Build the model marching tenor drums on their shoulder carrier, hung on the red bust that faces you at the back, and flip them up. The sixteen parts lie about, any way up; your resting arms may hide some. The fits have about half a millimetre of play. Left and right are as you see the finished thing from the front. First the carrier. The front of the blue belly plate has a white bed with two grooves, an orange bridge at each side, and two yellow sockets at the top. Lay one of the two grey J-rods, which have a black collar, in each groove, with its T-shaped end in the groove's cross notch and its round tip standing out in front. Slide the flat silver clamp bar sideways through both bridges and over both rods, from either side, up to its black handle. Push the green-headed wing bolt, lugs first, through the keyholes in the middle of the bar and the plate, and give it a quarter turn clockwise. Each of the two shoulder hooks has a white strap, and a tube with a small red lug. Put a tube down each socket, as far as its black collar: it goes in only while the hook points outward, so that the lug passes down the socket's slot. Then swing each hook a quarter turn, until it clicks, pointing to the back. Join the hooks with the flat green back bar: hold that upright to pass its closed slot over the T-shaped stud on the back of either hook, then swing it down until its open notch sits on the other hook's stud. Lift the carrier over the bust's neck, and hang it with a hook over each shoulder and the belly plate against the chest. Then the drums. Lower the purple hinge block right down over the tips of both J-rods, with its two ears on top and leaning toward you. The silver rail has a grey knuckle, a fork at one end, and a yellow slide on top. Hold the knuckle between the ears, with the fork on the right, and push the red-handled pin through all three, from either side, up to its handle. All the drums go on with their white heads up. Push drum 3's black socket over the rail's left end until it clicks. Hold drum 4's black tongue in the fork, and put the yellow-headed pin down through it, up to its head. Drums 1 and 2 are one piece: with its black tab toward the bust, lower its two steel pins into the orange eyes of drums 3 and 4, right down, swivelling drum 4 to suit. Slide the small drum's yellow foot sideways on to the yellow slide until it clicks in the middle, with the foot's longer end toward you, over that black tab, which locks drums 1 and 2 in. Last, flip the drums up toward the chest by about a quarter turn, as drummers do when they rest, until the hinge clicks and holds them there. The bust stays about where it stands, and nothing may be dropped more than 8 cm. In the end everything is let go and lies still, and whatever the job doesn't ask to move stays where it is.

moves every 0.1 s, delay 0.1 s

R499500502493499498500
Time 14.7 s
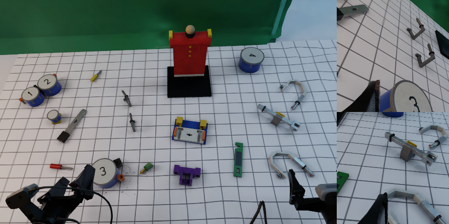C559 R577643292502537593599489502100 L436642291516536592581442508100

R498501504485497496500
R497500508480496494500
R497498511479495493500
R497501513479494492500
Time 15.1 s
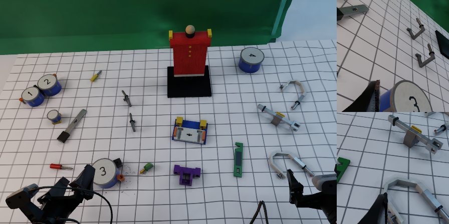C559 R577644293501552585599488506100 L436642291516536592581442508100

R497503515479493492500
R495506518479491493500
R493508520479490493500
R485506521482486494500
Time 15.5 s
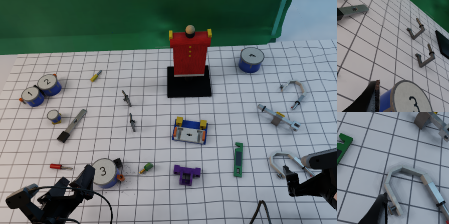C559 R575646298499572570597483518100 L436642291516536592581442508100

R479503521486482495500
R474501521489479494500
R472500521490477495500
R471501521491478495500
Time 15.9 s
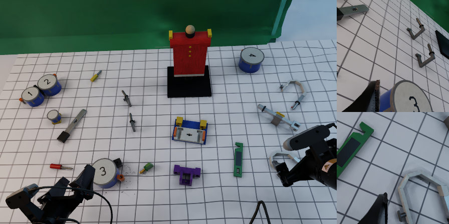C559 R568648305491584554589482542100 L436642291516536592581442508100

R470501521491477494500
R468502522492477494500
R467502522492477494500
R466504522492477494500
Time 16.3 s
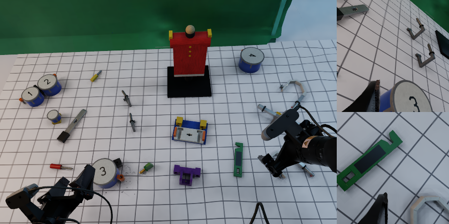C559 R560649311485589543577483562100 L436642291516536592581442508100

R464504522492477495500
R462506522492478495500
R461507521492478495500
R472505514494484497500
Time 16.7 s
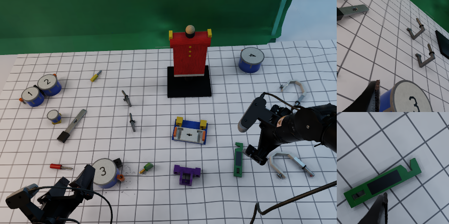C559 R548651318481594530558486580100 L436642291516536592581442508100

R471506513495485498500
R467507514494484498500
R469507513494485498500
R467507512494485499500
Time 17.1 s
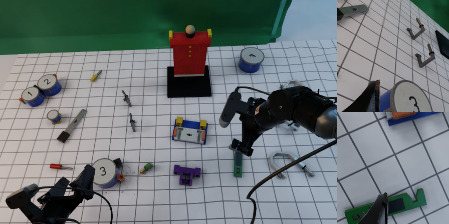C559 R538653323480596520542490590100 L436642291516536592581442508100

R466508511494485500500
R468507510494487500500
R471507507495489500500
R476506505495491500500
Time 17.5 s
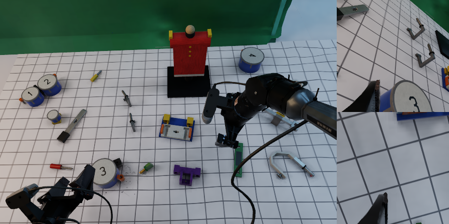C559 R527657328477597511528496596100 L436642291516536592581442508100

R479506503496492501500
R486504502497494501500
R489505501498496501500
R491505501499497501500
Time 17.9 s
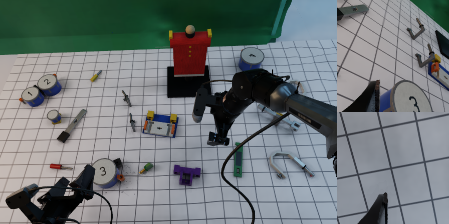C559 R523659329476597506522499598100 L436642291516536592581442508100

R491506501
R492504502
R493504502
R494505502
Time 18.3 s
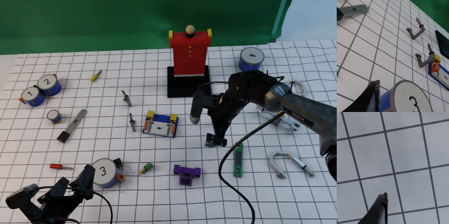C559 R521661329476597504521501598100 L436642291516536592581442508100

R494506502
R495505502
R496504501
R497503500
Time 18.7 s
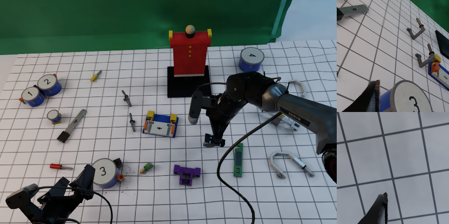C559 R521662329476597504520501598100 L436642291516536592581442508100

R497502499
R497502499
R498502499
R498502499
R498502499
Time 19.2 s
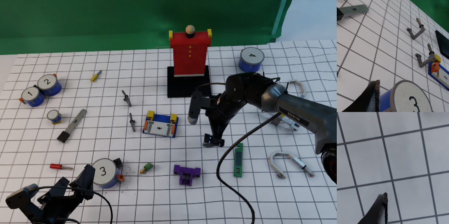C559 R520662330476597505520500598100 L436642291516536592581442508100

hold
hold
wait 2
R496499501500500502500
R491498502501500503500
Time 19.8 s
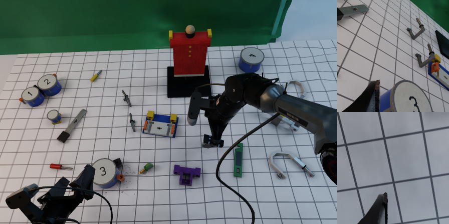C559 R520663329475597504520501598100 L436642291516536592581442508100

R485497505501499506500
R480496507502499507500
R472493511503500511500
R466490513504500513500
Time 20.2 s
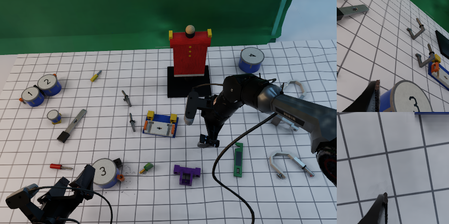C559 R515663330470595504519502598100 L436642291516536592581442508100

R474491511503500510500
R476491511503500509500
R478491510503500509500
R477490511503500509500
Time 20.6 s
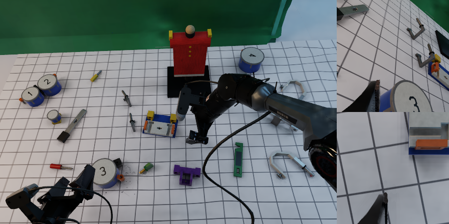C559 R507662333460591507519501598100 L436642291516536592581442508100

R484492508503500506500
R486495507502501505500
R488497507502501504500
R490498506502500503500
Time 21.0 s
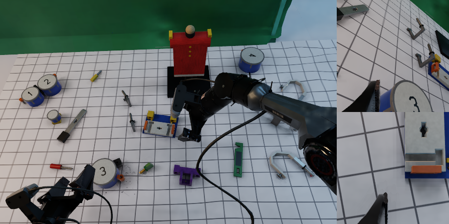C559 R502661334454588508520501598100 L436642291516536592581442508100

R491499505
R492500505
R492501505
R494500505
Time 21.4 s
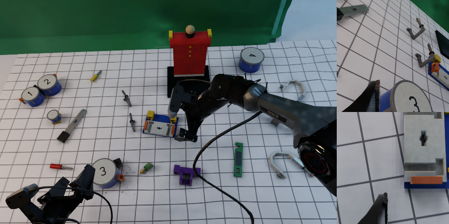C559 R500662335453588509519501598100 L436642291516536592581442508100

R495500504
R495501504
R495500504
R496498504
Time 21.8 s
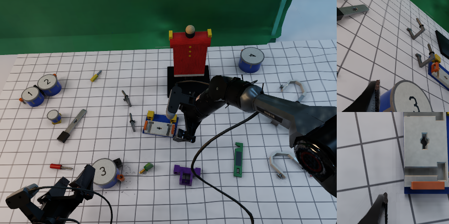C559 R499664335453588509520501598100 L436642291516536592581442508100

R497496504
R498495504
R498495503
R498495503
R498496503
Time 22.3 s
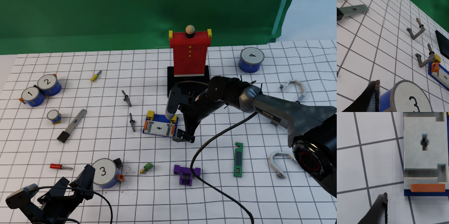C559 R498664336453588509519501598100 L436642291516536592581442508100

R499497502
R499498501
hold
hold
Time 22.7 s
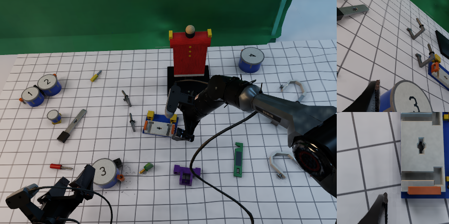C559 R498663336452587510519500598100 L436642291516536592581442508100

R497503500
R495507501
R493510502
R494512502
R494511501
R496508501
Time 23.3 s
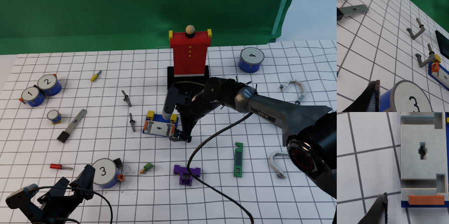C559 R496666337452587510520500598100 L436642291516536592581442508100

R496508501
R496508501
R497506501
R497505500
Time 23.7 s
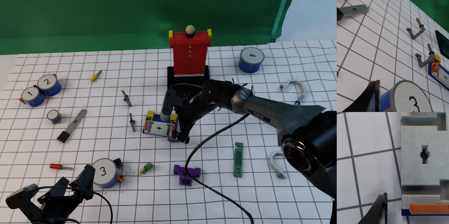C559 R495668337452587510520500598100 L436642291516536592581442508100

R498505500
R498504500
R499503500
R500502500500500501463
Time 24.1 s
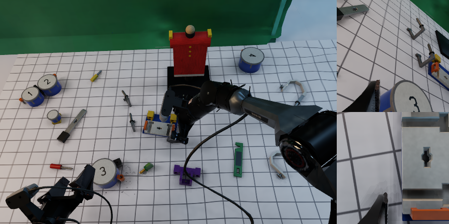C559 R494669337452587510520500598100 L436642291516536592581442508100

R500501500500500501463
R501502500500500500477
R502502499500500499490
R502502499500500499490
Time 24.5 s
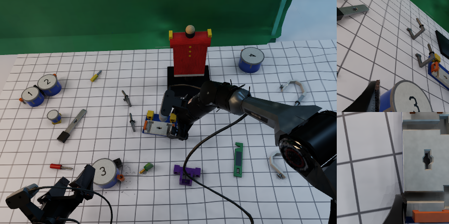C559 R493669337451587510519499598073 L436642291516536592581442508100

R502502499500500500490
R502502500
R502502500
R501502499
R501502499
R501502499
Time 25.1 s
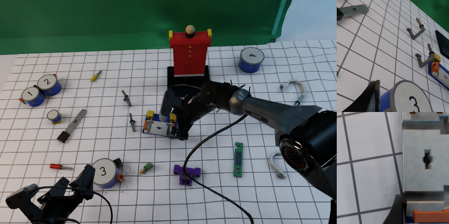C559 R493669337451586510519499598073 L436642291516536592581442508100

R501502499
R500502499
R500502499
R500502499
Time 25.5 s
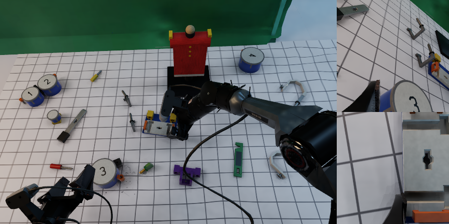C559 R493669337451586511519499598073 L436642291516536592581442508100

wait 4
R501496499
R501490499
R502486499
R504481500
R506479499
R509478498
R520480495
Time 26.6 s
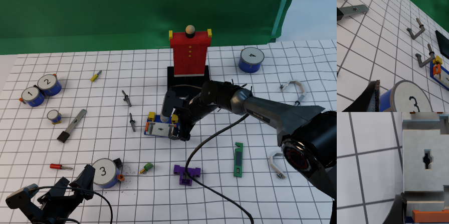C559 R495668336452588509518500598073 L436642291516536592581442508100

R531483492501500502490
R524484496
R524485494502499503490
R526485489502499503490
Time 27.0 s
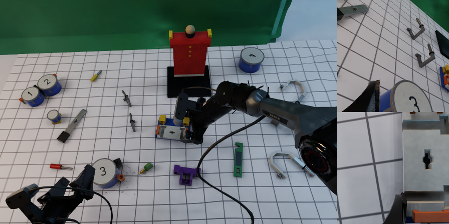C559 R504668332453588507518501598073 L436642291516536592581442508100

R532486485502499503490
R522486491503499503490
R521487491503500503490
R520488490503500503490
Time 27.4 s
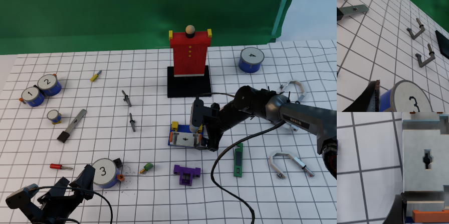C559 R514667326453588505515503599073 L436642291516536592581442508100

R520488490503500503490
R517489492503500503490
R514488494503501503490
R511489495503501502490
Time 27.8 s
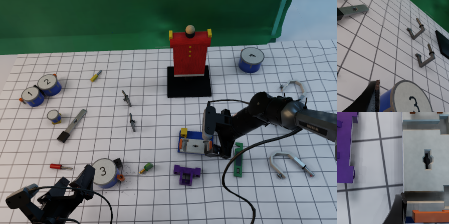C559 R521668321452588504514503599073 L436642291516536592581442508100

R506488499503501502490
R504490501503501502490
R503491502503501503490
R503492502503502503490
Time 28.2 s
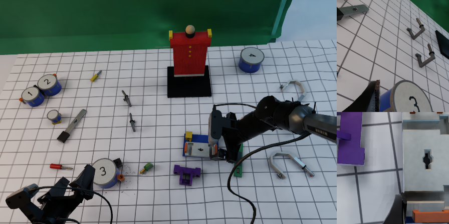C559 R524668318452588504513503599073 L436642291516536592581442508100

R502493503503502503490
R501495504503502502490
R500494505503501502490
R500494505503502502490
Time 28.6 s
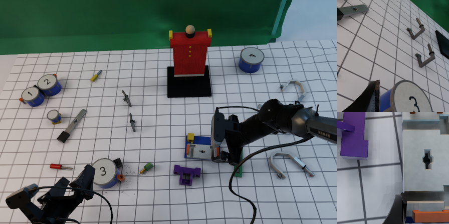C559 R525669317451587505513502599073 L436642291516536592581442508100

R500495504502502502490
R500495504
R500494504
R500494505
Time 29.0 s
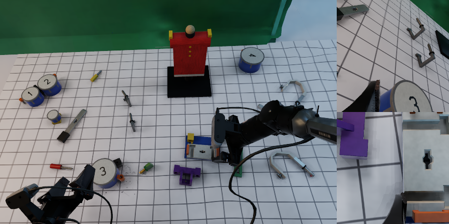C559 R525669317451587506513501599073 L436642291516536592581442508100

R500494505
R500494505
R499494504
R499495503
R498495503
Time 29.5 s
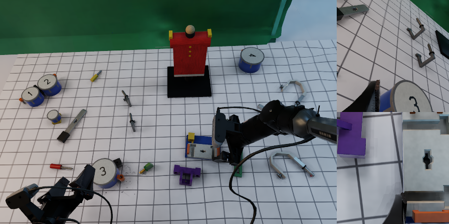C559 R525669317451587506514501599073 L436642291516536592581442508100

R498496502
R499497502
R499497502
R499498501
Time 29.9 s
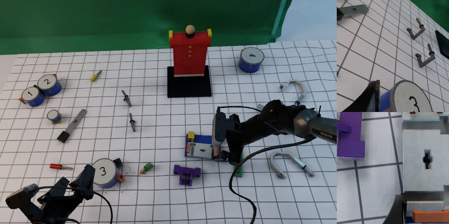C559 R525668318450586507515500599073 L436642291516536592581442508100

R499499501
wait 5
R499502499
R498504499
R498505499
R498507499
R499507498
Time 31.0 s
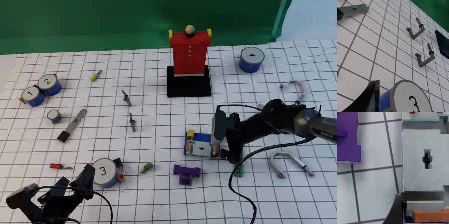C559 R525668319449586508516500599073 L436642291516536592581442508100

R500507497
R500506496
R500506496
R500506496
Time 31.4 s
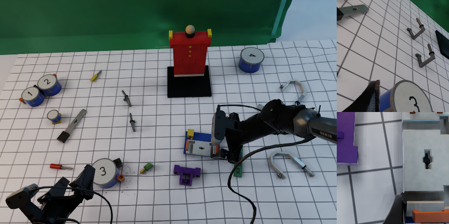C559 R525668319449586509516499599073 L436642291516536592581442508100

R500506496
R500505496
R500504497
R500502498
hold
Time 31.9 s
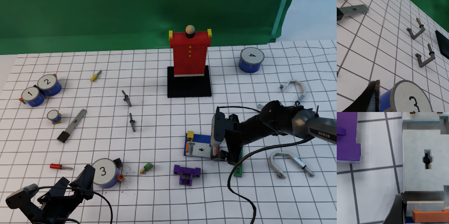C559 R525669318450586508515500599073 L436642291516536592581442508100

hold
R500501499499499500520 L498500503493499501500
R500501499499499500520 L496500505487498501500
R503495500500500500513 L495499510482497502500
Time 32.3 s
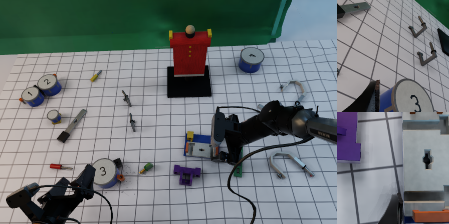C559 R525669318450586508515500599084 L436643292516540590581443511100

R506489500 L493499514479496503500
R509483499 L492503519477496504500
R513478499 L492505521477496504500
R516478501499504500500 L495507522480497504500
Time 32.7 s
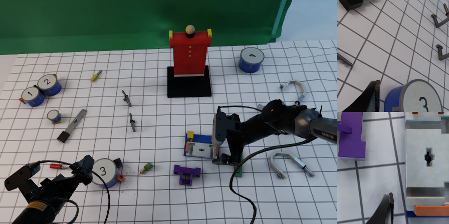C559 R526667318450586507515500599091 L434643296510561579582450527100

R517479503498506500500 L497506521483498504500
R518483507497511500500 L509502524487504505500
R519486510496514499500 L521497527490509507500
R518488511496515499500 L528494527493512507500
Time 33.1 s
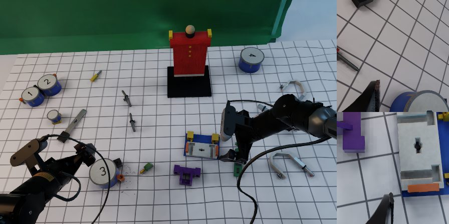C559 R531662318450586508522503597091 L434644303507575566584460536100

R518489511496516499500 L531498526493511508460
R518489511496516500500 L533504525492511509460
R518490511496516500500 L533508523491510509460
R519490512496516500460 L533512522491508511465
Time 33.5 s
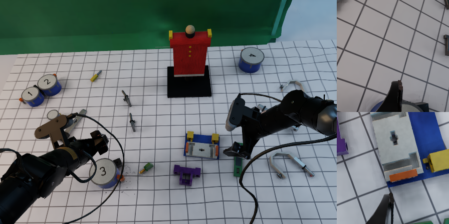C559 R536660321453588512539509592091 L444644312508581558592471528060

R519490512496516500460 L533516521491507513478
R519490512496516499460 L532517522492505513492
R522490513495518499479 L531516524494504514500
R525490515494521499492 L530515525496502515500
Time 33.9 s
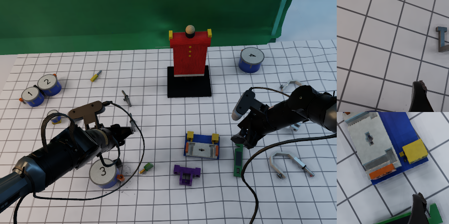C559 R541658324456588514554514583041 L455649320501588548596487523032

R528490516494523500500 L524512523499501513500
R529491517494524500500 L518510520500500511500
R530492517494524500500 L509510516501500507500
R531492517494524499500 L504511513501500505500
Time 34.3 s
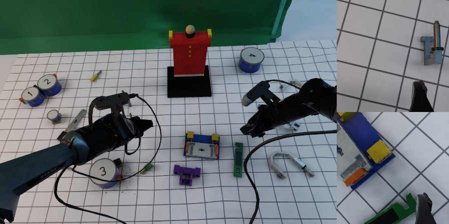C559 R549656329460590518573519566037 L463653328491588547598499521032

R530494516494523499500 L501510509
R528496514494521500500 L500508507
R523497511495517500500 L500506505
R520498510496514500500 L501503504
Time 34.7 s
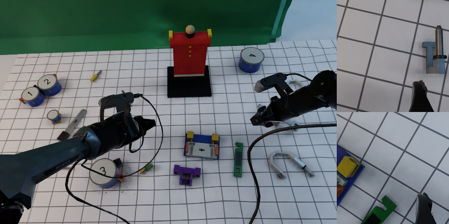C559 R557655334465591522587523544037 L463656330487588546598503521032

R517498508497511499500 L501501503
R515498507498510499500 L500501502
R513498506498508499500 L500501502
R512498506498507499500
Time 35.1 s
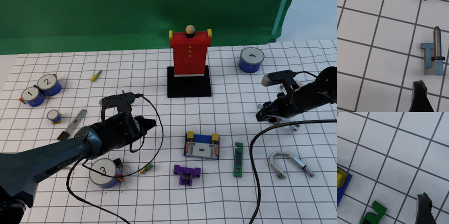C559 R561655336468592522591524533037 L464657330487587547598503521032

R513498506498507499500
R512498506499506499500
R511499505499505499500
R510499504499505499500
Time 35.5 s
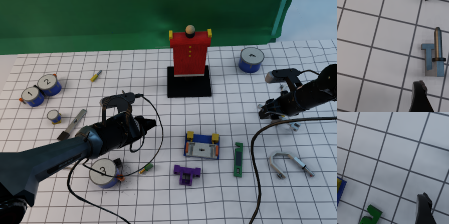C559 R563654338469592523593525526037 L464657331487587547598503521032

R508498503500503499500
R506498503
R505498503
R505498502
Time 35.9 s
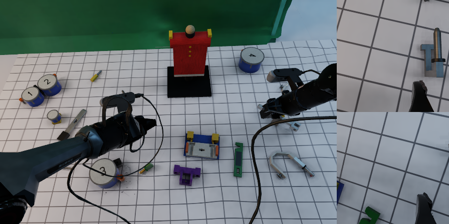C559 R564655338470593523594525524037 L464657331487587547598503521032

R505498502
R504499502
R503499501
hold
hold
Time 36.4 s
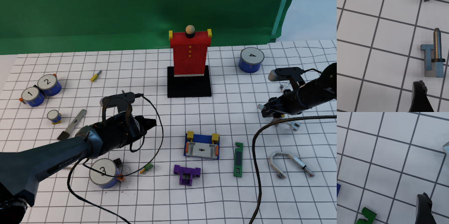C559 R565654339471593523594524524037 L464657331487587547598503521032

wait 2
L500503503500499499500
L501507506501499498500
L500509507
L500510506
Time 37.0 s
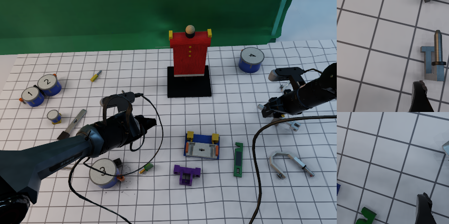C559 R565654339471593523594524524037 L464658332488587547598502522032

L499509504
L498509503
L498509503
L498507502
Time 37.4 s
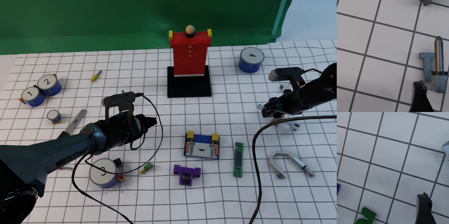C559 R565654339471593523594524524037 L464661334489587548598501522032

L498507501
L499505501
L499504500
L499503499
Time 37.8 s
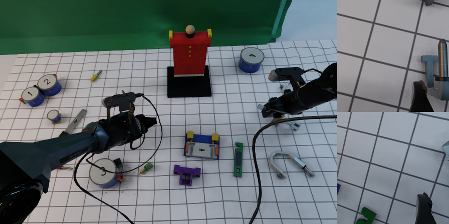C559 R565654339471593523594524524037 L464662335488587548598501522032

L499502499500500501469
L499501499500500501469
L499501498500500501483
L499501498499500500495
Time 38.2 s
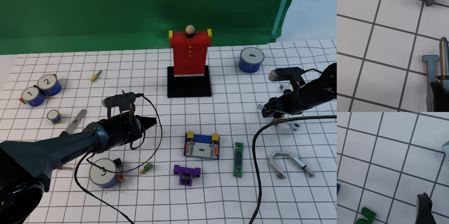C559 R565654339471593523594524524037 L464663335488587548598501522007

L498501498499500500495
L499501498500500501495
L499501498
L499501498
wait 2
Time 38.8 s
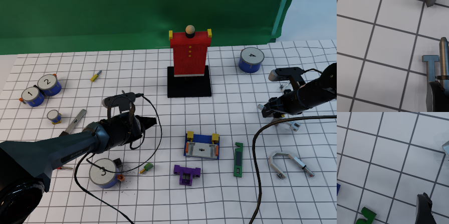C559 R565654339471593523594524524037 L463663335488587549598501522007

L500495499
L500490500
L502485499
L504481500
L510479499501502499494
L515479498502504499494
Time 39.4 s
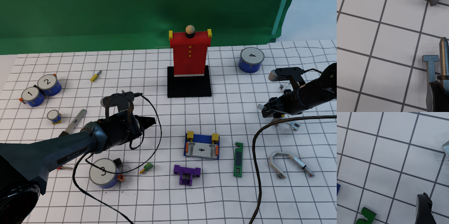C559 R565654339471593523594524524037 L463660334487587547597502523007

L526481493502507498495
L536482488502509498495
L531485491502507498494
L533486489502507498494
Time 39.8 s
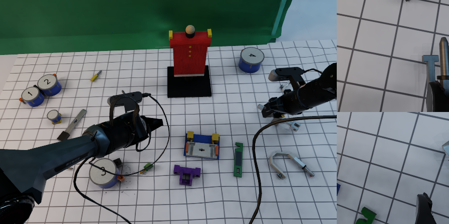C559 R565654339471593523594524524037 L470657331491587548599502516007

L536487488501508498494
L542487484501509498494
L532489489501506498494
L532492488501506499495
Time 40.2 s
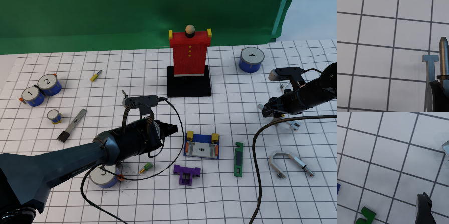C559 R565654339471593523594524524037 L481654327496587550600501507007

L534494486501507499495
L541493482500508499494
L531494488500506499494
L532495487500506499494
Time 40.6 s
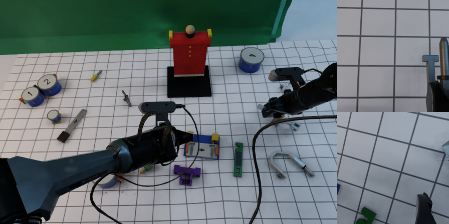C559 R565654339471593523594524524037 L491653322500587550600501498007

L532496485500506500494
L533496484500506500494
L530497486500505499494
L525498488501504499494
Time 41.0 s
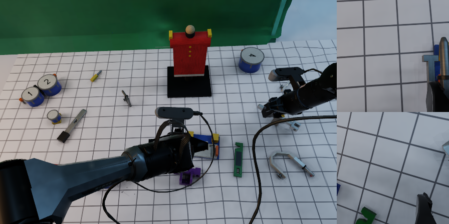C559 R565654339471593523594524524037 L500653317503587550600502491007

L521498490501504499495
L515497494
L512499498
L510501499
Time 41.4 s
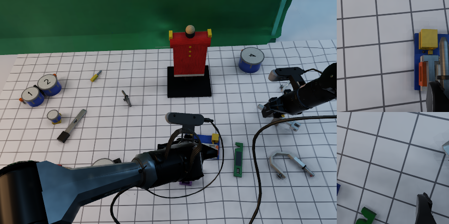C559 R565654339471593523594524524037 L505654313505587549599502487007

L509502499
L509502500
L508503501501502498494
L507504501
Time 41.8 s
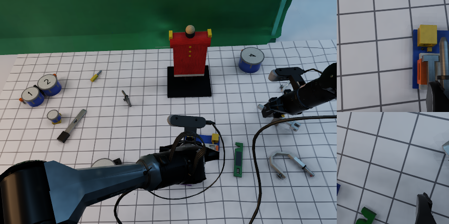C559 R565654339471593523594524524037 L505656313504587549599503488007

L506503501
L505504501
L504503500
L504503500
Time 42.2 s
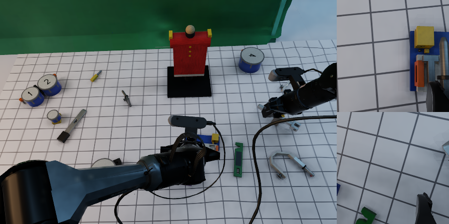C559 R565654339471593523594524524037 L506657313505586550599502487007

L503503500
L503503500
L503503500
L503503500
L503503500
L502503499
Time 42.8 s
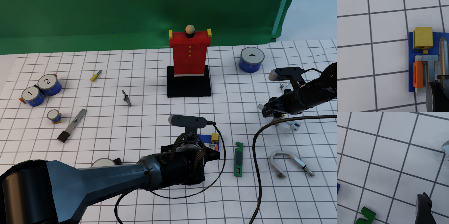C559 R565654339471593523594524524037 L507657313506586550599501486007

hold
L501496500
L501495501
L501496500
L501496500
L501497500
L502499499500499499494
L502500499
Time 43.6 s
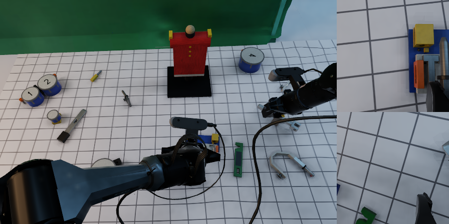C559 R565654339471593523594524524037 L507659313506587549599502486007

L502501499
L502502500
L502502500
L501503500
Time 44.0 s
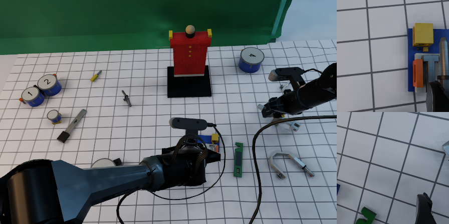C559 R565654339471593523594524524037 L507659313506587549599501487007

L501503500
L501504500
L501505500
L501507501
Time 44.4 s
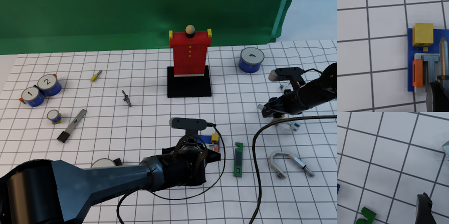C559 R565654339471593523594524524037 L507659313506587549599500488007

L500510501
L500509500
L499508500
L498506500
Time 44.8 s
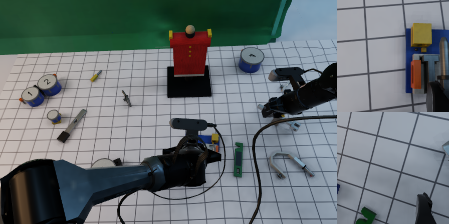C559 R565654339471593523594524524037 L508659313507586550599499488007

L499506500
L499506500
L498506500
L498506500
L498506499
L498505499
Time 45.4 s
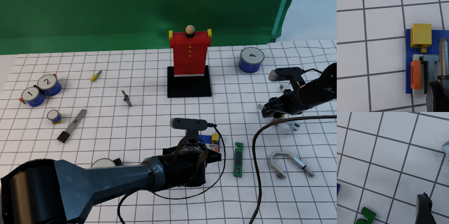C559 R565654339471593523594524524037 L508659313507586550599500487007

L498505499
L498505499
L499504499
L499504499
L499504499
L499504499
L499503499
L499503499
L499503499
L499503499
L499503499
L499503499
L499500499
L500496500
L500495500
L500493500
L501494500
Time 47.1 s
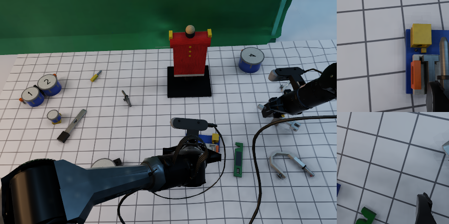C559 R565654339471593523594524524037 L508659314507586550599500486007

L501494499
L501494499
L501494500
L501494500
L501494500
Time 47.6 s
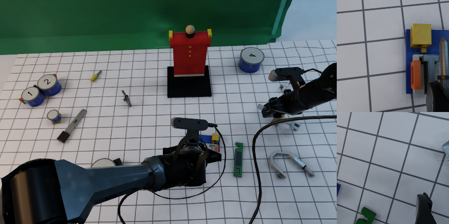C559 R565654339471593523594524524037 L508659313507586550599501486007

L501495500
L501495500
L501495501
L501496501
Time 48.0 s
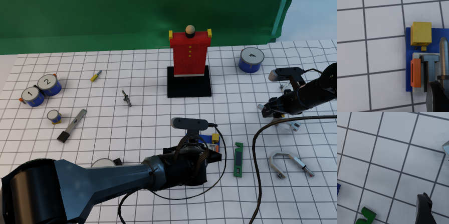C559 R565654339471593523594524524037 L508659313506587549599501487007

L501496501
L501496501
L501496501
L501496501
L501496501
L501497501
L501497501
L501497501
L501498501
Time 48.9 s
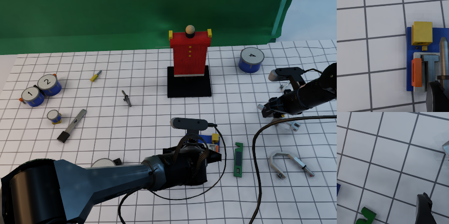C559 R565654339471593523594524524037 L508659313506587549599501487007

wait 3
L500499500
hold
L499501500
L499503500
L499503500
L499504499
L499504499
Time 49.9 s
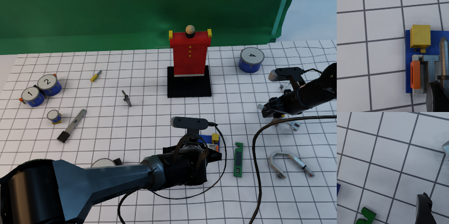C559 R565654339471593523594524524037 L508658313506586550599501486007

L499505499
L498506499
L498507499
L498509499
L498511499
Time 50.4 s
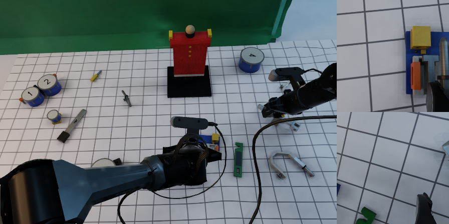C559 R565654339471593523594524524037 L508658314506586550599501486007

L498511499
L498510499
L498509499
L498508499
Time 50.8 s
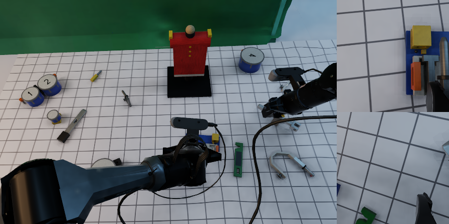C559 R565654339471593523594524524037 L508659314507586550599500486007

L498508499
L498507499
L498506499
L498506499
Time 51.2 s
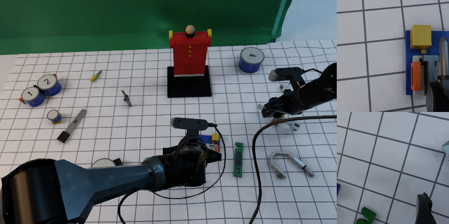C559 R565654339471593523594524524037 L508659314507586551599500486007

L498506499
L498505499
L498505499
L498504498
L499504498
L499504498
L499504499
L498504499
L499504499
L499504498
L499504498
L499504498
L499504499
L499498499
L500492500500500500494
L500493500
L500494500
L500494500
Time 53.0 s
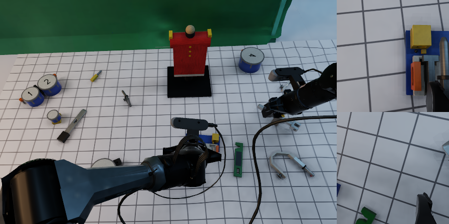C559 R565654339471593523594524524037 L508659314507586551599500486007

L500494500
L500494500
L500494500
L500495500
L500495500
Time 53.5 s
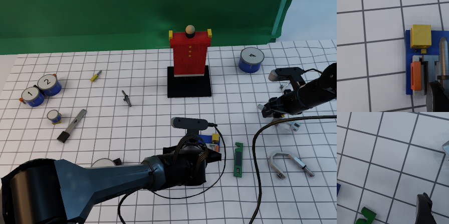C559 R565654339471593523594524524037 L508659314507586550599500486007

L500495501
L501495501
L502495502
L502495502
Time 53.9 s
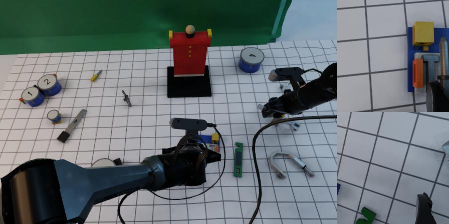C559 R565654339471593523594524524037 L507659313506587549599500487007

L502495502
L502496502
L502497501
L501499501
hold
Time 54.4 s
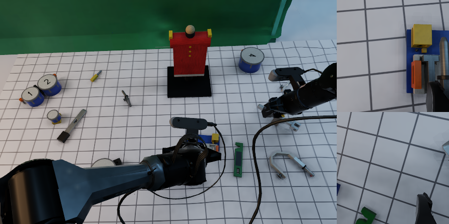C559 R565654339471593523594524524037 L507659313506587550599500487007

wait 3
L500500499
L499500498500501501494
L499501498
L500503498
L500504498
L499505499
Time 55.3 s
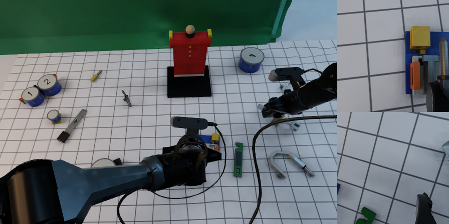C559 R565654339471593523594524524037 L508658314507586550599500486007

L499505499
L499506498
L498507498
L498508498499499501494
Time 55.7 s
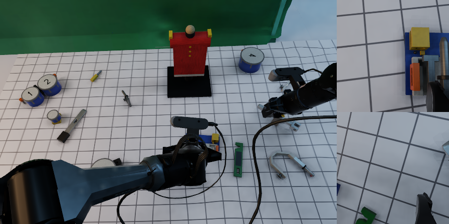C559 R565654339471593523594524524037 L508658314507586551599500486007

L497510499
L497513499
L498512498
L498510498
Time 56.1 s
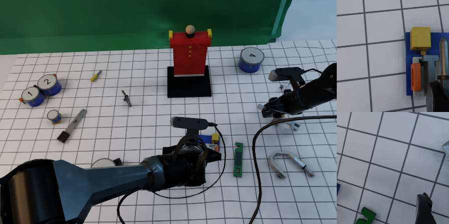C559 R565654339471593523594524524037 L508659314507586551599501486007

L498508499
L498508498
L498507498
L498508498
L498507499
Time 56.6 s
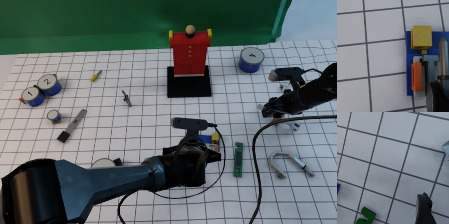C559 R565654339471593523594524524037 L508659314507586551599501486007

L498506499
L498506499
L498505498
L498505499
L498505499
L498504499
L499504499
L499504499
L499504499
L499504499
L499504499
L498504499
L499503499
L499503499
L499503499
L499498499
L500492500500500500494
L500492500
L500493500
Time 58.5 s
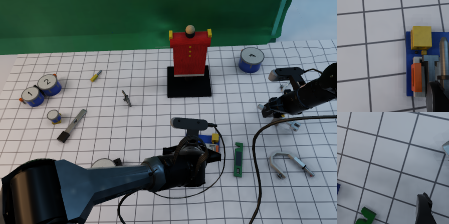C559 R565654339471593523594524524037 L508659314507586551599501486007

L501493500
L501493500
L501493500
L501494500
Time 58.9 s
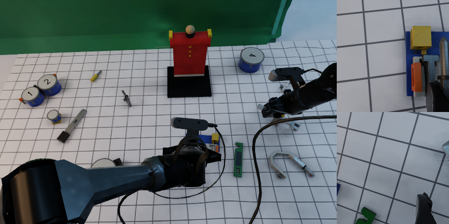C559 R565654339471593523594524524037 L508659314507586551599501485007

L501494500
L501495501
L501495501
L501495501
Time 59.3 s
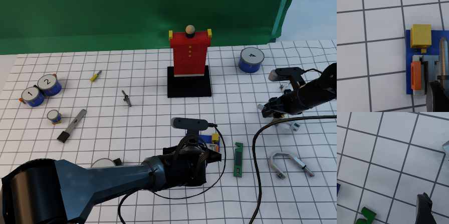C559 R565654339471593523594524524037 L508659314506586550599501486007

L501496501
L501496501
L502496501
L502496501
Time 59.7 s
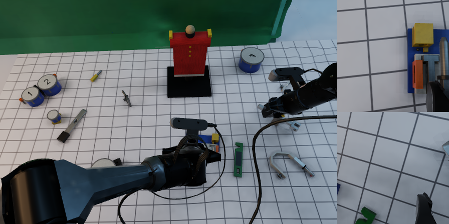C559 R565654339471593523594524524037 L507659313506586550599501487007

L502497501
L501498501
L501499501
hold
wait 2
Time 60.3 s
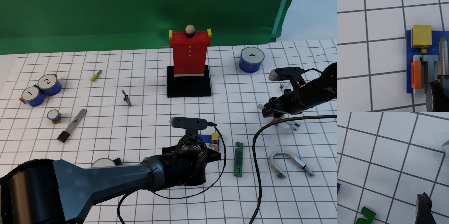C559 R565654339471593523594524524037 L507659314506586550599500487007

L500500499
L499500497499500500494
L499502497
L499504498
L499505499
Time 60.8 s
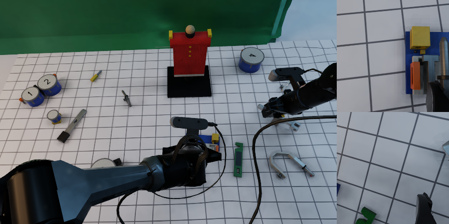C559 R565654339471593523594524524037 L508658314507586551599500486007

L499505499
L498506498
L498507499
L498507499
L498508499
L498510499
L497513499
L497512499
L497511499
L497509499
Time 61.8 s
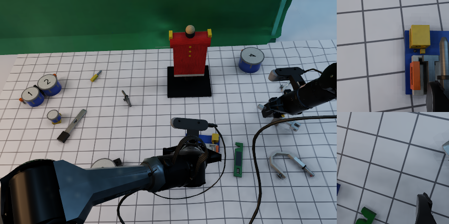C559 R565654339471593523594524524037 L508659313507586551599500486007

L497508499
L496508499
L496508499
L497507499
L497507499
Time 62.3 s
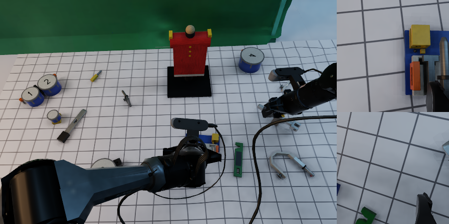C559 R565654339471593523594524524037 L508659314507586551599500486007

L497506499
L497506499
L497505499
L498505499
L498505499
L498505499
L498505499
L498505499
L498505499
L498505499
L498505499
L498504498
L499504498
L499499499
L500492500500500500494
L500493500
L500494500
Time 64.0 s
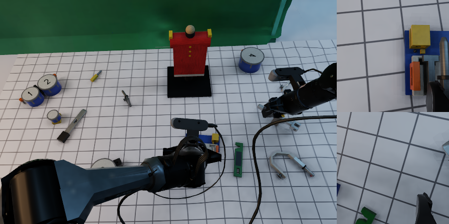C559 R565654339471593523594524524037 L508659314507586551599500486007

L500494500
L500494501
L500494501
L500494500
L500494500
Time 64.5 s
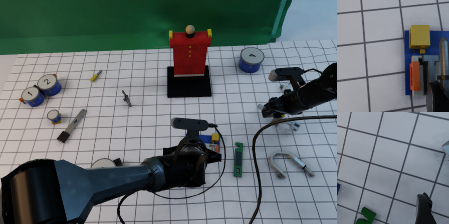C559 R565654339471593523594524524037 L508659314508586551599500485007

L500495501
L500495501
L501495502
L501496502
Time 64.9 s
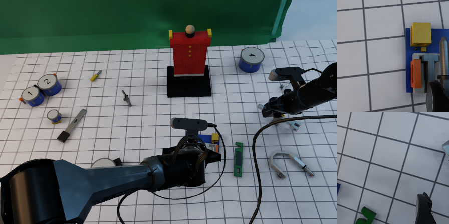C559 R565654339471593523594524524037 L508659313507586550599500486007

L502496502
L503496502
L502496502
L502497501
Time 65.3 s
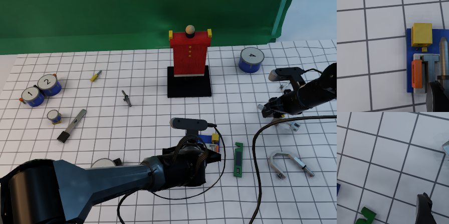C559 R565654339471593523594524524037 L508659313507586550599500487007

L501498501
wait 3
L499499499
L498499498500500501494
L499502499
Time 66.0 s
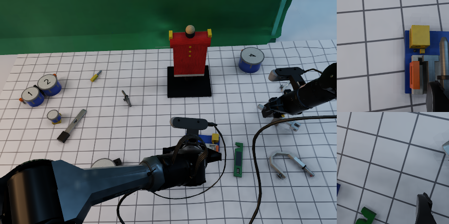C559 R565654339471593523594524524037 L508658313507586550599499487007

L499505499
L499505499
L499506499
L499506498
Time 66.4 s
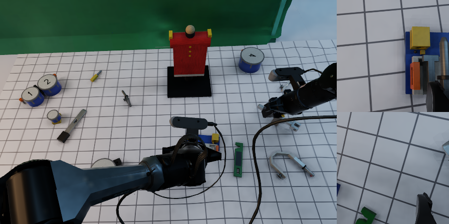C559 R565654339471593523594524524037 L508658314507586551599500487007

L499507498
L499508498
L498509498
L498511498
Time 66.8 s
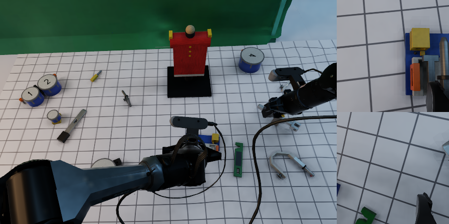C559 R565654339471593523594524524037 L508658314507586551599500486007

L498514498
L498513498
L498511498
L498509498
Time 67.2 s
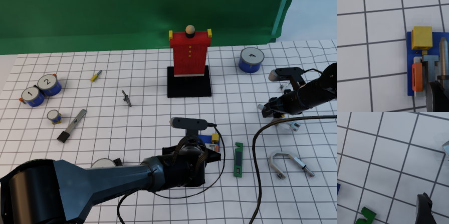C559 R565654339471593523594524524037 L507659314507586551599501486007

L499508498
L499508498
L498508498
L499507498
L499506498
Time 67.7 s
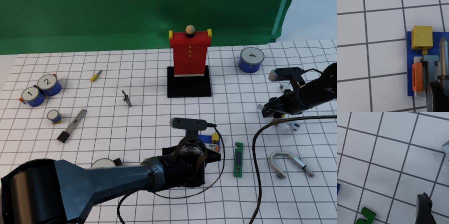C559 R565654339471593523594524524037 L507659314507585551599500486007

L498506498
L498506498
L499505498
L499505498
L499505498
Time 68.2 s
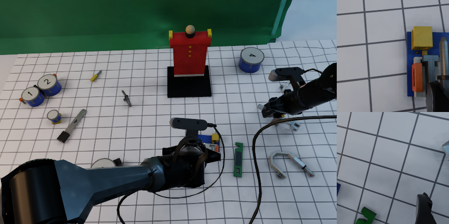C559 R565654339471593523594524524037 L508659314507585552599500486007

L499504498
L499504498
L499504499
L499503499
L499503499
L499503499
L499503499
L499503499
L499503499
L499503499
L499503499
L500497499
L500491500500500500494
L500492500
L500493500
L501493500
L501493500
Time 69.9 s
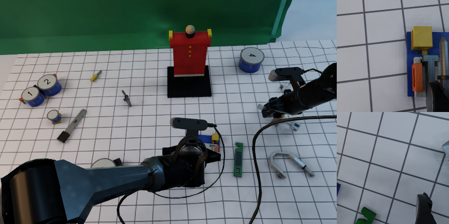C559 R565654339471593523594524524037 L508659314507585551599500486007

L501493500
L501494500
L501494500
L501495501
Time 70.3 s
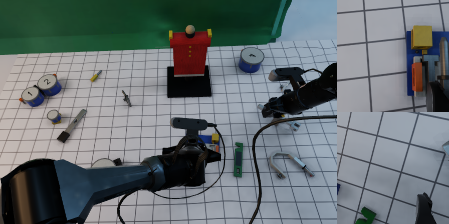C559 R565654339471593523594524524037 L508659314507586551599500486007

L501495501
L501495501
L501496501
L502496501
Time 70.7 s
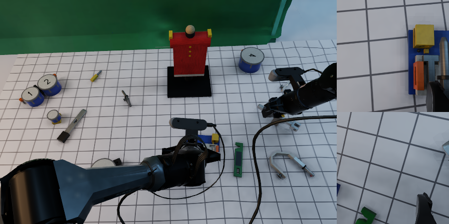C559 R565654339471593523594524524037 L507659314506586550599501487007

L503496501
L502497501
L502497501
L502498501
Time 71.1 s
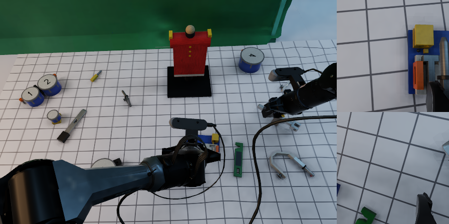C559 R565654339471593523594524524037 L507659313506586550599500487007

L502499501
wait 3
L500500499
L500500497499500501494
L500502497
L499504498
L498505498
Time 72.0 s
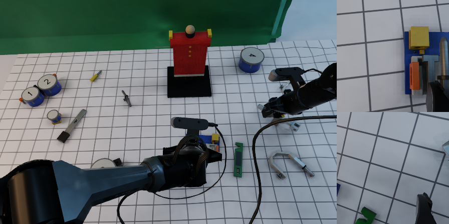C559 R565654339471593523594524524037 L508658313507586551599500486007

L498505498
L498506498
L498507499
L498507499
L497508499
L497510499
L496513499
L496512499
L497510499
L497508499
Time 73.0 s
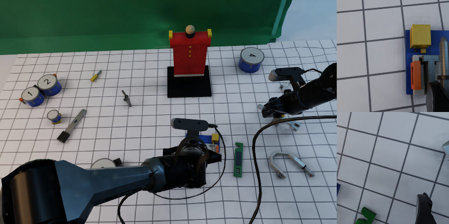C559 R565654339471593523594524524037 L508659313507586551599501486007

L497508499
L497508499
L497508499
L497507499
L497507499
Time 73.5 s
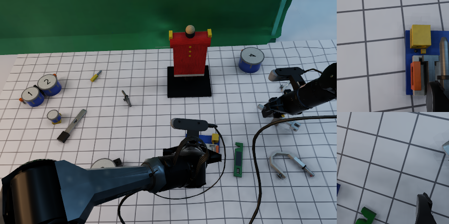C559 R565654339471593523594524524037 L508659313507586551599500486007

L497506499
L497506499
L497506499
L498505499
L498505499
L497505499
L498505499
L498505498
L498505498
L498505499
L498505499
L499499499500500500494
L500492500
L500493500
L500494500
L501494500
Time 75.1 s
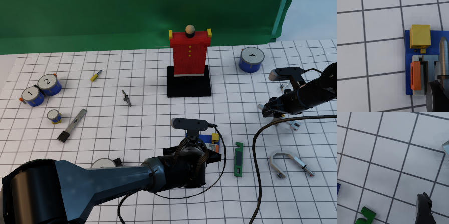C559 R565654339471593523594524524037 L508659313507586551599500486007

L501494501
L501494500
L501494500
L501495501
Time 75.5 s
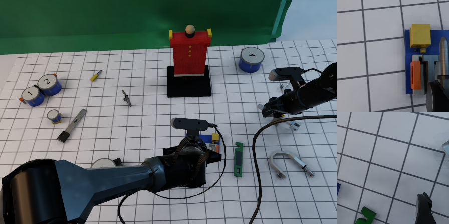C559 R565654339471593523594524524037 L508659313507586551599500486007

L501495501
L501495501
L501496501
L501496501
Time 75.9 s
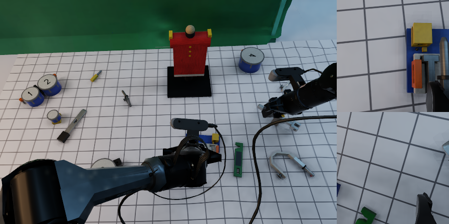C559 R565654339471593523594524524037 L508659313506586550599501487007

L501496501
L501497501
L501498501
hold
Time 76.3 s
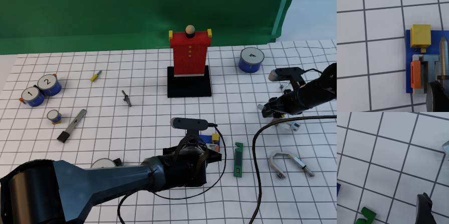C559 R565654339471593523594524524037 L508659313507586550599500487007

hold
L499499500
L498499500499499501494
L498502500
L498505500
L498506500
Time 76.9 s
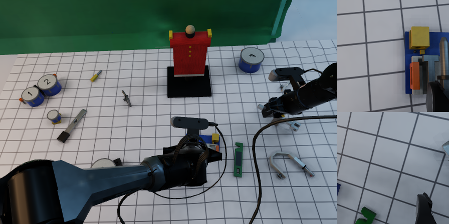C559 R565654339471593523594524524037 L508658313507586551599500487007

L498506499
L498507499
L498507500
L498508500
L498509499
L497511500
L497513499
L497512500
L498510500
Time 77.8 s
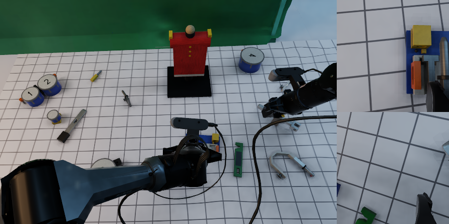C559 R565654339471593523594524524037 L508659313506586551599501487007

L498509500
L498508500
L498508500
L497508500
L497507499
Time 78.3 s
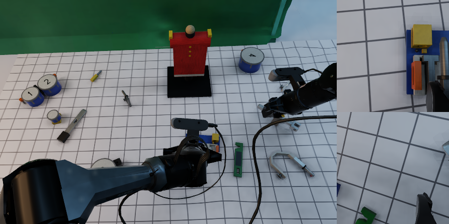C559 R565654339471593523594524524037 L508659314506586551599501487007

L498507499
L498506498
L498506498
L498506498
L498505498
L498505498
L498505498
L499504498
L499505498
L498505498
L498504498
L498504498
L498505498
L498505498
L499498499500500500494
L500492500
L500493500
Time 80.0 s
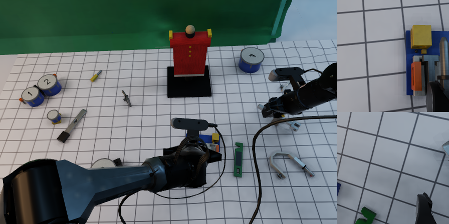C559 R565654339471593523594524524037 L508659314507586551599500487007

L500494500
L501494500
L501493500
L500494500
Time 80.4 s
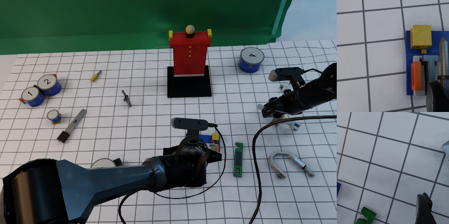C559 R565654339471593523594524524037 L508659314506586551599500487007

L500494501
L500495501
L500495501
L501496501
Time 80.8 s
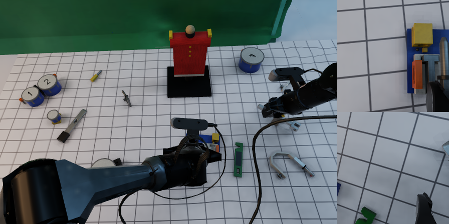C559 R565654339471593523594524524037 L508659313506586550599501488007

L502495502
L502496502
L502496501
L502497501
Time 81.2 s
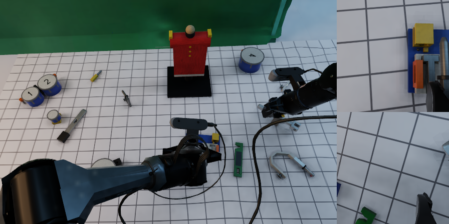C559 R565654339471593523594524524037 L507659313506586550599500488007

L501498501
hold
hold
hold
hold
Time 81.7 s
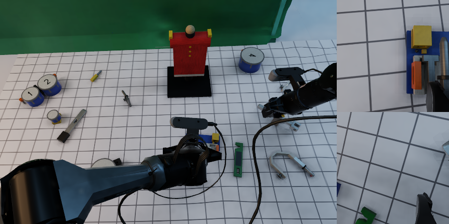C559 R565654339471593523594524524037 L508658314506586550599500488007

L499500498
L498500496499500501494
L499502497
L499505497
L500505497
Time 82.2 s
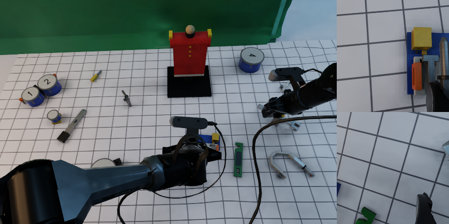C559 R565654339471593523594524524037 L507658314506586551599500488007

L500505497
L500505497
L500505497
L500505497
L500505497
L500505497
L500504497
L500503498
L499502498
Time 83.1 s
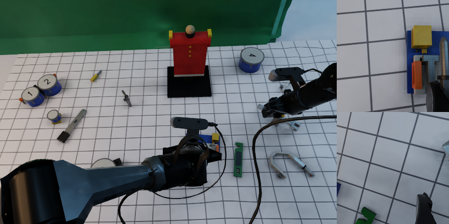C559 R565654339471593523594524524037 L508658313506586551599501487007

L499502499
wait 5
L499501501
L499502501
L499502501
L500502501
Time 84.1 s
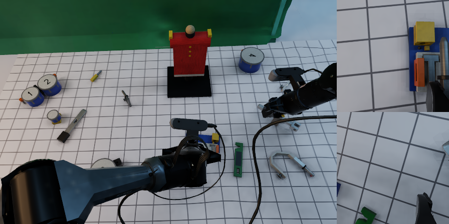C559 R565654339471593523594524524037 L507659313505586550599502487007

L500502502
L500503502
L500504502
L500505502
L500507502
L500506502
L498504502
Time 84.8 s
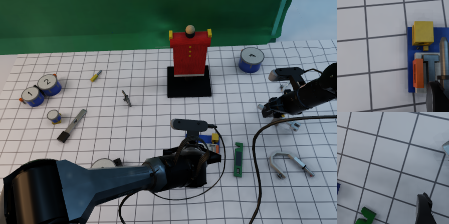C559 R565654339471593523594524524037 L507660313505587550599501487007

L499500503
L499501503
L499500503
L499500503
L499500502
L499500502
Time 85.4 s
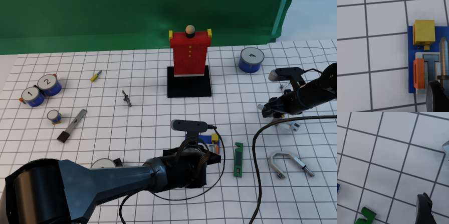C559 R565654339471593523594524524037 L507661313505587550599501487007

hold
L500500501500499499520
L500500500500500499520
L500500500500500500514
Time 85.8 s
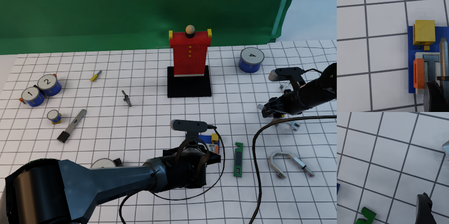C559 R565654339471593523594524524037 L507661313505586550599501487018

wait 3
L500494497
L501488494
L500482491
L500477487
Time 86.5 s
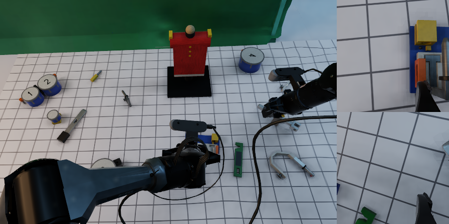C559 R565654339471593523594524524037 L507660313505586550599501488025

L499477490
L497480495500498499500
L488483509500494499500
L481485521500490499500
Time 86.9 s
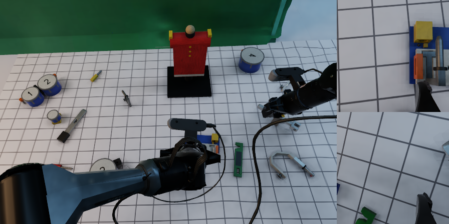C559 R565654339471593523594524524037 L506654311504586551599501489025

L482489520500491499500
L479491524500489499506
L477492526500488499506
L474491531499486499500
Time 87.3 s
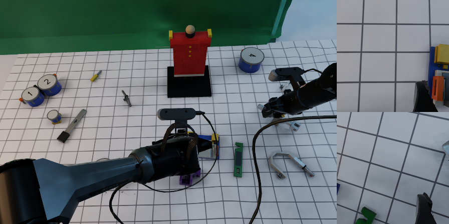C559 R565654339471593523594524524037 L499652319499586551600501501030

L480493523499490500500
L479495522499490500500
L477497523499489500500
L473497528499487500500
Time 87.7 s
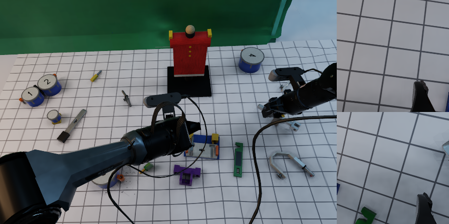C559 R565654339471593523594524524037 L492650327494586551599500513030

L479498521499490501500
L478498520499491501500
L475499522499490500500
L471499527499488500500
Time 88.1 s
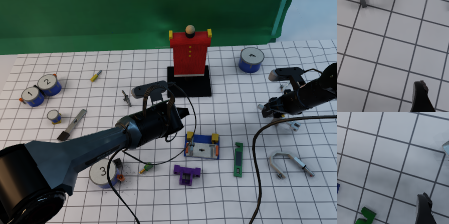C559 R565654339471593523594524524037 L484650335487586550597500525030

L477499520499490500500
L477499519499490500500
L474500520498489500500
L471501524498488500500
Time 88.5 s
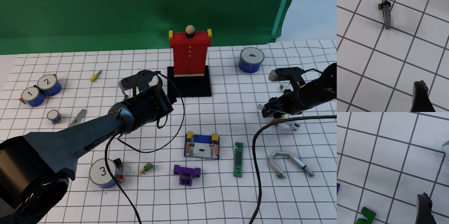C559 R565654339471593523594524524037 L475650344480586547593500538030

L478501517498491500500
L480501514499493500500
L482501512499493500500
L483501513499494500500
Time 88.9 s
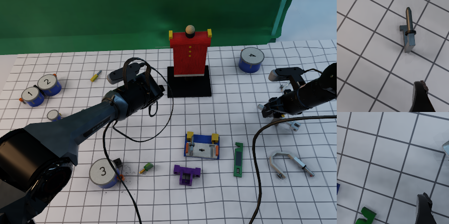C559 R565654339471593523594524524037 L468651350476586544589501546030

L486503512499495499500
L489504510499496499500
L493504508
L496505506
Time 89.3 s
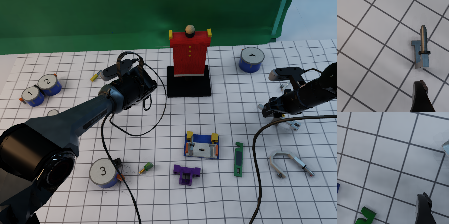C559 R565654339471593523594524524037 L462652353473587542586501552030

L498505504
L499506504500499499500
L500506504
L500506503
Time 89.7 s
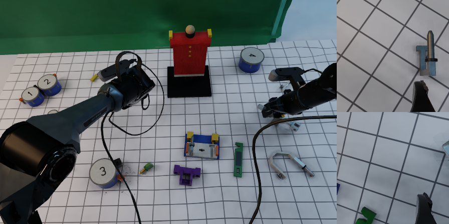C559 R565654339471593523594524524037 L461654355472587541585502553030

L500505504
L501502503
L501501502
hold
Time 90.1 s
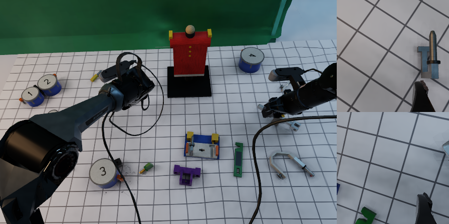C559 R565654339471593523594524524037 L460656355472587541585502553030

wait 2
L499504502
L498508503
L496511505
L496512504
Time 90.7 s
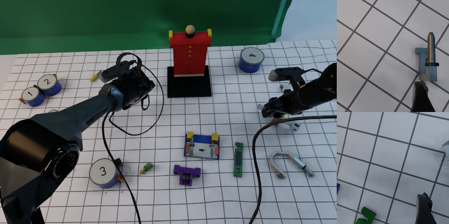C559 R565654339471593523594524524037 L461657356473587542585501553030

L496510503
L497509502
L497508502
L497506501
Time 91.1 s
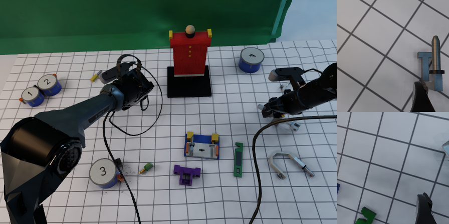C559 R565654339471593523594524524037 L460660358473587542585501553030

L497506501
L497505501
L498505501
L498505501500499501500
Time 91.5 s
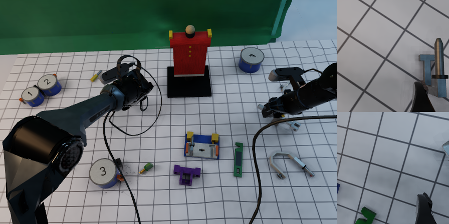C559 R565654339471593523594524524037 L459661358473587542585501553030

L498504500
L499502500
L500501500500500500470
L500500499500501500470
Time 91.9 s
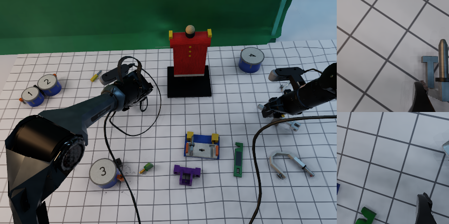C559 R565654339471593523594524524037 L459663359472587541584501554017

L500500499500501500484
L499501499500500500495
L499500499500500501495
L499500499500500500495
hold
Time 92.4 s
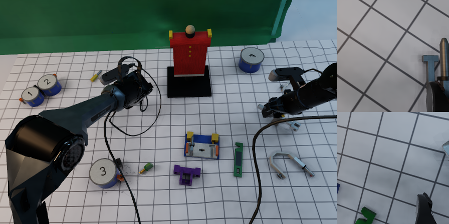C559 R565654339471593523594524524037 L459663359472587542584501554007

hold
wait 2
L500494500
L500487500
L502482500
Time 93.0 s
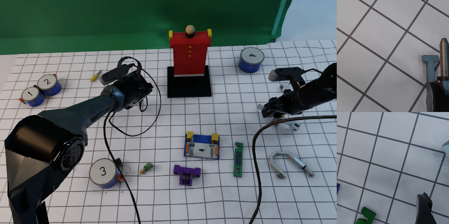C559 R565654339471593523594524524037 L459663359473587542584501554007

L505478500501501499494
L510477499
L514479498501503498494
L526481492500506498494
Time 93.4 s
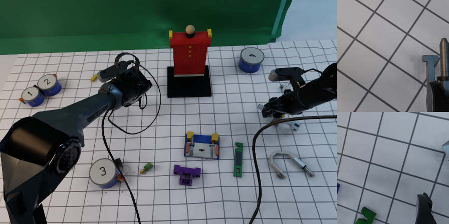C559 R565654339471593523594524524037 L459658358472587541584501554007

L537483487500508497494
L534485488500507497494
L536485486501508497494
L537484484501509498494
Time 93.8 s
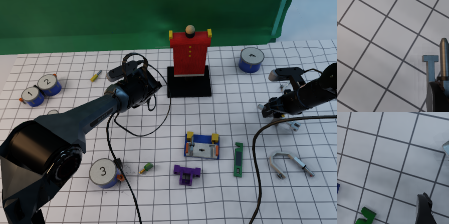C559 R565654339471593523594524524037 L467655355477588542588500548007

L542483481501510498495
L531486486500508498494
L531487485501508498494
L533485482501509498494
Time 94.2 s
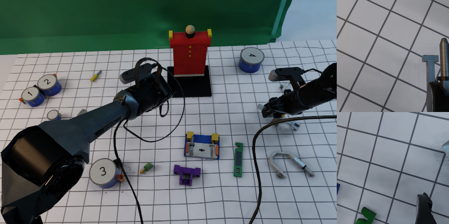C559 R565654339471593523594524524037 L477652349482588544592499540007

L539484477501511498494
L529487483501508499495
L529488482501509499494
L531488480502510499494
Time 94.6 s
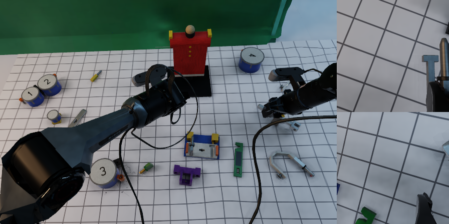C559 R565654339471593523594524524037 L487650344487588546595497531007

L537486475502512499494
L540488472502513499494
L539490471502513499494
L538491471503513499494
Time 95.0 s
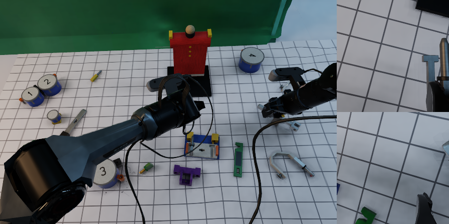C559 R565654339471593523594524524037 L498648336494587548598496520007

L526492480503509500494
L525495479502509500494
L527498476502510501494
L532501471501512501495
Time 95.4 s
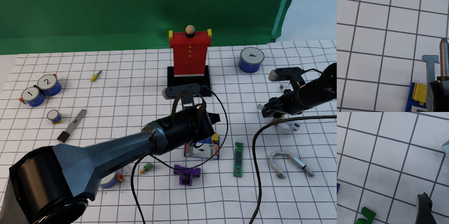C559 R565654339471593523594524524037 L506647328499587550600496508007

L525501478501509501494
L523505477501508501494
L523508477501508502494
L524508476501509502494
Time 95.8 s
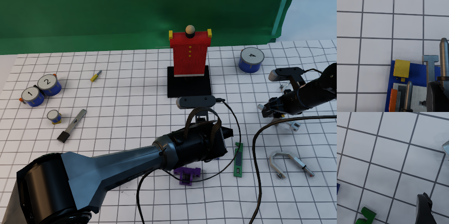C559 R565654339471593523594524524037 L514648321503587550600498498007

L522510478500508502494
L518510482500506501494
L515508485500505501494
L512505490501504500494
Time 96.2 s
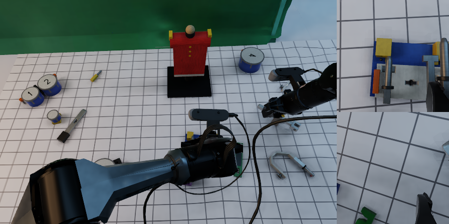C559 R565654339471593523594524524037 L519652314504587549600501491007

L509505493501503500494
L508507495
L508508496
L507506496
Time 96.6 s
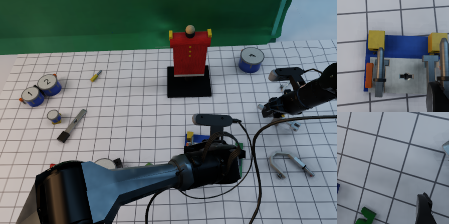C559 R565654339471593523594524524037 L520654312504587549599502489007

L506505497
L506506498
L506506498
L505505498
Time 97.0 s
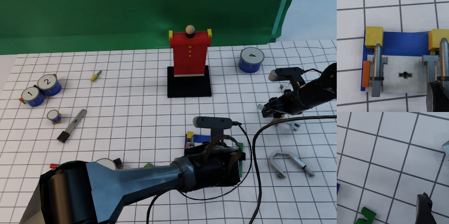C559 R565654339471593523594524524037 L521657312504587549599502489007

L505503498
L505501498
L505500498
L505499498
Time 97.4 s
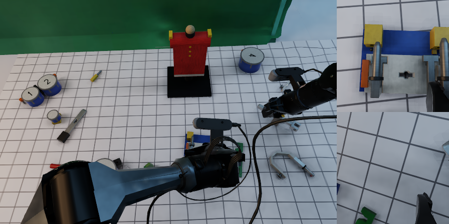C559 R565654339471593523594524524037 L521658312504587550599502489007

L505499498
L505499498
L505499499
L504499499
L503499500
L502498501
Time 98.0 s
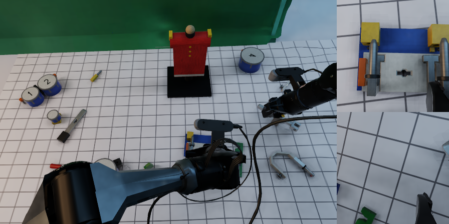C559 R565654339471593523594524524037 L521658311504587550599502488007

L502498501
hold
hold
hold
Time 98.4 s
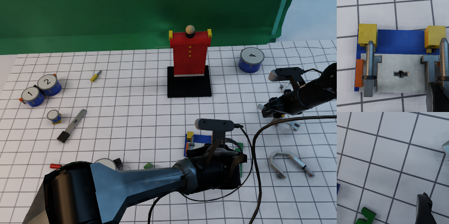C559 R565654339471593523594524524037 L522658311505586550599501488007

hold
L499502500
L499503500
L499504500
L498505500
L498505500
L497506500
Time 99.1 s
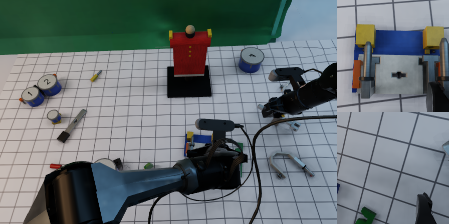C559 R565654339471593523594524524037 L523658311506586550599500488007

L497506500
L497506500
L496506500
L496506500
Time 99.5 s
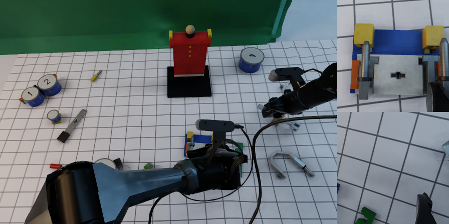C559 R565654339471593523594524524037 L523659312506586550599500488007

L496507500
L497507500
L497507500
L496506500
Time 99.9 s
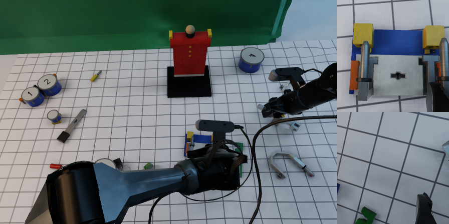C559 R565654339471593523594524524037 L523659312506586551599500488007

L496506499
L496506499
L496506499
L496506499
L496506499
L496505499
L497505499
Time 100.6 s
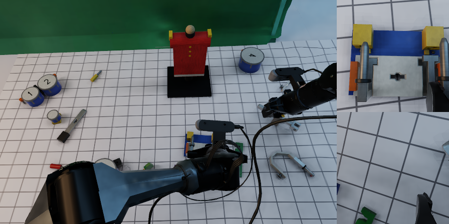C559 R565654339471593523594524524037 L523659312507586551599500487007

L497505499
L497505499
L497504499
L497504500
L497504499
L497504499
L498504499
L498503499
L498504499
L498504500
L498503500
L498503499
L498504499
L498497499
L499491500
L498491498
L497492497
L498493498
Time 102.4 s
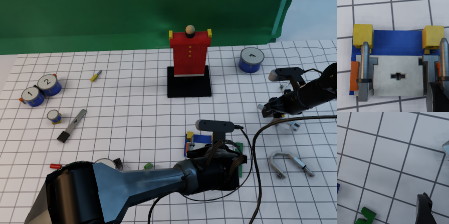C559 R565654339471593523594524524037 L523659312507586551599500487007

L499495499
L499495499
L499496499
L499496499
L499497499
L499497499
L499497499
L499497499
L499497499
L499497499
L499497499
L500497500
L500497500
L501497500
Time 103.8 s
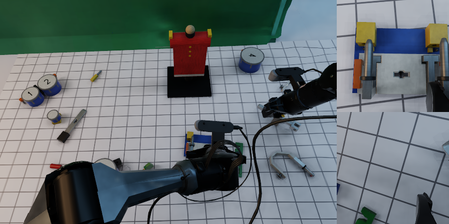C559 R565654339471593523594524524037 L522660311505587550599501488007

L503495501
L504495502
L505495502
L504495502
L503498502
L502502503
L501503503
L501503503
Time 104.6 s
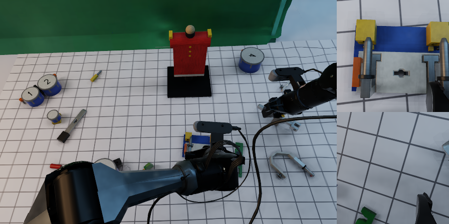C559 R565654339471593523594524524037 L521660311504587549599502489007

L500503502
L500502502
L500502502
L500502502
L500502502
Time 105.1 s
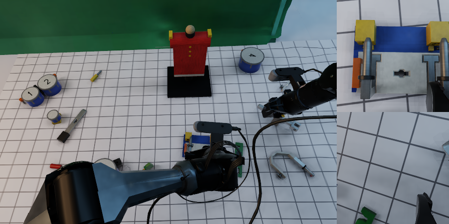C559 R565654339471593523594524524037 L521660311505587550599502488007

L500501502
L500500502
hold
hold
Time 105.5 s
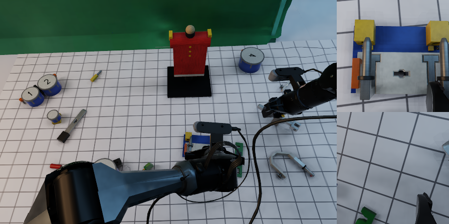C559 R565654339471593523594524524037 L521661311505587550599501488007

hold
L500500500499500500520
L500500500499500500520
L501500500499500500514
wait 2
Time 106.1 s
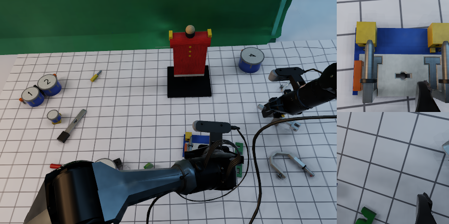C559 R565654339471593523594524524037 L521661312505587550599501488025

hold
L500495495
L499489492501500500500
L499483489
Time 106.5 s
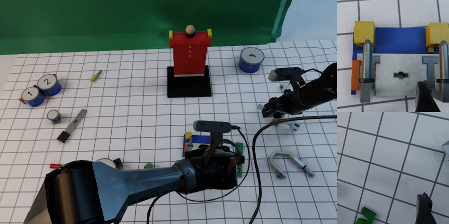C559 R565654339471593523594524524037 L521660311505587549599500488025

L498477486
L492478490500500501500
L488481494
L476485503498500504500
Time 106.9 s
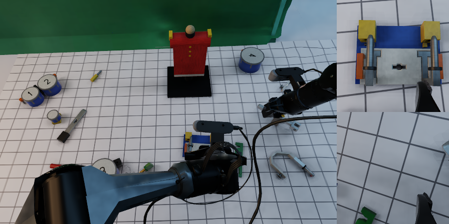C559 R565654339471593523594524524037 L521655309506586550599500488025

L466488510498500506500
L465491512498500506500
L462493513497500506521
L459493513497500506521
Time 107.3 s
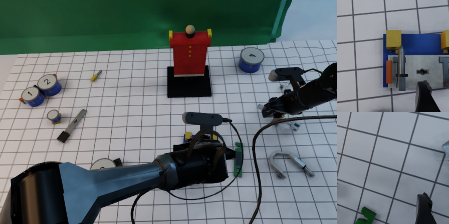C559 R565654339471593523594524524037 L513651312503588548599504487030

L456493512496501506511
L467495508497501505500
L466496508497501505500
L463497507496501505500
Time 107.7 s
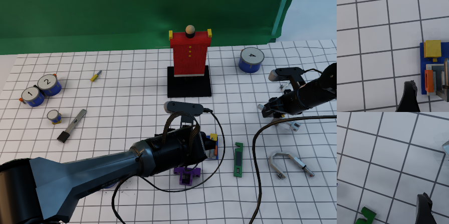C559 R565654339471593523594524524037 L501648316499589545599508486046

L456496509495501506500
L467497506497501504500
L466498505496501504500
L463499504495502505500
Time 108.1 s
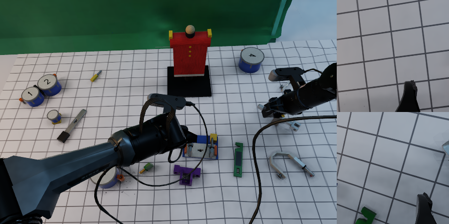C559 R565654339471593523594524524037 L490647320495591542598512485046

L456499505494502505500
L467499503496502504500
L466500502495502504500
L463501501494502504500
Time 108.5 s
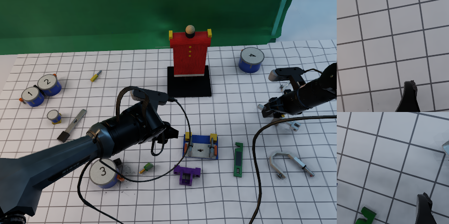C559 R565654339471593523594524524037 L479647322492593537597515482046

L455502502493503504500
L466502500495502503500
L466502500494503503500
L464503500493503502500
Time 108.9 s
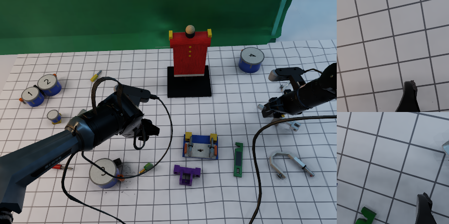C559 R565654339471593523594524524037 L467647324489594532596518479046

L457504500492504502500
L468503498494503502500
L468504498494503501500
L465504498493504500500
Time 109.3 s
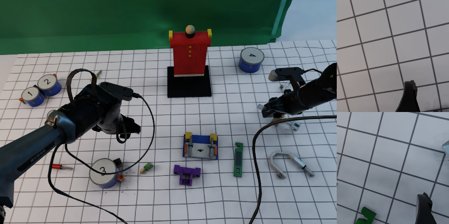C559 R565654339471593523594524524037 L455648325489596525595518475046

L458505499492504500500
L471504498494504500500
L471505498494504499500
L468507499494504498500
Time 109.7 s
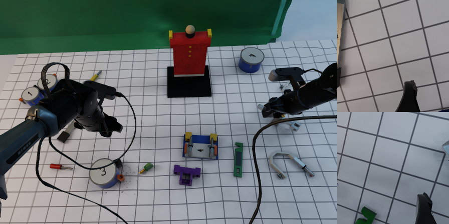C559 R565654339471593523594524524037 L444649327490598520594516470046

L461508501493505497500
L459510501493506497500
L459510502494506496500
L460508503495506495500
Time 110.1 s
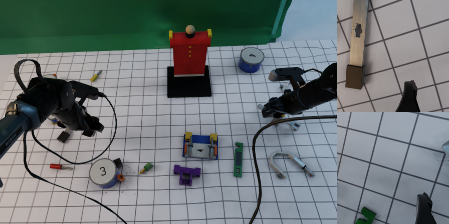C559 R565654339471593523594524524037 L431651328494599514593511465046

L460508503497506495500
L462508503498506494500
L467507502498505495500
L472506502499504495500
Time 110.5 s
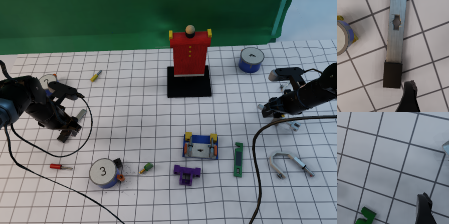C559 R565654339471593523594524524037 L417654330500599512591505459046

L478506501500503496500
L482505500500503497500
L489504500500502498500
L493506500
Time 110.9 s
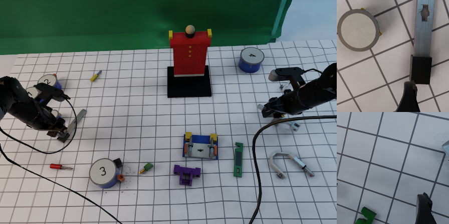C559 R565654339471593523594524524037 L409656330504599511590501456046

L496508500
L497509500500500498500
L499509501
L501510500
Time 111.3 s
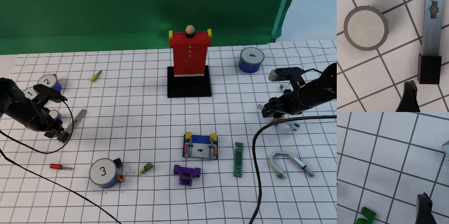C559 R565654339471593523594524524037 L407658331505599512590501456046

L502511499
L503510499
L503509499499501499500
L503506499
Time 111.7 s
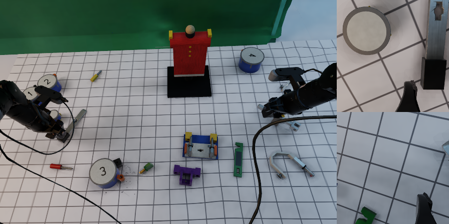C559 R565654339471593523594524524037 L407660331505599512590500455046

L503504498
L503503498
L503503498
L503503498
L502503498
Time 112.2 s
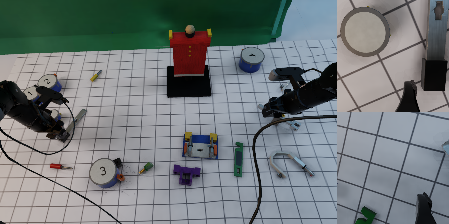C559 R565654339471593523594524524037 L407661331506599511589500455046

L501502499
hold
hold
hold
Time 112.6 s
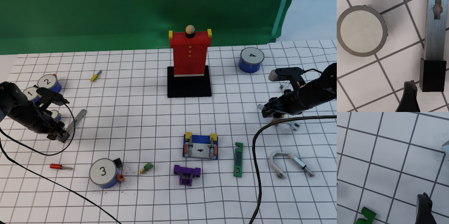C559 R565654339471593523594524524037 L407661331506599511589499455046

hold
L500505499
L501509499500499501500
L501513500
L501512501
L501509502
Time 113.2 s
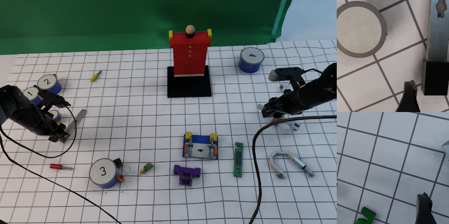C559 R565654339471593523594524524037 L407664330506599511589500455046

L502508502
L502508502
L502506501
L502505501
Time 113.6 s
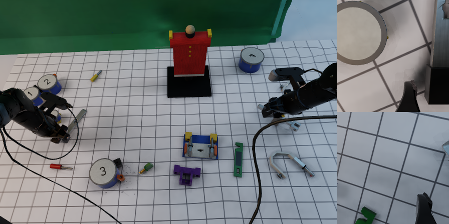C559 R565654339471593523594524524037 L407667330505599511589500455046

L502504501
L502505501
L502505501
L502503501
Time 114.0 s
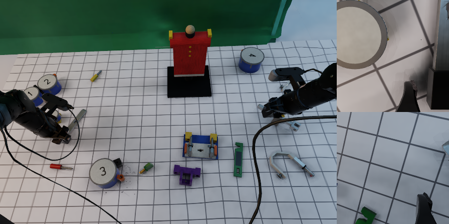C559 R565654339471593523594524524037 L407668331505599511589500455046

L502501501
L502500501500500499466
L502500500500500499466
L502500500500500500479
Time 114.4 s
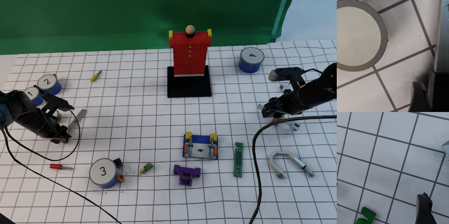C559 R565654339471593523594524524037 L407669331506599511590500456027

L501500500500501500491
L501500500500501500491
L500500500500501500491
hold
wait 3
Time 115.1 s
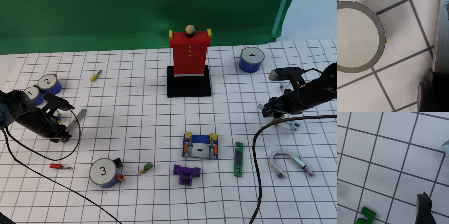C559 R565654339471593523594524524037 L408669331506599511590500455022

R494500498498503502500 L500494500
R489499495496505504500 L499488500500499500490
R482499491494509507500 L500482500
R477500487492512509500 L502477502501501500490
R472500485490515511500 L506480502502503501490
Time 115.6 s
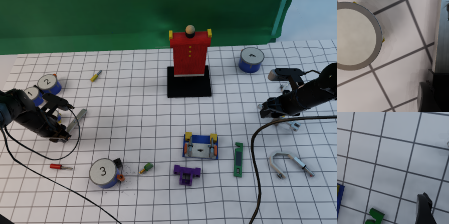C559 R562654337468592521595529514037 L408666331507599511589499455022

R470501483488517512500 L509484502501506501490
R470501483487517512540 L522489502501513501490
R470501483486518512540 L532492501502519501490
R471501484486518511539 L539494501502523501490
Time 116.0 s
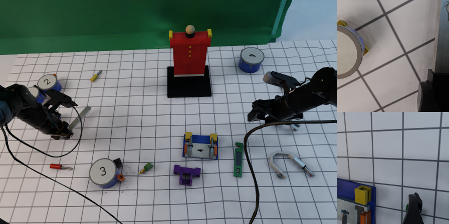C559 R554655333461591516591541490071 L415663331508599511584499445022

R472502484486518510520 L541496499502524501490
R473502485486518509508 L542497497501524501490
R474503486486518509500 L541497496501524501490
R475503487486519509500 L541497495501525500490
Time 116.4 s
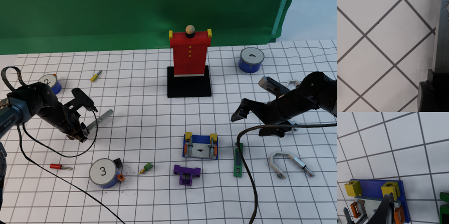C559 R547656329456589511583546468090 L427663331510599509568500426022

R476503487486519509500 L540498494501525500490
R477504488486519508500 L540500493501525500490
R478504489486519508500 L540501492501524500490
R479504490485519507500 L540501492501524500490
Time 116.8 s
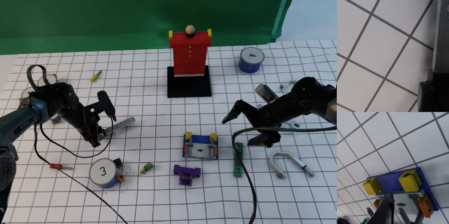C559 R540657325450586507570545445090 L441664329512599507544500410022

R481505492485519507500 L540501492501524500490
R482506492485519506500 L540502490501524499490
R483507492485520506500 L540503490501524499490
R484507493485520506500 L540504490501523499490
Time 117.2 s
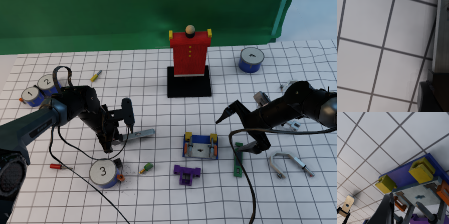C559 R534657322445583505553539425090 L455665326514599503517501401022

R485507494485520506500 L539504490501523499490
R489506495489513504500 L526502496501515499490
R490506495489513504500 L521500499502510500490
R490506495488515504500 L520499500502507500490
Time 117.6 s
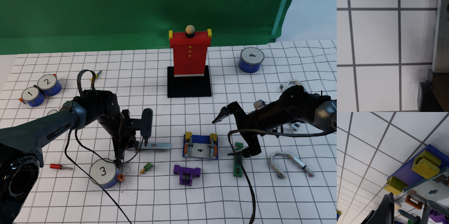C559 R531658321442581505535531411090 L466667322515599499494500400022

R489507495486518505500 L520499500501505500490
R489508496485520505500 L517499501
R489507497484520505500 L511498502
R490507497484520505500 L508498502
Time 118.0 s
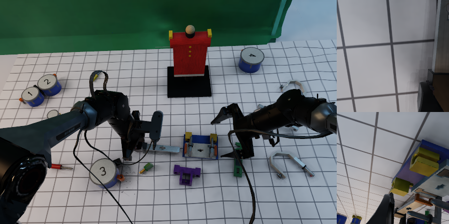C559 R528659320438579506516519403090 L472667321516599498488500401022

R490508498484520505500 L504498503
R490509498485520505500 L501498503
R490511499489514503500 L500498504
R491511498494508502500 L500498504
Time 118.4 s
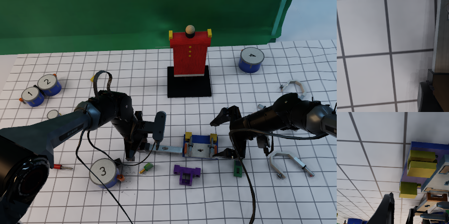C559 R525661320435576507491503400090 L473667320516599498488500401022

R492511498497504501500 L500498504
R494510498 L500498503
R494510498 L499498503
R494511498 L500499502
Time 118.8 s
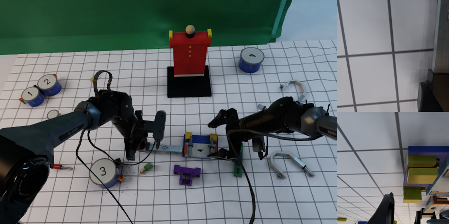C559 R523663320435576508488501401090 L473667321515599499488501401022

R495509498 L500499501
R497507497
R499505497
R499505497
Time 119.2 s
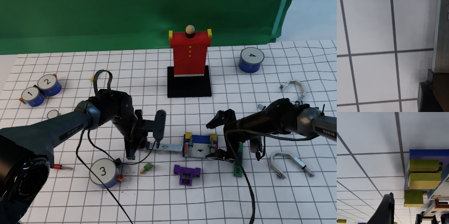C559 R522664320435575509488501401090 L473667321515599499489501401022

R499505497
R499505497
R499504497
R499502498
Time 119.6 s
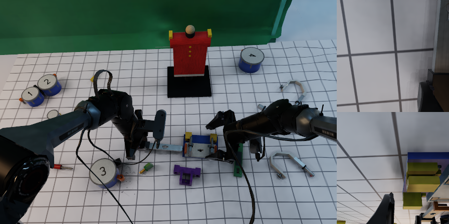C559 R522665320435576508488500401090 L473667321515599499489501401022

hold
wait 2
R497503501500499500500 L500499499500499499490
R494506501 L499499499500499498490
R492508502
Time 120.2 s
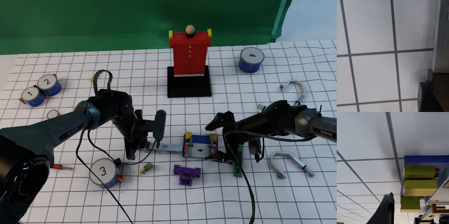C559 R521666319435576507488499401090 L473667321515599499489501401022

R491506503
R492505504
R493504505
R493504505
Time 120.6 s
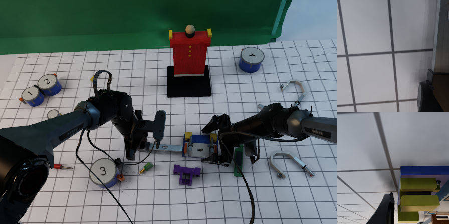C559 R519670319436576506489499401090 L474667321516599499489501401022

R494502505
R495501505
R496501504
R497501504
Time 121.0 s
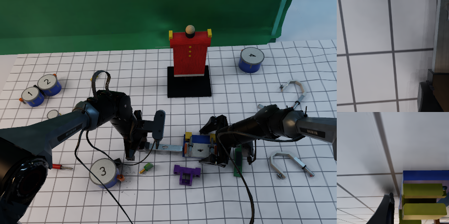C559 R517671319435576507489499401090 L473666321517599499489501401022

R498500503
R499501503500500499472
R500501503500500499472
R500501502500500499484
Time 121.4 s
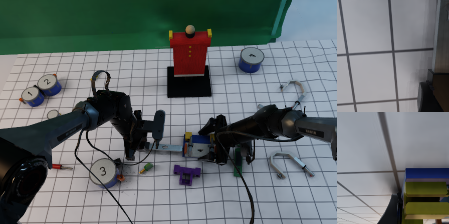C559 R517671320435576507489499401075 L473666321517599499489501401022

R500501502500499500491
R500501502500499500491
R501500502500500500490
hold
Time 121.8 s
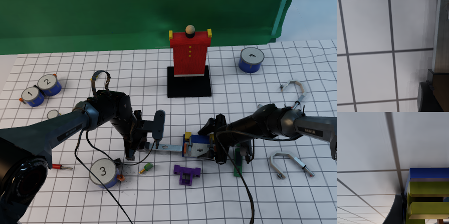C559 R516671320435576507489499401073 L473666321517599499489501401022

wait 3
L502501501
L503501501500501499490
L504501501
L504501501
L503501501
L503501501
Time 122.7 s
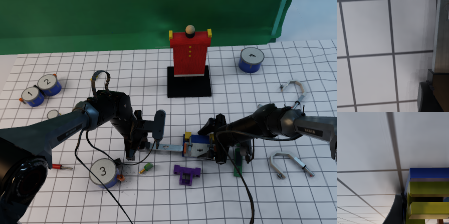C559 R516671320435576507489499401073 L474666321518598499489501401022

L503501501
L503501501
L504501501
L505501500
L506501500
L508501499
L509501499
L509500499
L507500499
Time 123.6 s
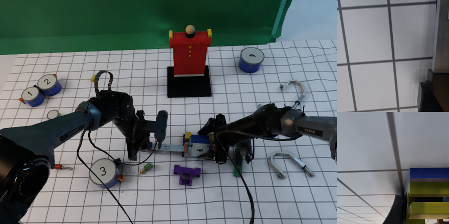C559 R516671320435576507489499401073 L475667321518598499488501401022

L505500499
L504500500
L504500500
L503499500
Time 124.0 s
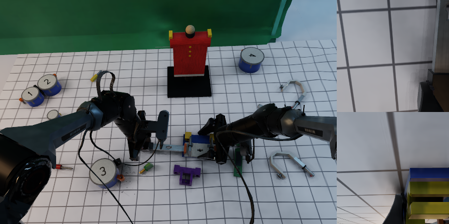C559 R516671320435576507489499401073 L476667321518598499489501401022

hold
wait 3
L501500500
L502499500
L506499500
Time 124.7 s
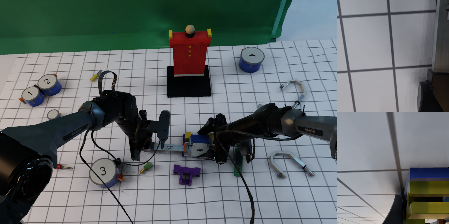C559 R516671320435576507489499401073 L477667321518598499489501401022

L510499499
L516499499
L519499498
L521499498
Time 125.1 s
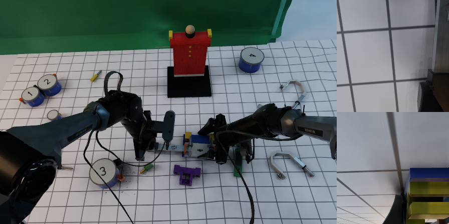C559 R516671320435576507489499401073 L481667320518598500488502401022

L522499498
L522499498
L521499498
L521499498
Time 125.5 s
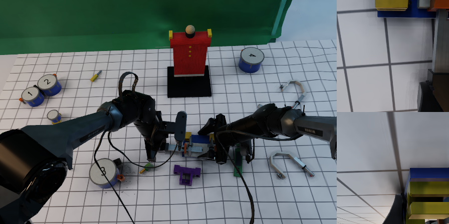C559 R516671320435576507489499401073 L489667320518598500488502401022

L519499498
L514499499
L511499499
L509499499
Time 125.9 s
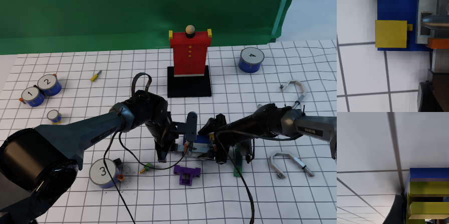C559 R516671320435576507489499401073 L495667319518598500488502401022

L508499499
L507499500
L506499500
L507499500500499499490
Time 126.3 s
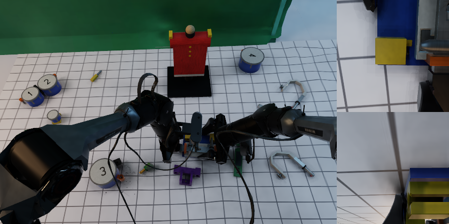C559 R516671320435576507489499401073 L498667319517598499488502401022

L505499500
L504500499
L505499499
L504499500
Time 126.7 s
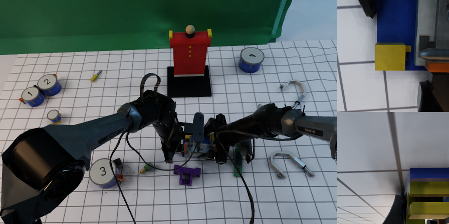C559 R516671320435576507489499401073 L499667318517599499488501401022

L503499500
L502500500
L502500500
L502499500
L502499500
L502500500
hold
L502499500
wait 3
R500500500500500500520
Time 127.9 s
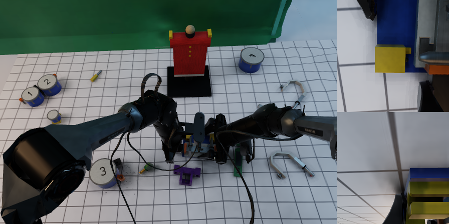C559 R516671320435576507489499401073 L499667318517599499489501401022

R500500500500500500520
R500500500500500500513
R499500500 L497500501
R499500500 L496500502
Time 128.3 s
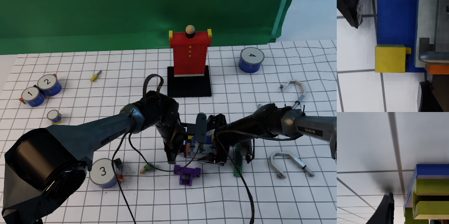C559 R516671320435576507489500401091 L501667318518598499488501401022

R500500500 L497500502
R504496500 L497500502
R507493499 L497500501
R511487499 L497500501
R514481498 L498500501
R513475501502499501500 L498500500500501501520
R512471503504498502500 L499500500500501501520
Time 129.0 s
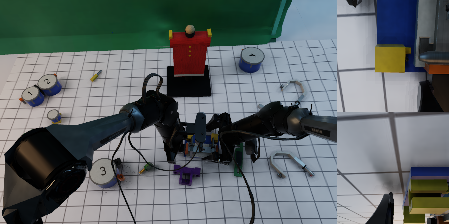C559 R520669320436577507489500401091 L500667318518598499489501401025

R511464511511496502500 L497495500500500500513
R509458519517494501500 L495490501
R505463518516494501500 L494491500
R506460519517494500460 L494488499
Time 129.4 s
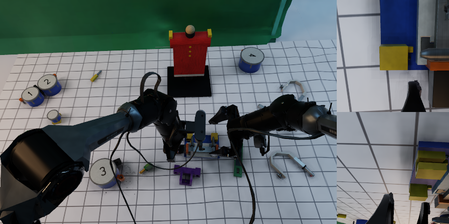C559 R524660323436576512492509401091 L500664319519598501490503401040

R508457520519493500460 L494485497
R507461518517494500460 L495487497
R508459517519494499466 L492488496499498502500
R509457515520493498479 L488489494498496502500
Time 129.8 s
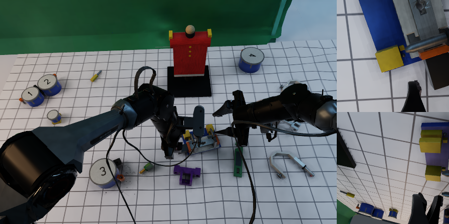C559 R527651329436574521498526403038 L499660319520598501490503401040

R507462512517494498493 L489492494498496502500
R508459512518494497500 L480496490498490501500
R510456512519493496500 L472499485499484501500
R508463509516494497500 L476501487499486501500
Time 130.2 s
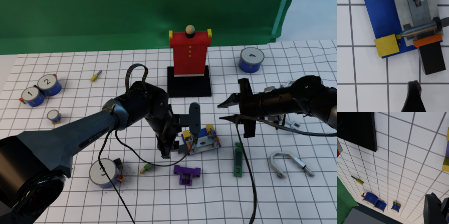C559 R530641333438572530504542409024 L495656317520598502497503400040

R509460508518494497500 L475501487500483499491
R510457507520493495500 L472501484500481499491
R511450507523491494500 L466502480499477498495
R511448506524490492500 L465503478499476498500
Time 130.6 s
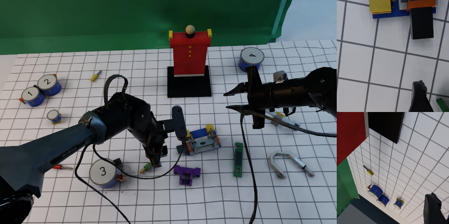C559 R534629337439568541514560421024 L485654311521597507520503402032

R510451504524490491500 L465506477499475497500
R509454501523489491500 L465507475499475497500
R506459499522488490500 L470509478499478497500
R504463497522487490500 L476510481499482498500
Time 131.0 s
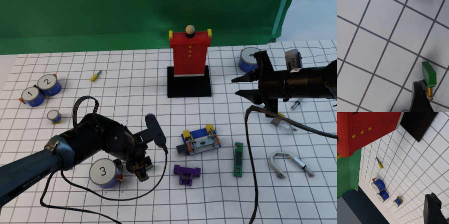C559 R536617338440564549528573438024 L474655304522597513545502411032

R498470495521485490500 L485513488499488499500
R494474494520484490500 L492515492499492499500
R488482493517482490500 L497516497499496500500
R484488492516480491500 L500515499
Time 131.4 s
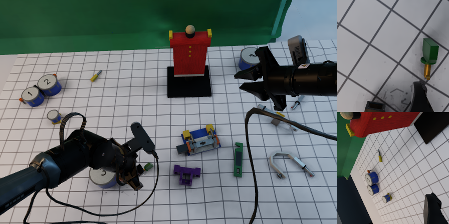C559 R536613337440562551543578456024 L470658301522596515554501416032

R480493490515478491500 L501513499
R478497489514478492500 L500512498
R477500489513478493500 L499510497
R477502489513478493500 L499508496
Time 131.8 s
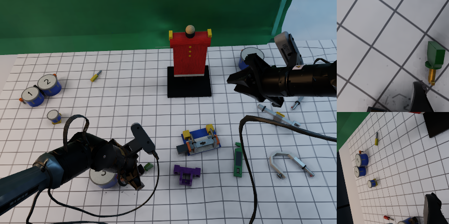C559 R531612335436561546559578479024 L471660302523596517555502417032

R479502488513478493500 L499507496
R480500488514479494500 L498507496
R483495488515479494500 L498507495
R484492488516480495500 L499506496
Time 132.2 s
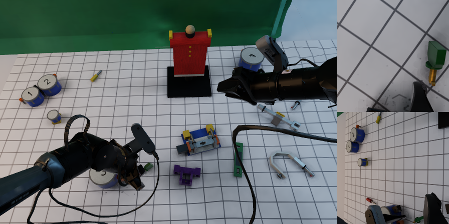C559 R525614332431561540567574503024 L471661301522596516555501417032

R486488488518481495500 L500504498
R487485489519481495500 L500502499
R488482488519482496500
R490478487520482496500
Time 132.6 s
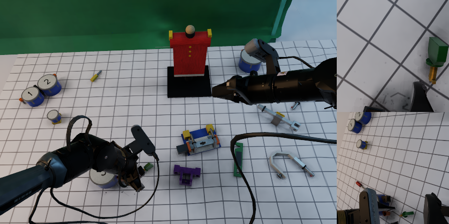C559 R522614330428560536570566529024 L470662301521597515556501417032

R492473487522483497500
R493470487523484497500
R494467487523485498500
R495466487523485498500
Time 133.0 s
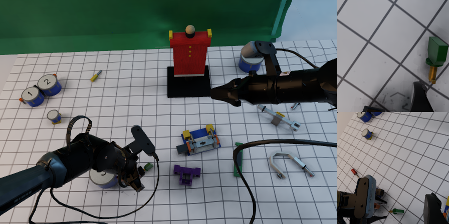C559 R520609327426556536566554553024 L470662301521597515556500417032

R496465486524486498500
R496464485524486498500
R497464485525486498500
R497464485524487498500
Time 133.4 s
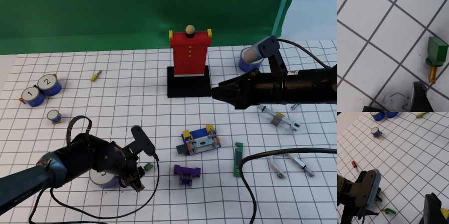C559 R519602323422551537557534574024 L470662301521597515556500417032

R497465485524487498500
R498466485525487497500
R497469485525487497500
R495472485524487496500
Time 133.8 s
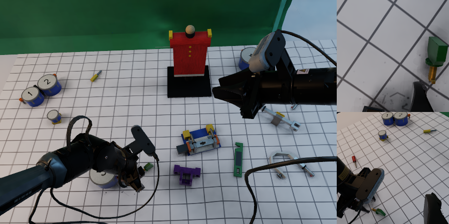C559 R518596319420546537549515586024 L470662301521597515556500417032

R494478487523486495500
R493482489523486493500
R491487491522486492500
R489491493521485491500
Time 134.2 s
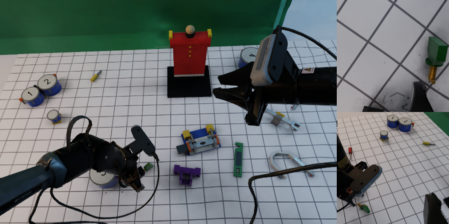C559 R517593317418544537537492593024 L470662301521597515556500417032

R487498496520485489500
R486505498519484488500
R484511500517484487500
R485512502516485488500
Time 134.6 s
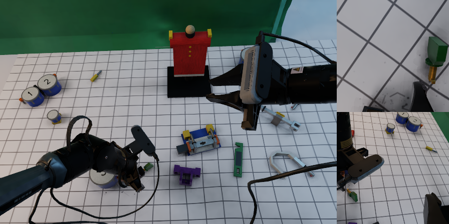C559 R514595316418548532519470594024 L470662301521597515556500417032

R488507502512490491500
R490504503510492493500
R491503503509493495500
R491502503508493495500
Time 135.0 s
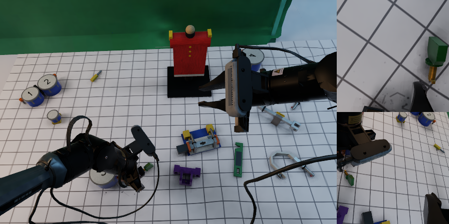C559 R510601316421555527503459591024 L470662301521597515556500417032

R493499502507495497500
R494498501506495498500
R494498501506496498500
R493498501506495498500
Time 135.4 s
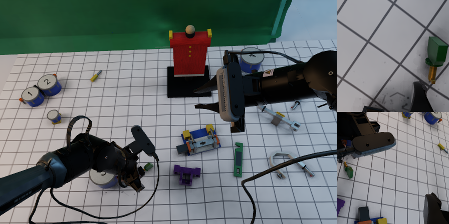C559 R509604317422558525496455589024 L470662301521597515556500417032

R494497501505496498500
R495496501504497499500
R495495501504497499500
R496494501504498500500
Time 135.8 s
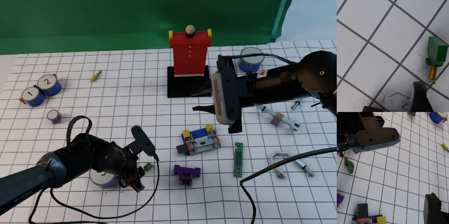C559 R507606317423560524491453588024 L470662301521597515556500417032

R496492500504498501500
R497491500503499501500
R497491500
R498491500
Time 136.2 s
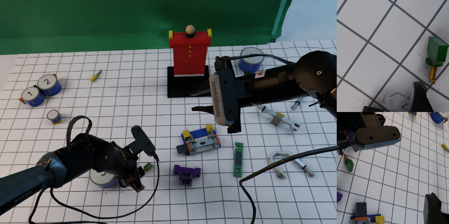C559 R507607317424560524489452587024 L470662301521597515556500417032

R498491500
R498493499
R498495499
R499496499
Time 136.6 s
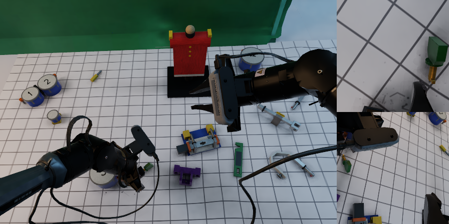C559 R507605317423559524489451586024 L470662301521597515556500417032

R500497499
R500498499
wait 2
L501504500
L502509501501500500500
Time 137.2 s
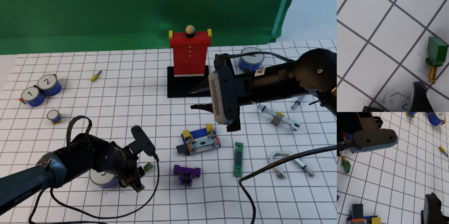C559 R506605318423559524489450586024 L470662301521597515556500417032

L503513501
L503513502
L502510502
L502509502
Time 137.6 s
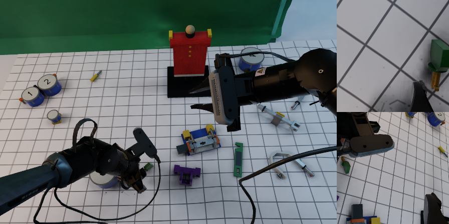C559 R506605317423559524489450586024 L471665301521596516556501417032

L502509501
L502508501
L502506500
L501505500
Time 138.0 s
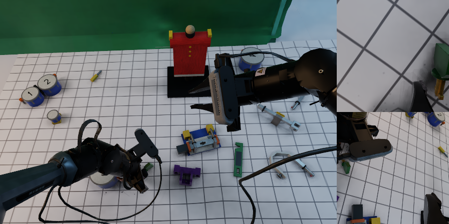C559 R506605317423559524489450586024 L472668301522596516556501417032

L501506500
L501506501
L501505501
L500503500
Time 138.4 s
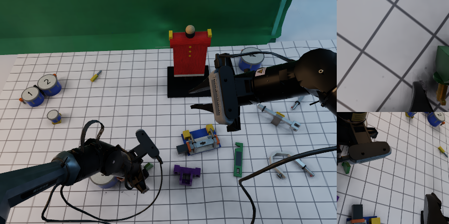C559 R506605317423559524489450586024 L472669302522596516556501417032

L500502500500501501469
L500501499500501501469
L500501500500501500483
L499501500500501500495
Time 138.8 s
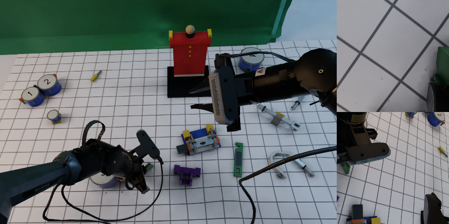C559 R506605317423559524489450586024 L472669302522596516556501417006

L499501500500501501495
L499501500500500500495
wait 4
L500494500
L500488500
L500481501501500499495
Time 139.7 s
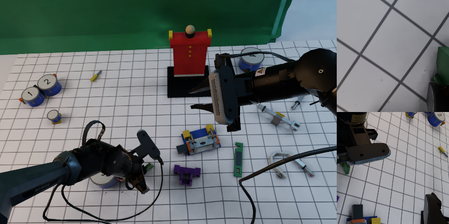C559 R506605317423559524489450586024 L473669302522596516555501416006

L501475503
L504467507505502495495
L507461510509503492495
L509455512513506489495
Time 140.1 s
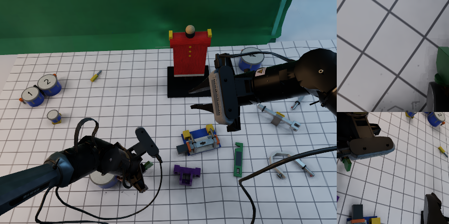C559 R506605317423559524489450586024 L473663302524596517554502416006

L512451512515508488495
L510459511513507490495
R496500498500498500500 L509458510514507490495
R492499495499497500500 L508455509515508489495
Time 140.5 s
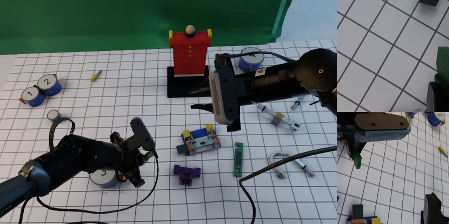C559 R506605317423559524489450586024 L475651305536589527548508413006

R492499495499497500500 L507462508513506491495
R487499493499495500500 L507460508515507491495
R483501491499493499500 L507456509517508491495
R475501485498490499500 L506449510521510491495
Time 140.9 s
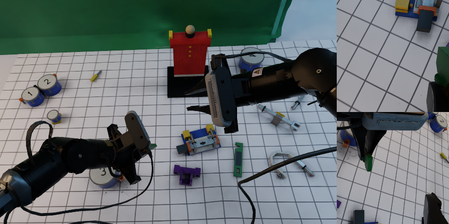C559 R504603315422558521486450586024 L477641306546581535542515410006

R472502482498488499500 L506449511522510491495
R478503487499491499500 L505460508517507493495
R481504490499493499500 L503465508515505494495
R484504492499494499500 L502467507514504495495
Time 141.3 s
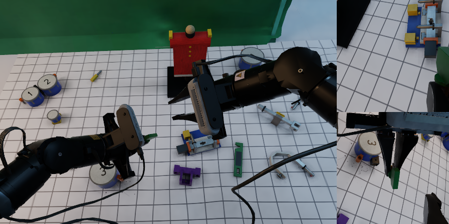C559 R496603309420559511476452584024 L478630308556570544534529411006

R484504492499494499500 L502468507514504496495
R489505495499496499500 L502474505511503496495
R491506498 L501476505510502497495
R491507501 L501477504509501497495
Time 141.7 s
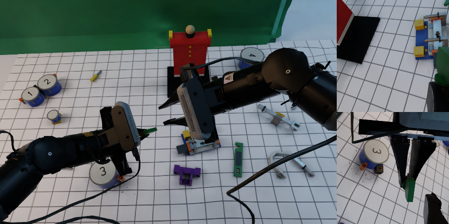C559 R492603307419559507472452583024 L479624310560563549530538413006

R490507502 L500478504509501497495
R491506503 L500479504508501497495
R492507504 L500479504508501497495
R492507505501500500500 L501479503507501497495
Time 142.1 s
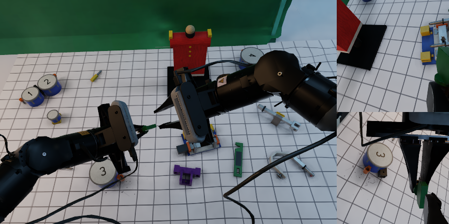C559 R489604306419559505470453583024 L479621310562559552529544415006

R492508505 L501480503507501497495
R494507505 L501482503506501497495
R496505504 L500483502505501498495
R497504504 L500485501504500498495
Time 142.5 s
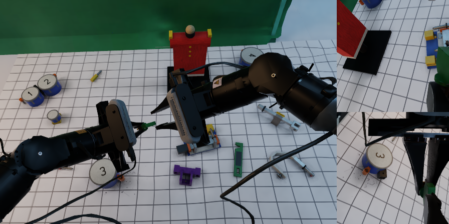C559 R488605306419559505470453583024 L478619311563556553528547416006

R497504504 L501486501503500498495
R497504504 L501488500502500498495
R497504504 L501488500502500498495
R498503503 L501489500502500498495
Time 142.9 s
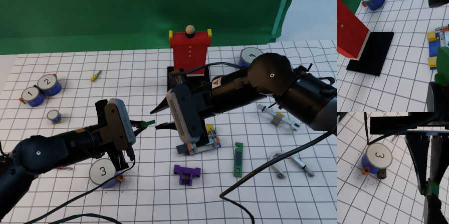C559 R488605306420559505470453583024 L478618311563556554528548417006

R499502502 L501489500502500498495
L501491500
L501495499
L501498499
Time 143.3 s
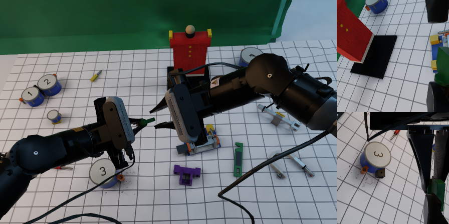C559 R487606307420559505471452583024 L479616312564554555529549418006

hold
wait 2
R496503501
R492505502501501499500
R489507502
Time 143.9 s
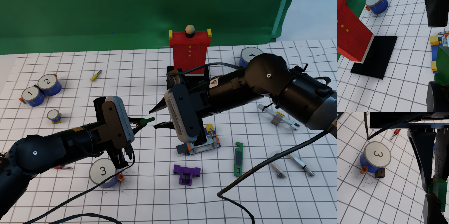C559 R487607307420559505470452583024 L479615312564554555529549418006

R489506502
R492504502
R494503502
R494503502
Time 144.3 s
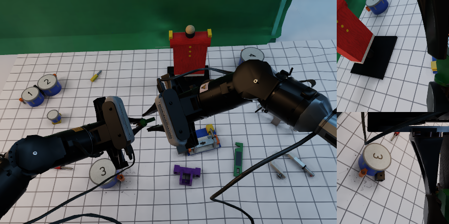C559 R483609307420560506470452583024 L479615312564554555529549418006

R496502502
R496502502
R497501502
R497501502
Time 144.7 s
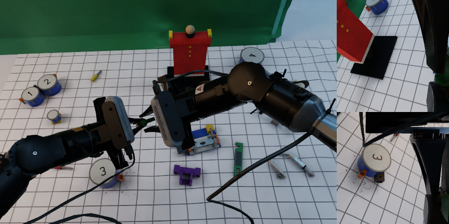C559 R481610307420560506470452583024 L479615312564554555529549418006

R497502502
R498501502
R499500502
R500499501501500501476
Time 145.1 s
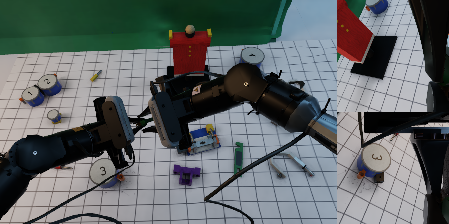C559 R480611307420560506470452583024 L479615312564554555529549418006

R500498501501500501476
R500498501501500500490
R500499500500500500494
R500499500500500500494
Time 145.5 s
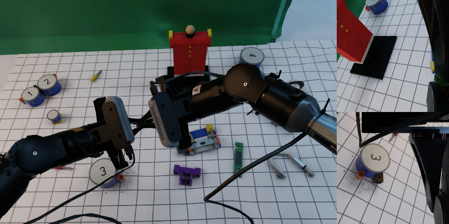C559 R480611308420560506471452583007 L479615311564554555529549418006

R500499500500500500494
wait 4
L499500500500500500514
L499500500500500500512
L500500500500500500508
hold
hold
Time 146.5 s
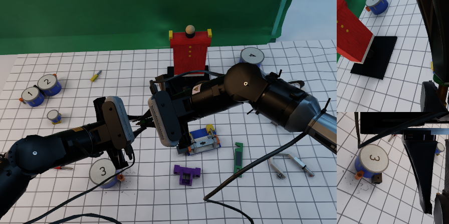C559 R480610308420559507471451582007 L479615312564554555529549418017

hold
L497497496
L495495493
L491493490
L489493489
L490494490
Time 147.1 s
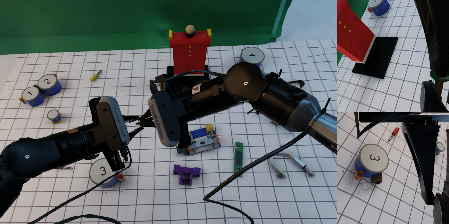C559 R480610308420559507471452583007 L477613310564552556531549418017

L492496492
L494497494
L495498495
L496499496
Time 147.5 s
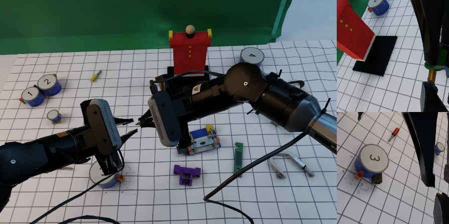C559 R480610308420559507471452583007 L474611307565553555531549418017

L496499496
L497500497
L498500498
hold
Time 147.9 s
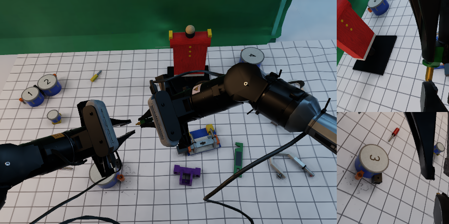C559 R480610308420559507471452583007 L473610307565553555531548418017

hold
hold
R504504501498501498493
R508507501497503496493
R513511502495506493493
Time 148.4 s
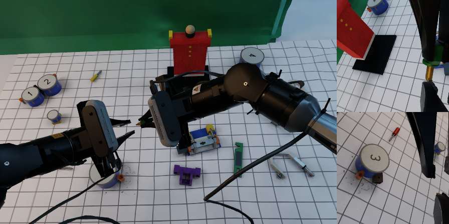C559 R481611308420560507471453583007 L473611306564553555530549418017

R517513502493508491493
R524515503492511488493
R529515504492513486493
R532517507492515485493
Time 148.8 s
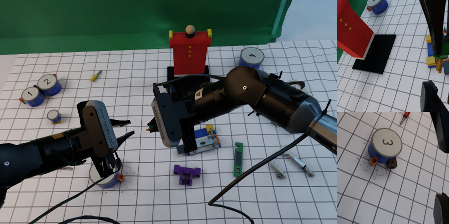C559 R486617308428569507473464589007 L473611306564553555530549418017

R533519509492517485493
R532524511492517485493
R531527512491517485493
R530531513491516484493
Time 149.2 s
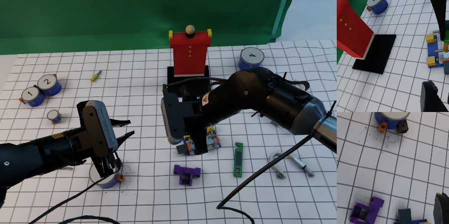C559 R495624309443582510484477596007 L473611306564553555530549418017

R528536513491516484493
R520527510494511488493
R518529509494510488493
R519532509494510488493
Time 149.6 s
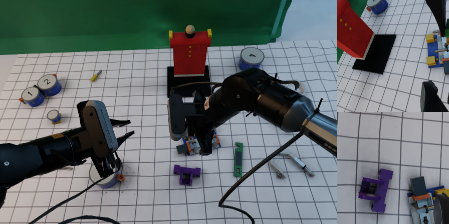C559 R502634312459591509496488599007 L473611306564553555530549418017

R517528509494509489493
R517531508494509489493
R517530507494508489493
R515528506495507490493
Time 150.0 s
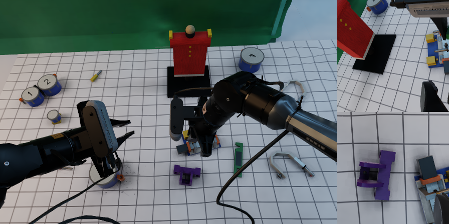C559 R507643314471596506504495600007 L473611306564553555530549418017

R514525505496506491493
R511522505497504493493
R509518505498503494493
R507512504499502496493
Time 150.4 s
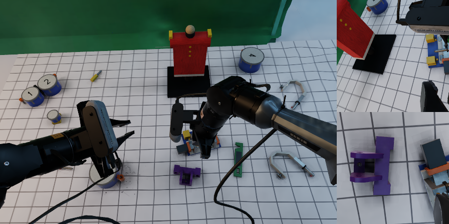C559 R510651314480598503509499600007 L473611306564553555530549418017

R506511504499502498493
R506514504
R506516503499501497493
R506518503499501497493
R506520503499501497493
R506523503
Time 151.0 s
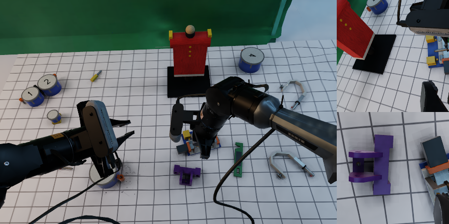C559 R510652315481598502511500599007 L473611306564553555530549418017

R505524503
R506523503499500497493
R506523503499500497493
R506523503499500497493
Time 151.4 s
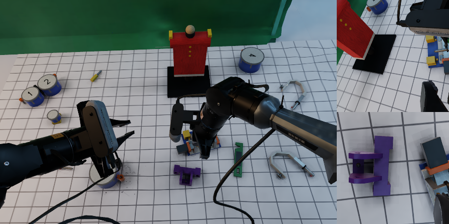C559 R510652315480598503511500599007 L473611306564553555529549418017

R506523503499500497493
R506523503499500497493
R506523503499500497493
R506523503499500497493
R506523503499500497493
R506523503499500497493
R506522503499500497493
R506522503499500497493
R506523503499500497493
R506523503498500497493
R500500500500500500493
hold
R501503500
R502503501
R503500501500499499493
R504496500500498499493
R505494499500496499493
R506493500501494499493
R509494501501489498493
R511494503501486498493
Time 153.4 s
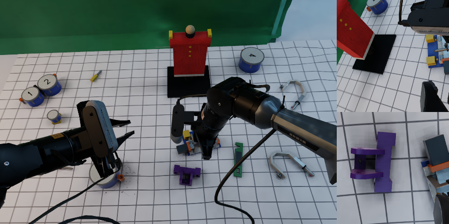C559 R511652314481598501508500600007 L473611306564553555529549418017

R510498509502481498493
R508501516502477498493
R504506518501480499493
R502508515501485499493
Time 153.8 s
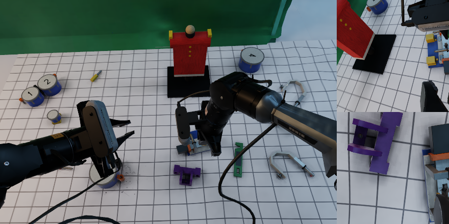C559 R514653316484599498487500599007 L473611306564553555529549418017

R500506511501491500493
R499505508501495500493
R498504507501497501493
R498504507
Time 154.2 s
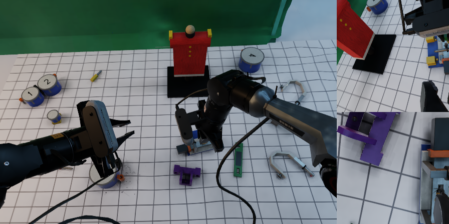C559 R515656318486599495477502597007 L473611306564553555529549418017

R498503507
R498503506
R498505505
R499503504
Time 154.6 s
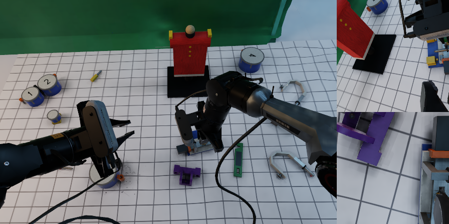C559 R515658318486599495476502597007 L473611306564553555529549418017

R499501504
R499499504
R498499504
R498498503
R498498503
R499498503
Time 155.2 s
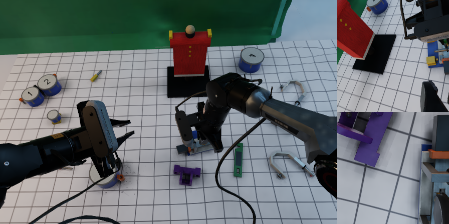C559 R515659319486599495476502597007 L473611306564553555529549418017

R499498502
R499498502
R500499501
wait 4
R498496500501500501493
R496493500502501501493
R496494500
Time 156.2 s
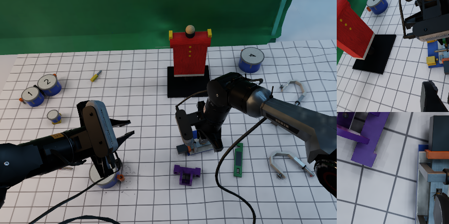C559 R515659319485599496476501597007 L473611306564553555529549418017

R497495500
R498496500
R498497499
R498497500
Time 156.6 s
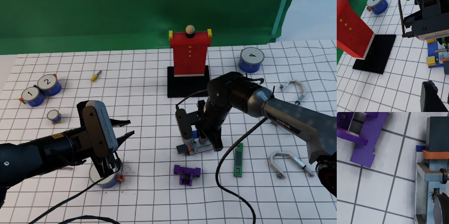C559 R515659320484599496477500597007 L473611306564553555529549418017

R498498500
R499499500
R499499500
hold
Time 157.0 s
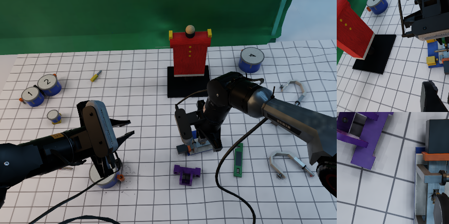C559 R514658319484599497477499597007 L473611306564553555529549418017

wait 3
R501501500
R502503501
R502504501
R502504500
R502505499
R502506498
R503506498
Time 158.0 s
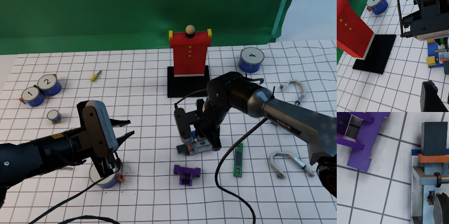C559 R513658320483599498477498597007 L473611306564553555529549418017

R503507498
R503507498
R503508498
R504509497
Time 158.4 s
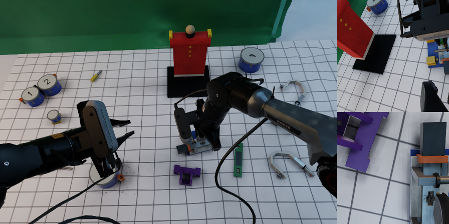C559 R513658320483598499477497597007 L473611306564553555529549418017

R504510497
R504509497
R503508498
R503507498
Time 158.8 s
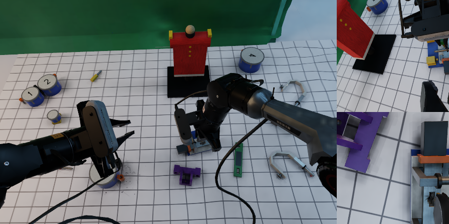C559 R513659320483598499478497597007 L473611306564553555529549418017

R503507498
R503507498
R503507498
R503506498
R502505498
R502503498
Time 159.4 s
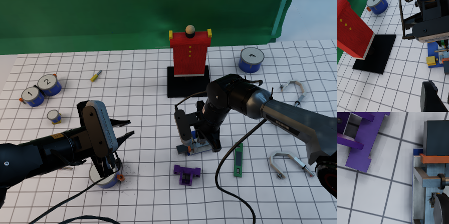C559 R514660320483599498477498597007 L473611306564553555529549418017

R501503498
R501503498
R501503498
R501503498
R501502499
R501502499
R501502499
R501502499
R501502499
R501502499
R501502499
R501502499
R501502499
R502501498498499499493
R502500497
R502499497
R502499498
R502499497
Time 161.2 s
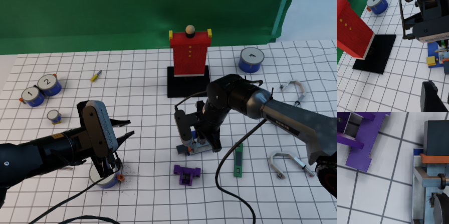C559 R514660320483599498476497597007 L473611306564553555529549418017

R502500497
R503501497
R503502497
R502502498
R501503498
R501503498
R501503498
R501503498
R501503498
R501503498
R501503498
R501503498
R501503498
R501503498
R501503498
R501503498
R501503498
R501503498
R501503498
R501503498
R501498499500500500493
R500494500501500500493
R500493500
R500491500
R500492500
R500492500
R500492500
R500492500
R500492500
R500492500
R500492501
R498492503
R498493504
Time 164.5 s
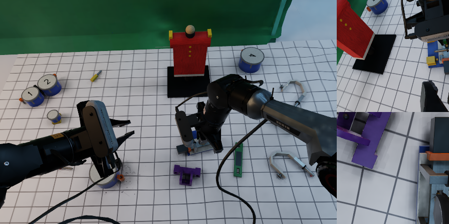C559 R515659319484599497476499597007 L473611306564553555529549418017

R497494504
R498496503
R499498502
hold
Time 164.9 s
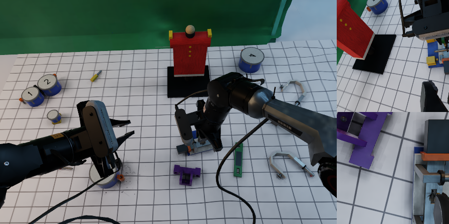C559 R514658320483599498476498597007 L473611306564553555529549418017

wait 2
R500500499499501500493
R500501498498501500493
hold
R501501498
R501502499
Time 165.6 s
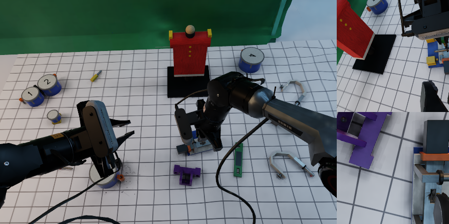C559 R514658320483599498476498597007 L473611306564553555529549418017

R501502499
hold
R501502499
R500502499
R500503499
R500504500
R500505500
R500505500
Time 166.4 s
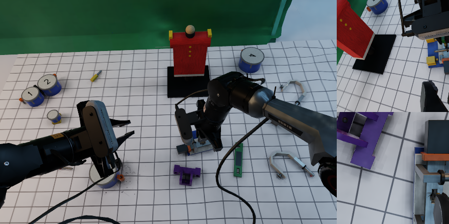C559 R514658319483599497476499597007 L473611306564553555529549418017

R500504500
R500504500
R500504500
R500504500
R501503499
R501502499
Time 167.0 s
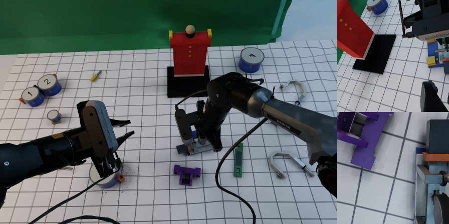C559 R514659319484599497476499597007 L473611306564553555529549418017

hold
hold
hold
hold
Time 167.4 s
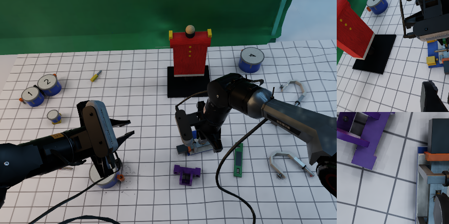C559 R514659319484599497477500597007 L473611306564553555529549418017

R500500501
R499501501
R499502501
R499502501
R499503500
R500503500
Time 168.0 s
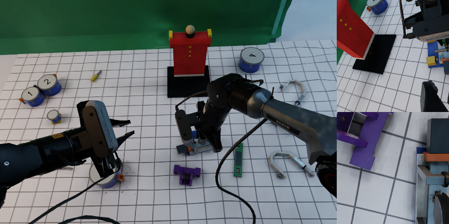C559 R514659319484599497477499597007 L473611306564553555529549418017

R500504500
R500504500
R500503500
hold
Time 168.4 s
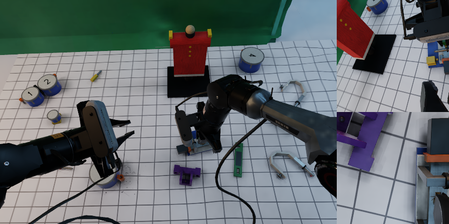C559 R514660319484599497477499597007 L473611306564553555529549418017

hold
hold
R500504500
R500507500
R500506500
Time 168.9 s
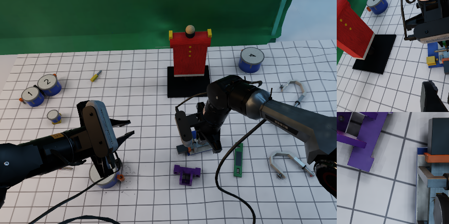C559 R514661319484599497477499597007 L473611306564553555529549418017

R500507500
R500507500
R500506501
R500505500
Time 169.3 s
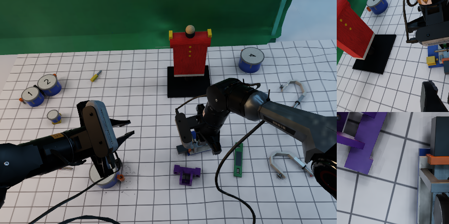C559 R514663319484599497477499597007 L473611306564553555529549418017

R500504500
R500503500
hold
hold
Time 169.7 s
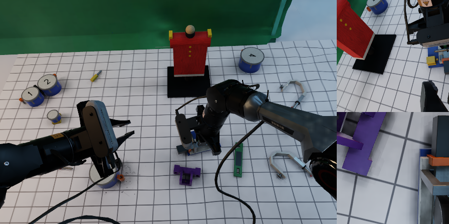C559 R514664319484599497477499597007 L473611306564553555529549418017

hold
R500501500500508500493
R499500501500516500493
R499500501500523501493
R499500502500525500493
R500500502501525500493
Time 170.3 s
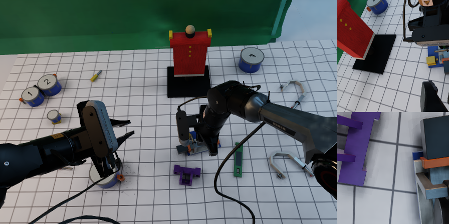C559 R514664320483598499494500600007 L473611306564553555529549418017

R500500502501525500493
R500501502501524500493
R500500502500524500493
R500500502500524500493
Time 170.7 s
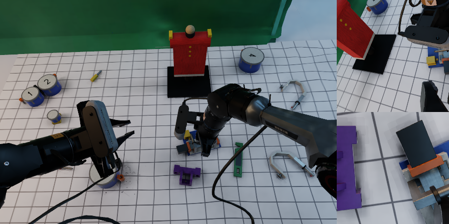C559 R514664321483599504525500597007 L473611306564553555529549418017

R501500502501525500493
R501501502501525500493
R501501502501525500493
R501500502500524500493
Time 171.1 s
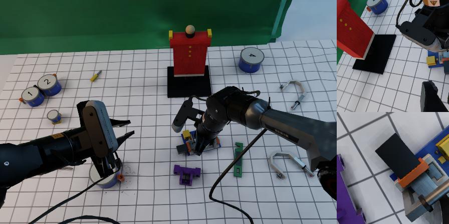C559 R514664322485599509552500586007 L473611306564553555529549418017

R501500501500524500493
R501501501500524500493
R501501501501525500493
R502501501500525500493
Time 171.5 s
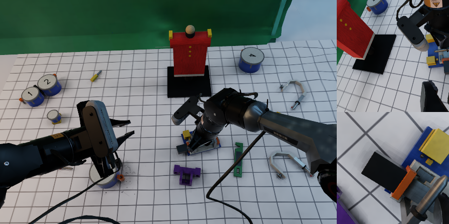C559 R514664323488599512571500571007 L473611306564553555529549418017

R502501500500524500493
R502502500500524500493
R502502500500524499493
R503502500500525499493
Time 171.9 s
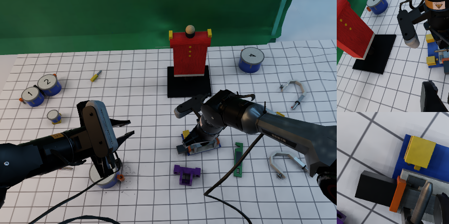C559 R515664323491599514587500549007 L473611306564553555529549418017

R503501499500525499493
R502501499499519499493
R502502499499512499493
R501501499499505498493
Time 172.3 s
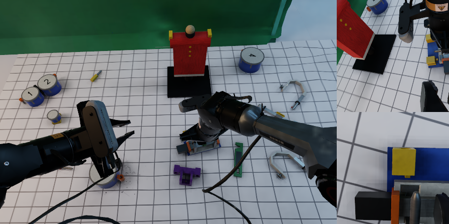C559 R516664324495598517597501525007 L473611306564553555529549418017

R501502499500502498493
R501502499
hold
hold
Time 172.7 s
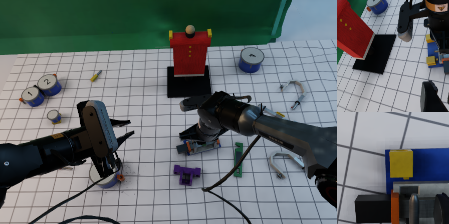C559 R516664324496599517598501522007 L473611306564553555529549418017

hold
hold
hold
hold
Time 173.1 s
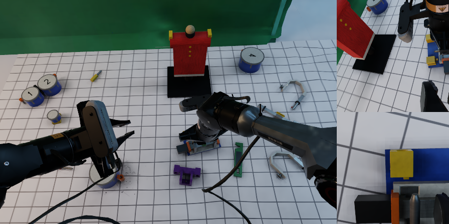C559 R516664324496598517598500522007 L473611306564553555529549418017

hold
R502500496500502500493
R504499492500504501493
R505500489500505501493
R507500486500504500493
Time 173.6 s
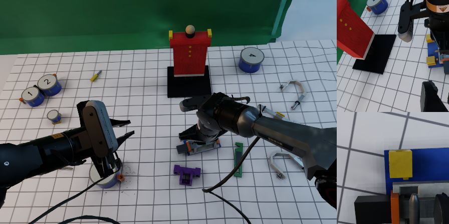C559 R516664324496598518598500520007 L473611306564553555529549418017

R507500485499503500493
R507500485499503500493
R506500486498503500493
R505500489499503500493
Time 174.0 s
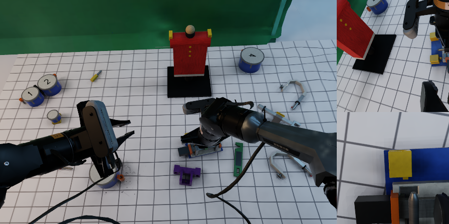C559 R517664321497598519599500516007 L473611306564553555529549418017

R505500490
R505500490
R504500491
R504500492
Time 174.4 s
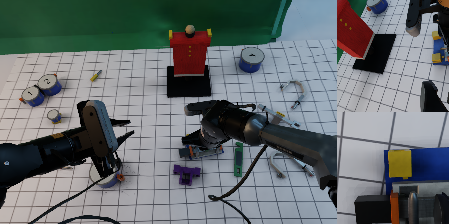C559 R518664320497598519599501514007 L473611306564553555529549418017

R503500493
R503500494
R503500494
R503500494
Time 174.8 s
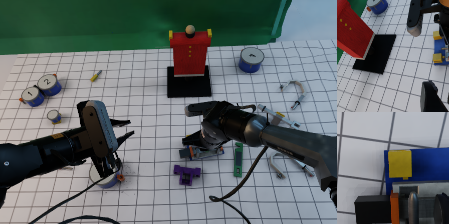C559 R518664319497598519599501514007 L473611306564553555529549418017

R502500495
R502500496
R501500498
hold
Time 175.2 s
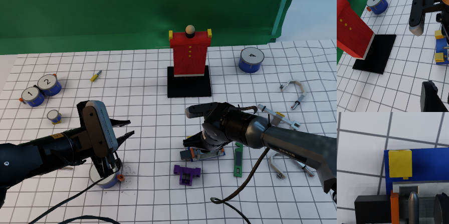C559 R519664318497598519599500514007 L473611306564553555529549418017

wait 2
R500500500499501500514 L500501495498500501500
R500500500499501500512 L500502490497499501500
R500495499500500500508 L499505483494496502500
R497488502 L499507478492495503500
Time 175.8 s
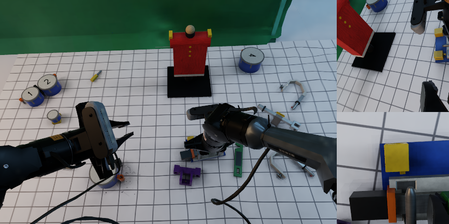C559 R520665316499599516599499513018 L473611305563555555530548417017

R497480502 L497510479491493503500
R496472501503499502500 L495511483492492503500
R496462500503499502500 L496512486492491503540
R496455500503499502500 L497514489492491503540
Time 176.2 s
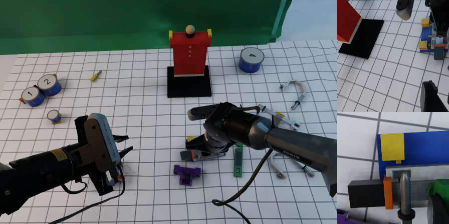C559 R521662315500599515599498513018 L472613298557562553533542415024

R505462502503498503500 L499516492493490504527
R513471504502496503500 L502518494493491504508
R525482505502494504500 L504517497495492503500
R536490506501492503500 L506516498496493503500
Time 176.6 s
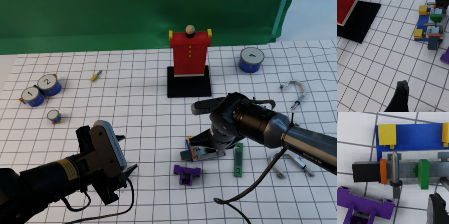C559 R524652313500599514599498516018 L472616295550567554540538416058

R540494506501491504500 L508517498496494503500
R526494507503493504500 L506513499497496503500
R525494507504493504515 L508514499497497504500
R529495506505492505515 L512515499498497505500
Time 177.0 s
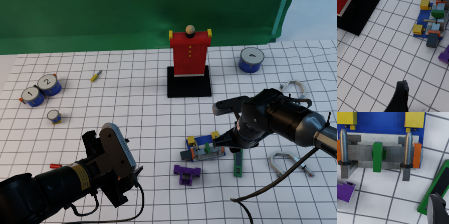C559 R537652312498599510597500523021 L474619294546570555544535418058

R534496505505491505508 L515516499498496505500
R536498503505490505500 L521517498499496505500
R537498503506489505500 L525519497500496505500
R531498504507490505500 L524516497501496504500
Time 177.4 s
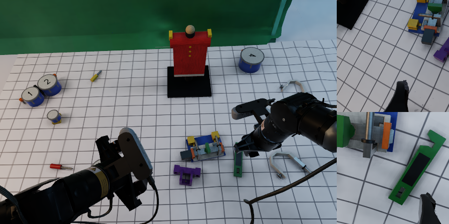C559 R550654309492599508594505533032 L481626293539574554545536418058

R529498505508490504500 L527517495502496505500
R529499505509491504500 L531519492503497506500
R527499505509492503500 L531517492504497505500
R526499505509492502500 L532519490506498504500
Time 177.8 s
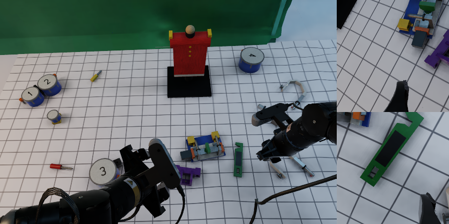C559 R560655307486599509590509542032 L490632291532576557545541420058

R526499506510493502500 L533520488507498504500
R527499506510493502500 L535521486508498504500
R519497508509495501500 L524513491506498502500
R523498508510494500500 L523514490507499502500
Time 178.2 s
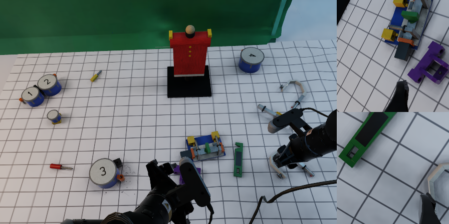C559 R567657305482598512587510549032 L500638287528574561544547423058

R528499508512494500500 L524515488507499502500
R526499508511494499500 L521513489507500501500
R525500508511494498500 L517511490506500501500
R500500500500500500500 L500500500500500500500
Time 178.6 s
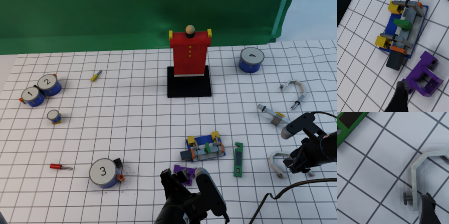C559 R573658304479596516583509555032 L505642286526571566546551428058

R500500500500500500500 L500500500
R500498502 L496497500
R504498505 L496499500
R504497505 L496500500
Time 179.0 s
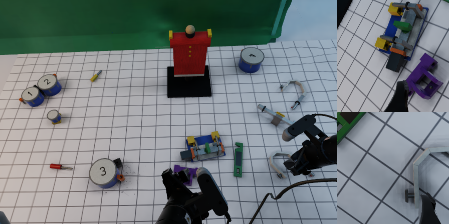C559 R573659303478596515583510555032 L506641286526570566546551428058

R504497506 L497502500
R504497506503500499500 L497503500
R504497506503500499500 L497503500
R504497506 L497502500
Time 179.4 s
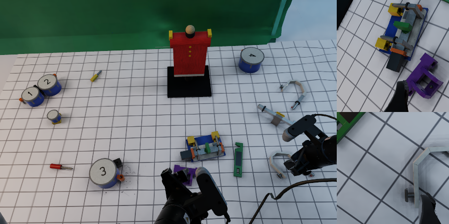C559 R573659303478596515583510555032 L506641286526570566546551427058

R503497505 L498502500
R502498504
R501498504
R501498504
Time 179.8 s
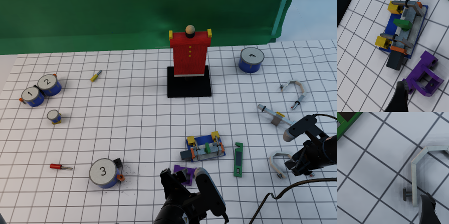C559 R574659303478596515583510555032 L505642285526571566545551427058

R501498503
R501499502
hold
hold
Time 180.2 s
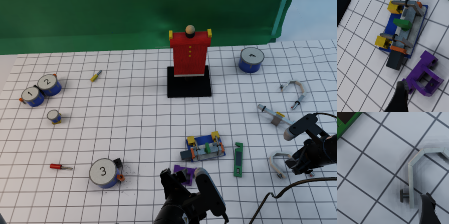C559 R574659304479596517583509555032 L505642285526571566545551427058

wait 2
R504502502502499499500 L497499504501498500500
R508505505504499499500 L494498508501496500500
R513508507506498499500 L491498513501494500500
R516512506506497498500 L489497517501493500500
R514513503504497498500 L486497518501492500500
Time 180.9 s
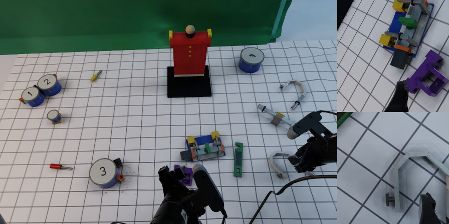C559 R578659307480595524582503557032 L503642288524570567548551429058

R510512501502497498500 L486497517501492500500
R507510499501498499500 L487498515501493500500
R504508497 L491499510501495500500
R502507496 L492499509500496500500
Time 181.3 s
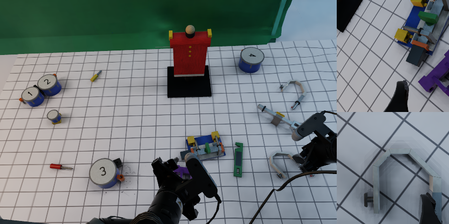C559 R581661308482594527581499559032 L500641293520570568553551432058

R500506496 L493499508500496500500
R500506495 L493498508501496500500
R499506495 L495499505
R499506495 L494499506500497500500
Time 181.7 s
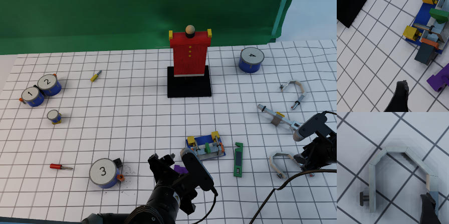C559 R582661309482594528580498559032 L498641295518570569555551434058

R498506495 L493499507500497500500
R498506495 L494499506501497500500
R499504496 L496500504
R499503498 L497500502
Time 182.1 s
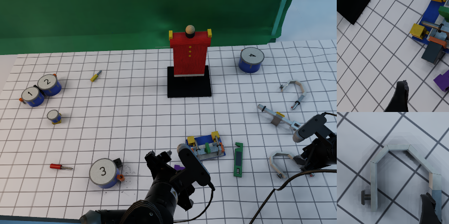C559 R582662308481594527580499559032 L497641297516570570557551435058

L498499502
L499499501
hold
hold
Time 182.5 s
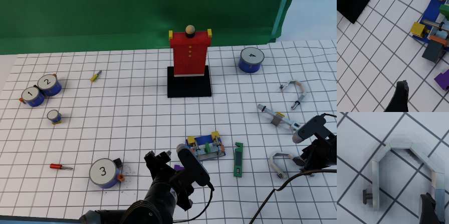C559 R582663307481595526581500559032 L496641297516570570557551435058

L500499501
L499499502
L499499501
R498504501501499500500
R496508503
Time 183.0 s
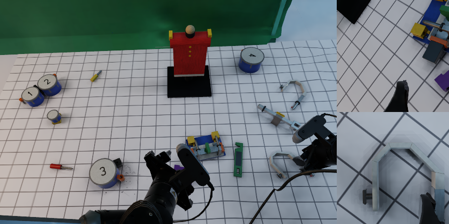C559 R582663307481595526581500559032 L497641297516570570557551436058

R496511504
R496511504
R497509503
R497508503
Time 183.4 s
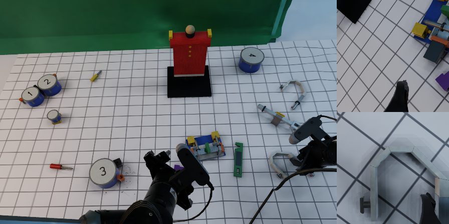C559 R581667308481594527581500559032 L496641297516570570557551436058

R497508503
R498505502
R498504501
R498504501
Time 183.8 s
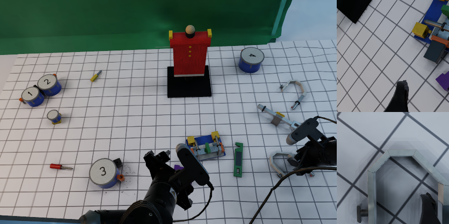C559 R580669309481594527581500559032 L496641297516570570557551436058

R498504501
R498504501
R498503501
R498502501
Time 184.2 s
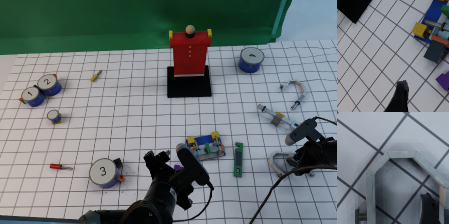C559 R580670309481594527581499559032 L496641297516570570557551436058

R498501500500499500467
R499500500500499500467
R499500500500499500482
R499500500500499500491
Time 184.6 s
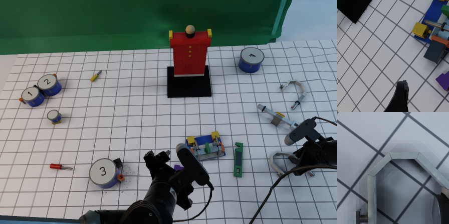C559 R580670310481594527581499559009 L496641297516570570557551436058

R499500500500499500491
R499500500500499500491
hold
hold
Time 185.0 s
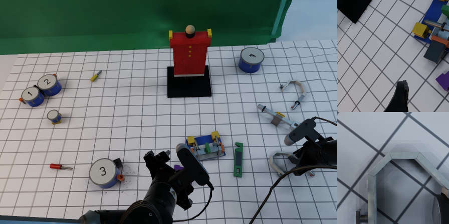C559 R580670310481594527580499560009 L496641297516570570557551436058

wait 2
R500495500
R500490499
R500485501
R499480503
R497480508500501500491
R495482512499502500491
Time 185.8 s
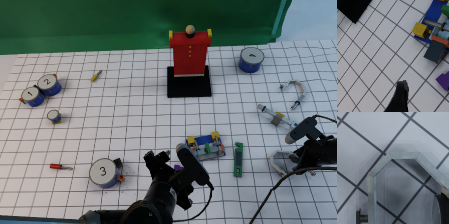C559 R579667310480595526580500560009 L496641297516570570557551436058

R487484521498505499491
R480486529497507499491
R483490525497506499491
R481491524497507500491
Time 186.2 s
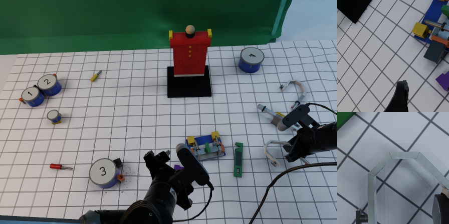C559 R573663318482595524582501557009 L496641297516570570557552436058

R477491525497507499491
R475491525498508499491
R473491525499508499491
R471491525499509499491
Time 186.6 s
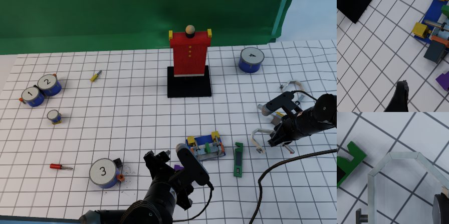C559 R566661324484596522585502552009 L496641297516570570557552436058

R469490526500509499491
R467491525501509499491
R466491524501509499491
R465492524501509499491
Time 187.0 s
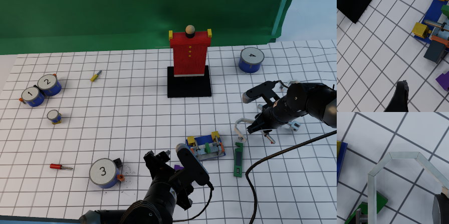C559 R555660332487597522589502545009 L496641297516570570557552436058

R477493517501507499491
R476495516502507499491
R471496517503506499491
R464495521503508500491
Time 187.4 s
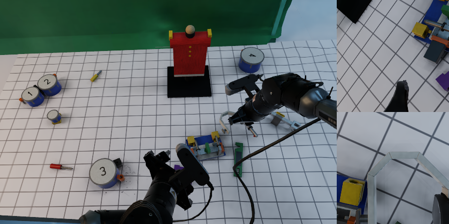C559 R545660337490597522592501539009 L496641297516570570557552436058

R474495516503506500491
R474496515503506500491
R471498515503506500491
R464499518503507501491
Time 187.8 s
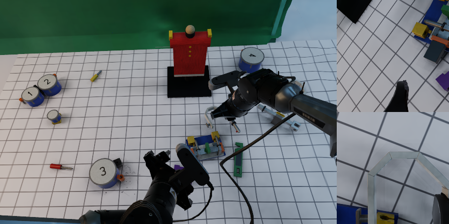C559 R535661342492597525594499534009 L496641297516570570557552436058

R473497513503506501491
R473499512503506501491
R470501512504506501491
R463503514504507501491
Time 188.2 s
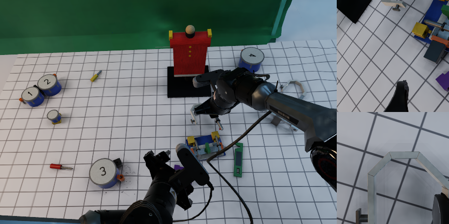C559 R524663345493596527596499528009 L496641297516570570557552436058

R473500511504505501491
R474500510503505501491
R475501510503505501491
R474502511504506501491
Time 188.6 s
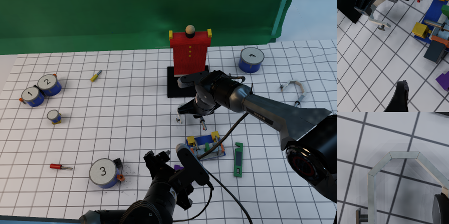C559 R514666348494596529597499524009 L496641297516570570557552436058

R476502507504505501491
R481501505503504501491
R486499505503503501491
R490496503503502501491
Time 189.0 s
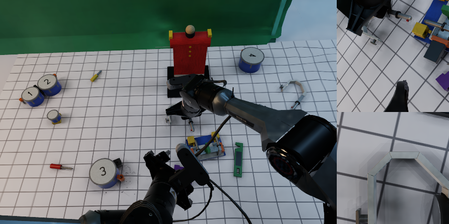C559 R506669349494595531598499520009 L496641297516570570557552436058

R493494500503502501491
R496493501503502501491
R498493500503501501491
R501493498503501501491
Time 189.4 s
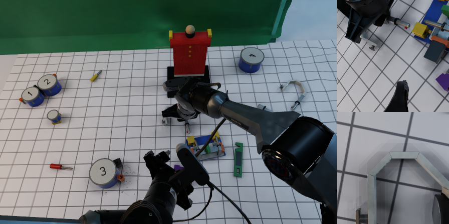C559 R504670348495595531598499519009 L496641297516570570557552436058

R501493496503501501491
R501492497
R501492498
R501491500
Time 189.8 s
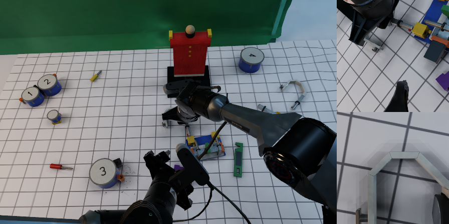C559 R504670346495595532598499518009 L496641297516570570557552436058

R501492502
R500491503
R500491503
R500491503
R500491503
R500492503
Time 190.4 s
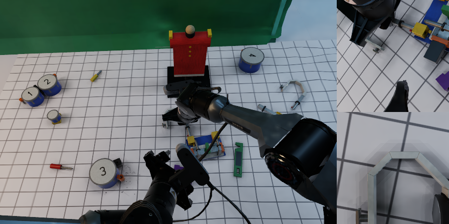C559 R504670345495595532598499518009 L496641297516570570557552436058

R500494503
R500497502
hold
hold
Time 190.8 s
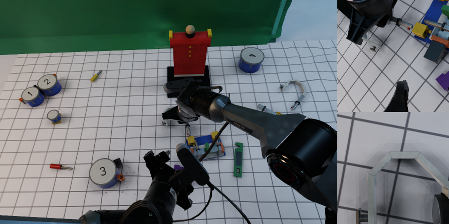C559 R504668346495594533598499518009 L496641297516570570557552436058

hold
R501500499
R501501498
R501501497
R501501497
R500500497
R500500498
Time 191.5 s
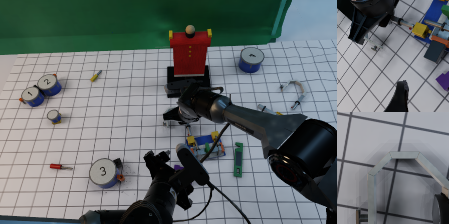C559 R505669345495594534598499517009 L496641297516570570557552436058

R499500498
R499500497
R499500497
R500501497
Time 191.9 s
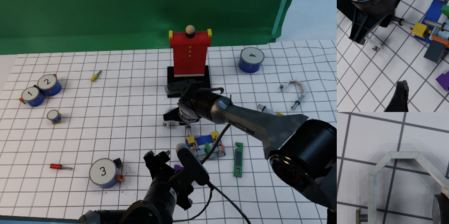C559 R505669345495594534598499517009 L496641297516570570557552436058

R500501496
R500501495
R500501494
R500501493
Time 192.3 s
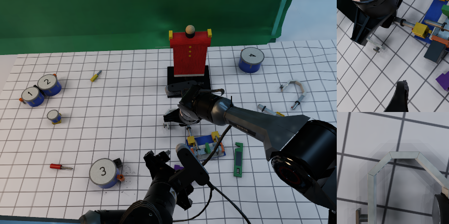C559 R505668343494594534598500517010 L496641297516570570557552436058

R500502494
R501502496
R500501498
hold
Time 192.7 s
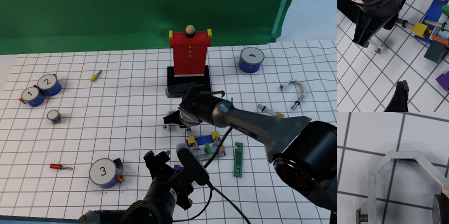C559 R505668342494594534598500517010 L496641297516570570557552436058

R500501499
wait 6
R500501499
R500501498500499501491
R501501494
R502501491
R501501492
R502501493
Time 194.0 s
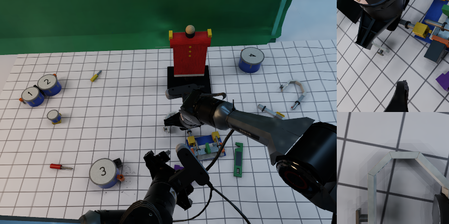C559 R505668340494594534598500518010 L496641297516570570557552436058

R502501493
R502501492
R501501494
R501501496
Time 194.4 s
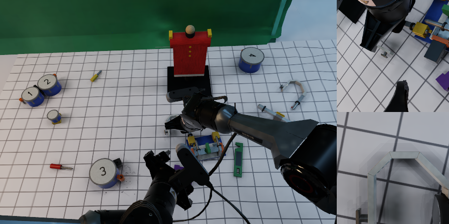C559 R506668338494594534598500519010 L496641297516570570557552436058

R501501496
R501501496
R501501496
R501501497
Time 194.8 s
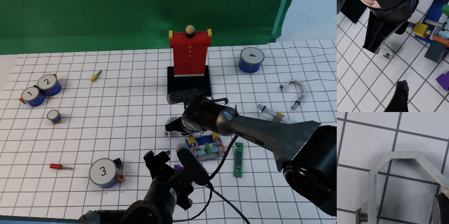C559 R506668336494594534598500519010 L496641297516570570557552436058

R501501498
hold
hold
hold
R501501499500501500520 L498501504499499497500
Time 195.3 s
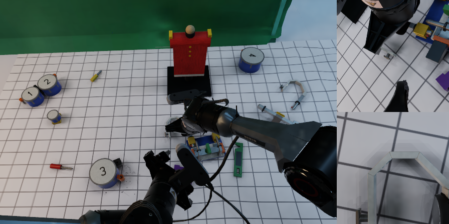C559 R506668336493594534598500519010 L496641297516570570557552436058

R501501499500501500520 L495501508498499495500
R501496498499500500515 L492503512496498491500
R501490497 L491505514495498488500
R501482495 L487507516493498483500
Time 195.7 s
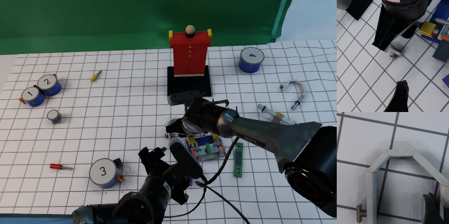C559 R507668335494594534598500518028 L493641301518571569563545437058

R501477493 L484508518492498480500
R503476492 L484507516491498477463
R504475492 L486506513491498476463
R516478501501505500500 L489505508491498477477
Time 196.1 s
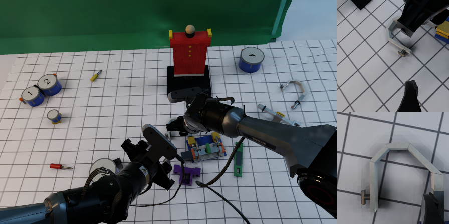C559 R508661333493594534598500518028 L485644308530571564574524437026

R528483509503509499500 L491503506491499478500
R526490510503509499500 L496501503493500483500
R534493515503511499505 L499499502494500485500
R538494517504512499505 L500499502494500485500
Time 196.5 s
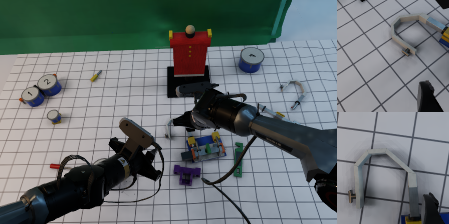C559 R513657335496593537599500512029 L481646310541569560579506439022

R544494519505514499500 L499499503494499484500
R532495515504510499500 L500498502495500488500
R531495515505510500500 L501497502494500488500
R534495516505511500500 L501497504494500488500
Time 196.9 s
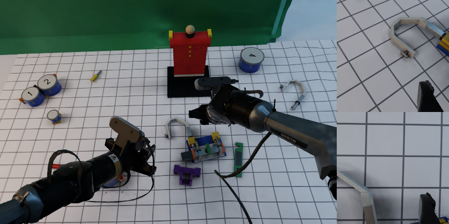C559 R525656339503591540600497499032 L479646312549566557580491441022

R541495518506514500500 L500498504493500486500
R531495514504510500500 L502500502494500489500
R532496513505510499500 L502500504494500489500
R535496513505511499500 L501498508493500487500
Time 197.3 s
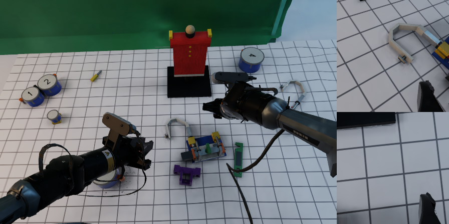C559 R536655343509590544599497487032 L478645313556563555579479443022

R543497515506514499500 L500497511492499485500
R532497512504510500500 L502496508494500488500
R533497512504510500500 L502494510495500488500
R536498512505511500500 L500493515495499487500
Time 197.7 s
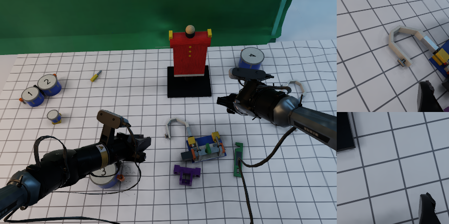C559 R548655346516587546597496475032 L476646316562559551577465447022

R544498513506513499500 L499493518494499485500
R533498510505510499500 L501493513496500488500
R533499510504510499500 L500494512497501489500
R536500510504511499500 L499494513497500490500
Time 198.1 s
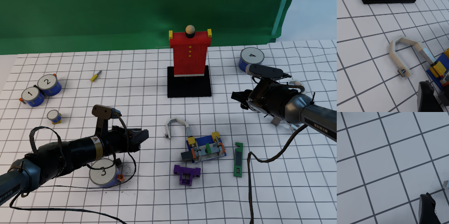C559 R560655349523585548593496463032 L475645321568554549573452452022

R544502511505513499500 L498494515496500489500
R534502509504510499500 L499495511497500491500
R534504508503510499500 L500495509498501493500
R537507508503511499500 L500496508499501494500
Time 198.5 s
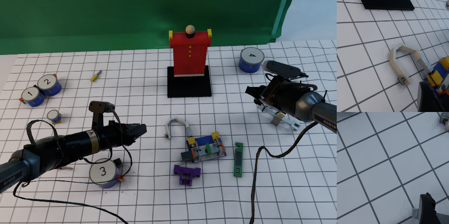C559 R570654351529582549588497452032 L473645324571550549570445455022

R544509509503513499500 L499496509498500493500
R534508506502510499500 L500496507499500494500
R534508506502509499500 L501496506499501495500
R534509506502509499500 L501496506500501496500
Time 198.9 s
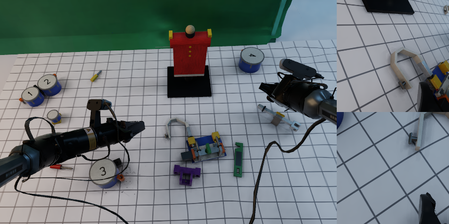C559 R582656353536580548582498442032 L472645326573548548568441456022

R534510506502509499500 L501496506499501496500
R531510505502508499500 L502496504500501496500
R525510505502507499500 L503496503500501497500
R522509504501505500500 L503497502
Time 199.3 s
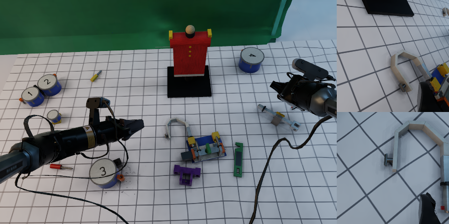C559 R591658355541578547576499435032 L472644327574547548567439457022

R515507503500504500500 L503497502
R512507503 L503497502
R510508505 L502497502
R510508506 L501498501
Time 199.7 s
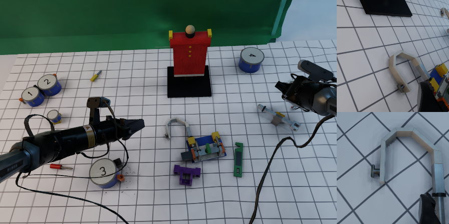C559 R595660355542578546574500432032 L472644328575546547566438456022

R509506506
R508505507
R508505508
R507504507
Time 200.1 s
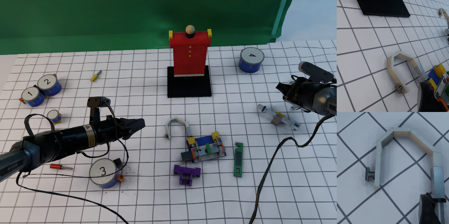C559 R597663356542579545574499432032 L473644328576546547565438456022

R507502506
R506501505
R505501505
R504501505
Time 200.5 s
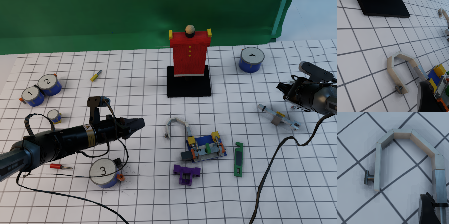C559 R597664356542579545574499433032 L472644328576546547565438456022

R504500504
R504500504
R504499504
R504499504
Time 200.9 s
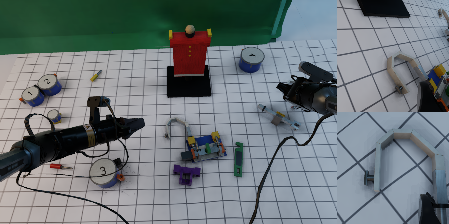C559 R598664357542579545574499432032 L472644328576546547565438456022

R504499503
R503500502
hold
hold
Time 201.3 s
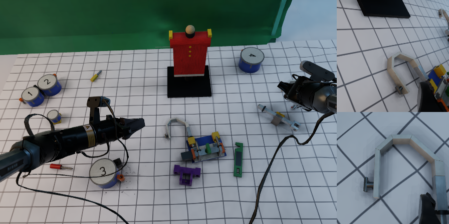C559 R599664358543578545573500432032 L472644328576546547565438456022

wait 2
R502504502501501500500
R504507504
R505509506
R505509506
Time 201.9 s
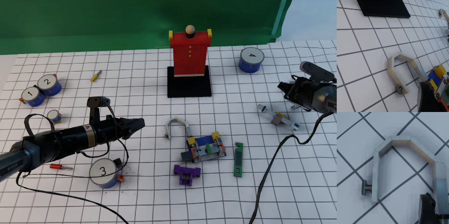C559 R599665358543578545573500432032 L472644328576546547565438456022

R505508505
R504506504
R504505504
R503505504
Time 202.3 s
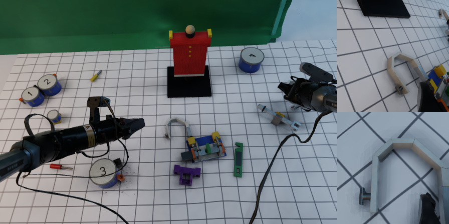C559 R601668360543578546573500432032 L472644328576546547565438456022

R502504503
R502503502
R502503502
R502502501
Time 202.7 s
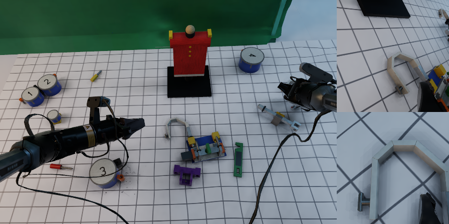C559 R601670361543578546573500432033 L472644328576546547565438456022

hold
R500500500500501500467
R500500500500500500467
R500500500500500500482
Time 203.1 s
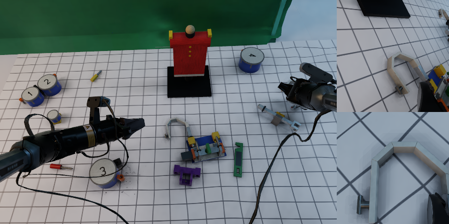C559 R602670361543578546573500432014 L472644328576546547565438456022

R500500499500500500491
R500500499500500500491
R500500499500500500491
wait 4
R500495499 L504496499500499498500
R500490499 L508492497499499496500
R500484499 L511487495499497494500
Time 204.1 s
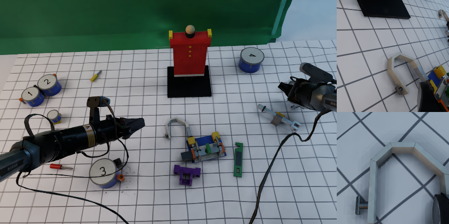C559 R602670361542578546573500432009 L472643328575545548565437457022

R499478499500501501491 L516483493498497492500
R494477496498502505491 L521477491497496488500
R489478494496502509491 L525472490495495485500
R481480489495502514491 L527468489494495482500
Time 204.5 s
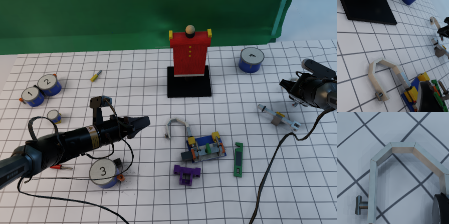C559 R600664360539581544573502431010 L479637326578537550559429460022

R476481485495502518491 L528465488492495480500
R481485489497501514491 L520474491494496485500
R477483488498501516491 L519475491493496484500
R472481485499501518491 L521474490492496483500
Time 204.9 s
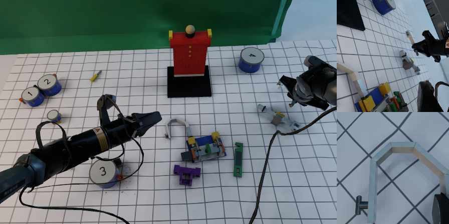C559 R594661356527588539570509430009 L486629323582526552547418467022

R476483489500500515491 L516479492493498486500
R472482487501499516491 L516478493492498486500
R469483484500499518491 L517476492491498484500
R473484486500499515491 L516477492493499486500
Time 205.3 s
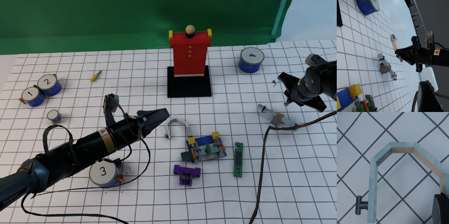C559 R586655352512592539567521429009 L491623321583518553534409476022

R469483486501499516491 L515477494492499486500
R466482485502498517491 L516477494492499485500
R467483486502498516491 L516478494492499486500
R464481487502497517491 L514482498494499489500
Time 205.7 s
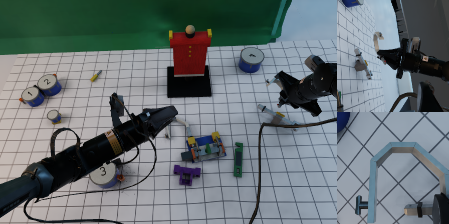C559 R577650348495592540562534429009 L496618319584510553520403486022

R462479486502497518491 L513487501496500493500
R465480487502497516491 L511491502498500495500
R463479486503497517491 L511495503498501497500
R460478485503496518491 L512497504
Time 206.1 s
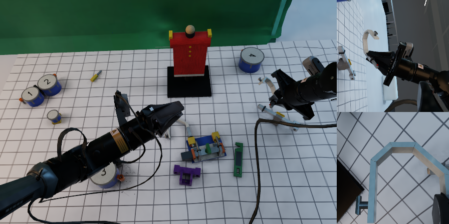C559 R567645344479589541556545431009 L500614319584505554512401490022

R462479486503496517491 L512496503
R460477486503496517491 L510497502
R459476485503496518491 L508498502
R461477485502496517491 L507498501
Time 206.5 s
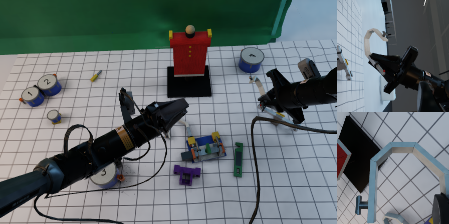C559 R556639339463582543548557433009 L502614320584505553511401491022

R461477484502495518491 L506498500
R460476483502495518491 L504498499
R462477483502495517491 L504498499
R462475482502495517491 L504498499
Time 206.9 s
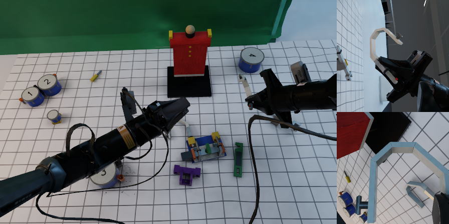C559 R545633335447573543539566436009 L503614321584505553511401492022

R461474481502494518491 L503499499
R463475482501494517491
R463474480501494518491
R462473479500494519491
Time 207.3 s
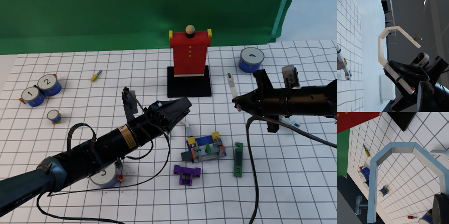C559 R533625330433561542528573438009 L504614320585505553511401491022

R465474480500494518491
R467474480500494517491
R470476481500494516491
R473478482500495514491
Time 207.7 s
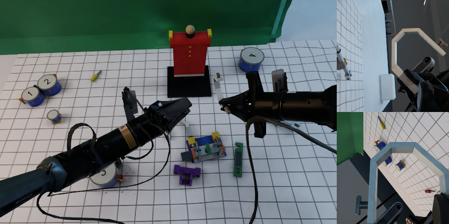C559 R525620325423550538519576438009 L504614320585505553511401491022

R477481484500495512491
R480483486500495510491
R483484488500496509491
R487487490500497507491
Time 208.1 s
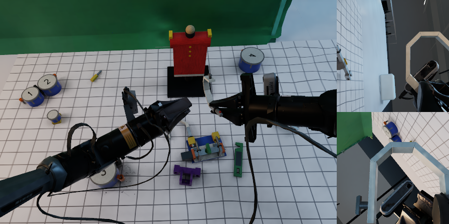C559 R519616321416542535512577437010 L504614320585505553511401491022

R489488491500497507491
R489489491501497506491
R489489491501496506491
R490489492501497505491
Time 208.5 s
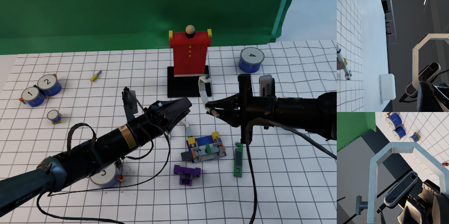C559 R516614319414538534509577437010 L504614320585505553511401491022

R491489492500497505491
R490489491500497506491
R492490493500497505491
R493492494501498504491
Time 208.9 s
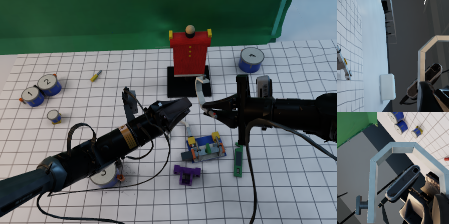C559 R514613318412536532508577436010 L504614320585505553511401491022

R495493495501498503491
R495493496501498503491
R496493496501498503491
R496493496501498503491
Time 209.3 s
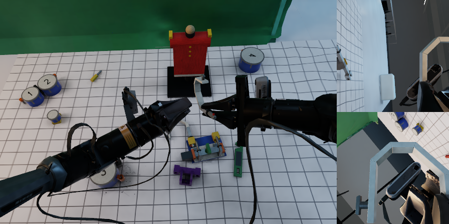C559 R514612318412535532507577436010 L504614320585505553511401491022

R497494497
R498496498
R499498499
hold
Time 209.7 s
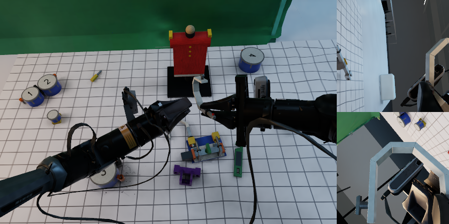C559 R513611317411533531507577437010 L504614320585505553511401491022

hold
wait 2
L504500503500499502500
L509500505500498503500
L512500507
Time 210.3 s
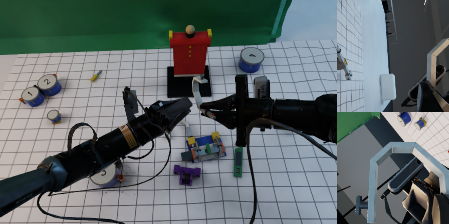C559 R513611317411533531507577437010 L504614321585505553512401491022

L511501508
L507501506
L506501505
L507500505
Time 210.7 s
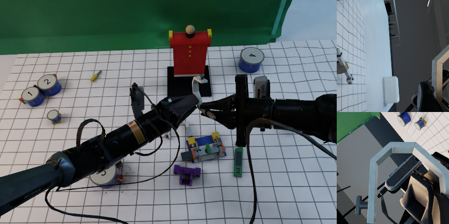C559 R513611317411533531507577437010 L508614323584507554514401491022

L506500504
L504499503
L503500503
L504500503
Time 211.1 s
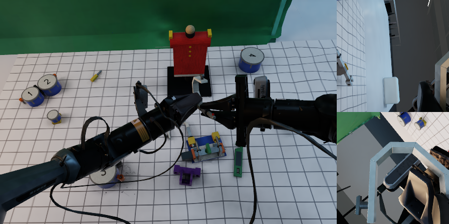C559 R513611317411533531507577437010 L509614324584507554514401491022

L504500503
L503500502
hold
L501499501500500500479
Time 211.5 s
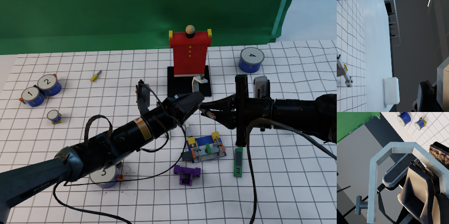C559 R513611317411533531507577437010 L511614325584507554514401491022

L500499500500500500479
L500499500500500499492
hold
hold
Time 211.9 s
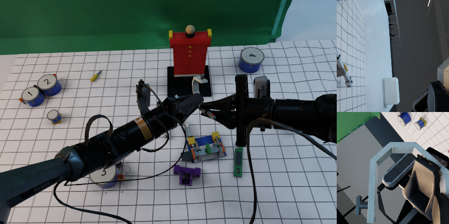C559 R513611317411533531507577437010 L511614325584507554514401491005

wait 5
R500500499500500500514
R500500499500500500512
R500500500500500500509
hold
hold
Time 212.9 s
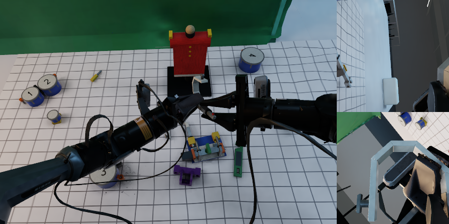C559 R513611317411532531507578437020 L511614325584507554513401491005

hold
R505499499
R509498497
R513497496
R514498496
R513501496
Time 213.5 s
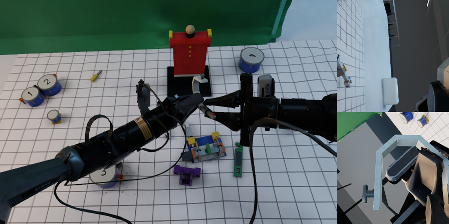C559 R515608316410531531506578438020 L511614325584506554513401491005

R509503497
R509503497
R509503497
R508503497
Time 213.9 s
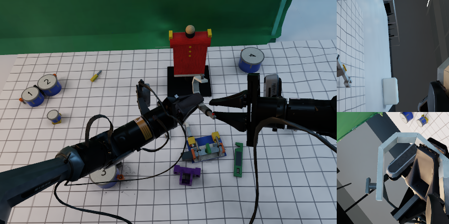C559 R518607315410531530506578438020 L511614325584506554513401491005

R507503498
R506503498
R507503498
R507503498
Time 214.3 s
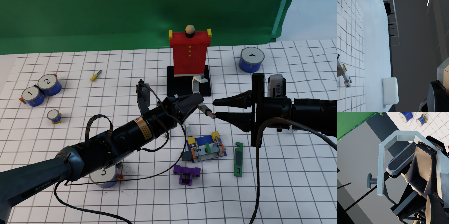C559 R519607315410531530506578438020 L511614325584507554513401491005

R505504499
R504504499
R503505500
R503505500
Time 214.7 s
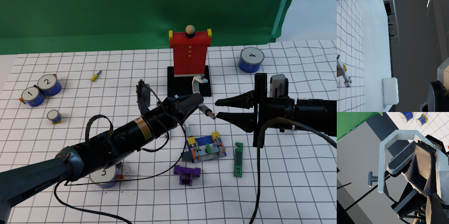C559 R520607314410531530506578438020 L511614325584507554513401491005

R502505500
R502505500
R502504500
R502502500
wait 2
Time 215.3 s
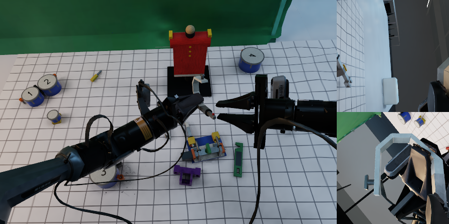C559 R521608314410532530506578437020 L511614325584507554513401491005

hold
hold
R501504498499500496500
R502509497499500494500
R504514496499499490500
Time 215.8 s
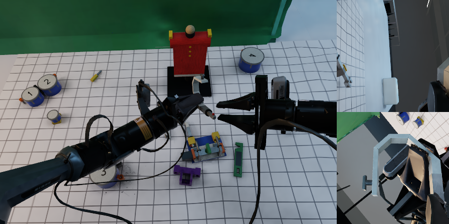C559 R521609313411535530509576436020 L511614325584507554513401491005

R506518497499500487500
R509525496498500482500
R511530497497501479500
R514535500497502477500
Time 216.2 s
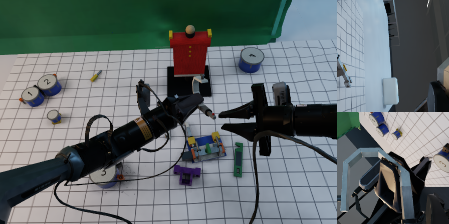C559 R523616311417548527520572434020 L511614325584507554513401491005

R516538502497503476500
R518539505498504476500
R519541507498505476500
R514530507499504483500
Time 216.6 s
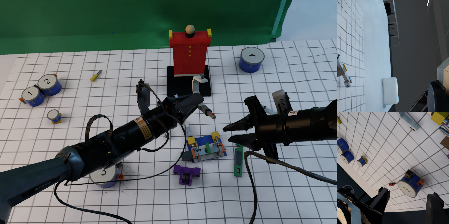C559 R529628310433570525537561430020 L511614325584507554513401491005

R515532507499504484500
R516536507499503483500
R514532507499503485500
R516534508499502484500
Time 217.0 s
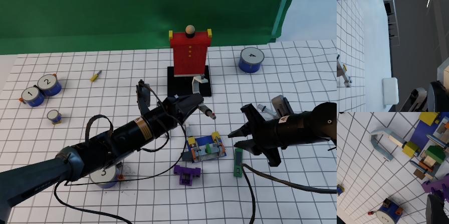C559 R534638311448582526545552427020 L511614325584507554513401491005

R517536509499502483500
R516533508500502484500
R515531507500502485500 L501504503501499503497
R515529507501501486500 L502507506503498506497
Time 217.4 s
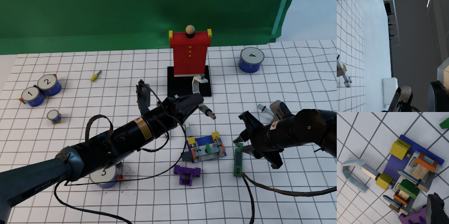C559 R540649312464590525552541425020 L511614325584507554514401491005

R513526506501500488500 L503513510504497511497
R511522506501499490500 L505518515505497514497
R508516505501499492500 L506523519505497519497
R505513504501499494500 L507525522506496521496
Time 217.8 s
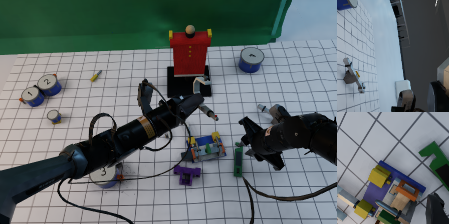C559 R545656313476594524556534424020 L511618328582513556524404486005

R502510503501499496500 L507527523507496523497
R500507503 L507527523507497524497
R499505503 L506526523506498525497
R498503503 L505525523506498525497
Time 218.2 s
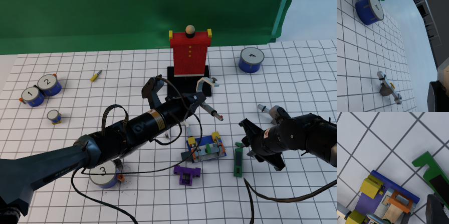C559 R546658313480595524558531424020 L513625334575528560548414480005

R498503502 L505524523505499525497
R498503502 L505524522504499525497
R498503502 L505523522503500525497
R498502502 L506522521502500525497
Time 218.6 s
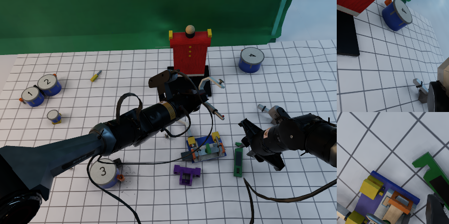C559 R546659313480595524558532425020 L515632341565543563569432475005

L506521521501501525497
L507520520500502525497
L508520518499504525497
L509519517497505525497
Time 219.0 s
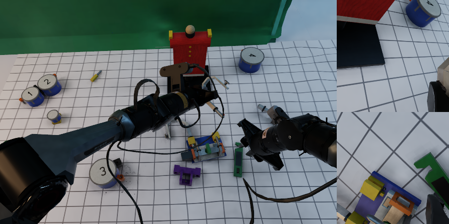C559 R546659314480595525558532425020 L518638348553558562584454472005

L511520514495506524497
L511520512493507523497
L512522509492509522497
L512524507490510521497
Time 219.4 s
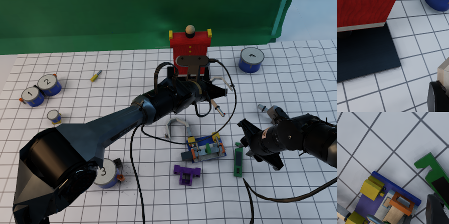C559 R546659314480595525558532425020 L522644354541572556591475466005

L509528506489511520497
L506532505489512520497
L501535504489512518497
L496534503491510515497
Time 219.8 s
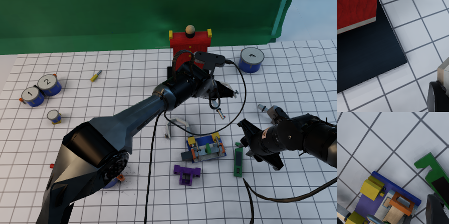C559 R546659314480595525558532425020 L526652357531585543589490455005

L494529503492507512496
L492523503494504509497
L491517503495503507497
L492514503496502506497
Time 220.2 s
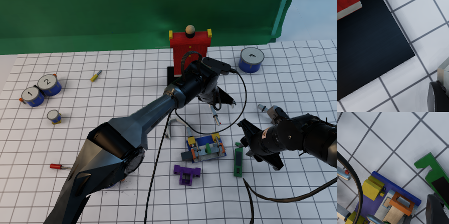C559 R546659314480595525558532425020 L527662357523591534585498447005

L493510502497501504497
L494508500497501504497
L495507499498501504497
L495506498498500503497
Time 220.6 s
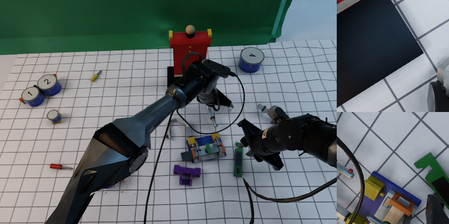C559 R546659314480595525558532425020 L526665358521593531583500445005

L495504497
L496503495
L497502495
L499499497
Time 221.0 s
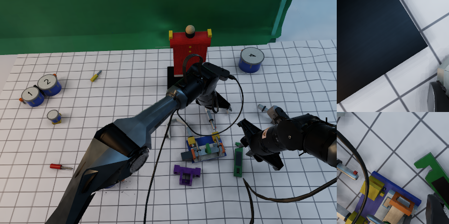C559 R546659314480595525558532425020 L524668356518594528583501444005

L500496499
L500495500
L499495500
L499495500
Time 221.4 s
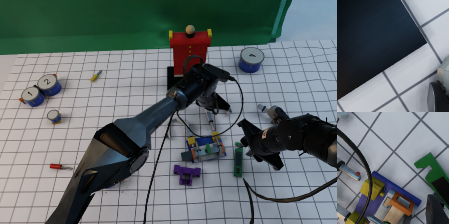C559 R546659314480595525558532425020 L525668356519594529583501444005

L499496500
L499498500
hold
hold
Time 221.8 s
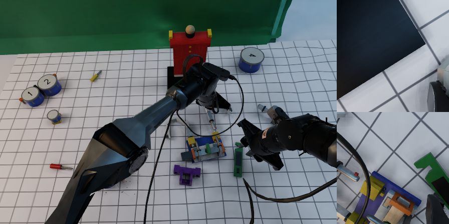C559 R546659314480595525558532425020 L525667356519594529583500445005

hold
L499502498
L498503497500501501497
L498503497
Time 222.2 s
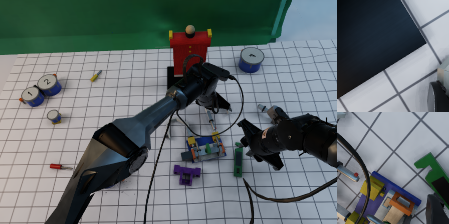C559 R546659314480595525558532425020 L524667356518594529583501445005

hold
hold
L502499502
L502499502
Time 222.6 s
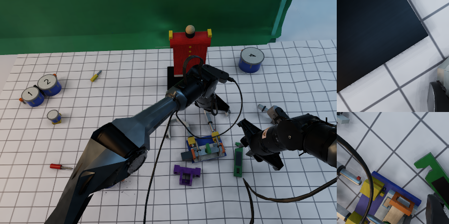C559 R546659314480595525558532425020 L524668355518594528583501444005

L502499501
hold
hold
hold
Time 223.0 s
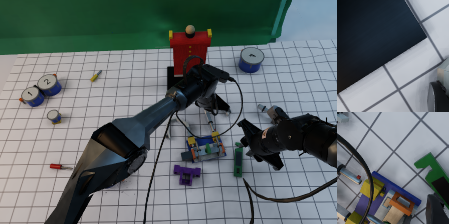C559 R546659314480595525558532425020 L524667355518594529583501444005

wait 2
L500500500
L500500499
L500500498
L500500497
L499501497
L499501496
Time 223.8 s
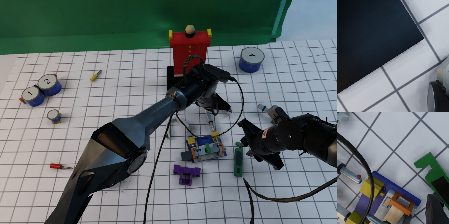C559 R546659314480595525558532425020 L525667355519594529583501444005

L499501497
L499501497
L499501496
L499501496
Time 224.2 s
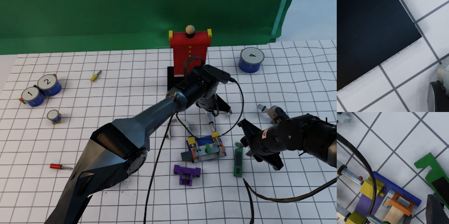C559 R546659314480595525558532425020 L525667354519594529582501443005

L500502495
L500502494
L500502493
L500502493
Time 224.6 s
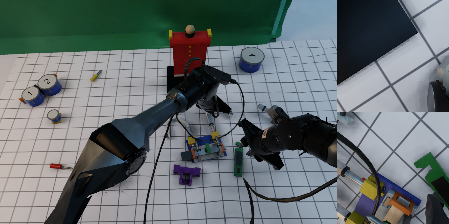C559 R546659314480595525558532425020 L525667353519594530582502443005

L499501495
L499501496
L498501498
L498501498
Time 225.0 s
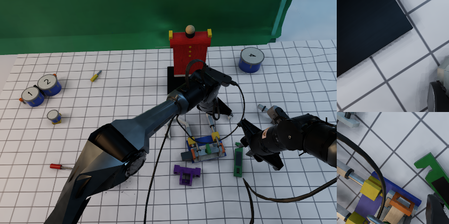C559 R546659314480595525558532425020 L525667352519594530582502443005

L498501499
L498501499
L499501499
hold
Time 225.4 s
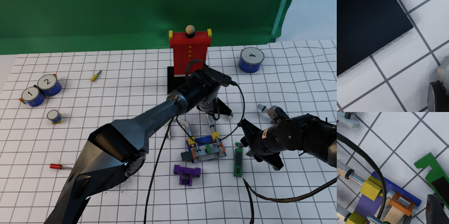C559 R546659314480595525558532425020 L525667352519594530583501444005

L499501498
L499501497
L501501493
L502501491
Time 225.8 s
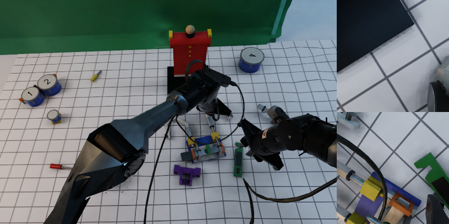C559 R546659314480595525558532425020 L525668351518594529583501444005

L502500491
L503500492
L502500493
L502500495
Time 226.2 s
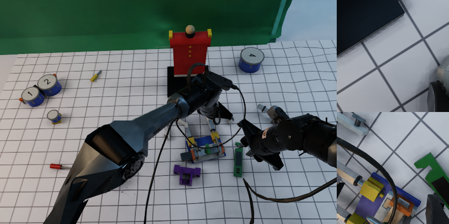C559 R546659314480595525558532425020 L525668348518594529583501444005

L502500496
L502500496
L502500496
L502500496
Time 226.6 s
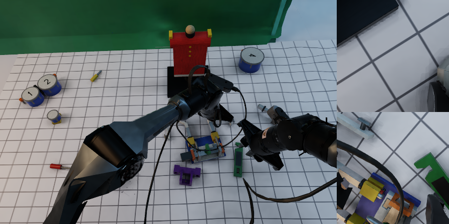C559 R546659314480595525558532425020 L526668346518594529583502444005

L502500497
L502500498
L502501498
L501501499
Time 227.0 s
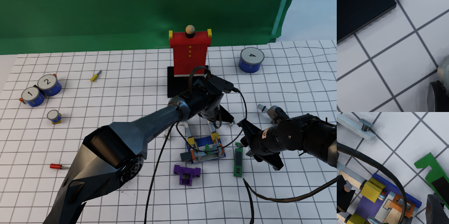C559 R546659314480595525558532425020 L526667346518594530583502444005

L501501499
L502501499
L501501499
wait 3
L501500499500500500520
L501500499500500500520
L500500500500500500514
hold
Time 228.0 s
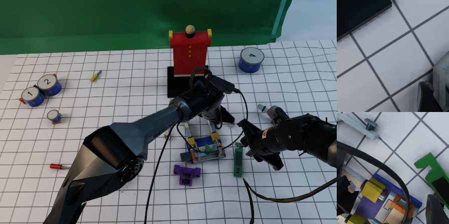C559 R546659314480595525558532425020 L526667345518594529583502444023

L498500502
L499500501
L496496500
L494491498
L493484496
L493478495
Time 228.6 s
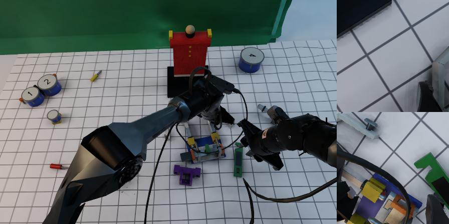C559 R546659314480595525558532425020 L526666345518594529583502444023

L491475500503500500500
L488475503505500500500
L484472511512501500500
L482468517518503499500
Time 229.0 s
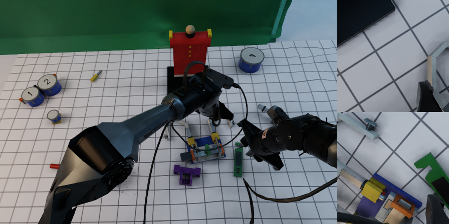C559 R546659314480595525558532425020 L524658344519592533582503443023

L483465518522506497515
L485464515523509496515
L489467507522512497508
L493470500521515498500
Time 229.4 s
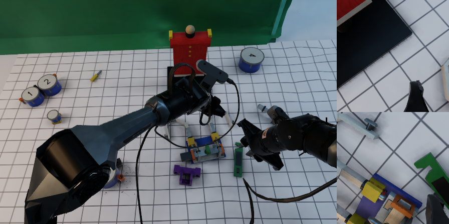C559 R546659314480595525558532425020 L519647347525582551578514439037

L496474493519516498500
L498477487518518498500
L500480481517520498500
L501482477516521499500
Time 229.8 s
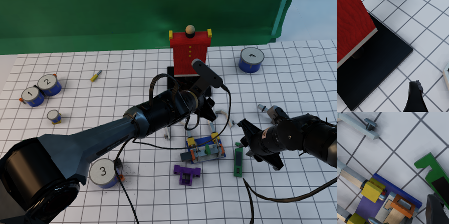C559 R546659314480595525558532425020 L516640345538570561567524430038

L502484473515521499500
L502486471515521499500
L501488468514522499500
L500489466514522499500
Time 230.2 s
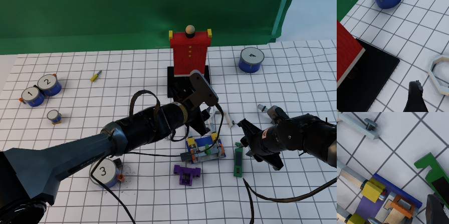C559 R546659314480595525558532425020 L516635336553560560551535421038

R499500495499496498500 L499490463513522498500
R497499490498491496500 L498491462513522498500
R496499484496485493500 L495492460513522498500
R495499480495480492500 L493491460513522497500
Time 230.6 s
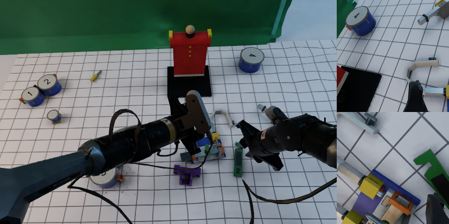C559 R545659312481595523563530428020 L516632323568551552531545416038

R495500480494478491500 L491490460514521497500
R494500481494477490500 L489489460514521496500
R494499484494477490525 L486487461514520495500
R495500485494477490525 L484486462514520495500
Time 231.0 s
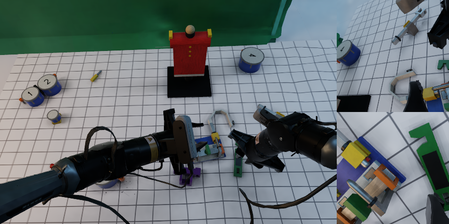C559 R542659307486598513580519443026 L512629309582541541513555418038

R497500486494478490513 L481484466515518495500
R498501487494481491500 L480483471515516495500
R499500490495485492500 L483485479512512496500
R500500490495486493500 L485487486510509497500
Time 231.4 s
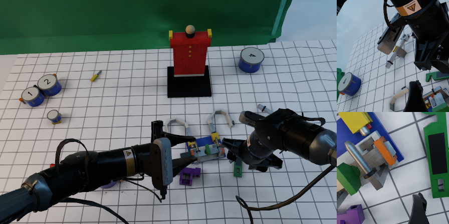C559 R540659303493600505592509462045 L506623299591530529502567426038

R500500491496486493500 L486489491509506498500
R501500491496487494500 L487491494508505498500
R501504493497491495500 L489493496506503499500
R502507495498494497500 L491494498505502499500
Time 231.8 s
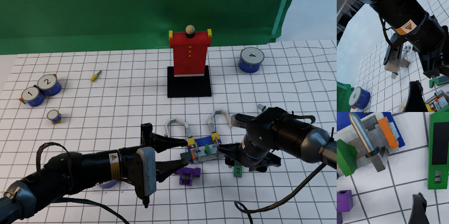C559 R539659301498600501597502475045 L502619295594524525499574433038

R501510497498496498500 L492495499504502500500
R501510498499497499500 L493496500503501500500
R502511497 L493497500
R502511497 L493496501502500500500
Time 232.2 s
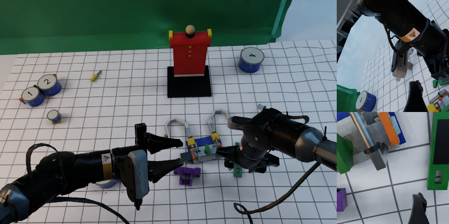C559 R539661300500600499598500479045 L499617294595522524498577436038

R502509497 L494498501
R502506497 L496499501
R502504497 L498500502
R502504497 L499501502
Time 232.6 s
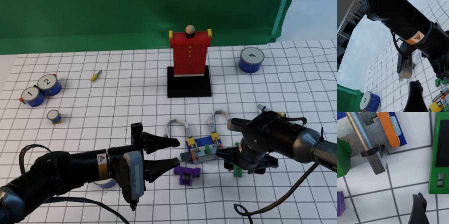C559 R539662300500600499598500479045 L498616294595522524497579438038

R502503497 L499501502
R502503497 L499501502
R502502498 L499501502
R501502499
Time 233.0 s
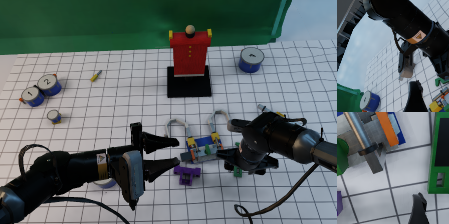C559 R540663300500600499598500480045 L498616294595522524498579438038

hold
hold
hold
hold
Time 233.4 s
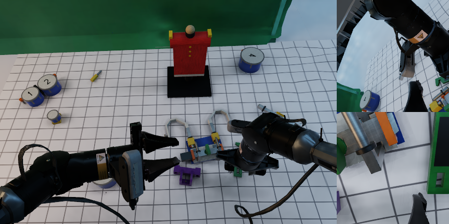C559 R540663300500600499598499480045 L497616294595522524498578438038

R501505500
R501510500500501502500
R501514500
R500513501
R500510501
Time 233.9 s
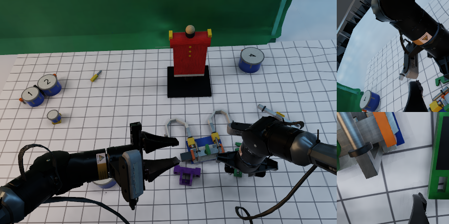C559 R540667299500600499598500482045 L497616294595522524498578438038

R500508501
R500508501
R500506501
R500505501
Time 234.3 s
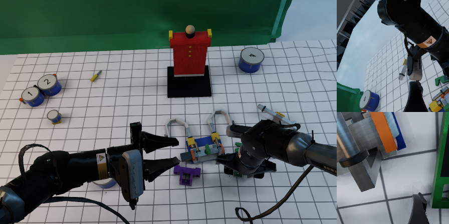C559 R540669299500600499598500482045 L497616295595522524498578438038

R500505500
R500505500
R500505500
R500503501
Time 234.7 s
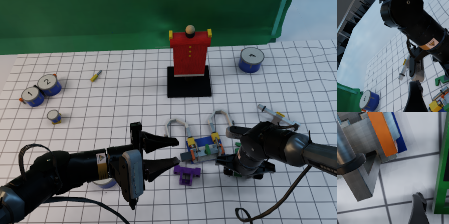C559 R540671299500600499598500482045 L497616295595522524498578438038

hold
R500501500500502501466
R500501500500502501466
R500501500500502501480
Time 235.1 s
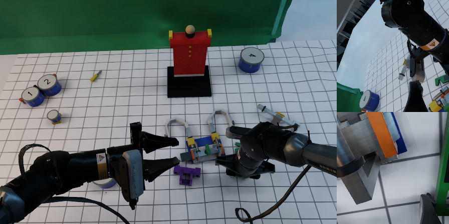C559 R540671300500600500598500482021 L497616295595522524498578438038

R500501500499502500491
R500501500500502500491
R500501500500501500491
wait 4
R500496500
R500491500
R501484500501499499490
R502478501
R503479507506495499490
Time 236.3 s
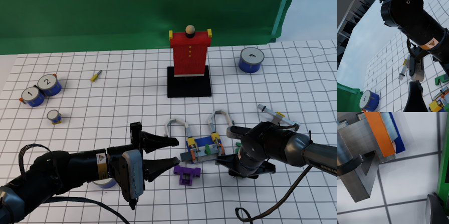C559 R540670299499600499598500480021 L497616295595522524498578438038

R505483511510492499490
R508487517515488499490
R510490520518485498490
R509490522520482499490
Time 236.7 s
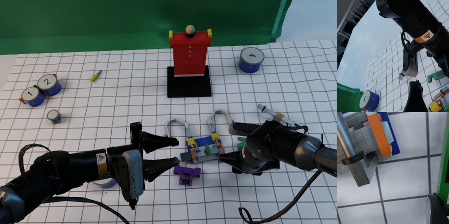C559 R542667302500599510599501489021 L497616295595522524498578438038

R507489523521481499490
R504487522521481500490
R502486521521481500490
R499484519521480500490
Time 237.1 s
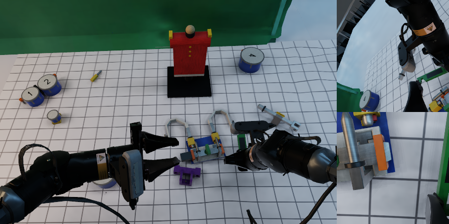C559 R544666307497596528600502505021 L497616295595522524498578438038

R497482518521480501490
R494481516520480501490
R492480515520480502490
R490478514520479502490
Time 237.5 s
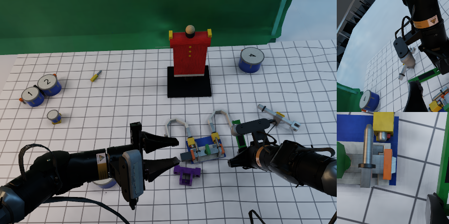C559 R544663312488589544597501525021 L497616295595522524498578438038

R489477512520479502490
R487475511520479502490
R486474510520480502490
R485473509521480502490
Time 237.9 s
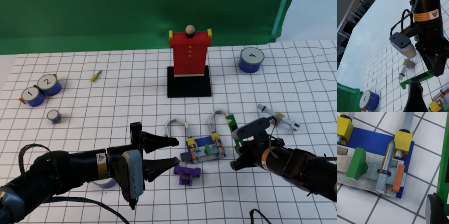C559 R541658315474579556589497545021 L497616295595522524498578438038

R484472507521480501490
R483471506521480501490
R482470506521480501490
R482469504521481501490
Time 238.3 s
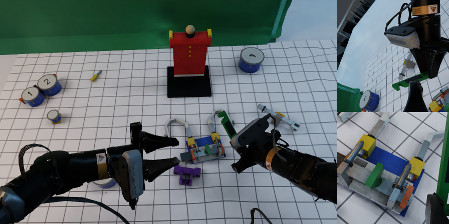C559 R536652317460566563578489561021 L497616295595522524498578438038

R481469503521480500490
R480470501521480499490
R480470500521480498490
R480471498521480498490
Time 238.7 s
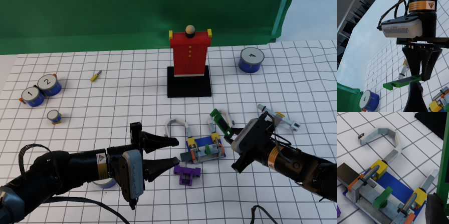C559 R531644317446553566565477572021 L497616294595522524498578438038

R480472497521480498490
R479473495521480497490
R478474494520480497490
R479476493520480497490
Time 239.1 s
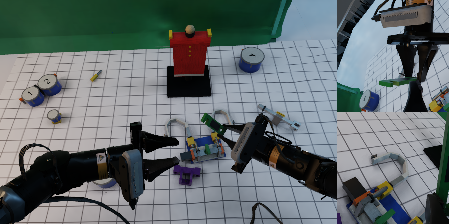C559 R525638316433541562549461578021 L497616294595522524498578438038

R479476493520480497490
R479477491520480497490
R479478490520480497490
R480480488519480498490
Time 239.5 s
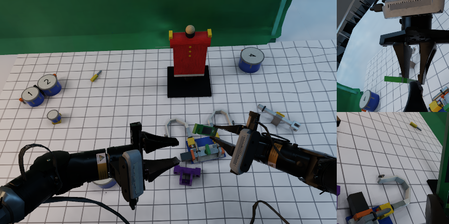C559 R519633313422533553531446578021 L497616294595522524498578438038

R482482488518481498490
R486485490514486498490
R489487491512488498490
R490489493511490499490
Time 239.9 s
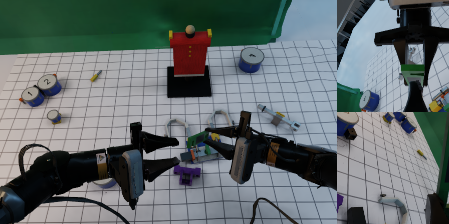C559 R514629309414527543516434573021 L497616294595522524498578438038

R490490493510490499490
R492491494509491499490
R493491494508492499490
R493491494508492499490
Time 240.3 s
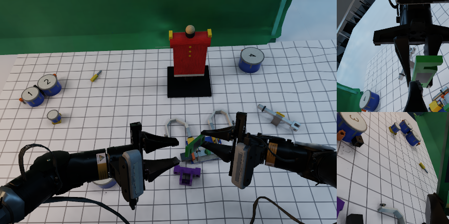C559 R512628306410524536508428569021 L497616294595522524498578438038

R494492495508493499490
R495493497507494500490
R496493498505496500490
R497493500504497500490
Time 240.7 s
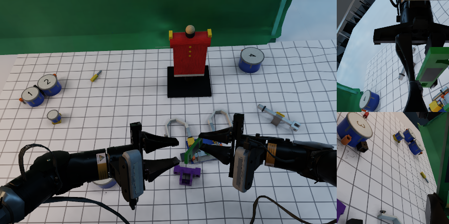C559 R511628304408523532504425566021 L497616294595522524498578438038

R498494501504498500490
R498494501503498500490
R498494501503499500490
R499495501
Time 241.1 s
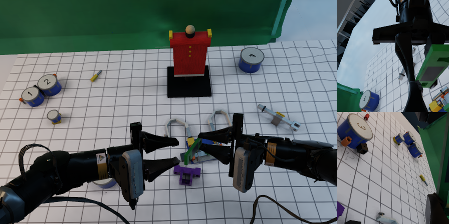C559 R510627304408523531503424565021 L497616294595522524498578438038

R499497500
R499498500
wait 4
L506500502
L511501504499501499500
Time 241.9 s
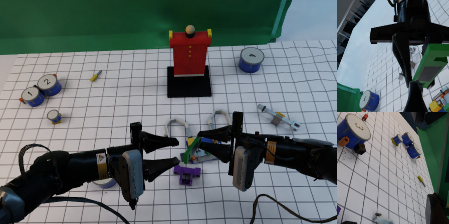C559 R510626304407522531503423564021 L497616295595522524498578437038

L515501506
L515499507
L514498506
L509497505
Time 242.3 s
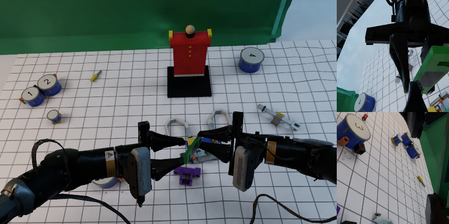C559 R510626304407522531503423564021 L501618295595522522498576435038

L508498504
L509498504
L508498503
L507497504
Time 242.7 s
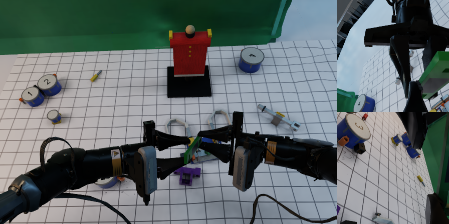C559 R510626304407522531503423564021 L504618296595522523498576435038

L506497503
L506497503
L506497503
L505496503
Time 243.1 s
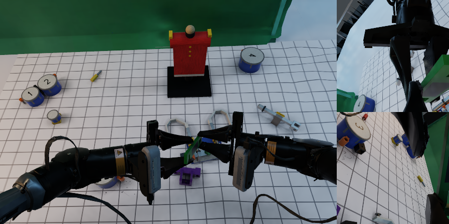C559 R510626304407522531503423564021 L505619297595522523498576435038

L504496502
L503496502502499500474
L503496502502499500474
L502497502502499500486
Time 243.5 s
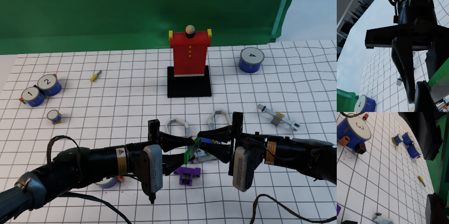C559 R510626304408522531502423564021 L506618297595522523498577436024

L502498500502500500491
L502498500502500500491
L502498500501500500491
L501498500
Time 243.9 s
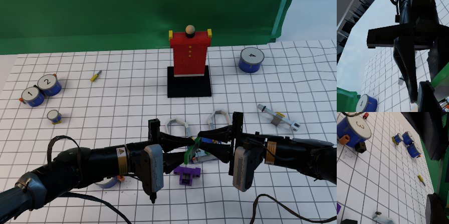C559 R510626304408523531502423564021 L506618297595522524498577436021

L501498500
L501498499
hold
hold
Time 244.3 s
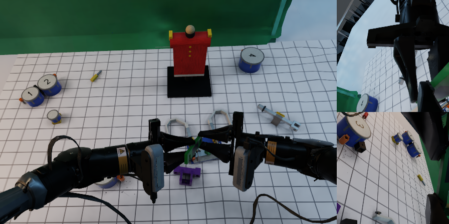C559 R510626305408523531502423564021 L506618297594522525498577437021

hold
hold
hold
R500499499500499500514
R500499499500499500512
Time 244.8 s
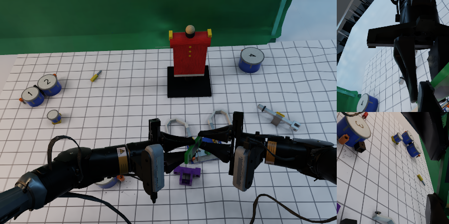C559 R510626305408523531503423564023 L506618297594522525498577437021

R500500499500500500508
R501502500 L498501502
R502503500 L498501502
R502503501 L498501502
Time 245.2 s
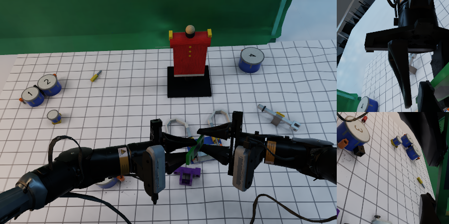C559 R510625304407522530503423564032 L507618297595522524498578437021

R507502500 L498501502
R511501499 L498501501
R514501496 L499501501
R514501494
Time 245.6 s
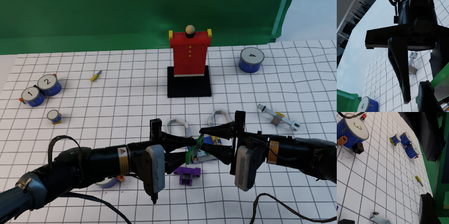C559 R512625304408522531503422563032 L507618297595521524498578437021

R513500494
R508501496
R507501496
R508501496
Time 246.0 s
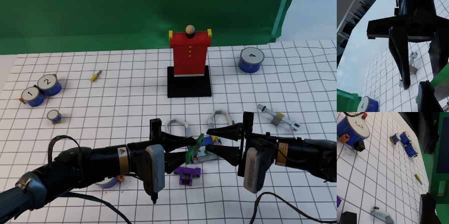C559 R515624303408522531503422563032 L507618297595521524498578437021

R507501496
R506502496
R505502497
R505501497
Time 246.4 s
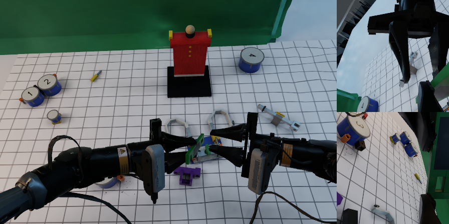C559 R517624303407522531503422563032 L507618297595521524498578437021

R505501497
R504502497
R503502498
R502503498
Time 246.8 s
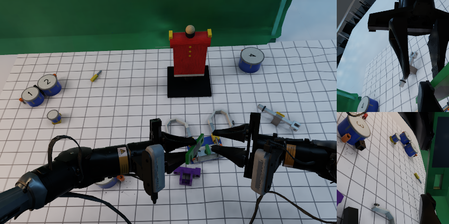C559 R518624302407521531503422563032 L507618297595521524498578437021

R501502498
R501502498
R501502499
R501502499
hold
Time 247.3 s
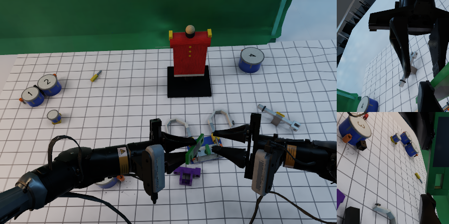C559 R518624302407522531503423563032 L507618297595521524498577437021

hold
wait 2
L494499500501498500490
L489498501501497500490
L483497500502495499490
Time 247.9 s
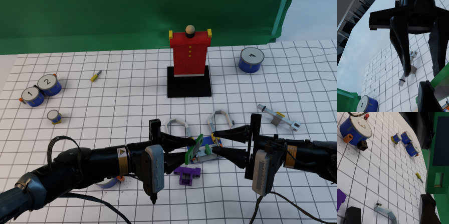C559 R518624302407522531503423564032 L506618297595522524499577437021

L479497500502494499490
R500502505498502500500 L471498497503491499490
R499503509497505499500 L465498496504489499490
R499506515494508499500 L461500493505488499490
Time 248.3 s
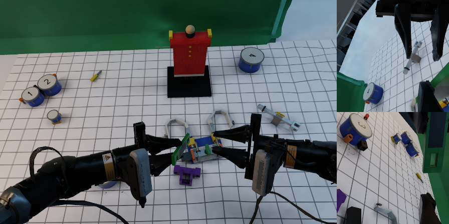C559 R518624302408522531503423564032 L498618297592520533504579438021

R500508521492511499500 L460503492505486499490
R501511528489515498500 L466505491504488499490
R502512534488518498500 L472506492504490499490
R504513537487521498540 L479505495503492499490
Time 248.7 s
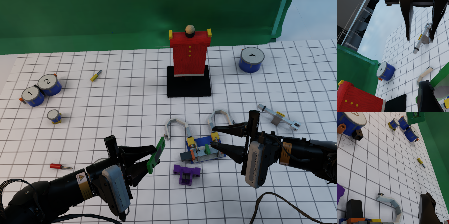C559 R519627307412527539510430570032 L485619294587517547514581443021

R505513537486522498540 L485504495503494500490
R506513535486522498540 L490502495503496500490
R506512533486522498533 L493501496502497500490
R507512531487522498521 L496501498
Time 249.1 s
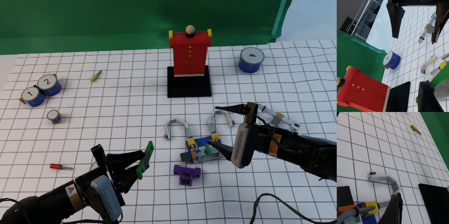C559 R520632318424536553525440576085 L480620292583516553519582447021

R507511530487522498507 L498501500
R507510527487522498500 L498500501
R507509525486522499500
R506508521486522499500
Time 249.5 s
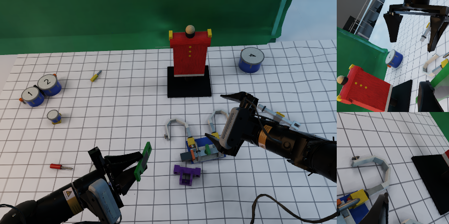C559 R522635326439547564542450576099 L479620291583515555519583448021

R506508518486522499500
R505507514486522499500
R504507512485521499500
R501507508484520499500
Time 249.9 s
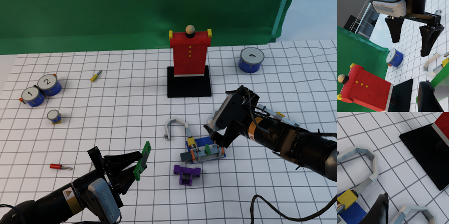C559 R524638332455557569560462571099 L479620292582515555520583448021

R500507504484519498500
R498507500483519499500
R497507497482518499500
R494508494480517499500
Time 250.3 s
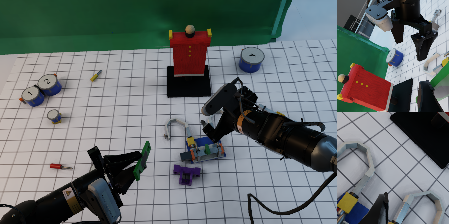C559 R525640333471569566573472562099 L479620292582515555520583448021

R493508491480516499500
R491510488479514498500
R490510487479514498500
R490511486478513498500
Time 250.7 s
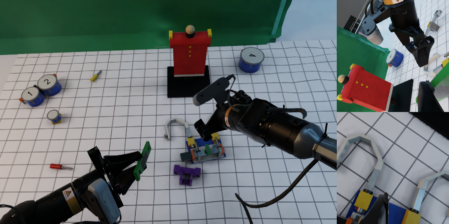C559 R523642332482583554584484552099 L479620291582515555520583448021

R489512485478513498500
R490514486478513498500
R491515487478513497500
R492516488478512497500
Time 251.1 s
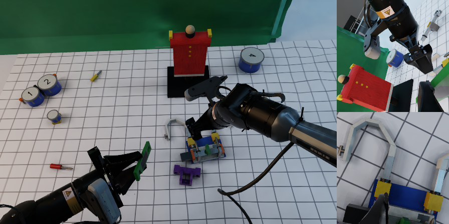C559 R520647328491593535591494540099 L479620291582515555520583448021

R493518488477512497500
R495519490478512497500
R497520492478513496500
R499514494485509497500
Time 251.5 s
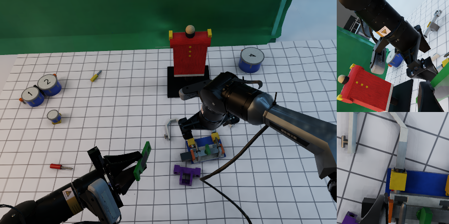C559 R517653326497599513596499528099 L479620291582515555520583448021

R500512495489506498500
R500510496493504498500
R500510498494503499500
R500508497495502499500
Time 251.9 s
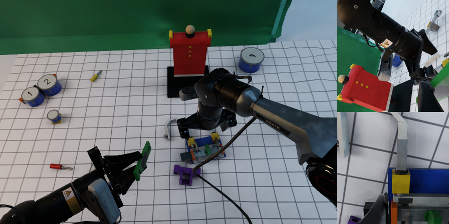C559 R517657325500600503598500521099 L479620291582515555520583448021

R500507498497501499500
R499506499
R499507499
R499506499
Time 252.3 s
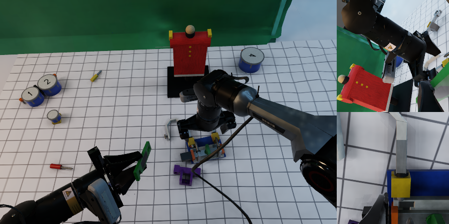C559 R517660325501600500598499519099 L479620291582515555520583448021

R499506498
R499506498
R500505498
R499504498
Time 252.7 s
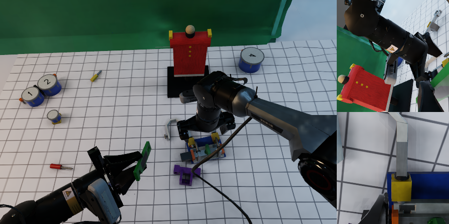C559 R517661325501600500598499518099 L479620291582515555520583448021

R499502498
R500502498
R500502498
R500502498
R500501498
R500501498
hold
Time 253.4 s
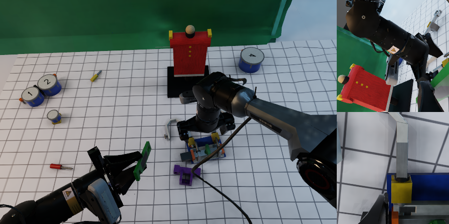C559 R517662325501600500598499518099 L479620291582515555520583448021

hold
R500505498499500500500
R500510498498499500500
R500513499
R499513501
R499510502
R500509502
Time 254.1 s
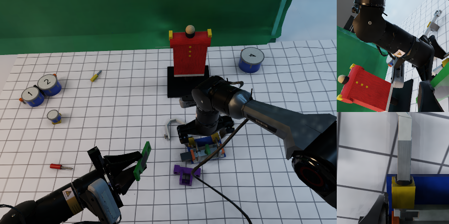C559 R517666324502600497598499519099 L479620291582515555520583448021

R500508502
R500506502
R500505502
R500504502
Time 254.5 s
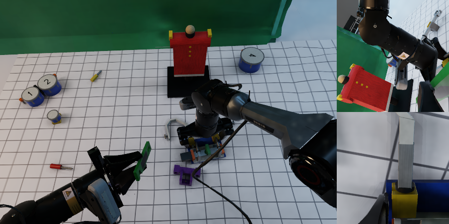C559 R517668324502600497598499519099 L479620291582515555520583448021

R500505502
R500505502
R500503502
R500502502
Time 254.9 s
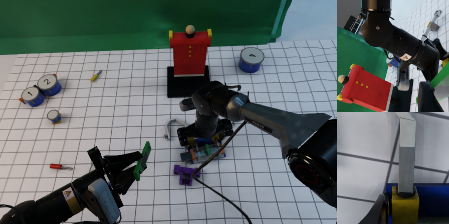C559 R517670324502600497598499519099 L479620291582515555520583448021

R500501502501500501484
R500501502501500501484
R500501502501500501490
R500501502501500501490
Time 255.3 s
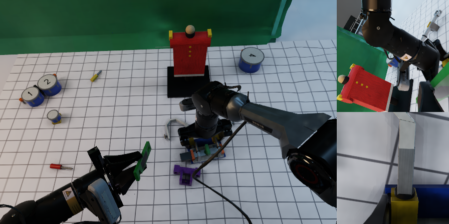C559 R517670324501600498598499519094 L479620291582515555520583448021

R500500502501500500490
R500501501
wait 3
R499496501501500501490
R498491502502500502490
R497485504504500503490
R496479505505500504490
R494468508507500506490
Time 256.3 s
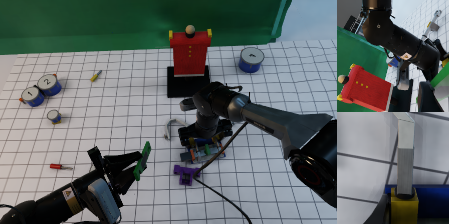C559 R517670324500600499598500519094 L479620291582515555520583448021

R492458510509500507490
R493450510514497508490
R494447511517493508490
R499458509520489506490
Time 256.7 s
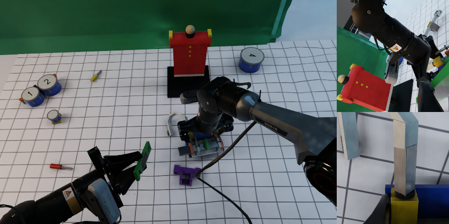C559 R516661327494599508598505520094 L479620291582515555520583448021

R506473507521485503490
R510483506521484501490
R511485507522483501490
R510482509523483501490
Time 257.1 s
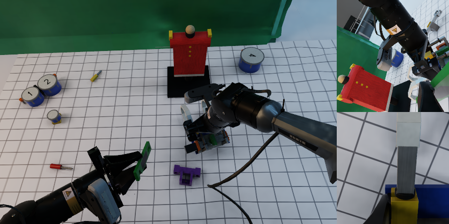C559 R519656328488596525594503534094 L479620291582515555520583448021

R508480511524483502490
R508478512524484502490
R508477513524484502490
R506475511524484502490
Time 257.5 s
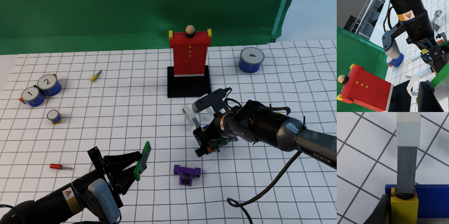C559 R524655329481588544585493552094 L479620291582515555520583448021

R505474510524483502490
R503473508524483502490
R501472507525483502490
R498470504524483503490
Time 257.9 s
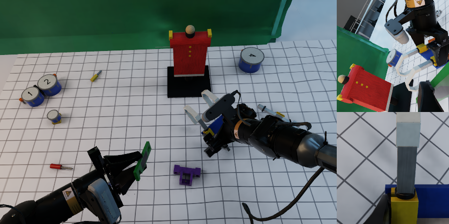C559 R527653329472579555576483563094 L479620291582515555520583448021

R496469501524482504490
R493468497523482506490
R492467495523481506490
R490466490523481506490
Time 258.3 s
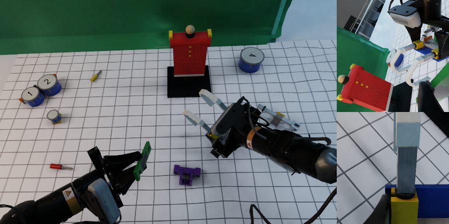C559 R528650327459566563564471571094 L479620291582515555520583448021

R488466487522480506490
R486465482521479506490
R485466479520479507490
R484466473518478508490
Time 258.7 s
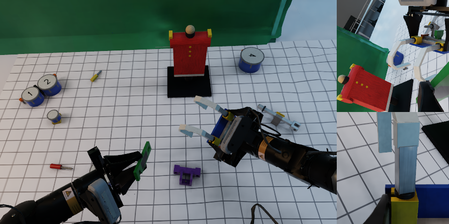C559 R526645321443552563550460577094 L479620291582515555520583448021

R484467470516478508490
R484468465515477507490
R484470462514476506490
R486473459512476505490
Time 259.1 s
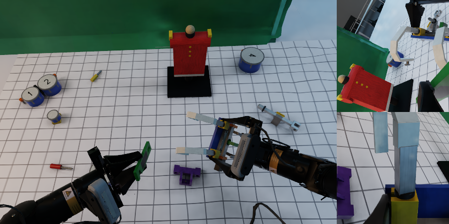C559 R522639310425540553533452582094 L479620291582515555520583448021

R487476458511476504490
R490480472508484504490
R493483477507487502490
R495485479507488501490
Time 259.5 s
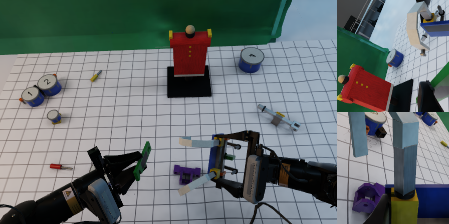C559 R519635297413534537515447583094 L479620291582515555520583448021

R496486481507489501490 L504497499498503499490
R496488482506490501490 L508494499496506499490
R497488488505493501490 L515490498492511500490
R498489492505495501490 L519490498488515500490
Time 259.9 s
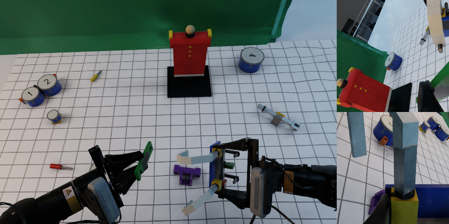C559 R518634290410533528505444582094 L481618291585515551518582446021

R498489497504497501490 L514494498490512501490
R498489500503499501490 L511498497487512502490
R498489503503500502490 L511501497485513504490
R498489504503500502490 L511502497483513506490
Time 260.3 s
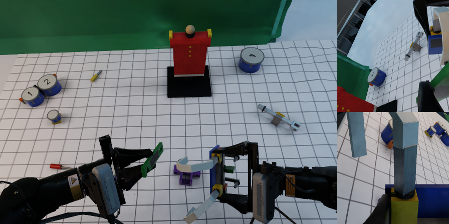C559 R518634287409534525501443582094 L486615291591522534507574433021

R498489504503500502490 L509504496483512507490
R498489504503500502490 L509503497488507505490
R498490504503500502490 L509502498493503503490
R499492503 L509500499496501501490
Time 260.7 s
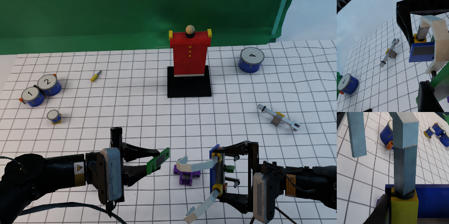C559 R518633288409533525501442581094 L488616290593531522497564423021

R499494502 L507500502
R499497502 L507499502
R500498501 L508499502
L507499502
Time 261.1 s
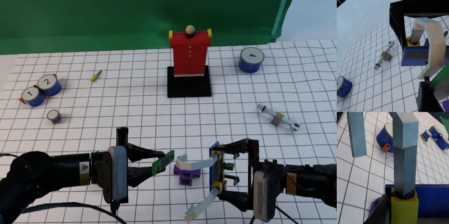C559 R518632288409532525502441580094 L491616289593532520495562422021

L504499503
L502500503
L501500503
L501500503
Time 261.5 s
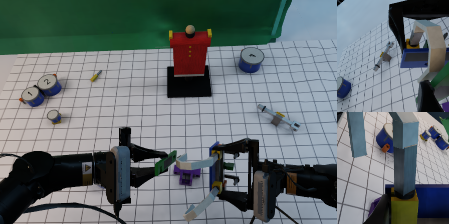C559 R518632288409531525502441580094 L492615289592533520495562421021

L501500503
L501500503
L501500502
hold
hold
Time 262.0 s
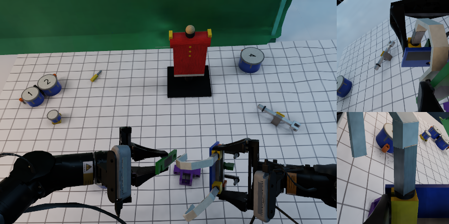C559 R518632288409531525502441580094 L492616290592533521496562421021

hold
L501501498501501500490
L502503497501503500490
L503502497
L504501498501501500490
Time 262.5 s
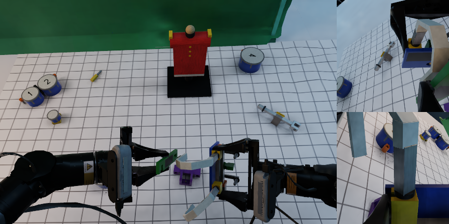C559 R518632288409531525502441580094 L492616290592533520495562421021

L504499497
L503499499
hold
L501500499
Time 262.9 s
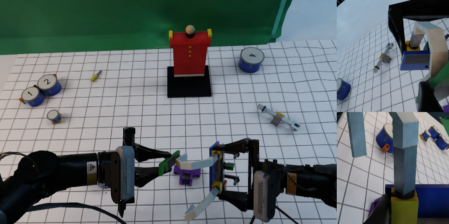C559 R518632288409531525502441580094 L493616289593533519495562421021

L501501499
L502502499
L502502499
L501503499
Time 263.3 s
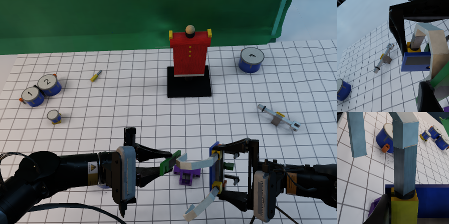C559 R518632288409531525502441580094 L494616289593532520495562422021

L501504499
L501504498
L502503498
L502502499
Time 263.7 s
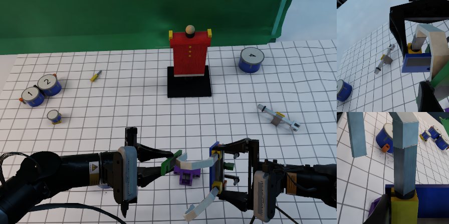C559 R518632288409531525502441580094 L495616289593532520495562422021

L501503499
L500502499
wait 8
L500501500500500498490
L500501500500500495490
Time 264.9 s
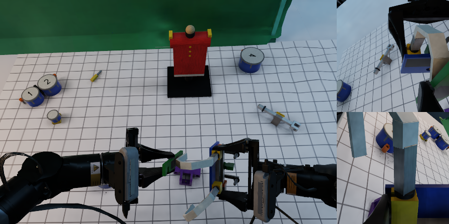C559 R518632288409531525502441580094 L495616289593532520495562422021

L499500500498499491490
L499499500497498489490
L502497500497498491490
L505496499498499495490
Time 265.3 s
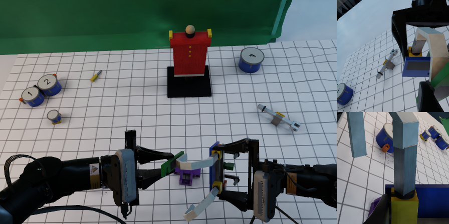C559 R518632288409531525502441580094 L495616289595525521501561421021

L504496500
L502498500
L501498500
L501498500
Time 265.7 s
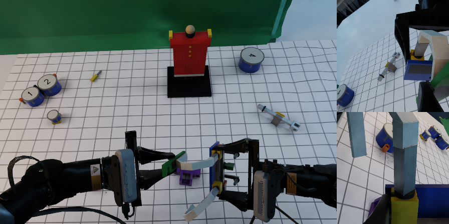C559 R518632288409531525502441580094 L496616289595523521504560420021

L501498500
L501498500
L501498500
hold
L501498500
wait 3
R500501498496501499490
R500501496493502499490
R500501495490502499490
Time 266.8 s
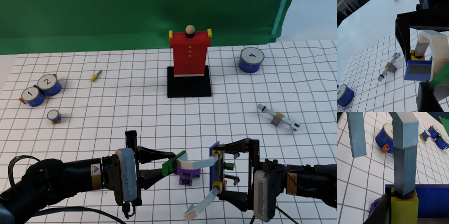C559 R518631288409531526503442582094 L496616289595522521504560420022

R500502495490502499490
R500502495489502499490
R499502495488502499490
R499501494487502500490
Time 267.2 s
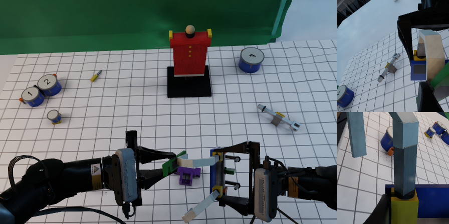C559 R518631286409534524506454589094 L496616289595522521504560420022

R498500493486501501490
R498499492485501501490
R498498492483501501490
R498497490482501502490
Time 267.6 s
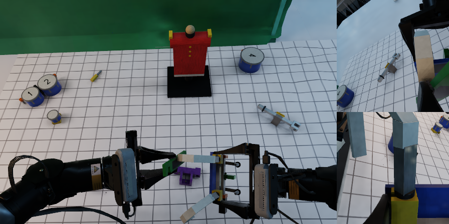C559 R518631284409535521509467594094 L496616289595522521504560420022

R497497490481501502490
R497496490481502502490
R496495491481503503490
R496495491480504503490
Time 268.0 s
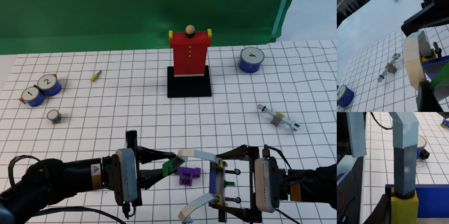C559 R517629282408536516513488598094 L496616289595522521504560420022

R496494493480506504490
R495493494481506504490
R495493495482506503490
R496494497483507503490
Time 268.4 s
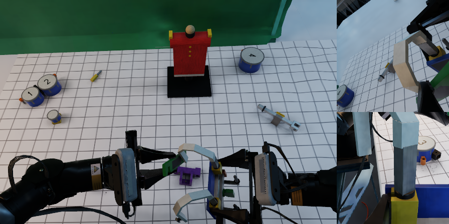C559 R516627279407535514518510598094 L496616289595522521504560420022

R496494498483507503490
R496494498485506503490
R496494499485506503490
R497494499487506503490
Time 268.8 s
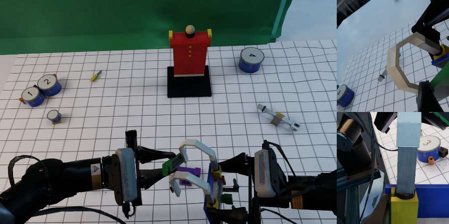C559 R515625278407534514524528593094 L496616289595522521504560420022

R497494499488505502490
R497494500489505502490
R497494501489504502490
R497495501490504502490
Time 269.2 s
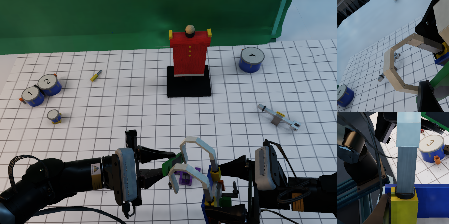C559 R514623277407533514528542587094 L496616289595522521504560420022

R497495501491504502490
R498496501495503501490
R498497502497502500490
R499498502
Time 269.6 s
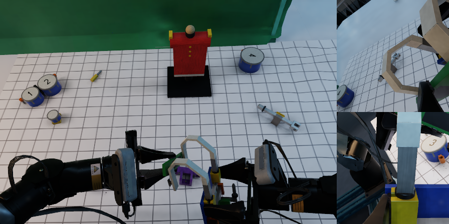C559 R513622277406532514530550581094 L496616289595522521504560420022

R499499502
R499499502
R499499502
R499499502
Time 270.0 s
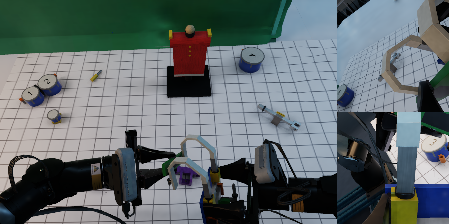C559 R513622277406532514530551580094 L496616289595522521504560420022

hold
hold
hold
hold
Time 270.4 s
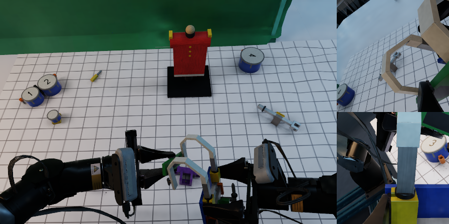C559 R513622277407533515530550581094 L496616289595523522504560420022

L502500497503498501490
L504500495506494502490
L504501493511493500490
L503502493514494498490
R499498498 L502502493516495497490
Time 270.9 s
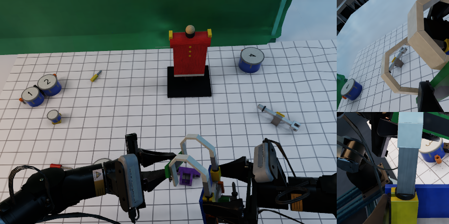C559 R513622278407534516532549581094 L496616289593522530509565425022

R499498498 L502502493516496497490
R499497498498500502490 L502502494517496498490
R498496499497500503490 L502502494518497498490
R498495499496501504490 L503502495518497499490
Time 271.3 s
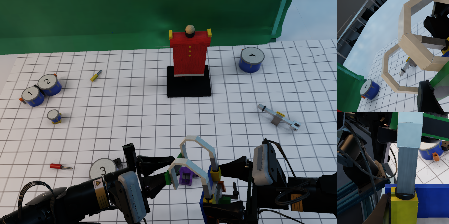C559 R514623278408535516532547583094 L496618287591513538516575436021

R499496499498500503490 L502501495517496498490
R499498499 L502500495513498498490
L502499496509500499490
L502498497505501500490
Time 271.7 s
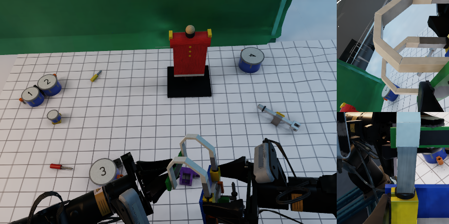C559 R513622278407533515531549581094 L496618286590505544521583449021

L502499497503501500490
L503499496
L503499496
L503499497
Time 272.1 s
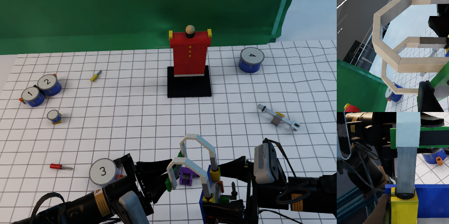C559 R513622278407533515531548582094 L496618286589504545521584451021

L502499497
L502499497
L502499497
L502499497
L502499498
L502499498
L502499498
L502498498
L502498498
L502498498501502500516
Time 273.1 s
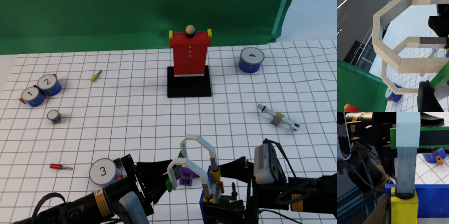C559 R513622278407533515531549582094 L496618286589504545521585451021

L502498498501502500516
L501499498501501500511
R501502502 L499504501
R501503503 L498503503
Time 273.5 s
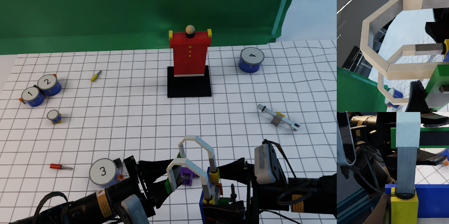C559 R513621277406531514529551581094 L498618284591503541519586452036

R501503503 L497503504
R502503503 L492505505498498501500
R501502503 L487506506498497501500
R501502501 L483506502498498501500
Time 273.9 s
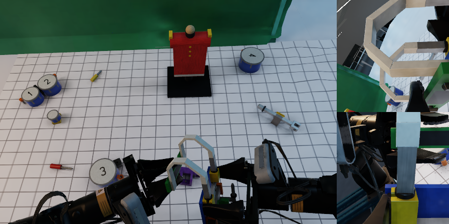C559 R513621277406531514529551581094 L497618285590503543520585451036

L483505496
L485504494
L490504495
L491503496
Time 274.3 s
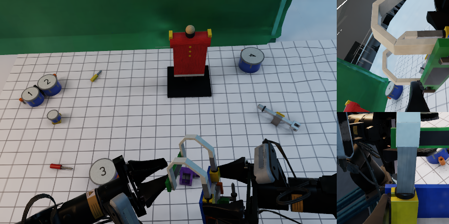C559 R513621277406532515530550581094 L492619285590504544520585451036

L491502497
L490502496
L493503496
L494504497
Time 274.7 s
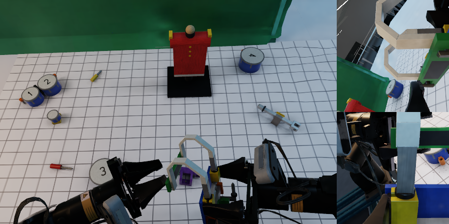C559 R513621277406532515530550581094 L490618284590503544521585451036

L494504498
L494504498
L494503497
L495502497
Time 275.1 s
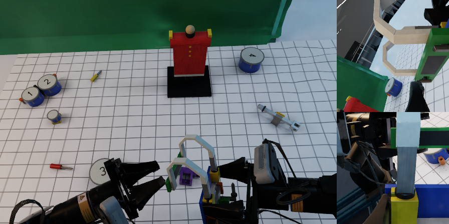C559 R513621277406532515530550581094 L488619284590504544520585451036

L497501498
L498501498
L499500498
L499500498
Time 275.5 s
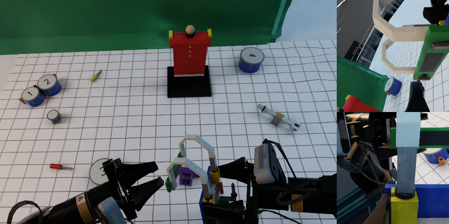C559 R513621277406532515530550581094 L488619284590504544520585451036

L498501499
L498501499
hold
hold
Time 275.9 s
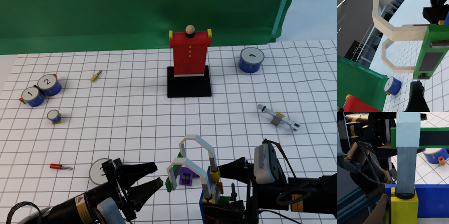C559 R513621277406532515530550581094 L487619284590504544520585451036

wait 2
R499498504500501501490
R499496508501502503490
R498491514501504505490
R497486519501506507490
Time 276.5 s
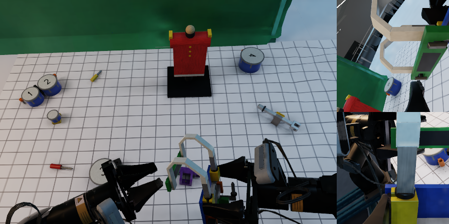C559 R513621278406531516530549582094 L487619283590504544520585451036

R496481526502508510490
R496476532503509511490
R498473540505512512490
R500472544506513512490
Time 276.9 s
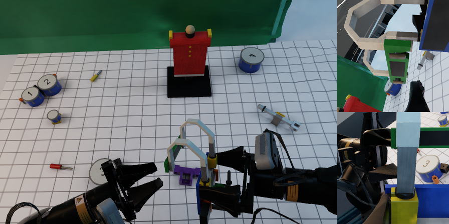C559 R512618285405523523532551580094 L487619283590504544520585451036

R501472542507513512490
R503473543508513511490
R504474544508514510490
R505476542508514509490
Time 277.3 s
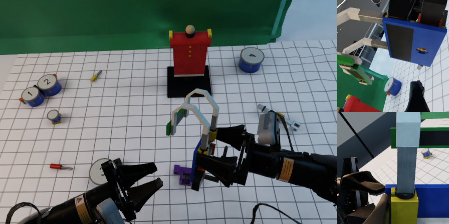C559 R512612299408512537538551578094 L487619283590504544520585451036

R507477543509515508490
R508477544510515508490
R507478539509513507490
R508479540510514505490
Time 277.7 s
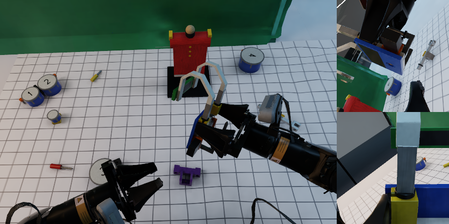C559 R514608313415503553548548574094 L487619283590504544520585451036

R509479540510515504490
R509481537510514503490
R510482538510514502490
R510482539511515501490
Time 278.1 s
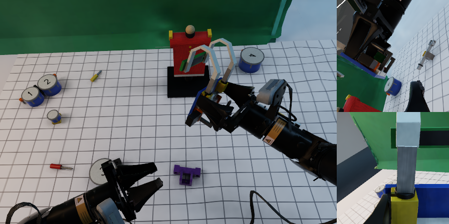C559 R518606328427497568561543567094 L487619283590504544520585451036

R508483532510513501490
R508484534510515499490
R508485536511516498490
R507485529510513498490
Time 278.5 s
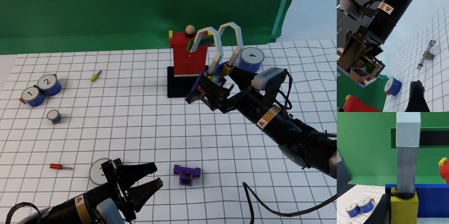C559 R521606339438495578572537559094 L487619283590504544520585451036

R507485531510514497490
R507486534510516495490
R505487539510519492490
R505489539509521491490
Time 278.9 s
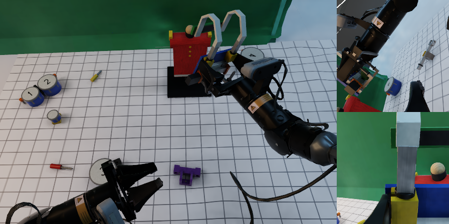C559 R524606350452494587583528548094 L487619283590504544520585451036

R502491537507521489490
R499492535506520488490
R494492531504519488490
R491492528502518488490
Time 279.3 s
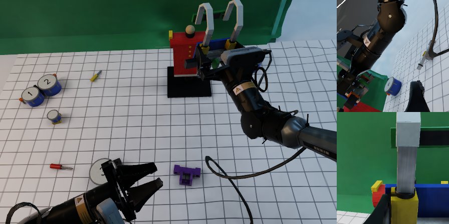C559 R524610363472498596595514528094 L487619283590504544520585451036

R485492523499517489490
R481492519497516490490
R476491513495514493490
R474490508493512495490
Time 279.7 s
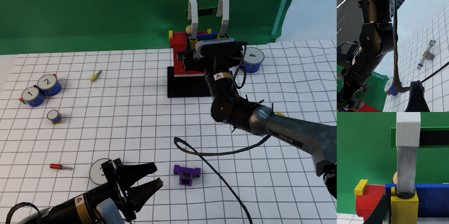C559 R517613372492507599600501508094 L487619283590504544520585451036

R476491505493509498490
R480493504494506500490
R490500507498504501490
R498505509502503500490
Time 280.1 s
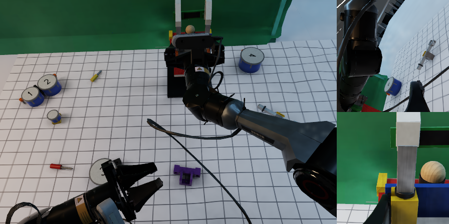C559 R510616374499518598600499501094 L487619283590504544520585451036

R502504509504502500490
R502500506505501500490
R502495504506500500490
R503492503506500500490
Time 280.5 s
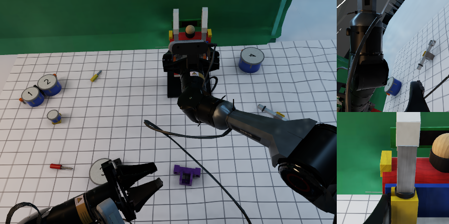C559 R509624376501520598600499499094 L487619283590504544520585451036

R503491502506500500490
R504491502506500500490
R504491502506501500490
R503491502506501500490
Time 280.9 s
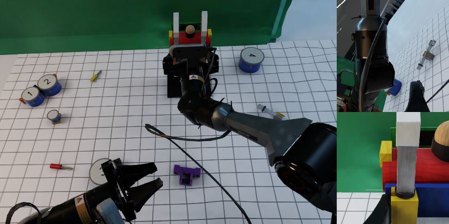C559 R509626376501520598600500499094 L487619283590504544520585451036

R503489502505501499490
R503488502505500499490
R502488501505500499490
R502487501505500500490
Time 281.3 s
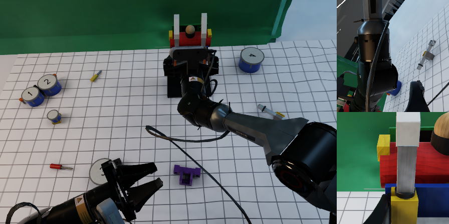C559 R509628376501520598600500499094 L487619283590504544520585451036

R502487501505500500490
R502486501505500500490
R502486501505500499490
R502486501505500499490
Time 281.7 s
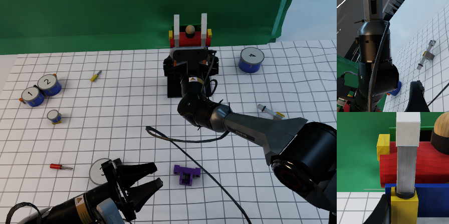C559 R509628376501519598600500499094 L487619283590504544520585451036

R502486501504500499490
R502488501504500500490
R502489501503500500490
R502491501
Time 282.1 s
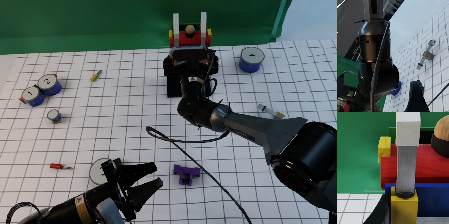C559 R509627376501517598600499499094 L487619283590504544520585451036

R502493500
R501495500
R501497500
hold
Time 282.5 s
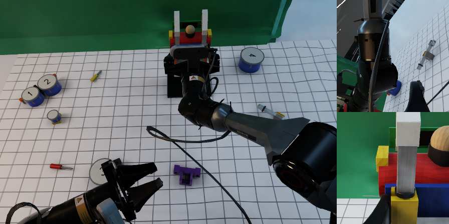C559 R509625376501516599600499499094 L487619283590504544520585451036

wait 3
R499503501
R499506503501501501490
R499514503
R499522503
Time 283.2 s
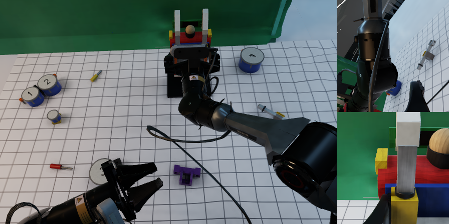C559 R510625377502514599600500498094 L487619283590504544520585451036

R498524502
R498526502
R497532500498499498490
R497534499497499497490
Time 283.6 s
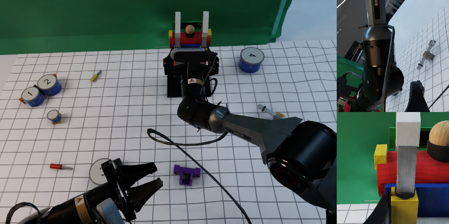C559 R509627377502511599600502498094 L487619283590504544520585451036

R498530499498499498490
R499522499502500499490
R499515500505500500490
R499513500507500500490
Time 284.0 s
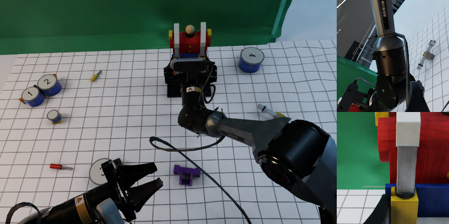C559 R509636377501512599600500499094 L487619283590504544520585451036

R499511500505500499490
R500511500505501499490
R501512501505501499490
R501510500504501499490
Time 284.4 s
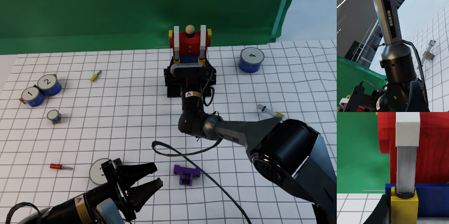C559 R509638377501506600600500499094 L487619283590504544520585451036

R501509500503501500490
R502508501503501500490
R502507500
R501507500
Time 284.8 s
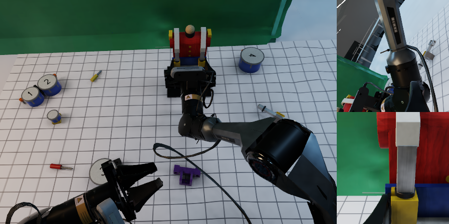C559 R509639377501502600600501499094 L487619283590504544520585451036

R501507500
R501506500
R501506500
R502506500
R501506500
R501506500
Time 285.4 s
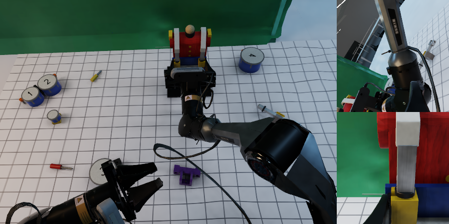C559 R509639377501500600600500499094 L487619283590504544520585451036

R501505500
R501505500
R501505500
R501505500
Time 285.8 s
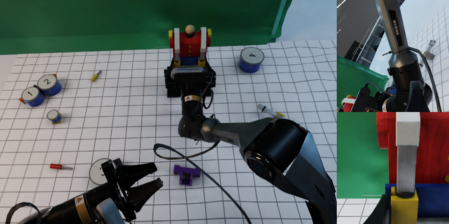C559 R509639377502500600600500498094 L487619283590504544520585451036

R501504500
R501504500
R501504500
R500504500
R500504500
R500503500
R500503500
R500503500
R500503500
R500503500
R500502500
R500502500
hold
R499496500
R499496500
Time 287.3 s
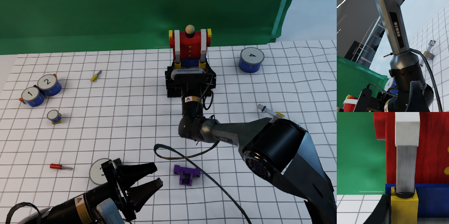C559 R510641377502501600600500498094 L487619283590504544520585451036

R499497500500499500514 L502500504496499500500
R499497500500499500505 L503500508491497500500
R499499494 L505500514485495500500
R499501488500500500500 L507499518480493500500
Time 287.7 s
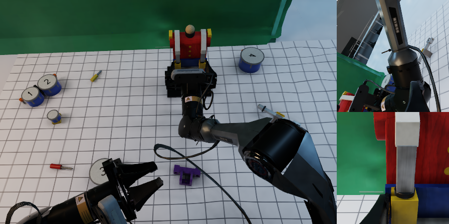C559 R510641377502501600600500498098 L488620285589507545520582447036

R498502482 L507500519477492499500
R498500477 L507502519476491500500
R499498474 L507505518476491500522
R500496473 L507507517476490501522
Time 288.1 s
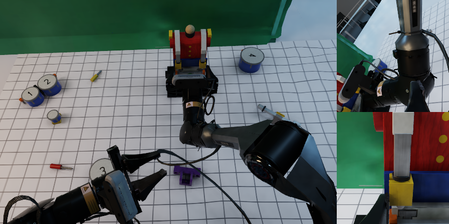C559 R510642372502502600600499498098 L489620290585518550526568432041

R512488481497500498500 L507509515477490501511
R524481488494499496500 L507510513477489501500
R534479494491498494500 L507510511479490501500
R540483498490497492500 L506508509482491501500
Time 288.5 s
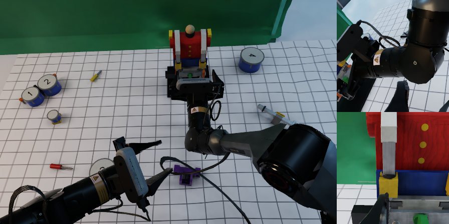C559 R515638366502506600600498498098 L491622295578532553534550420057

R540486498489496491500 L505507507484492501500
R526491498492496492500 L504505504489495501500
R525495496491495491460 L505506504490494501500
R529498493489494490460 L506507505489493502500
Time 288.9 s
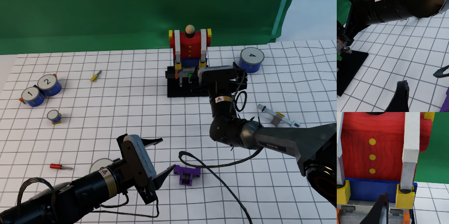C559 R527632366500516599600492501091 L492626298572543554542536416057

R532500492488494489465 L506507505488493502500
R535504490487493488484 L506509505486490502500
R536508489485492487494 L506511504484489502500
R526509490488493489500 L506509503487491501500
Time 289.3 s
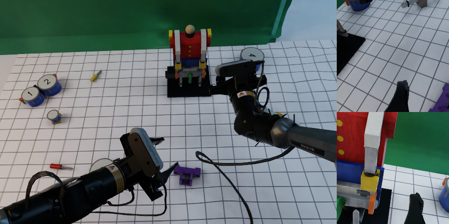C559 R539632363497529596598483508049 L493629299566552554548526416057

R525513489487491489500 L506510503487489502500
R528516487485490488500 L507511503486487503500
R531521485482489486500 L507514502484485503500
R532524484481488486500 L506515502484484504500
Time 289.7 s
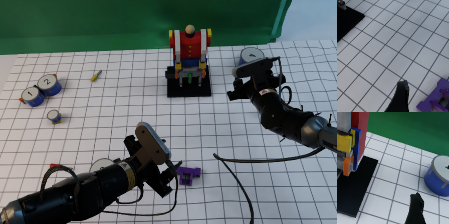C559 R551636359493547588594473522049 L494633301556563554562512422057

R530525483481487487500 L507517499484483504500
R530526482480487488500 L507517497484482504500
R529526481480487489500 L507518495485480503500
R529526480480486490500 L508518494486480504500
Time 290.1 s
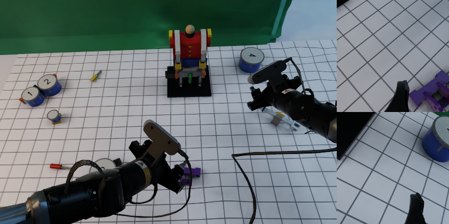C559 R560644354490564576588469537049 L496638300544573552574503433057

R530522480480486492500 L508519491487479504500
R530521479480486493500 L508519489488479504500
R519515485486490496500 L506514491492485503500
R520516482485490497500 L506514489493486503500
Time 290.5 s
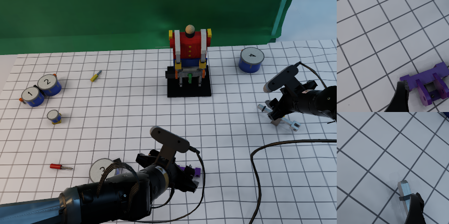C559 R570650347486579560579473555049 L498644298529582550588498452057

R523517479484489498500 L507516487493484504500
R520514482486490498500 L507514488494487503500
R519513479486490499500 L506516485495485504500
R519512478486490500500 L506516483496485504500
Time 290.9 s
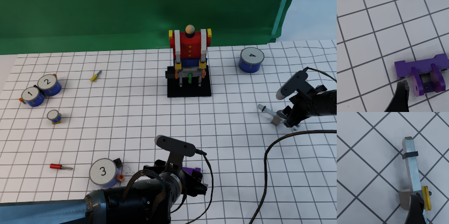C559 R578654341482587546573480565049 L500648294519586548594498466057

R518510479487491501500 L506515484496486504500
R515508481489492501500 L505513489497490503500
R511507483490493501500 L504511494498494502500
R509506485492494501500 L503509496499497501500
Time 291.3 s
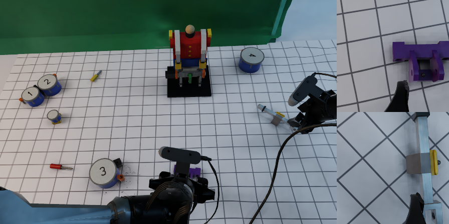C559 R584656335479592534568489573049 L502653290510588546598499480057

R507505488493495501500 L502509499500498501500
R504505491495496501500 L502509501
R503504494496496501500 L502509502
R502504496496497501500 L501508502
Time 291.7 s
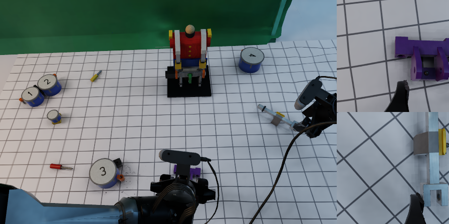C559 R586657331477593527565494575049 L502656290508588546599500484057

R501506496496497502500 L501507503
R500507496497498502500 L500508504
R500508497498498501500 L500506503
R499508499 L499504502
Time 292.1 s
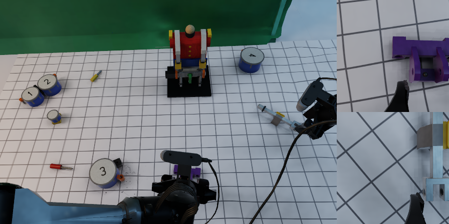C559 R587658330476594525564496577049 L502657290508588546599499484057

R498507499 L499503501
R498506499 L499503501
R498505498 L499503502
R498505499 L500502501
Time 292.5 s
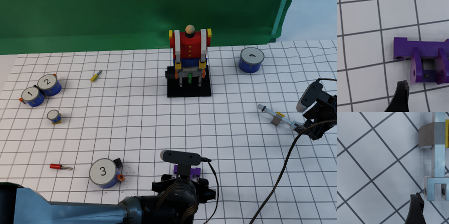C559 R587659330476594524563496577049 L502658290508588546599499484057

R498505499 L500502501
R498505499
R498504499
R498502499
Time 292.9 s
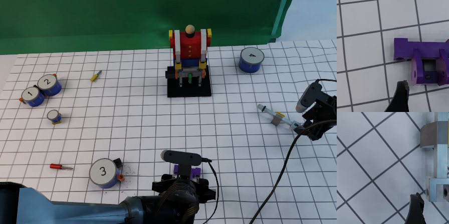C559 R587659330475594523563497578049 L502658291508588546599500483057

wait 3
L500504502
L501508504
L501511506
L501511506
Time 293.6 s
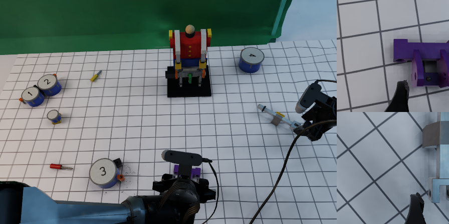C559 R587660330475594523563498578049 L502660291508588546598501482057

L501509504
L501507504
L501507504
L501505503
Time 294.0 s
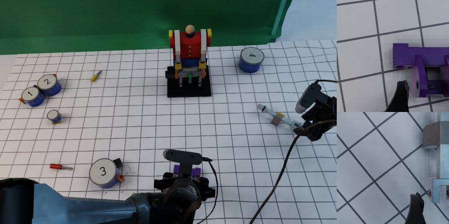C559 R587660330475594523563498578049 L503663293508588546598501482057

L500504502
L500504502
L500504502
L500505502
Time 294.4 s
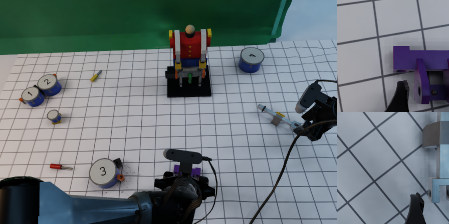C559 R587660330475594523563498578049 L503664294508588546598501482057

L500503501
hold
L500500500500499500467
L500500500500499500466
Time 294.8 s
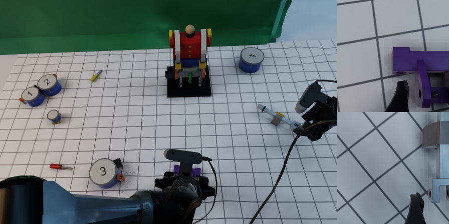C559 R587660330475594523563498578049 L503665294508588546598501482051

L500500500500499500480
L500500500500499500491
L499500500500499500491
L500500500500499500491
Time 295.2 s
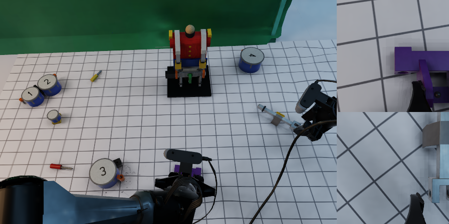C559 R587660330475594523563498578048 L503665294508588546598501482034

hold
hold
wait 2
L500494500
L501489499
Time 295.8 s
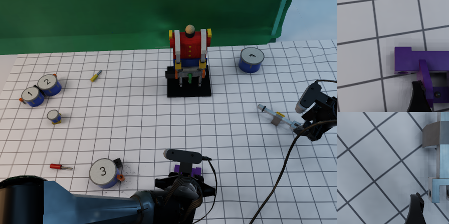C559 R587660330475594523563498578048 L503665294507588547598501483034

L501482501501502500490
L501475502501503500490
L500474509503510505490
L498477515505515509490
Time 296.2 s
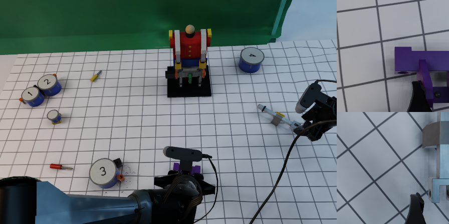C559 R587660330475594523563498578048 L503661295506588547598503482034

L496482519506519513490
L496485521506520514490
L497485522506521515490
L498485522506521515490
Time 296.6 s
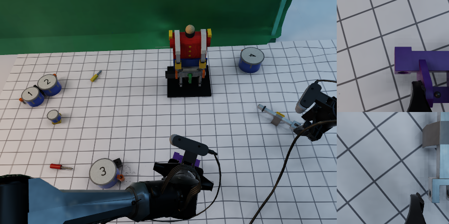C559 R587660330475594523563498578048 L501657301503586550591519462034

L498485522506521516490
L498487522506521516490
L498487522506521516490
L498487522505521516490
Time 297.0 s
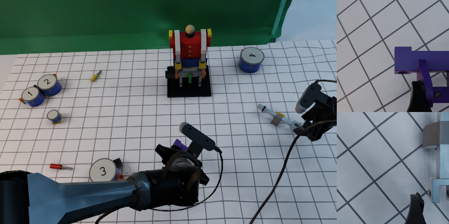C559 R587660330475594523563498578048 L501654307500584554578534447034

L499487521504521517490
L500488521504521517490
L500488521504521517490
L500489521504521517490
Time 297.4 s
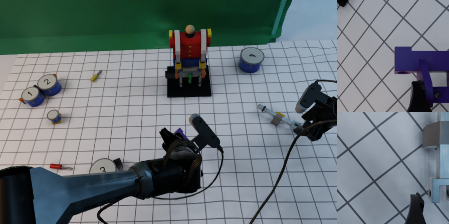C559 R587660330475594523563498578048 L500651314497582557557548433034

L501488521504521517490
L501488521503520517490
L502488521503520517490
L502488521503520517490
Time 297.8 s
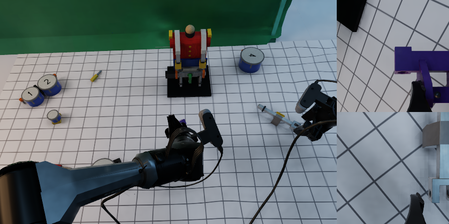C559 R587660330475594523563498578048 L501649320494580559532558425034

L502489521502521517490
L503489521502521517490
L503489521502521517490
L504489521502521516490
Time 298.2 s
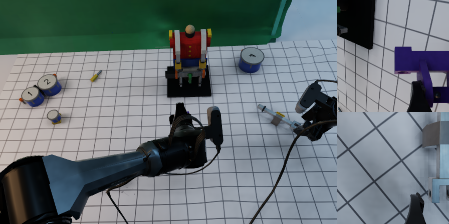C559 R587660330475594523563498578048 L501647326493579561504562421034

L504488521502521516490
L504488521503521517490
L505488521503520517490
L505488521503520517490
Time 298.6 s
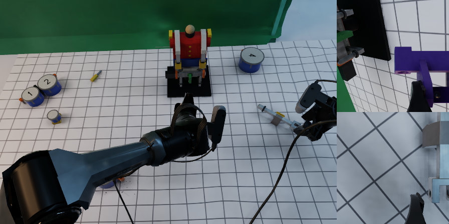C559 R587660330475594523563498578048 L503645332493577564476560424034

L505487522502521517490
L506487522502521516490
L506487522503521516490
L507487521503521516490
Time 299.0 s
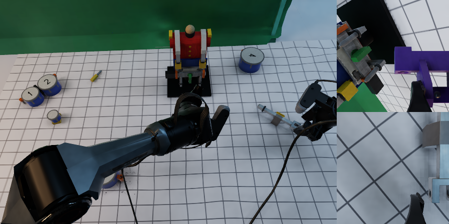C559 R587660330475594523563498578048 L504643339493575566449554433034

L507486522503521517490
L507485522504521517490
L507485522504521517490
L507484523504521516490
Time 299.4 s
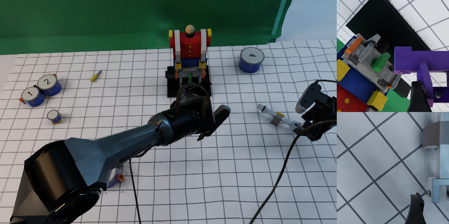C559 R587660330475594523563498578048 L506641345494573568427544447034

L507483523505521516490
L508482523505521516490
L509481523506521517490
L508480523506521517490
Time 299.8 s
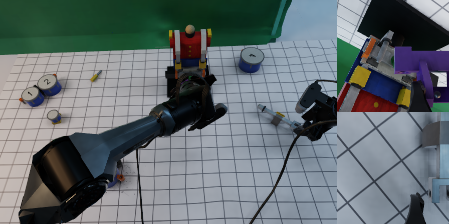C559 R587660330475594523563498578048 L507638352495570571412530464034

L508478523507521517490
L508477523507521517490
L507476523507520517490
L506476523508520518490
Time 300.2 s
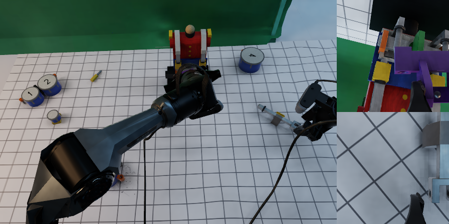C559 R587660330475594523563498578048 L509634358498566575402514485034

L505484517507515513490
L504492512505511509490
L503498507503506504490
L503500505503504502490
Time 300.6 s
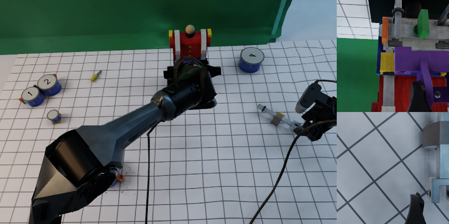C559 R587660330475594523563498578048 L510632363500563577400501499034

L504500503503503501490
L503499502502503500490
L503500501
L503500501
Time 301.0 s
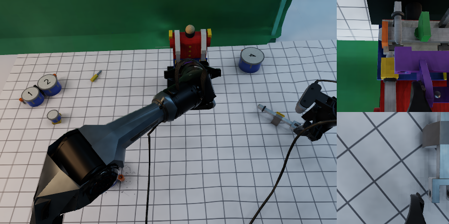C559 R587660330475594523563498578048 L510634364500563578400499501034

L502498501
L502497501
L502496501
L502495501
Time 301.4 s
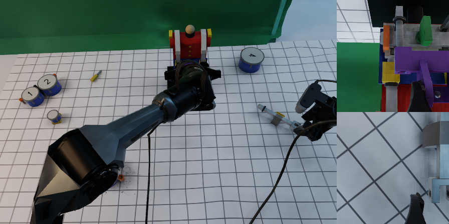C559 R587660330475594523563498578048 L510635364500563578400499501034

L502495501
L501495501
L500496501
L500496500
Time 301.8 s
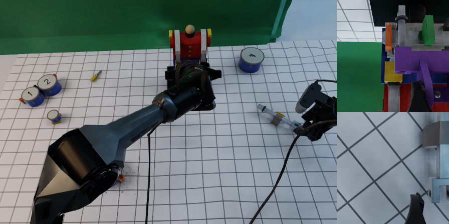C559 R587660330475594523563498578048 L511635364501562578400500502034

L500496500
L500497500
L500497500
hold
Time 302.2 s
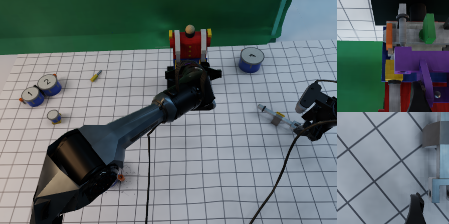C559 R587660330475594523563498578048 L511634364502562578400500503034

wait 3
L501500499
L502499498500499501490
L501501499
L501502499
L501504499
L501505499
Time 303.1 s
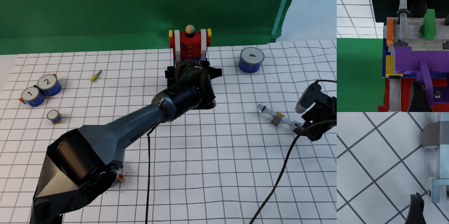C559 R587660330475594523563498578048 L511633364502561579400500502034

L501506498
L501507498
L501508498
L501509498
L500511498
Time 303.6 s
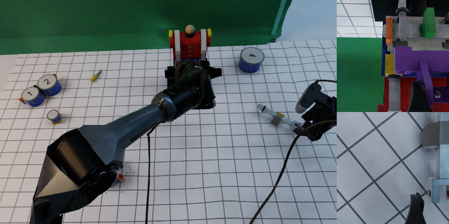C559 R587660330475594523563498578048 L511633364502561579400500502034

L500512499
L500513499
L500514499
L501512499
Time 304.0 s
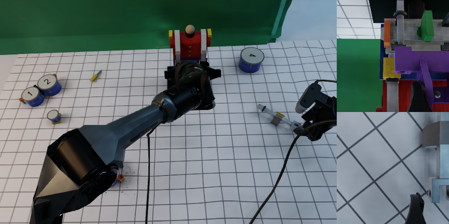C559 R587660330475594523563498578048 L510634364501561579400499502034

L501511500
L501509500
L501508500
L501508499
L501508499
L501507499
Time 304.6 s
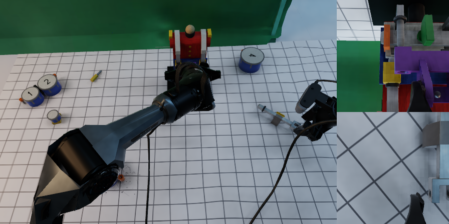C559 R587660330475594523563498578048 L510635364501561579400499502034

L501506499
L500505499
L500504500
L500503500
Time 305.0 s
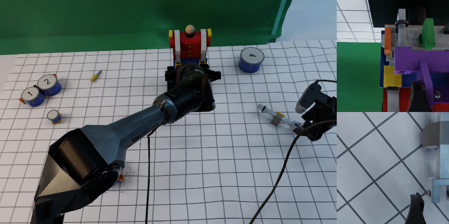C559 R587660330475594523563498578048 L511636364501561579400499502034

hold
hold
L500496500
L500496500
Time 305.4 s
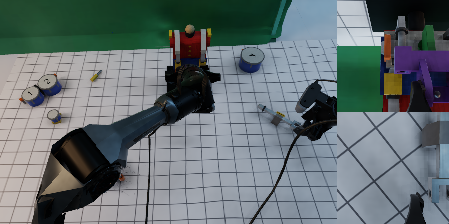C559 R587660330475594523563498578048 L511638364500562578400498502034

L500496500
L500496500
L500496500
L500497500
L501499499
L503502498
L502505499
L502508499
L502508499
L501510500
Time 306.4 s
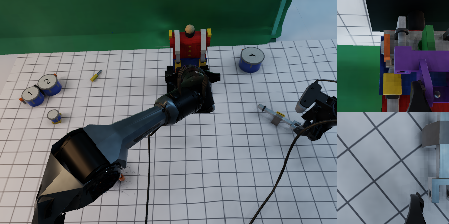C559 R587660330475594523563498578048 L510638364500562579400499501034

L501512500
L501512500
L501511500
L501511500
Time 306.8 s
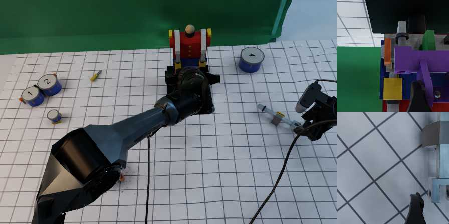C559 R587660330475594523563498578048 L511640364501561579400499501034

L501510500
L501509500
L501508500
L501508500
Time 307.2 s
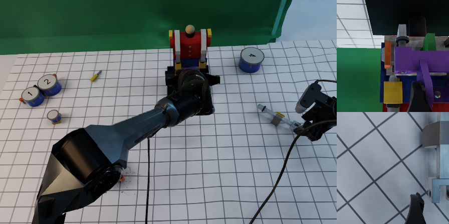C559 R587660330475594523563498578048 L511640364501561579400499501034

L500507500
L500504500
hold
hold
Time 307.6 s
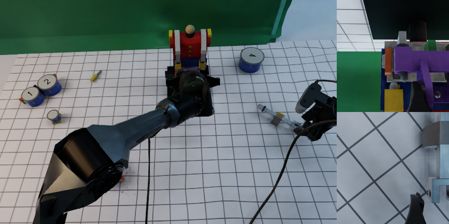C559 R587660330475594523563498578048 L511642364501562579400499502034

hold
R502497497501500503500 L500500500500499500520
R504494494503499506500 L500500500500499500520
R506489493506499510500 L500496496500500500513
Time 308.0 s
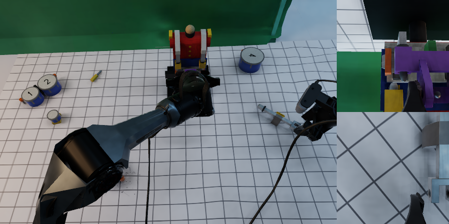C559 R587660330474593524563498577048 L511642364501562579400499502045

R507485493509498512500 L501491491
R502492498508498509500 L501486485
R496502502506498505500 L502482481
R494507503503499502500 L500480477
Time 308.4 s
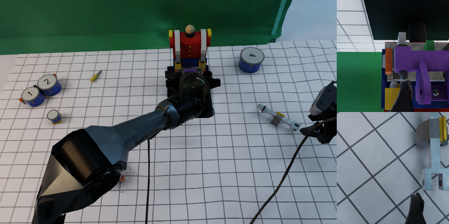C559 R589657329464588531563498577048 L511641362501562579400499502052

R495508503 L497479475500499499500
R497506502 L482482481498493495500
R497503501 L468485488497487492500
R498502500 L466490494496487492500
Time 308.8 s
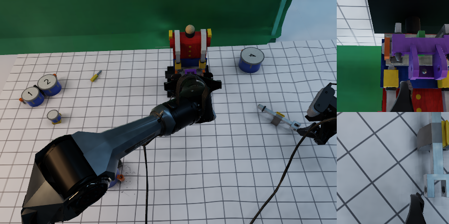C559 R588659329464587533564497577048 L509635356501562579400501500052

R498502500 L460493496496484490485
R498502500 L456494496495483489485
R498501500 L465496496496486491492
L464496495496485491500
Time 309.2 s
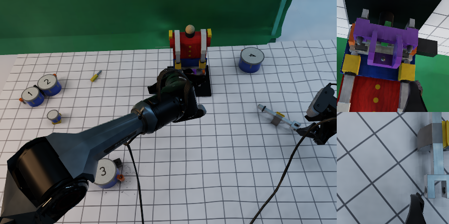C559 R588659329464587533563497577048 L497632355495565576402511484038

L461497494496483489500
L470498494497486491500
L467499493497484491500
L462500492496482490500
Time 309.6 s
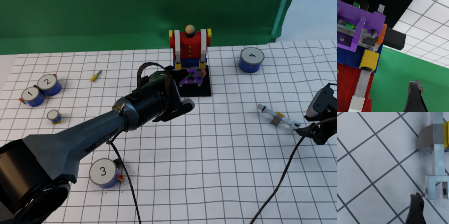C559 R588659330463587533563497577048 L487632354490568573407520469038

L458501489495480488500
L455501489495478487500
L457502487496478487500
L459503486496477487500
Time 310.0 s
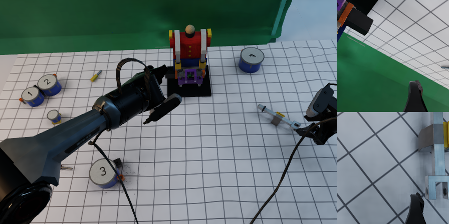C559 R588659330463587533563497577048 L475632352484572567418528450038

L461505486497477487500
L463505485497477487500
L465506485497477487500
L466506484497477487500
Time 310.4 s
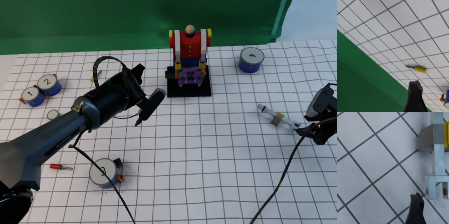C559 R588659330463587533563497577048 L462633349478576561437536431038

L467507484497477488500
L468507483497477488500
L470508483497477488500
L472508483497477488500
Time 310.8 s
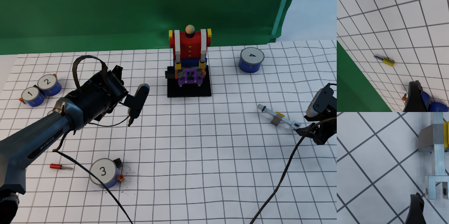C559 R588659330463587533563497577048 L451635345473581553461541418038

L473508483497476489500
L475508483498476489500
L476509482498476489500
L477509482498476489500
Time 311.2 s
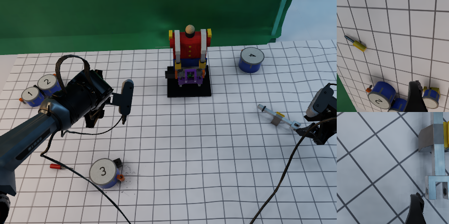C559 R588659330463587533563497577048 L442638341470585544488542410038

L478509482498476489500
L479509483498476489500
L481509483498476490500
L482508483498476490500
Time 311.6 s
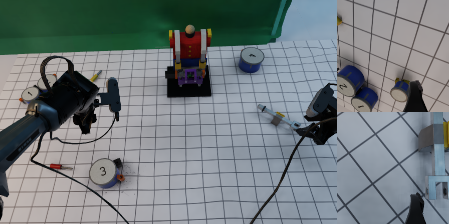C559 R588659330463587533563497577048 L434641337469588535515541410038

L488505487499483493500
L490505488499485493500
L491505489499486494500
L491505489499485494500
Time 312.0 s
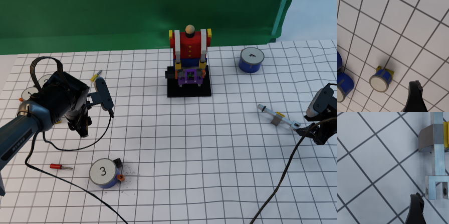C559 R588659330463587533563497577048 L430643333469591529535539415038

L495503491499489495500
L495503492499490495500
L495503492498490496500
L495503491498489495500
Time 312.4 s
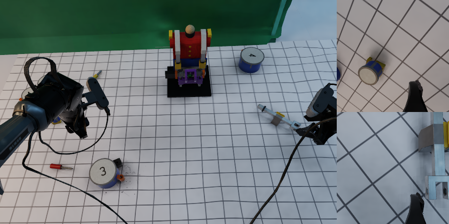C559 R588659330463587533563497577048 L427644332470592524548536420038

L495504490498489495500
L495504491499490496500
L497503493499493497500
L499501495499495498500
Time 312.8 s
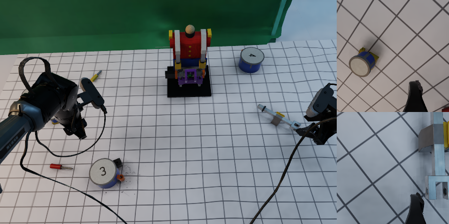C559 R588659330463587533563497577048 L425645330471593521555534424038

L501500496499497498500
L501500497
L501500497
L501500497
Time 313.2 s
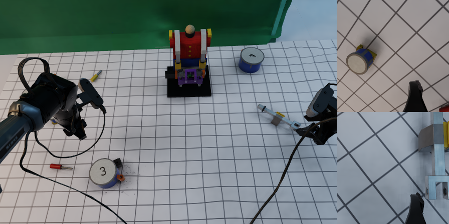C559 R588659330463587533563497577048 L425645329471594520557534425038

L501499498
hold
hold
hold
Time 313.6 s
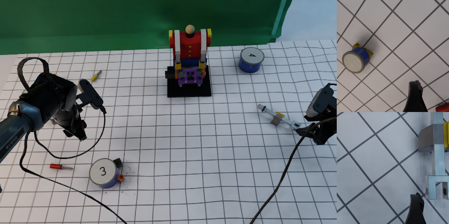C559 R588659330463587533563497577048 L425646329472594519559532426038

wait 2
L496503497500493498500
L491506493500485495500
L488509490499479494500
L488511487498477493500
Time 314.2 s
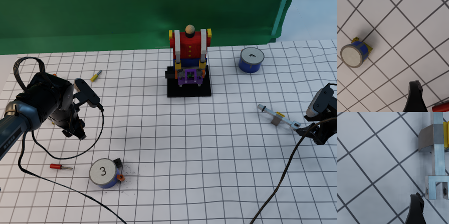C559 R588659329463587533563497577048 L423646328473595517566531432038

L489512486497477493500
L489513485497477493500
L490514486496477493500
L491515486496477493500
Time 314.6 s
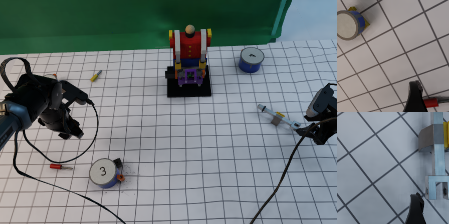C559 R588659329463587533563497578048 L419647325477597510584525452038

L491515486496477493500
L492514486496477493500
L492514486496477493500
L493513487496477494500
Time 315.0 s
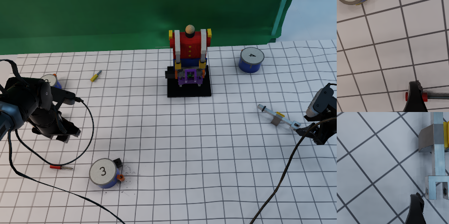C559 R588659329463587533563497578048 L415650321483598503595518476038

L494513487495477494500
L494513487495476494500
L494513487495476493500
L494513488496476493500
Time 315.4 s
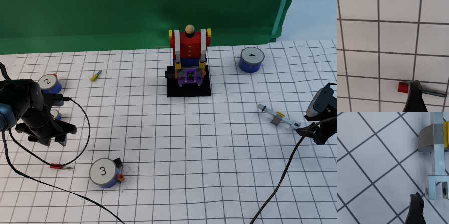C559 R588659329463587533563497578048 L412653318490599497599510505038

L495512488496477493500
L496512488495477494500
L496511489495477494500
L496511489495477494500
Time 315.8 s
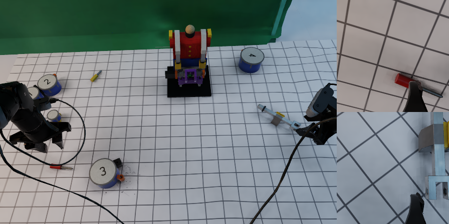C559 R588659329463587533563497578048 L410655315497600493596505528038

L497511489495476493500
L497511489495476493500
L498510489495477493500
L498510489494477493500
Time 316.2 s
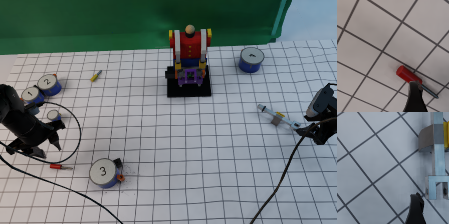C559 R588659329463587533563497578048 L408656313506599491585500553038

L498509490494477493500
L498509490494477493500
L498508491495477493500
L499508491495477493500
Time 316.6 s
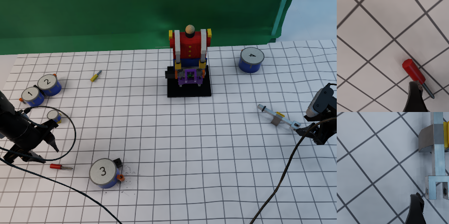C559 R588659329463587533563497578048 L406658311514598490568497573038

L499508491494476493500
L500508490494477492500
L500507491494477492500
L500506491494477492500
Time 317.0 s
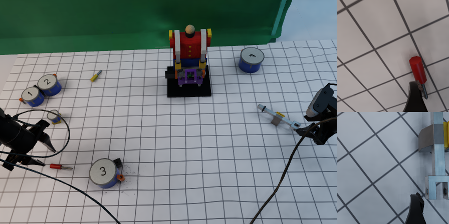C559 R588659329463587533563497578048 L405658309523597492546496589038

L500506491494477492500
L501506491494477492500
L503509493495483494500
L505511494496489495500
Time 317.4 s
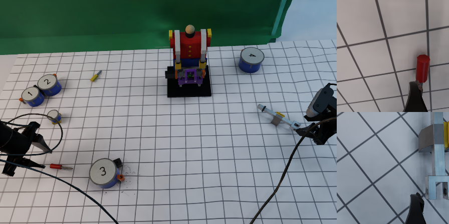C559 R588659329463587533563497578048 L404659307532595496519498598038

L505511496497494497500
L504510497498497498500
L503510498
L503509498
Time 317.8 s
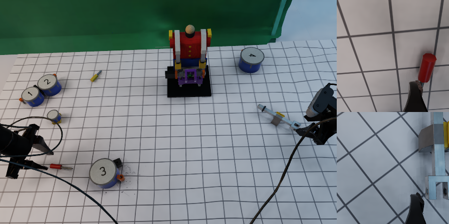C559 R588659329463587533563497578048 L405660307534594496514499599038

L503508498
L502506498
L502506498
L503506498
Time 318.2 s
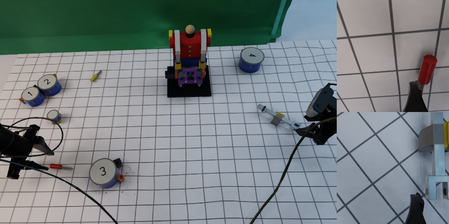C559 R588659329463587533563497578048 L405661307535594496514499599038

L502505498
L501503499
hold
hold
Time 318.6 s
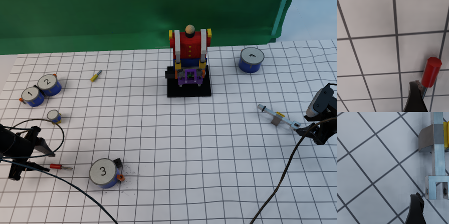C559 R588659329463587533563497578048 L405662306535594495513500599038

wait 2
R498504501
R495509502
R495512504
R497512506
R499508506
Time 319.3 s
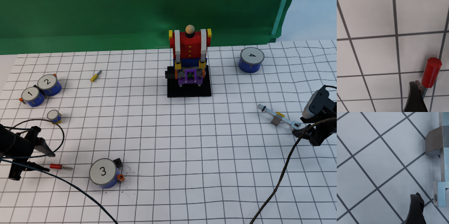C559 R586662329462587532563499578048 L405662306535594495513500599038

R499507505
R499507505
R500506505
R501505504
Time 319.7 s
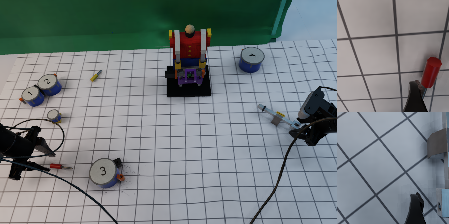C559 R585664330462587532563499578048 L405662306535593495513500599038

R501504504
R501504504
R501505504
R501504503
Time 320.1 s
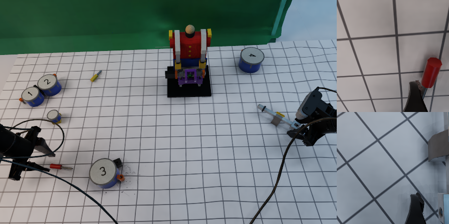C559 R584666331462587532563499578048 L405662306535593495513500599038

R502502502
R502501502501500499465
R503501502501500499465
R503500502501500499480
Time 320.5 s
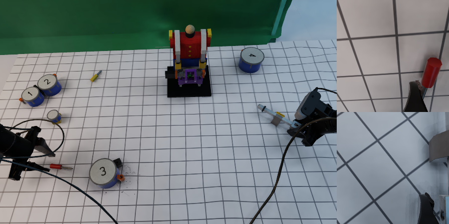C559 R584666331462587532563499578030 L405662306535593495513500599038

R502500502501500499490
R502500501500500499490
R502500501500501499490
R502500501
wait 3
R500495500
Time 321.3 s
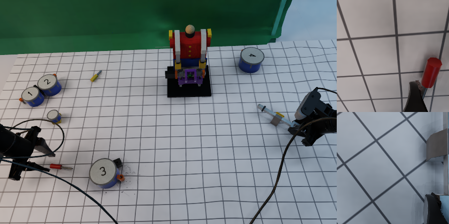C559 R584666332462587532563499578024 L405662306535593495513500599038

R500489499
R498483500
R497477501502499499490
R486471506507498498490
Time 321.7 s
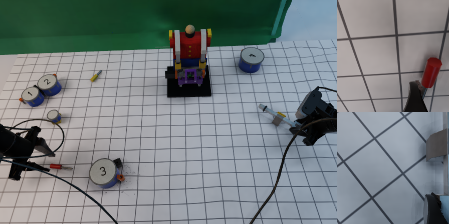C559 R585665331464588532564498577024 L405662306535593495513500599038

R477468510512497495490
R466466512517496493490
R460466512520497492490
R455465509523498493490
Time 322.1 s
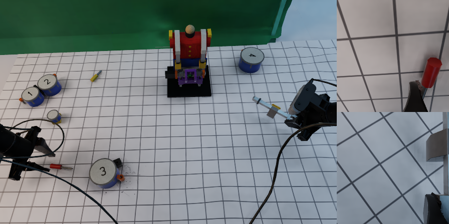C559 R577656334469586541559484579024 L405662306535593495513500599038

R452464506524499494490
R454468499522500496490
R458472495520501498490
R463476493518502499490
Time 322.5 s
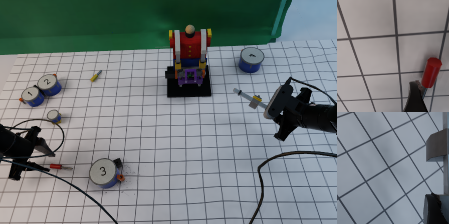C559 R562647335474576559554461574024 L405662306535593495513500599038

R465481488517502499490
R465485484517503499490
R473488485515503500490
R477493486515503498490
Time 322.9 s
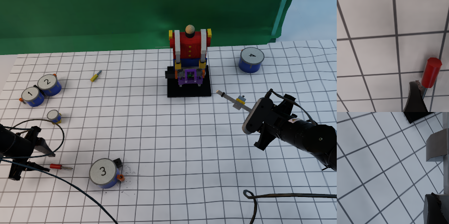C559 R549643330475565572552446566024 L405662306535593495513500599038

R478497486516503495490
R479498491519500492490
R482498498520499490490
R481496509520495489490
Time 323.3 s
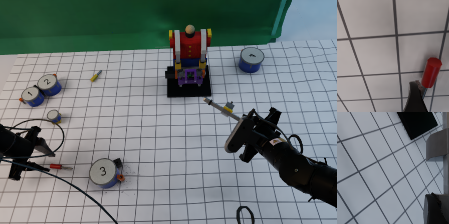C559 R541644326480554582547432556024 L405662306535593495513500599038

R477492516521492489490
R474491521520489489490
R473490524519488490490
R471490528518486491490
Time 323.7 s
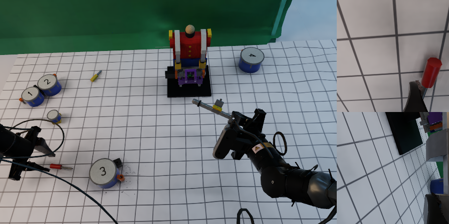C559 R534645330479540589531416545024 L405662306535593495513500599038

R471490530518484491490
R474493533517483491490
R478495532515483492490
R485494523511488495490
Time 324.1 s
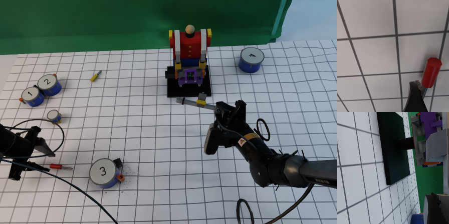C559 R526646339466529589512407535024 L405662306535593495513500599038

R490495520509490497490
R493496519507492497490
R495496520507492497490
R496495514506494498490
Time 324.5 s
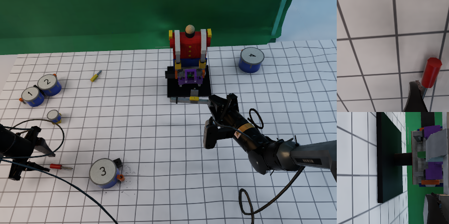C559 R522647346457525587502404529024 L405662306535593495513500599038

R498494513504497500490
R500493512503499501490
R501493513503499501490
R501494512
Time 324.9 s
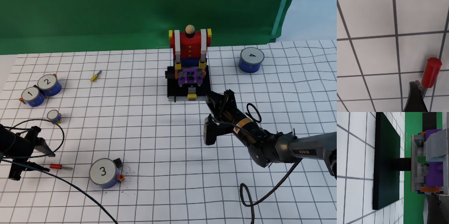C559 R522648349453524585498403526024 L405662306535593495513500599038

R501494511
R501494511
R501494510
R502495508
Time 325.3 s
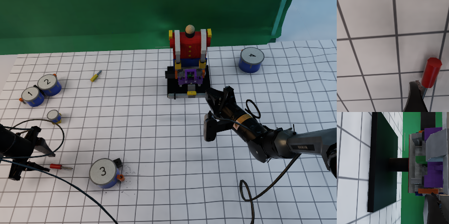C559 R521648352452523585498403525024 L405662306535593495513500599038

R502495505
R502495504
R502495504
R502495504
R502495503
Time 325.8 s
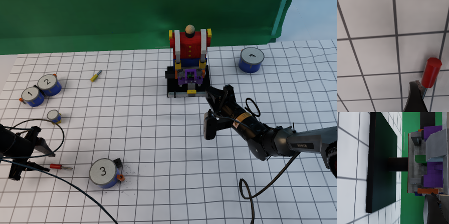C559 R521647353452523585498403525024 L405662306535593495513500599038

R501497502
R500498501
R500498500
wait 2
L501504499500503500500
L502509498500505501500
L503513498500505501500
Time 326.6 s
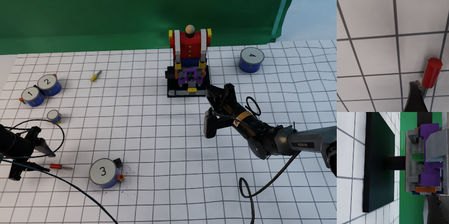C559 R522647353453522585499403524024 L406663306535593495514501599038

L504513500500503501500
L503510500
L503508500
L503508500
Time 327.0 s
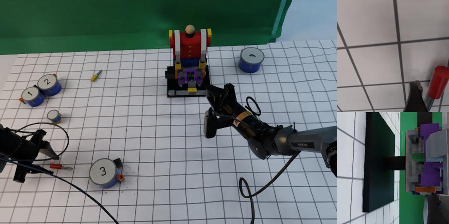C559 R522647353453522585499403524024 L407667305534594493516501599038

L502506501
L502505501
L502504501
L503505501
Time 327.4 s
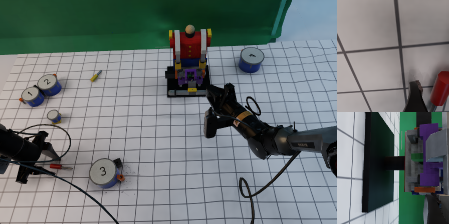C559 R522647353453522585499403524024 L407669305534594493517501599038

L503505501
L502503501
L501502501
L501502501501501500469
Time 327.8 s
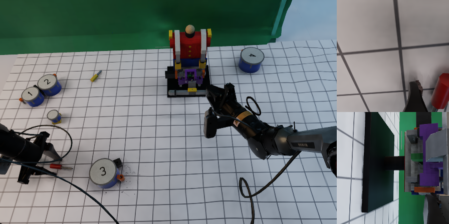C559 R522647353453522585499403524024 L408669305534594493517501599038

L501502501501501500469
L501502500500501500483
L501502499500501500495
L501502499500501500495
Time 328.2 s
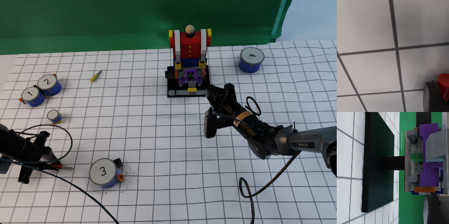C559 R522647353453522585499403524024 L408669306534594494517500599012

L501501499500501500495
hold
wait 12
L500494499
L498488500500500500490
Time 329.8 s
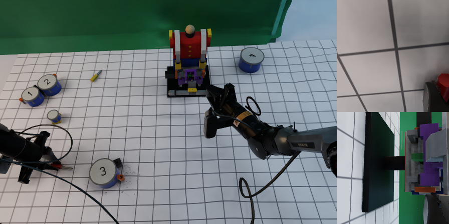C559 R522647353453522585499403524024 L408669306534594494518500598012

L500484501
L502480502
L505479505
L508481507500500502490
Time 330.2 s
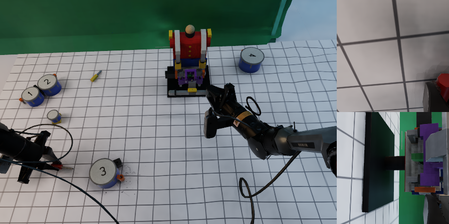C559 R522647353453522585499403524024 L409667305535593493518500598012

L518485513
L528488517500501503490
L523489516
L525489519502500504490
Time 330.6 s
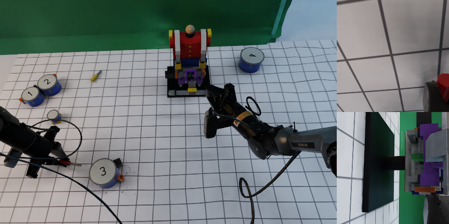C559 R522647353453522585499403524024 L417665307534593489521503598012

L528488523504499505490
L533487526505499505490
L523488521504499504490
L523486522506498503490
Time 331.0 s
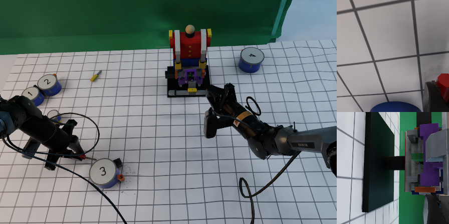C559 R522647353453522585499403524024 L427665312530595489523504597012

L526484525507498503490
L532483528508498504490
L523484523508498503490
L523482523509498502490
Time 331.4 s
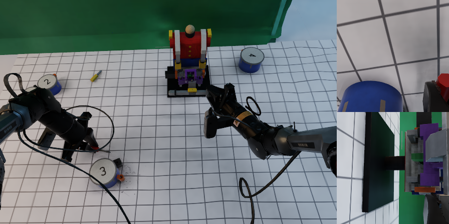C559 R522647353453522585499403524024 L437663317527596492524501597012

L526480525510498502490
L532477529511498502490
L524480524509497501490
L523479524510497500490
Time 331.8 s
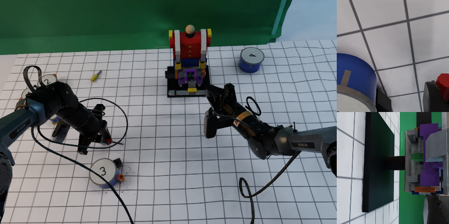C559 R522647353453522585499403524024 L447660322525597498524496597012

L526477526511497499490
L532474528512498499490
L523478523510498499490
L523477522510497498490
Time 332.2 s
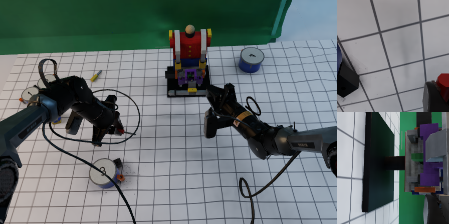C559 R522647353453522585499403524024 L456657328526596506523487596012

L525475523510497497490
L532471527512497496490
L524475522510498497490
L524475521509498497490
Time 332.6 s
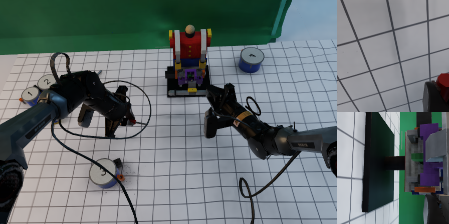C559 R522647353453522585499403524024 L465652333528595515522479595012

L526473522509497496490
L532469524511497495490
L524474520509497495490
L530468522511498494490
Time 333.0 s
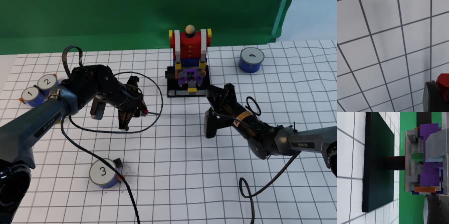C559 R522647353453522585499403524024 L475647338531592522520471593012

L539461527513498492490
L549454531514498490490
L553451532514498488490
L543458527512498490490
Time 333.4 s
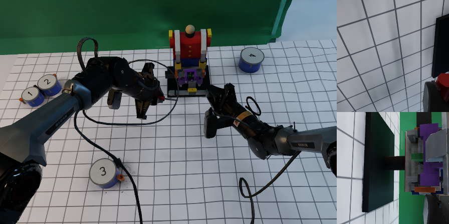C559 R522647353453522585499403524024 L488639345538587532517460590012

L532466522509498492490
L521472517507498494490
L511478513505498496490
L509480512505499496490
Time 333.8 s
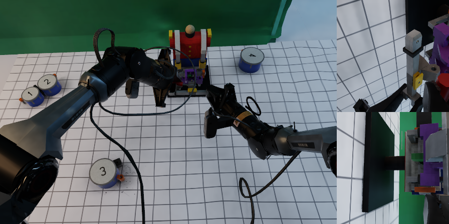C559 R522647353453522585499403524024 L499633350544582537514453587012

L509481511504499496490
L510481511504499496490
L508481509504499496490
L507481509504499497490
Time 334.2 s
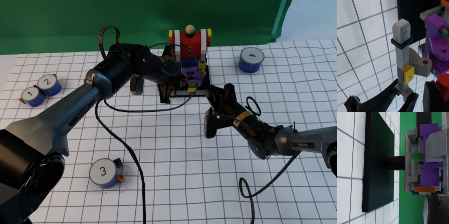C559 R522647353453522585499403524024 L502632352545580539514451586012

L507482509503499497490
L507482509503499496490
L505483508503499497490
L504484507503499497490
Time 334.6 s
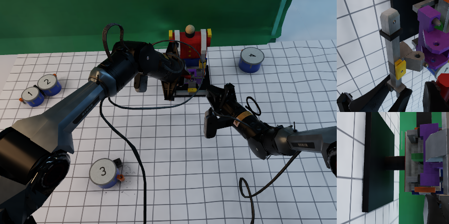C559 R522647353453522585499403524024 L505631354547579540513450585012

L503484505503499497490
L501484504502499498490
L501484504502499498490
L500484504502499498490
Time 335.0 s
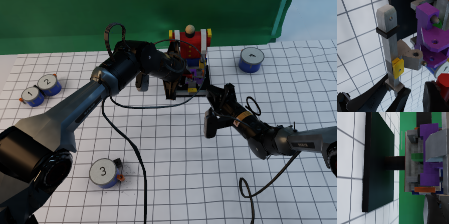C559 R522647353453522585499403524024 L506631354547579540513449585012

L499485503502499498490
L499488503
L498491502
L498493501
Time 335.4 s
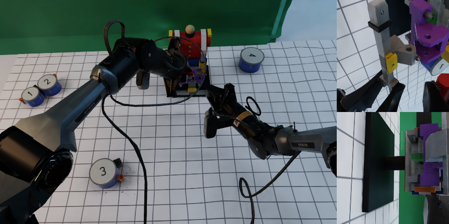C559 R522647353453522585499403524024 L506628355548578541512448585012

L498495501
L498497501
L498498501
hold
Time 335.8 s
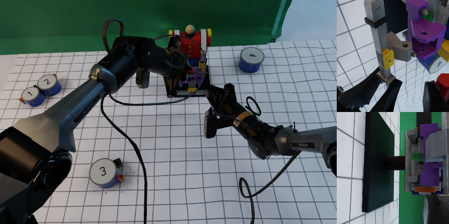C559 R522647353453522585499403524024 L506627355548577541512448585012

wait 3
R499498501499499501490
R497496502498498501490
R498496502
R499497503
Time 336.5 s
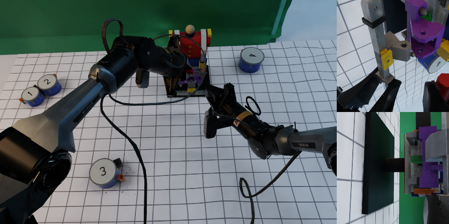C559 R521646353451523584499403525024 L506627355548577541512448585013

R500498503
R501499503
R501498503
R501498503
R501498502
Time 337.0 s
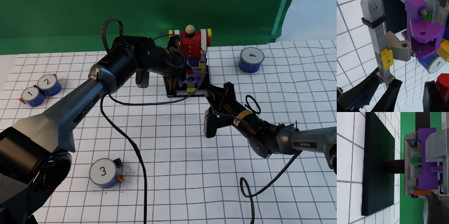C559 R521646353451523584499403526024 L506627355548577541512448585013

R500499501
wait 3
R500501501
R500501502
R501502502
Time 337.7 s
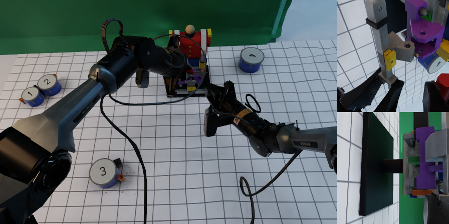C559 R521645354451523584500403526024 L506627355548577541511448585013

R501503502
R501503502
R500503502
R500504502
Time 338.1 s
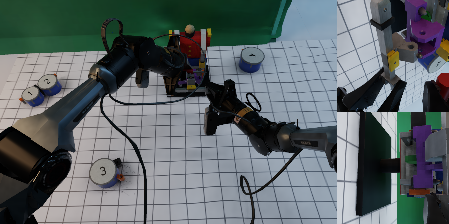C559 R521645354451522584500403525024 L506627355548577541511448585013

R500505502
R500505503
R500506503
R501506503
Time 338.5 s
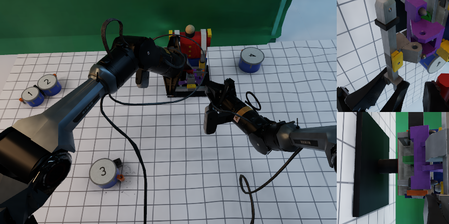C559 R521644355451522584500403525024 L506627355548577541511448585013

R501507503
R500507502
R500507501
R500506500
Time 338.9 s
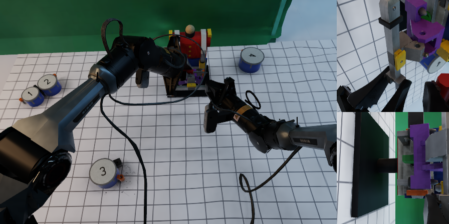C559 R521644356451522584500403525024 L506627355548577541511448585013

R500506500
R500506500
R500505500
R500503500
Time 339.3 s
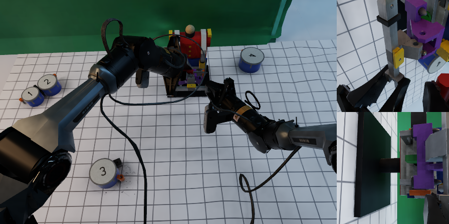C559 R521645356451522584500403526024 L506627355548577541511448585013

hold
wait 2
R500500501
R500500502
R500500503
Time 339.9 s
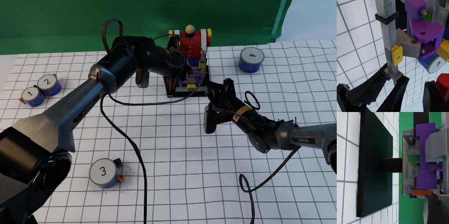C559 R521646356451523584499403526024 L506627355548577541511448585013

R500500504
R501500505
R501500505
R500500505
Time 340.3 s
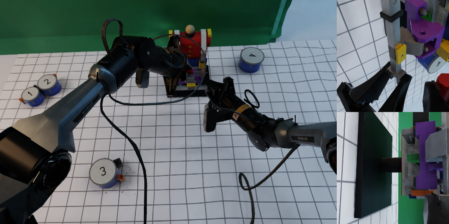C559 R521646357451523584499403526024 L506627355548577541511448585013

R500499505
R500499503
hold
hold
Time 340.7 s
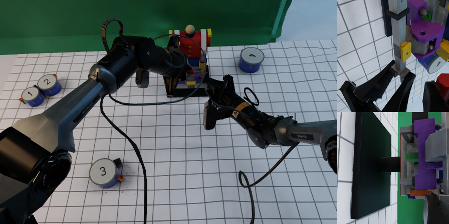C559 R521646359451523584499403526024 L506627355548577541511448585013

hold
L495501502499499500490
L489502504498499501490
L483504506496498501490
L481505506496497501490
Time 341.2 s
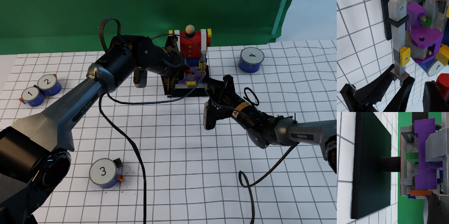C559 R521646359451523584499403526024 L504627356547578541511449585013

L477510508495496502490
L473515510494495503490
L471522511493494504490
L472527511492494504490
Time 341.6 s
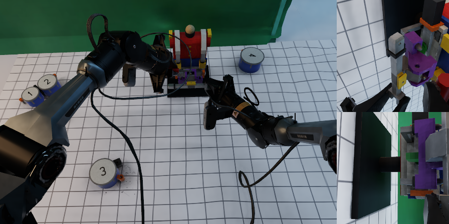C559 R521646359451523584499403526024 L494630359542582539506454589013

L478526510493495504490
L483525508494496503490
L487522507495497503490
L490519506496497502490
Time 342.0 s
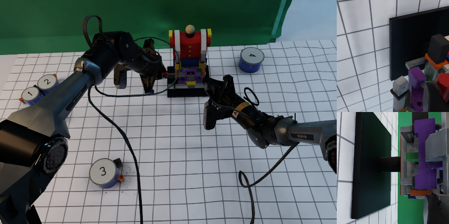C559 R521646359451523584499403526024 L487637362537586536503460592013

L494514504497498502490
L500511502
L504510501498499501490
L508508501
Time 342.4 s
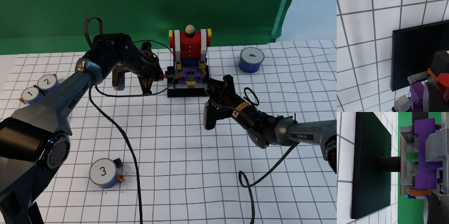C559 R521646359451523584499403526024 L486640362536587535502462593013

L510506501
L512505500
L511504499
L510505499
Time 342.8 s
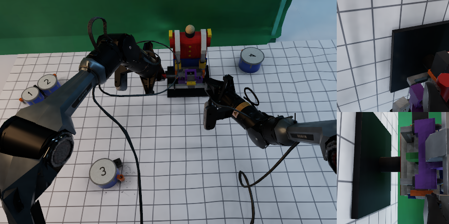C559 R521646359451523584499403526024 L487641363535587535500463593013

L509505499
L508505498
L506504498
L505504498
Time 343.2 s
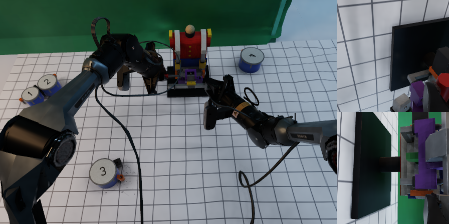C559 R521646359451523584499403526024 L489641363535587535500463593013

L505504499
L505504499
L504503499
L502502499
hold
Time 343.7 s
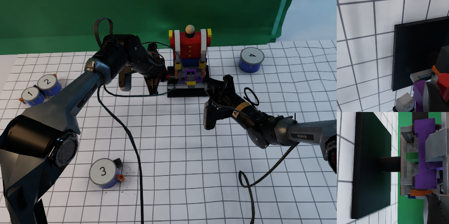C559 R521646359451523584499403526024 L490642363535587534501463593013

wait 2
L502501500
L505501499499501500490
L505501499
L504500499
L502500499
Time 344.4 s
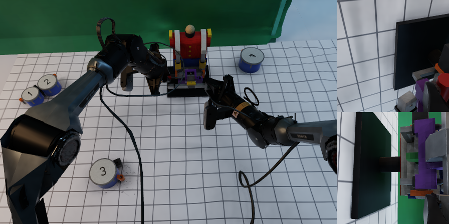C559 R521646359451523584499403526024 L491642363535588533502464593013

L502500500
L502500500
L502500500
L502500500
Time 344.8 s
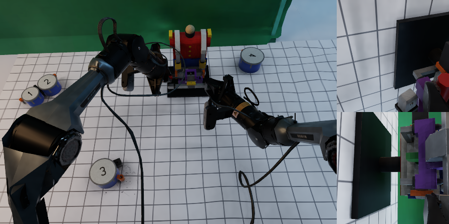C559 R521646359451523584499403526024 L492642363535588533502464593013

L502500500
L503500500
L504500500
L506500500
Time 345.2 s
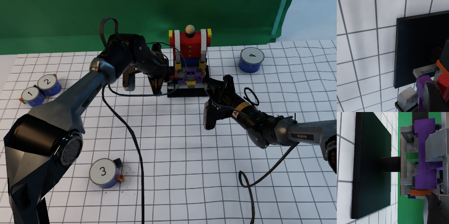C559 R521646359451523584499403526024 L493642363535588533502464593012

L508500499
L506500499
L505500500
L504500500
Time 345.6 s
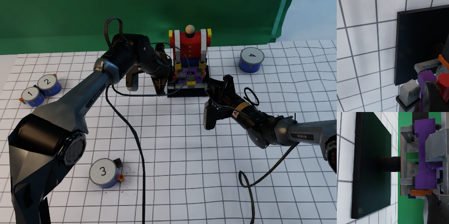C559 R521646359451523584499403526024 L495642363535588533502464593012

L503500500
hold
hold
hold
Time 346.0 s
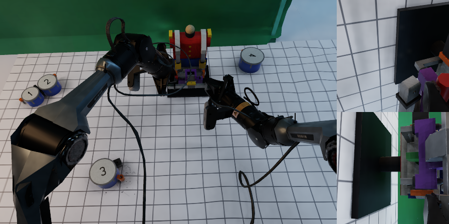C559 R521646359451523584499403526024 L496642363535588533502464593012

hold
L496499500
L492498501
L492498501
L490499500
L488499500
L489499500
L490499501
L491499500
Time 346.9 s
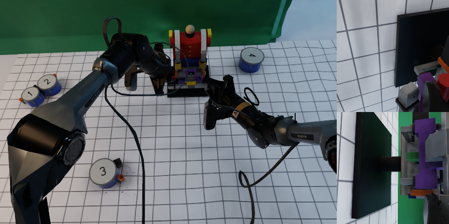C559 R521646359451523584499403526024 L494642363534588532503465593012

L491499500
L491499500
L493498501
L495497501
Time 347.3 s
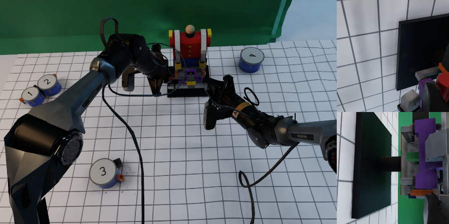C559 R521646359451523584499403526024 L492643362534589532503465594012

L497496501
L498496501
L498496501
L497496501
L498496502
L498497502
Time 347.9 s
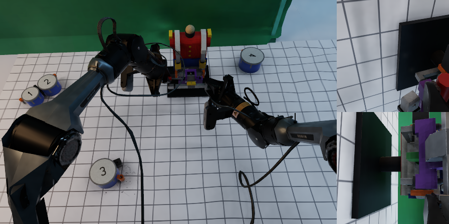C559 R521646359451523584499403526024 L491642362534588532503465594012

hold
hold
hold
hold
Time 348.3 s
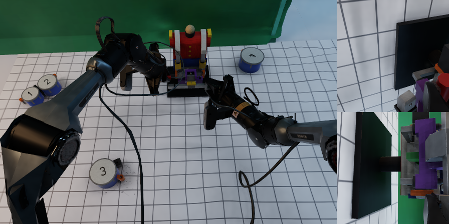C559 R521646359451523584499403526024 L491642363535588532503465593012

hold
L501502500501499504490
L502503499502497508490
L501503500501497508490
L502502500501498505490
L502502500
L501504499
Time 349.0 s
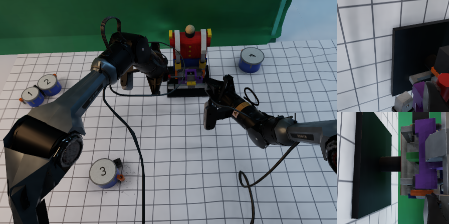C559 R521646359451523584499403526024 L490641363529589536502462593012

L502504498
L502504498
L502504499
L501503499
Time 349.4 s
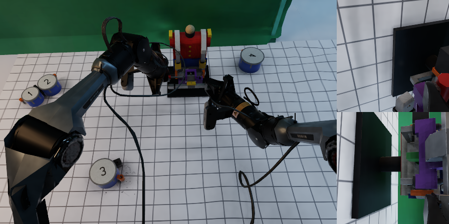C559 R521646359451523584499403526024 L491642363528589535502462593012

hold
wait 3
L502499500
L503499500500501499490
L503500500
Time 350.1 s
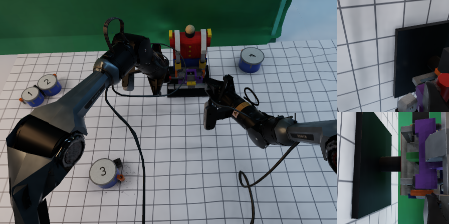C559 R521646359451523584499403526024 L491642363528590535503463593012

L502501500
L502501500
L503500500
L504500500
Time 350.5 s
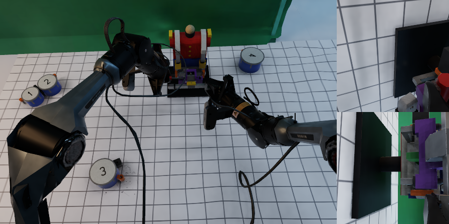C559 R521646359451523584499403526024 L491642363528590535503463593012

L505500500
L505500500
L504500501
L504498500
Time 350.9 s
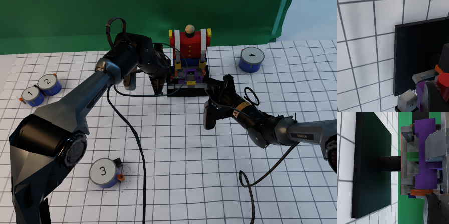C559 R521646359451523584499403526024 L492642363528589535503463593012

L504496499
L505497498
L506499498
L507501499
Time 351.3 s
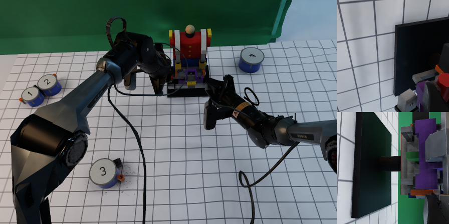C559 R521646359451523584499403526024 L492642363528590534503464593012

L507502499
L510501499
L512500499
L511499500
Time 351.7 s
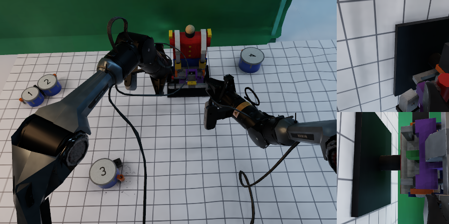C559 R522646359451523584500403526024 L493642363527590534503463593012

L510500499
L509500498
L509500498
L510499498
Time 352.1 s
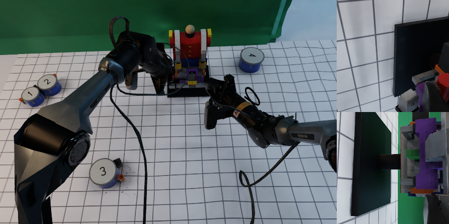C559 R522646359452523584500403526024 L493642363527590534503464593012

L510499498
L509500498
L508500499
L508499499
L507499499
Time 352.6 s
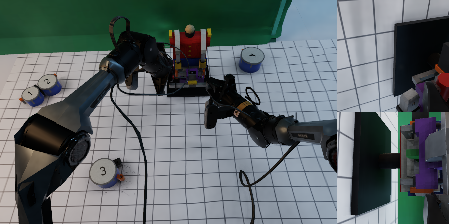C559 R522646359452523585500404526024 L493642363527590535503463593012

L506499499
R498501499 L506500499
R498500499 L505500499
R498500499 L505500499
R498501499 L505500499
R498500499 L505500499
R498500499 L505500499
L505500499
L505500499
L505500499
L505500499
R500499498 L505500499
R501498498500499501490 L505500499
R501498498 L505500499
R501498498 L505500499
R500498498 L504500499
R500498498 L504500499
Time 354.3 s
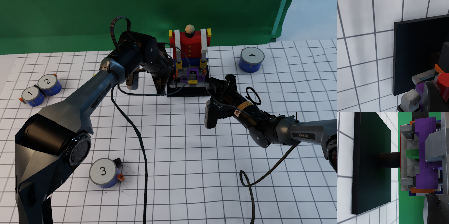C559 R523646359452523585501404527024 L494642363527590535503463593012

R500498498 L504500499
R500498498 L504500499
R499498498 L503500499
R499499499 L503500499
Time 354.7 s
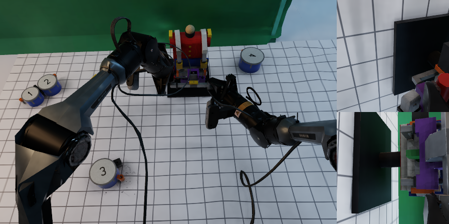C559 R523646359452523585501404527024 L494642363527590535503463593012

L502500499
L502500499
L502500499
L502500499
L502500499
L502500499
L502500499
L502500499
L502500499
L502499498499498501490
L501498497499497502490
L501497496499498502490
L501496496
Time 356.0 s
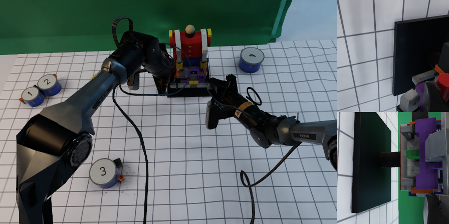C559 R523646359452523584501404527024 L494642363525590535502463593012

L501497496
L501497496
L502498496
L503499497
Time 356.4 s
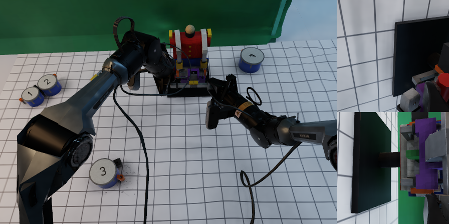C559 R523646359452523584501404527024 L494642363524590535502463593012

L504499497
L505499498
L506499498
L508499498
L509499498
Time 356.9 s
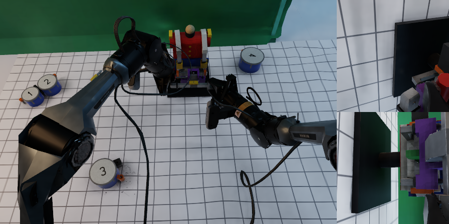C559 R523646359452523584501404527024 L494642363523591535502463593012

L511499498
L510500498
L510500498
L510500498
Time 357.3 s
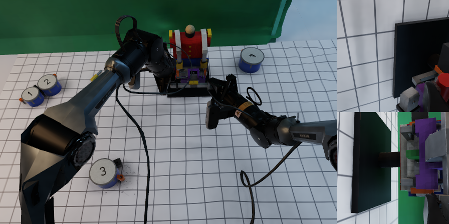C559 R523646359452523584501404527024 L494641363522591535502464593012

L510500498
L510500498
L510500498
L510500498
L510500498
L510500498
L510500498
L510500498
L510500498
L510500498
R500499499 L510500498
R501499498500499500490 L510500498
L510500498
L510500498
L510500498
L510500498
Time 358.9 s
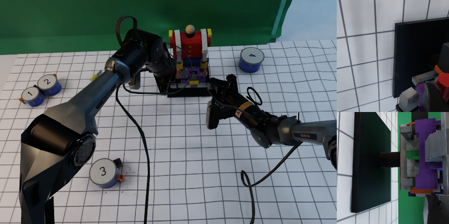C559 R523645359451523584501404527024 L494641363522591535502464593012

L510500498
L510500498
L510500498
L509500498
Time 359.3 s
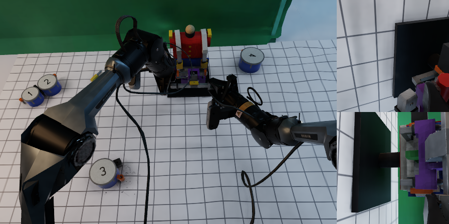C559 R523645359451523584501404527024 L494641363522591535502464593013

L510500498
L510500498
L510500498
L510500498
L510500498
L505499499
L501499500500500499490
L498499500
L496499500
L493498501501500500490
L494498501
L493499501
L491499501
L490498501
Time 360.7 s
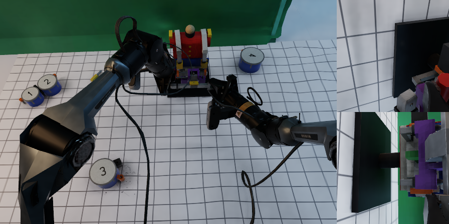C559 R523645358451523584501404527024 L494642363522591535502463593013

L489499501
L489498501
L489498501
L490498501
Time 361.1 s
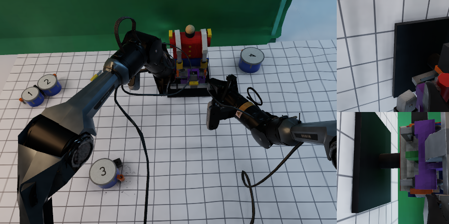C559 R523645358451523584500404527024 L494642363523591536502463593012

L490498501
L490498501
L491498501
R502500502 L493498501
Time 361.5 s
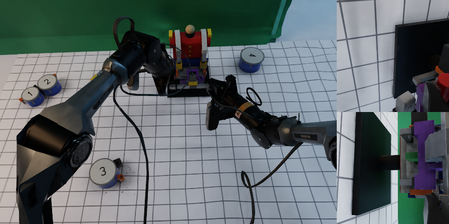C559 R522645358450523584500404526024 L493642363523591535502463593012

R504500502 L494498501
R504501502 L495498501
R504501502 L496498501
R504501503 L496499501
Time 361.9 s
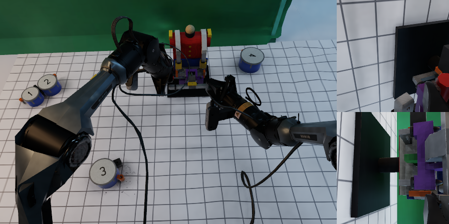C559 R522645358449522583500403526024 L493642363523591535502463593012

R504502502 L497499501
R504501502 L497499501
R504502502 L497500501
R504501502 L497500501
R504501502 L497500500
R503501502 L498500500
R503501502 L498501500
R503501502 L498502500
R503501502 L498502501
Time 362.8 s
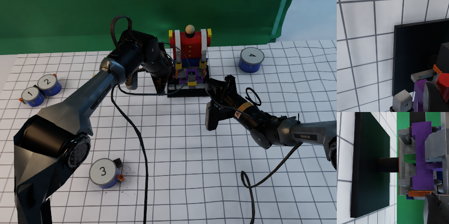C559 R522645358449522583500403526024 L493641363524590536502463593012

R502501501 L498502500
L499502500
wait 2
L498503501499501498490
L497504501500502497490
L497505501500502496490
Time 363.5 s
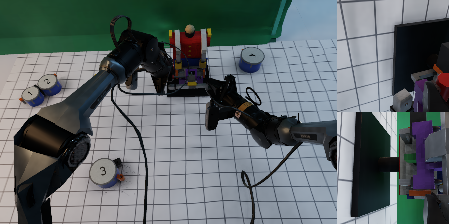C559 R522645358449523583500403526024 L492641362524591535502464593012

L498503502501502497490
L500499502
L501497502
L501497501
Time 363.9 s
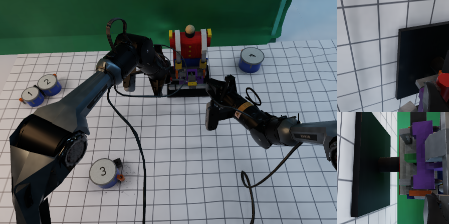C559 R522645358449523583500403526024 L491643362527590534503464593012

L501498501
L501497501
L500498501
hold
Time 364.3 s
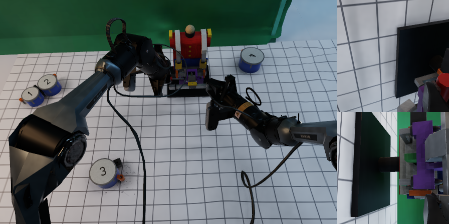C559 R522645358450523583500403526024 L492643362528590534503463593012

hold
hold
hold
R499501501 L500499500500501496490
R498502502501502499490 L500497500500502492490
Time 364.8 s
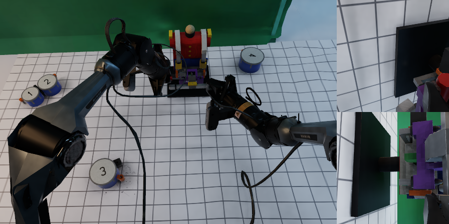C559 R522645358450523583500403526024 L491642363528590535503463593012

R498502502 L500497500500502493490
R498502502 L501498500500501496490
R498503501
R498503500
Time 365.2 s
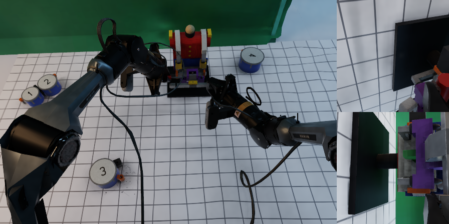C559 R523645359451522585500403525024 L491642363534588534501463593012

R498503500
R497502500
R498502500
R498501499
R498500499
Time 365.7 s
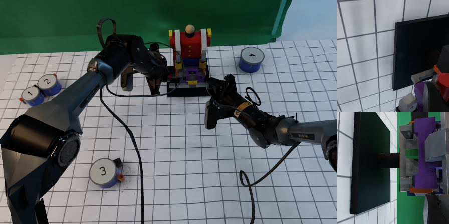C559 R522646359452523585500403526024 L491642363534588534501463593012

R498499499
hold
hold
hold
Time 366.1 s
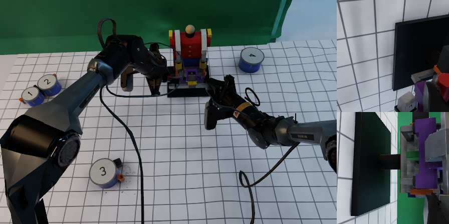C559 R522646359452522585499403525024 L491642363534588534501463593012

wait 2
L502500499
L505500498499500501490
L505500498
L504500499
L502502499
L501503500
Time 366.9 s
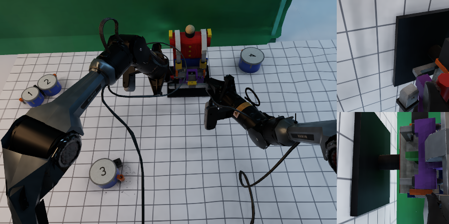C559 R522646359452522585500403525024 L493641362535587534502463593012

L501503500
L502503500
L502503500
L503503500
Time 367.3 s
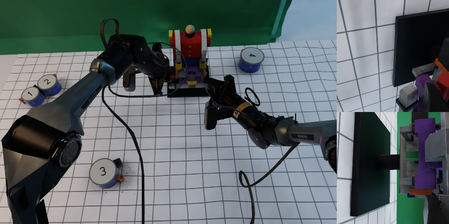C559 R522646359452522585500403525024 L493641362535587534502463593012

L504503500
L505502500
L508502499
L509502499
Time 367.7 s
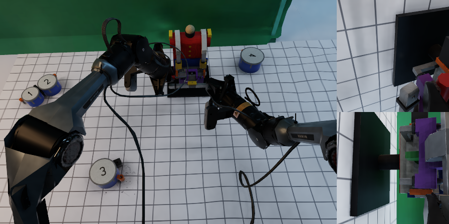C559 R522646359452522585500403525024 L494641362534587534502463593012

L507502499
L506502499
L506501499
L505501499
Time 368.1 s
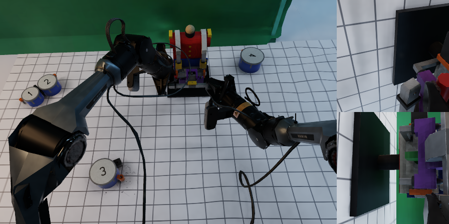C559 R522645359452522585500403525024 L495642363534588534502463593012

L504501499
L502501499
L502501499
L502502499
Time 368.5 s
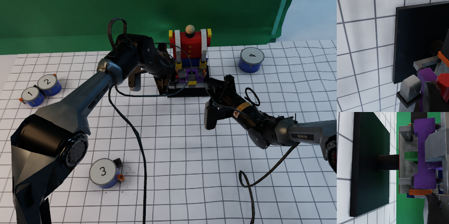C559 R522645359451522585500403525024 L496641363534588534502463593012

L501501499
hold
hold
hold
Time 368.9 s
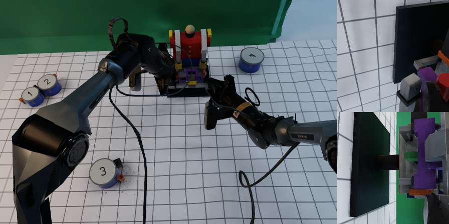C559 R522645359451522585500403525024 L497641362534588534502463593012

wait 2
L501501499
L502500499
L506500499
L510500499
L510500499
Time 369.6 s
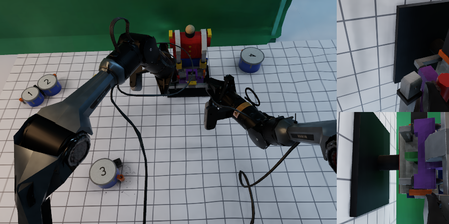C559 R522645359451522585500403525024 L497641362533588534502464593012

L509500499
L509500499
L507500499
L506500499
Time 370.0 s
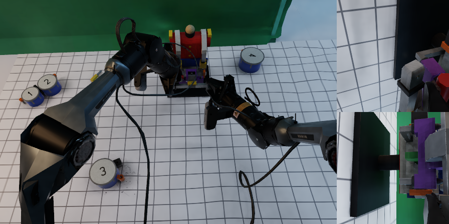C559 R522646359451522585500403525024 L500642362533588534502464593012

L506500499
L507499499
L509499499
L508500499
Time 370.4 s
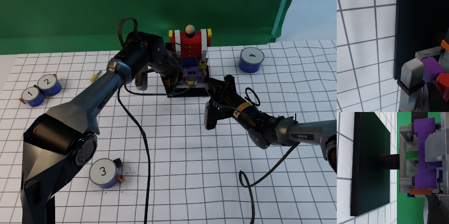C559 R522646359452522585500403525024 L501642363532588534502464593012

L507500499
L507500498
L507500498
L507500498
L507500498
L506500498
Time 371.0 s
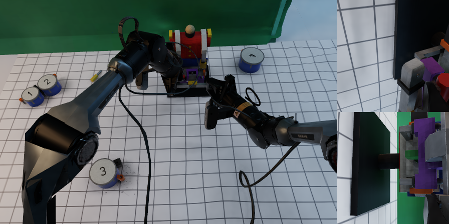C559 R522646359452522585500403526024 L501641363532589534503464593012

L506500498
L506500499
L505500499
L505500499
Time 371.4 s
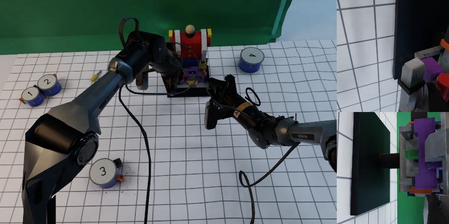C559 R522646359452522585500403526024 L501641363532589534502464593012

L504500499
L504500499
L504500499
L504500499
L503500499
L503500499
L503500499
L503500499
L503500499
L503500499
L503500499
R500500500500499500520 L503500499
R500500500500499500520 L503500499
R500500500500500501513
R504500502 L494500501
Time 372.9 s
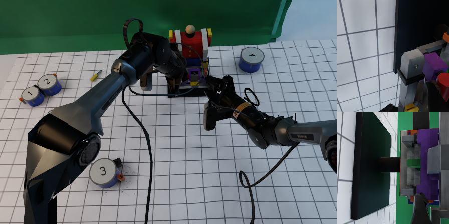C559 R521646358450522584498403525042 L504641362534588534501463593012

R505499503 L493501502
R505500503 L493501501
R504500502 L493500501
R503500502 L494501501
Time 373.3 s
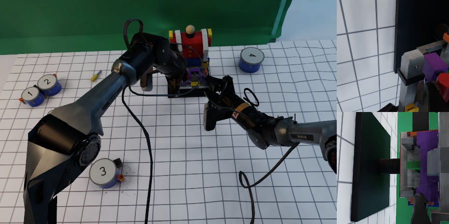C559 R521645358450522584499403525043 L504641362534588534501463593012

R503500502 L495501501499500502490
R503501501 L497500501499499502490
R502501501 L499500502
L501499502
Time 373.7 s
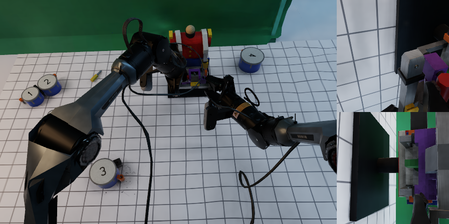C559 R521645358451522584500403525043 L504641362534588533502464593012

hold
hold
hold
hold
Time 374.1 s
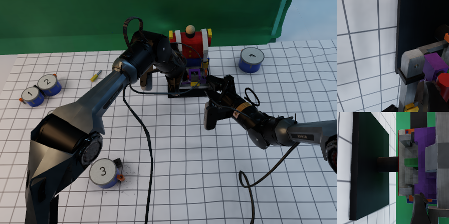C559 R522645359451522584500403525043 L504641362533589532501465594012

hold
hold
hold
hold
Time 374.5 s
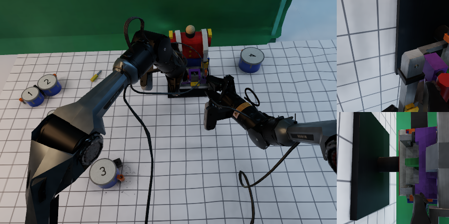C559 R522645359451522584500403525043 L504641362532589533502465594013

hold
R503499497 L500500501500500500514
R506497493 L500500501500500500508
R510496487 L497496499500500499505
R511494481 L492492497
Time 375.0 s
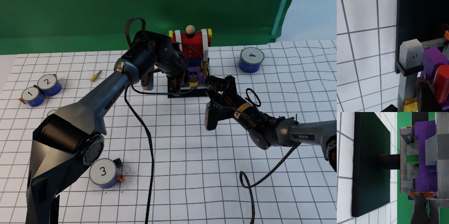C559 R523646358452522585500403525043 L505641362533589533502465593021

R513491475499500503500 L489486495
R515490471497501506500 L487479494
R510490477494501512500 L484474491500500500500
R504491485491501517500 L481472487500502501500
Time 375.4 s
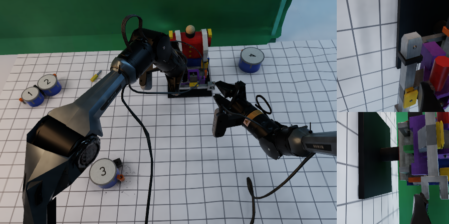C559 R528643350452522585506404529043 L504636360533588533502464593021

R499492491489501520500 L473480482503508505500
R498493493488501521500 L467489477505514508500
R498494493488501521500 L464497474507518510500
R498495493487501521500 L464500475509520510500
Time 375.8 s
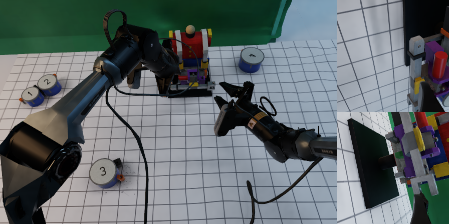C559 R528641349450521584526411538043 L497632353531590532514463592021

R498495492487501521500 L465500474510520509540
R498495492487501521500 L466499473511520509540
R498495492487501521500 L466500472511520509540
R498495493487501521500 L467500472510520509540
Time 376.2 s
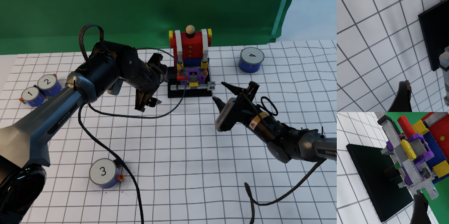C559 R528639348448520583548426548043 L486632343529590532539458582061

R498495493487501521500 L468502472510520509533
R499495493487500520500 L468502472510520509516
R499494492487500520500 L469504471510520510500
R498494492486500520500 L470504471510520510500
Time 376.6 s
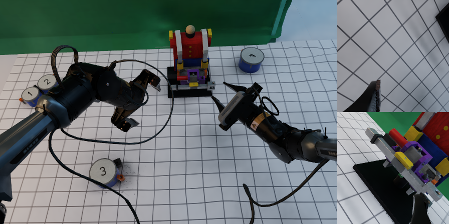C559 R528637347446520582565448555043 L476633332528590534561456566099

R498495492486500520500 L471506472510520510500
R498496492486501520500 L471507473510520510500
R498497492486501520500 L472508473510520511500
R498496492486501520500 L473509473510520511500
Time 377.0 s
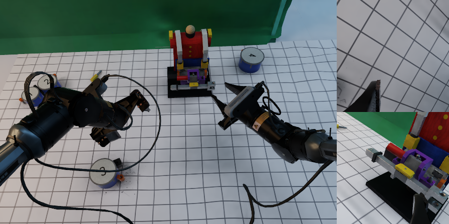C559 R528636346444519580576473560043 L467635322527590536579459544099

R498495492486500520500 L474510474510520511500
R498495492485500519500 L474511474510520511500
R498496491485500519500 L475511475510519512500
R498497491485500519500 L476512476510519512500
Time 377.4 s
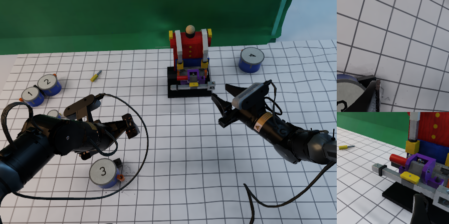C559 R527634345441519579580502560043 L460638312525589538592466520099

R499498491485500518500 L476513477510519512500
R499497492485500518500 L476514478510520513500
R499497492485500518500 L477515479510519514500
R499497491485500518500 L478516479509519514500
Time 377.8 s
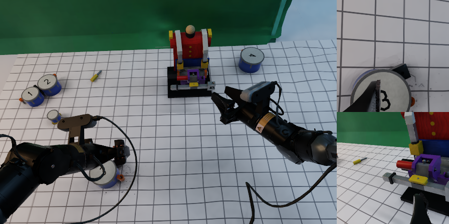C559 R528633344439519577578529555043 L453643304523588541597476496099

R498497491484501518500 L478516480509519514500
R498497491485500517500 L480516482508518513500
R499498493490500512500 L485511488507513510500
R499499493489500512500 L488510491506510508500
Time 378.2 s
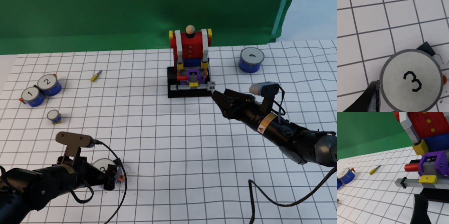C559 R528632342437519575571554546043 L448648297520588543596491474099

R499499492489500512500 L489510493505509507500
R499498493491500510500 L491508496504506506500
R499498493491500510500 L494509499503504504500
R499498493491499509500 L497509502502502502500
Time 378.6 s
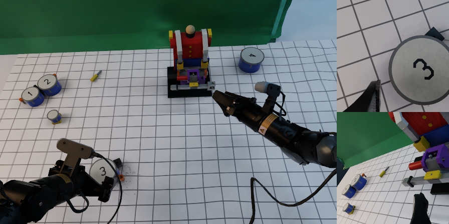C559 R528632341436519575563568537043 L445650294518588545593499464099

R499498493491499509500 L498510503502502502500
R498499493494499506500 L499507503
R498499493492500508500 L499508504
R499499493490500511500 L500509504
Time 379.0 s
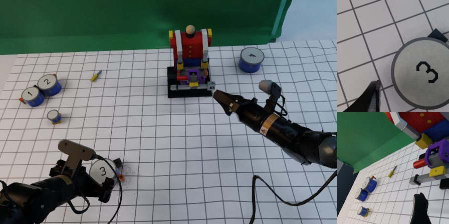C559 R528632341435519573555578529043 L445652295518586547593501462099

R498499493490500510500 L499509503
R498499492491500509500 L499507502
R499498492491499509500 L498505501
R499499493493499506500 L498504500
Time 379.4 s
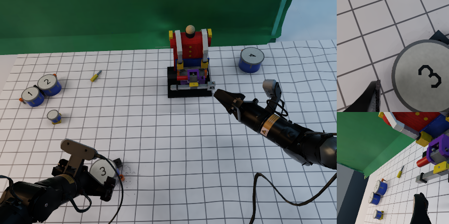C559 R528631340434519573545587519043 L445653296518586547593501462099

R499500494496499503500 L498504500
R499500495 L498504500
R499500496 L498504500
R499500496 L498502500
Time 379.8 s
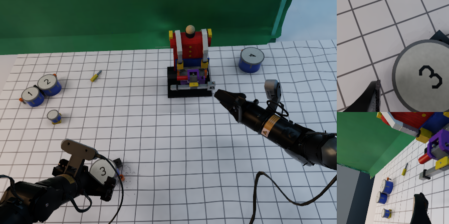C559 R528631339433519572540590514043 L445654296518586547593501462099

R499500496
R499500497
R499501498
hold
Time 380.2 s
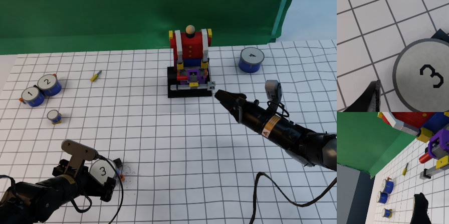C559 R528631339433519572540590514043 L445654296518586547592502462099

hold
hold
hold
L501505502
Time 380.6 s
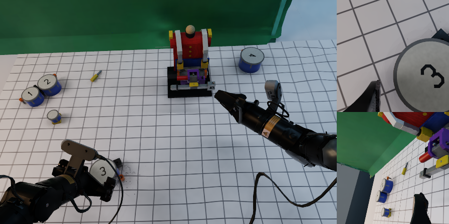C559 R528631339433519572541590515043 L445654296518586547593502462099

L501509505
L502511507
L503510507
L503507505
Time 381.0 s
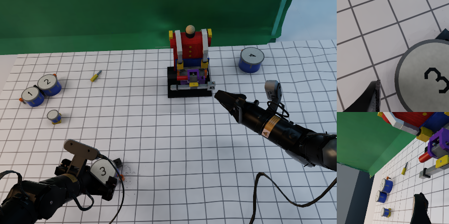C559 R528631339433519572541590515043 L445657297517587547593502462099

L503506505
L502506504
L503505503
L502504502
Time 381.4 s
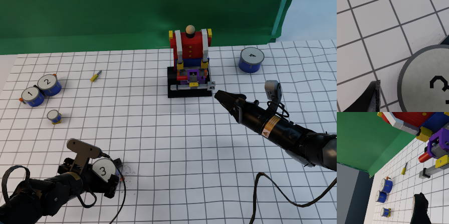C559 R528631339433519572541590515043 L446659299517587547593502463099

L502503502
L502504502
L502504502
L502503501
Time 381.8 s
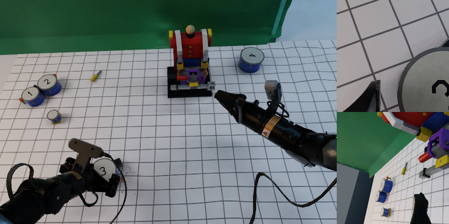C559 R528631339433519572541590515043 L446661300517587547593502463099

L502501501
L502500500500500500467
L502500500500500500467
L502500500500500500480
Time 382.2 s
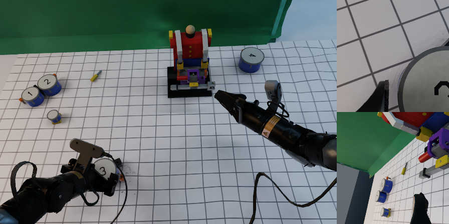C559 R528631339433519572541590515043 L446662300517587546593502463081

L501499500500501500491
L501499500500501500491
L501500500500501500491
hold
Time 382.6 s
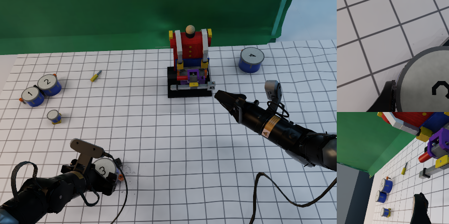C559 R528631339433519572541590515043 L446662300517587546593502463076

hold
hold
hold
L500494500
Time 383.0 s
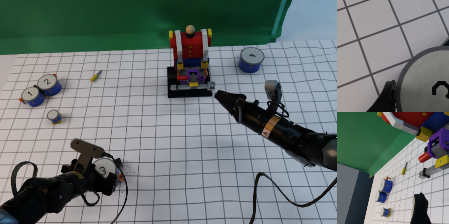C559 R528631339433519572541590515043 L446662300517587546593502462076

L500489501
L500484502
L501480504
L503481508
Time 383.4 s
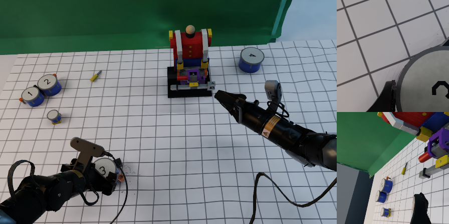C559 R528631339433519572541590515043 L447659300518588544592501462076

L506484511500500500490
L513485522498502499490
L518486530497503498490
L517489526498503498490
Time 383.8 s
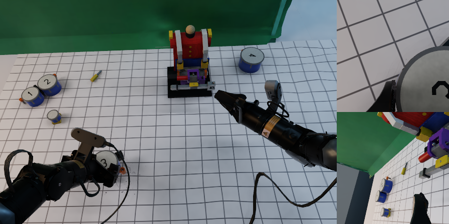C559 R528631339433519572541590515043 L449655304518588543592500461076

L517489527498503498490
L519487530498504498490
L523484534498505498490
L517487524499504498490
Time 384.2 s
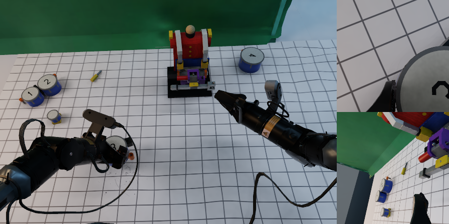C559 R528631339433519572541590515043 L455652314521589539591497458076

L516488524500505498490
L517487527500506499490
L520484534500507498490
L515487525500505499490
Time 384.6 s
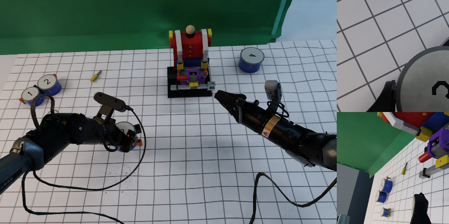C559 R528631339433519572541590515043 L461649324525590537588495453076

L514487525501506499490
L515487529501507499490
L518484535501509499490
L513487526501506499490
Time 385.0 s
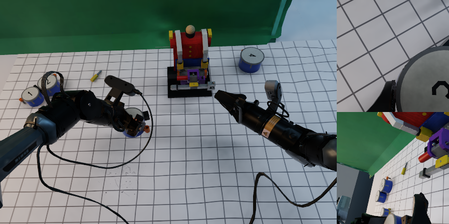C559 R528631339433519572541590515043 L467646333529589535584494446076

L511488527502507500490
L511488530502508501490
L511487532503509501490
L509488529503509501490
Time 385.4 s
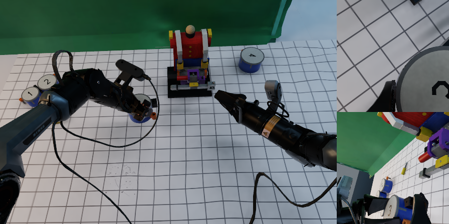C559 R528631339433519572541590515043 L472644343532589533578495438076

L506490525503508502490
L505492521503506502490
L502493513502504501490
L504493508502503501490
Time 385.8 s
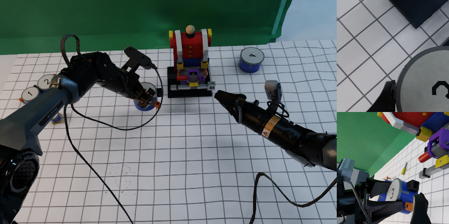C559 R528631339433519572541590515043 L475642351534588532573497432076

L505494506
L506493506
L507494504
L508494501
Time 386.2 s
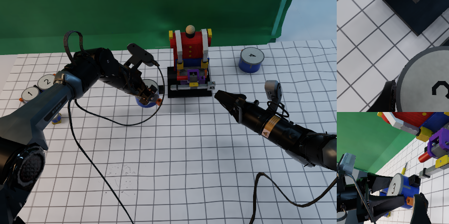C559 R528631339433519572541590515043 L477642354534588532571498430076

L509494500
L507494500
L505494501
L503494501
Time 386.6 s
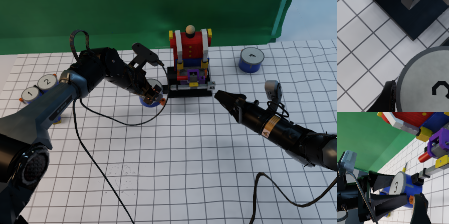C559 R528631339433519572541590515043 L479642354534588532571498430076

L501494500
L500494500
L500494500
L500494500
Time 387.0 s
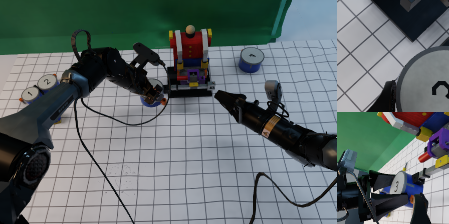C559 R528631339433519572541590515043 L480642354534588532571499430076

L500494500
L500495500
L500496500
L500496500
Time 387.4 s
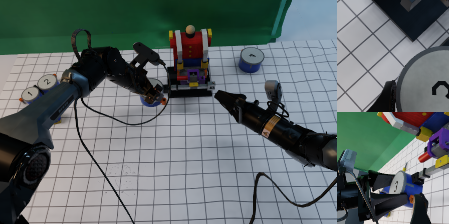C559 R528631339433519572541590515043 L480642354533589532571499430076

L500497500
L500498500
hold
hold
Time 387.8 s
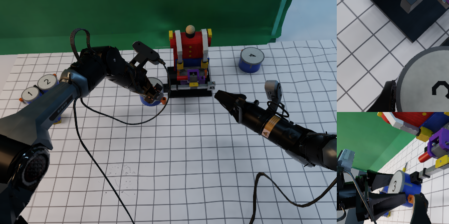C559 R528631339433519572541590515043 L480641354533588533571499430076

hold
L501500500
L503499501
L503499501
L503500500
L502502500
L502502500
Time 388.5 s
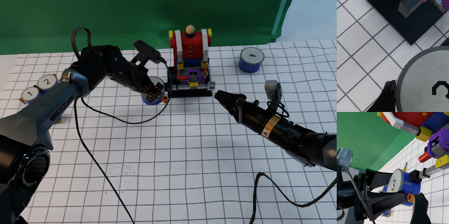C559 R528631339433519572541590515043 L481640354534588533571499430076

L502502500
L502503500
L502504500
L503504500
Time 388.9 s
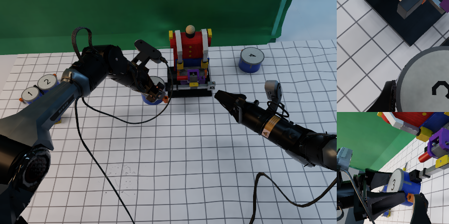C559 R528631339433519572541590515043 L481640354533588534571500430076

L504503500
L505503500
L504504500
L504505500
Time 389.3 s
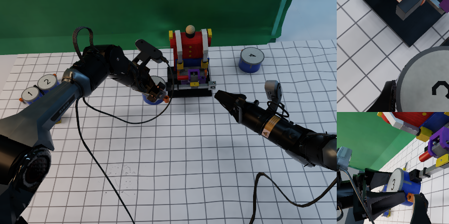C559 R528631339433519572541590515043 L482639354533588534571500430076

L503505500
L503505500
L503505500
L503505500
L502504500
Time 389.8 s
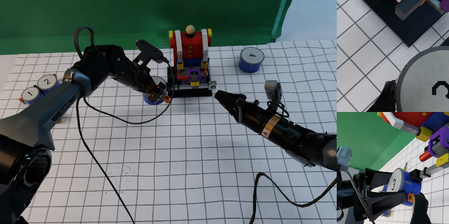C559 R528631339433519572541590515043 L482640354533588534572500430076

L502503500
hold
hold
hold
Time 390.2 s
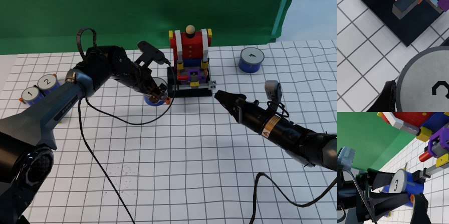C559 R528631339433519572541590515043 L483641354533589533571499430076

hold
L501500500499499499490
L502500498498497498490
L505500498498498499490
L507500498
L509500499
L507500498
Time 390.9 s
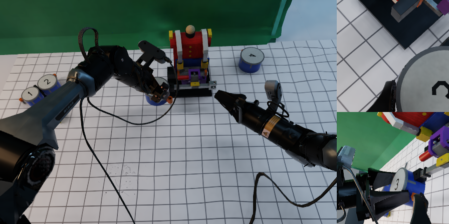C559 R528631339433519572541590515043 L484640354533588533573498432076

L508500498
L507500498
L506500498
L504500498
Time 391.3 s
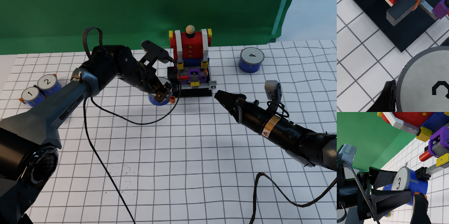C559 R528631339433519572541590515043 L486640354534588532573497432076

L502500498
L502500499
hold
hold
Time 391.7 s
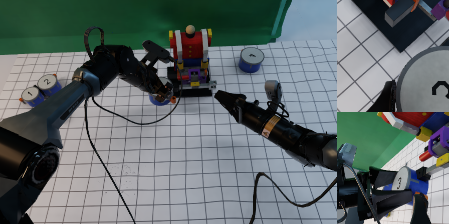C559 R528631339433519572541590515043 L487640354533589532573498432076

hold
hold
hold
R500503504499500497500 L501500499500500500520
R500506508498501494500 L501500499500500500520
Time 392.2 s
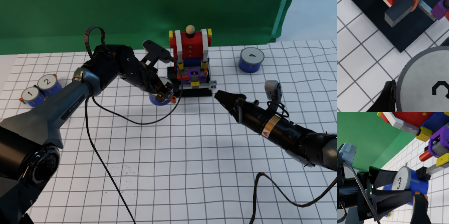C559 R528632339433519571542590515043 L487640354533589532573498431079

R502508514497503491500 L497496499500500500513
R503509519496504488500 L490491500
R507511527495506484500 L487485498
R510514533494508481500 L485479495
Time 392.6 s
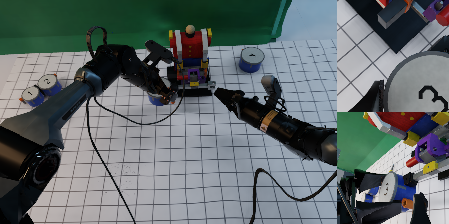C559 R529634343438529573551585510043 L488640353533589532572498431094

R514514536493510479540 L482471492
R517513537493511479540 L480466490
R520510538493513479536 L480472492499495498500
R522509538493513480517 L481480496498491497500
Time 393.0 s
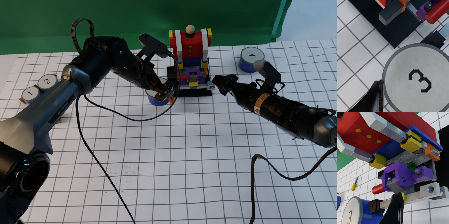C559 R534638356457548576572569497087 L484630350534588532572497431094

R523507538494514480506 L481491501495485494500
R524506538494515480500 L481498504493481492500
R524506537494516481500 L481503506491478490500
R525506537494516481500 L481506507491477490500
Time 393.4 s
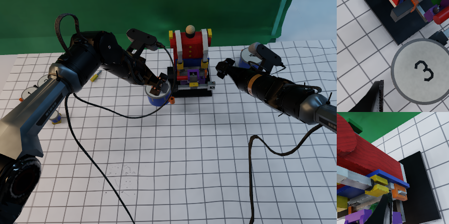C559 R541640367478559578582554482093 L481628351535588533581490442094

R525507536494517482500 L482505508491477490500
R525508535494518482500 L482505509492477490500
R523511532494518483500 L481506510492477490460
R522513531494519483500 L481507510492477490460
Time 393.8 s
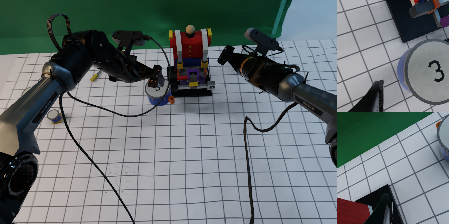C559 R550643381508566574587532462093 L477629353536587534591475467080

R521518529494519484500 L481508510491477489460
R520521526494520485500 L481509510491477489477
R518528522494520485500 L481509510491477489490
R517533518494521485500 L480509510491477490500
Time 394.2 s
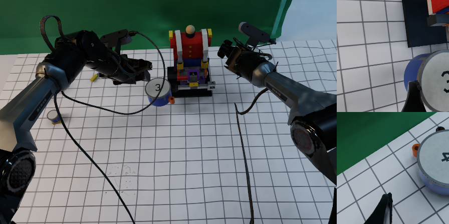C559 R555649389531568567582516446093 L473630355538586535592464488039

R514532512494518487500 L480509511491478490500
R513530507495514489500 L480510511491478490500
R512521505497509493500 L480510511491477489500
R513514506499505496500 L480510511491477489500
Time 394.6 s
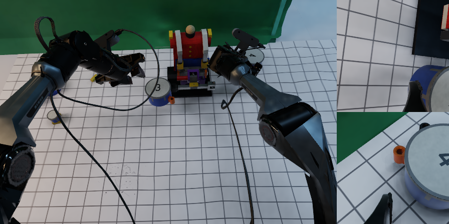C559 R559661394551566555572502431093 L469632358539585536588454513038

R511508507500503498500 L479510511491477489500
R509505508 L479510511491478490500
R509501506 L478511510491478490500
R508500503 L478511510492478489500
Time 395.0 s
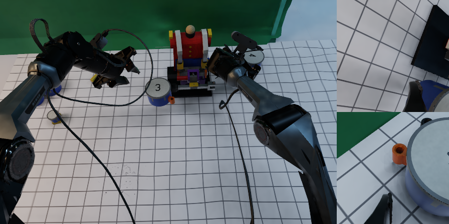C559 R560664396553566554571500430093 L465634361540584537574446540038

R506499501 L478510511492477489500
R505499500 L478510512492477489500
R505499500 L477511512491478489500
R505499499 L477510512491478489500
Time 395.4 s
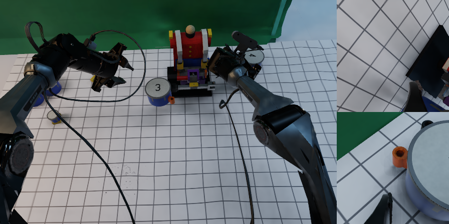C559 R561664396553566554571500430093 L461636364541582540558443558038

R504499500 L476510512492478489500
R503499500 L477508513493478489500
L476508513493478489500
L476509512492478489500
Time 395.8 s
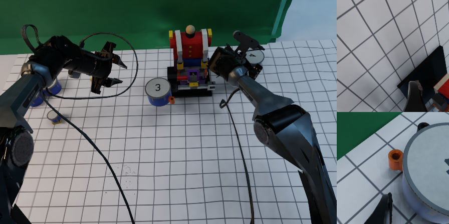C559 R562664396554565553570499429093 L456640367541581541536444574038

L475510512492477488500
L475510513493477488500
L474510513493478488500
L474510512493478489500
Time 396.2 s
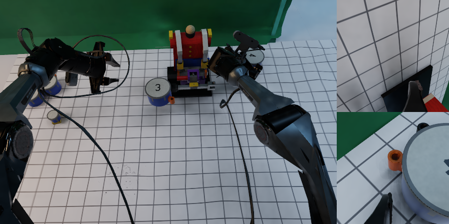C559 R562664396554565553570499429093 L451643370541580544511448585038

L473510512492478489500
L473510512493478488500
L473511512493478488500
L473512512493478488500
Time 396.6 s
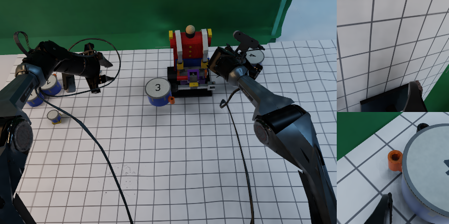C559 R562664396554565553570499429093 L446646374541579546485456589038

L472512511493478488500
L472512511493478488500
L471512511493478488500
L471513511493478488500
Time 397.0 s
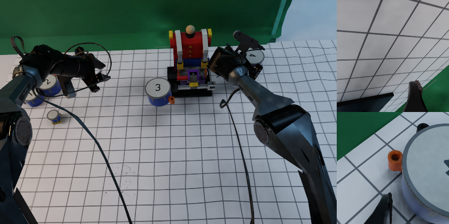C559 R562664396554565553570499429093 L440650377540578549460467586038

L470513510493478487500
L470513509493478487500
L469514509493478487500
L470514509494479488500
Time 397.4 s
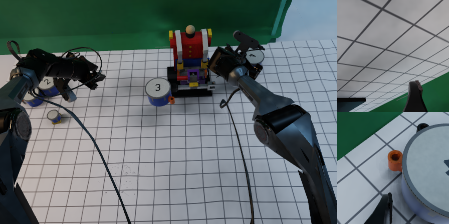C559 R562664396554565553570499429093 L434654380539576551438481576038

L476510506496485492500
L478509504496486493500
L479508504496487493500
L479508504496487493500
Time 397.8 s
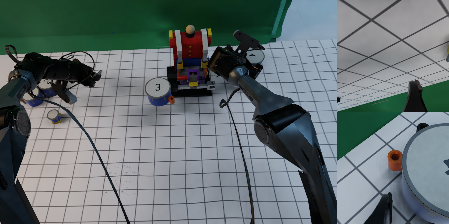C559 R562664396554565553570499429093 L429658382538576553425491565038

L480507503497489494500
L483506502498491495500
L485506503498492496500
L487505502499494497500
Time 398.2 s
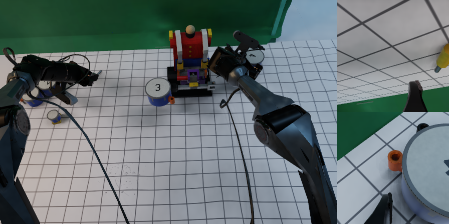C559 R562664396554565553570499429093 L426660384537575555418498557038

L490506503499495498500
L492506503499497499500
L493507503499497499500
L493505502
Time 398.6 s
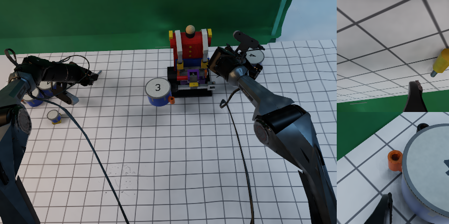C559 R562664396554565553570499429093 L425662385537575555416500555038

L493503500
L493501499
L493501499
L493501499
L493501499
L494501499
L495501499
L496501499
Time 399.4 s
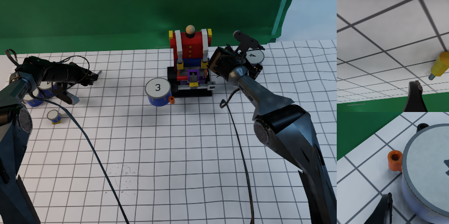C559 R562664396554565553570499429093 L425662386536575555416501554038

L497501499
hold
hold
hold
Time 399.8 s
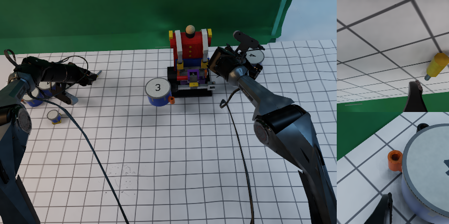C559 R562664396554565553570499429093 L424662386536575556416501554038

hold
R504503501501493500500
R508506503501486500500
R508507507501487501500
R506505511502492502500
R503502509501497501500
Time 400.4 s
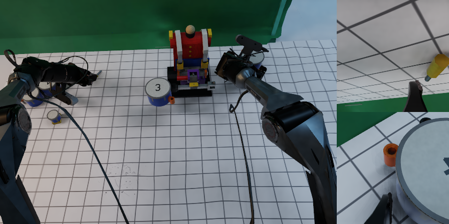C559 R565667396549566558577498437093 L424663385536575555416501554038

R502502507
R501504508
R501505506
R501504505
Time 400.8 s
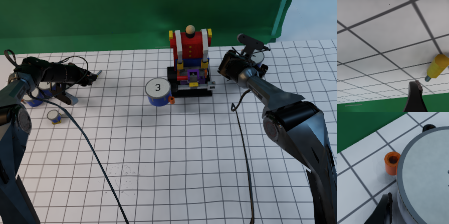C559 R566668398548565559578499438093 L424663385536575555416501554038

R501504505
R501503505
R501504505
R500504504
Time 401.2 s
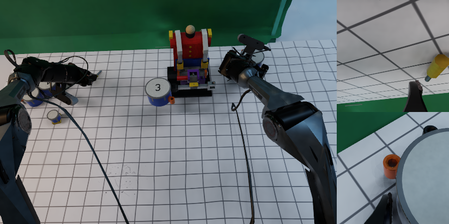C559 R567669399548565559578498437093 L424663385536575555416501554038

R499503503
R498502502501499502474
R498501502501499502474
R498501502500499502486
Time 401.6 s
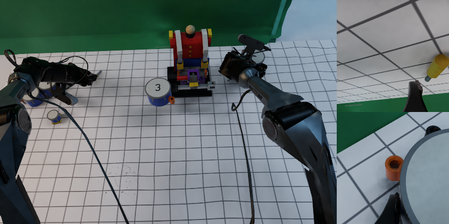C559 R567669400548565559578498438079 L424663385536575555416501554038

R499501501500500501491
R499501501500500501491
R499501501500500501491
hold
hold
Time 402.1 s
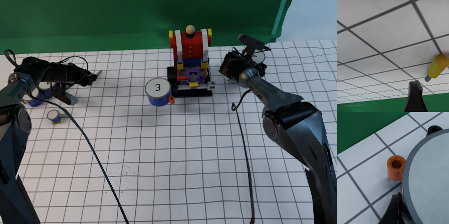C559 R567669400548565559578499438078 L424663385536575555416501554038

hold
hold
R500495500
R501490499
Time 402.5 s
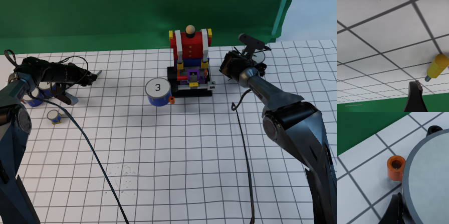C559 R567669400547566559578499438078 L424663385536575555416501554038

R502483498499500500490
R502476498499499501490
R505472497495493503490
R509469496491488504490
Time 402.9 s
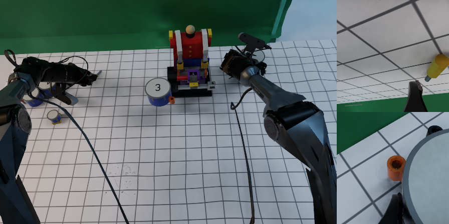C559 R566668400545568558580499440077 L424663385536575555416501554038

R511470493489483504490
R509473491489480505490
R505475488490478504490
R501475487492477503490
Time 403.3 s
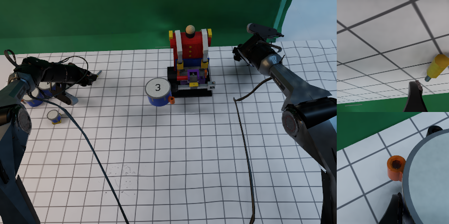C559 R570660397528579555590498457077 L424663385536575555416501554038

R498475485494476503490
R497475484495476502490
R495476482496475502490
R494477480497475501490
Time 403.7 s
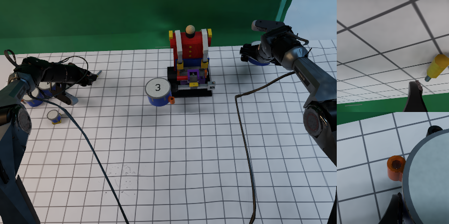C559 R570654393513584553598499479077 L424663385536575555416501554038

R493480478498475501490
R491482477499475501490
R490485477499475501490
R488486476500475502490
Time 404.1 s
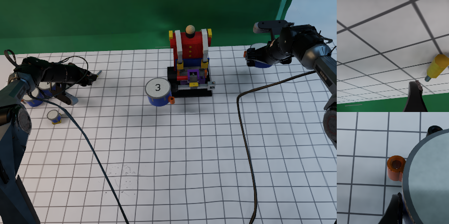C559 R567650385496587550600501506077 L424663385536575555416501554038

R487489475500475502490
R486491473500475502490
R485493472501475502490
R485494471501475502490
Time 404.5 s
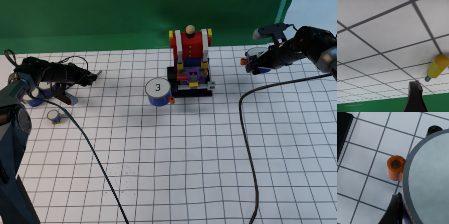C559 R564648378480586546594504533077 L424663385536575555416501554038

R484495471502475503490
R483496471503475504490
R482497471504475505490
R482497471505475506490
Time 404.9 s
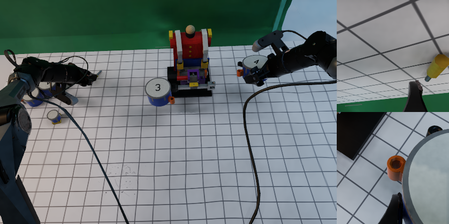C559 R559648369465585540581506558077 L424663385536575555416501554038

R481497472506476506490
R481497473507476507490
R482497474509477508490
R482497474510477509490
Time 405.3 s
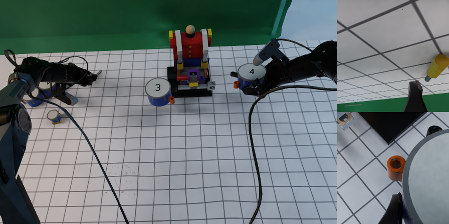C559 R554649361450579535564506577077 L424663385536575555416501554038

R487496482507485507490
R487495485507487507490
R487496486507488507490
R489496487506490506490
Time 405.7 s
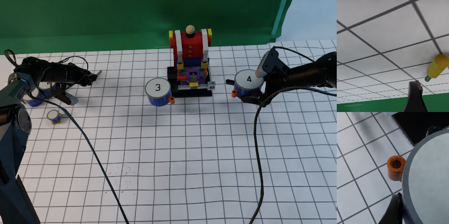C559 R551650356439572532549503587077 L424663385536575555416501554038

R488495490504493505490
R488494493502496503490
R486494494502497503490
R485494494501497502490
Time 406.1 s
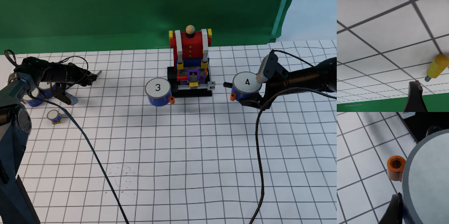C559 R549650354435569532544500590077 L424663385536575555416501554038

R484494495501497502490
R485494495
R487494496
R490494496
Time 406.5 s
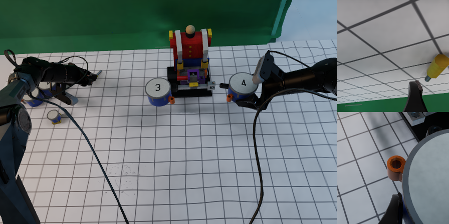C559 R546650354434568531542500591077 L424663385536575555416501554038

R492494496
R494495496
R494495496
R494495496
R494495496
R495495496
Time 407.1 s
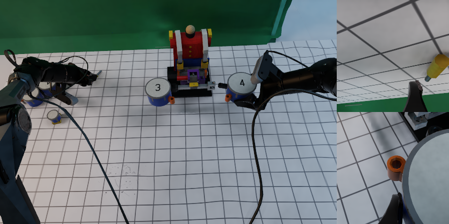C559 R545649354434568531542500591077 L424663385536575555416501554038

R496497497
R498498498
R499499499
R499500499
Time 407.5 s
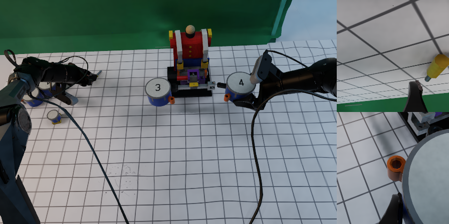C559 R544648353433567531542499591077 L424663385536575555416501554038

hold
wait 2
L497505500500500501500
L494510500499501502500
L494511500
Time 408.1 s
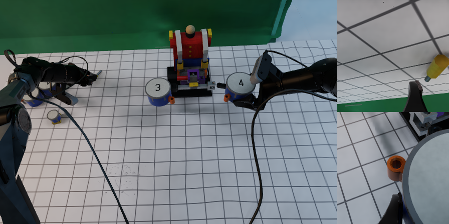C559 R544648353433567531541500591077 L423663385536575555416501554038

L495510500
L500507503
L503506505
L504506507
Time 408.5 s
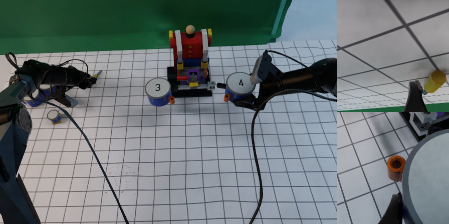C559 R544648353433567531541500591077 L422666385535576554416501554038

L504504507
L505503507
L507503507
L507502507
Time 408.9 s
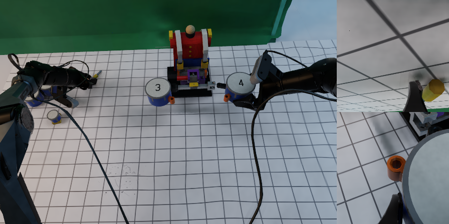C559 R544648353433567531541500591077 L422668386535577554415501553038

L506502506
L506503506
L506503504
L505502503
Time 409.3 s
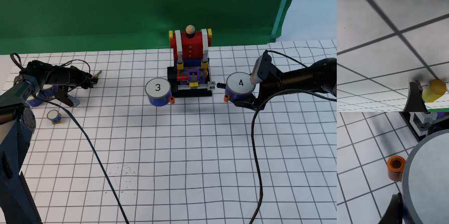C559 R544648353433567531541500591077 L422669387535576555415500553038

L505503502500500500468
L505502502500501500468
L505502502500501500483
L505502501500501500495
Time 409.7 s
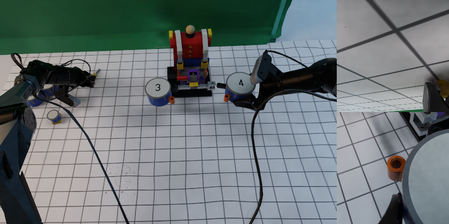C559 R544648353433567531541500591077 L423669388534576555415499553013

L504502500499500500495
L502502499499500500495
L501502499
hold
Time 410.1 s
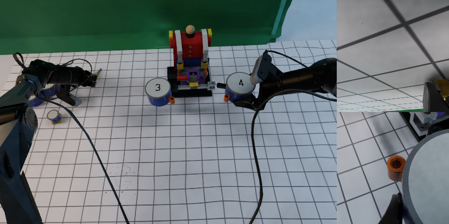C559 R544648353433567531541500591077 L424669388535576555415500553013

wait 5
L500495499
L500489499
L501482500501501500490
L502475500502502501490
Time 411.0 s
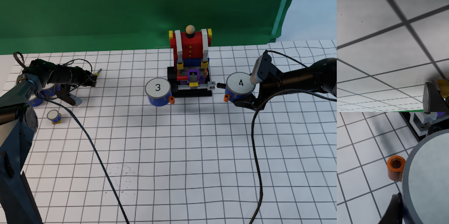C559 R544648353433567531541500591077 L424669388534577554415500553012

L509469501506508505490
L515463503510513509490
L521462503513517512490
L523465502514519513490
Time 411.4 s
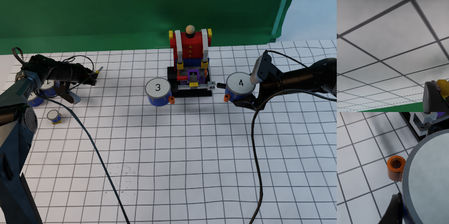C559 R544648353433567531541500591077 L427664388534577554420494560012

L523468501513519513490
L521470500513519513490
L521470500514518513490
L521470500514518514490
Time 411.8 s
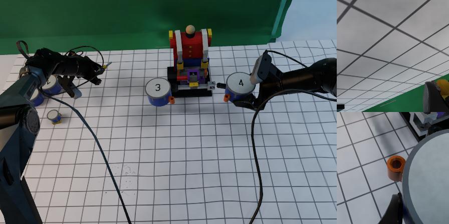C559 R544648353433567531541500591077 L435657387537575555439475575012

L521470500514518514490
L521470500514518513490
L520470499515518514490
L520471498515518514490
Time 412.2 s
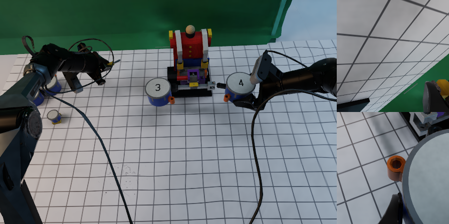C559 R544648353433567531541500591077 L442652386539574556457461581012

L520471498515518514490
L520472497515518513490
L520473497515518514490
L520473496515517514490
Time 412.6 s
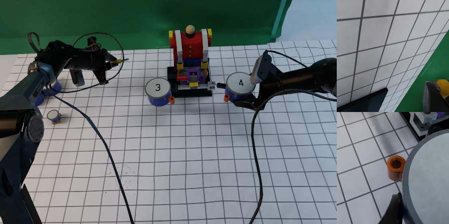C559 R544648353433567531541500591077 L449647385541572556481446582012

L520473496516517513490
L520473496516517513490
L520474496516518513490
L520473495516517513490
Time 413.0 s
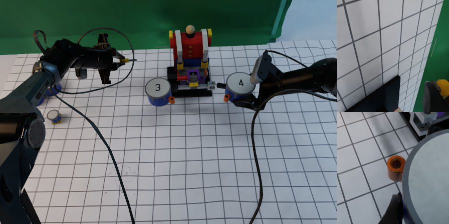C559 R544648353433567531541500591077 L457642383542570557509434575012

L521473494516517513490
L521474494516517512490
L520475494516517512490
L519476493516517513490
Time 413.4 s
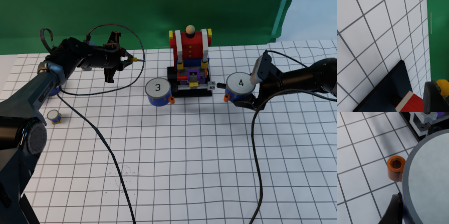C559 R544648353433567531541500591077 L463639381545569557530428563012

L520476493516516512490
L521476493516516512490
L520477492516517512490
L519477492516517513490
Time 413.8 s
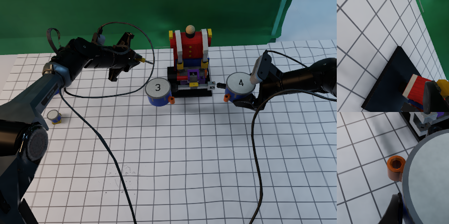C559 R544648353433567531541500591077 L470636378547567557550426546012

L519478491517517513490
L519479491517517512490
L519480490517517512490
L519480490517517512490
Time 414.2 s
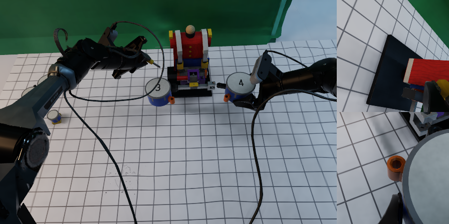C559 R544648353433567531541500591077 L477633375550566556567430523012

L519479490517516512490
L519479490517516511490
L519481490517516511490
L518482489517517512490
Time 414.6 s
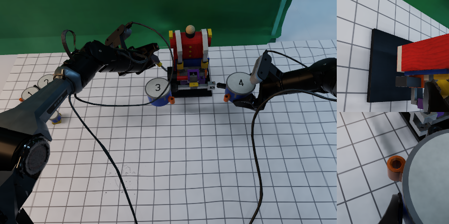C559 R544648353433567531541500591077 L483631371552565555578437500012

L518483489517517511490
L518483489517516511490
L517484488517516511490
L518484488517516511490
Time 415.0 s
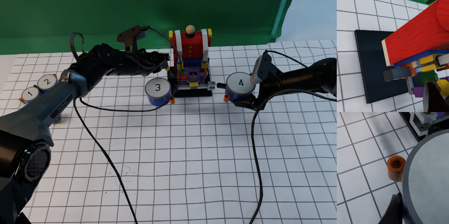C559 R544648353433567531541500591077 L491630366555564553583451472012

L517485488517517511490
L517485488517517511490
L518487486517517511490
L521488483516518510490
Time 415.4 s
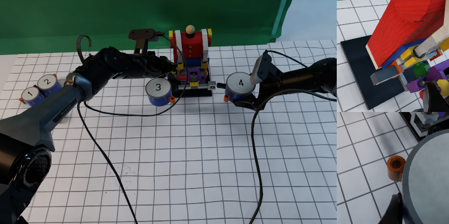C559 R544648353433567531541500591077 L495629363557563552581466453012

L520488484517517510490
L517488486517517510490
L516488487517516509490
L516489487517516509490
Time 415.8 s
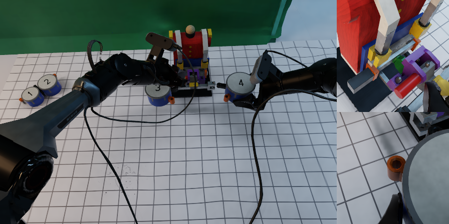C559 R544648353433567531541500591077 L502630357560564548572483433012

L516490486517516509490
L516490486517517509490
L515490486516516508490
L513489488515514507490
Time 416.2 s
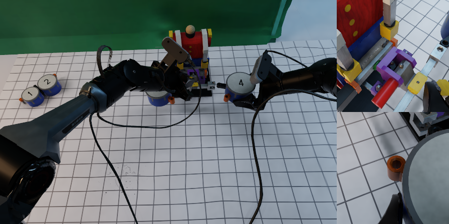C559 R544648353433567531541500591077 L508631352562564545557502418012

L510489491513511505490
L508489493511509504490
L506489495509507503490
L505489495508506502490
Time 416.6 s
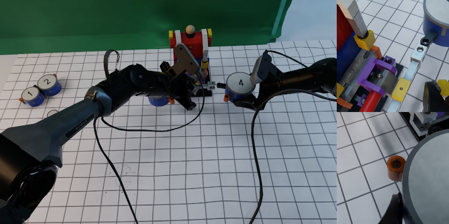C559 R544648353433567531541500591077 L512632349564564543545515412012

L504489497508505501490
L504489497508505502490
L504489496508505502490
L503488497506503500490
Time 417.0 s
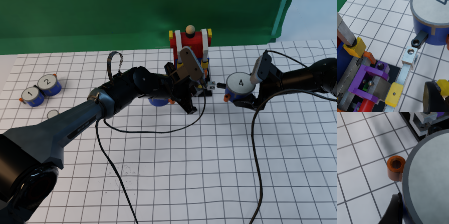C559 R544648353433567531541500591077 L514632347564564542538521410012

L501488500505502499490
L499487502504501499490
L499487502504500498490
L499487502503499498490
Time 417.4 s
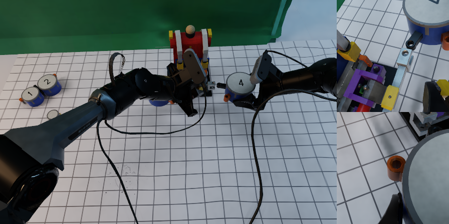C559 R544648353433567531541500591077 L515633346564565541534524409012

L499487502503499498490
L500488502502499498490
L500492502
L500495502
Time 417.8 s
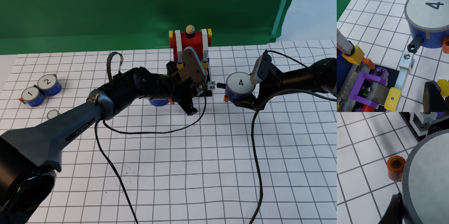C559 R544648353433567531541500591077 L514631346565563542534525410012

L500497502
L500497501
L500498501
hold
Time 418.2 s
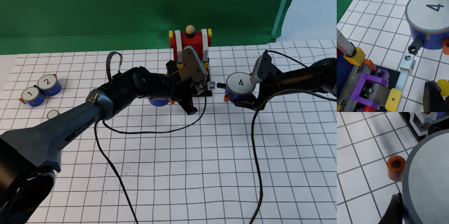C559 R544648353433567531541500591077 L515630346565563543535526410012

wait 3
R499500499499500501490
R498501499498499501490
R497501499
R497501500
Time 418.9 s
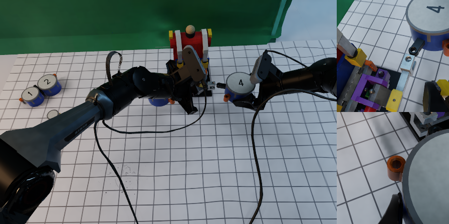C559 R544648353432567530541501591077 L515630346565563543535526410012

R497501500
R498501500
R498501499
R498501499
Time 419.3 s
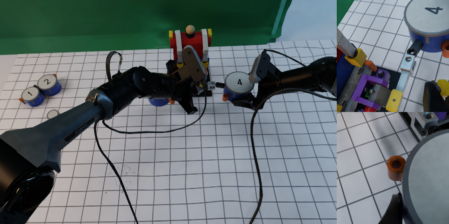C559 R543648353432567530541501591077 L515630346565563543535526410012

R497501499
R497501499
R497501499
R496501500
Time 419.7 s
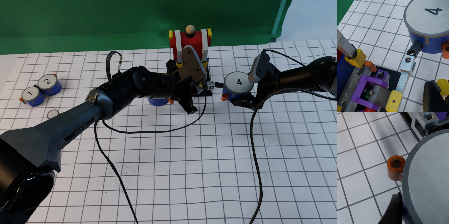C559 R542648353432567529541502591077 L515630346565563543535526410012

R497501500
R498501500
hold
hold
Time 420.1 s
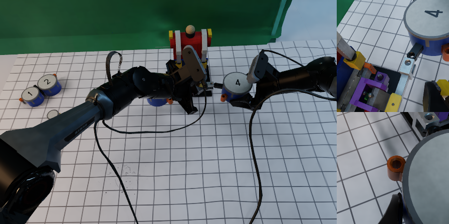C559 R542648353431567529541502591077 L515630346565563543535526410012

hold
R499501499501501499490
R498502498
R499503498
R499503497
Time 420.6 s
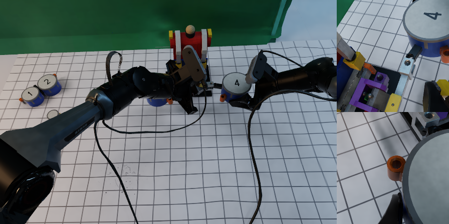C559 R541649353432567529541502591077 L515630346565563543535526410012

R501502498
R501502498
R501502498
R500502498
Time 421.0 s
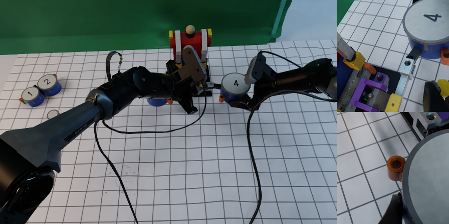C559 R541649353432567530541501591077 L515630346565563543535526410012

R500501498
R499499498
R500499497
R500499497
R501499497
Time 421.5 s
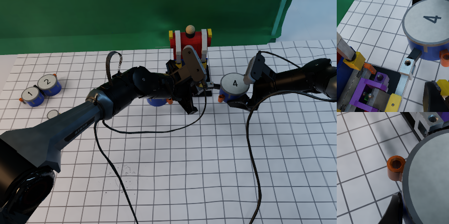C559 R540649353432567530541501591077 L515630346565563543535526410012

R501499497
R502499498
R502499498
R502499499
hold
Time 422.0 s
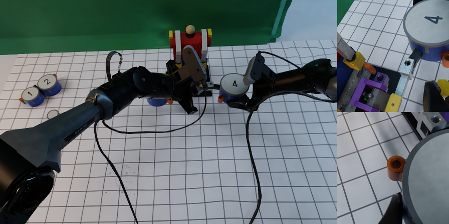C559 R540649352432567530541501591077 L515630346565563543535526410012

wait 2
R499499500
R497499501500501499490
R495499502
R493499502500501500490
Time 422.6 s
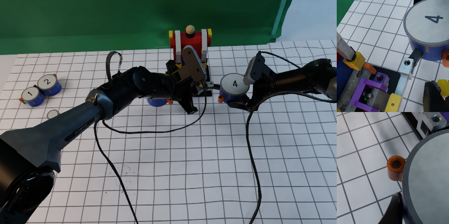C559 R540649352433568530542501591077 L515630346565563543535526410012

R494499501
R496499501
R498499501
R498499501
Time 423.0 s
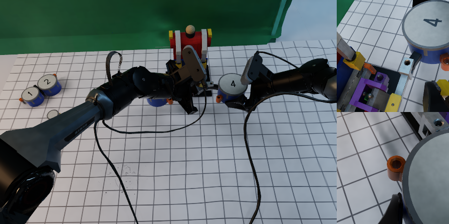C559 R538649352433568530542501591077 L515630346565563543535526410012

R498499501
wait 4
L502499504498499499490
L505498508496498498490
L509495512493497496490
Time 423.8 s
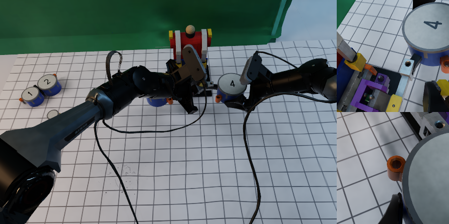C559 R538648353433568530542501591077 L515629347566562543536525410012

L512495513490496495490
L514495517486495494490
L514495519485494494490
L512497517486494495490
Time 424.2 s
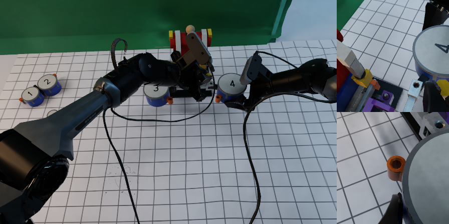C559 R538648353433568530542501591077 L520625352568561541542514410012

L508500514487494497490
L506502512488494498490
L503504507491496499490
L501509504494498500490
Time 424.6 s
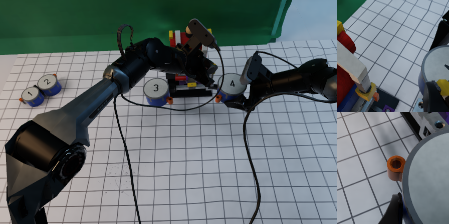C559 R538648353433568530542501591077 L523623358568562538548501412012

L500513502496499501490
L500514502497499501490
L501513501
L501513500
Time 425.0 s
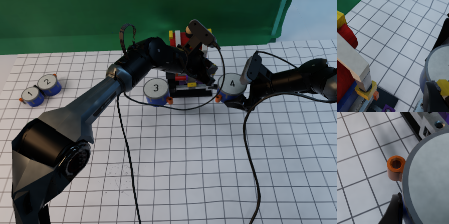C559 R538648353433568530542501591077 L523626359568563537549498413012

L501513499
L500512499
L500510499
L500508500
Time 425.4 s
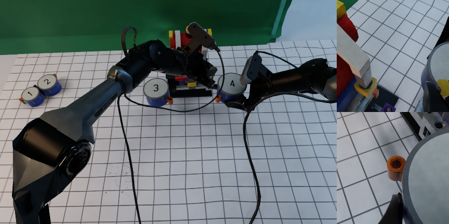C559 R538648353433568530542501591077 L523628359568564537551497414012

L500507500
L500506500
L500506500
L500506500
L500504499
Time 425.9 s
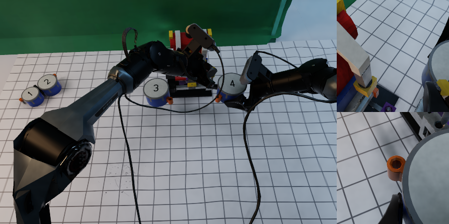C559 R538648353433568530542501591077 L523629359567564537551497414012

hold
hold
hold
hold
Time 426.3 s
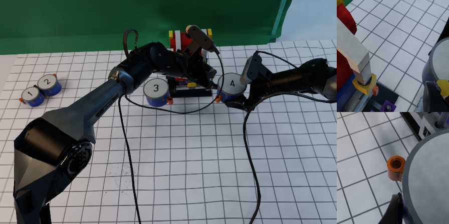C559 R538648353433568530542501591077 L523630359567564537551497414012

L500499500
L499498500501501499490
L499500499
L500501500
L500502500
L500501500
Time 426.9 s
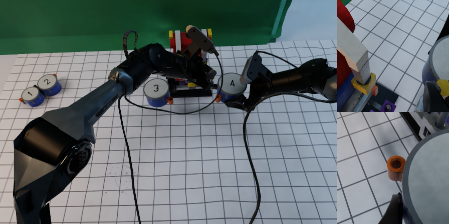C559 R538648353433568531542501591077 L523630359568564536550497413012

hold
L500501500
L500501499
L501501499
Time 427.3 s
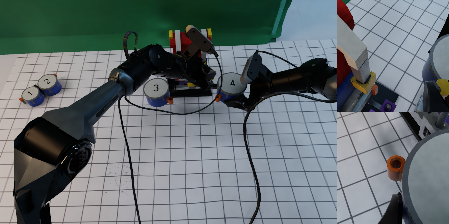C559 R538648353433568531542501591077 L523631359568564537550497413012

L501502499
L501502499
L502503499
L502503499
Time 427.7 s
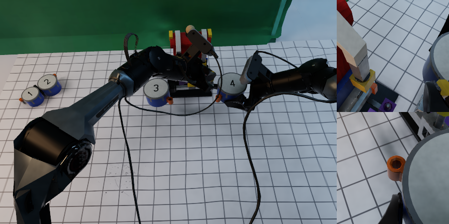C559 R538648353433568531543501590077 L523632358568564537550496414012

L502504499
L502504499
L502505499
L502505499
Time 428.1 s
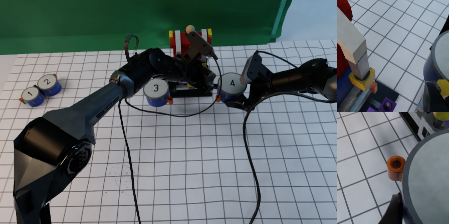C559 R538648353433568531543501590077 L523633358568563537550497414012

L502504499
L502503499
L502502499
L502501499
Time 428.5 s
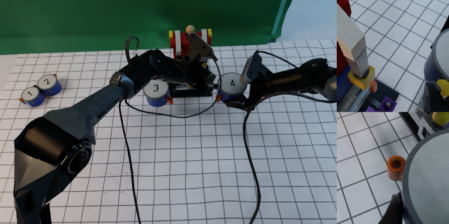C559 R538648353433568531543501590077 L523634358568563537550497414012

L502501499
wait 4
L500500499
L499500498502500499490
L500503498
L500504499
L500502499
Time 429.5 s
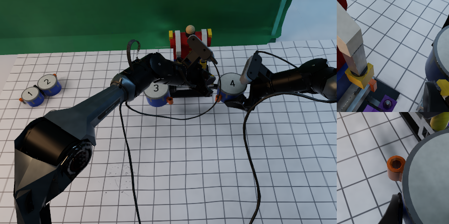C559 R538648353433568531543501590077 L523636358568562538550498413012

L500504499
L500503499
L499503499
L500503499
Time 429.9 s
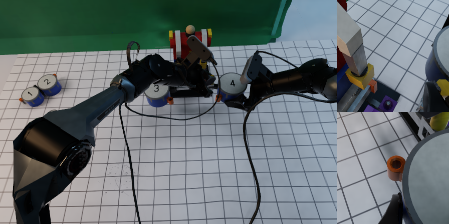C559 R538648353433568531543501590077 L523636358569562539550498413012

L500503499
L500503499
L500503499
L500503499
L500503499
L499502500
L499502500
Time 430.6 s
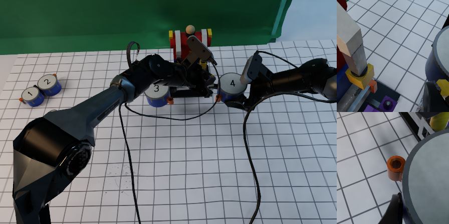C559 R538648353433568531543501590077 L523636358569561539550498413012

L500502499
L500502499
L500502500
R500500500500500500516 L499502500499500500516
R500500500500500500516 L500502500499500500516
R500500500500500500511 L500502500499500500512
R503501502 L499497500
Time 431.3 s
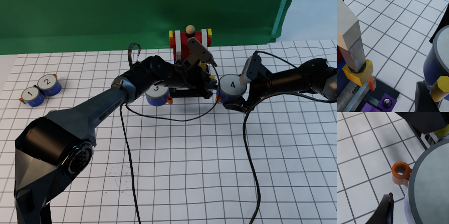C559 R537648352432567530542502591092 L523638358568562538550497414026

R503501502 L499493500
R503501502 L499493500
R503501502 L499494500
R503501502 L499495500
R502501501 L499495500
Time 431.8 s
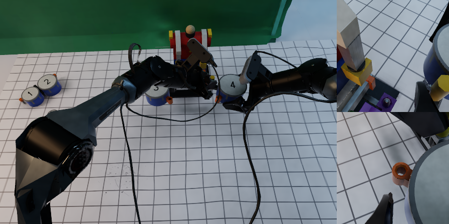C559 R537648352432567530542502591092 L523638358568562538550497414026

R502501501 L499497500
R502501501
hold
hold
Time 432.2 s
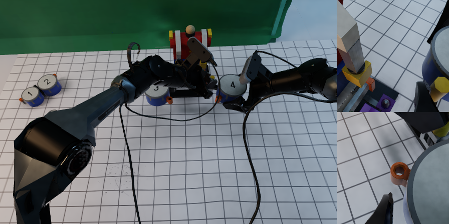C559 R537648353433567530542501591092 L523637358569562538550498413026

hold
R504497499 L496496499
R508494497 L492492497
R512490496 L487488494
R515487493 L484487493
R519482489 L479485493501499500500
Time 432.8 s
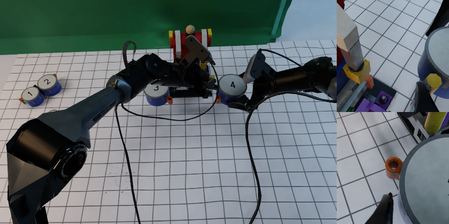C559 R540646353433568532543500590092 L521634356569562538550497413026

R524478487 L476484493
R522478488498500500500 L468487499499495501500
R519480491498501500500 L462490506497492501500
R514483493 L460494509496490501500
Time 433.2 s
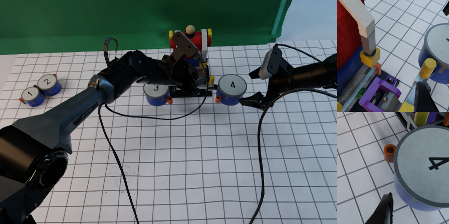C559 R549639350434568532544500590092 L512627355568561540553497415026

R506484503499506502500 L458499510495490502540
R500483513500510504500 L457501510495490502540
R496482521501514505500 L455502510495489502540
R495487517501511504500 L468503507496492502532
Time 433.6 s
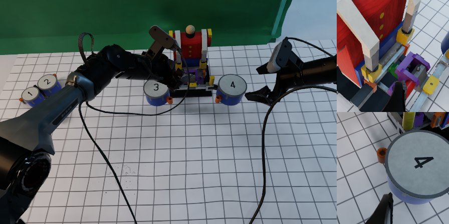C559 R551635352435567536549501587092 L500626358563564544561494421067

R494488516501510504500 L468505506496493502519
R494489516501509505500 L464507506495493502506
R493487519501511506500 L458509506494491502500
R494490514500508505500 L468507506496493502500
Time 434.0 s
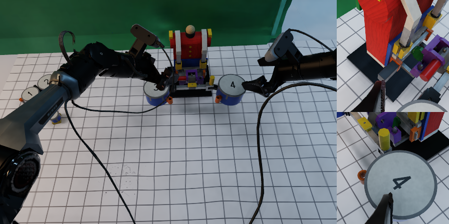C559 R550631358438564545560502580092 L487627360557567547569491428092

R495494513500506504500 L469510506496494502500
R496496512500505504500 L466513506495494502500
R495498513499505504500 L460515506494493502500
R496500510499504503500 L469512505496495502500
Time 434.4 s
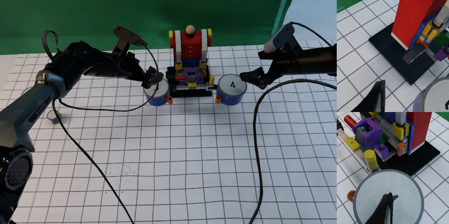C559 R550628362439562550565503576092 L477629362554570548574489433092

R496501509499504503500 L469513506497496502500
R496501508499503503500 L466516507497495502500
R496501509499503503500 L461519508496495502500
R496501507499503502500 L471517507497496501500
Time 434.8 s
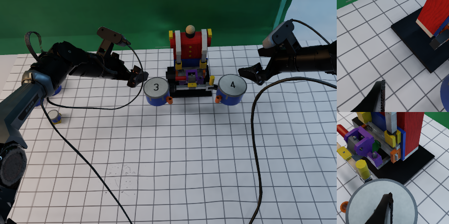C559 R549628364440561552568504573092 L466631364549572549578489438092

R496502505 L471517507497496501500
R496502504 L468518508498496501500
R496502504 L463520509498495501500
R497503503 L471517507498496500500
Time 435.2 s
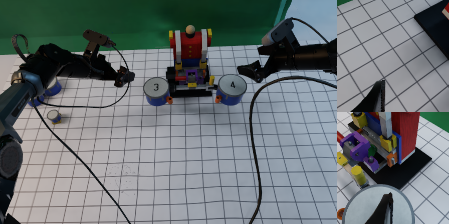C559 R549627366441560554570505572092 L456635367546573551581488443092

R497503502 L471516507498496500500
R497504501 L468516508499495500500
R497504501 L462518509499494501500
R497504501 L470515507500496501500
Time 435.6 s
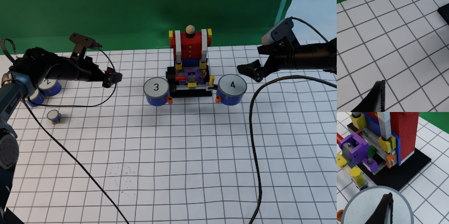C559 R549627366441560554570505572092 L444639369543573553585488448092

R497503501 L469514507500495501500
R498501501 L465514509501495501500
L458515510501493501500
L468512508501495501500
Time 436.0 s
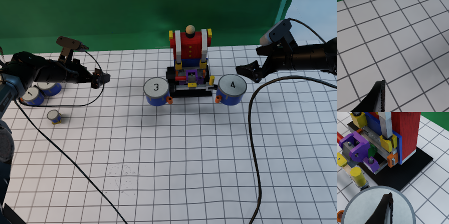C559 R548628366441560553569506572092 L435642371540573555587489452092

L467511508502494502500
L464510508503494502500
L457512509503493503500
L466510507502494502500
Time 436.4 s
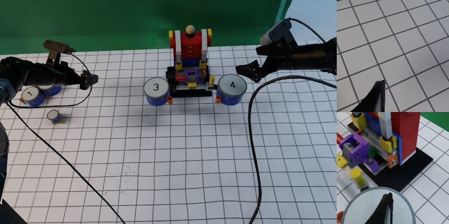C559 R548628366440560553570506572092 L422645372535573559590491458092

L466510506502494502500
L463509505502493503500
L456510505503492503500
L466508505502494503500
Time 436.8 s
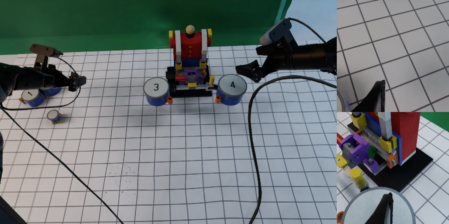C559 R548628366440560553570506572092 L413647373530572562593493463092

L465508503502494503500
L462509502502493503500
L456510501502492503500
L465508502502493503500
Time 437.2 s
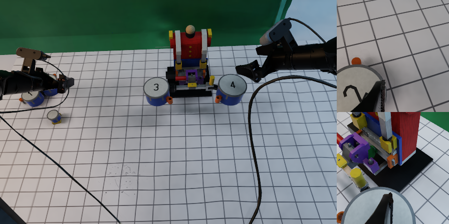C559 R548628366440560553570506572092 L402649373524572565595496469092

L468507501502494503500
L471506500502495503500
L472506500501495502500
L474507501501495502500
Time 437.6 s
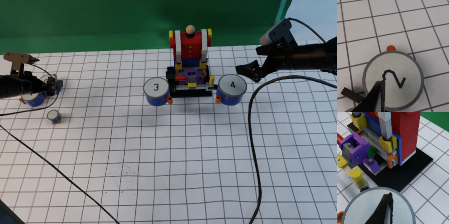C559 R548628366440560553570506572092 L393651372518571568597499475092

L478507502501496502500
L483507502501497502500
L488508505501498502500
L492508507
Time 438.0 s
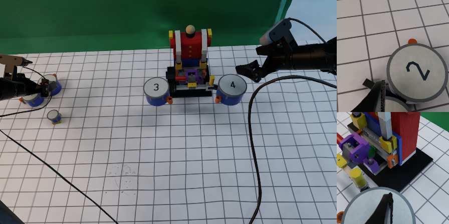C559 R548628366440560553570506572092 L387652372515571569598501479092

L494508507
L496508507
L498509508
L499508508
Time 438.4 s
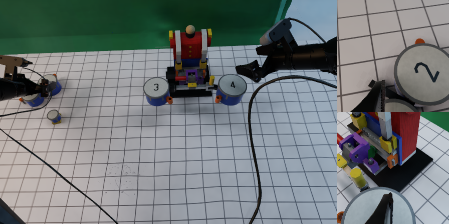C559 R548628366440560553570506572092 L386654374514571569598501479092

L498507507
L500506506
L500505505
L501504504
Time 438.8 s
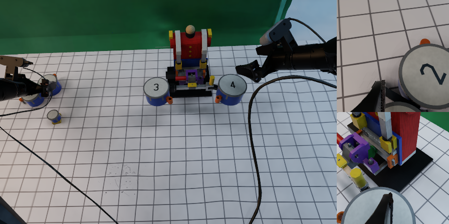C559 R548628366440560553570506572092 L385655375513571569598501480092

L501503504
L501503504
L500503504
L500503503
L500502501
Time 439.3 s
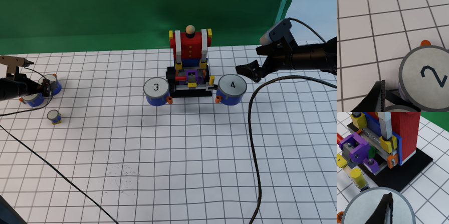C559 R548628366440560553570506572092 L385656375513571570598502480092

hold
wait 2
L501504503
L503507506499499499500
L503509509
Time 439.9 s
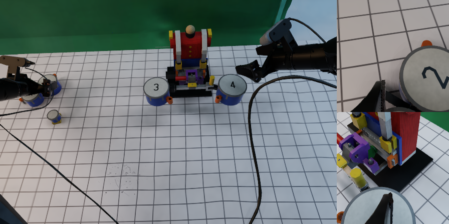C559 R548628366440560553570506572092 L385657376513571570598502480092

L502509509
L501506507
L500505506
L500505506
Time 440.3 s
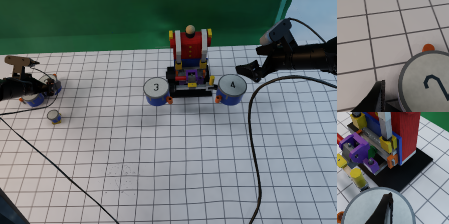C559 R548628366440560553570506572092 L386660379513571569598502480092

L500504504
L500503503
L500503503
L500502503
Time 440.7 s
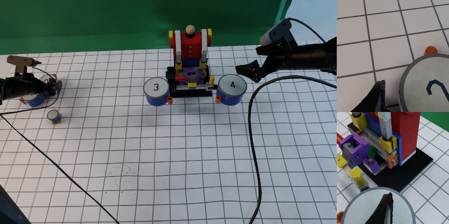C559 R548628366440560553570506572092 L386661380513571569598502480092

L500503503
L500502502
hold
L500500500500499499466
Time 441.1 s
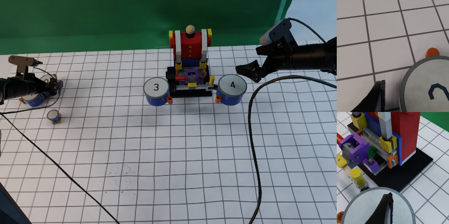C559 R548628366440560553570506572092 L386662381513571569598502480092

L500499500500499500466
L500500500500499500480
L500500500500499499491
L500500499500499499491
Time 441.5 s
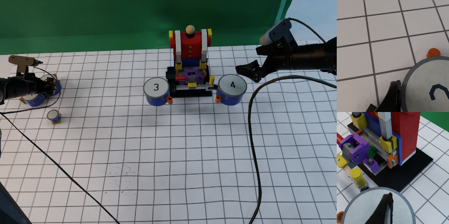C559 R548628366440560553570506572092 L386662381512571569598502480068

L500500499500500499491
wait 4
L500495500
L499489500
L501485500
L503481500
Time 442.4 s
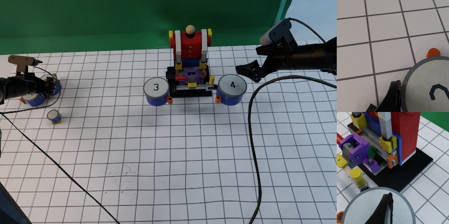C559 R548628366440560553570506572092 L387662381513571569598500482068

L508479502501503501490
L511479503501504502490
L524485504501506501490
L537490505500509499490
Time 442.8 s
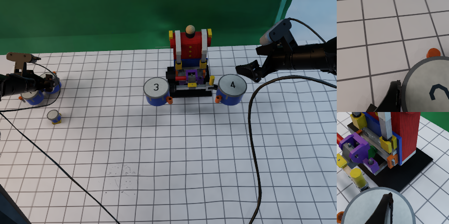C559 R548628366440560553570506572092 L388658381514572568598499481068

L531493504500508500490
L534495502499508499490
L537494501498508499490
L543493501498510499490
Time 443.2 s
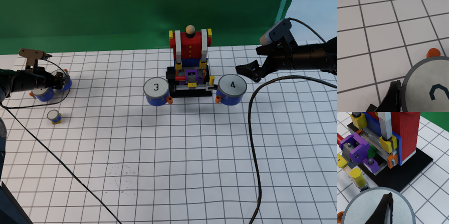C559 R548628366440560553570506572092 L399657383521572566596497474068

L533494501499508499490
L534492500499508500490
L536490499499509500490
L541489498499510499490
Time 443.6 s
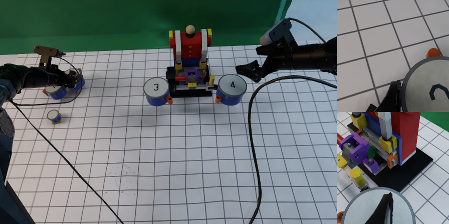C559 R548628366440560553570506572092 L410657383528573563594494466068

L533491498500508500490
L533488497500508500490
L535486496500509501490
L541484495500510500490
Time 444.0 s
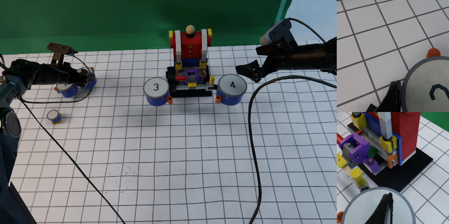C559 R548628366440560553570506572092 L422655383534573559591492458068

L532487496500508501490
L532485495501508501490
L533482494501509501490
L539479493502510501490
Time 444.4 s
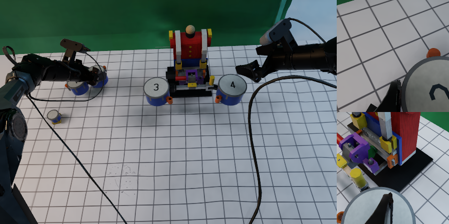C559 R548628366440560553570506572092 L433652382539573556587491451068

L530483494501508501490
L529480493502508502490
L530477492502508502490
L535472491503509502490
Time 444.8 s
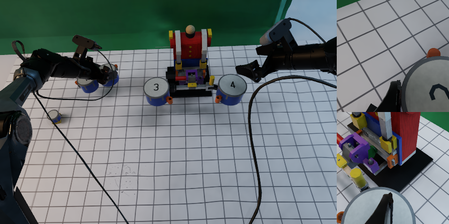C559 R548628366440560553570506572092 L443648379544573552582490444068

L527477493503508502490
L532470491504509503490
L539463488506510503490
L548454483507511504490
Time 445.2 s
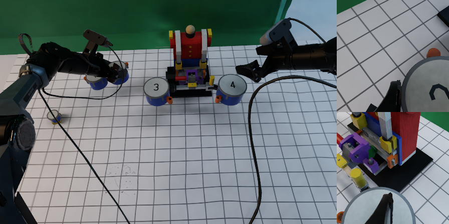C559 R548628366440560553570506572092 L454642376548573549577492437068

L551449480509511504490
L551450478509510504490
L550452478509509504490
L546462480508507503490
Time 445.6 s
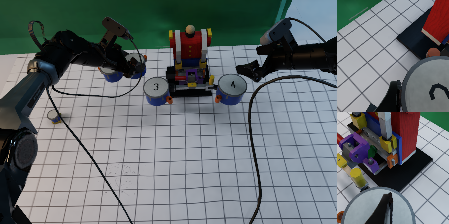C559 R548628366440560553570506572092 L471628370552571548569498428068

L541471481507506502490
L538477483506505502490
L524483491505503501490
L524488491504503501490
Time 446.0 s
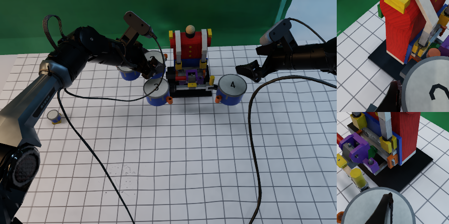C559 R548628366440560553570506572092 L485621363554570546563502422068

L528490489504503501490
L536491485505504500490
L527491490505503500490
L525496489504502500490
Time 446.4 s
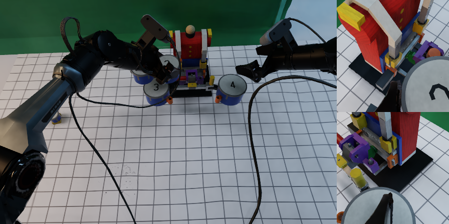C559 R548628366440560553570506572092 L495621358556570544560503420068

L527501488502502501490
L533505484501504501490
L525502489502503500490
L524506488501503500490
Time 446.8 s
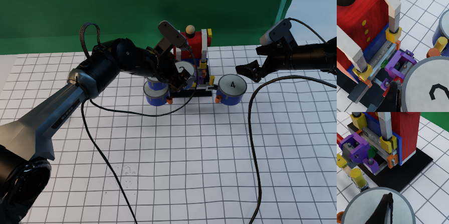C559 R548628366440560553570506572092 L505622352558571541556502417068

L526510486501503501490
L529512484500503501490
L527513485500503501490
L522511488501503501490
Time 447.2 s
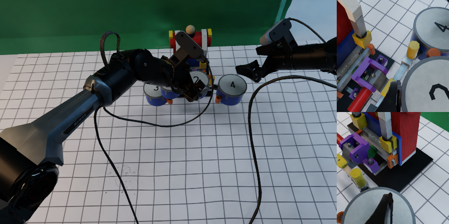C559 R548628366440560553570506572092 L513626346559572537553501415068

L517508491
L510504496
L507504499502501500490
L505505501
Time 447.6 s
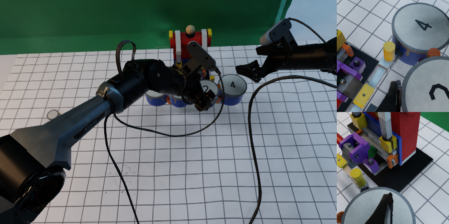C559 R548628366440560553570506572092 L518629342559572535551500414068

L505507500
L505504500
L504503501503501500490
L504503502503502500490
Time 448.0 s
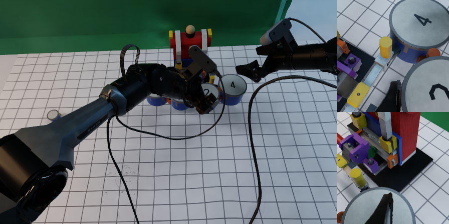C559 R548628366440560553570506572092 L519632342559573535551499414068

L503505502503501500490
L503504502503501500490
L502503502503501500490
L502501503503501500490
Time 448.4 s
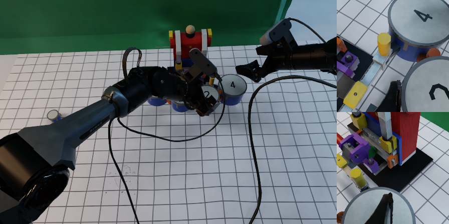C559 R548628366440560553570506572092 L519634342559573534551499414068

L502499503503501500490
L502498503503501500490
L502498503503501500490
L502497503503501500490
L502497503503500500490
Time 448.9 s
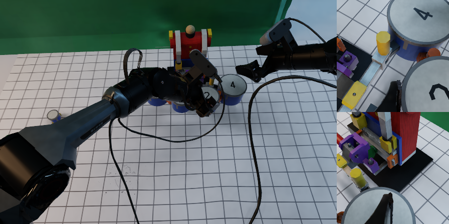C559 R548628366440560553570506572092 L520635342559573534551499414068

L502497502
L501497502
hold
hold
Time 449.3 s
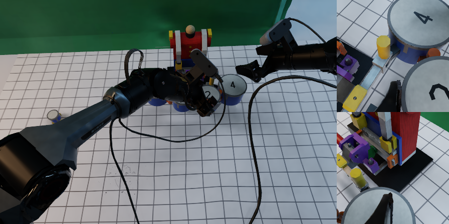C559 R548628366440560553570506572092 L520634342559572535551501414068

hold
hold
hold
hold
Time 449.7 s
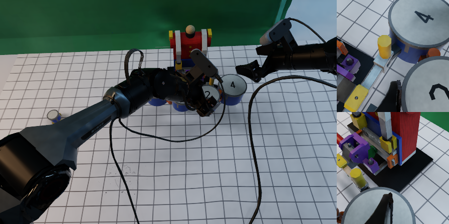C559 R548628366440560553570506572092 L520634342559572536550501414068

hold
L499499500499500500490
L499500500
L499501500
L499503500
L499504500
L499504500
L499505500
L499505500
L499506500
L498507500
L498508500
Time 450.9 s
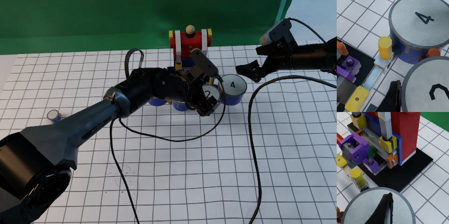C559 R548628366440560553570506572092 L520634342559572536550502414068

L498511500
L498513500
L498512500
L498511500
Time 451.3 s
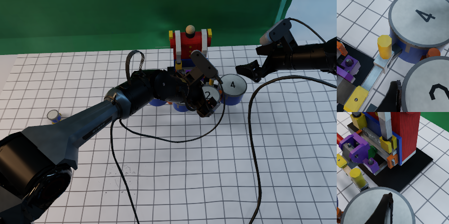C559 R548628366440560553570506572092 L520636342559572536550502413068

L498512500
L498511500
L498511500
L497510500
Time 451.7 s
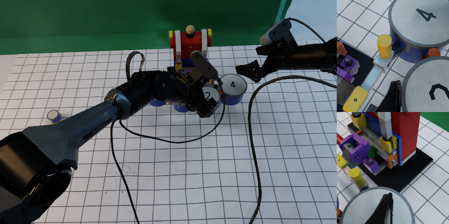C559 R548628366440560553570506572092 L520636342560572536550502413068

L497510500
L497510500
L498511500
L498510500
L498508499
L498508499
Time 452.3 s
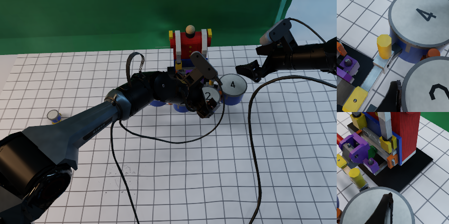C559 R548628366440560553570506572092 L520636342560571536550502413068

L499507499
L500503499
L500494500
L500494500
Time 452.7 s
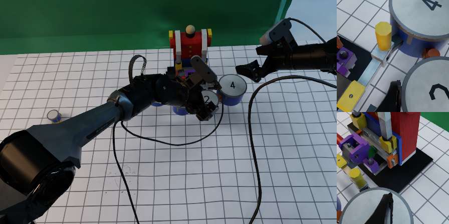C559 R548628366440560553570506572092 L520640342559573535550501413068

L500495500
L500495500
L500495500
L500496500
L500496500
L500497500
L500497500
L500497500
L500498500
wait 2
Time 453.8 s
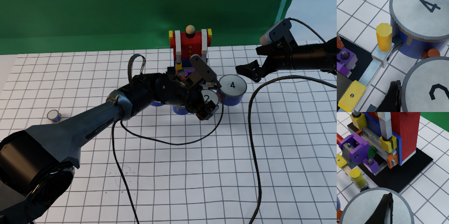C559 R548628366440560553570506572092 L520639342559573535550501413068

hold
L500501499501500499490
L499502499502500497490
L499506499502500498490
L499509500
L499509500
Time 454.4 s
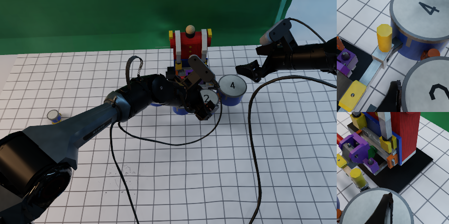C559 R548628366440560553570506572092 L520639342561571536550500414068

L499507500
L499507500
L499506500
L499506500
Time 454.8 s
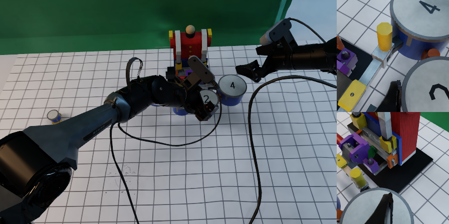C559 R548628366440560553570506572092 L520639342561570536551500414068

L499506500
L499506500
L499504501
L500503501
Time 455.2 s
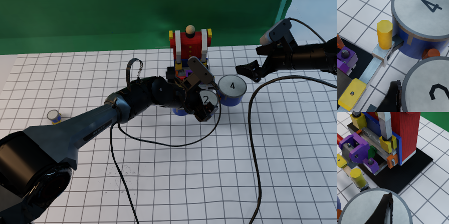C559 R548628366440560553570506572092 L519640342561570536550501414068

L500503500
L500503500
L500502500
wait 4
L500501500500500500520
L500501501500500500520
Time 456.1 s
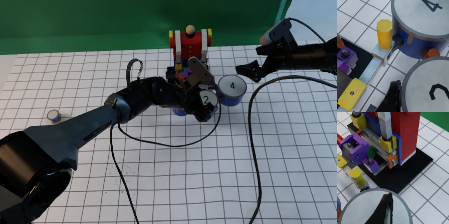C559 R548628366440560553570506572092 L519640342561570537550501414070

L500501500500500500513
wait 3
L497495497
L493490495
L489485493
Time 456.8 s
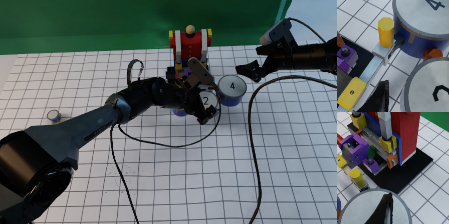C559 R548628366440560553570506572092 L519641342561571537551501414086

L486482491
L481477488
L476473486
L473473487
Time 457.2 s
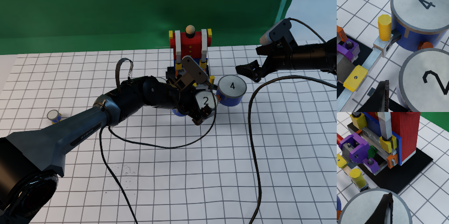C559 R548628366440560553570506572092 L515635339561570536551500414086

L471474489501500501500
L464484496501498502500
L459493501501496503500
L455498506501495504500
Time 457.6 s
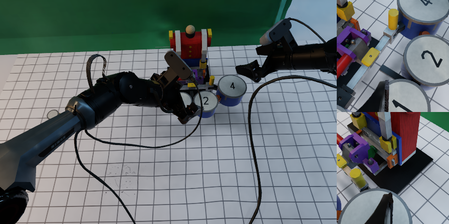C559 R548628366440560553570506572092 L503628337559571539554500416086

L469498504501497504500
L469499504501497503476
L465500504501496503476
L458502505501495504488
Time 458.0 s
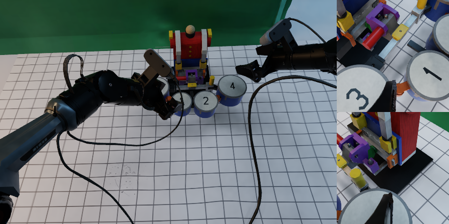C559 R548628366440560553570506572092 L493629339555572542559502419069

L470500503501496503500
L470500502500496503500
L466501502500496503500
L458503503500494504500
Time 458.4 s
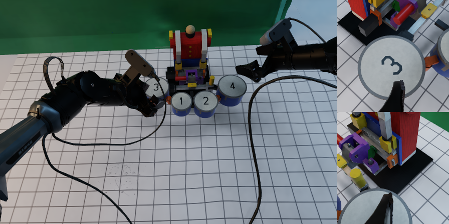C559 R548628366440560553570506572092 L482630341550574545564503424063

L470502502501497503500
L471502501500496503500
L467503501500496503500
L460505501499494503500
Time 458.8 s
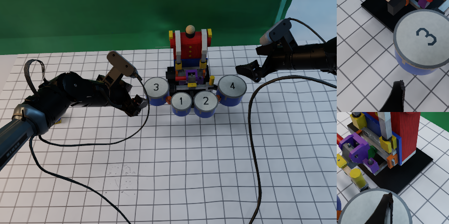C559 R548628366440560553570506572092 L471632342545575548570505428063

L470503500499496502500
L471503500499496502500
L467504500499495502500
L461506500499494503500
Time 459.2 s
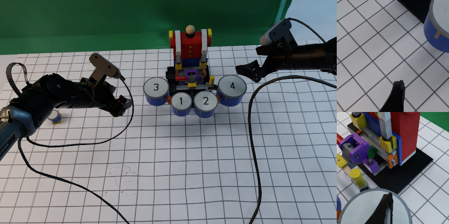C559 R548628366440560553570506572092 L459634343539577550575505434063

L472504499499496502500
L472505499498496502500
L468507499498495502500
L461510500497494502500
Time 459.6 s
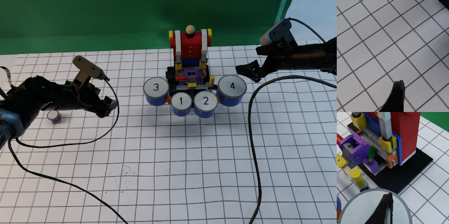C559 R548628366440560553570506572092 L448636344533579552579506440063

L472508499498496502500
L472509499497496501500
L468511498496496501500
L461513499496494501500
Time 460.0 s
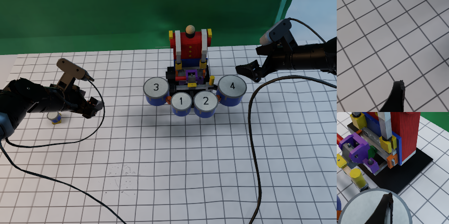C559 R548628366440560553570506572092 L437639344528580552584506446063

L473510499497496501500
L473509499497496501500
L469511498497496501500
L461513499496494501500
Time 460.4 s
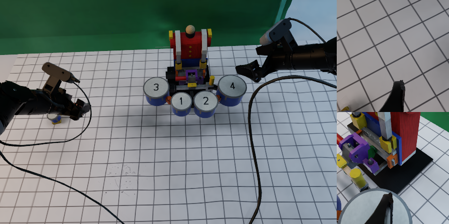C559 R548628366440560553570506572092 L426642344523582552588505452063

L472508499498497500500
L473508499498497500500
L469508499498496500500
L462511499497495500500
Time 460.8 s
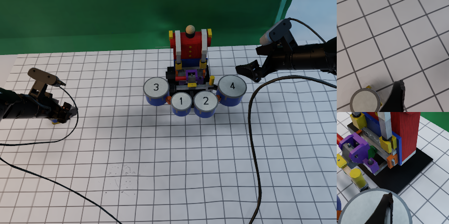C559 R548628366440560553570506572092 L415646344519584550591504458063

L473508500498497500500
L475507499498497500500
L476507499498497499500
L476507499498497499500
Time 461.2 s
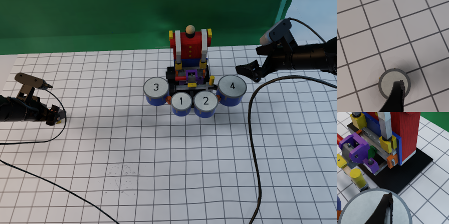C559 R548628366440560553570506572092 L405650343516586549593503464063

L479508499
L484507500499499500500
L488505501
L492505503
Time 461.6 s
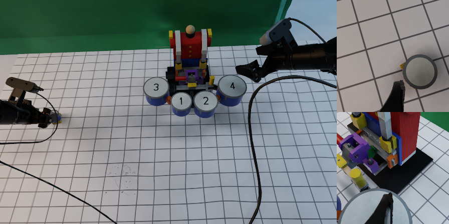C559 R548628366440560553570506572092 L398653343515587548595502468063

L495505504500501500500
L497504505
L499504505
L500504506
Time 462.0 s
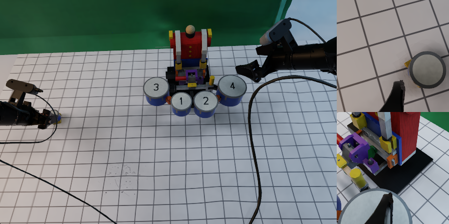C559 R548628366440560553570506572092 L397656343515587547595500468063

L501505507
L501504506
L502502504
L502500503
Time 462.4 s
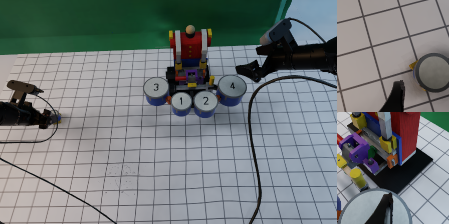C559 R548628366440560553570506572092 L396658344515587547595500469063

L503500503
L503500502
L503499502
L502499502
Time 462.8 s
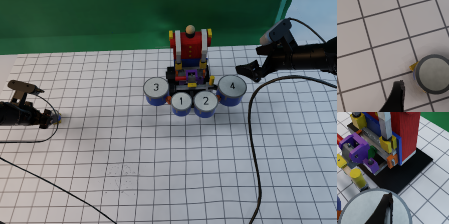C559 R548628366440560553570506572092 L397658344515587547595501469063

hold
hold
hold
hold
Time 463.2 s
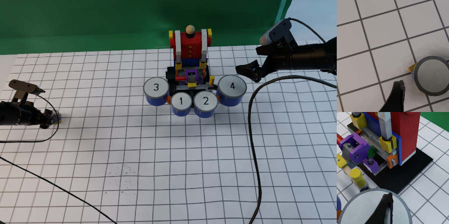C559 R548628366440560553570506572092 L397658345515587547595501468063

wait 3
L501505502
L502509504500499500500
L502511506
L501511507
L501510506
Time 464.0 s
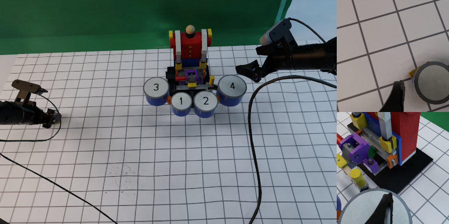C559 R548628366440560553570506572092 L398660346515587547595501468063

L500507504
L499506504
L499506505
L499505504
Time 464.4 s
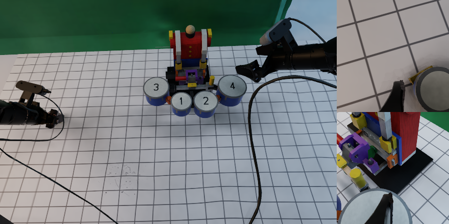C559 R548628366440560553570506572092 L398663347515587547595500468063

L499504503
L499503503
L499502502
L499501501
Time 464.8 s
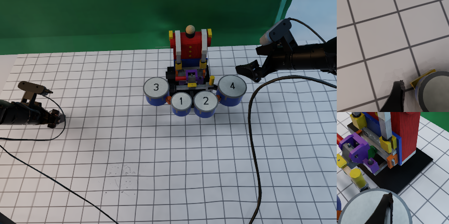C559 R548628366440560553570506572092 L399664348515587547595501468063

L498500501500500501465
L499500501500500501465
L499500501500500501479
L499500500500500501491
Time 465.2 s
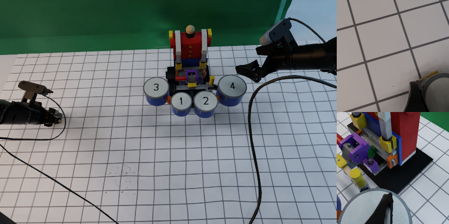C559 R548628366440560553570506572092 L399664349515587547595501468037

L499500499500500501491
L499500499500500501491
hold
hold
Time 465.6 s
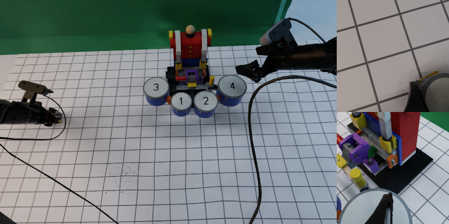C559 R548628366440560553570506572092 L398664349514587548595502468037

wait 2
L500494500
L499489500
L502483501
L504478503
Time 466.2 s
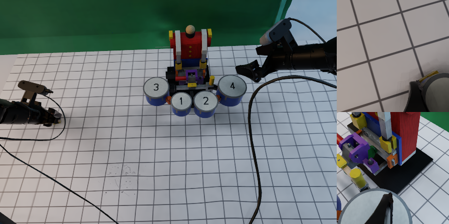C559 R548628366440560553570506572092 L398663348513587547595503468037

L511478505501501499490
L517479506501502498490
L528479507500504498490
L535478508500504498490
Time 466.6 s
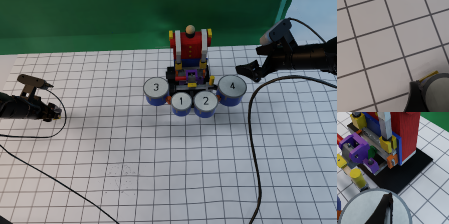C559 R548628366440560553570506572092 L401658350514587547594503467037

L533480507500504498490
L534479505500504499490
L535477504500504499490
L539475503500504499490
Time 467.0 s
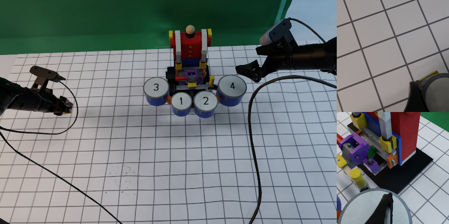C559 R548628366440560553570506572092 L413653352518587545592501461037

L528481502
L528481500500502499490
L531479498500502499490
L537475497500503499490
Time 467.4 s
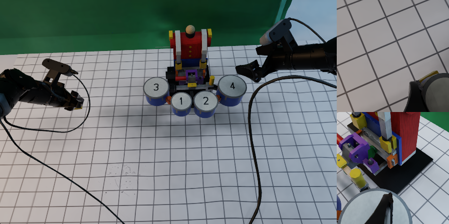C559 R548628366440560553570506572092 L423648352520588544590501457037

L528480498
L528480497500502499490
L531479496
L537475495501502499490
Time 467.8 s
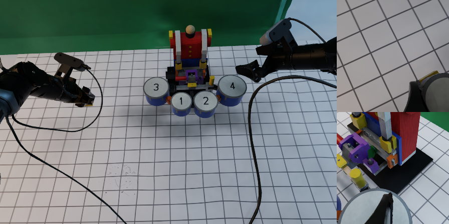C559 R548628366440560553570506572092 L433642351521588543589501454037

L527479496
L527480496501501499490
L530479495501501499490
L536476494501502500490
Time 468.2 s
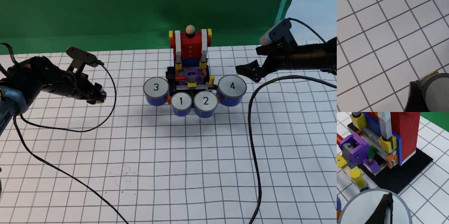C559 R548628366440560553570506572092 L444637349522588543588501452037

L527480496
L528481497
L531482498500500499490
L538480499
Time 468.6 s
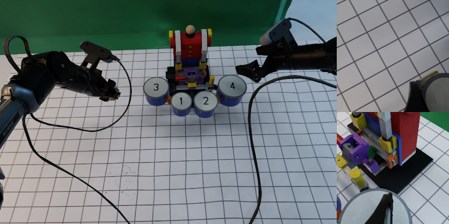C559 R548628366440560553570506572092 L455631348523588542586502450037

L527484499
L528488502
L532491504499500500490
L540490506
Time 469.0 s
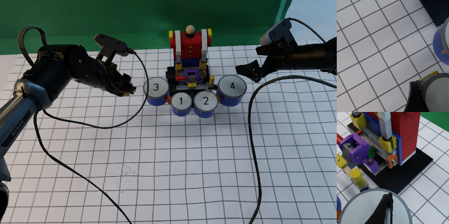C559 R548628366440560553570506572092 L465626348524587543586502449037

L529493504
L529496506
L532498509
L540498511500498499490
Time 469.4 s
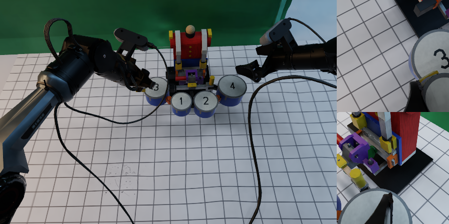C559 R548628366440560553570506572092 L476625350524587542585502448037

L529499508
L529502508
L531505509
L537506511
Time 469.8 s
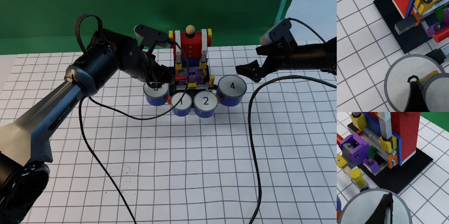C559 R548628366440560553570506572092 L489626353524587543586502449037

L527505508
L522506506
L519506506
L520506506
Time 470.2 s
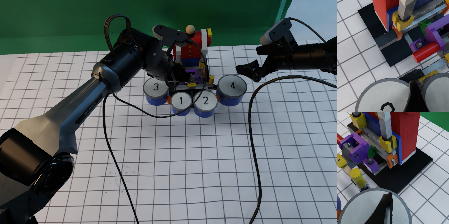C559 R548628366440560553570506572092 L497628355523588542586502449037

L514503505
L510504504
L507505504
L506505503
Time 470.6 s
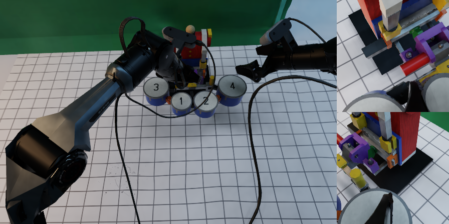C559 R548628366440560553570506572092 L501631356523588542586502449037

L505505503
L504505503
L503505503
L502505503
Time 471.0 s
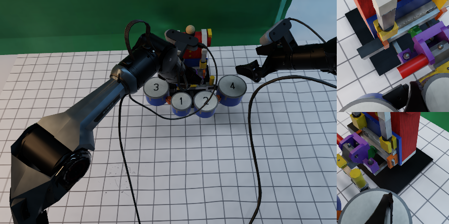C559 R548628366440560553570506572092 L503633356523588542586502449037

L500505503
L499505503501498499490
L499503503
L499501503
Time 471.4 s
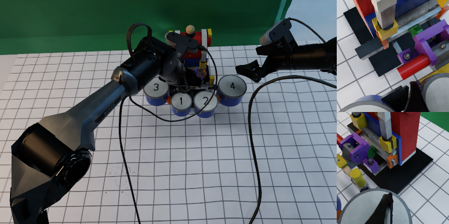C559 R548628366440560553570506572092 L503635356523588542586502449037

L499499502
L500499502
L500499502
L500497502
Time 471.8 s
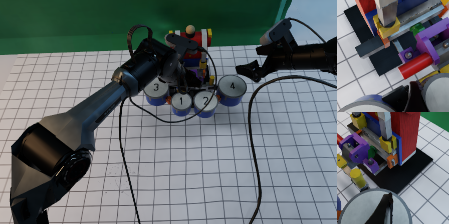C559 R548628366440560553570506572092 L503636356522588542587502450037

L500497502
L500498502
L500498501
L500498501
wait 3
L499502500
L500505500500499499490
L500505500
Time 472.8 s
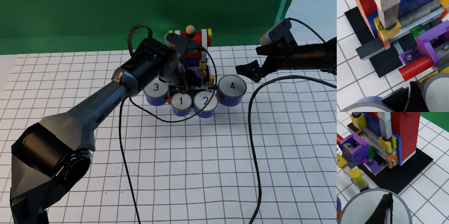C559 R548628366440560553570506572092 L503636357523587543587502451037

L499505499
L499504499
L499504499
L499503499
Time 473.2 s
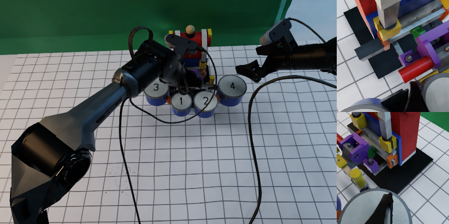C559 R548628366440560553570506572092 L503637357523587544587501451037

L499503498
L499503498
L499503498
L499502499
hold
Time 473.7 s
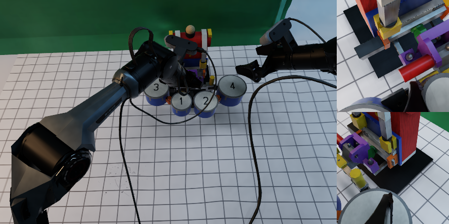C559 R548628366440560553570506572092 L503637357523587543587501451037

hold
L501500499500501501490
L502500498499502501490
L503500499
L503500499
L504500499
L504501499
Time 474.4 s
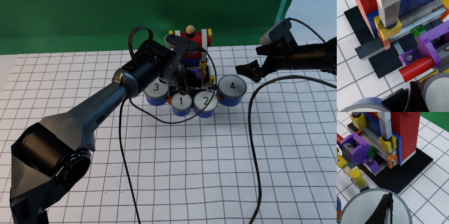C559 R548628366440560553570506572092 L503637357523587543587501451037

L504502498
L505503498
L506503498
L506503498
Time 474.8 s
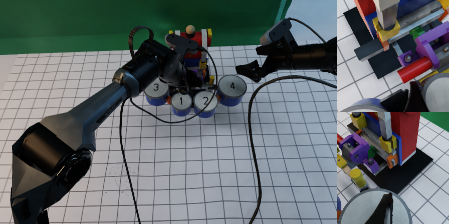C559 R548628366440560553570506572092 L503637357523587543587501451037

L506502498
L507502498
L507502499
L506502499
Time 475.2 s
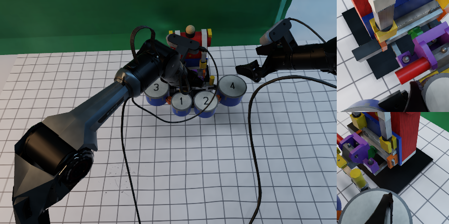C559 R548628366440560553570506572092 L504637357522588543587502451037

L506502499
L506501499
L506501499
L506501499
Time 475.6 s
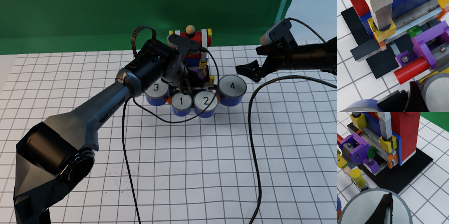C559 R548628366440560553570506572092 L504637357522588542587502451038

L505501499
L502500500
hold
hold
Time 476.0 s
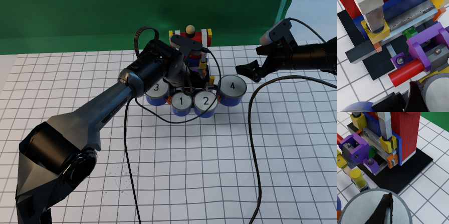C559 R548628366440560553570506572092 L505637357523588542587502450038

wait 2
L500500500501499500490
L501500501
L503500500500498500490
L504500500
L505500500
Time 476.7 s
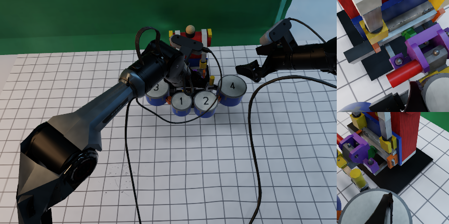C559 R548628366440560553570506572092 L507637357523587543587501451038

L504500500
L504500500
L505500500
L507500500
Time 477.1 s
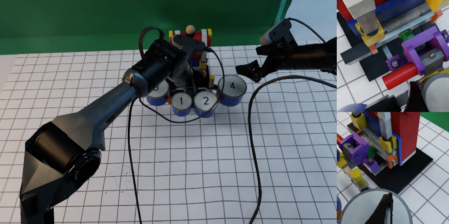C559 R548628366440560553570506572092 L508637357522588543588502452038

L507500500
L506500500
L505500500
L503500500
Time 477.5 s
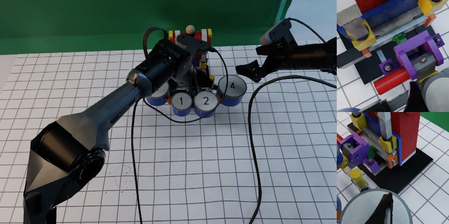C559 R548628366440560553570506572092 L510637357522588543588501452038

hold
hold
hold
hold
L500500500500500500514
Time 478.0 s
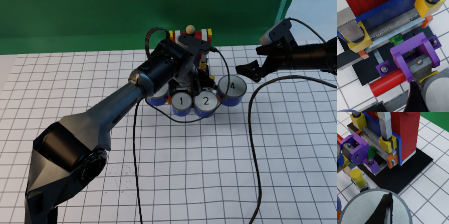C559 R548628366440560553570506572092 L510637357522588543587501452038

L500500500500500500512
L499500500500500500508
hold
hold
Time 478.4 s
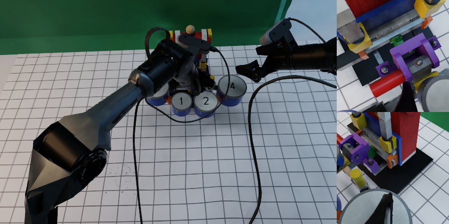C559 R548628366440560553570506572092 L510637357522588543587502452048

hold
L498497497
L497492496
L495486492
L494481489
L494475486
L494472483501500499500
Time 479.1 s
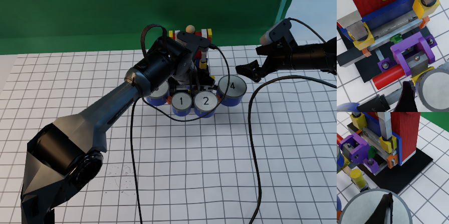C559 R548628366440560553570506572092 L509632354523587543587501452048

L505468482505502493500
L516466482510504487500
L516475488509504488500
L522479484508504485460
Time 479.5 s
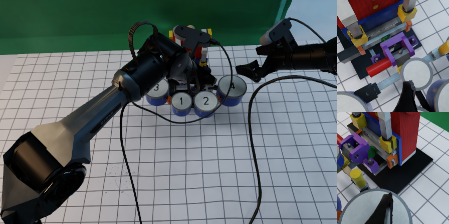C559 R548628366440560553570506572092 L511623350529583548586499449048

L526481479507504482460
L521485482505503485466
L523490477503503484486
L524495472501503483500
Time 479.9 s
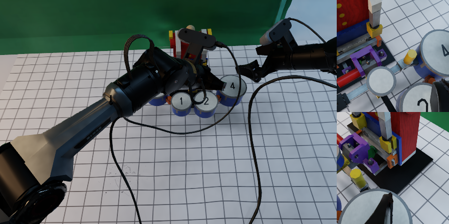C559 R548628366440560553570506572092 L517618344543573553583490445000

L524498472500503483500
L524505470498502483500
L522511470495501484500
L521516469493500484500
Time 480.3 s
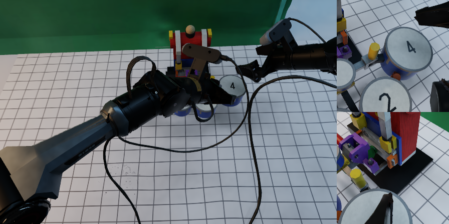C559 R548628366440560553570506572092 L524620335556565551579477443000

L518523471492499486500
L514528475491497488500
L512532477491496489500
L508523485493497492500
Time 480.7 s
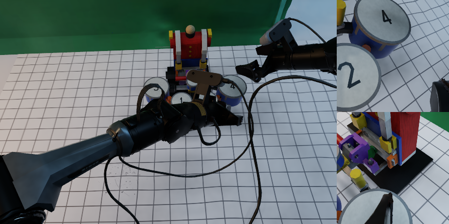C559 R548628366440560553570506572092 L529629325564561546575462446000

R499500497500501500500 L504528489494495494500
R498500494499502500500 L500535491494493496500
R498499491 L498543491494492496500
R498498492 L499534493495494497500
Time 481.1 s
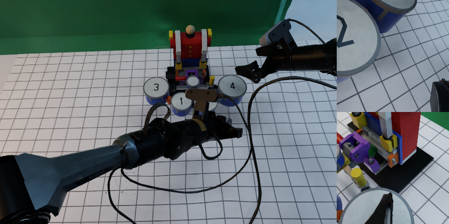C559 R548629366441561553570506571092 L530638321566560545575453454000

R498498489500503499500 L493532499498492499500
R497499485499505499500 L487533504499489500500
R496499484499505499500 L484535506501488501500
R497501480499507498500 L476535511504487503500
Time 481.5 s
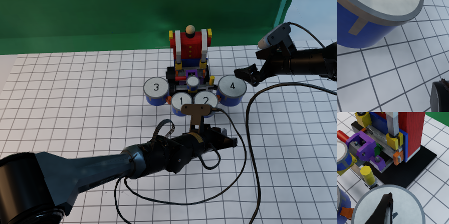C559 R547628362443561555573507568092 L528649320562561549578450463000

R497503476499508498500 L471531516507487505500
R498504474498509498500 L468527519509487506500
R499509469498511498460 L466521520510488507500
R501515465498514497460 L464516520511488508500
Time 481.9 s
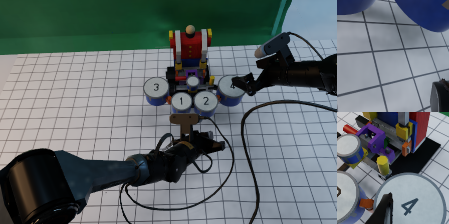C559 R545629355448563558578508562085 L520658324553559561585455471000

R502518463498516497460 L464512520511489509500
R505522465499518497460 L461508520512488510500
R508525467500519497460 L459506520512488511500
R510522474501517497471 L462504518511490510500
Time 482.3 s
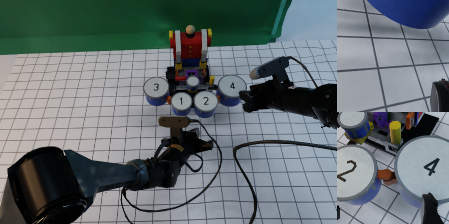C559 R545636342461567564588507547020 L510661329541554573591466475000

R511525480503518497489 L459501518512490512500
R511529483505519497500 L456499518513489514500
R510522489505515498500 L464499514510491511500
R507519496507514498500 L461497513511490512500
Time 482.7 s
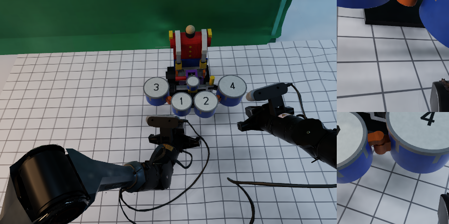C559 R547645335476567570596503529000 L500660334528547584596479480000

R502519501509514499500 L458494513512490514500
R500516501508511498500 L465496511510491512500
R493515505511509499500 L468495511508492511500
R485516509514508500500 L469495510507492511500
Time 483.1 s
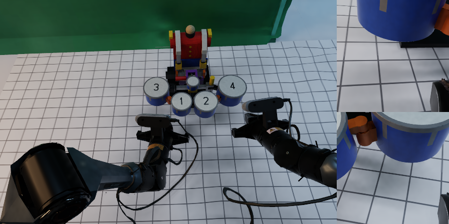C559 R548651334488561578599500515000 L490657337516539591599492486000

R478516512515506502500 L476497513506494509500
R477511511514503502500 L483499514504496507500
R479507510512500502500 L488501514501497504500
R486501507508499501500 L494500510501498503500
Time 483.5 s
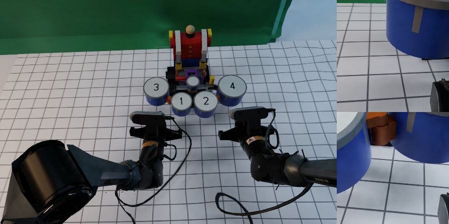C559 R541658338493550587600499508000 L484655341508535593600500492000

R491498510506499501500 L497501510
R494497512504500501500 L498502511
R495498513503500500500 L498502511
R497498512 L497503509
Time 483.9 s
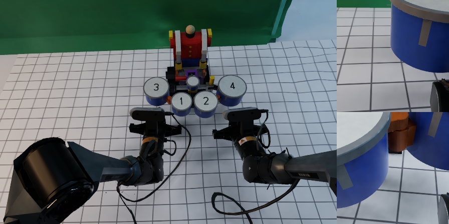C559 R538658341493546588600500508000 L484655344507534594600500492000

R499498511 L498503507
R500499511 L498504506
R500500508 L498503505
R500500507 L497503504
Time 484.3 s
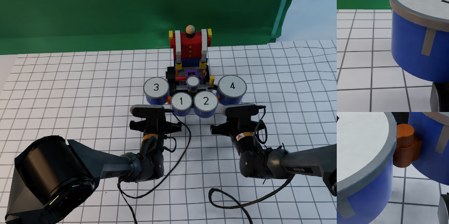C559 R538657343493545589600501508000 L484655346507534594600500492000

R500500508 L497503502
R501500506 L498503502
R501501504 L498503502
R501501502 L498503502
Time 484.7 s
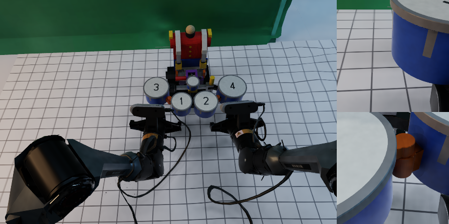C559 R537657345493545589600501507000 L484655346507534594600500492000

L498503501
L499502501
hold
hold
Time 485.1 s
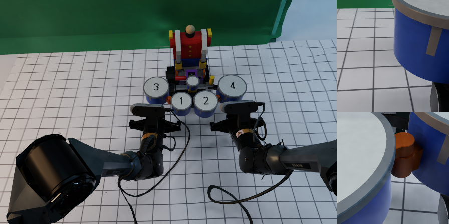C559 R538657345493545589600501508000 L484655346507534594600502492000

R499497498 L500497498
R499493495 L500493495
R499487493502499500500 L499489493
R501482492503500501500 L498484492502499499500
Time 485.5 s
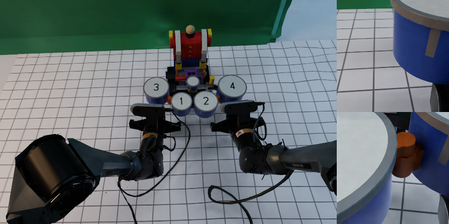C559 R538657345493545589600499509000 L484655346507534594600502492000

R501480491505500501500 L498482491502499499500
R501477492506500501500 L499480491504500499500
R501474494507500501500 L499476493505500499500
R501471496508501501500 L499475495505499498500
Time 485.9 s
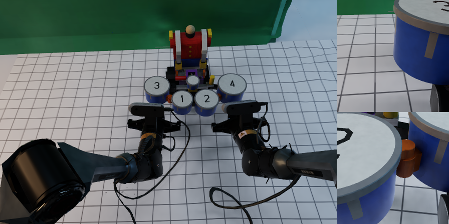C559 R538652343492543590600499510000 L484651344507533594600502492000

R501469497509501501500 L498471497506499498500
R501467498510501501500 L498470497506499498500
R502465499510501501500 L498469497507499499500
R502464499510501502500 L498469496507498499500
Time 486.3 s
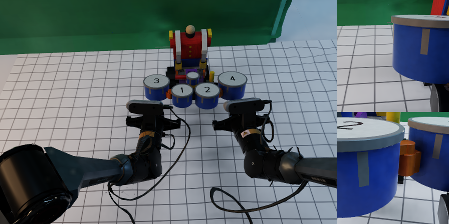C559 R537644342491536593600499510000 L484643343508529595600502491000

R503465501510501502500 L497469500507498499500
R503466504509502502500 L496468503506498498500
R502465509509501501500 L497467507506498498500
R501464512509501501500 L497466511506498498500
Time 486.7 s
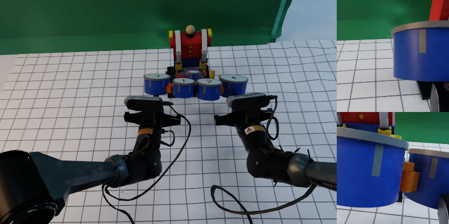C559 R537636343491529595599499510000 L484637343508525596600503491000

R502469514509501502500 L497468513507498498500
R502474514508501502500 L497468515507499497500
R501478515506500501500 L498469516507499497500
R500481516504500500500 L498470518506499498500
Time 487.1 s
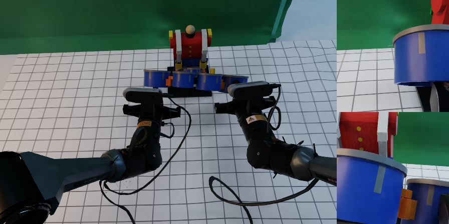C559 R538628348491521597600499509000 L484633347507523597600503492000

R500487514 L498474516505499498500
R499492511 L498478512504499498500
R500496508 L498479510504499498500
R500496507 L498479510505499498500
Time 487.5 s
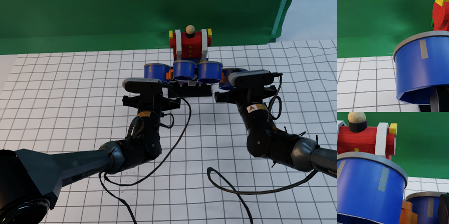C559 R538623353491518598600499509000 L484629351508523597600503491000

R500496507 L497480510505499498500
R499497505 L497481508505499498500
R499498504 L498482507505499498500
R500499504 L498483507504498498500
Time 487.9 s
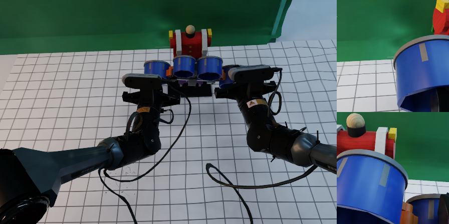C559 R538622355491518598600499509000 L484628353508522597600502491000

R500499503 L497484506504498499500
L497486504504498499500
L496489503503498498500
L497490502503498498500
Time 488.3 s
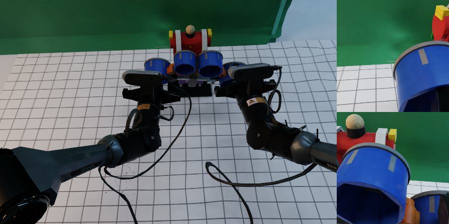C559 R538622355491519598600499509000 L484626354508521597600503491000

L497490502503498498500
L497491501503499499500
L498494500
L499497500
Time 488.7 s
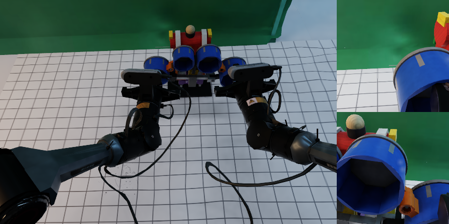C559 R538622355491519598600499509000 L484625355507519598600502492000

L500498499
hold
hold
hold
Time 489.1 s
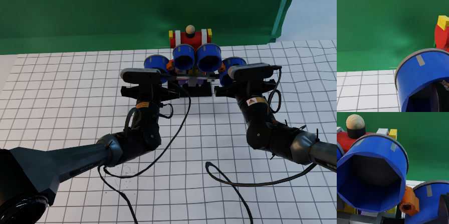C559 R538622355491519598600499509000 L483624355507518598600502492000

hold
hold
R500499494 L500500494
R501497488 L499499488
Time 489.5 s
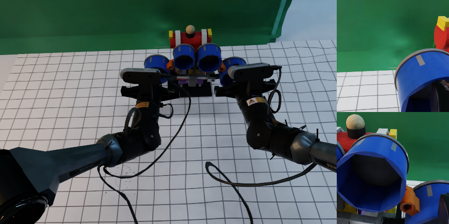C559 R538622355491519598600499509000 L483624355507518598600502492000

R502496479 L498498481
R503496474 L499499476
R502497479 L500504481
R503496482 L500507483497500502500
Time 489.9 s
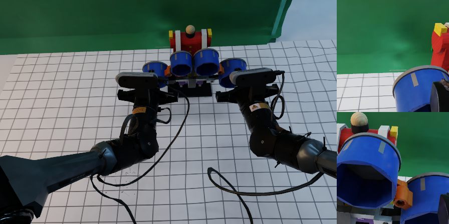C559 R538621350490519598599498510000 L482620350507515599600501492000

R504495483 L500507484497500502500
R504496483 L501507484497500502500
R503497488 L501507488
R503497489 L501507490
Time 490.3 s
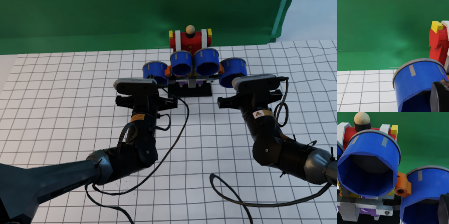C559 R538620346490519598599498510000 L482620345507515599600501493000

R503497489 L501507490
R503497488 L501507489
R503498489 L501507490
R503498491 L501507492
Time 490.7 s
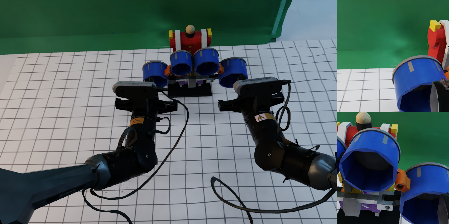C559 R538620343490519598599498510000 L482619342507515599600501493000

R503498492 L501507493
R503498492 L501508493498500502500
R502498493 L501508494498500502500
R502498495 L501508496497500502500
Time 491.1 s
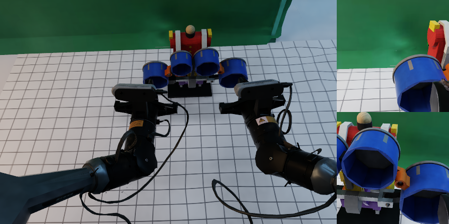C559 R539620342491519598599498510000 L482619341507515599600501493000

R502499496 L502508497497500501500
R503499496 L502508497497501501500
R502499496 L503508497497501501500
R502499497 L502507498
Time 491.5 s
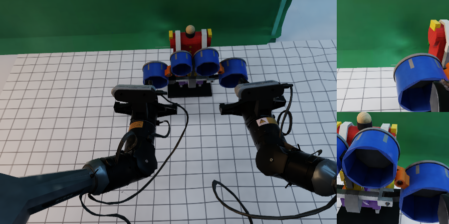C559 R539619341491519598600498510000 L481619341506516599600501494000

R501499498 L502506498
L502505499
L501503499
L501502500
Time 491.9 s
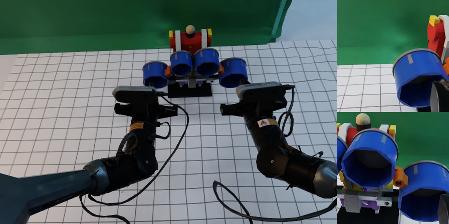C559 R539619341491518598600499509000 L482620340507517598600501493000

hold
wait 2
R501499495500500500540 L499500495500500500540
R501499490500500500540 L499499491500500500540
R501499491500500500540 L499498492500500500540
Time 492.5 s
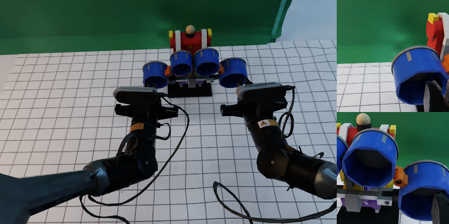C559 R539619340491518598600499509021 L482621339507518598600502492021

R501499491500500500529 L497495492501499500529
R501499492500500499515 L496493492502499500515
R501499491500500499505 L496493491502498499505
R502499492 L496493491
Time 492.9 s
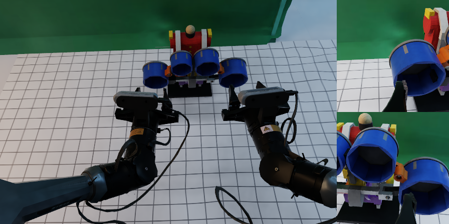C559 R539618337491518598600499509059 L483621336508519598600502491059

R502499492 L496493491
R501499494 L496494494
R501499495 L496495495
R500500495 L496495496
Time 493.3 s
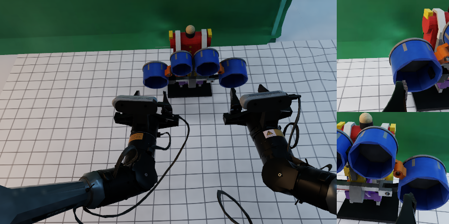C559 R540618334491518598600499509059 L482621334507519598600502492059

R500500497 L496495497
L496495499
L497495500
L497495500
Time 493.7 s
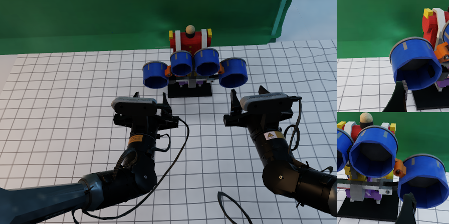C559 R540618333491518598600499509059 L482621333507519598600502492059

L497495500
L497496500
L498497500
hold
hold
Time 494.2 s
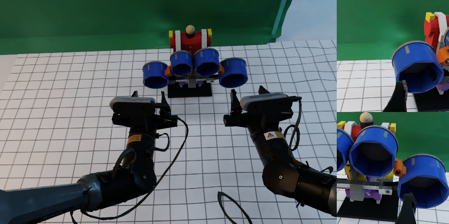C559 R540618333491518598600498509059 L481620333506518598600501493059

hold
hold
hold
hold
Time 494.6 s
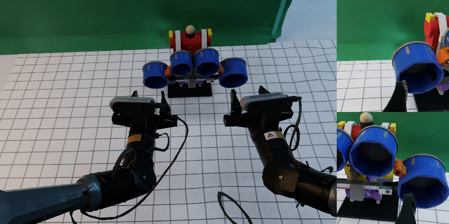C559 R540618333491518598600498509059 L481619333506517598600501493059

hold
hold
hold
hold
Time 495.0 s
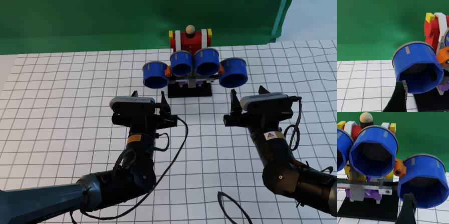C559 R540618333491518598600498509059 L481619333506517598600501493059

hold
hold
hold
hold
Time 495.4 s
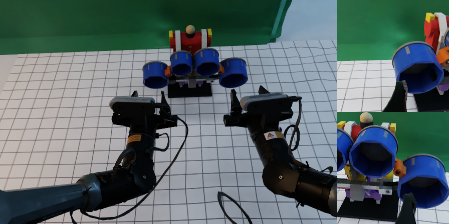C559 R540618333491518598600498509059 L481619333506517598600501493059

done
